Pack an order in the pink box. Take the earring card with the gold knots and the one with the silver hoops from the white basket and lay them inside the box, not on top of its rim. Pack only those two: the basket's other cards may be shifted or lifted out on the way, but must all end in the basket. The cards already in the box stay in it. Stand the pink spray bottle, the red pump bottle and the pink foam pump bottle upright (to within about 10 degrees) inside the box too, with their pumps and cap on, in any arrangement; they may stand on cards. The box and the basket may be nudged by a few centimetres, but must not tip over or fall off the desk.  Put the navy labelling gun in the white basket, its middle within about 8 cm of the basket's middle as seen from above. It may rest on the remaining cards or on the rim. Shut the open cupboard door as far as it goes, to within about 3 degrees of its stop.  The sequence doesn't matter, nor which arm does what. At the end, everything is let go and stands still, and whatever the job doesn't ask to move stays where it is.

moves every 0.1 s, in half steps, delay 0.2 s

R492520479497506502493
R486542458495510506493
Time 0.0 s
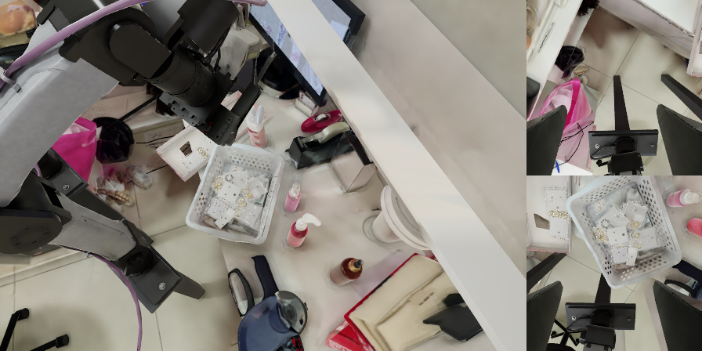C563 R484602324530588537577501436087 L398602399534587535575498434087

R488532460496510505500
R504528458504516492489
R518534457508522484489
R516536454507524485493
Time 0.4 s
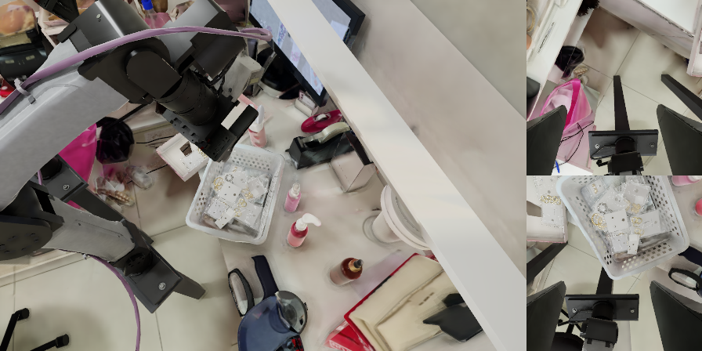C563 R483610320526591532574502433078 L398602399534587535575498434087

R523540453507526482491
R532544456507528480492
R527542455507526482495
R527542455507528482500
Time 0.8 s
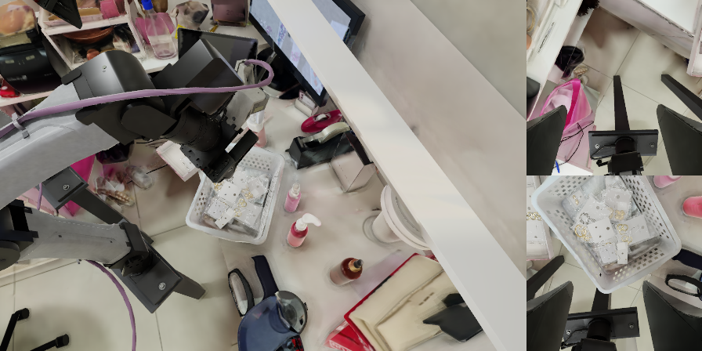C563 R487619314537587532566500425064 L398602399534587535575498434087

R531544455509530481500
R528540457508528484500
R528544457507528485500
R532546456507528482500
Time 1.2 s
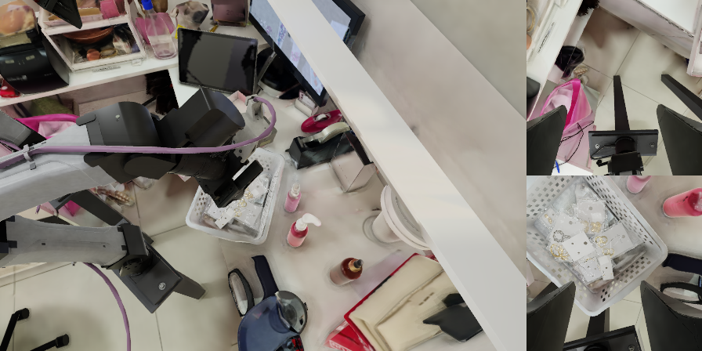C563 R492628307550582529555497416062 L398602399534587535575498434087

R528542457508526484500
R530544456508528484500
R535544457509530481500
R530540460507528482500
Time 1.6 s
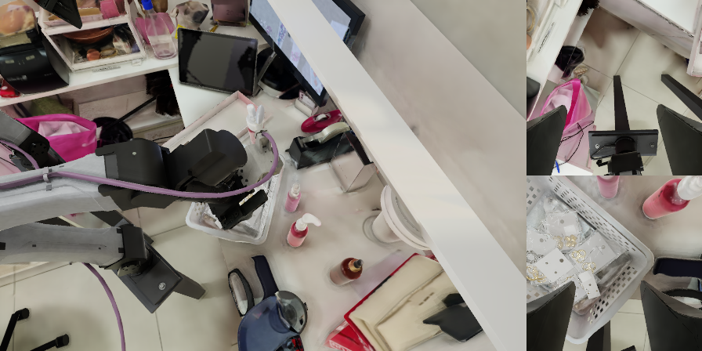C563 R497638301560576525542496410062 L398602399534587535575498434087

R529532461507526482500
R532520466509524481500
R530514470509522481500
R524510475507520485500
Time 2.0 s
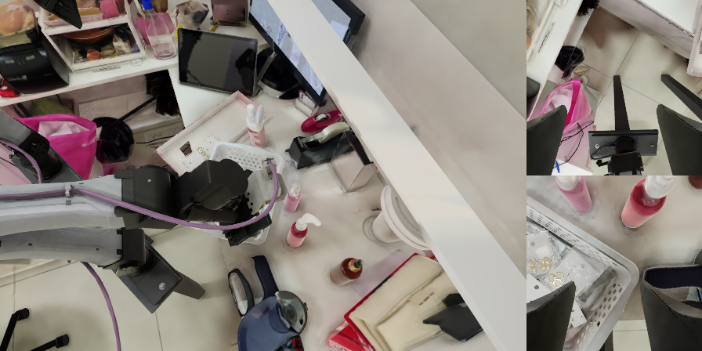C563 R503647296570569519530496405062 L398602399534587535575498434087

R516504481504514489500
R518494484504512489500
R519488486506512488500
R521488487505512486500
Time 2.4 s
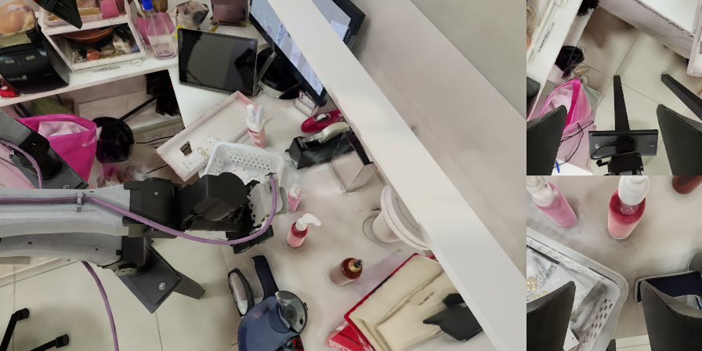C563 R506649293575564516523497403062 L398602399534587535575498434087

R519490489504510489500
R518490487504510489500
R521490487504510489500
R514494489504510492500
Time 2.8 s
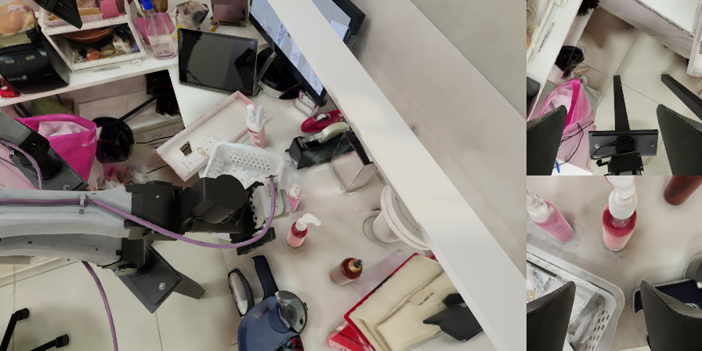C563 R510648292580558514519498402062 L398602399534587535575498434087

R507496490504508495500
R506496491502506496500
R506494491502506496500
R506492491502506496500
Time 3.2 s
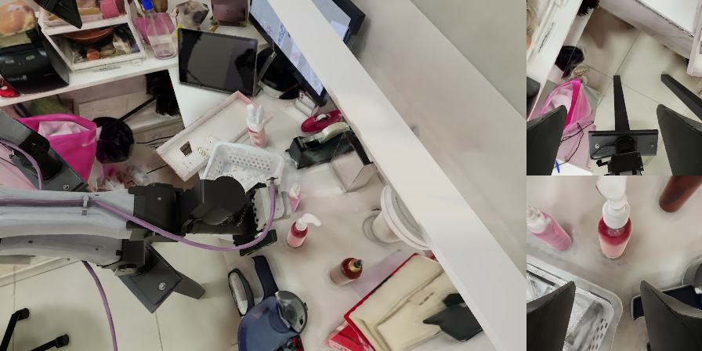C563 R511648292582556513517498402062 L398602399534587535575498434087

R504494492500506497500
R504494495
R502496496
R502496499
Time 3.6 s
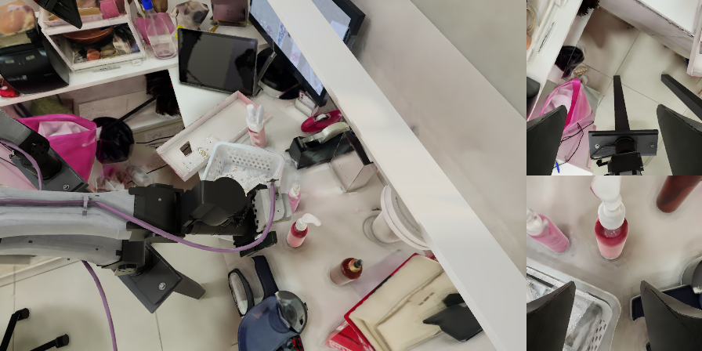C563 R512648291583555512515499401062 L398602399534587535575498434087

hold
hold
hold
R511520502499498506500
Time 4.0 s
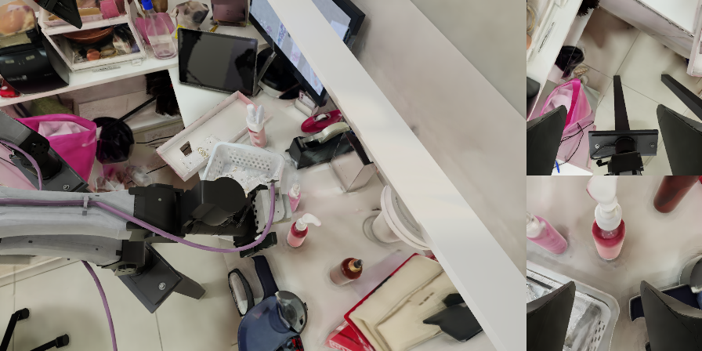C563 R512648291583555511514498401062 L398602399534587535575498434087

R522544503498498511500
R536552505498498511500
R544544510499498506500
R550528510
R550522510502498499500
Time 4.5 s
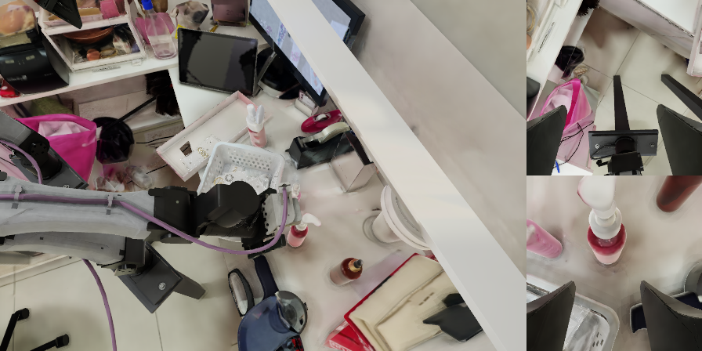C563 R516653291581557510514498401062 L398602399534587535575498434087

R553508511501498494500
R558492512503498490500
R547482510503498490500
R533478508502498493500
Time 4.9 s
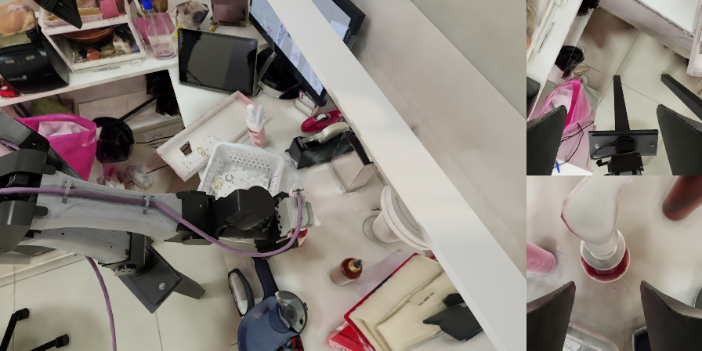C563 R522660292581557510514498401062 L398602399534587535575498434087

R523478508501498494492
R522478506501498494492
R522478506501498494484
R522478506501498494484
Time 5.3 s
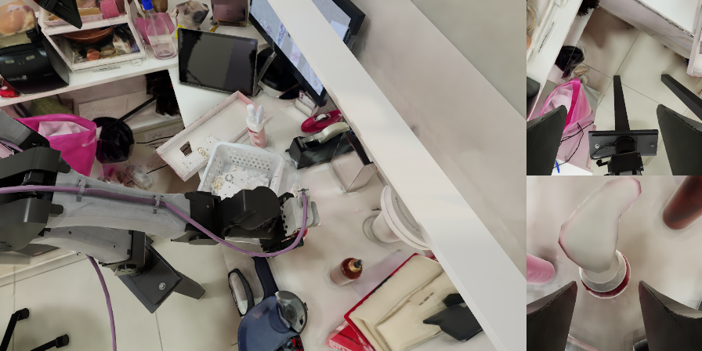C563 R525660292582556511514498401057 L398602399534587535575498434087

R516482505502498496484
R508492504500498497484
R504498502500498500484
R501500502500498500484
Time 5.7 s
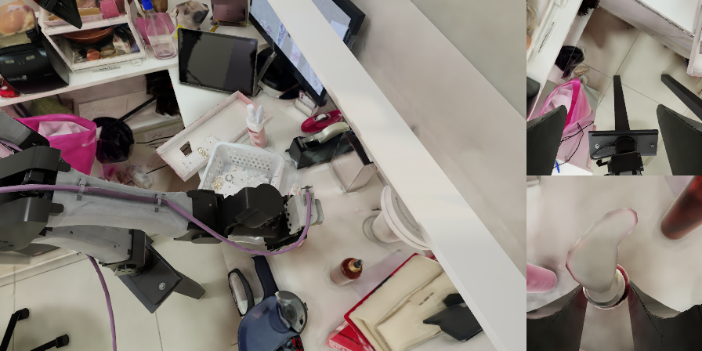C563 R527657293583554511514498401034 L398602399534587535575498434087

R501500502500498500484
R501500502500498500492
R501500502500498500492
R507474502502498496492
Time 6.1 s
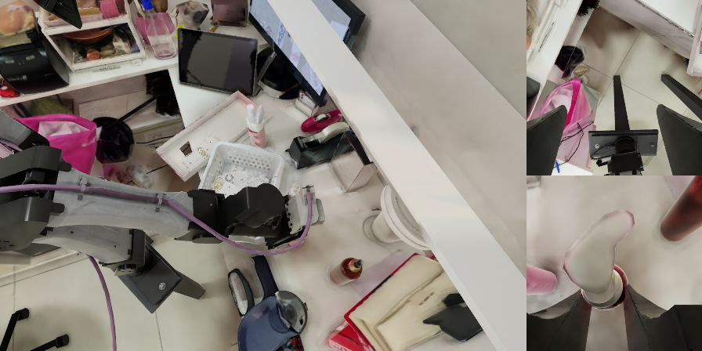C563 R527657293583554511514498401028 L398602399534587535575498434087

R512446503501500492490
R507444502501500494490
R503446500501500494490
R497452500501500494490
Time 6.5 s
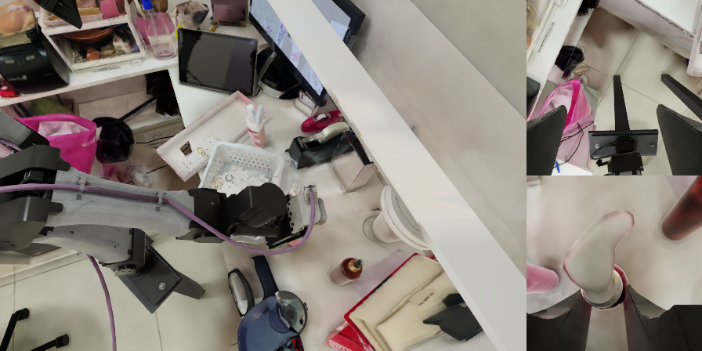C563 R528656293582556511515499401028 L398602399534587535575498434087

R500458500501500492490
R504460499500500490490
R507464500500500490490
R507464500500500490490
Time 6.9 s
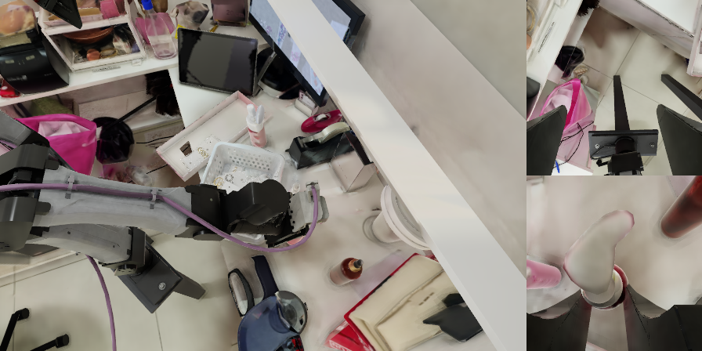C563 R527654293581558512515499401028 L398602399534587535575498434087

R507464500500500490490
R506466501500500490490
R504470499500502490490
R503482500501502494490
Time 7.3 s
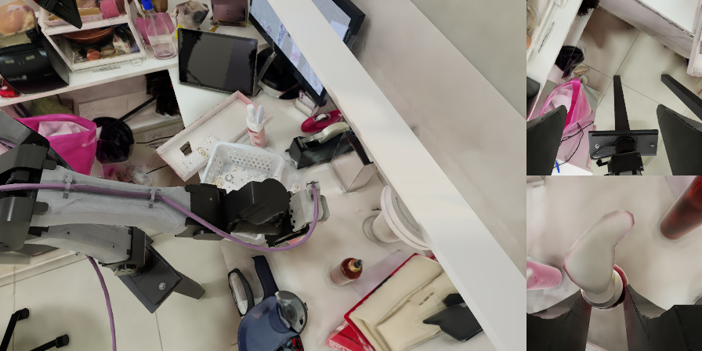C563 R527653293581557512515499401028 L398602399534587535575498434087

R502492499
hold
hold
hold
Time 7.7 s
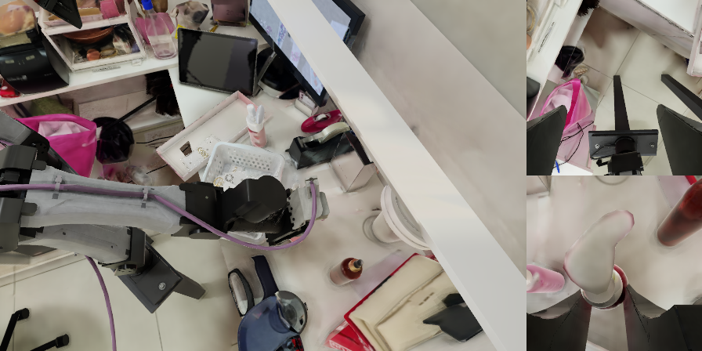C563 R527650293583554512515499401028 L398602399534587535575498434087

hold
R504458505502498489490
R507414510502496479490
R491374522502488479490
R474358532503480483490
R446376552500468493490
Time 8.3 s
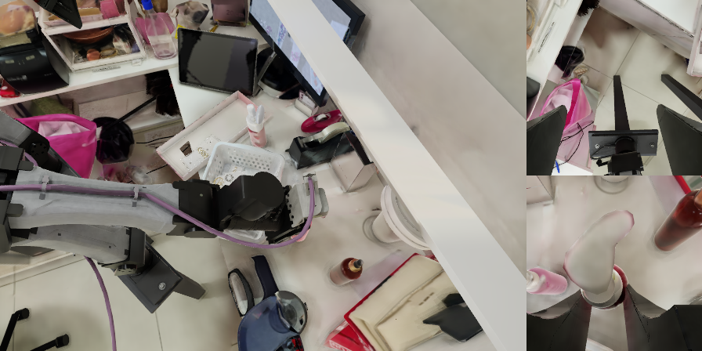C563 R527643293585551512515499401028 L398602399534587535575498434087

R429398575499458498490
R427438586500458503490
R435464583500462503490
R440484577498466507490
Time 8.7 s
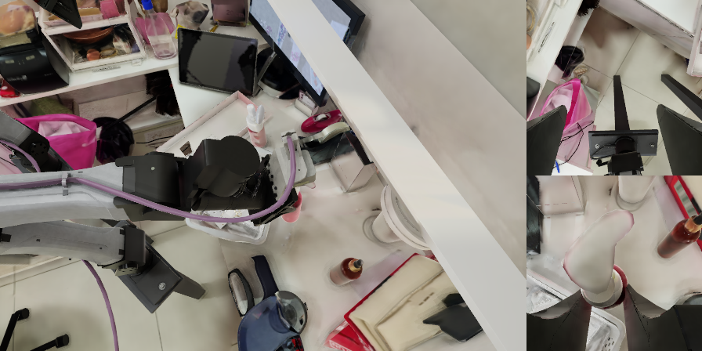C563 R518622299584548523527498404028 L398602399534587535575498434087

R453494557498474507490
R456494558498478504490
R449498562500478503490
R439500570498478504490
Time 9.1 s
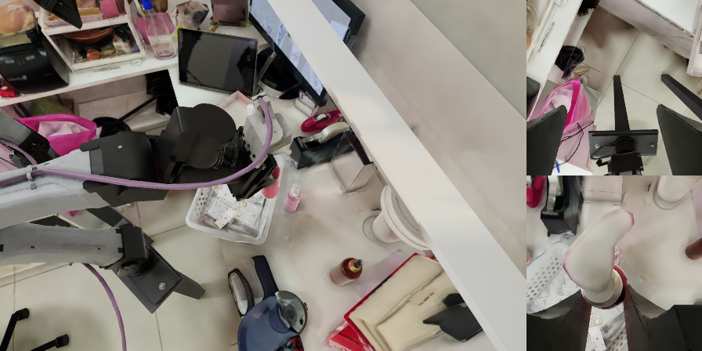C563 R509619310578551536543499410028 L398602399534587535575498434087

R455502550498486504490
R457506549498492504490
R455508553498492504490
R446508562498490504490
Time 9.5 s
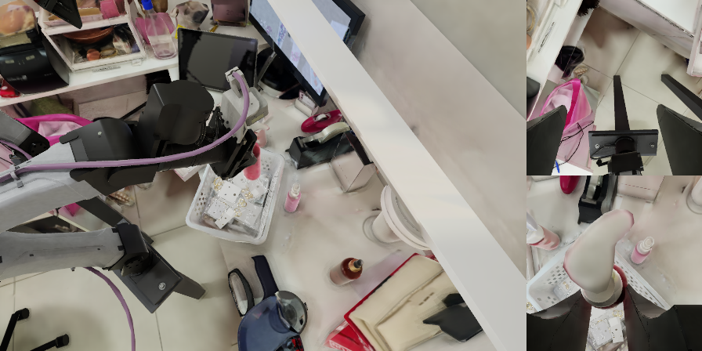C563 R500618320572553546555498416028 L398602399534587535575498434087

R460508547498496504490
R464510546498498504490
R462514553496500505490
R456520565494498505490
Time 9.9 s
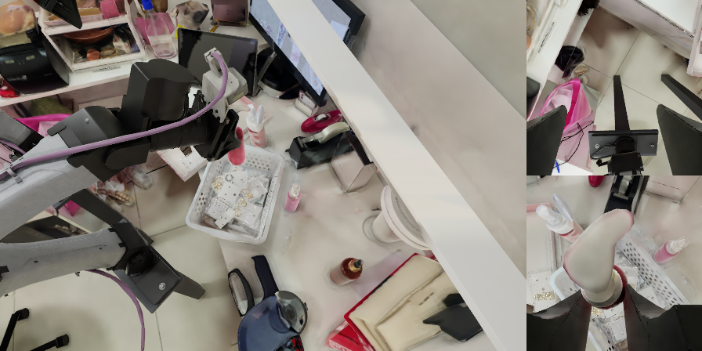C563 R492618329567554551561498421028 L398602399534587535575498434087

R472522546494500505490
R479528545494502505490
R479532555492502503490
R474536566492500503490
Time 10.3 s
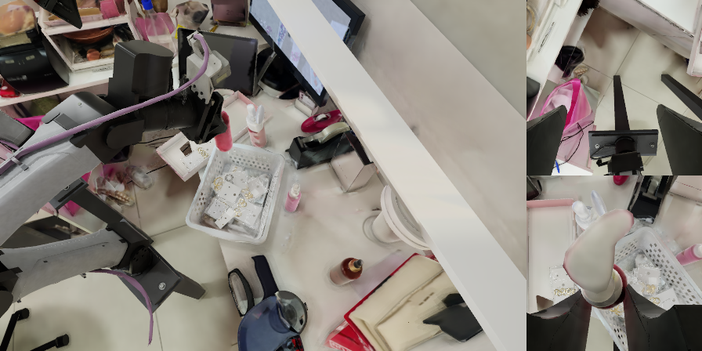C563 R484619339564555554566498425028 L398602399534587535575498434087

R485542571492500503490
R496544572494500502490
R500546574494498502490
R500552574494494502490
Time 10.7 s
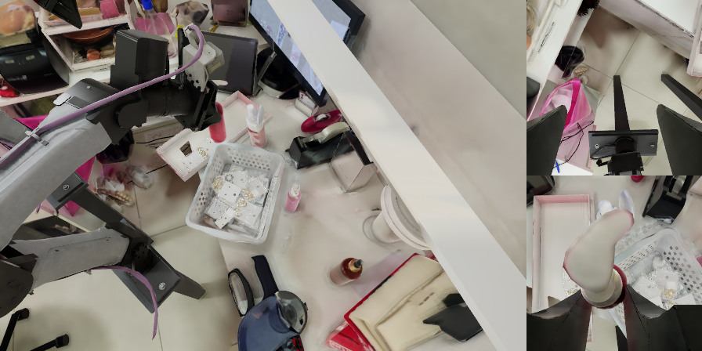C563 R480623348561557554568496427028 L398602399534587535575498434087

R504554576496492501490
R508554578496490501490
R502546556494492502490
R498546558494488502490
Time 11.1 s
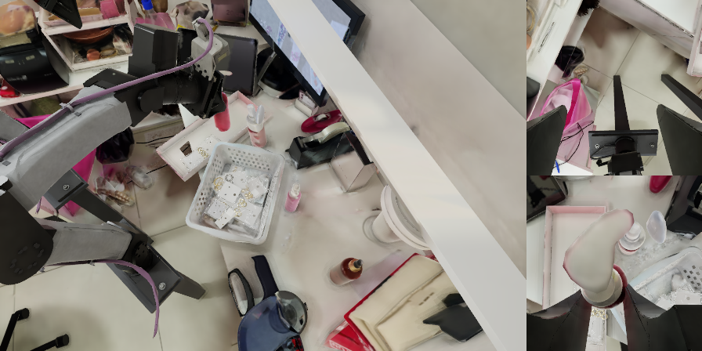C563 R481630362560557556570496429028 L398602399534587535575498434087

R499546570498484501490
R501552586498480501490
R495552564492482503490
R491558562492482503490
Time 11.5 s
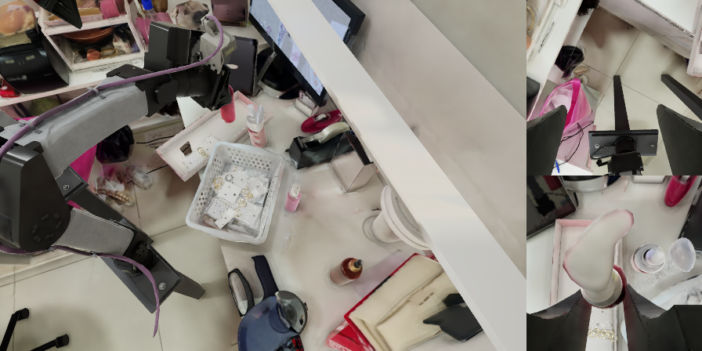C563 R484634372558556559573497431028 L398602399534587535575498434087

R491558569494480502490
R492564580494478502490
R488580561492478503490
R486584542494482502490
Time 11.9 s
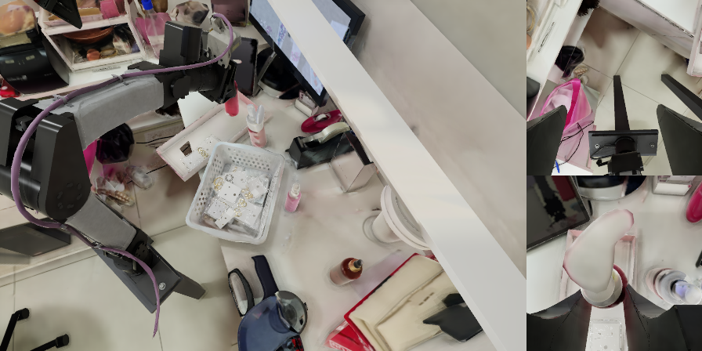C563 R485640382553556563577498437028 L398602399534587535575498434087

R485580526494486502490
R483576510490490503490
R486582501488492504490
R488584501490492503490
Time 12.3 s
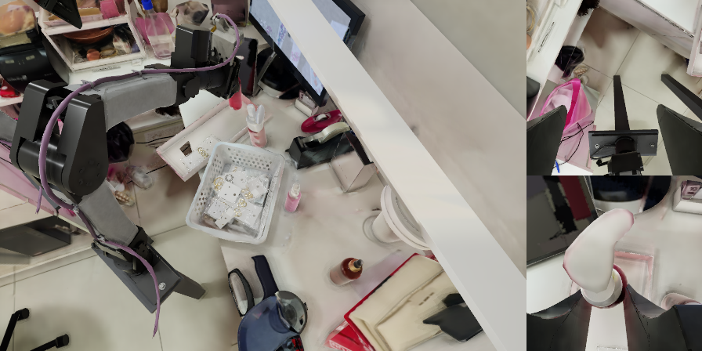C563 R486645390550553568581499442028 L398602399534587535575498434087

R490584500490494503490
R488584491486494505490
R490578490486496505490
R492570493486496505490
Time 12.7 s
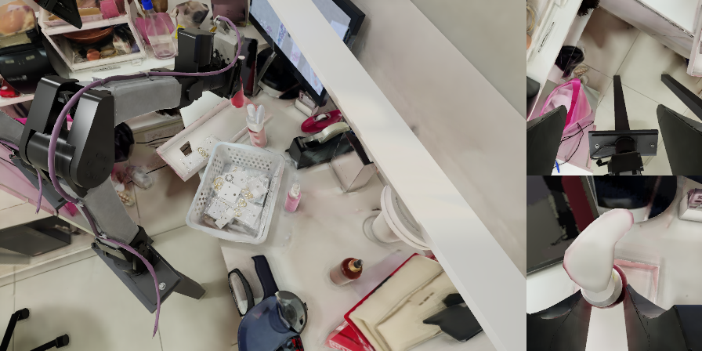C563 R487648393550550571582499443028 L398602399534587535575498434087

R495568496488496504490
R497566500488494504490
R497558500491494504490
R498550497491496504490
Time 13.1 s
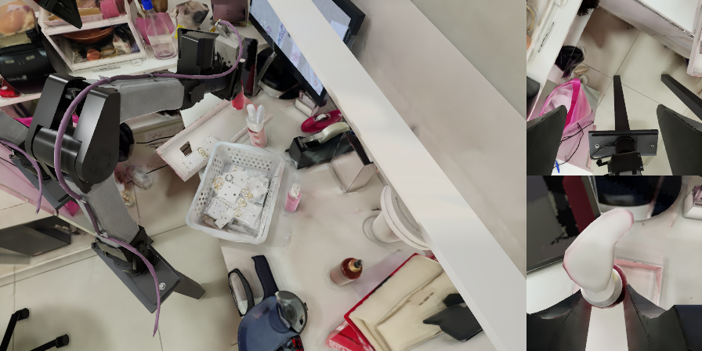C563 R487650394549551571582499443028 L398602399534587535575498434087

R498544494492498503490
R498542494492498503490
R500544493492498503490
R498544491490498503490
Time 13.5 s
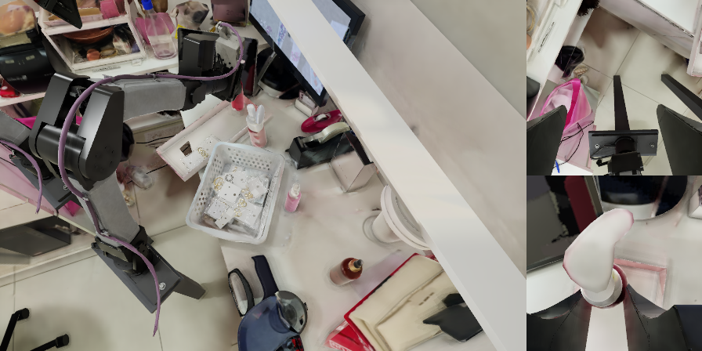C563 R487652395548551571583499445028 L398602399534587535575498434087

R497540490490498503490
R497530490492500503490
R498520491
R498516491
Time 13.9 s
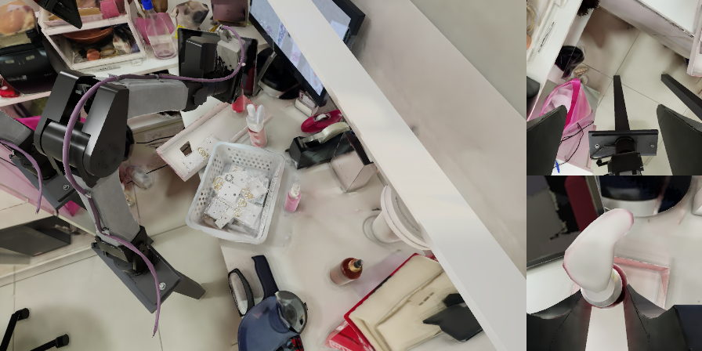C563 R487655395547553571584499445028 L398602399534587535575498434087

R497514492
R498512494498500501535
R498506497498500501535
R499504498500500500523
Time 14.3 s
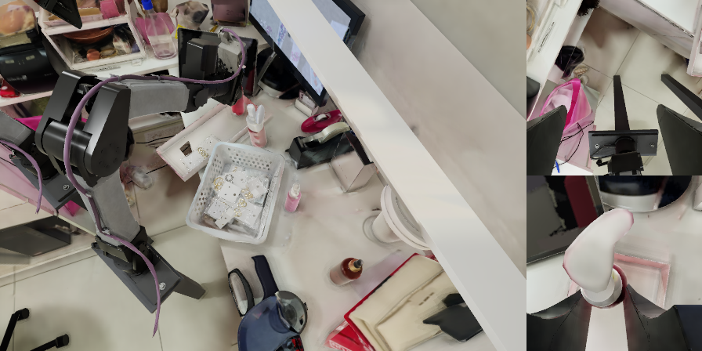C563 R487657395547554570584498445032 L398602399534587535575498434087

hold
R499504498
hold
hold
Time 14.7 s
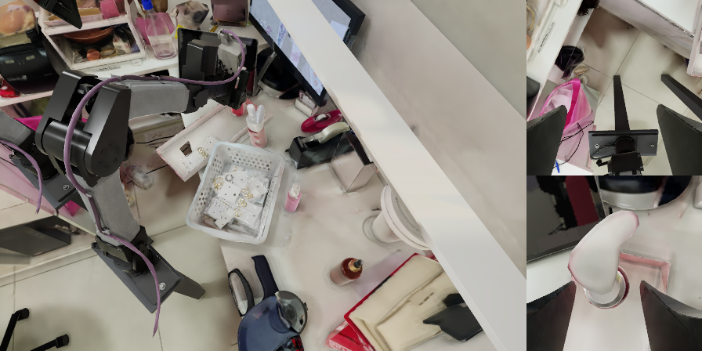C563 R487657394547554570584498445061 L398602399534587535575498434087

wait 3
R492484493
R488470487503500498500
R483454480506500498500
R481430477509498496500
R475406476511496494500
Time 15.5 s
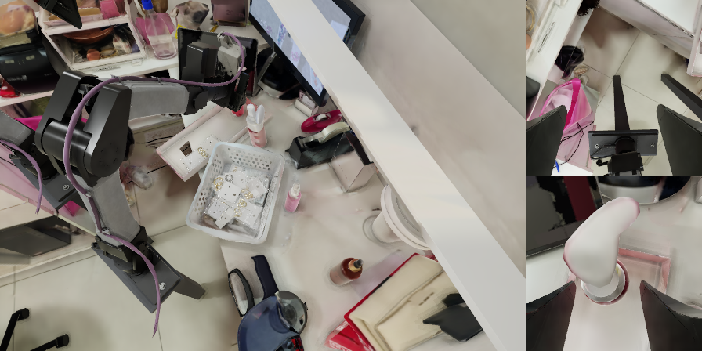C563 R487658393546555569584498445061 L398602399534587535575498434087

R471400474510494493500
R468420454506502498500
R468440437503508500500
R475458449501508502500
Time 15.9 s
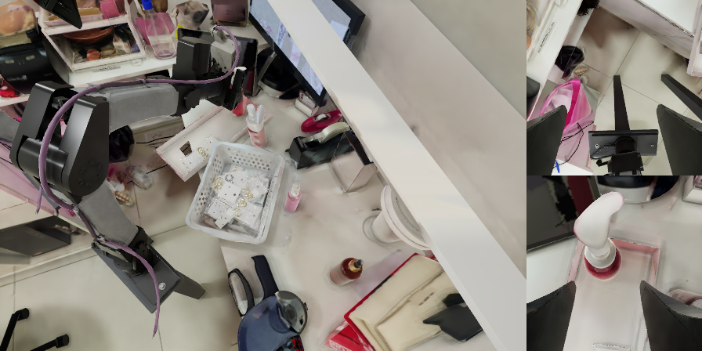C563 R485651388547554570584498445061 L398602399534587535575498434087

R485476446504520505500
R491494437504530509500
R493500443504528509500
R502494442509536508500
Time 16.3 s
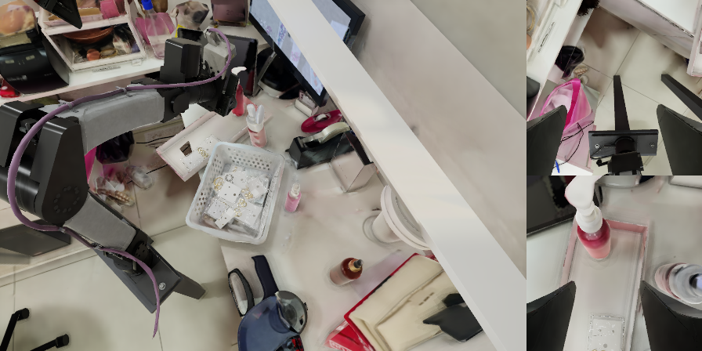C563 R482646379548556567582499442061 L398602399534587535575498434087

R507494432512542509500
R511496417511552512500
R517496415512556513500
R529492414515560514500
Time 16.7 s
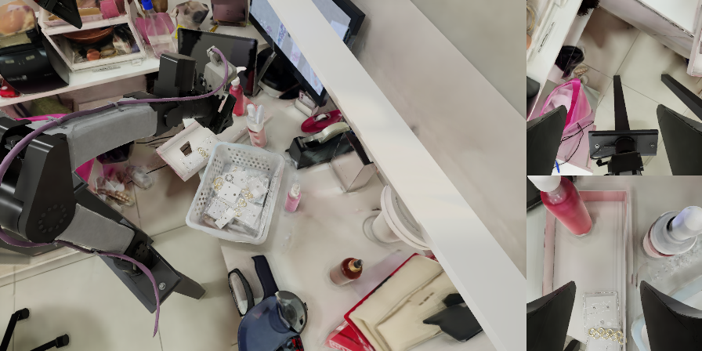C563 R480650369554560559572503431061 L398602399534587535575498434087

R533490413515560514500
R535488412513560515500
R534486415512558516500
R537484418513558518500
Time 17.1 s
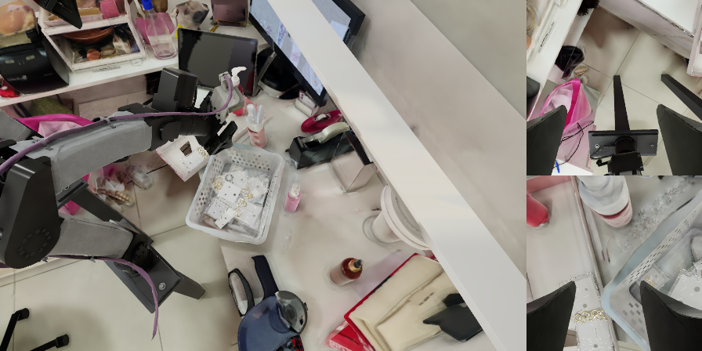C563 R483653353563566541547509412061 L398602399534587535575498434087

R538482420511556519500
R539476424511554519500
R541466435513550518500
R545452447517546517500
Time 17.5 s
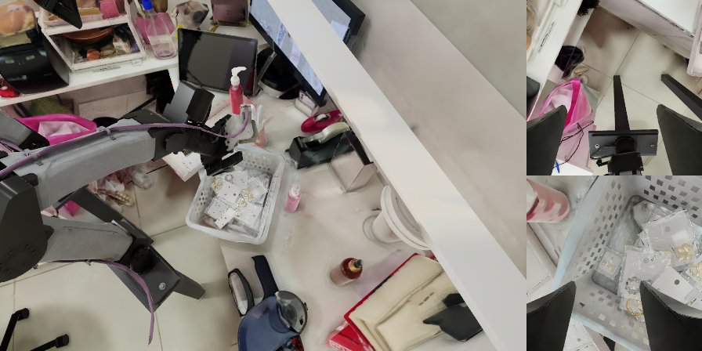C563 R487656336563575520518511402061 L398602399534587535575498434087

R549446452517544517500
R546452451514540519500
R543460451511538522500
R534474445507536527500
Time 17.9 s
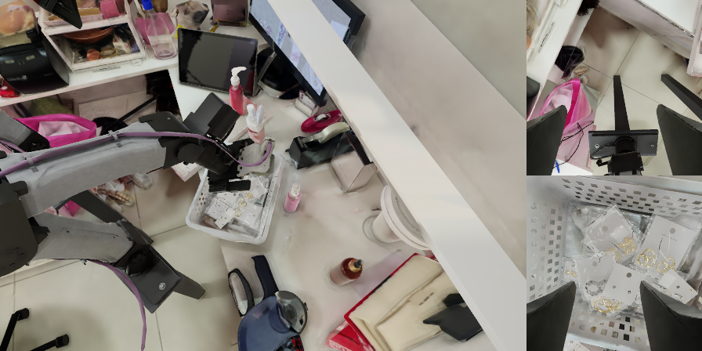C563 R492654323555584504489512401061 L398602399534587535575498434087

R526478444506532528500
R518478467507522517500
R514492482507516512500
R509502488506512511500
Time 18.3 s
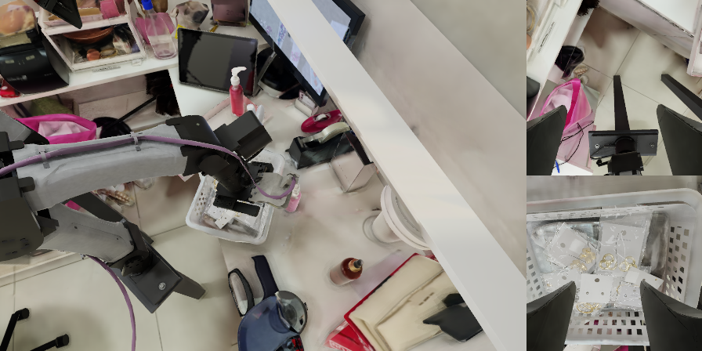C563 R495654310538592493466507406061 L398602399534587535575498434087

R509510486502514513500
R508508487503512510500
R508504491503510508500
R512500499503506500500
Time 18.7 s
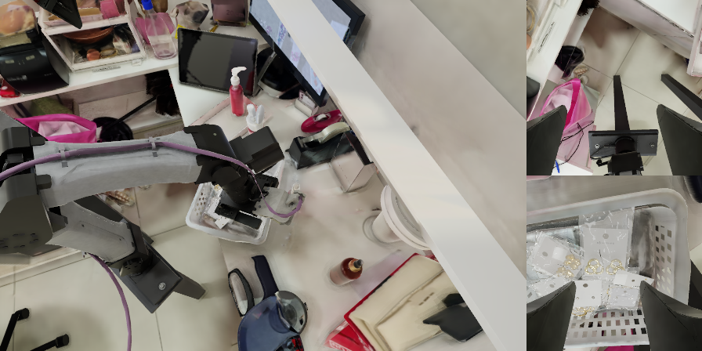C563 R495657307529595491460504408061 L398602399534587535575498434087

R514500505
R515502507504502495500
R514506505504502495500
R508512504
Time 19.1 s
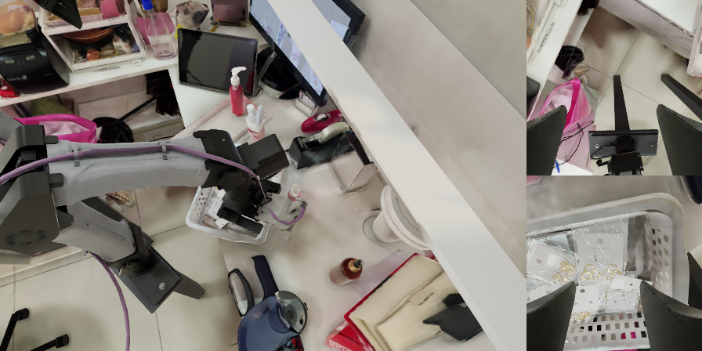C563 R496659306526596491457504410061 L398602399534587535575498434087

R503512500
R500508500
hold
hold
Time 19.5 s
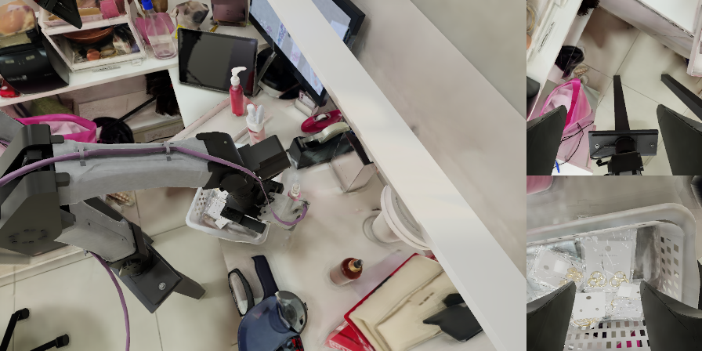C563 R498661307528596493457506410061 L398602399534587535575498434087

hold
R492522496498502504500
R484542495496502508500
R486550498498502507500
R497546502
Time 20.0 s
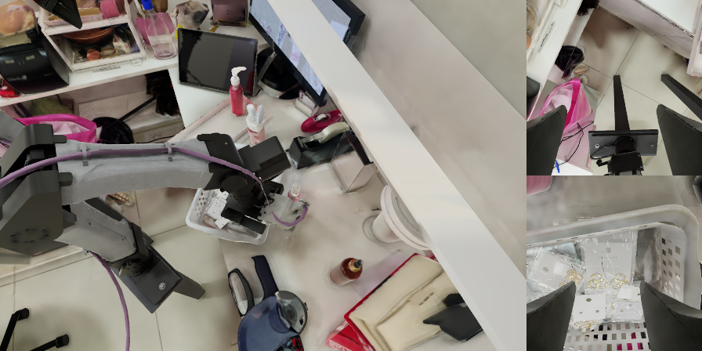C563 R497662307527596493456505410061 L398602399534587535575498434087

R505530506500502497500
R503522508
R502516506500500497500
R505516506
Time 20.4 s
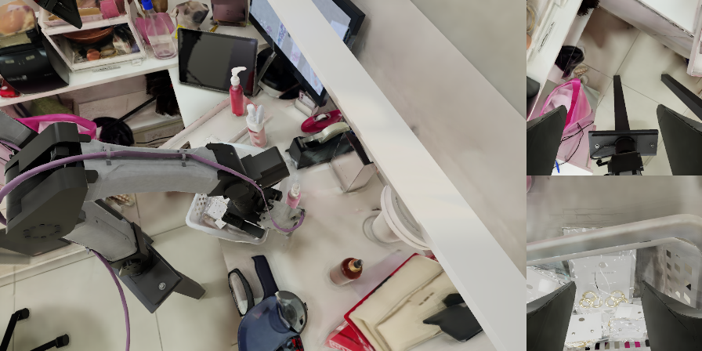C563 R497670307526596492455505411061 L398602399534587535575498434087

R504512505
R502512506
R501510504
R501510504
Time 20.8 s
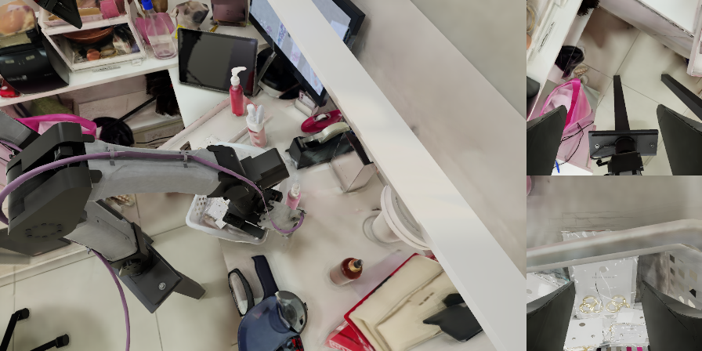C563 R498671307527596493455506411061 L398602399534587535575498434087

R500510503499500498478
R500510503499500498477
R498508504500500500486
R498508504500500500489
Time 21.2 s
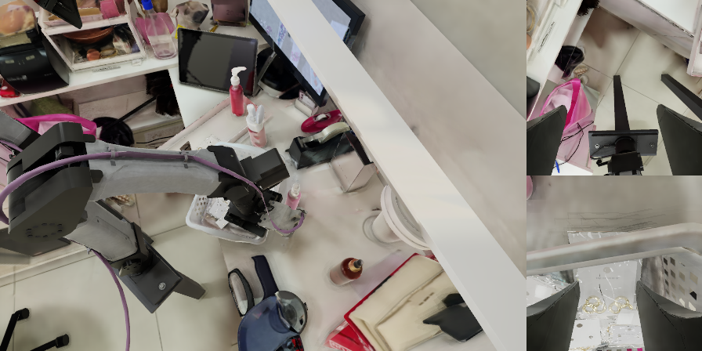C563 R498671307528596492455506411052 L398602399534587535575498434087

R498506504498500501489
R497506502500500503489
R510490510500498497490
R522474516502498493490
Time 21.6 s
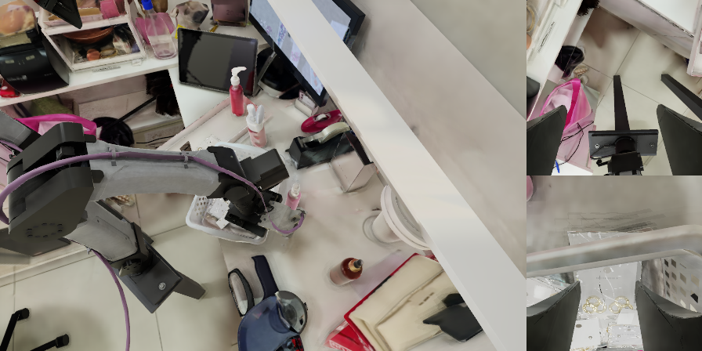C563 R498671307528596492455506411051 L398602399534587535575498434087

R536454535504496492490
R551436552504496489490
R539410556506496488490
R512392546506498491490
R490404527502502496490
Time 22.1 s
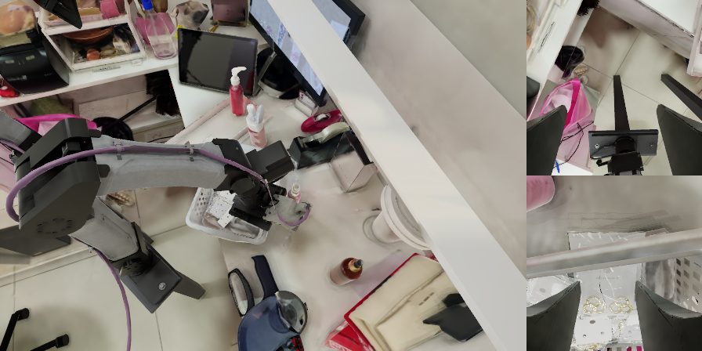C563 R501668311528596493456506411051 L398602399534587535575498434087

R485412516501504494490
R496430511503504490490
R510442510505502486490
R517452510504502485490
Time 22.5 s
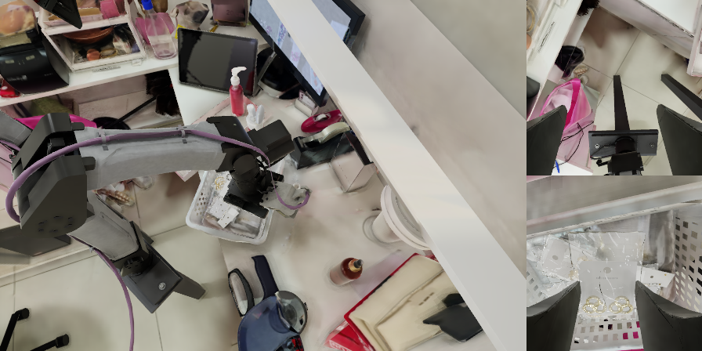C563 R497660314522597491455501411051 L398602399534587535575498434087

R516454508502500486490
R516454508502500486490
R516454508504498485490
R515462507503498488490
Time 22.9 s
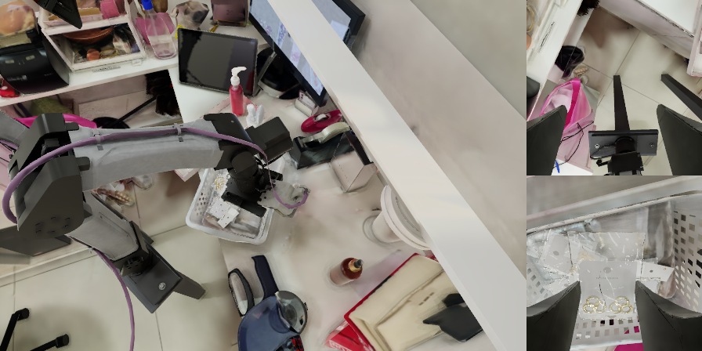C563 R497658314522597490454502411051 L398602399534587535575498434087

R507478502502498493490
R503492500
hold
hold
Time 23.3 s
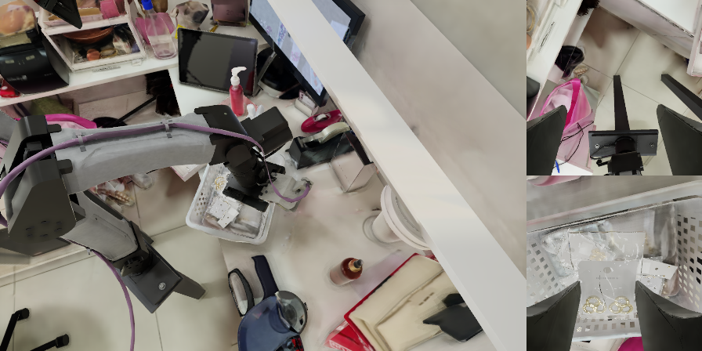C563 R499653315528596492454506411051 L398602399534587535575498434087

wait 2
R482496513500492500490
R467494527500484497490
R447490539500472497490
R431492538498468497490
R433504527496472501490
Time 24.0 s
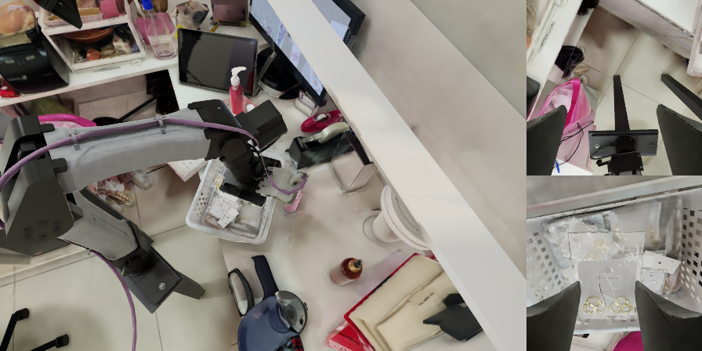C563 R496651318530595495460508409051 L398602399534587535575498434087

R427512522492470503490
R423516520491468504490
R427516516489470506490
R426516515488470504490
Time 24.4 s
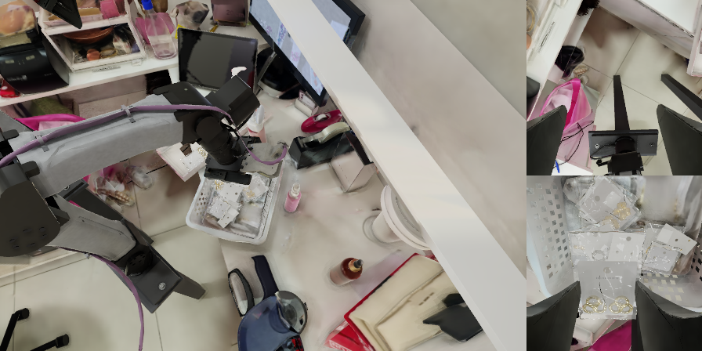C563 R486648326533594502478510403051 L398602399534587535575498434087

R423518517488470504490
R431520514488474504490
R432528513487472502490
R429536515485470503490
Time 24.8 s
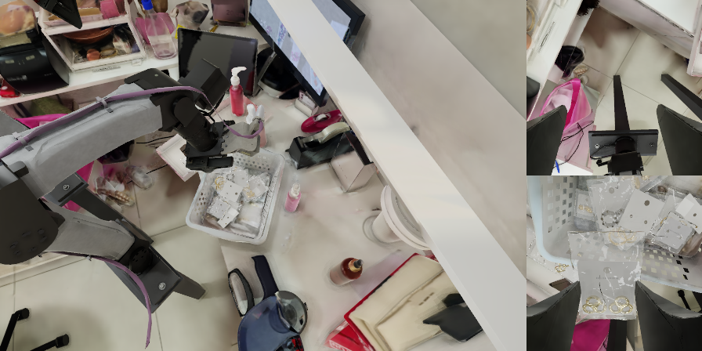C563 R474646332533594506498507400051 L398602399534587535575498434087

R442538508485476503490
R446548510485476503490
R446562515481474501490
R456562510482478503490
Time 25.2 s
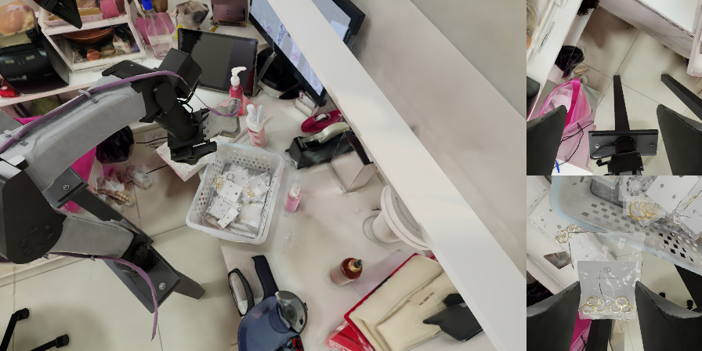C563 R464647337532594509515504401051 L398602399534587535575498434087

R460572512481478501490
R461580518483474500490
R462578516481474501490
R466584511480472503490
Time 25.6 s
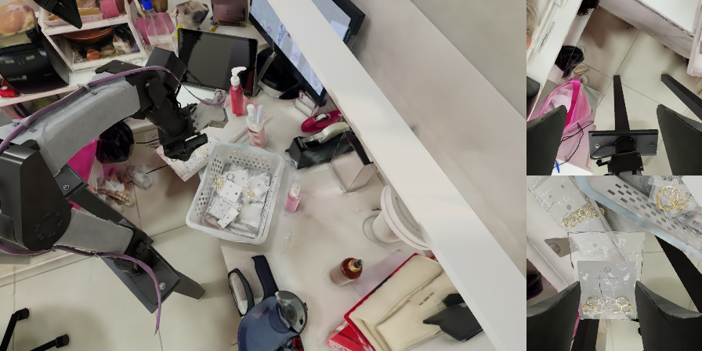C563 R457652343532594512529502404051 L398602399534587535575498434087

R470584513483472500490
R472580509483474500490
R482580493483482500490
R493574488486490501490
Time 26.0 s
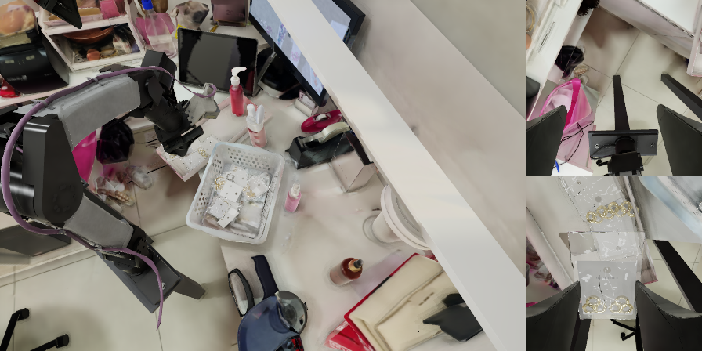C563 R452661350531594515544500410051 L398602399534587535575498434087

R499572481487494499490
R497566480486496501490
R499558478488496501490
R501550484490498500490
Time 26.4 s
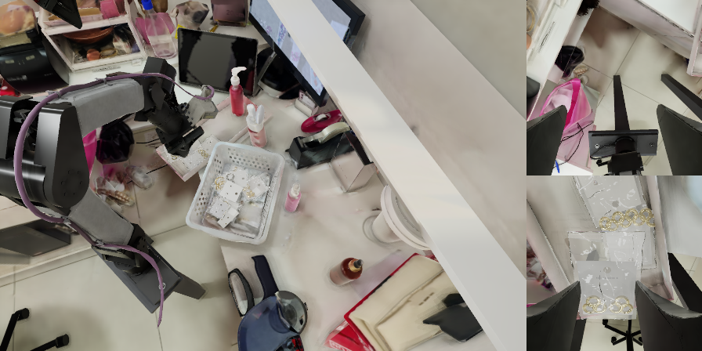C563 R451667353531594517549499413051 L398602399534587535575498434087

R501546484491498502490
R502546486490498503490
R504546485490500503490
R503546483490500503490
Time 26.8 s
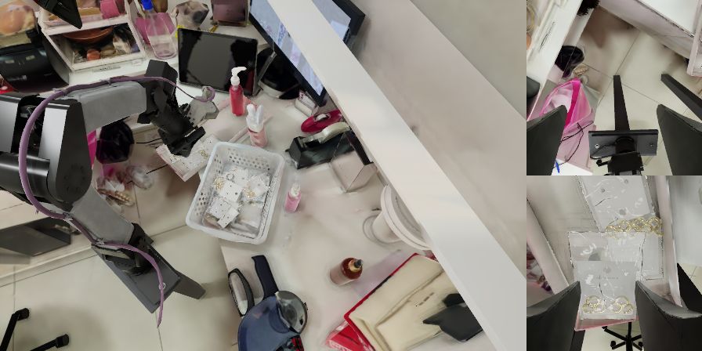C563 R451669355531593519550501414051 L398602399534587535575498434087

R500540480490500503490
R499538476490500503490
R498538474487500502490
R497538472487502502490
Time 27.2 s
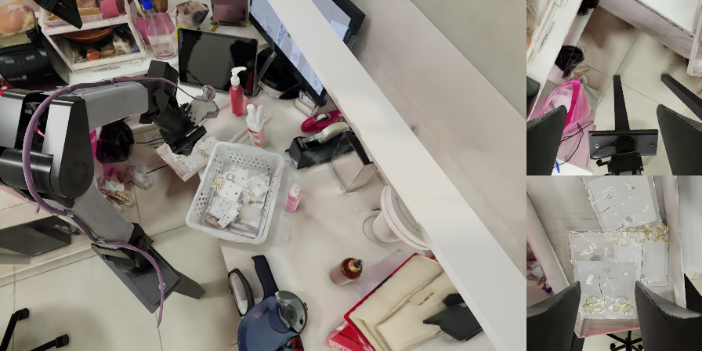C563 R452671357531593520552501414051 L398602399534587535575498434087

R497538472487502502490
R499530476490502503490
R501516487494502502514
R502506496498502501512
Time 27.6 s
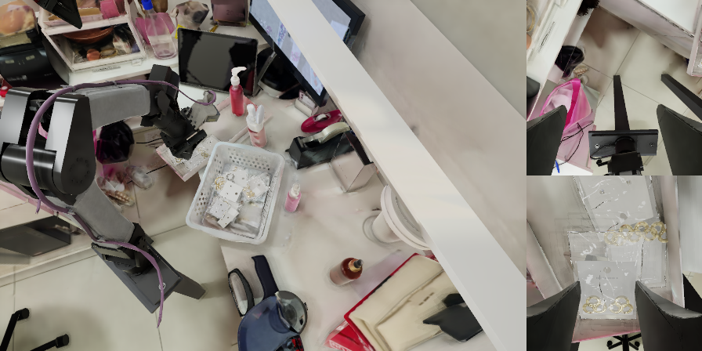C563 R451674355531594516552498414051 L398602399534587535575498434087

R502502499500502500509
hold
hold
hold
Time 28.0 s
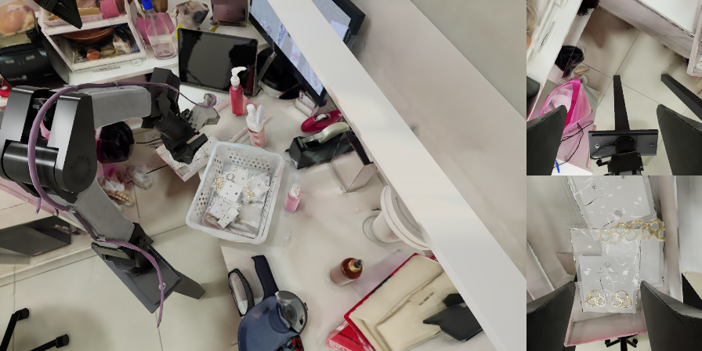C563 R451675354530594515552497414062 L398602399534587535575498434087

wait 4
R503470515507504500500
R507440530516508498500
R512404523515500497500
R519370523518490494500
R528366511518474491500
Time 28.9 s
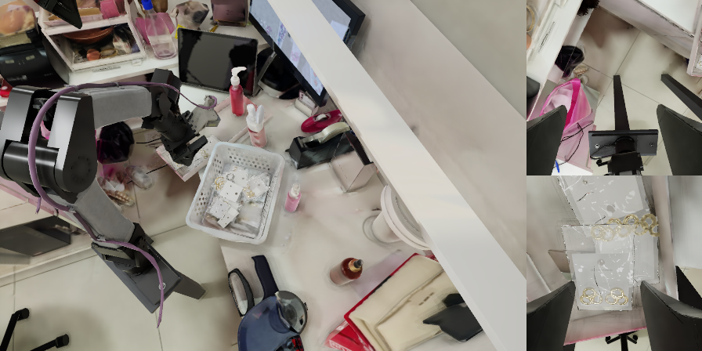C563 R451675352530595513550496414062 L398602399534587535575498434087

R531382502514462492500
R537412485507452492500
R541430482505446494500
R549446479507442492500
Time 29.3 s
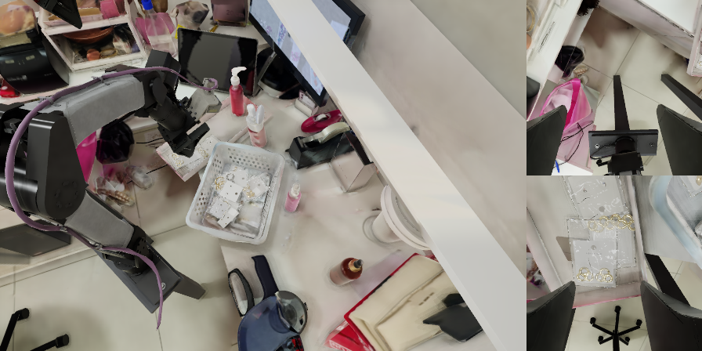C563 R456660350531593517556496418062 L398602399534587535575498434087

R553456474507438492500
R556468471507436492500
R553480468504432492500
R553482471504430492500
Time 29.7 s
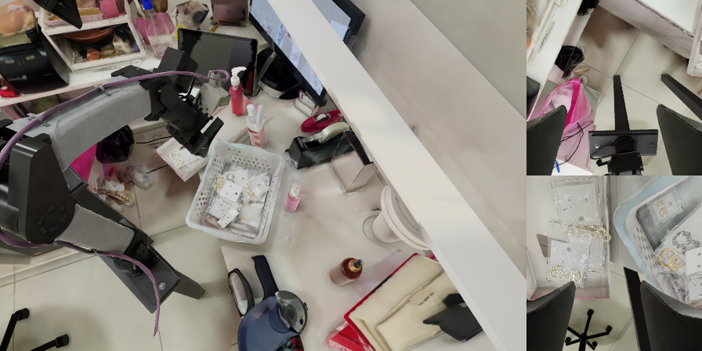C563 R466654345529592525573496431062 L398602399534587535575498434087

R550482473507428492500
R547482473506426495500
R541482472506426495500
R522482486508440497500
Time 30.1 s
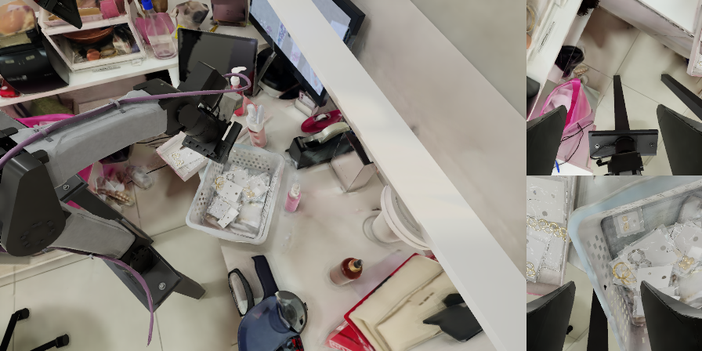C563 R478654338524592531587493452062 L398602399534587535575498434087

R512494496508444497500
R508504501509450498500
R509512498507456500500
R504518499506460501500
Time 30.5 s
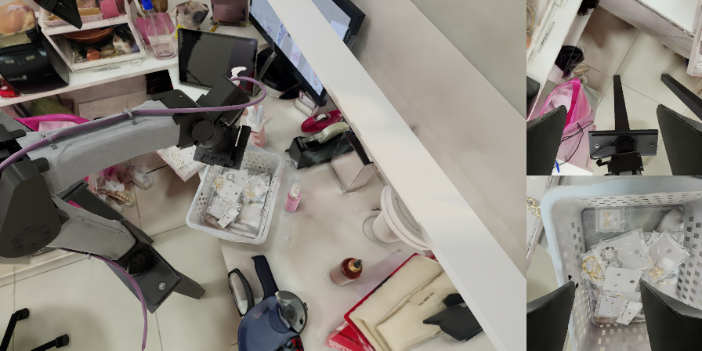C563 R484654333517592536596493472062 L398602399534587535575498434087

R498514504506468501500
R497510510507472500500
R496508515509474498500
R497510517509476498500
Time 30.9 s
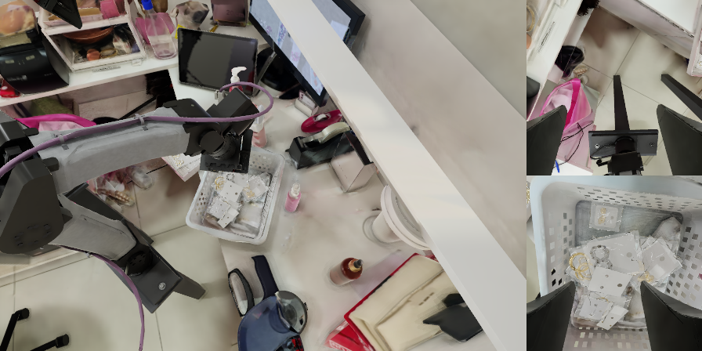C563 R486657331511592539599492489062 L398602399534587535575498434087

R497512517509476498500
R497512517510476500500
R493508515508480501500
R492504513507484502500
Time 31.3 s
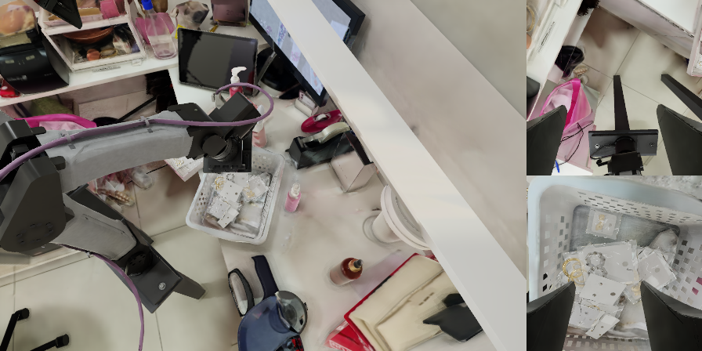C563 R488659332510590542599490497062 L398602399534587535575498434087

R491498512507488502500
R491498512507492502500
R493496510507492502500
R492496509507494502500
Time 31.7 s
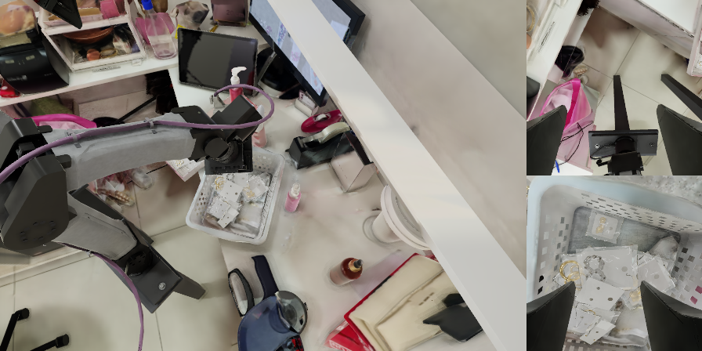C563 R488660333508590543599490502062 L398602399534587535575498434087

R493496508504494502500
R495496506
R498496504
R500496503
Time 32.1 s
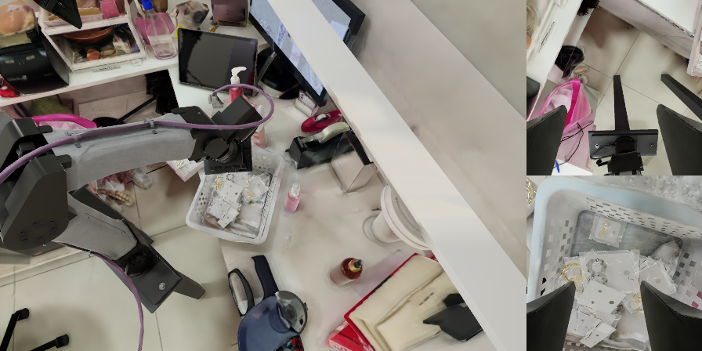C563 R487660334506589545599491504062 L398602399534587535575498434087

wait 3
R499514498498500501500
R498526497497498502500
R496536495495498504500
R494534495495498506500
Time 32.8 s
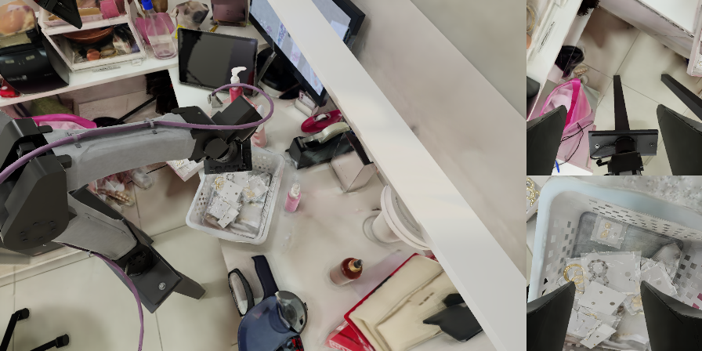C563 R487660334506589545599491505062 L398602399534587535575498434087

R498530497497498502500
R503524500
R501524502500498500500
R500526500
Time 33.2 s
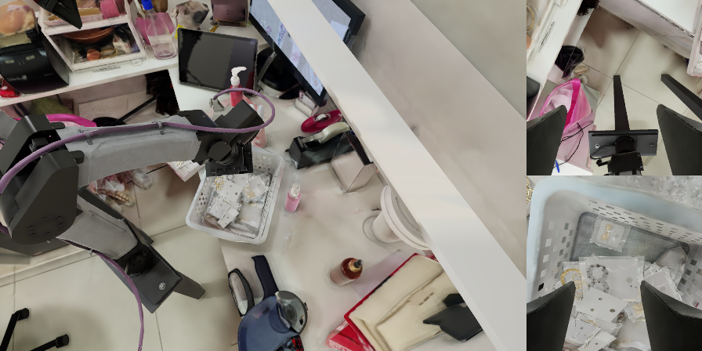C563 R487664334505590544599492506062 L398602399534587535575498434087

R499526498498498501500
R500526497500498500500
R502526499
R500520497
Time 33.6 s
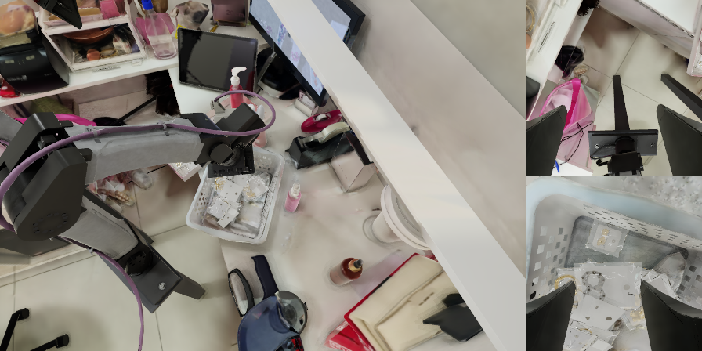C563 R488666335505589545599491507062 L398602399534587535575498434087

R499516496
R498512494
R498512494
R498512494
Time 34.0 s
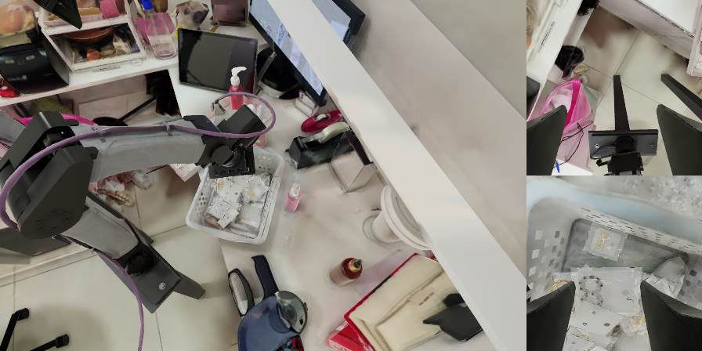C563 R488668335505589545599490508062 L398602399534587535575498434087

R499510496
R500506497
hold
hold
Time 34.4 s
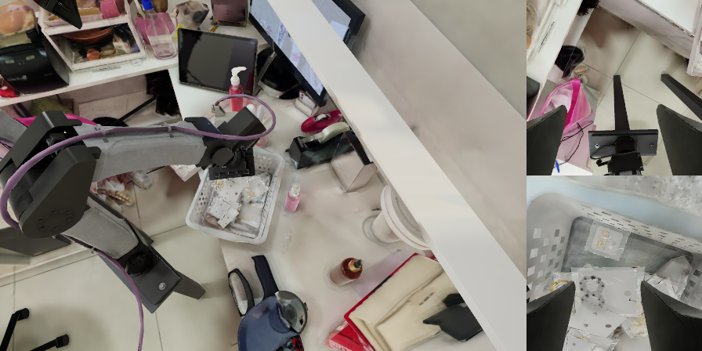C563 R488669335505589545599491508062 L398602399534587535575498434087

hold
R500500500500500500485
R500500500500500500485
R500500500500500500491
R500500500502500499493
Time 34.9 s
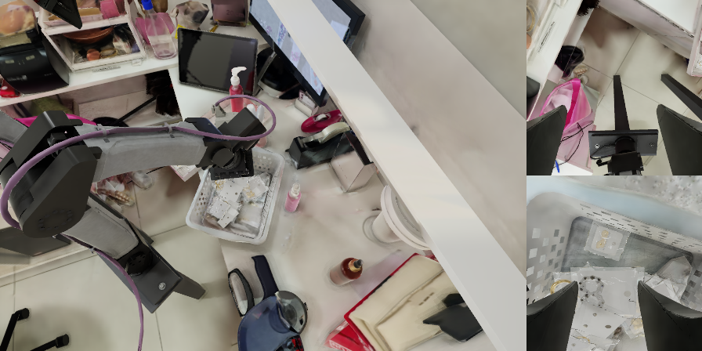C563 R488669335505589545599491508056 L398602399534587535575498434087

R500500500500500500493
R499500498500500500493
R504486512502498496490
R509472523505496494490
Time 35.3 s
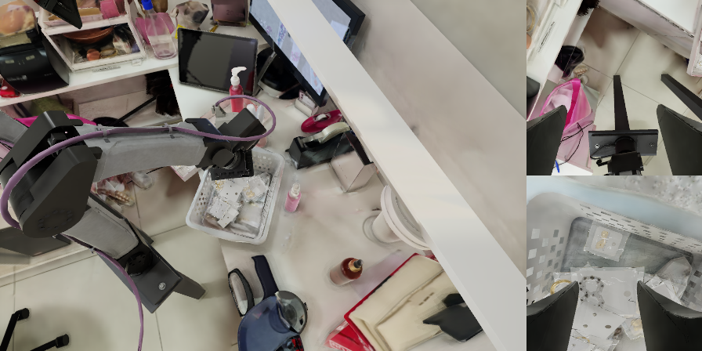C563 R488669335505589545599491508055 L398602399534587535575498434087

R513454538507496492490
R518436551507498492490
R517416557508498491490
R511410552505500494490
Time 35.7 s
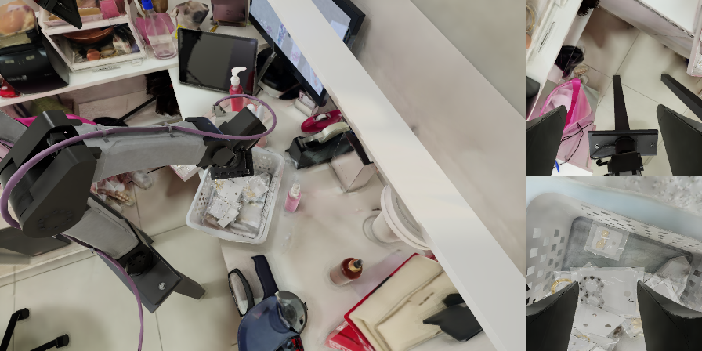C563 R488668335504589545599491508055 L398602399534587535575498434087

R500426530500504497490
R495438521499504498490
R498456514
R505462516504504495490
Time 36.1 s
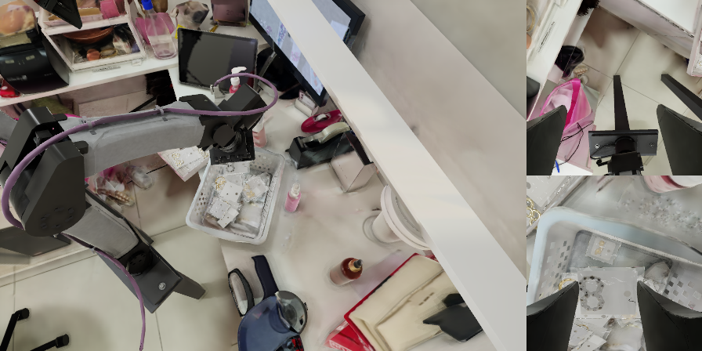C563 R488658340503589545599492509055 L398602399534587535575498434087

R509466518504502492490
R509468518504502492490
R509468518504502492490
R509468518504500492490
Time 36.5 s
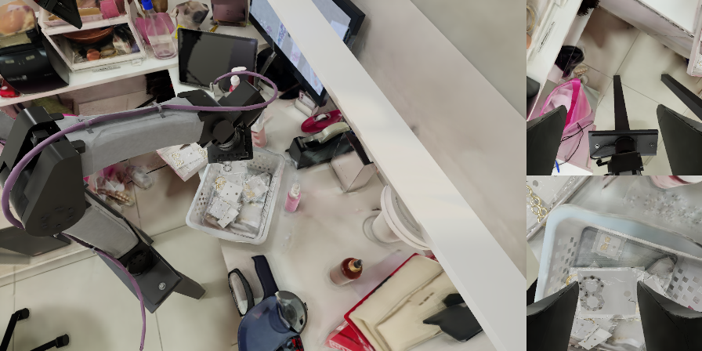C563 R487657339502590543600494508055 L398602399534587535575498434087

R506474515505500494490
R503484508
R500490503
R501490502
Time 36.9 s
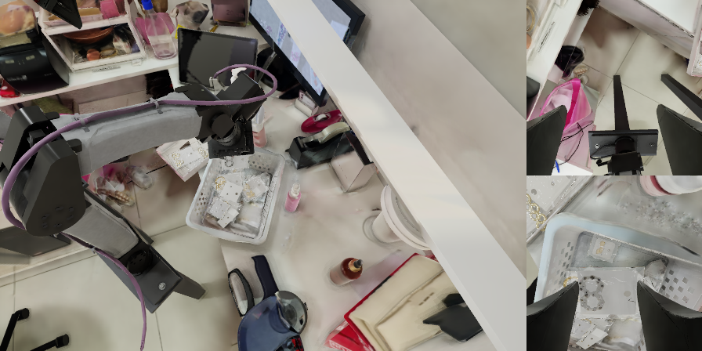C563 R488655341504589545599492508055 L398602399534587535575498434087

R501490502
R501492502
hold
hold
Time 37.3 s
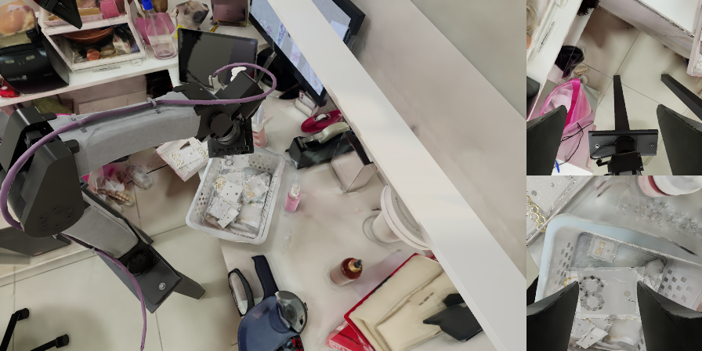C563 R488654342505589545599491507055 L398602399534587535575498434087

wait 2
R478494511502496499490
R458488521504492499490
R436482527504502502490
R425486526502516506490
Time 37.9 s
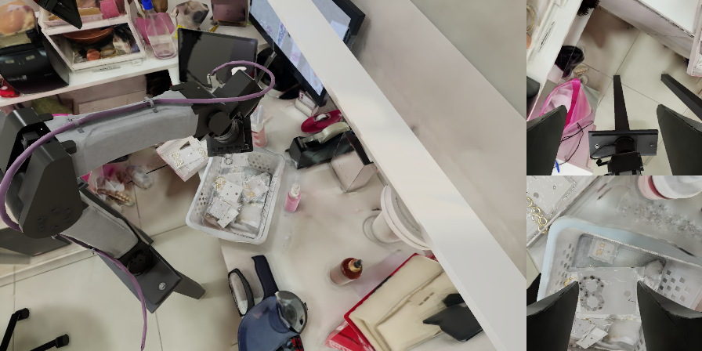C563 R487652343505589546599489509055 L398602399534587535575498434087

R435498516499522508490
R434514509494534512490
R429526505489544513490
R440532497489540513490
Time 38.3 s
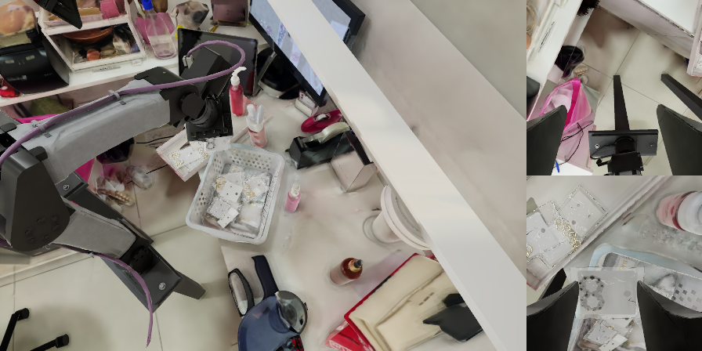C563 R476646350507586550599489507055 L398602399534587535575498434087

R445548493488546511490
R447560492487552509490
R457558489487542509490
R464570489488546507490
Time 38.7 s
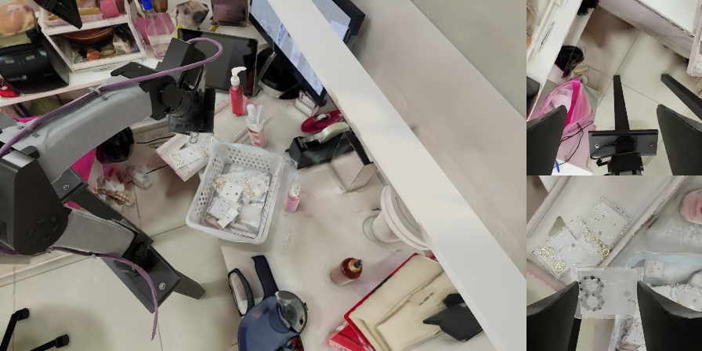C563 R467647353510587548599492493055 L398602399534587535575498434087

R471586494489550506490
R469590488486544505490
R475600486485548506490
R484600489488550504490
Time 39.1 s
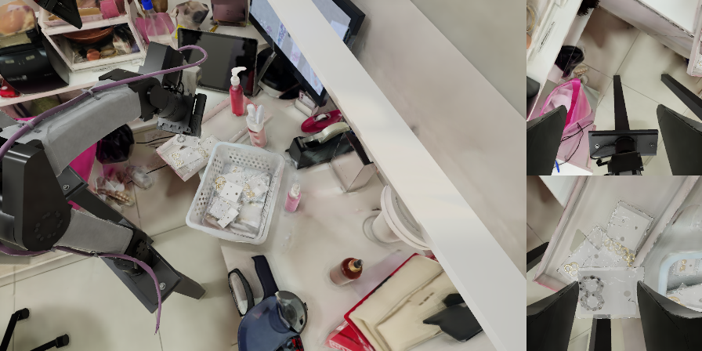C563 R458653356517587546596496473055 L398602399534587535575498434087

R489596488490546503490
R499590481490538503490
R506580481491530502490
R510572480490522500490
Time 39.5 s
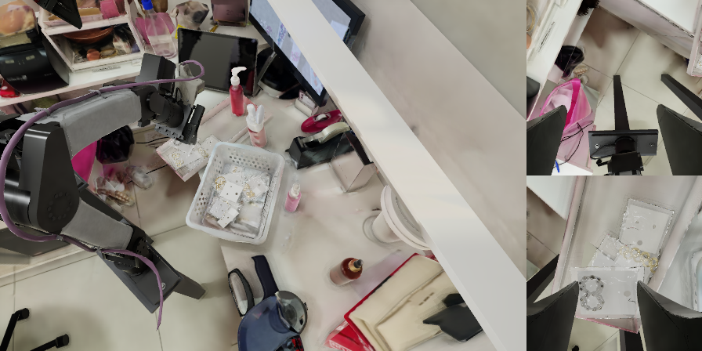C563 R454663359524587542589498454055 L398602399534587535575498434087

R508568477489518498490
R506560478489512498490
R506554481489508498490
R508550484490504500490
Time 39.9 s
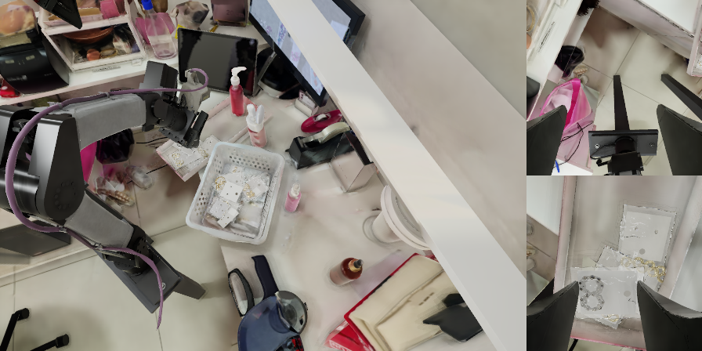C563 R455667360527586542584500446055 L398602399534587535575498434087

R508550484490502500490
R508550484490502500490
R507548480487502499490
R504548475487502499490
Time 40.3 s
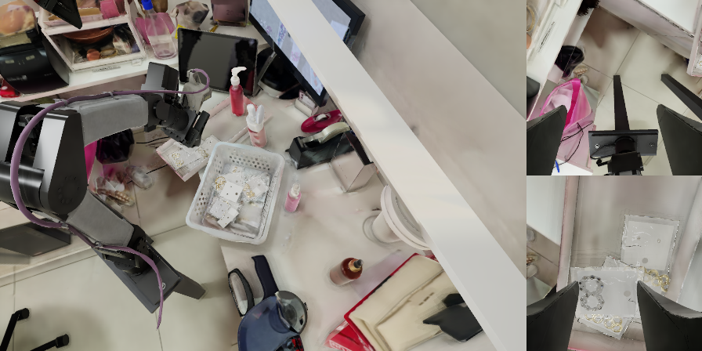C563 R456669363529585544583501444055 L398602399534587535575498434087

R503544473487502499490
R504542472487502499490
R505542469486502501490
R505542469486502501490
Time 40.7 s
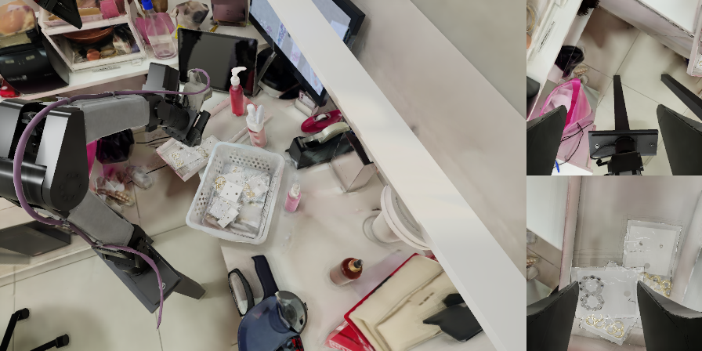C563 R456669364529585545583501444055 L398602399534587535575498434087

R503536473487502499490
R505522484493502500514
R505508494499502498509
R506502498499500498506
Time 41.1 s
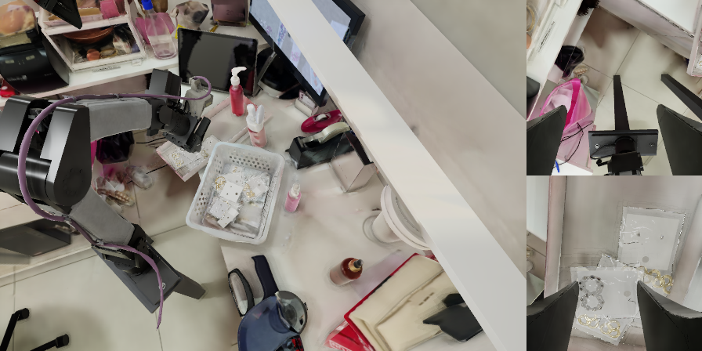C563 R455674361528587540583499444056 L398602399534587535575498434087

R505500496
hold
hold
hold
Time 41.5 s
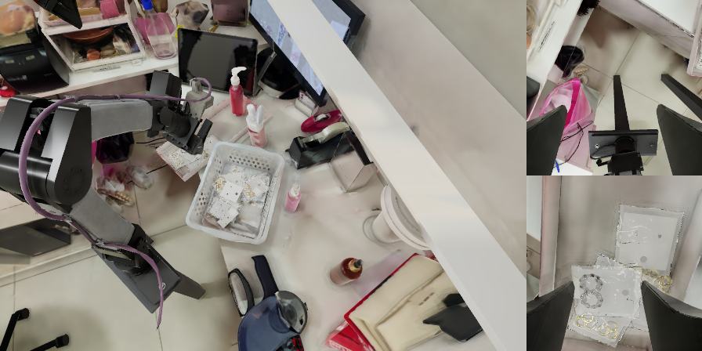C563 R456675360529587540583498444064 L398602399534587535575498434087

hold
hold
hold
hold
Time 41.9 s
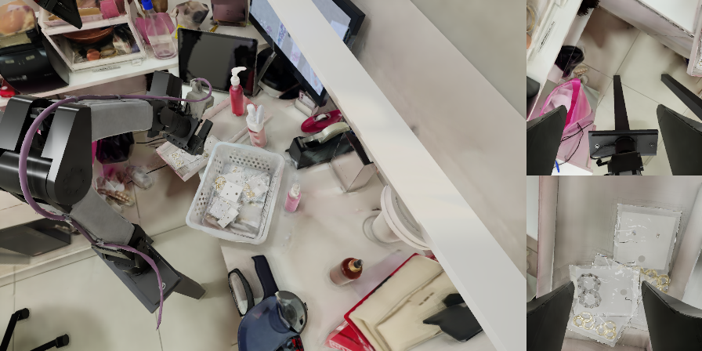C563 R456675360529587539583498444064 L398602399534587535575498434087

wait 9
R502464523512498499500
R504428542520494497500
R502384543522500496500
R500348537524506495500
R500336517522522493494
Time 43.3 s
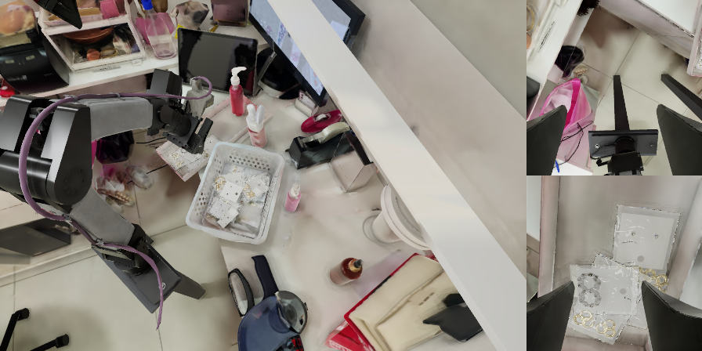C563 R456672361529588539583497445064 L398602399534587535575498434087

R503344498518536494494
R517374473512548493494
R529396459512552493500
R547428453511552492500
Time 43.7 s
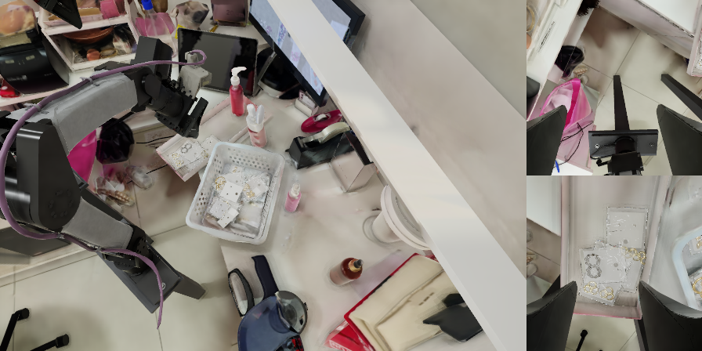C563 R457654360533587537579496438059 L398602399534587535575498434087

R560448453513548491500
R564462455513544491500
R566472454510540490500
R568482450508538491500
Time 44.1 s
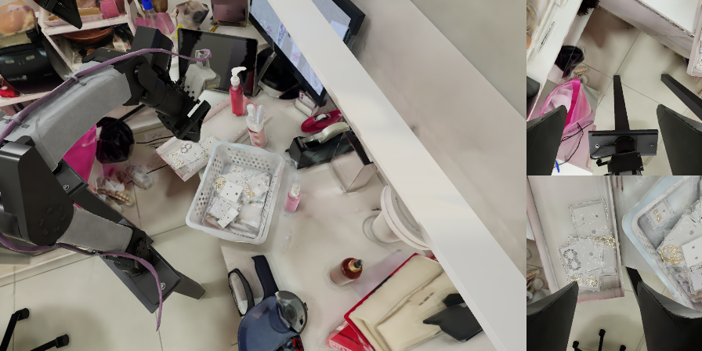C563 R464644350545586525559493420056 L398602399534587535575498434087

R568492445506538491500
R569500442503538490500
R567504443503538490500
R565504447504536489500
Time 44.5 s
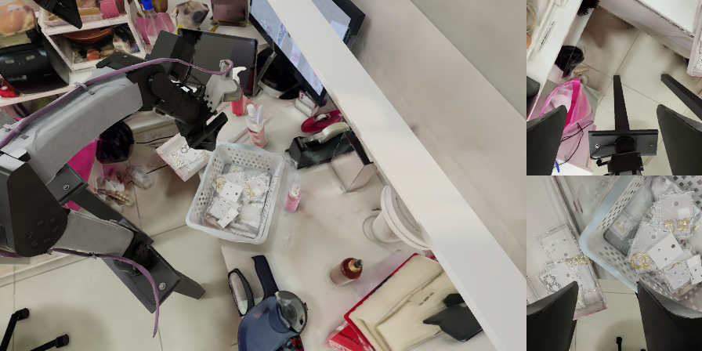C563 R476642343552584516541492409056 L398602399534587535575498434087

R565506447504536489500
R566508444503538490500
R564508445503536490500
R562518446501536492500
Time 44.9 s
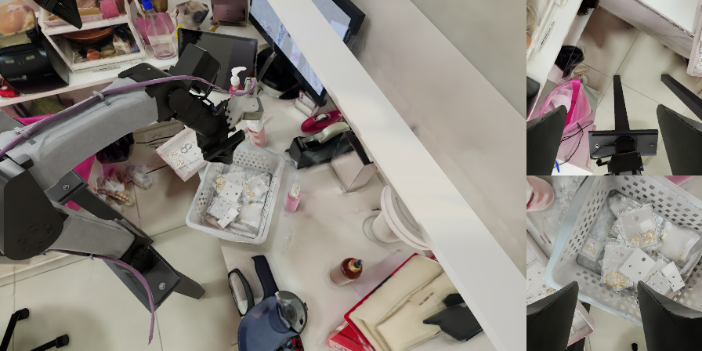C563 R486643336557582508525492403056 L398602399534587535575498434087

R562528446501536494500
R558532447499536496500
R553534454499534496500
R544530462499528496500
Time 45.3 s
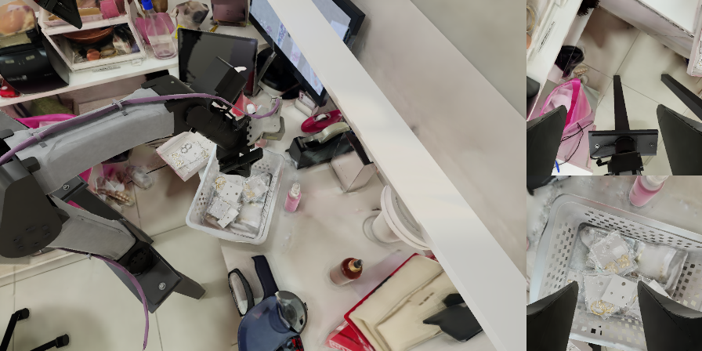C563 R499644327562579496502494400056 L398602399534587535575498434087

R536528468499524496500
R529524471500520497500
R522520476500518497500
R513518483500512497500
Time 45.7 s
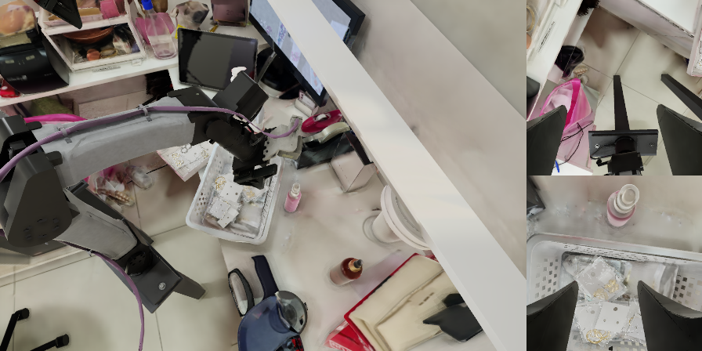C563 R508647322562577488488494401056 L398602399534587535575498434087

R512514489500510497500
R510514490502510496500
R512514489502512496500
R512514489502512496500
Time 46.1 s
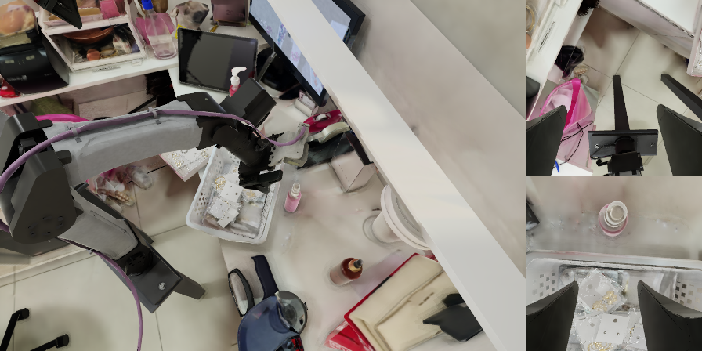C563 R511649320563576485483495402056 L398602399534587535575498434087

R513516488502512496500
R512514489502510496500
R504512489500508497500
R498512491
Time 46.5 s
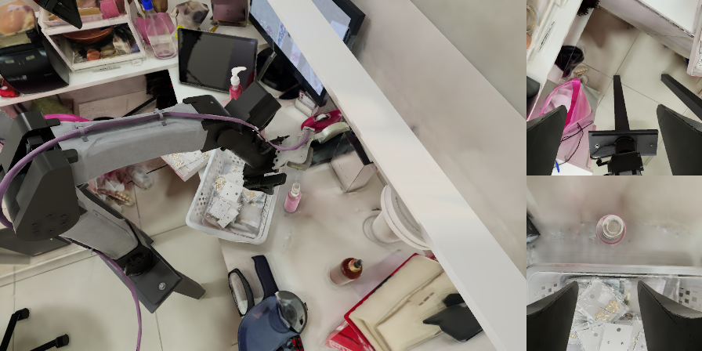C563 R513649319564575484479497402056 L398602399534587535575498434087

R495512494
R495512494
R495512494
R496510495
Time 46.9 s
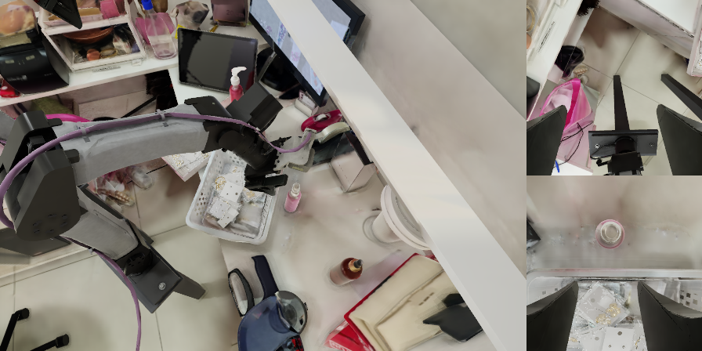C563 R514649319564575483477498403056 L398602399534587535575498434087

R499504498
hold
hold
hold
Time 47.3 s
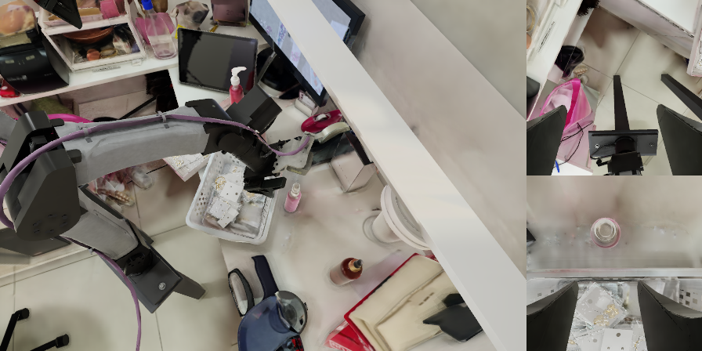C563 R514651318564575482475497403056 L398602399534587535575498434087

R507522492496502505500
R515544484493504508500
R527556480495502506500
R533552483
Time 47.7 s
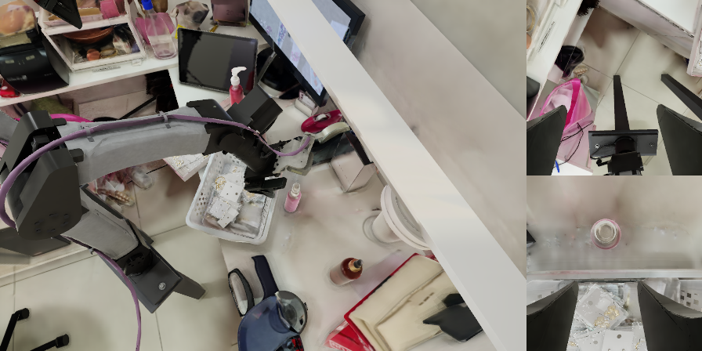C563 R514651318564575482475497403056 L398602399534587535575498434087

R534542489
R534540495500494503500
R533536501501492502500
R530530503501490502500
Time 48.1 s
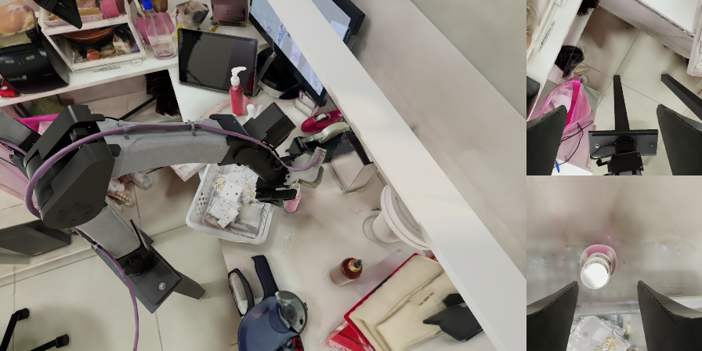C563 R520660315563574478471496404056 L398602399534587535575498434087

R518518504502490503500
R505510504501492504500
R500504503501492504492
R499504506500494503492
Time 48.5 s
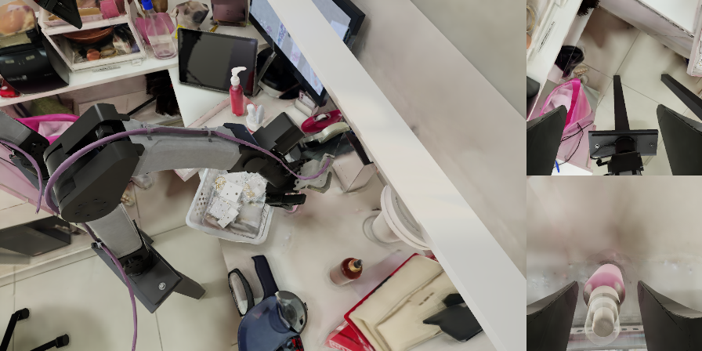C563 R526664315564574480472497404056 L398602399534587535575498434087

R498502504500494503484
R498502504500494503484
R500502503501496502484
R500502503501498502484
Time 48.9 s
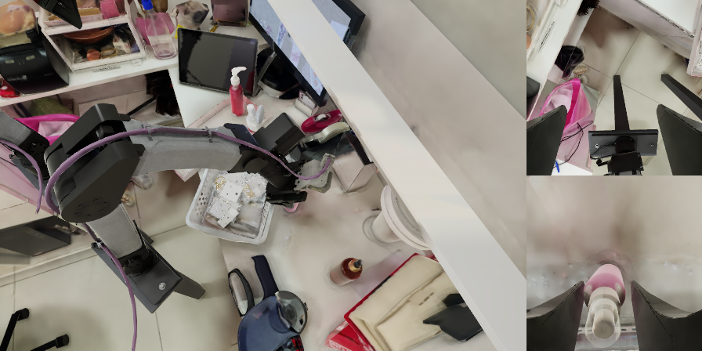C563 R526665315564574480474497404040 L398602399534587535575498434087

R500502500501498502484
R500502500501500502484
R500502500501500502492
R500502500501500502492
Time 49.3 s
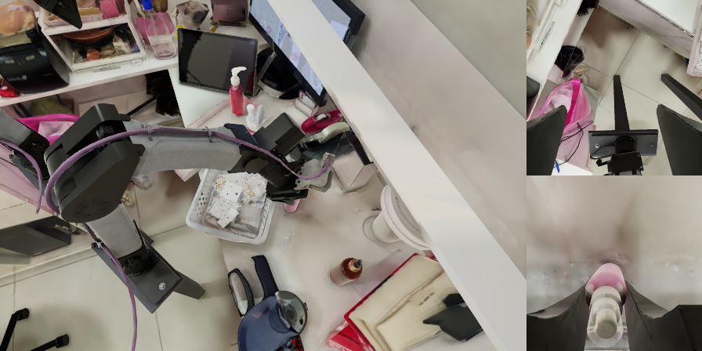C563 R526665316564574481475497403029 L398602399533587535575498434087

R505478504503500498492
R512456509504500495490
R506450505503500498490
R504442502502500499490
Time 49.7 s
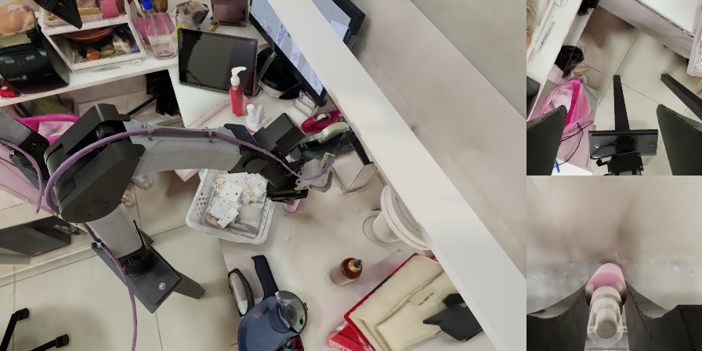C563 R526665316564575481475497403029 L398602399533587535575498434087

R511444504502500493490
R519444509505502486490
R523444511507502485490
R523444511507502485490
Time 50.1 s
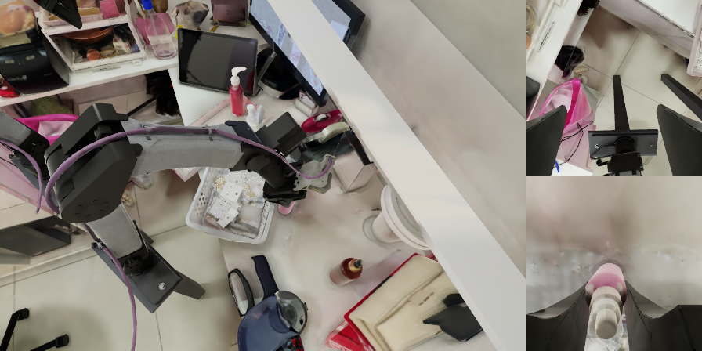C563 R523665314559579480476493403029 L398602399533587535575498434087

R524444512507502485490
R524444512505502484490
R520450510507502485490
R511464504504502489490
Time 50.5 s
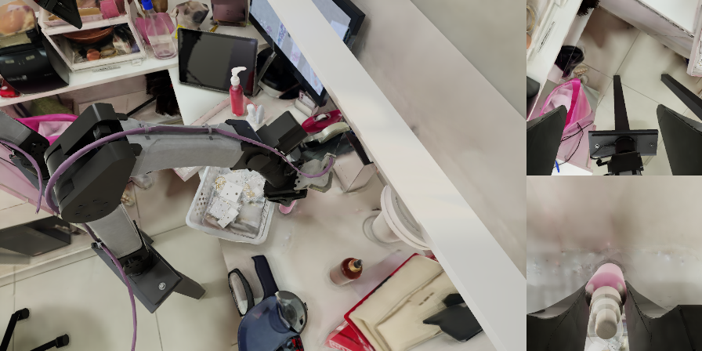C563 R524663315559578480476494403029 L398602399533587535575498434087

R506480501501502494490
R503496500
hold
hold
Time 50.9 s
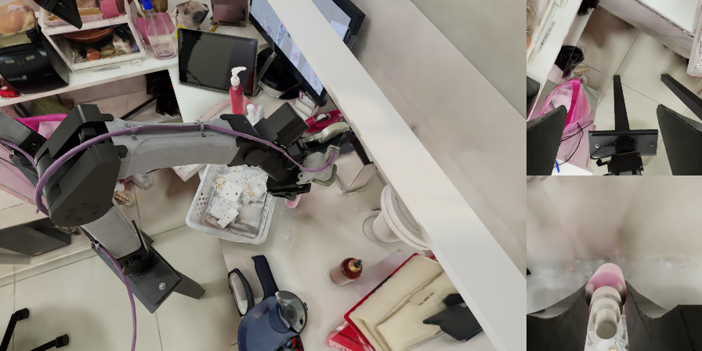C563 R526657316563575482476498403029 L398602399533587535575498434087

hold
hold
hold
hold
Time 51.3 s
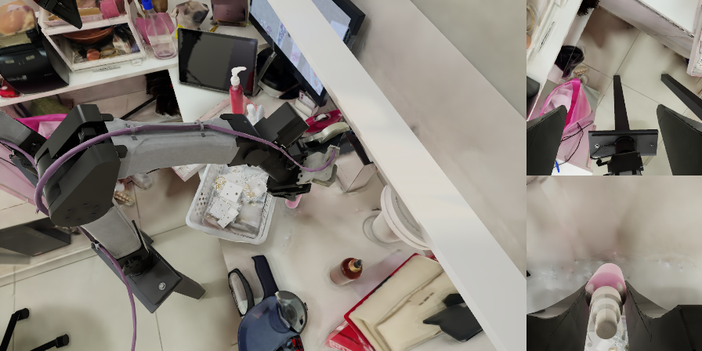C563 R526657315564575481475498403029 L398602399533587535575498434087

R500504500
R500504500
R500504500
R500504500
R499504498
R501476484502500493490
R502448469506500488490
R496410451505490486490
R489384434505480486490
R467380442500462493490
R454386462496448498490
R444408504496444501490
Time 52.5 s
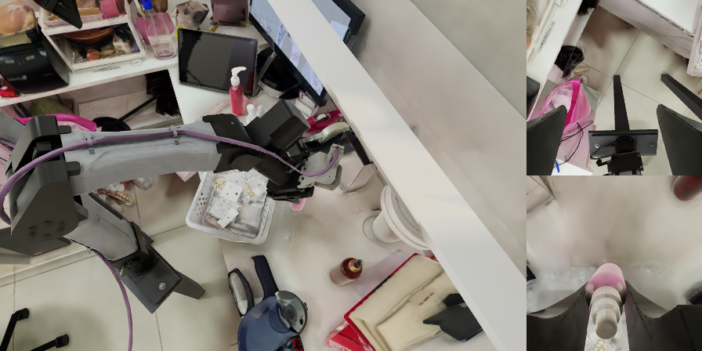C563 R526643307569571485477502403029 L398602399533587535575498434087

R443424534499446498490
R437442549499452498490
R452460546502462499490
R449466552502464499490
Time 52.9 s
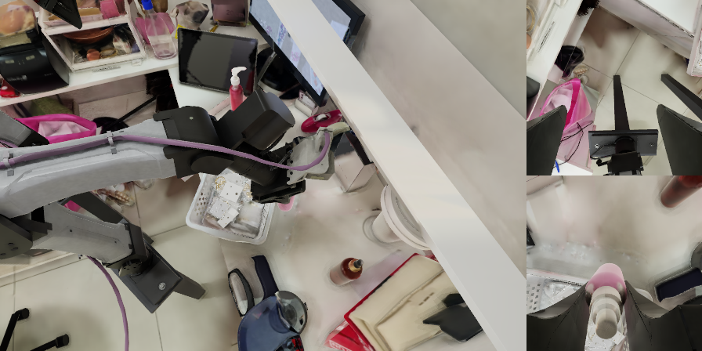C563 R519630304570572496495499400029 L398602399533587535575498434087

R443470557502464499490
R433470567503462500490
R446470555504468499490
R448472554504470499490
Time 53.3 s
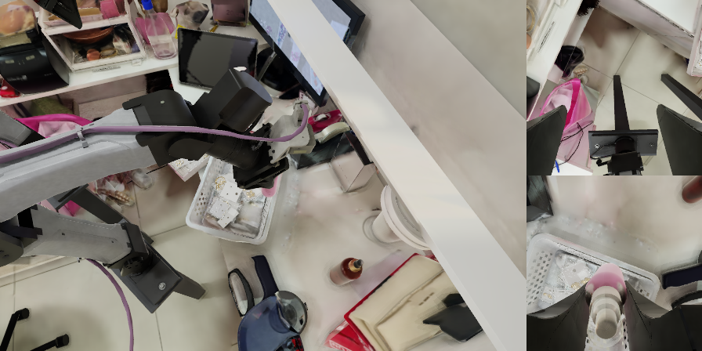C563 R509626312567574508515497401029 L398602399533587535575498434087

R441478558503468500490
R433480567503464500490
R448480554504470499490
R446482552504470499490
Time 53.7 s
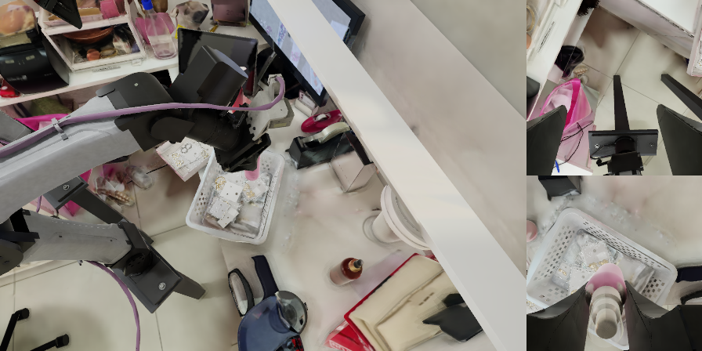C563 R500623320564575518530497405029 L398602399533587535575498434087

R440486557503468500490
R430488564501464502490
R450488547503474500490
R454494546501478502490
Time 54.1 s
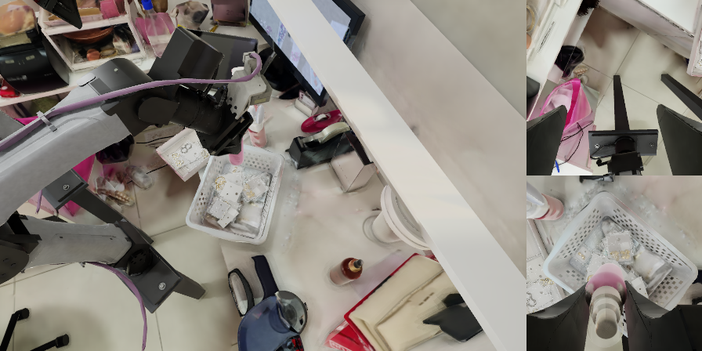C563 R491622329559576527545497411029 L398602399533587535575498434087

R449502552500476503490
R442508560498476504490
R452528563496476505490
R461544566494476505490
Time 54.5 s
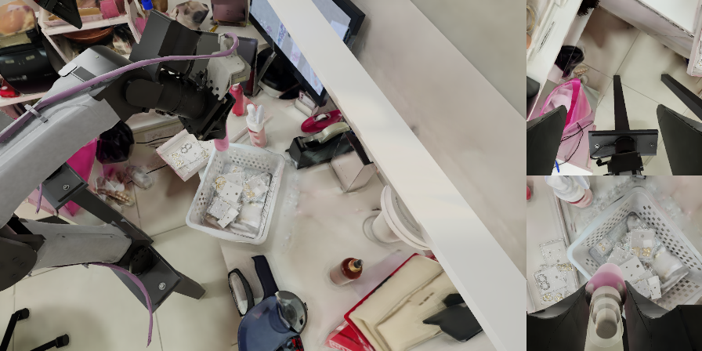C563 R483621337555576535558496418029 L398602399533587535575498434087

R471548561494478505490
R478562558492476506490
R487572557492474506490
R487586557493470508490
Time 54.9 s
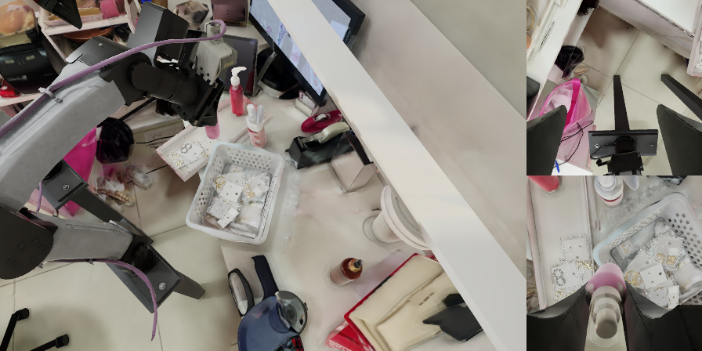C563 R478625348549577540567496426029 L398602399533587535575498434087

R481578531489474508490
R483582530487472509490
R488580541493468508490
R492592553493464508490
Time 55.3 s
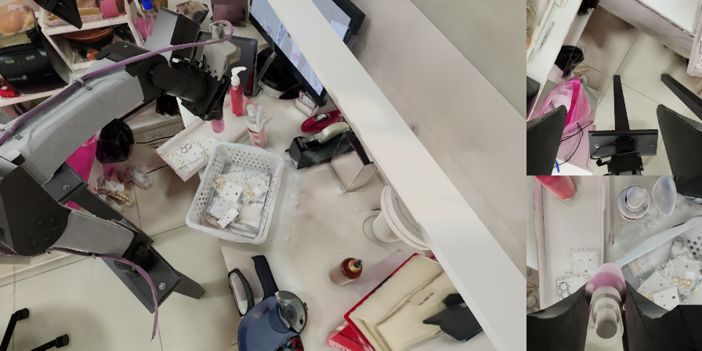C563 R479633357546577545573496432029 L398602399533587535575498434087

R485586531488470511490
R486588528490468510490
R486586535494466509490
R487594539494462509490
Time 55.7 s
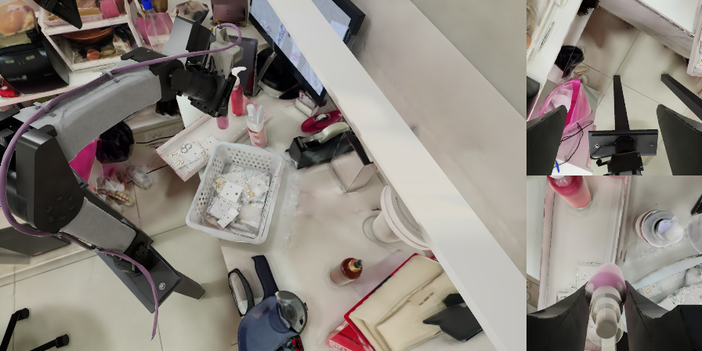C563 R480641366539577550581497442029 L398602399533587535575498434087

R485606523492466509490
R486602511493474508490
R486590501495480506490
R487568492493486508490
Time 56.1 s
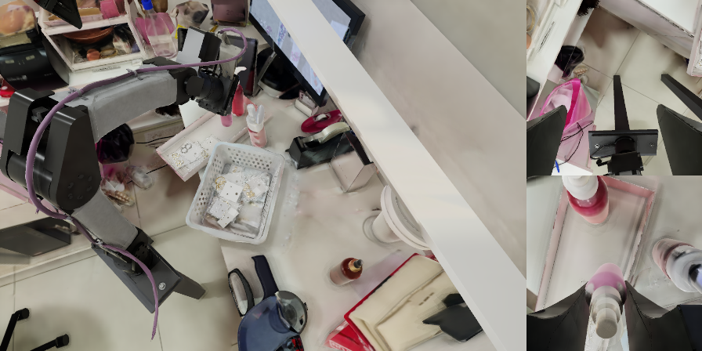C563 R481651374532576556588497453029 L398602399533587535575498434087

R493560490495490506490
R499554496498492504490
R499556496498492504490
R496554488495494506490
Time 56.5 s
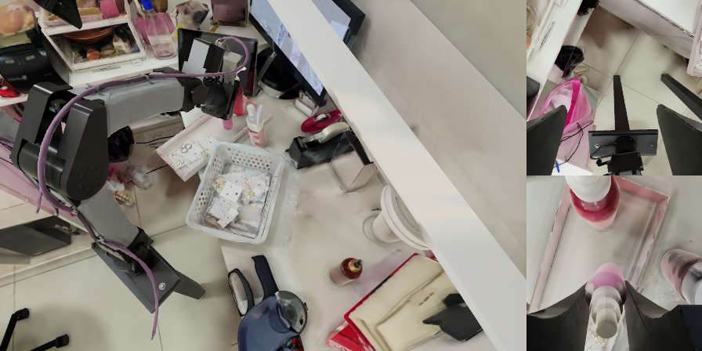C563 R481657377530575559591497458029 L398602399533587535575498434087

R496550488493494508490
R498542491495494506490
R501540494498494507490
R502534499499492506490
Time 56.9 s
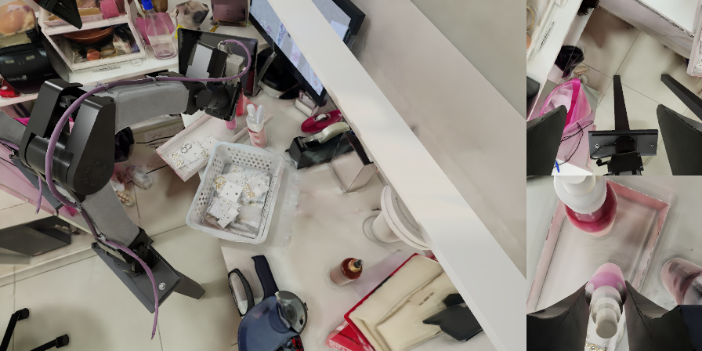C563 R483659378530574560591497458029 L398602399533587535575498434087

R502530499499492506490
R498528497496494505490
R496524495498494504490
R495518496499494506490
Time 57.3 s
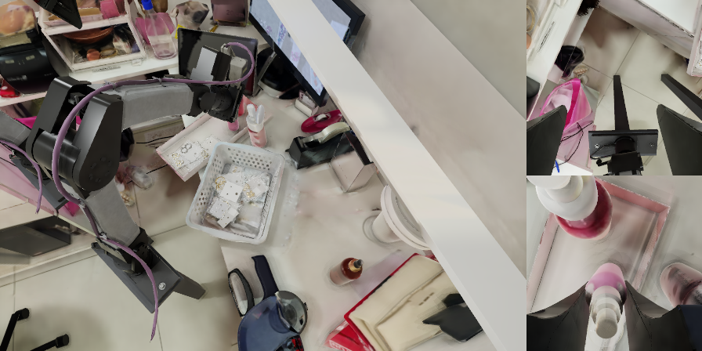C563 R484662379530575560591497459029 L398602399533587535575498434087

R495516496501494504490
R495516496499494506490
R495518494498494504490
R495518494498496504490
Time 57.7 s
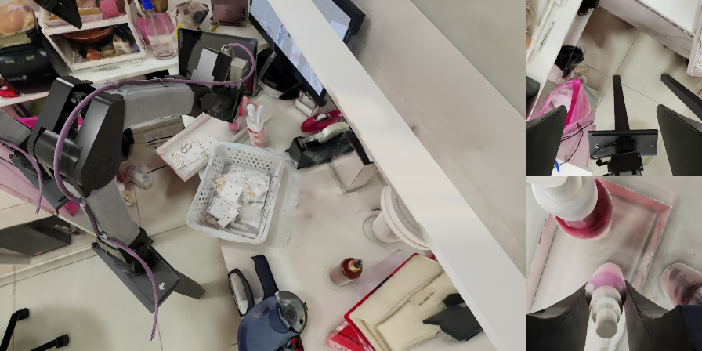C563 R484663379529575560591497459029 L398602399533587535575498434087

R495516494
R494514492
R494514492
R497510492497500502527
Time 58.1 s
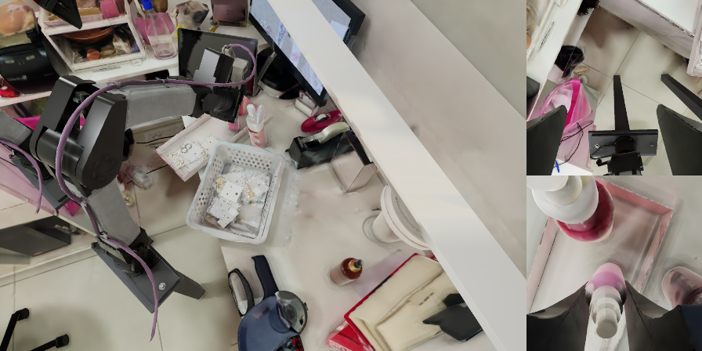C563 R484663379527574561592498461029 L398602399533587535575498434087

R499504496498500501527
R500502497500500500519
hold
hold
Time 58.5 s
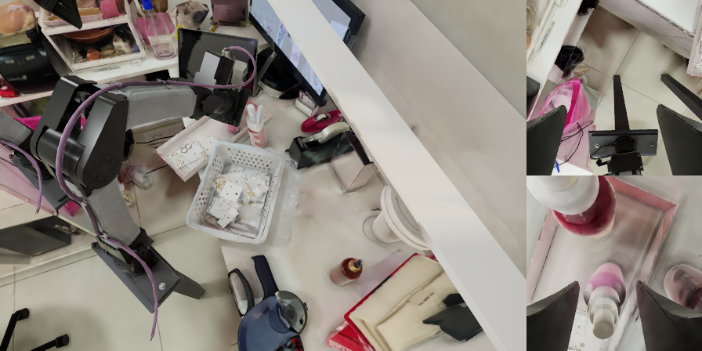C563 R484664379526575560592499461055 L398602399533587535575498434087

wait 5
R499474496503500498500
R497450490508500494500
R488430467506500495500
R479410448505500496500
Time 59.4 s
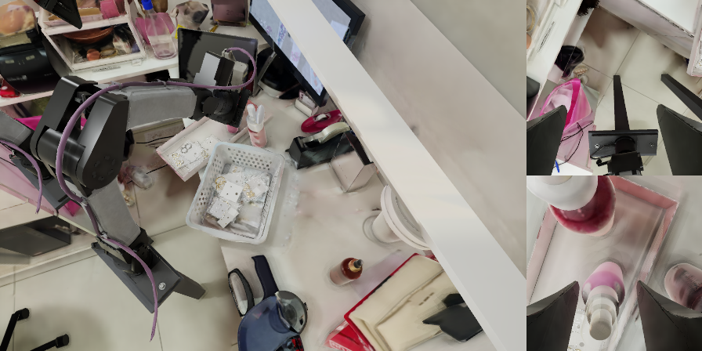C563 R483665378526576560592499461055 L398602399533587535575498434087

R473412440506500495507
R468426439509500496507
R461444434509500496500
R472462451506500498500
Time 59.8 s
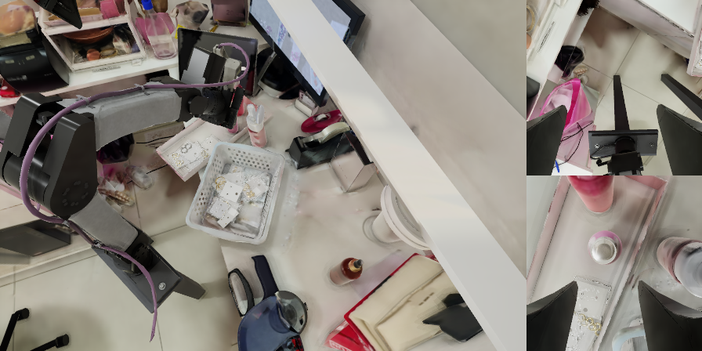C563 R480655369527575560592498461059 L398602399533587535575498434087

R476472448512506493514
R478480437518512491514
R482484441517512493508
R521488457520514493500
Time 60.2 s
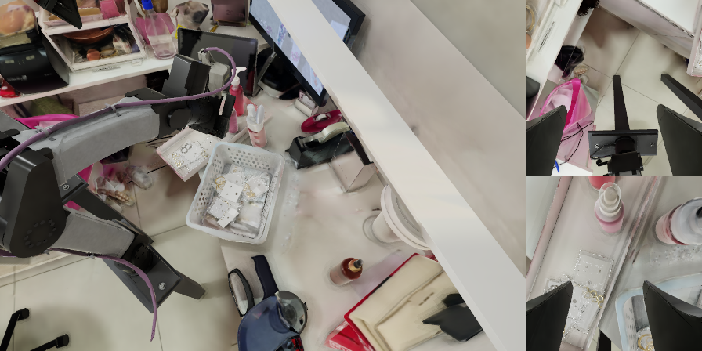C563 R475651360529572563592498461071 L398602399533587535575498434087

R555502467520518493500
R562520459515516497500
R551518472515506497500
R543504488517498493500
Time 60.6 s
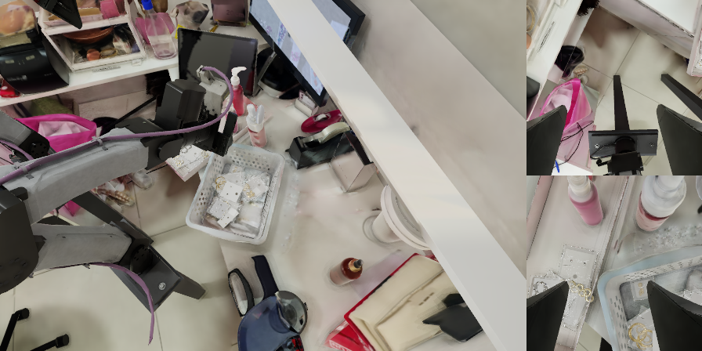C563 R478650353537564567588498453075 L398602399533587535575498434087

R533502498515494494500
R524508499510492497500
R516512501507492500500
R511504504506490498500
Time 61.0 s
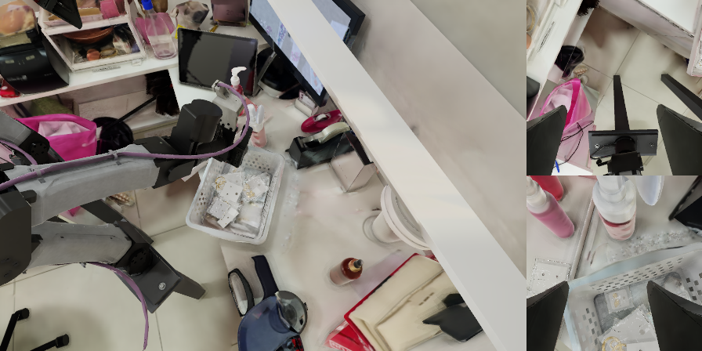C563 R489653349544555572586499448075 L398602399533587535575498434087

R507498510508490497500
R507494510509490496500
R507496510508492497500
R506496508508492497500
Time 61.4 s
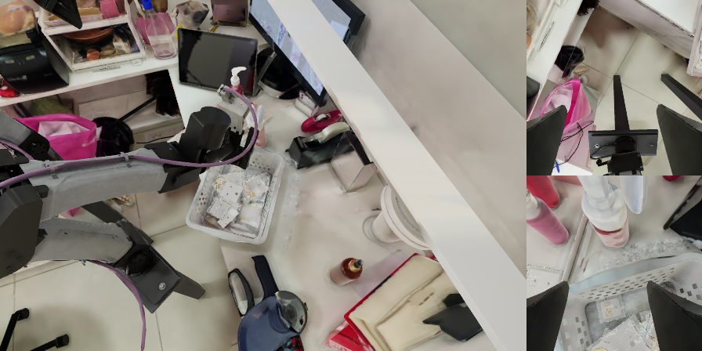C563 R492653349543550575587500451075 L398602399533587535575498434087

R506496508508492497500
R501500504503494498500
R497502502
R495502504
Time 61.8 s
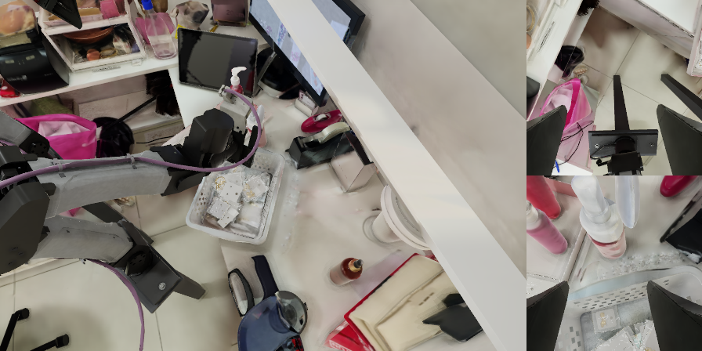C563 R494652350542545579588499453075 L398602399533587535575498434087

R497502502
R497502502
R497502502
R497502502
hold
R502516523498496504500
R506532542495494506500
R520532560496496505500
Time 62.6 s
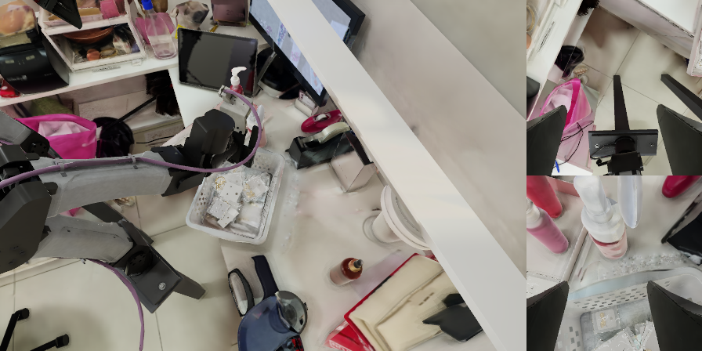C563 R494652350541545579589499454075 L398602399533587535575498434087

R533504575505498496500
R535500574506502495500
R530504565
R529506556503504498500
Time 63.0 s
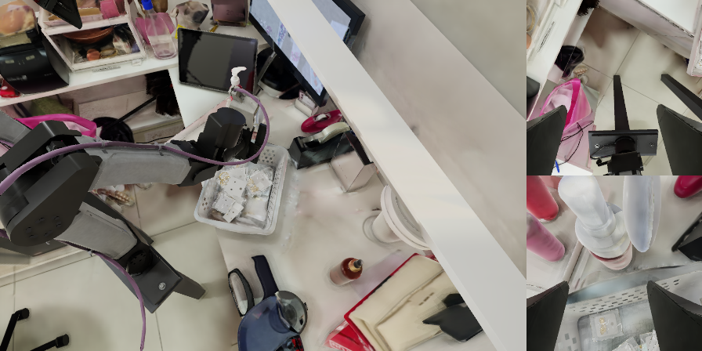C563 R497659358538548579590500457075 L398602399533587535575498434087

R528506551503506498500
R519506536
R512504523
R508502514498504501492
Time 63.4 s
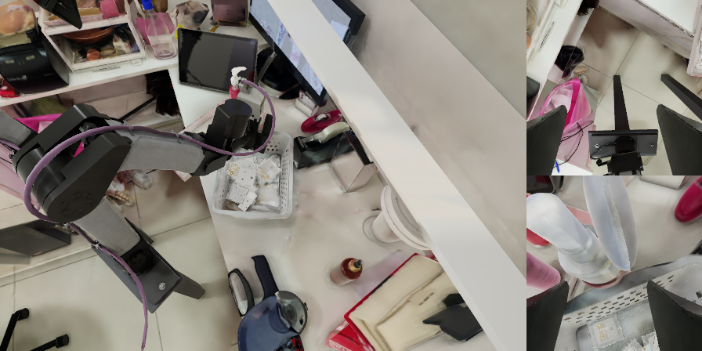C563 R501660366539544581590500457075 L398602399533587535575498434087

R507502512498504501492
R507502512498502501484
R503502510497502500484
R500502510497500500484
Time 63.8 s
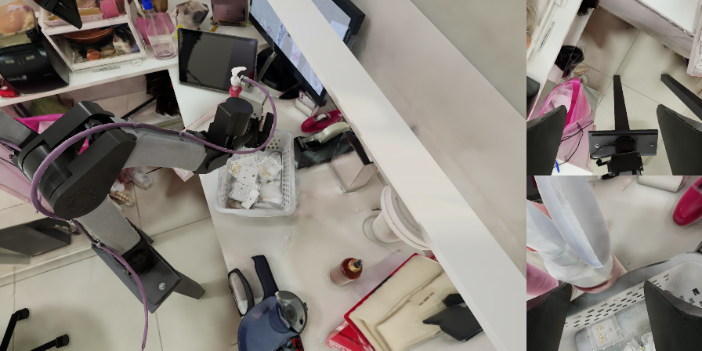C563 R502660367540544580589500455066 L398602399533587535575498434087

R498502504497500500484
R498504501498500501484
R499504498498500501484
R499506498497500500484
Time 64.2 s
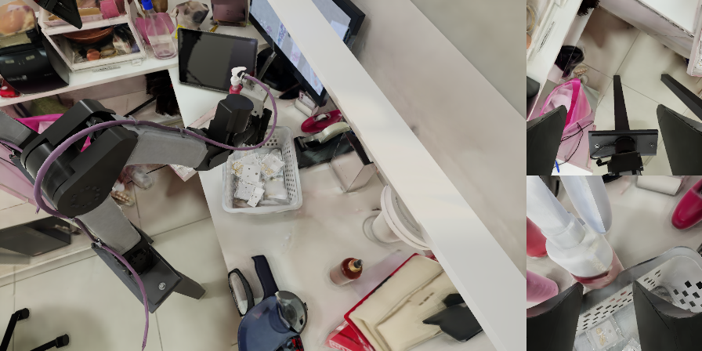C563 R503659368541544580589500454044 L398602399533587535575498434087

R498506497497498500484
R498508497497498500484
R498508494497498500484
R498510494497500500484
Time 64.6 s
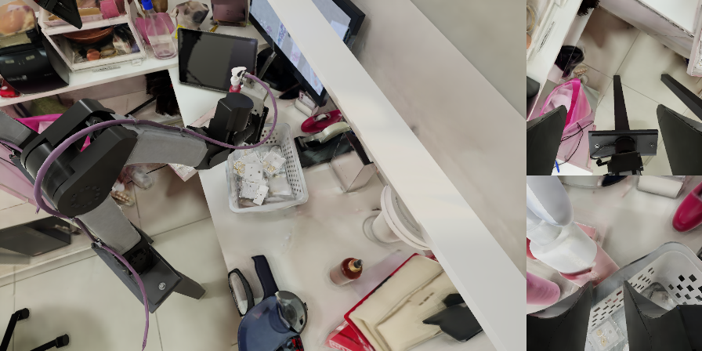C563 R503659369541544580589500454028 L398602399533587535575498434087

R498510494497500500485
R497512492497500500486
R497514492496500501488
R492516493496500505493
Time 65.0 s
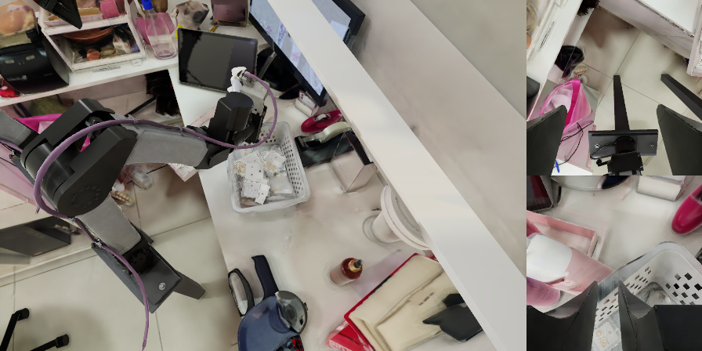C563 R503658369542543580589499454013 L398602399533587535575498434087

R492516493496500505494
R492516493498500507500
R494516492498500507500
R494516492498500507500
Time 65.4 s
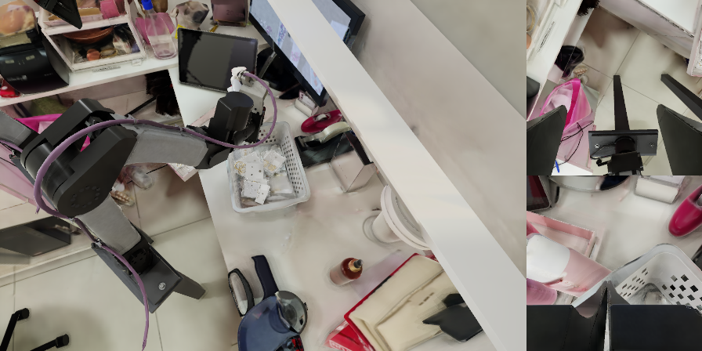C563 R503658369542543580589498455000 L398602399533587535575498434087

R498486497501500502500
R501458502506500498500
R499456498503500500500
R496454495500500503500
R501454502
R506454505509502496500
R510454510511500492500
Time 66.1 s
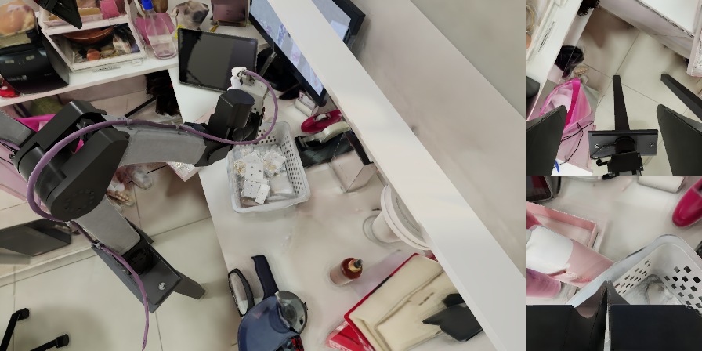C563 R502658367540549578589499455000 L398602399533587535575498434087

R512448513513500491500
R512448513513500491500
R513446515514500489500
R513448515514500489500
R511452512513500491500
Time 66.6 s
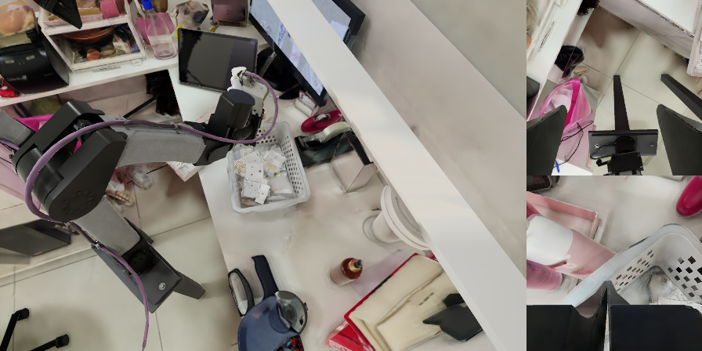C563 R501659366539551577589500455000 L398602399533587535575498434087

R509460508510500493500
R506468508506500495500
R505480506
R506486505
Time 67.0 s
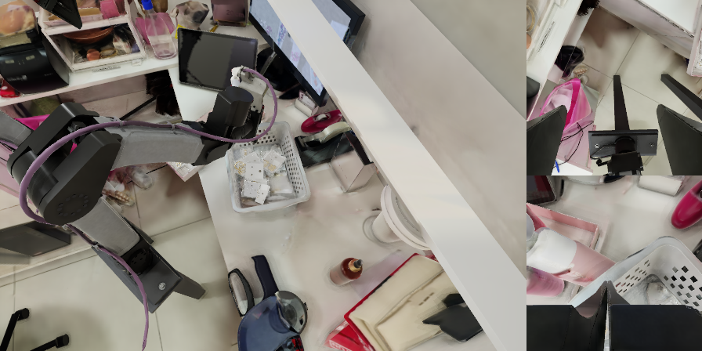C563 R501655367540547579589499455000 L398602399533587535575498434087

R504492502
R501494502
hold
hold
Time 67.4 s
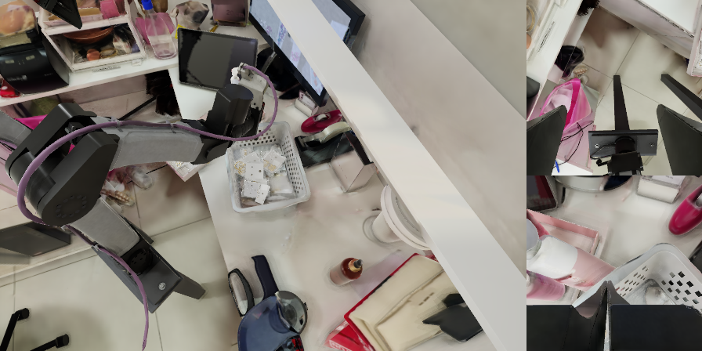C563 R502654368540546579589499455000 L398602399533587535575498434087

hold
hold
hold
R511492502502500499514
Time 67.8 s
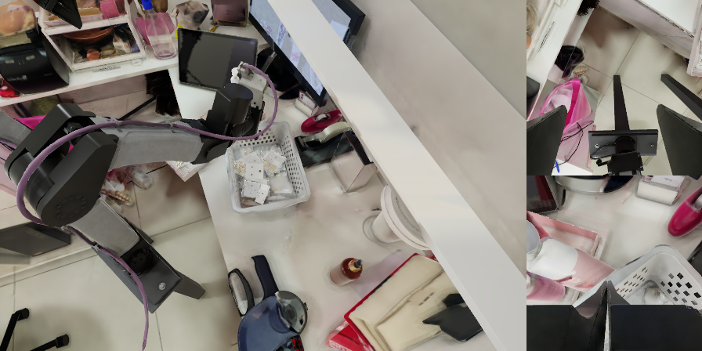C563 R502653368540545580589499455000 L398602399533587535575498434087

R521480505503500498509
R519476509499486496518
R515482507492474493510
R508490507488460491521
R500498510486452488515
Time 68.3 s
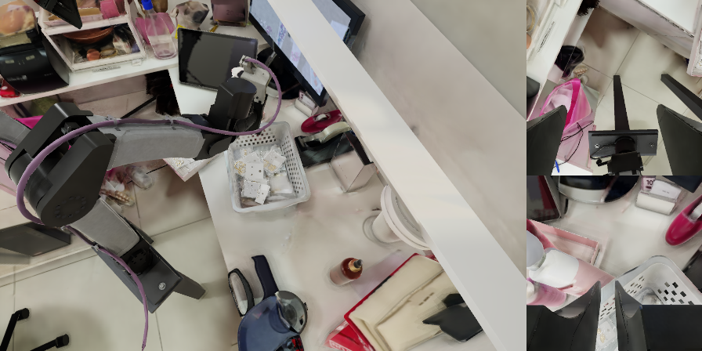C563 R504649369538544581591499458016 L398602399533587535575498434087

R495508514483446487522
R492520513482442489514
R493524518482440489516
R495522521484440489508
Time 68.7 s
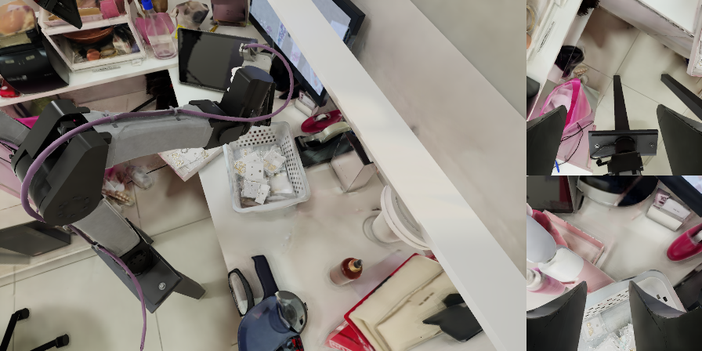C563 R504644371522549584597494478043 L398602399533587535575498434087

R496522525488440487505
R497524527489440486500
R500528527489440486500
R501530529489440486500
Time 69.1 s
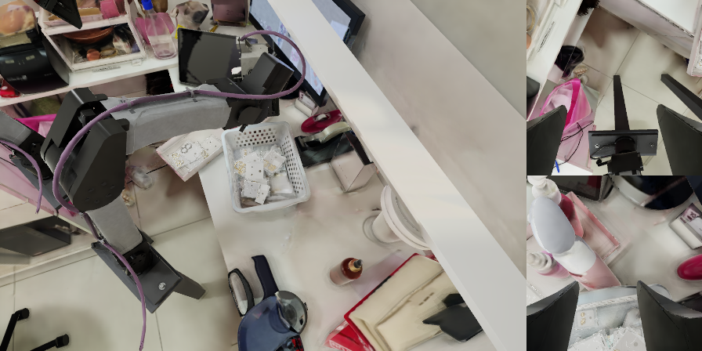C563 R502644373499558582599491508055 L398602399533587535575498434087

R502532533491440484500
R499534536491440484500
R509528543496440481500
R500500500500500500500
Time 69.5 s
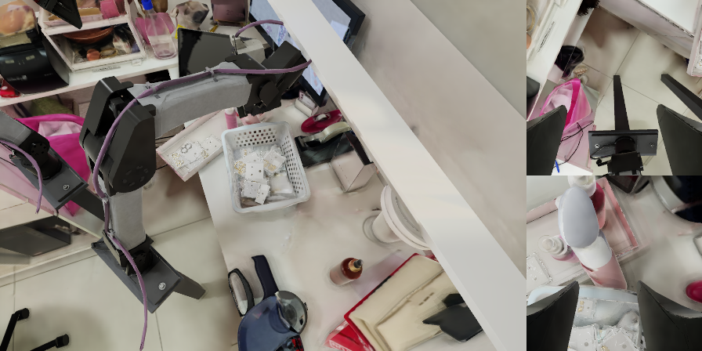C563 R500645375479566573594493533055 L398602399533587535575498434087

R500500500500500500500
R499502481487496512500
R505516486490496507500
R518526501
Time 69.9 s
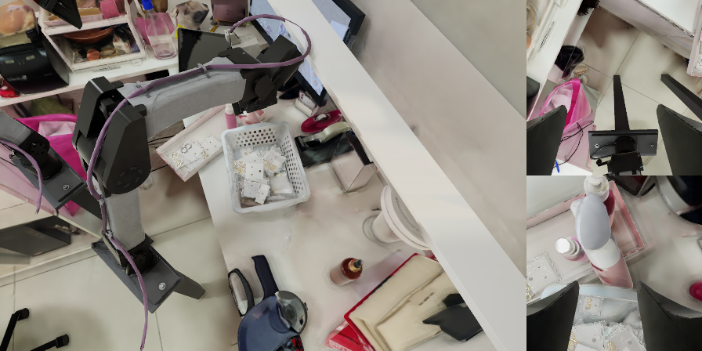C563 R496642373477568570594497534055 L398602399533587535575498434087

R521526505
R521526505
R511536492497500502500
R502546479495500506500
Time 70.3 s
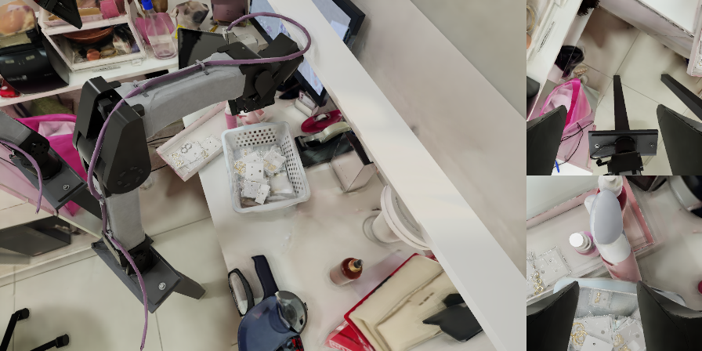C563 R495641371475569568594499535055 L398602399533587535575498434087

R499558476495502506500
R495568474493502508500
R489570478493500510500
R488562487493498508500
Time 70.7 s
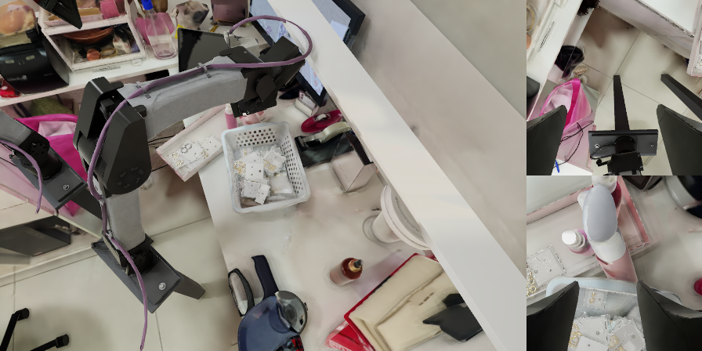C563 R496642371477568569594497535055 L398602399533587535575498434087

R487558489493498508500
R486556488493498510500
R486558488493498510500
R488560491493498510500
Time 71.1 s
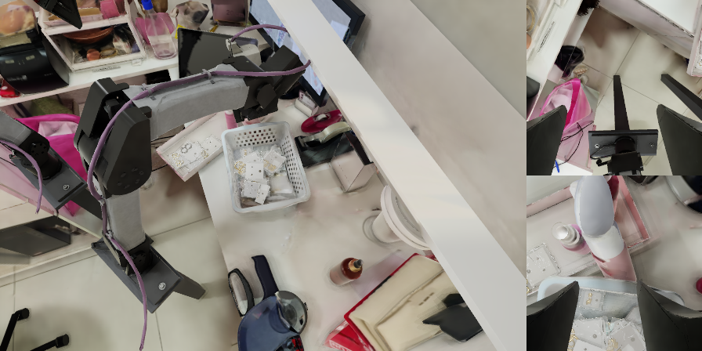C563 R497646371478568570594496534055 L398602399533587535575498434087

R490564493493498510500
R490566493493498510500
R486560491493498510500
R482556486491498512500
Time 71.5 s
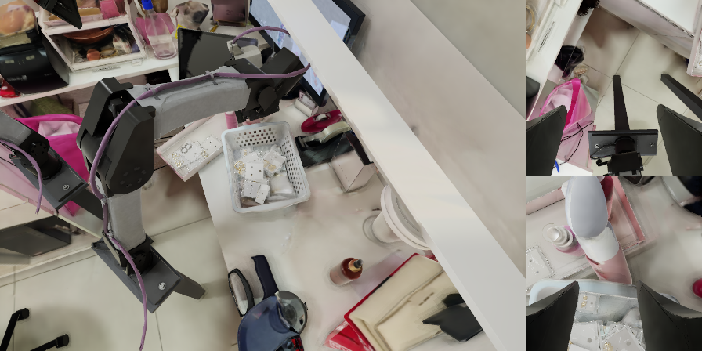C563 R499648372479567571594494534055 L398602399533587535575498434087

R481552484491498512500
R481550484491498512500
R481550484491498512500
R481550484491498512500
R484540489493498510500
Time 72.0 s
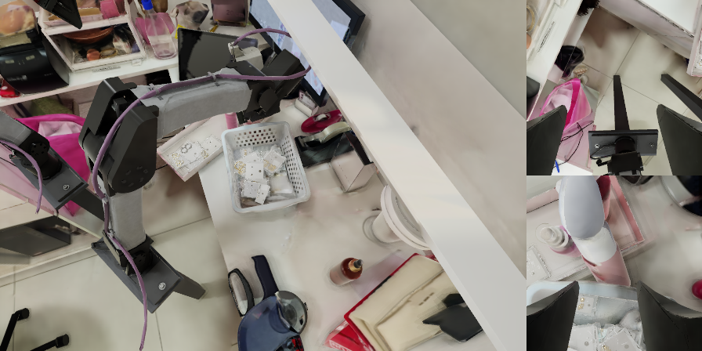C563 R499650372478567571594494534055 L398602399533587535575498434087

R491522494496500505500
R495506496
hold
R498496501
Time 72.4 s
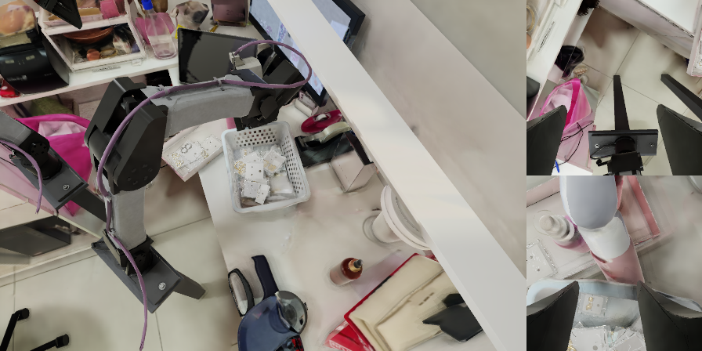C563 R497656370475569568594499535055 L398602399533587535575498434087

R501494502
R501494502
R500494500
R500494500
R500494500
R500494500
R500496500
R500494500
R506490511500496497500
R511486522504492495500
R513482528503486490500
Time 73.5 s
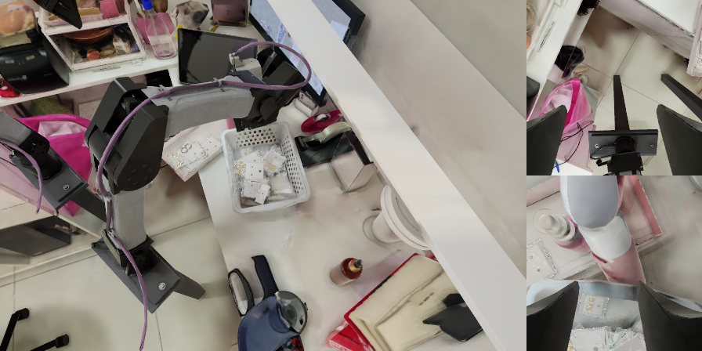C563 R496656370475569568594500535055 L398602399533587535575498434087

R515484534503478488500
R511496532500474490500
R509502533499470488500
R506500535501468487500
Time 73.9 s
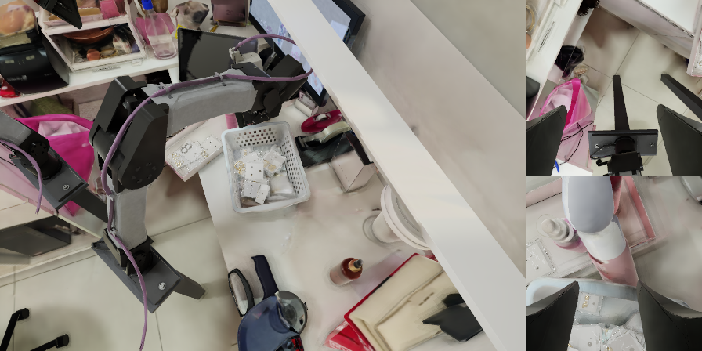C563 R498653372473570566592498539055 L398602399533587535575498434087

R505498536504468485500
R502498536504466485500
R498500531501466487500
R493510528499466488500
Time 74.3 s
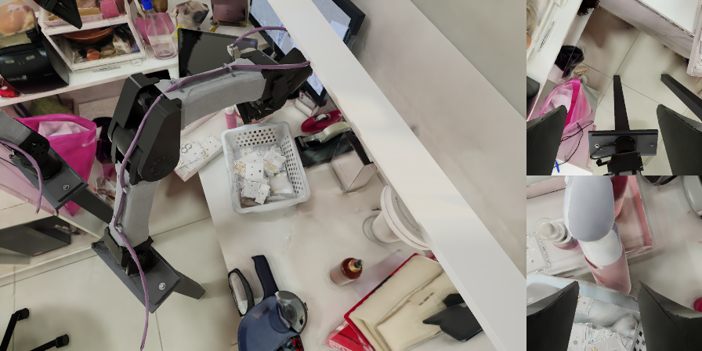C563 R499652374467572561586496551055 L398602399533587535575498434087

R489518523497468490500
R489522518498474491500
R492524516498482491500
R493524515498488494500
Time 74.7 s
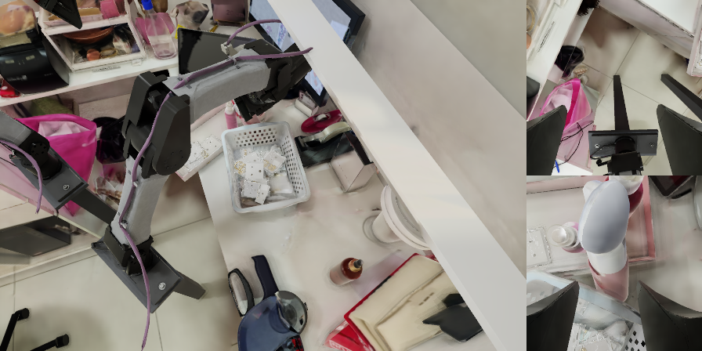C563 R497652376460573555578496563055 L398602399533587535575498434087

R495526516498492494500
R496528518499494496500
R493532515498496497500
R490532507493496500500
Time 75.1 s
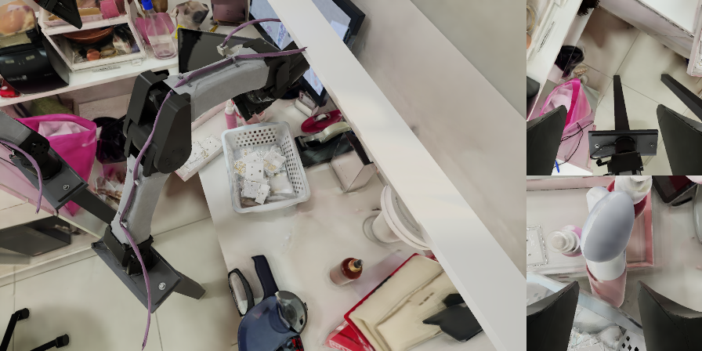C563 R496652377460574554575493566055 L398602399533587535575498434087

R490528503493496500500
R491524504493496500500
R492524503493496500500
R492524503494496502500
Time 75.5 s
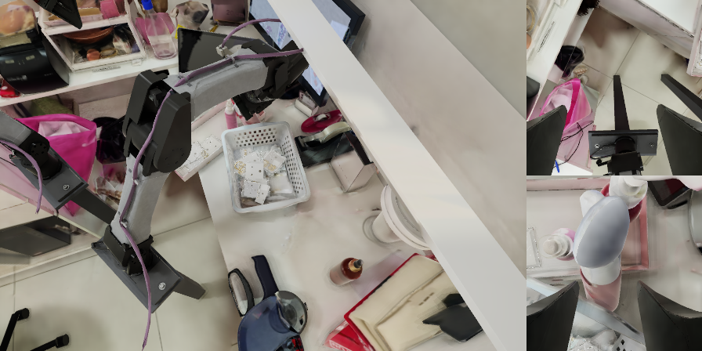C563 R497653379461574555574490566055 L398602399533587535575498434087

R492524503494496502500
R492522503494498502500
R497514502
hold
hold
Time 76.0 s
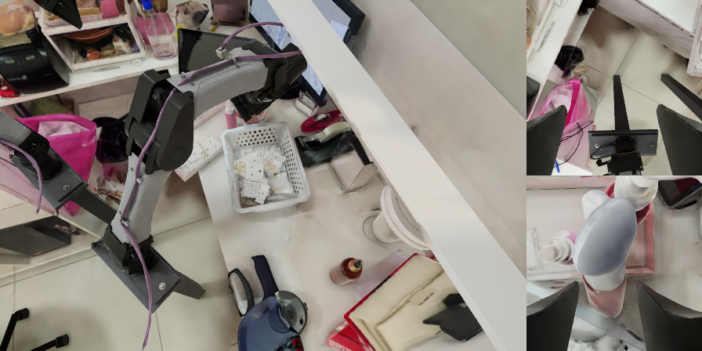C563 R495656379459575553574493567055 L398602399533587535575498434087

hold
R499508498
R495516496497500502500
R494516495
R494522495
R494526495
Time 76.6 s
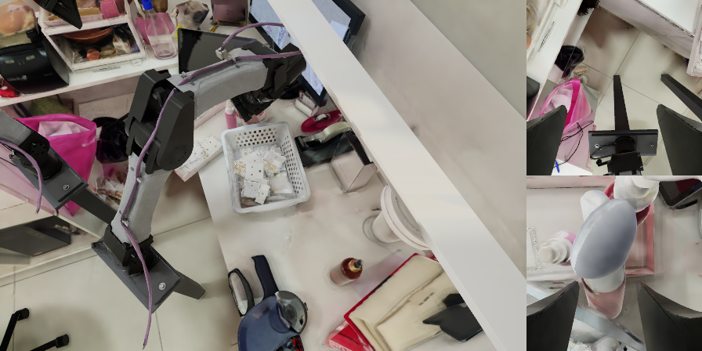C563 R496657379460575553574492567055 L398602399533587535575498434087

R494526495
R494526495
R495526496498500501500
R494528499500500500500
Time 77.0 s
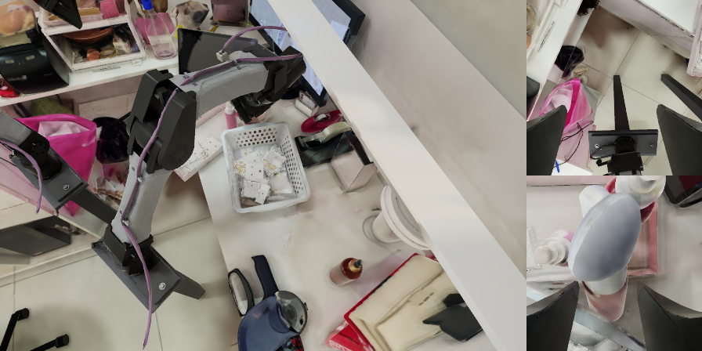C563 R495659379459575552574493567055 L398602399533587535575498434087

R497528500
R496520498
R495514496
R495510496
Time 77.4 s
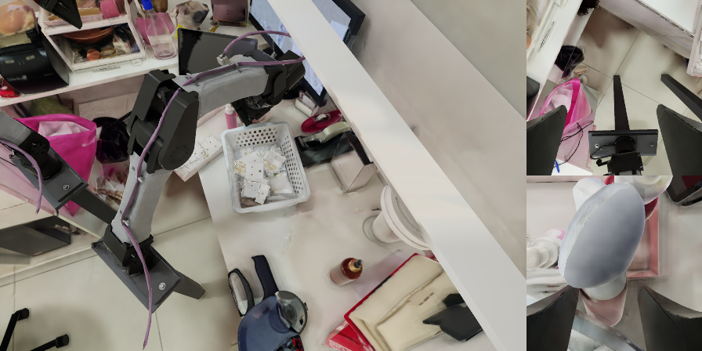C563 R496662379460575553573492567055 L398602399533587535575498434087

R493510498
R495510496
R495510496
R495508496
R497504500
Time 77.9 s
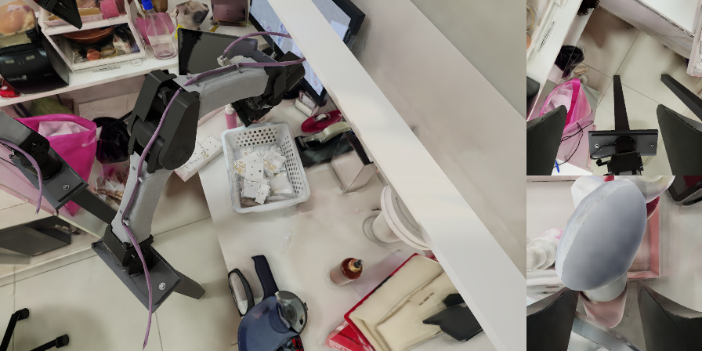C563 R496662379460575552573492567055 L398602399533587535575498434087

R497500500502500499491
R498498501502500499491
R499496498500500500482
R502492499502500499482
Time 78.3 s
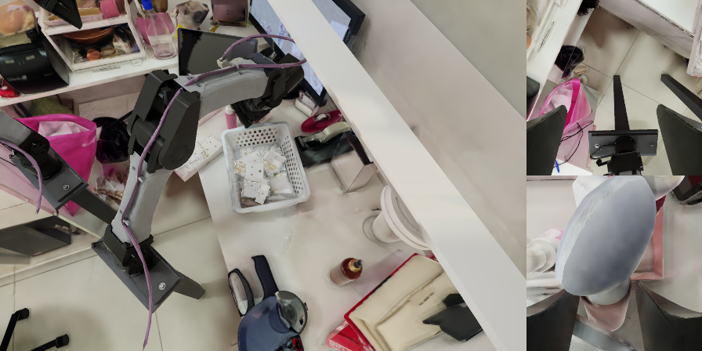C563 R495664379459575552573493568049 L398602399533587535575498434087

R502492499502500499482
R502492499502500499482
R502494499502500499491
R502494499502500499491
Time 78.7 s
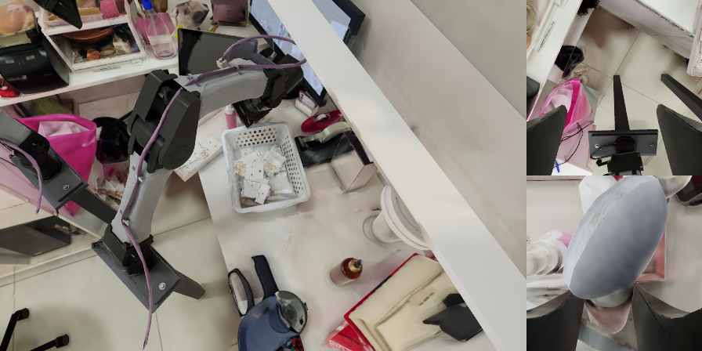C563 R495664379459575552573493568042 L398602399533587535575498434087

R502494499502500499491
R502494499
R502494499
R502494499
R500494500
R500494500
R500494500
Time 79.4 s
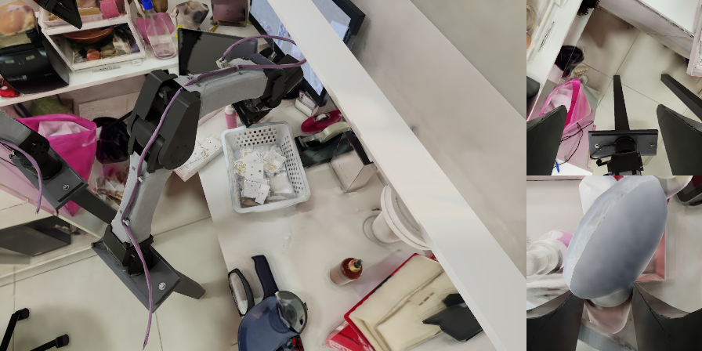C563 R495664379459575552573493568042 L398602399533587535575498434087

R501494502
R501494502
R501494502
R501494502
R501494502
R501494502
R508492497502504503490
R514488495505506504490
R513482498510506510490
R515476497515508517490
R514470499519508519490
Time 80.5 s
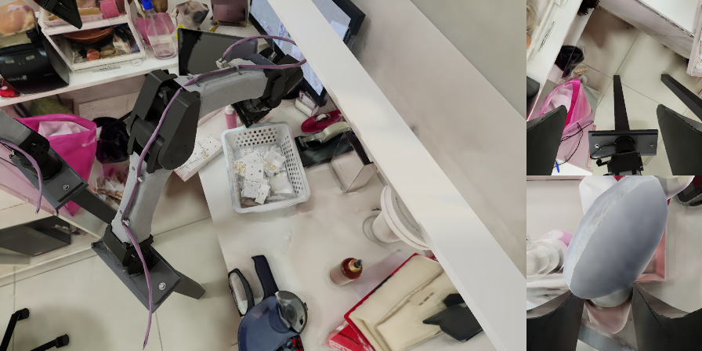C563 R495664379459575552573493568042 L398602399533587535575498434087

R514466502521508519490
R509464506523508521490
R505462506521506522490
R500462510524506522490
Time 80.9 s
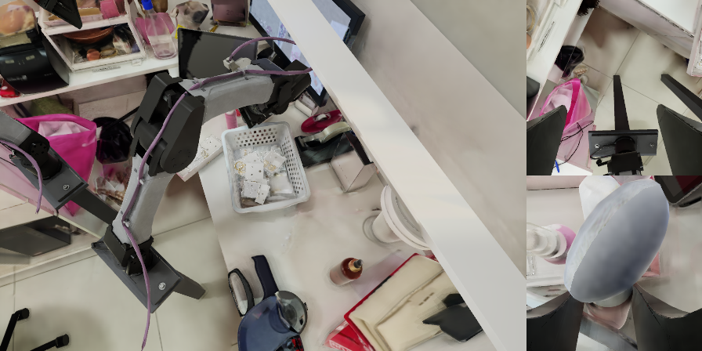C563 R497662379456567559576494565042 L398602399533587535575498434087

R499458513525504524490
R498458514527504523490
R499458513527504523490
R499458513527504523490
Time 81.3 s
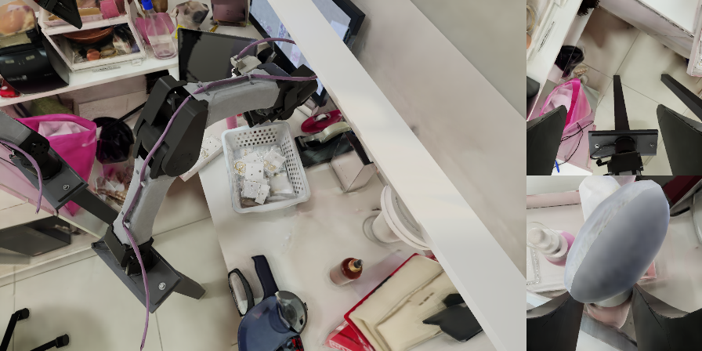C563 R497658379452558565579496562042 L398602399533587535575498434087

R498458511526502525490
R496458511526502525490
R496458511526502525490
R497458512527504527490
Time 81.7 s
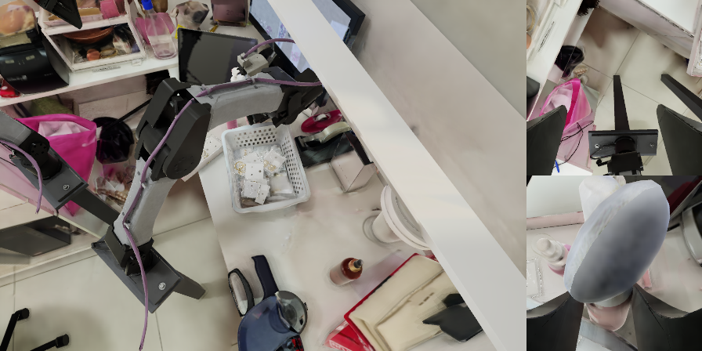C563 R497655380449548571580497560042 L398602399533587535575498434087

R497458510529504529490
R497454510527502527490
R498446511526502525490
R499452508520500517490
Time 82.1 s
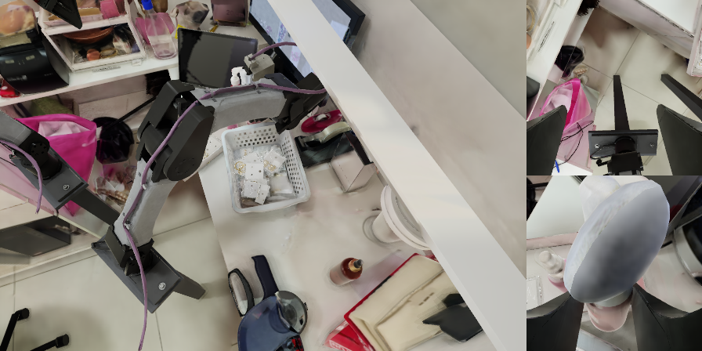C563 R496651382446533577581499558042 L398602399533587535575498434087

R496464501513500515490
R497472500510500510490
R500476497509500508490
R500476497508500507490
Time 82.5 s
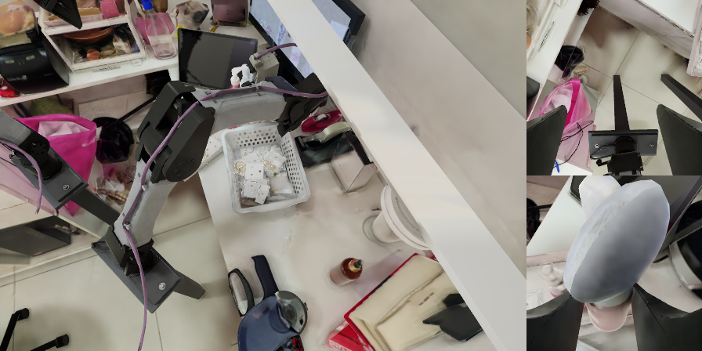C563 R496648384445525580582500557042 L398602399533587535575498434087

R503478498508500504490
R503482498507500502490
R502486499
R500494500
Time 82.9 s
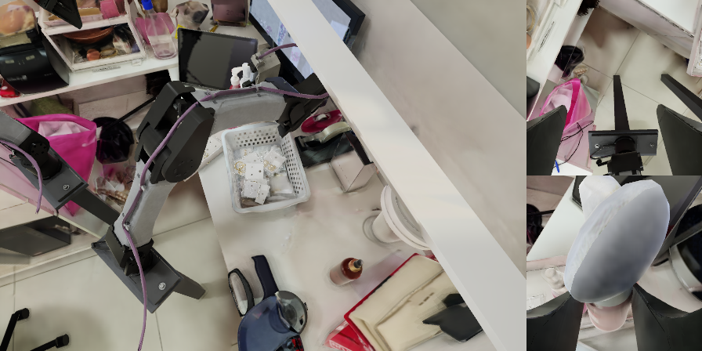C563 R496646384444522580582501557042 L398602399533587535575498434087

hold
hold
hold
hold
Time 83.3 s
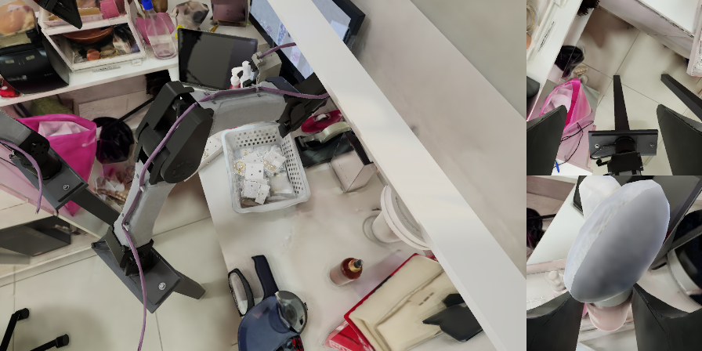C563 R496645384444520580582500557042 L398602399533587535575498434087

R484510485496504505490
R466514471494506509490
R473510473493512510490
R492502489495518506490
R502498496496522508490
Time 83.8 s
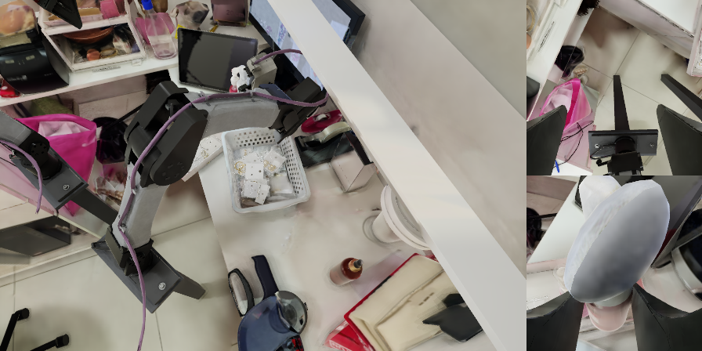C563 R494646381446519582583498556042 L398602399533587535575498434087

R501502492491526514490
R501502487487530517490
R505500486487534517490
R508490484488538514490
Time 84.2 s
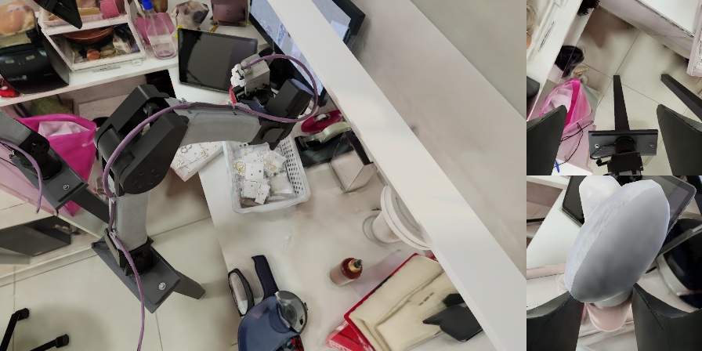C563 R493643381454515587587489548042 L398602399533587535575498434087

R513484483488540514490
R511484482488542511490
R511486482492544509490
R507492480492546506490
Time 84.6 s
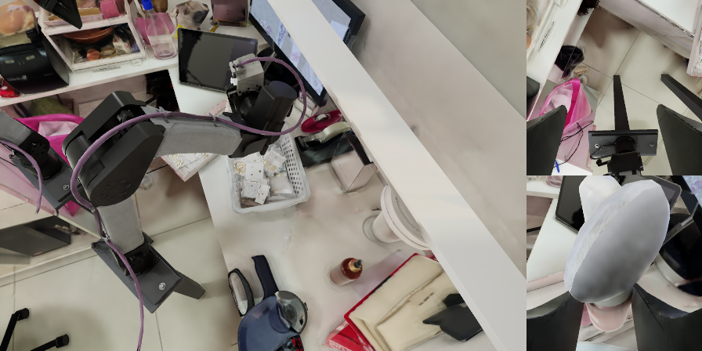C563 R492639378466514593593491536042 L398602399533587535575498434087

R502494479492548506490
R495496479492550506490
R491494482495550504490
R482496486497548502490
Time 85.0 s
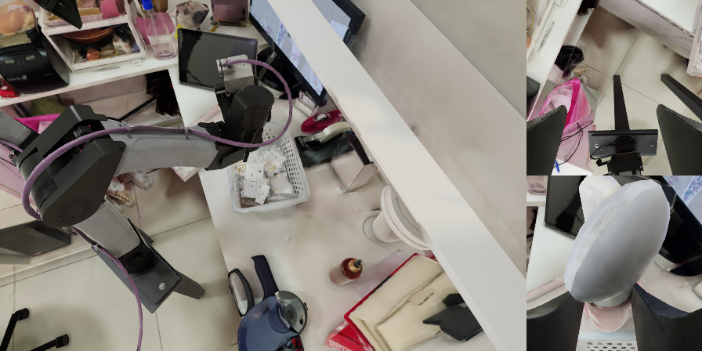C563 R489634372483515598598493518042 L398602399533587535575498434087

R482498486498550504490
R477502489496550505490
R475504493498552504490
R470510497495554504490
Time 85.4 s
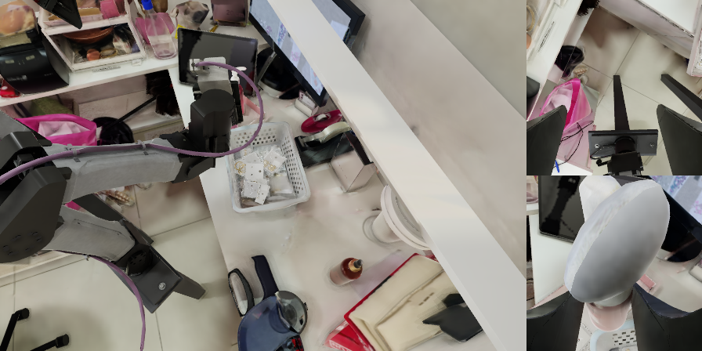C563 R482632368499514599600493502042 L398602399533587535575498434087

R469520498492556506490
R480534503489564506490
R491546504485572503490
R512560513484578502490
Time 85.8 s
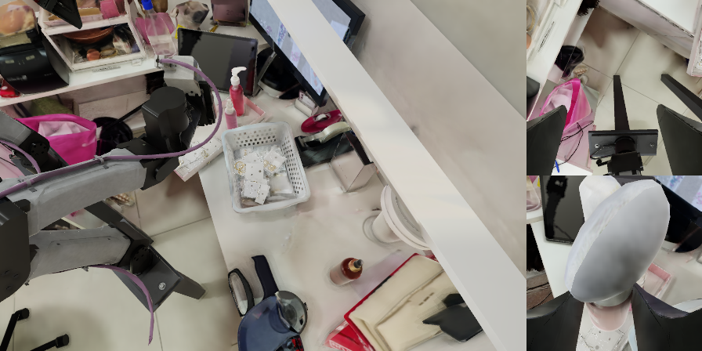C563 R468631368515515598599494486042 L398602399533587535575498434087

R529564519484582499490
R543574521486582498490
R545572521488578494490
R549558513494566492490
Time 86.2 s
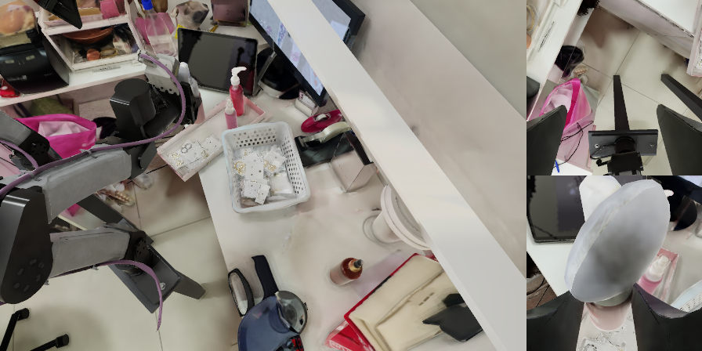C563 R461639373538522590593493463042 L398602399533587535575498434087

R547552510498554491490
R540528503502540493490
R528534504501530494490
R521536505501522494490
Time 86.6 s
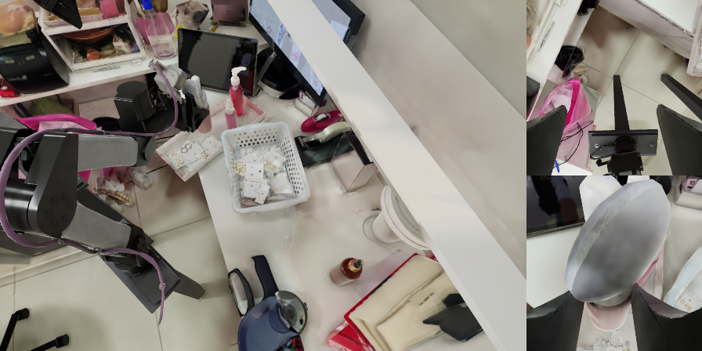C563 R465651375558525577581489442042 L398602399533587535575498434087

R515550504496518495490
R511554502495516496490
R511550502498514497490
R509548498496514498490
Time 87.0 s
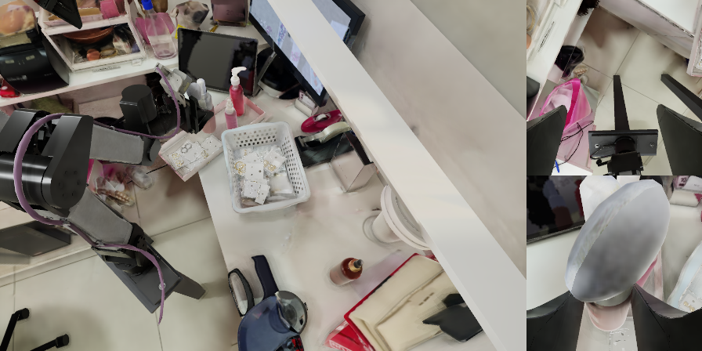C563 R467654377563521575577491437042 L398602399533587535575498434087

R508548494493512498490
R510540497495512496490
R511532502498512497490
R512532503498512497490
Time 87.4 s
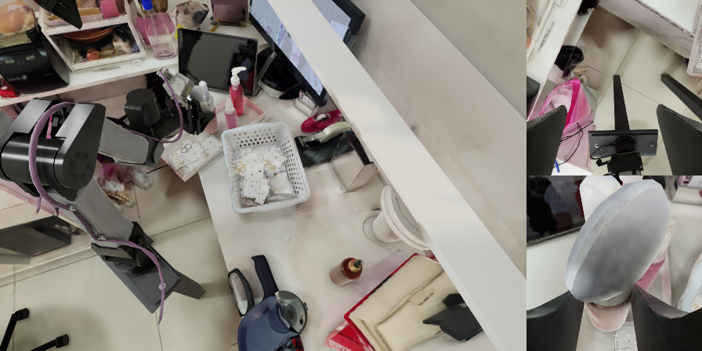C563 R468657378564519575577493436042 L398602399533587535575498434087

R511528504496512498490
R511524502495512496490
R511518502495512496490
R511518502495512496490
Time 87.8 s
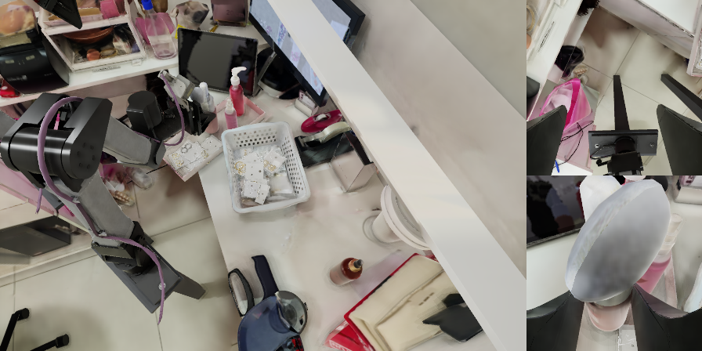C563 R468659379564518575577494436042 L398602399533587535575498434087

R511516502495512496490
R511516502496512498490
R511516502498512497490
R510508503498510497490
R507502502498508497490
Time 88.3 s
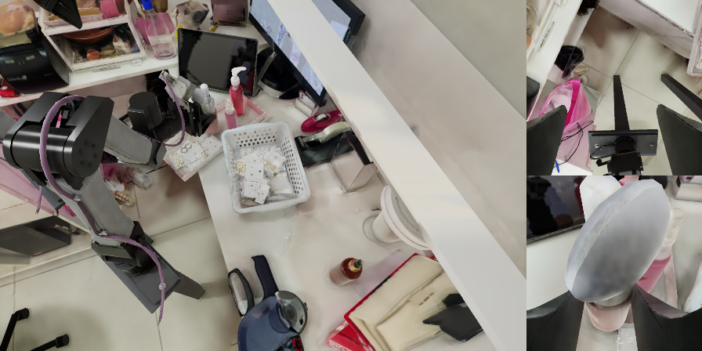C563 R468660379564518575577493436042 L398602399533587535575498434087

R504502499
hold
R500502500500502500527
R500502500500500500527
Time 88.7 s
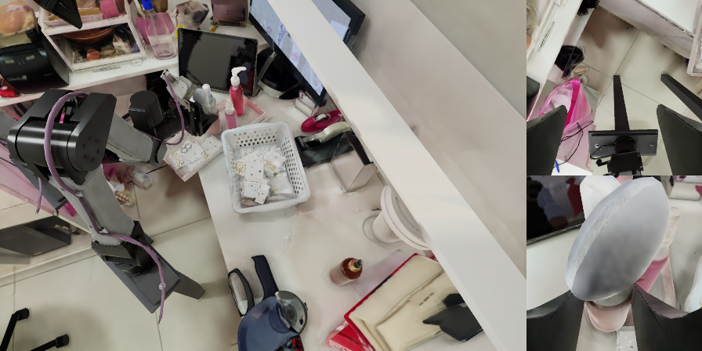C563 R469661380567518572574492433042 L398602399533587535575498434087

R498500501500498500519
hold
hold
hold
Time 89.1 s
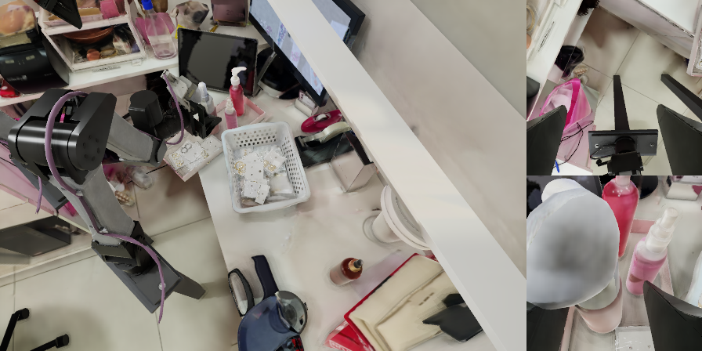C563 R470661380568518571573492432067 L398602399533587535575498434087

hold
hold
hold
hold
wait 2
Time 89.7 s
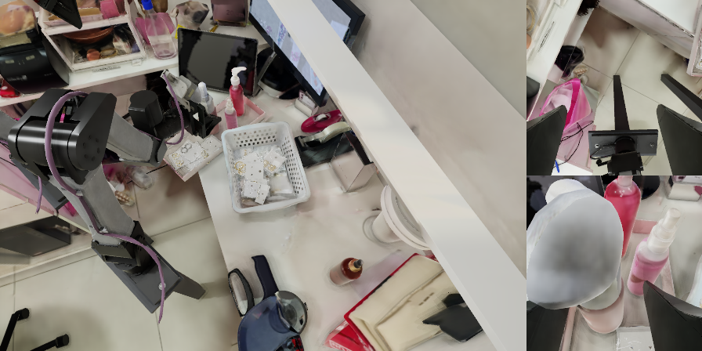C563 R469661380568518571573492432067 L398602399533587535575498434087

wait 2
R500502497
R500502497
R500502497
R500502497
R500502497
R487494492502498499507
R473484487504496499507
R462458476510498500506
R463428470520502500500
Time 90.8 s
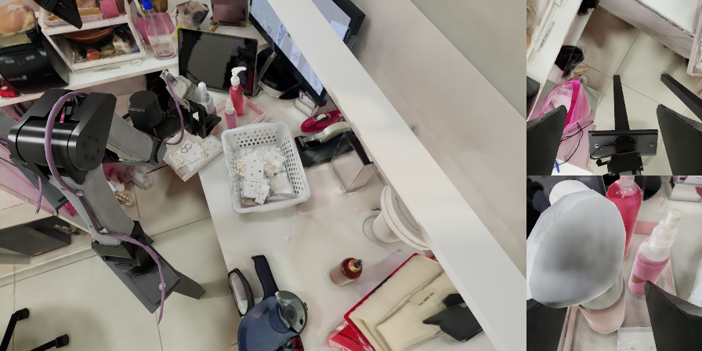C563 R468661380567517572574492433072 L398602399533587535575498434087

R475402449521508502500
R487402428515512504500
R509420421501508504494
R527442428488502504494
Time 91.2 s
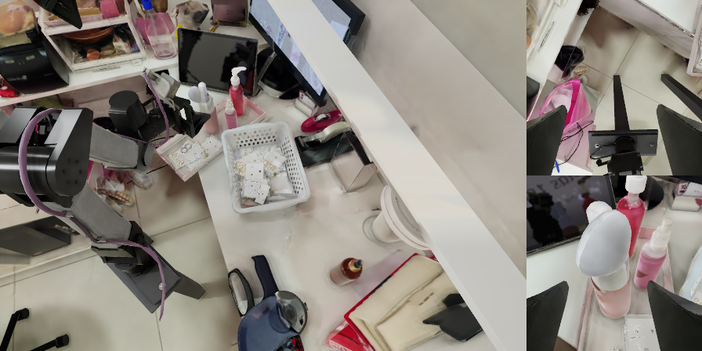C563 R462650375565513575576495435075 L398602399533587535575498434087

R532472439475490506491
R535486449470480507495
R528480464470470507493
R521468477473464507495
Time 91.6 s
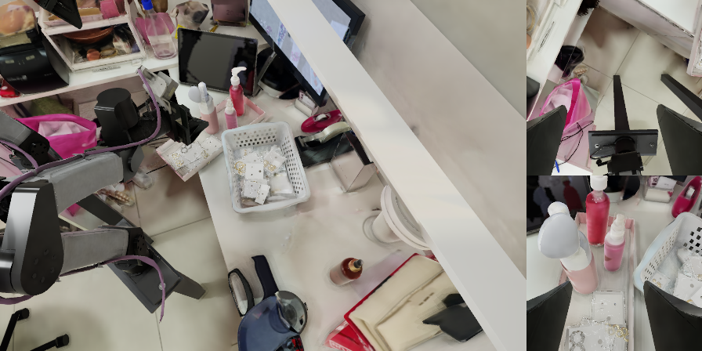C563 R466644361565525572575488435067 L398602399533587535575498434087

R518458484475462506492
R515460484473460507495
R517466483473458507493
R518468484473456507495
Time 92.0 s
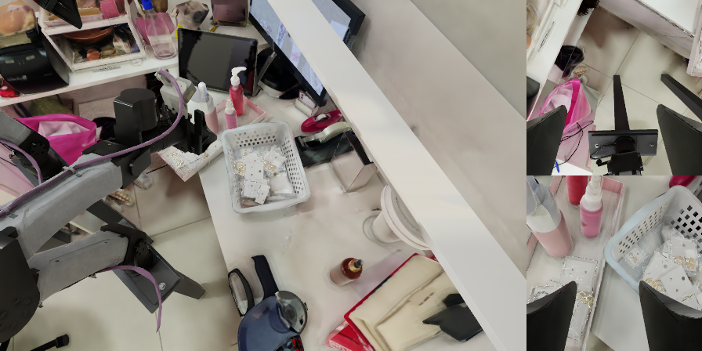C563 R471646351554547570584480449058 L398602399533587535575498434087

R522470486473456507493
R524478489473454507500
R529484489472454506494
R533486491472452506500
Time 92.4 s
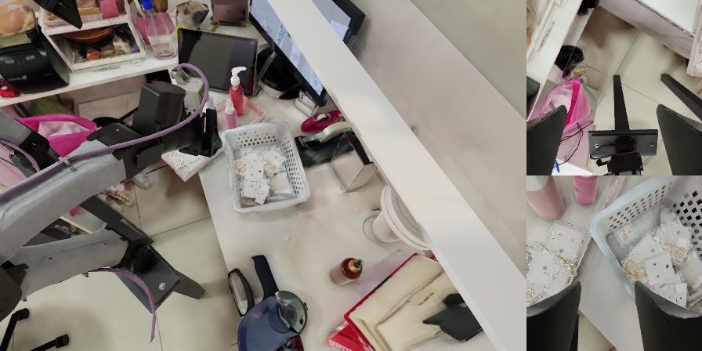C563 R475645344538565565592479467050 L398602399533587535575498434087

R535488487472452506494
R537492483474454505500
R530502483478458504495
R521506487484464502500
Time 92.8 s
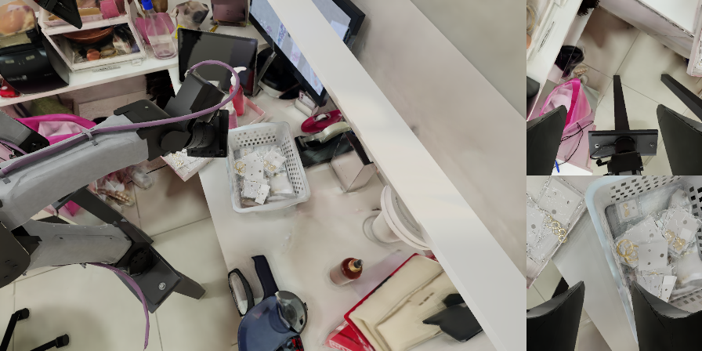C563 R479646339521580556598483488044 L398602399533587535575498434087

R513508491488470501500
R511504492491476502500
R513498498496484501500
R512498503499488498500
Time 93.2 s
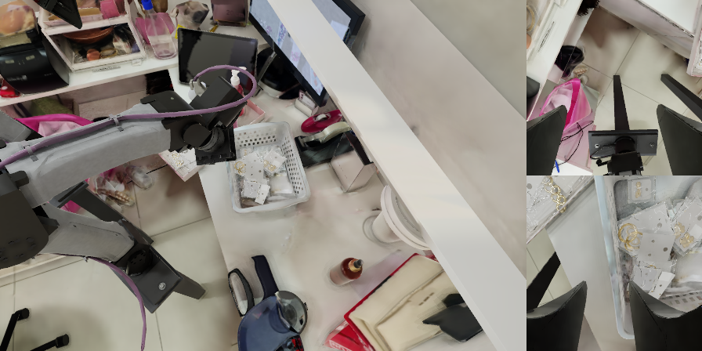C563 R482650334507588546599488509040 L398602399533587535575498434087

R512500506499490498500
R511504504499492498500
R512508506497492500500
R511508504497492500500
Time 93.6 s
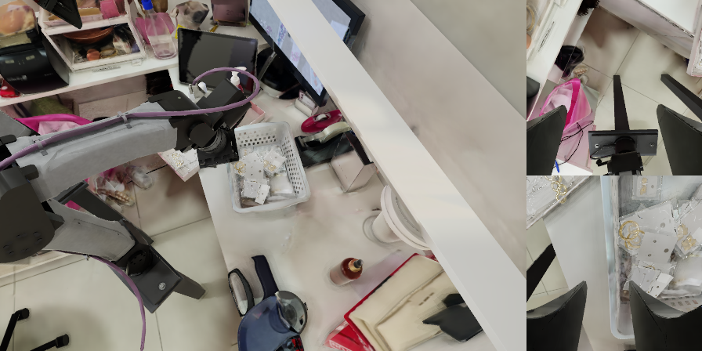C563 R482651334504590544598488516040 L398602399533587535575498434087

R509506506
R509500506
R509496506
R508496504
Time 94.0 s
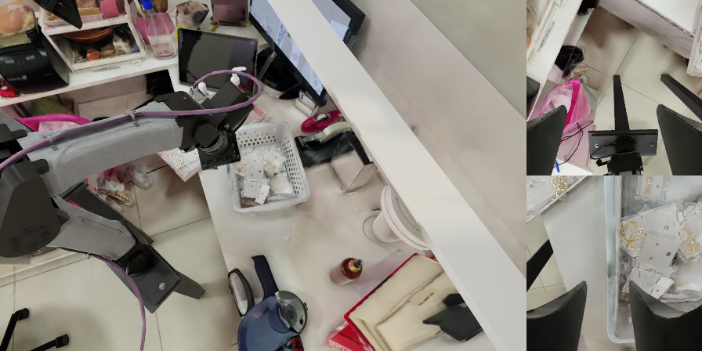C563 R483653334502591542597488520040 L398602399533587535575498434087

R508496504
R508494504
R506492505
R505494504
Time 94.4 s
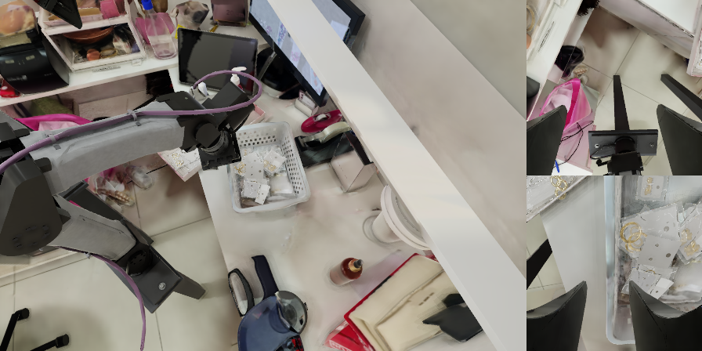C563 R483654334502591542597488521040 L398602399533587535575498434087

hold
hold
hold
hold
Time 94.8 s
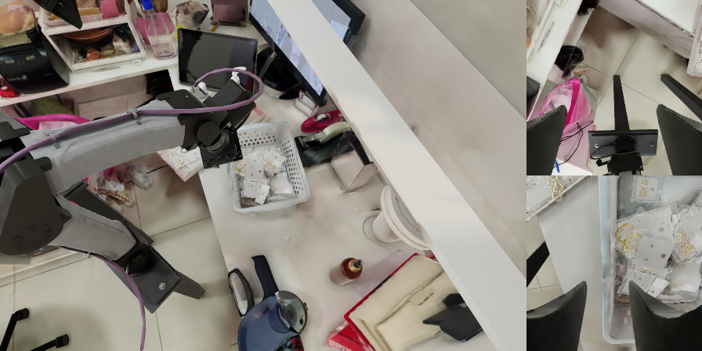C563 R484653334503591542597487521040 L398602399533587535575498434087

hold
R495520494498500504500
R493536490495500506500
R489546486493500508500
R487552485493500508500
R485552486495500506500
R486548488496500505500
R485542486496500505500
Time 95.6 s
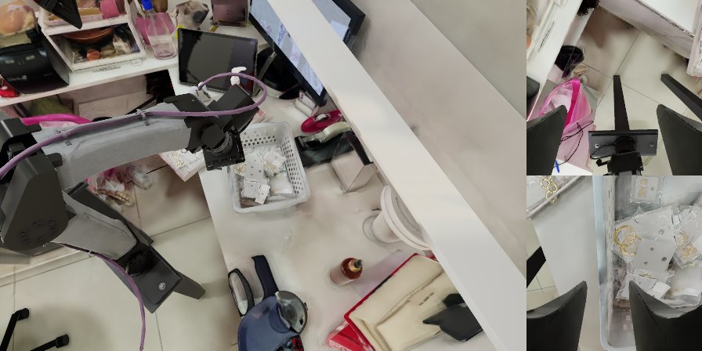C563 R485656335502591542597488520040 L398602399533587535575498434087

R486540488496500505500
R487538489498500504500
R488538491
R487538489498498504500
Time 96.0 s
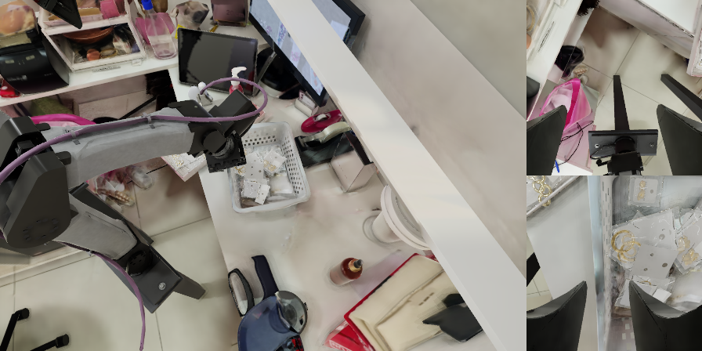C563 R486659335503590543597487520040 L398602399533587535575498434087

R486534488
R484530485495500506500
R484526485494500505500
R484524485494500505500
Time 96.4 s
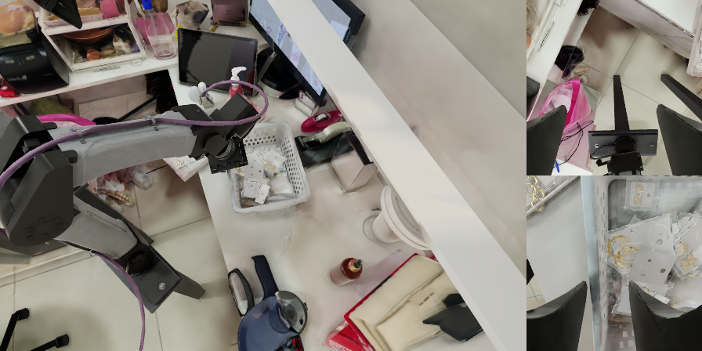C563 R487661336504589545597485520040 L398602399533587535575498434087

R484524485495500504494
R484524485495500504494
R486518488495500504487
R492508493497500502487
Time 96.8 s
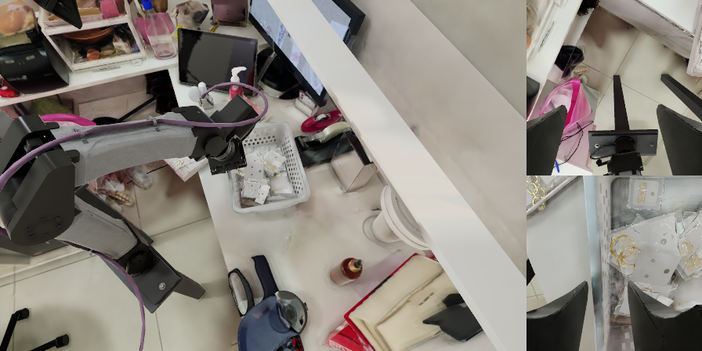C563 R486663336503590544597487520036 L398602399533587535575498434087

R498502497498500501487
R498502497500500500487
R498502497500500500488
R499500498500500500491
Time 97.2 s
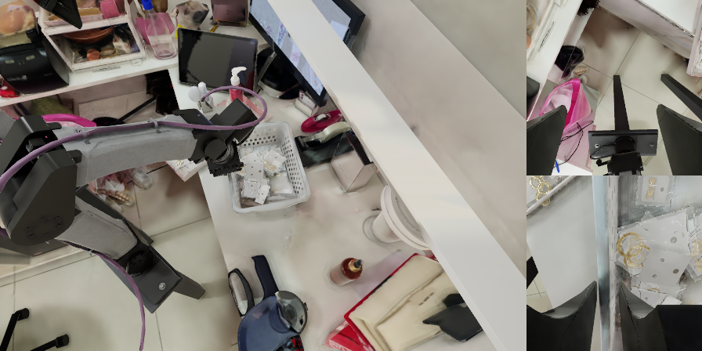C563 R485664335502590543597488520018 L398602399533587535575498434087

R501498502500500500493
R501498502500500500495
R501498502500500500495
R501498502500500500504
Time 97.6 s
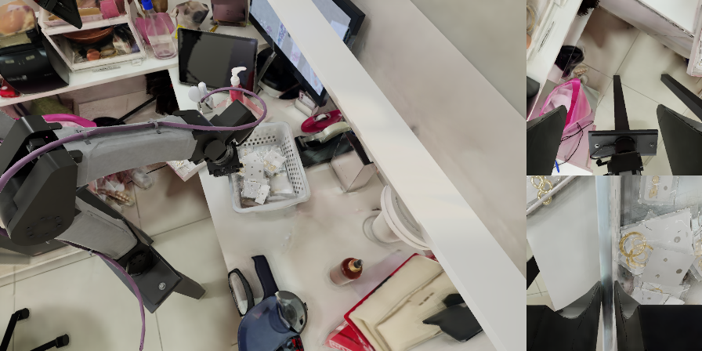C563 R485665334502590543597488520012 L398602399533587535575498434087

hold
hold
hold
R492496499500500497500
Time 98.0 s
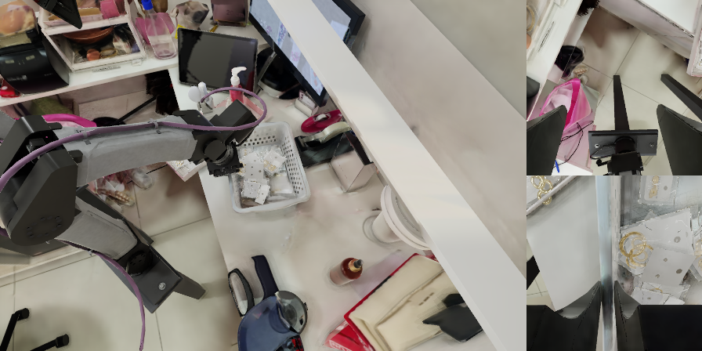C563 R485665334502590543597488520012 L398602399533587535575498434087

R482492496500502497500
R476490491500508497500
R471488487502516499500
R469488488503522500500
R469490488503524500500
R469492488501526502500
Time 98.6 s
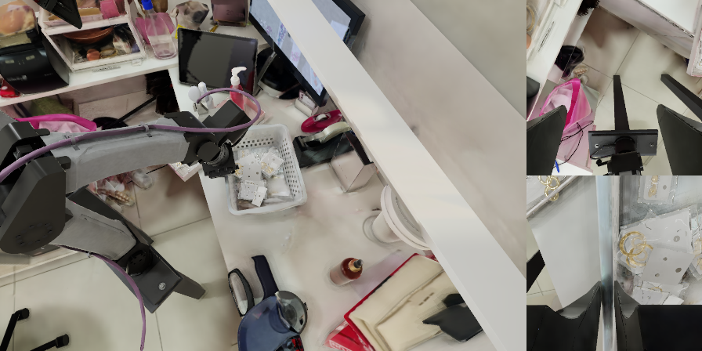C563 R482664333504590543598487518011 L398602399533587535575498434087

R468494487501528502500
R469496485501528502500
R469500485501530504500
R471502484501530504500
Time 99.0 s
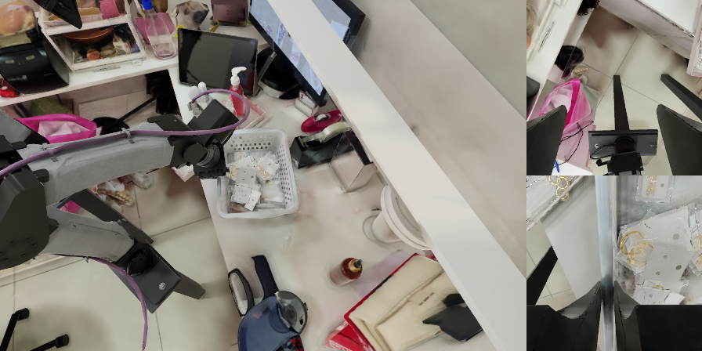C563 R478663331509590542599486508011 L398602399533587535575498434087

R472504486501528504500
R476504488501524504500
R479506488501524504500
R479508488501524504500
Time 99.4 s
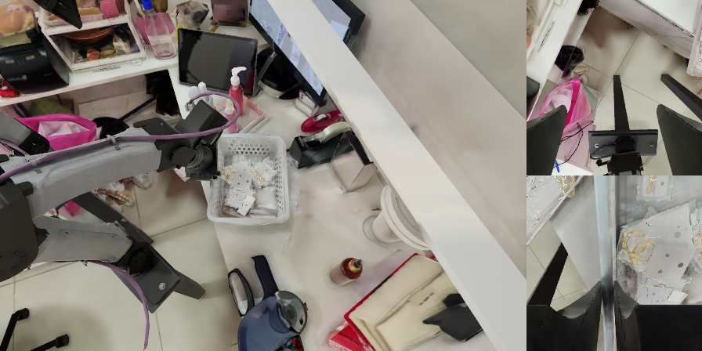C563 R475663330513590541599486499011 L398602399533587535575498434087

R478508487501524504500
R479508485501528504500
R481508487502532503500
R484508489502526503500
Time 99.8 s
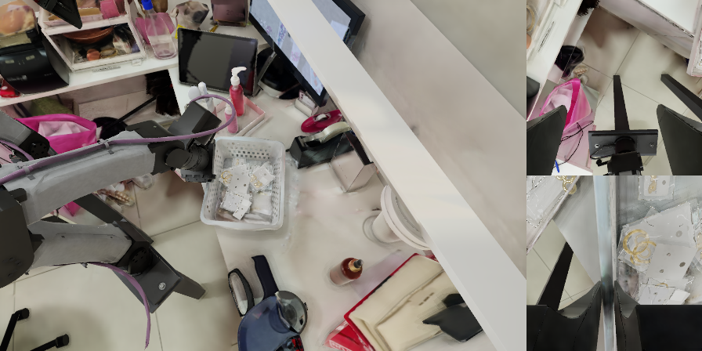C563 R473663328517590539599486491011 L398602399533587535575498434087

R488506491501520504500
R491504494501514504500
R490504497502510503500
R490504497502510503500
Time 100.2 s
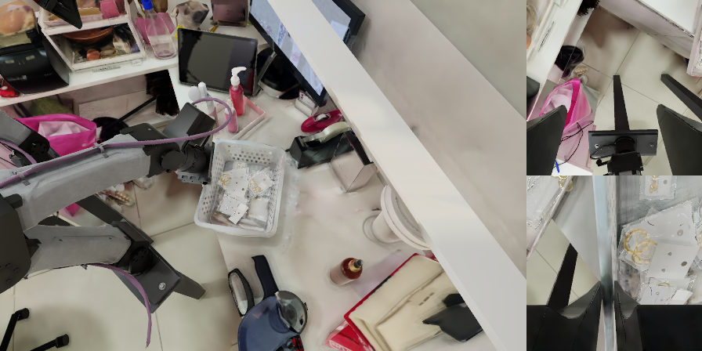C563 R472664327520590538597485483011 L398602399533587535575498434087

R490504497502508503500
R490502497501506504500
R492502499
R494502499
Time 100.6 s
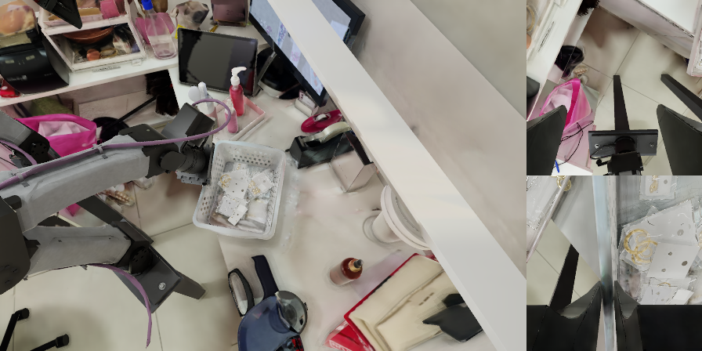C563 R471664327521590537597485480011 L398602399533587535575498434087

R494502499
R494502499
R496502501
R496502501
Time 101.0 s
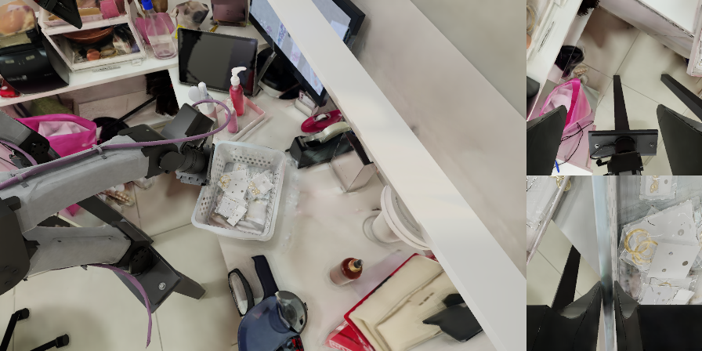C563 R471664326522590537597486478011 L398602399533587535575498434087

R496502501
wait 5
R497504500
R497508500
R498508501
R501506502
R501506502500500500528
R501506502500500500528
R506502501500498497519
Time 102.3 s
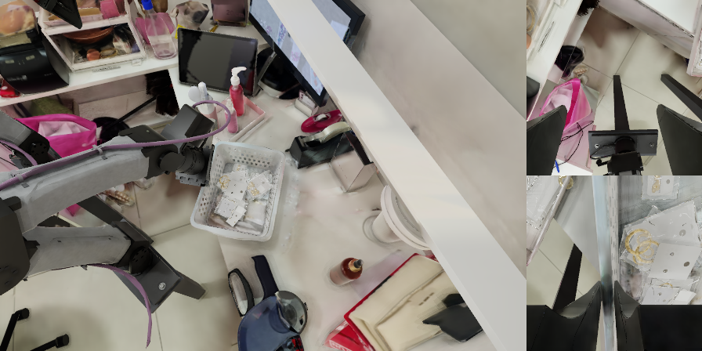C563 R470665326520591537597487478016 L398602399533587535575498434087

R515496504498498491500
R517496503498498491500
R517496500498498491500
R514496499498498491500
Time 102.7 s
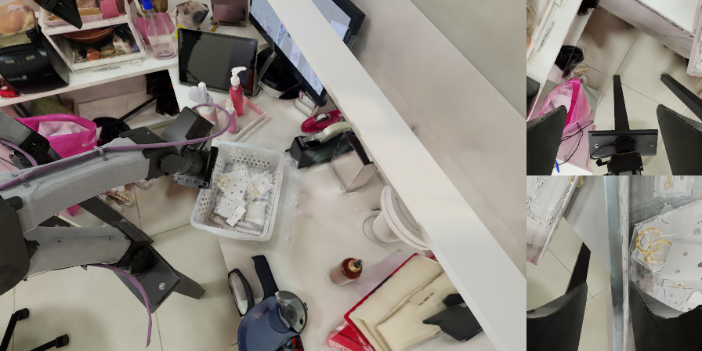C563 R468666326517591538597491477039 L398602399533587535575498434087

R512496499500498493500
R509496498
R504496499
R503496500
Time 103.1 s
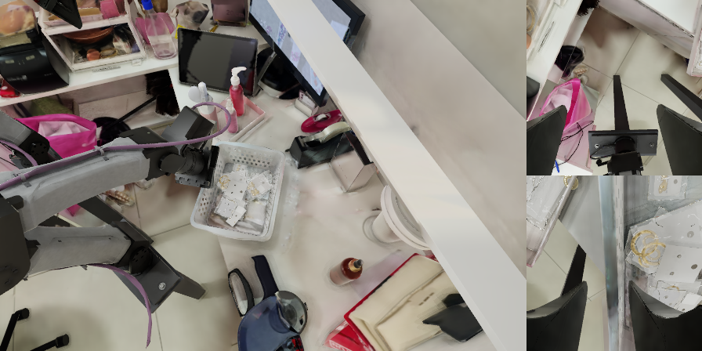C563 R469666327519591538597489478039 L398602399533587535575498434087

R503496500
hold
hold
hold
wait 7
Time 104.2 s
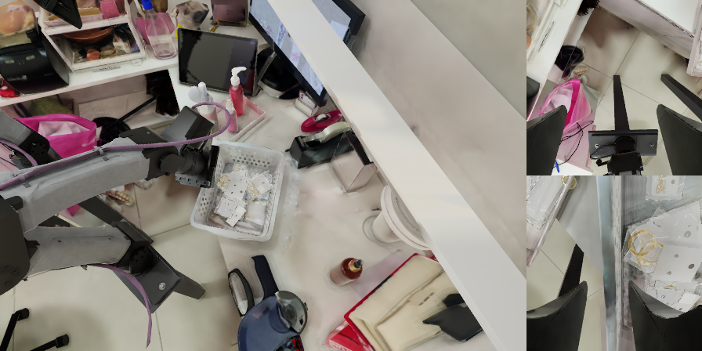C563 R470666326520590538597488479039 L398602399533587535575498434087

hold
R512468516506500495500
R523434531513500491500
R521398532514498489500
R516380528513494491500
R509378513506500495505
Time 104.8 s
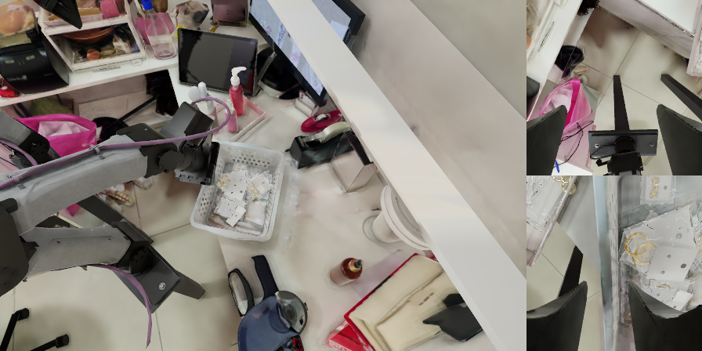C563 R471661328521589540597486478039 L398602399533587535575498434087

R508382507503506498505
R510396500503522498510
R516408495503536498507
R523428481502550499511
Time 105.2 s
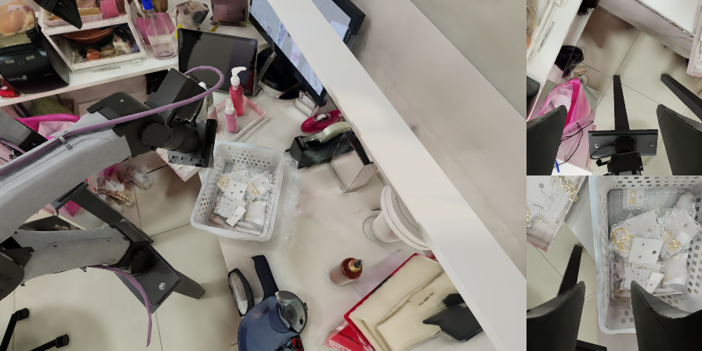C563 R472642329523588541596485478045 L398602399533587535575498434087

R529438476502556499508
R536458461499560498505
R543472451499564498500
R550488436499564498500
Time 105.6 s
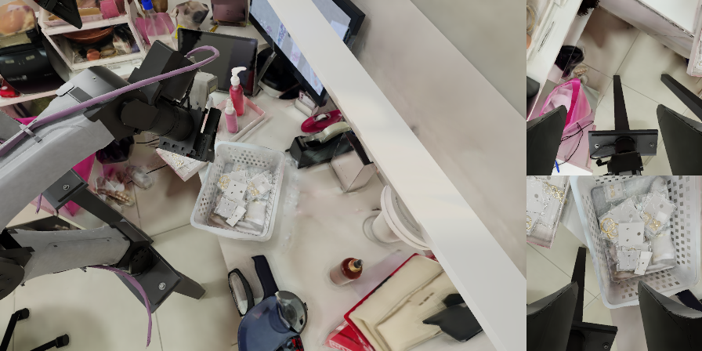C563 R474629326532587537590484459057 L398602399533587535575498434087

R553494431500564497500
R555498427501562494500
R551500425501560494500
R551504425501558494500
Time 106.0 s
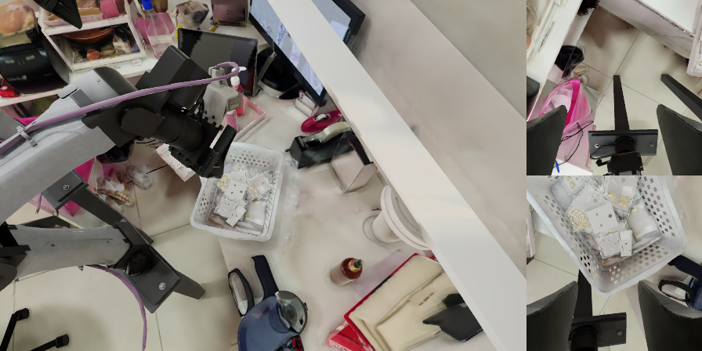C563 R481627316543587524572483433057 L398602399533587535575498434087

R550510426501558494500
R547516426502556496500
R546520424500556497500
R546522424500554497500
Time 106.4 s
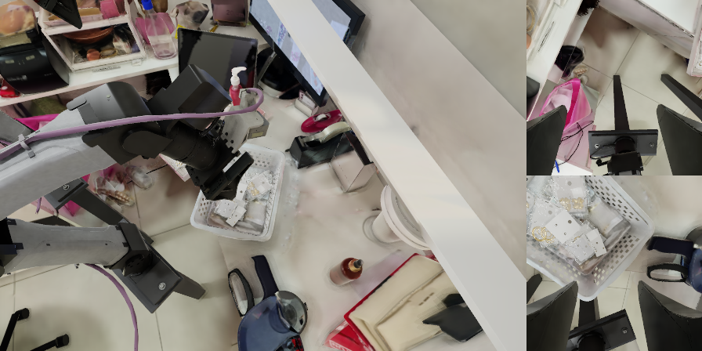C563 R490626305553584512548482414057 L398602399533587535575498434087

R544522425500554500500
R544526425500552503500
R547530426500552503500
R549526429500552500500
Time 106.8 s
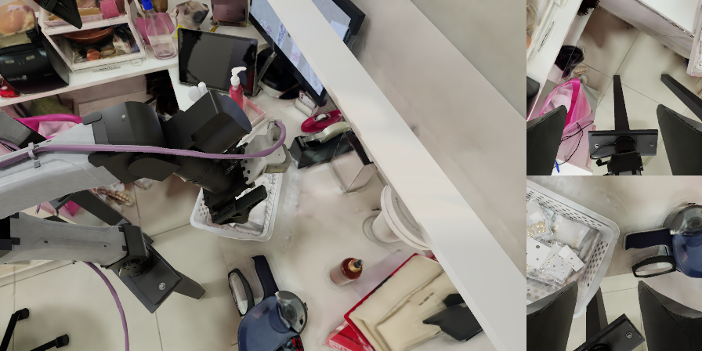C563 R497626295558581500524483405057 L398602399533587535575498434087

R549524429500552500500
R545524432502552499500
R543522436502552499500
R538524444502552496500
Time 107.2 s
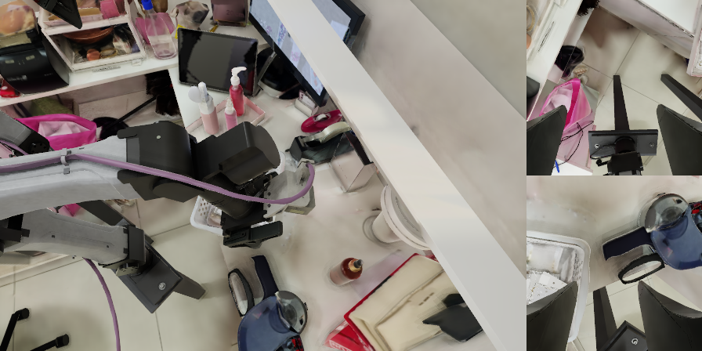C563 R504629285557581486499483401057 L398602399533587535575498434087

R536526451502552496500
R530530456502552493500
R522536459501554494500
R512548466501556494500
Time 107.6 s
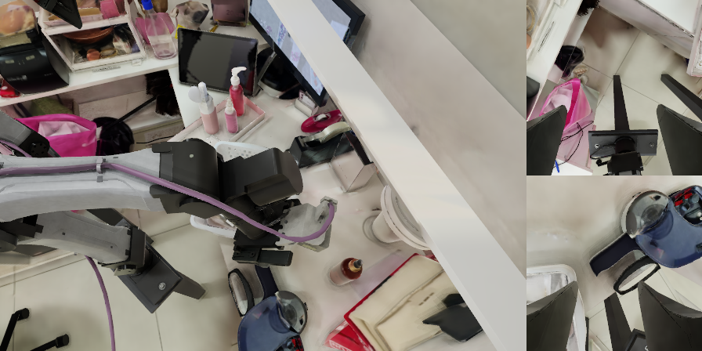C563 R511634276552581472472485405057 L398602399533587535575498434087

R501564472500558497500
R489578478500560500500
R481584484498560501500
R478584491499558498500
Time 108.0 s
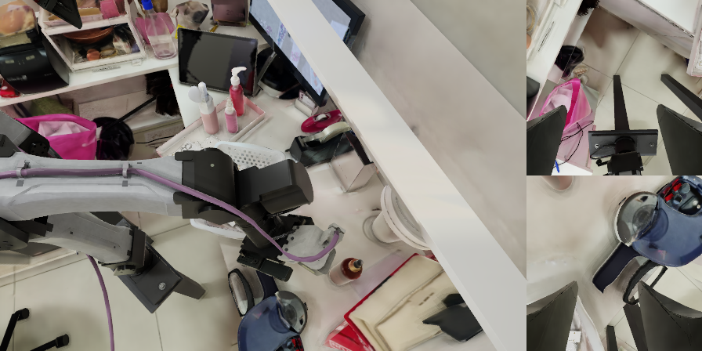C563 R513639273548579461449489415057 L398602399533587535575498434087

R479578498498554497500
R480568500498546497500
R482558499496542495500
R483550497496536495500
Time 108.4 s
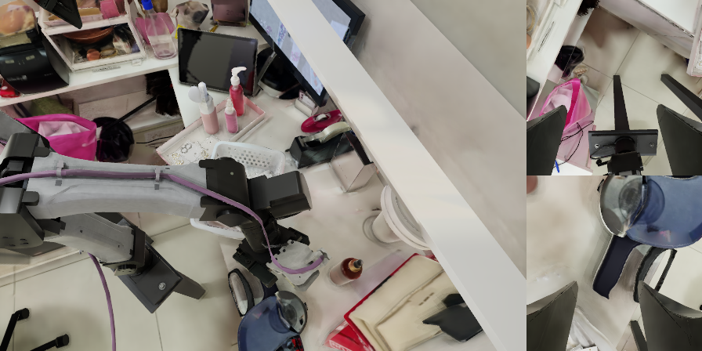C563 R511650272536579451429490431057 L398602399533587535575498434087

R483546497496532495500
R485542496496528498500
R486538498496524498500
R488534497496518501500
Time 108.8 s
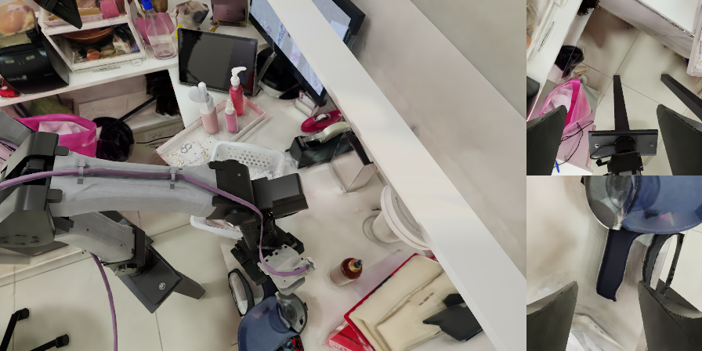C563 R509655273531578446418493443057 L398602399533587535575498434087

R485534496494522499500
R485536496496526498500
R484536495496528498500
R484530492496520501500
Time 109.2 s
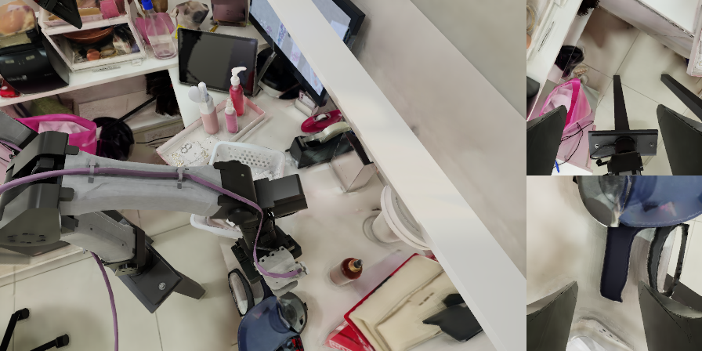C563 R509657274529578444413497451057 L398602399533587535575498434087

R485524493494512502500
R485522493494508505500
R485520493492504506500
R484520492493504508500
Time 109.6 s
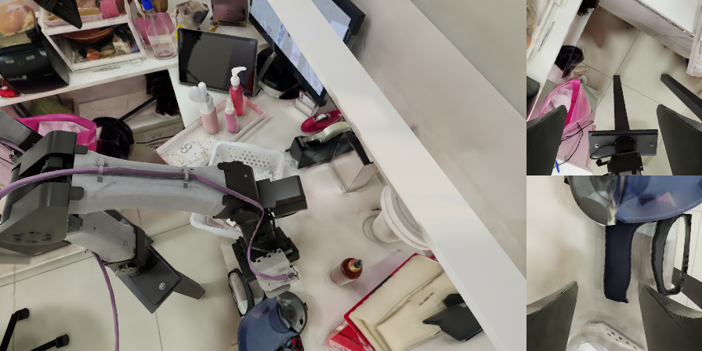C563 R509659274526578443409501459057 L398602399533587535575498434087

R484520492492502509500
R488518494493502508500
R492510496495500504500
R496504498
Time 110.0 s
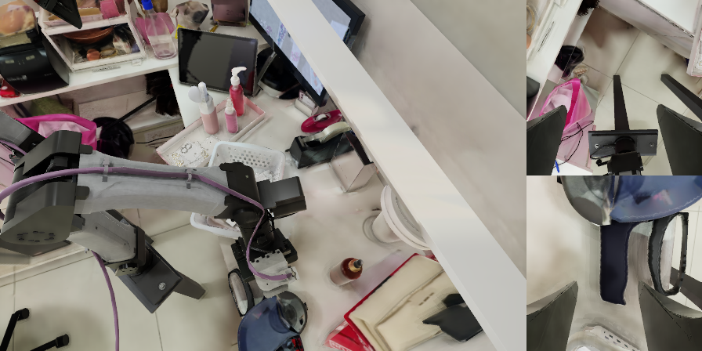C563 R508661274524577441408499461057 L398602399533587535575498434087

hold
hold
hold
R502506493501504502500
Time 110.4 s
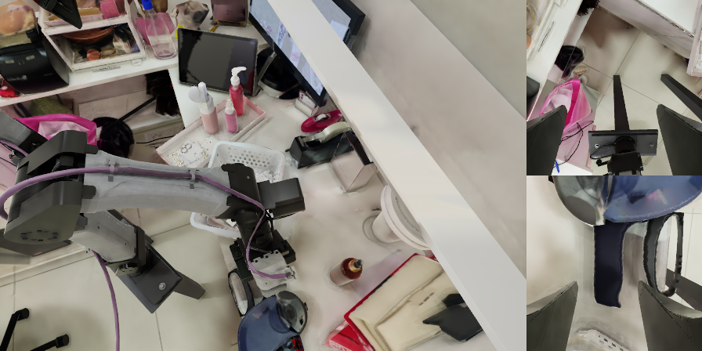C563 R507662273523576440408497461057 L398602399533587535575498434087

R502514486501506504500
R505522479501508504500
R508526474500508503500
R510528470501506502500
R506532468
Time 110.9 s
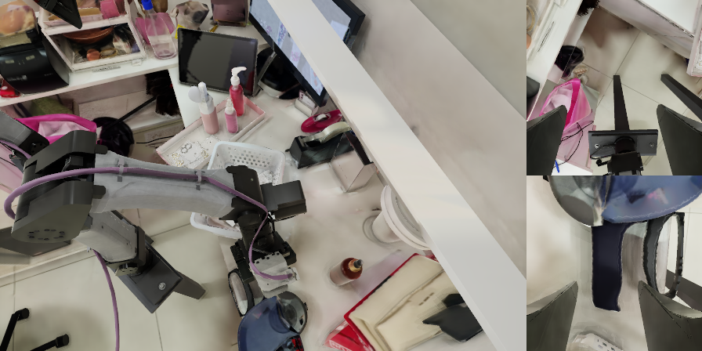C563 R507664272521576439408495462057 L398602399533587535575498434087

R502534469
R499534468500500507500
R497538470500500507496
R500540470
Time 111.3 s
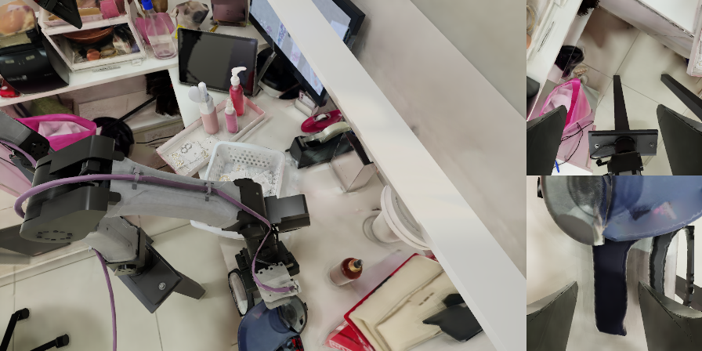C563 R509669268521576438407497465057 L398602399533587535575498434087

R507538472502496503494
R515534477503494500500
R508522484503494500500
R498514491504496505500
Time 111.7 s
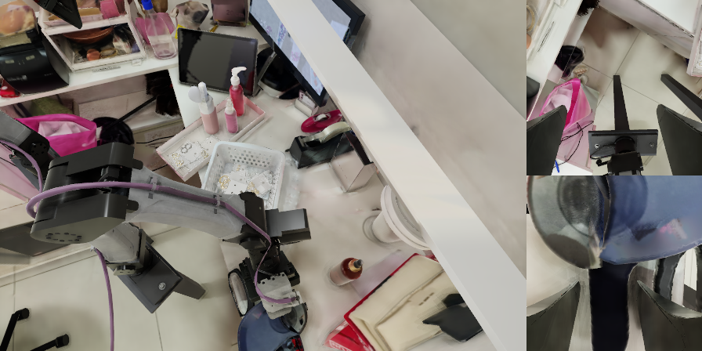C563 R511674264522575438406498465052 L398602399533587535575498434087

R495508494504498505500
R500506493
R500506493
R501506494
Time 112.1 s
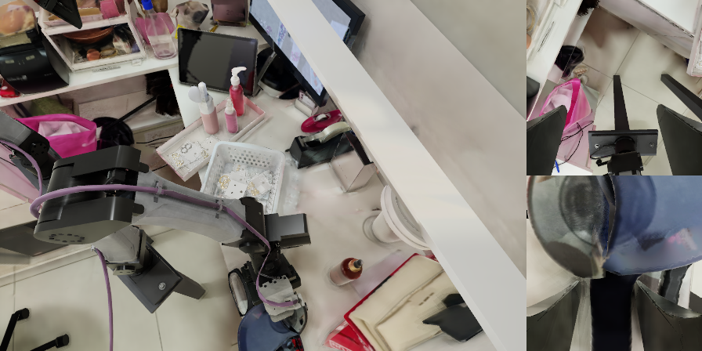C563 R512676264523575438407497463051 L398602399533587535575498434087

R500504497
hold
R503500500502500499460
R502500499502500499460
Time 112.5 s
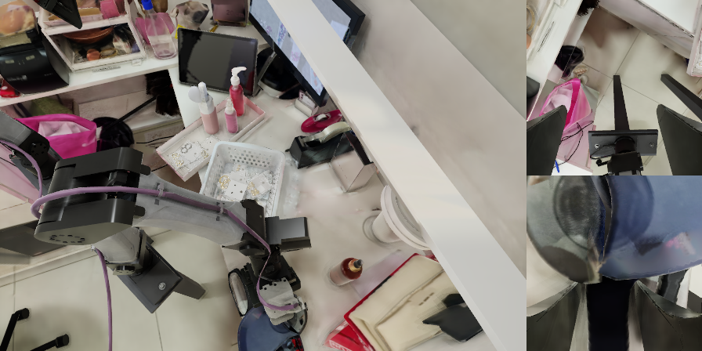C563 R511676263522576439407497463051 L398602399533587535575498434087

R503500500500500500465
R500500500500500500466
R500498500500500500466
R500498500500500500466
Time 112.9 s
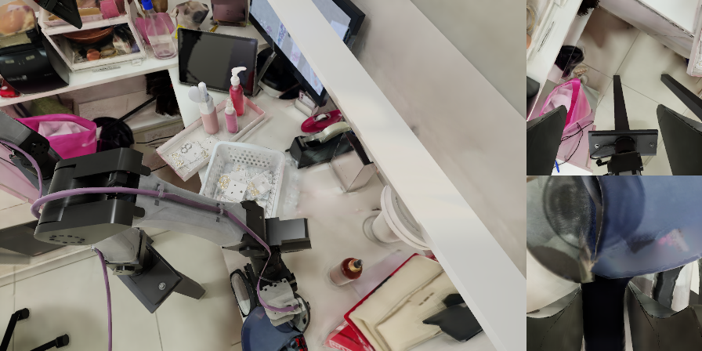C563 R512677263522577440407497463034 L398602399533587535575498434087

R515474504500498493490
R530448510499496486490
R523418515501500487490
R516388518501506487490
R508382514499512486467
R504388509494518482468
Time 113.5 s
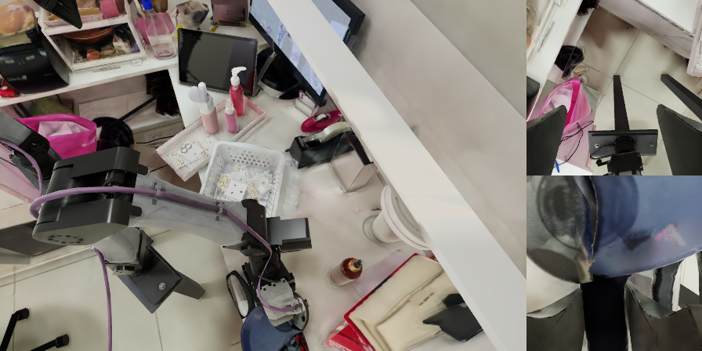C563 R509674264517579441407492463033 L398602399533587535575498434087

R516410501492516479468
R531430495491512474490
R540440493490506473490
R535442494489504476490
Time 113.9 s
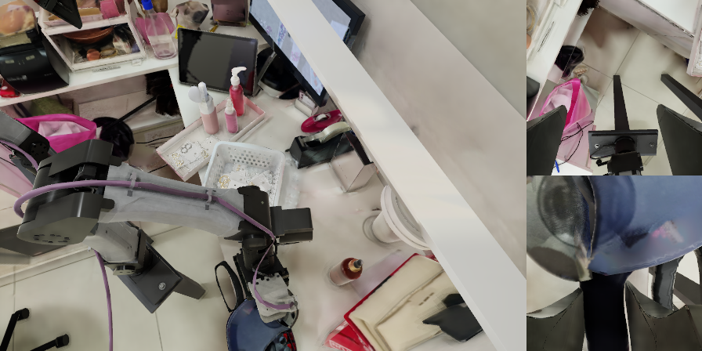C563 R504666266509581442406487468032 L398602399533587535575498434087

R534442492488502477490
R534442492488502477490
R528448491487502479490
R516464488488502487490
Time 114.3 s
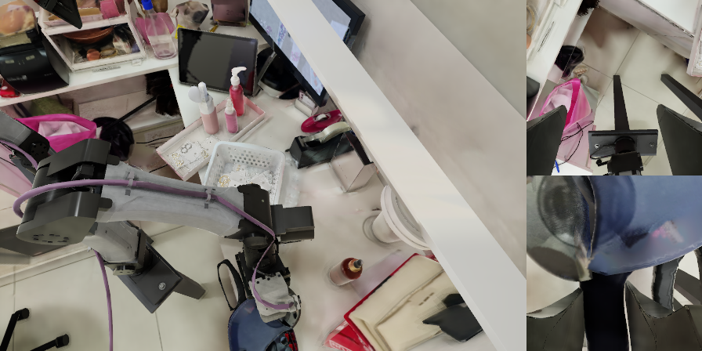C563 R506665266511581442405491470032 L398602399533587535575498434087

R504484489491502494490
R500496493
hold
hold
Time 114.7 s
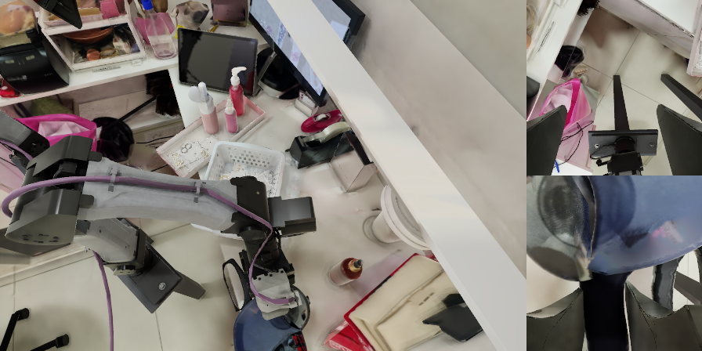C563 R509659265517577438404497471032 L398602399533587535575498434087

hold
hold
R500482517502492496490
R501462532504486489490
R486438558507476490490
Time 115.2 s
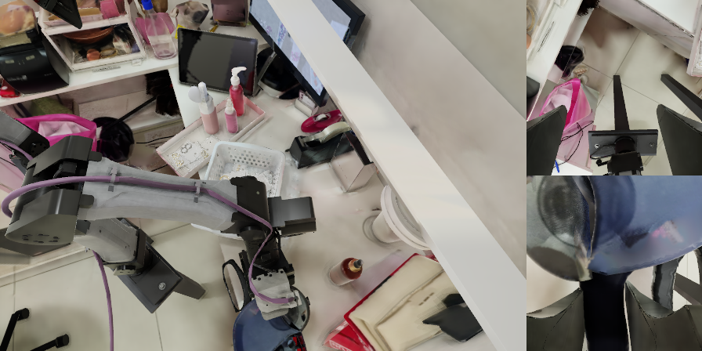C563 R509659265517576438404497471032 L398602399533587535575498434087

R467426577511470494490
R462440583513470501490
R472454583514472502490
R472468580514476505490
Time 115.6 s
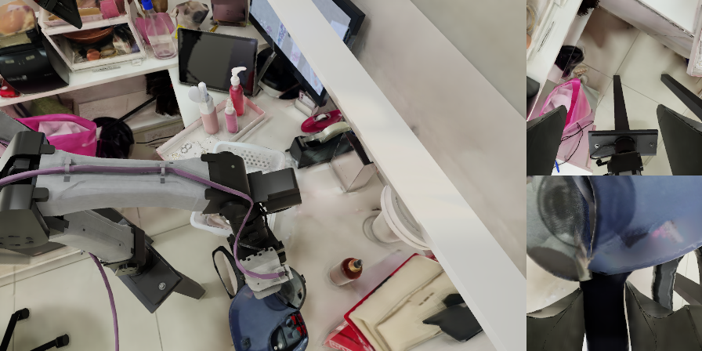C563 R505651272525576440408500461032 L398602399533587535575498434087

R481482559514484505490
R484484562515486504490
R479484570514486505490
R475482583515482507490
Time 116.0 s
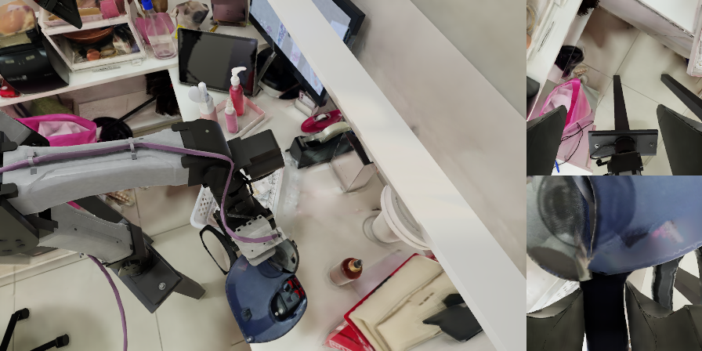C563 R499643285532579449415500447032 L398602399533587535575498434087

R486490565512488503490
R489496566514490505490
R485500573512488509490
R484500589513484511490
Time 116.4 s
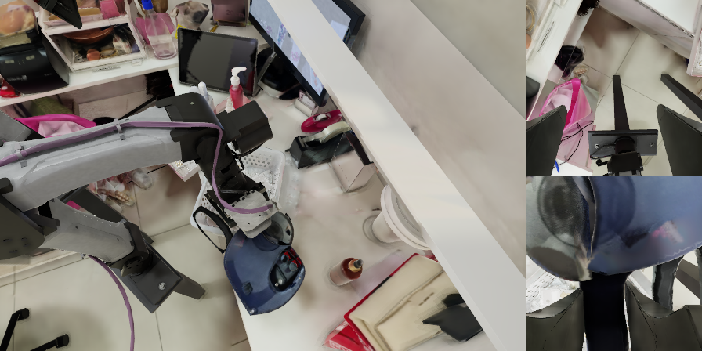C563 R496639295536582455421501438032 L398602399533587535575498434087

R487506597513484511490
R484510596511486512490
R483510595511486512490
R480510594509484513490
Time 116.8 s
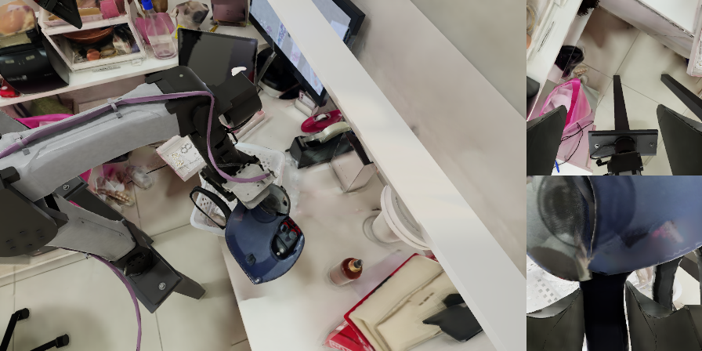C563 R494636308540584463428504430032 L398602399533587535575498434087

R477510594509484516490
R475510591509484516490
R452520570507482517490
R430528549506480518490
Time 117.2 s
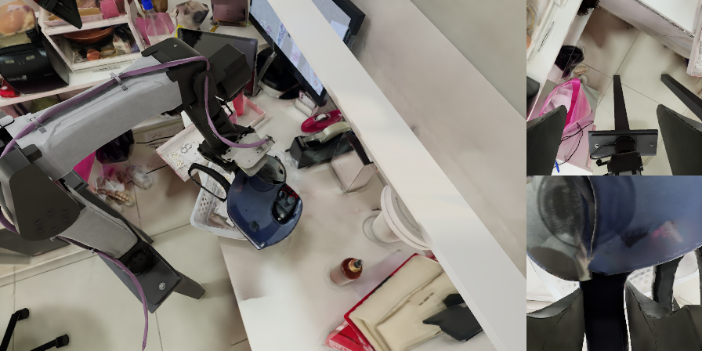C563 R491634323542586471436505423032 L398602399533587535575498434087

R413532537504480519490
R430532517502488516490
R433548500500494517490
R433566487497496517490
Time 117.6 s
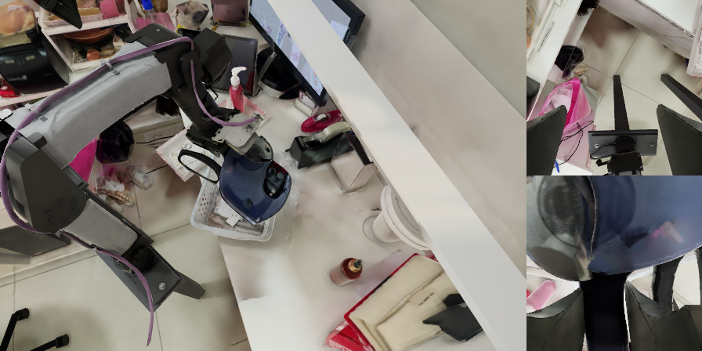C563 R483634332542588479446506416032 L398602399533587535575498434087

R439568488497496517490
R455578493501498514490
R475582496501502512490
R477578492499502513490
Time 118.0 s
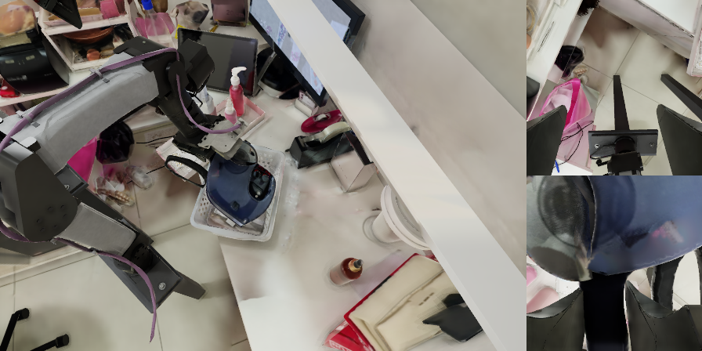C563 R475640332540589481449504414032 L398602399533587535575498434087

R480572493497502512490
R485564496498502511490
R487560499500502510490
R486556495497500512490
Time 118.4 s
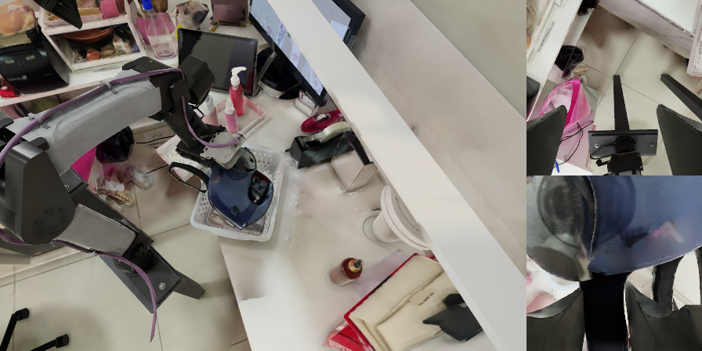C563 R475649333541590484448508415032 L398602399533587535575498434087

R488550494495500514490
R489546496495500514490
R492546499495500514490
R492550496494498512490
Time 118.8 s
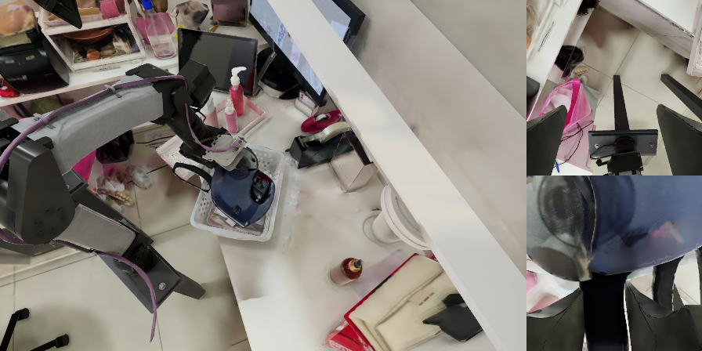C563 R476652335542590487448512415032 L398602399533587535575498434087

R492550496492498513490
R491548492492498513490
R489546488491498514490
R488542487491498514490
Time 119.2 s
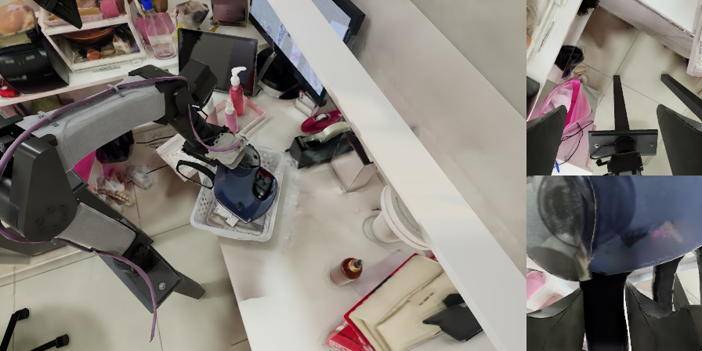C563 R477653337544589489448515416032 L398602399533587535575498434087

R488542484491498514490
R488542484491498514490
R488542484491498514490
R489536486491500512490
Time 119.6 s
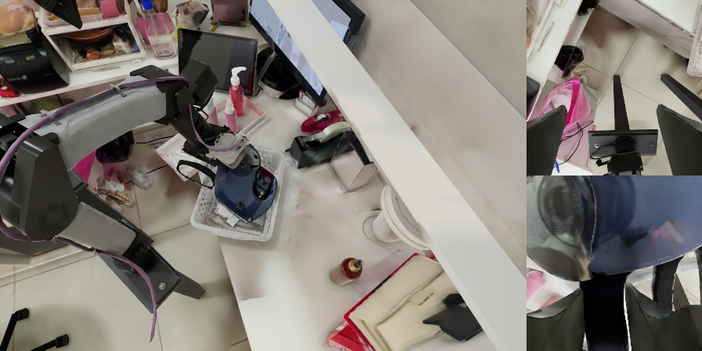C563 R477653338543590489449514415032 L398602399533587535575498434087

R493522490496500508490
R496510495
R495510496499502506518
R495508496499502506518
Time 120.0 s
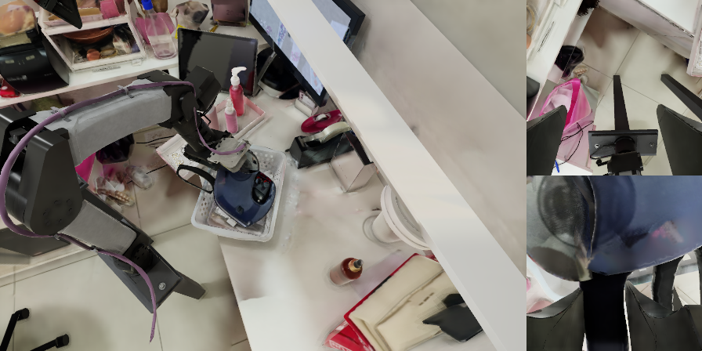C563 R476657336540591486449510414032 L398602399533587535575498434087

R494508499501502504516
R491506502
R491504504
R492502506
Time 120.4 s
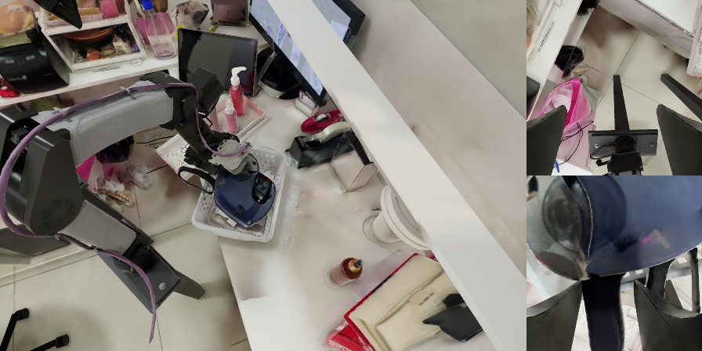C563 R477658335540591485449509415049 L398602399533587535575498434087

R494502505
R495500504
R497500502
hold
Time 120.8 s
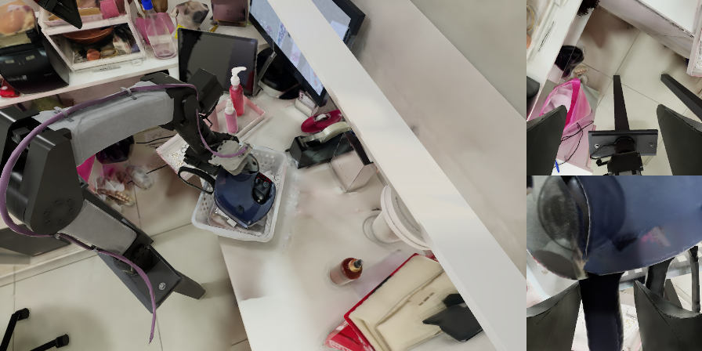C563 R476658335538591486448508415049 L398602399533587535575498434087

hold
R500482510503498498500
R501466519506498495500
R498450521506498495500
R499434528510498493500
R502422533514500492500
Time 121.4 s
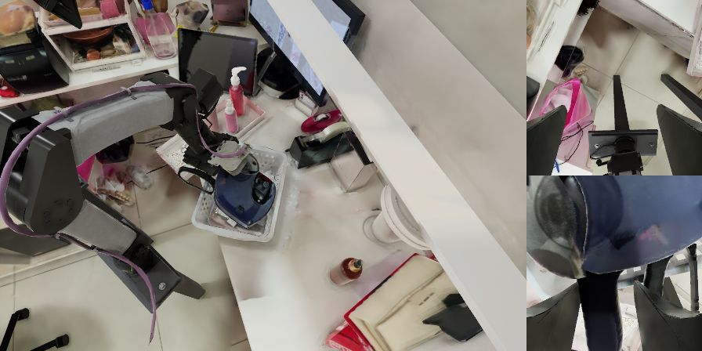C563 R476657335537592485448507415049 L398602399533587535575498434087

R503416535516502491500
R500398510514504492500
R494386485510506493500
R495410456505504494485
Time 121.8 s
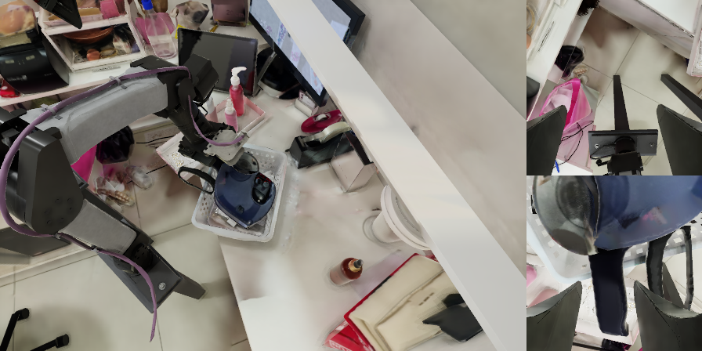C563 R475651337538592486448508415049 L398602399533587535575498434087

R503436443504502492485
R504462428498500494491
R506478434494500495500
R504490425489496496488
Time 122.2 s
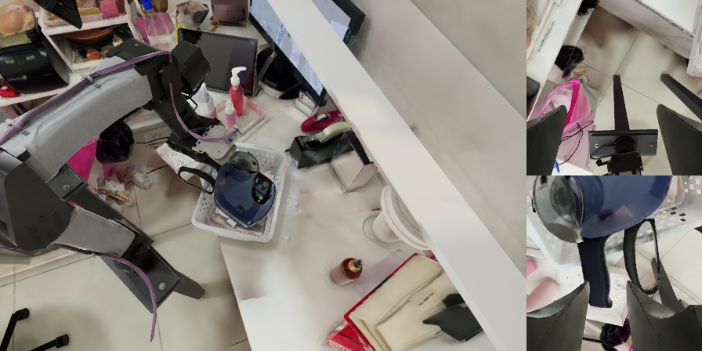C563 R472639330537592484446507416035 L398602399533587535575498434087

R505492416489494496488
R508492402486492495493
R506488421491492494500
R503490420486490495488
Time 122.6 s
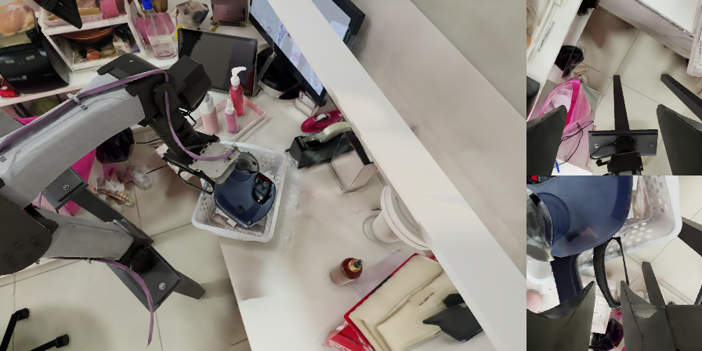C563 R472639319536591480445503417023 L398602399533587535575498434087

R500494413485490496488
R501494400483490497493
R499492418485490496500
R496496421483488497488
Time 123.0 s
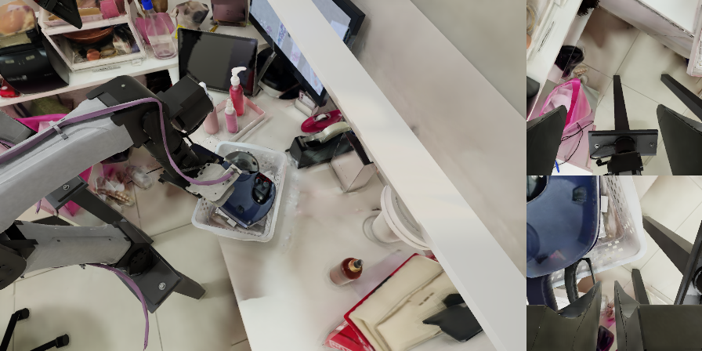C563 R472639306536590476446500416012 L398602399533587535575498434087

R494502415482490499488
R492506402482492499500
R495500422483490497500
R491504424482488499500
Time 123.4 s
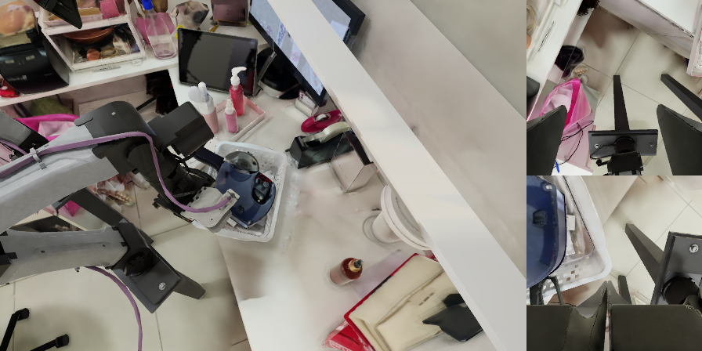C563 R471640293536589471446494416000 L398602399533587535575498434087

R489510421480488500500
R482514409481490501500
R485508426483490500500
R482512429481486504500
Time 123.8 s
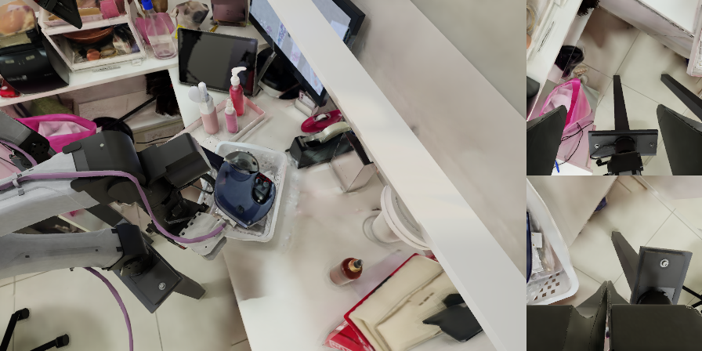C563 R470642281536587466446489416000 L398602399533587535575498434087

R478520427482486506500
R471526417482488509500
R474518437484486509500
R473522443487480512500
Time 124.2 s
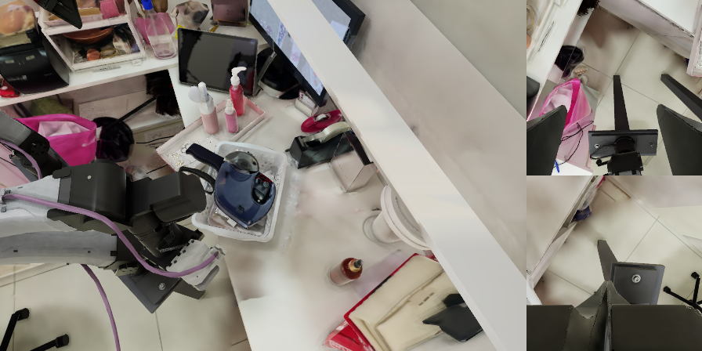C563 R468645271535585460446484418000 L398602399533587535575498434087

R473530440491478512500
R467536432491476514500
R473528453493472515500
R480532455497464512500
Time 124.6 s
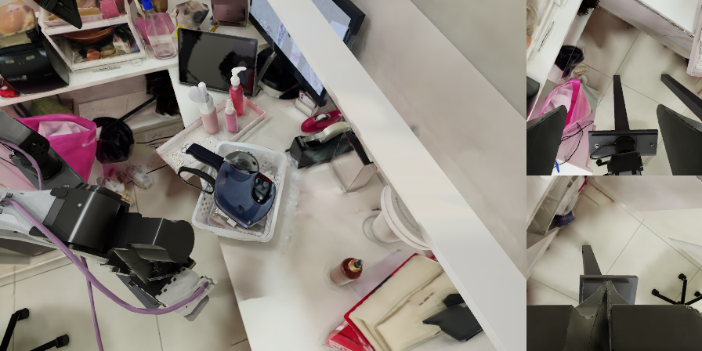C563 R463650259533583455445478420000 L398602399533587535575498434087

R485538449499464508500
R483544443499462508500
R492532466499460508500
R503532463499456506500
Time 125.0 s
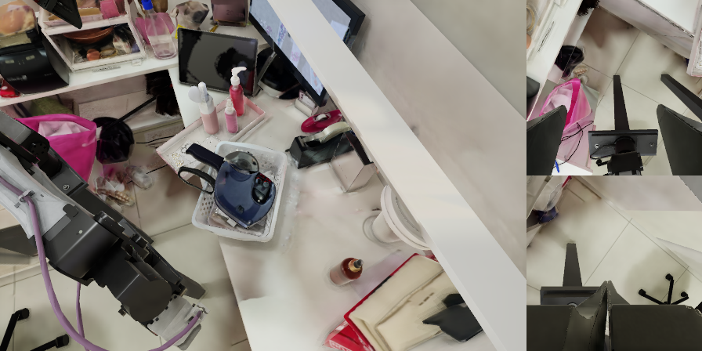C563 R458657247530583454449473418000 L398602399533587535575498434087

R508536450497458500500
R504540445497460500500
R505540446497458500500
R512534439492460496500
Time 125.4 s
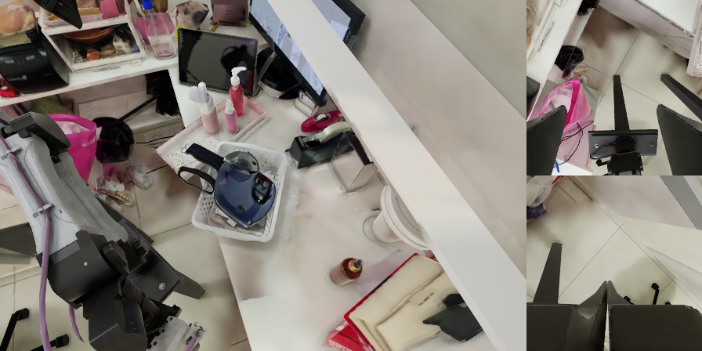C563 R456663237533584456459471413000 L398602399533587535575498434087

R513532433491462494500
R512522462495470496500
R512516459491472494500
R513512441484474492500
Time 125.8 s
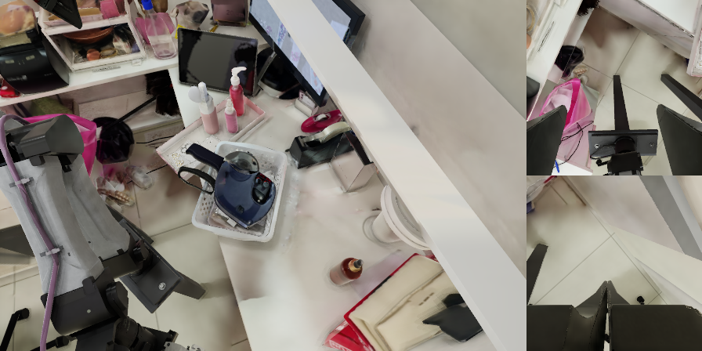C563 R455669227537583459469469410000 L398602399533587535575498434087

R508520427484476492500
R508516447489478496500
R510506440485478493500
R514494425478478494500
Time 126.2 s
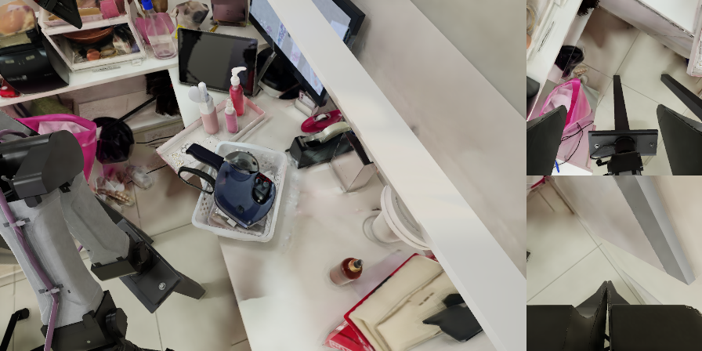C563 R455675217543580459478465409000 L398602399533587535575498434087

R512490419477480492500
R515482422477480492500
R514478435480484493500
R514472442480484493500
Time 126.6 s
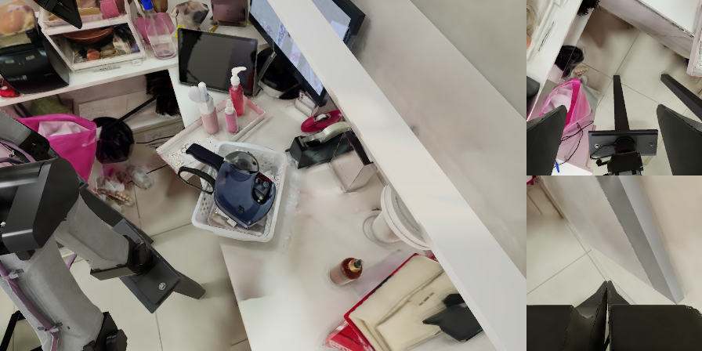C563 R455679208547578457484460410000 L398602399533587535575498434087

R515470447480486493500
R514468448480488493500
R513468451481488494500
R511468454484490495500
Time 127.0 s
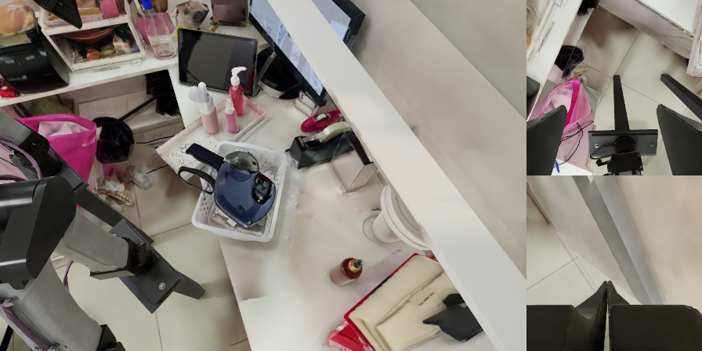C563 R456680203550575456488455411000 L398602399533587535575498434087

R511468454482490496500
R511468454482490496500
R511470457484492495500
R507472462486494495500
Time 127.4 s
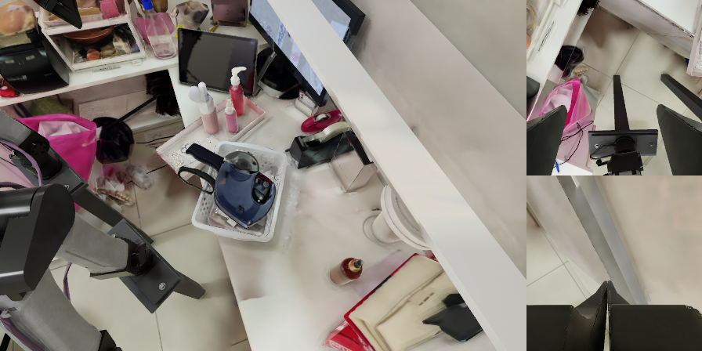C563 R457679199552572454491451413000 L398602399533587535575498434087

R506472468488494494500
R507472470489494496500
R509472471489496496500
R509472471489496496500
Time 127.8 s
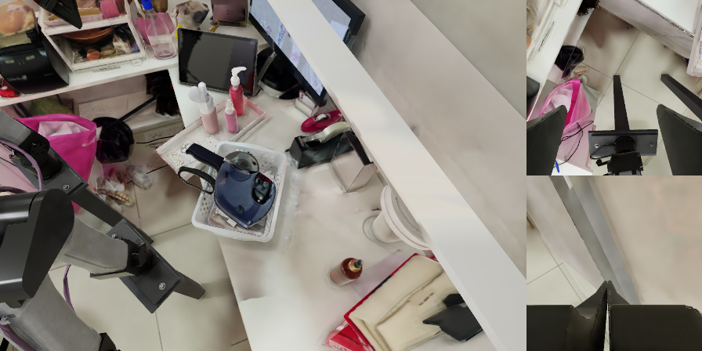C563 R457679198553571453492449414000 L398602399533587535575498434087

R507472472489496496500
R506478478492496496500
R503486488
R504492495
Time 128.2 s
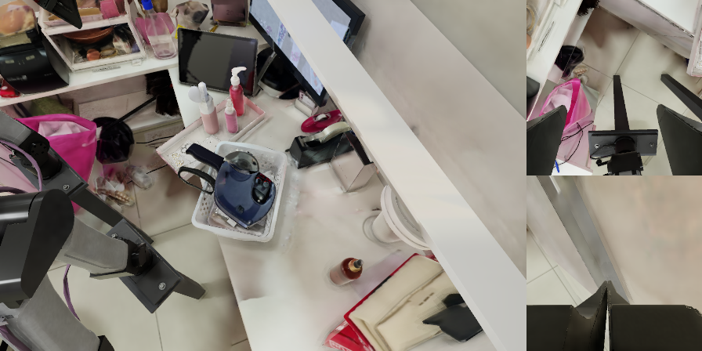C563 R458677195554569451492447416000 L398602399533587535575498434087

R502498499
hold
hold
R502512489
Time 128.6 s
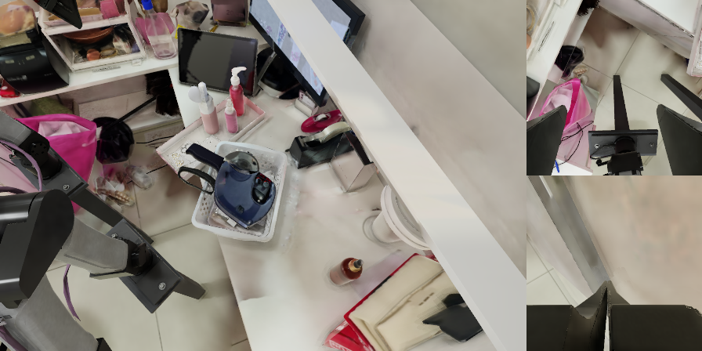C563 R458676194555567451493445417000 L398602399533587535575498434087

R505524479
R504536482
R504540492
R501536502
R500534507
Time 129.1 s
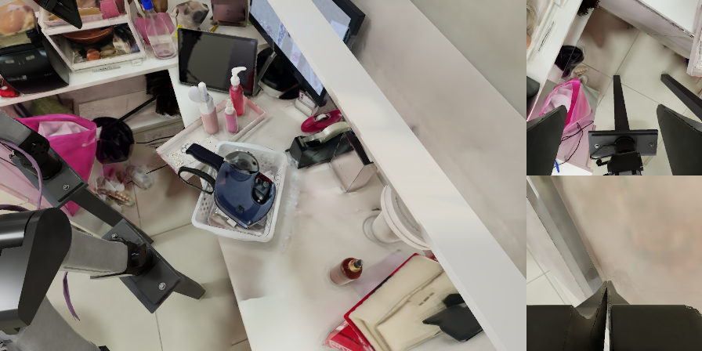C563 R459679191555567450492444417000 L398602399533587535575498434087

R499534516
R497538520
R497538520507502502500
R499536518508502504500
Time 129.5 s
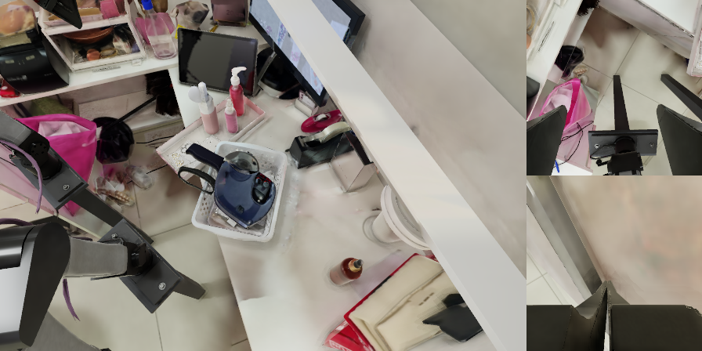C563 R459681190556565449492443418000 L398602399533587535575498434087

R495536524509502506500
R491536529509502506500
R488536534509502506500
R488536541511502504500
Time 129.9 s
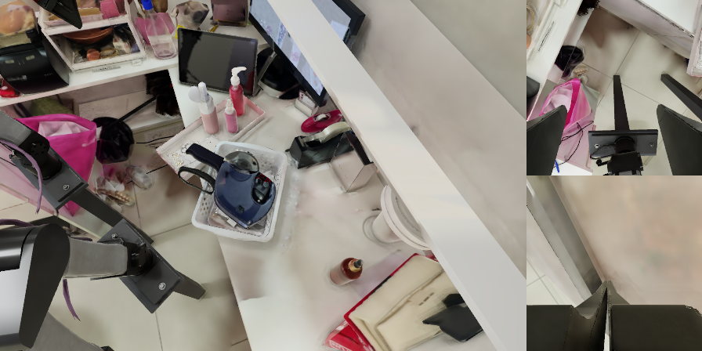C563 R459681190557564448492442419000 L398602399533587535575498434087

R486536548511502504500
R485536553514502505500
R482536560514502505500
R480536567515504504500
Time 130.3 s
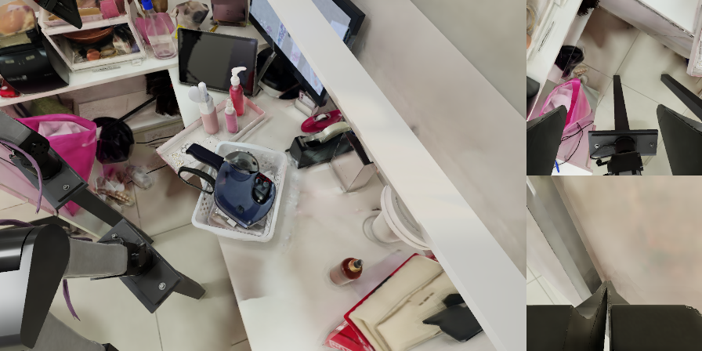C563 R459681190557563447493440420000 L398602399533587535575498434087

R481536571515504504500
R481536571517504503500
R482532570517504503500
R484528569517504503500
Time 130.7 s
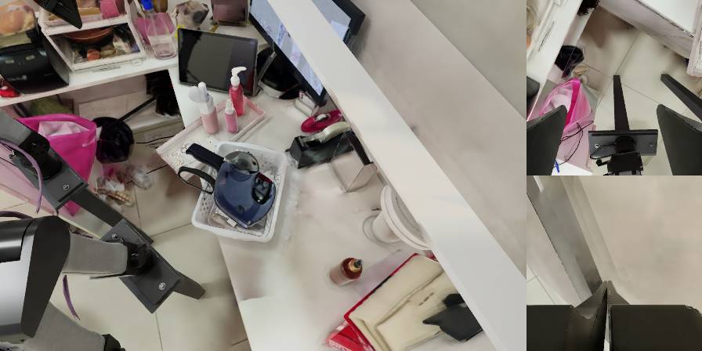C563 R457681194557563447493439421000 L398602399533587535575498434087

R487504559517504503500
R490482547514504502500
R493466530508504501500
R494456512
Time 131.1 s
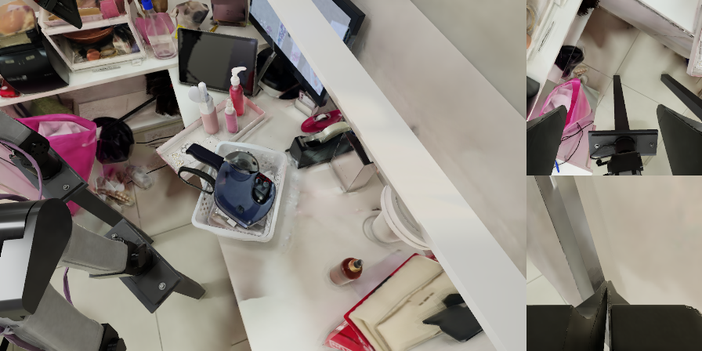C563 R456681200556566450493444418000 L398602399533587535575498434087

R496466501
R497476492
R496488495
R496494501
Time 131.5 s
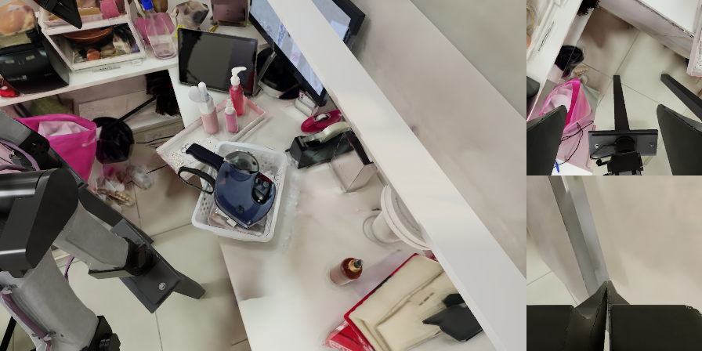C563 R456676203556567452494446416000 L398602399533587535575498434087

R496494501
R496494501
R496494501
R497496500
hold
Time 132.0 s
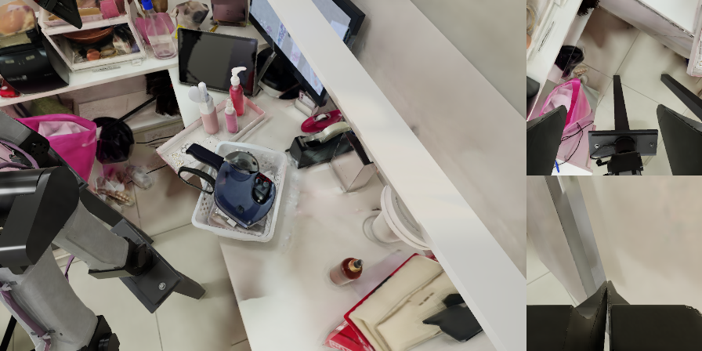C563 R456676202556567451493445417000 L398602399533587535575498434087

hold
hold
hold
hold
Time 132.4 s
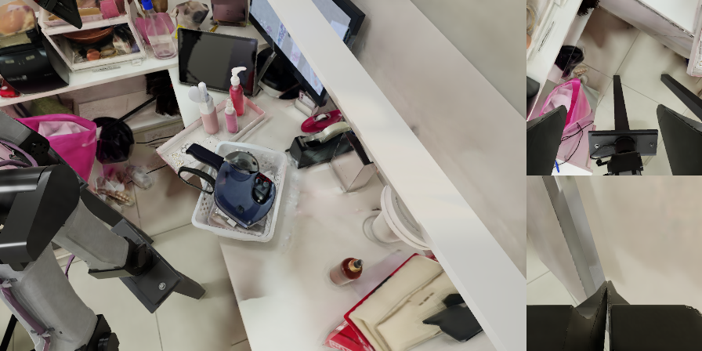C563 R455675202555567451492445417000 L398602399533587535575498434087

R511506487503498500500
R520512473506496501500
R524526462508496501500
R526542468512498503500
R522560486510498503500
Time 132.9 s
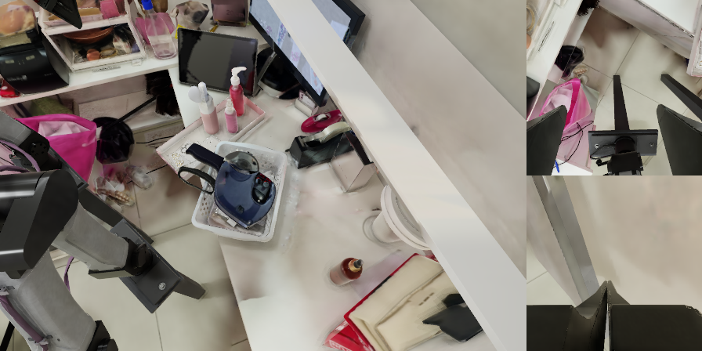C563 R456675199555568451492446416000 L398602399533587535575498434087

R516570498508500501500
R511568512506500501500
R508568524504500502500
R504550546504498499500
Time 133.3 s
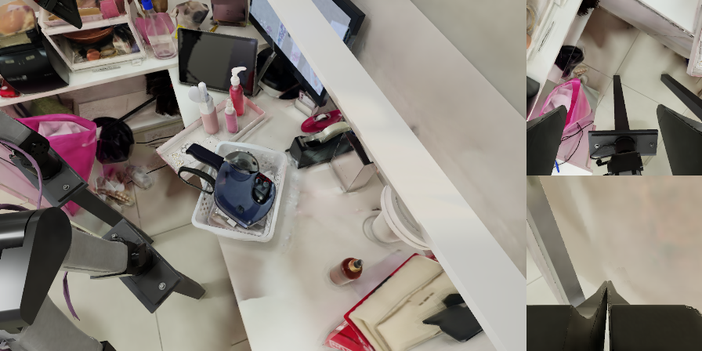C563 R458681194554568451492446416000 L398602399533587535575498434087

R499538566507498500500
R500524574509500498500
R505516581512500496500
R511514589521506492500
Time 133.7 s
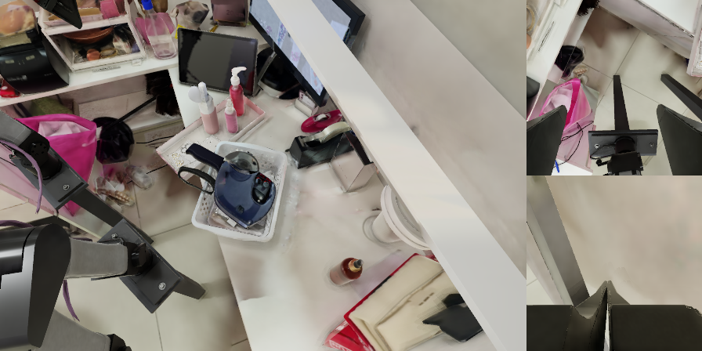C563 R458685195554566447490443419000 L398602399533587535575498434087

R516514593529512486500
R520518595536520481500
R518524596543526478500
R520530597549530479500
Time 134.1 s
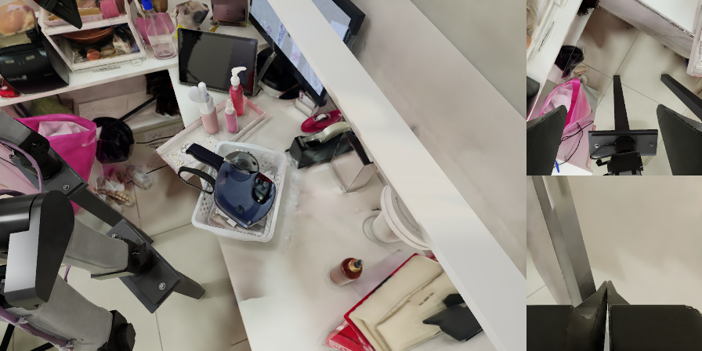C563 R459683204555566449486447417000 L398602399533587535575498434087

R521534599553530478500
R524536599555530477500
R524538599557532476500
R527538597557532476500
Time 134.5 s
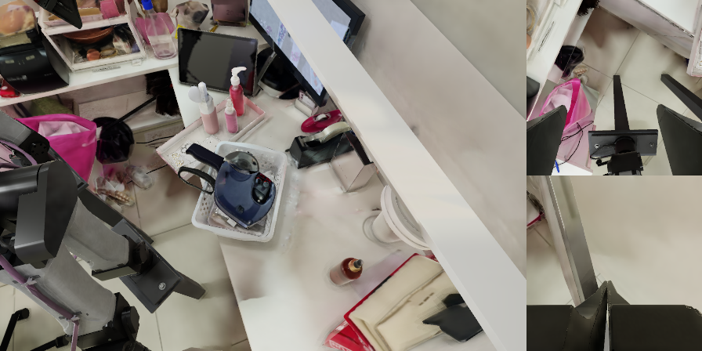C563 R462683214555569452467465412000 L398602399533587535575498434087

R528538596558532477500
R530538595559532479500
R530536592559532479500
R533534592559532479500
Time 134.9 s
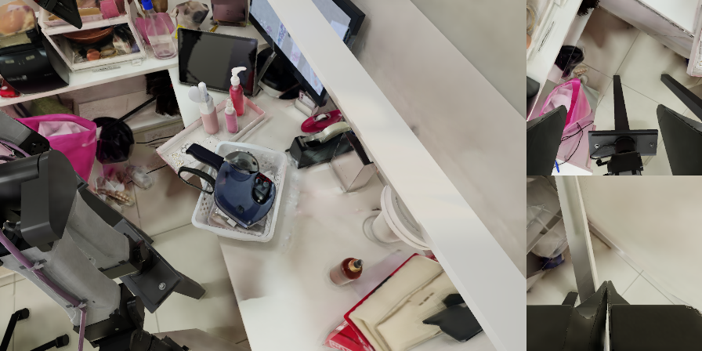C563 R467685223556572459451489414000 L398602399533587535575498434087

R535532591557532480500
R540532592557532480500
R545532591557532480500
R547530584554532482500
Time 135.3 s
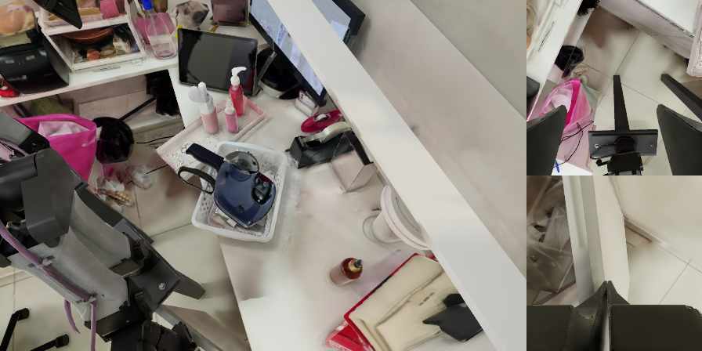C563 R473687232559573466438514423000 L398602399533587535575498434087

R548526579553532484500
R543520565543528488500
R536516555537524490500
R528516544528518494500
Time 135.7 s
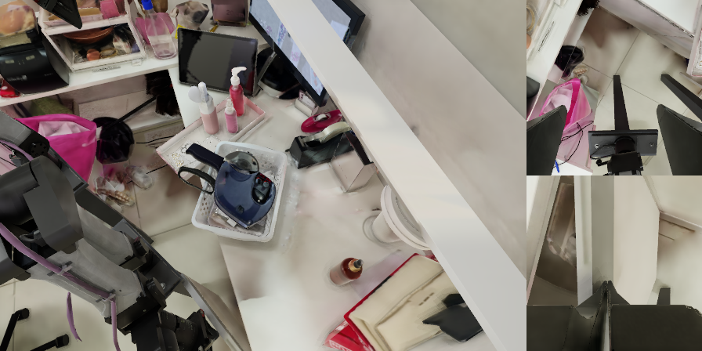C563 R482688240562573471430535437000 L398602399533587535575498434087

R523516538520514497500
R522516533514508499500
R523516531511506502500
R513516525508502504500
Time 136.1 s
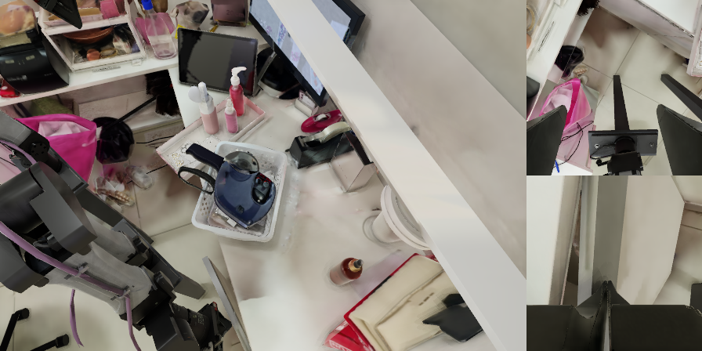C563 R489688245564572473428545448000 L398602399533587535575498434087

R511514519505502504500
R514510512
R517508510
R514508509
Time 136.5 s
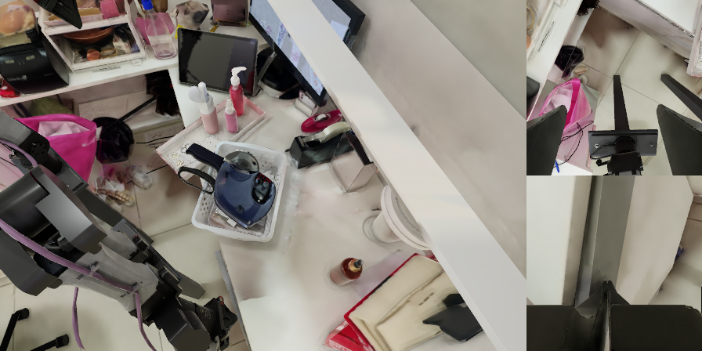C563 R491689248564573475427547451000 L398602399533587535575498434087

R519504506501502502500
R521504505
R522504503500504500500
R520504503
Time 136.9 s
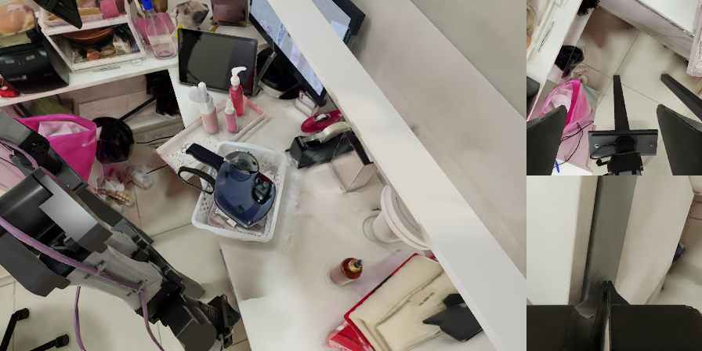C563 R493689249563573474426547452000 L398602399533587535575498434087

R515504504
R515500504
R514500505
R514500505
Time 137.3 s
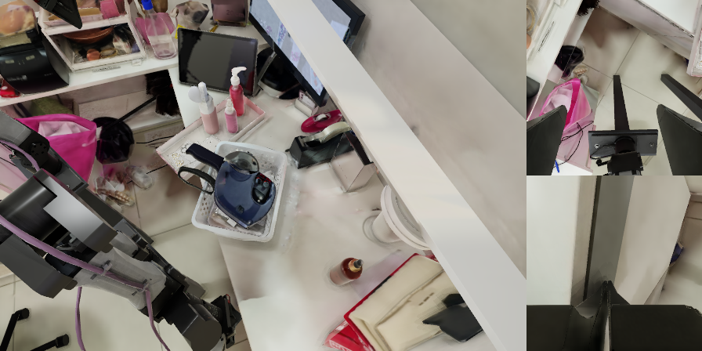C563 R494690248561574472424545454000 L398602399533587535575498434087

R515500507
R515498507
R514496505
R512494506502496496500
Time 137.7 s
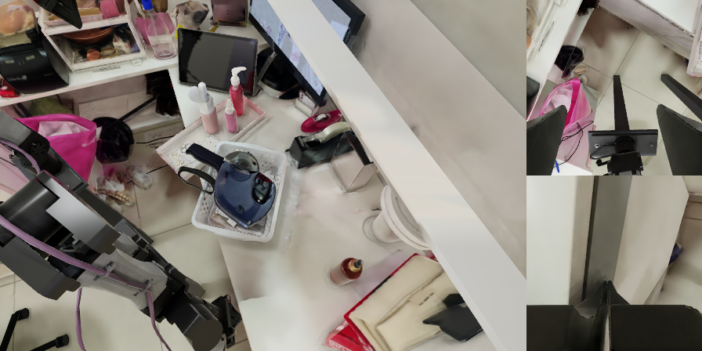C563 R494690248560575471423544454000 L398602399533587535575498434087

R512494506502496496500
R512492506502496496500
R512492506502496496500
R512492506501496494500
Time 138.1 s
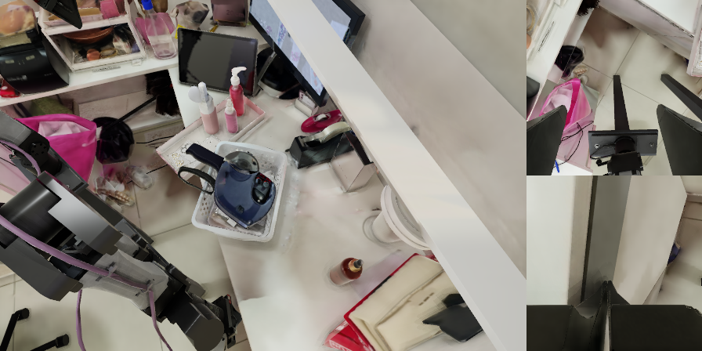C563 R494691248559575471423544454000 L398602399533587535575498434087

R512492506502496493500
R512492506504496495500
R512492506504496495500
R512492506504496495500
R512492506504496495500
R505462476494502485500
R500432446485508473500
R489394438481504471533
R474378447480500480533
R455388476489494496540
R458388486493490500539
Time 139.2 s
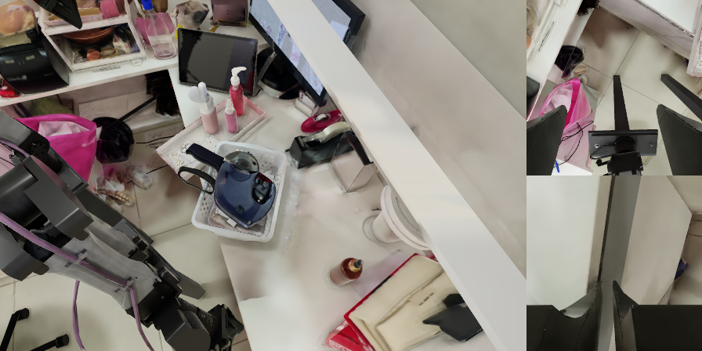C563 R493681242565568465425549456020 L398602399533587535575498434087

R454436499498492507540
R462474503499492508528
R468500507500494510513
R469508505501496512500
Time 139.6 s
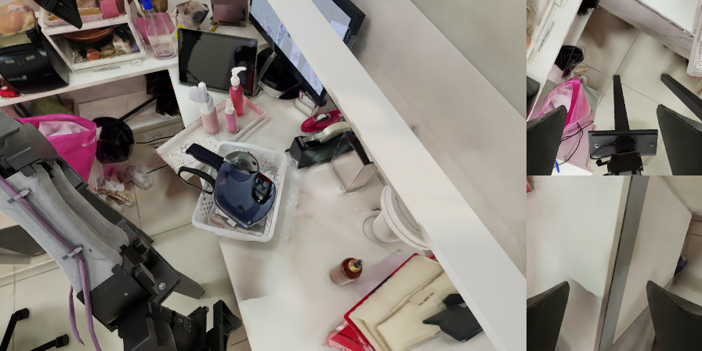C563 R488664241567567469427550453078 L398602399533587535575498434087

R471504501500498510500
R471502501500500510500
R471502501500502510500
R473502497498502507500
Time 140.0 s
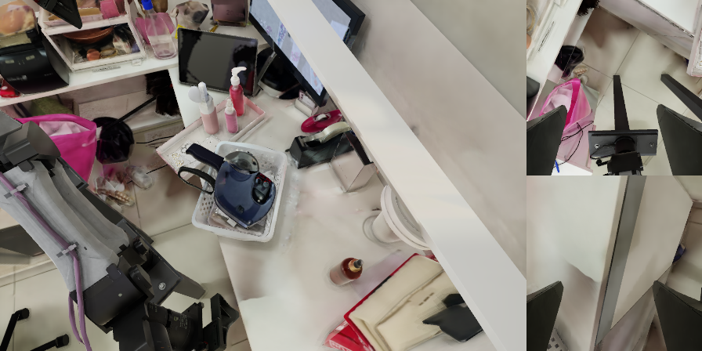C563 R486664244565571474427550453086 L398602399533587535575498434087

R478504491496502505500
R480506490495504506500
R481506491495504506500
R480508493496504505500
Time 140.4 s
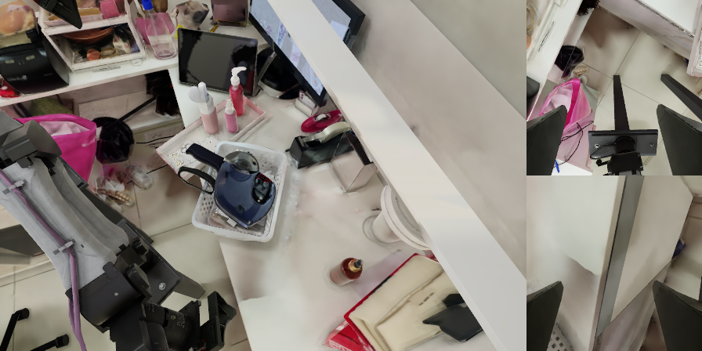C563 R485664245565572476427550453086 L398602399533587535575498434087

R480508493496504505500
R482508493496504505500
R488510497499502506500
R490510500
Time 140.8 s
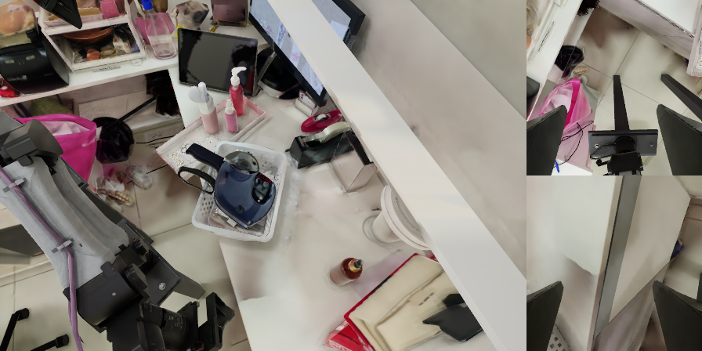C563 R484663244565572475427549452086 L398602399533587535575498434087

R493508500
R496508501
R496506501
R497506502
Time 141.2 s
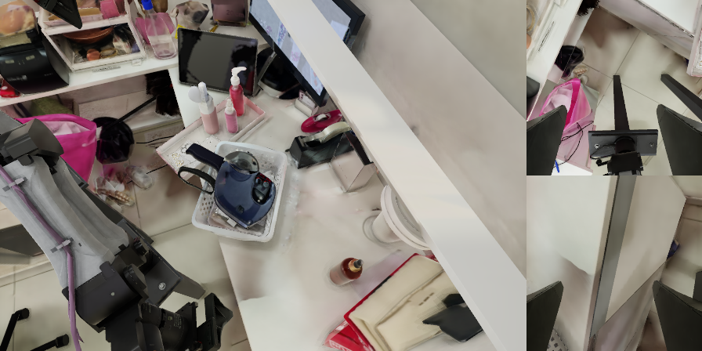C563 R483664244563573474426547452086 L398602399533587535575498434087

R498506504
R498506504
R498506504
R498504504
R498504504
R500504503
R500504503
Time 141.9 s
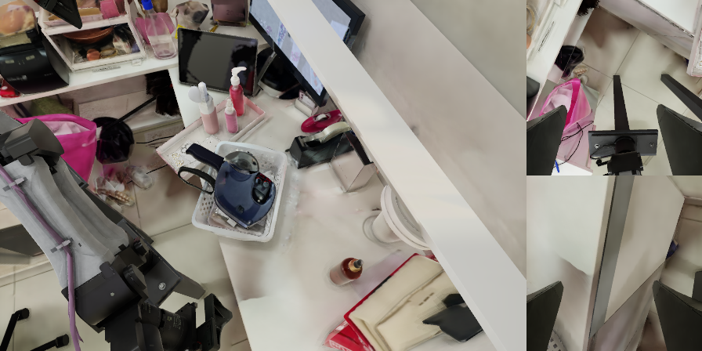C563 R483664244563573473425547453086 L398602399533587535575498434087

R500504503
R500504503
hold
hold
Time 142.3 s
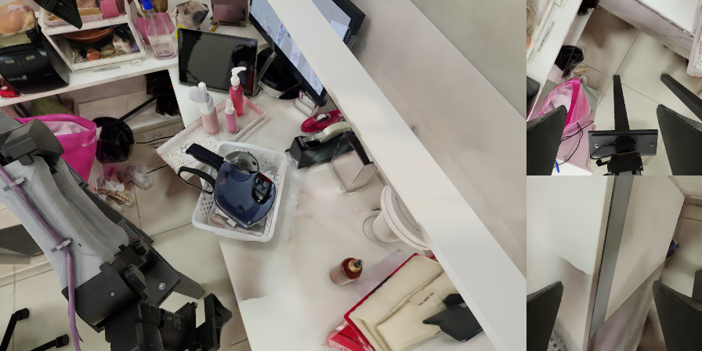C563 R482664244563573473425547453086 L398602399533587535575498434087

hold
hold
hold
hold
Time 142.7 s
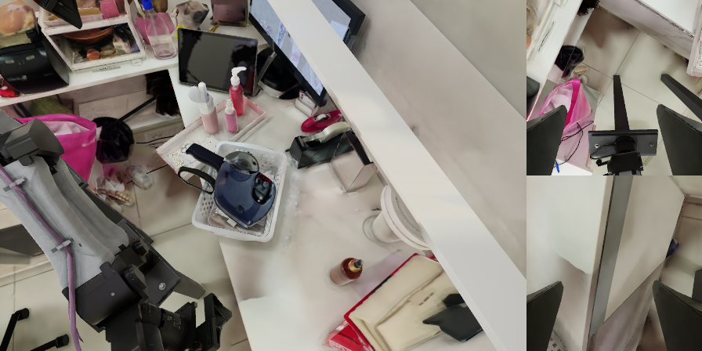C563 R482664244563573474425547453086 L398602399533587535575498434087

hold
hold
hold
hold
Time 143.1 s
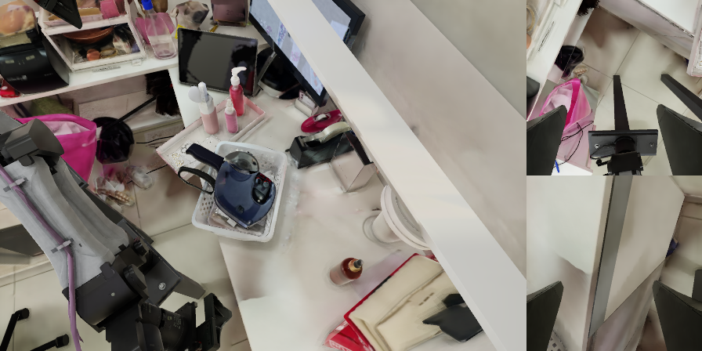C563 R482665244563574474425547453086 L398602399533587535575498434087

done
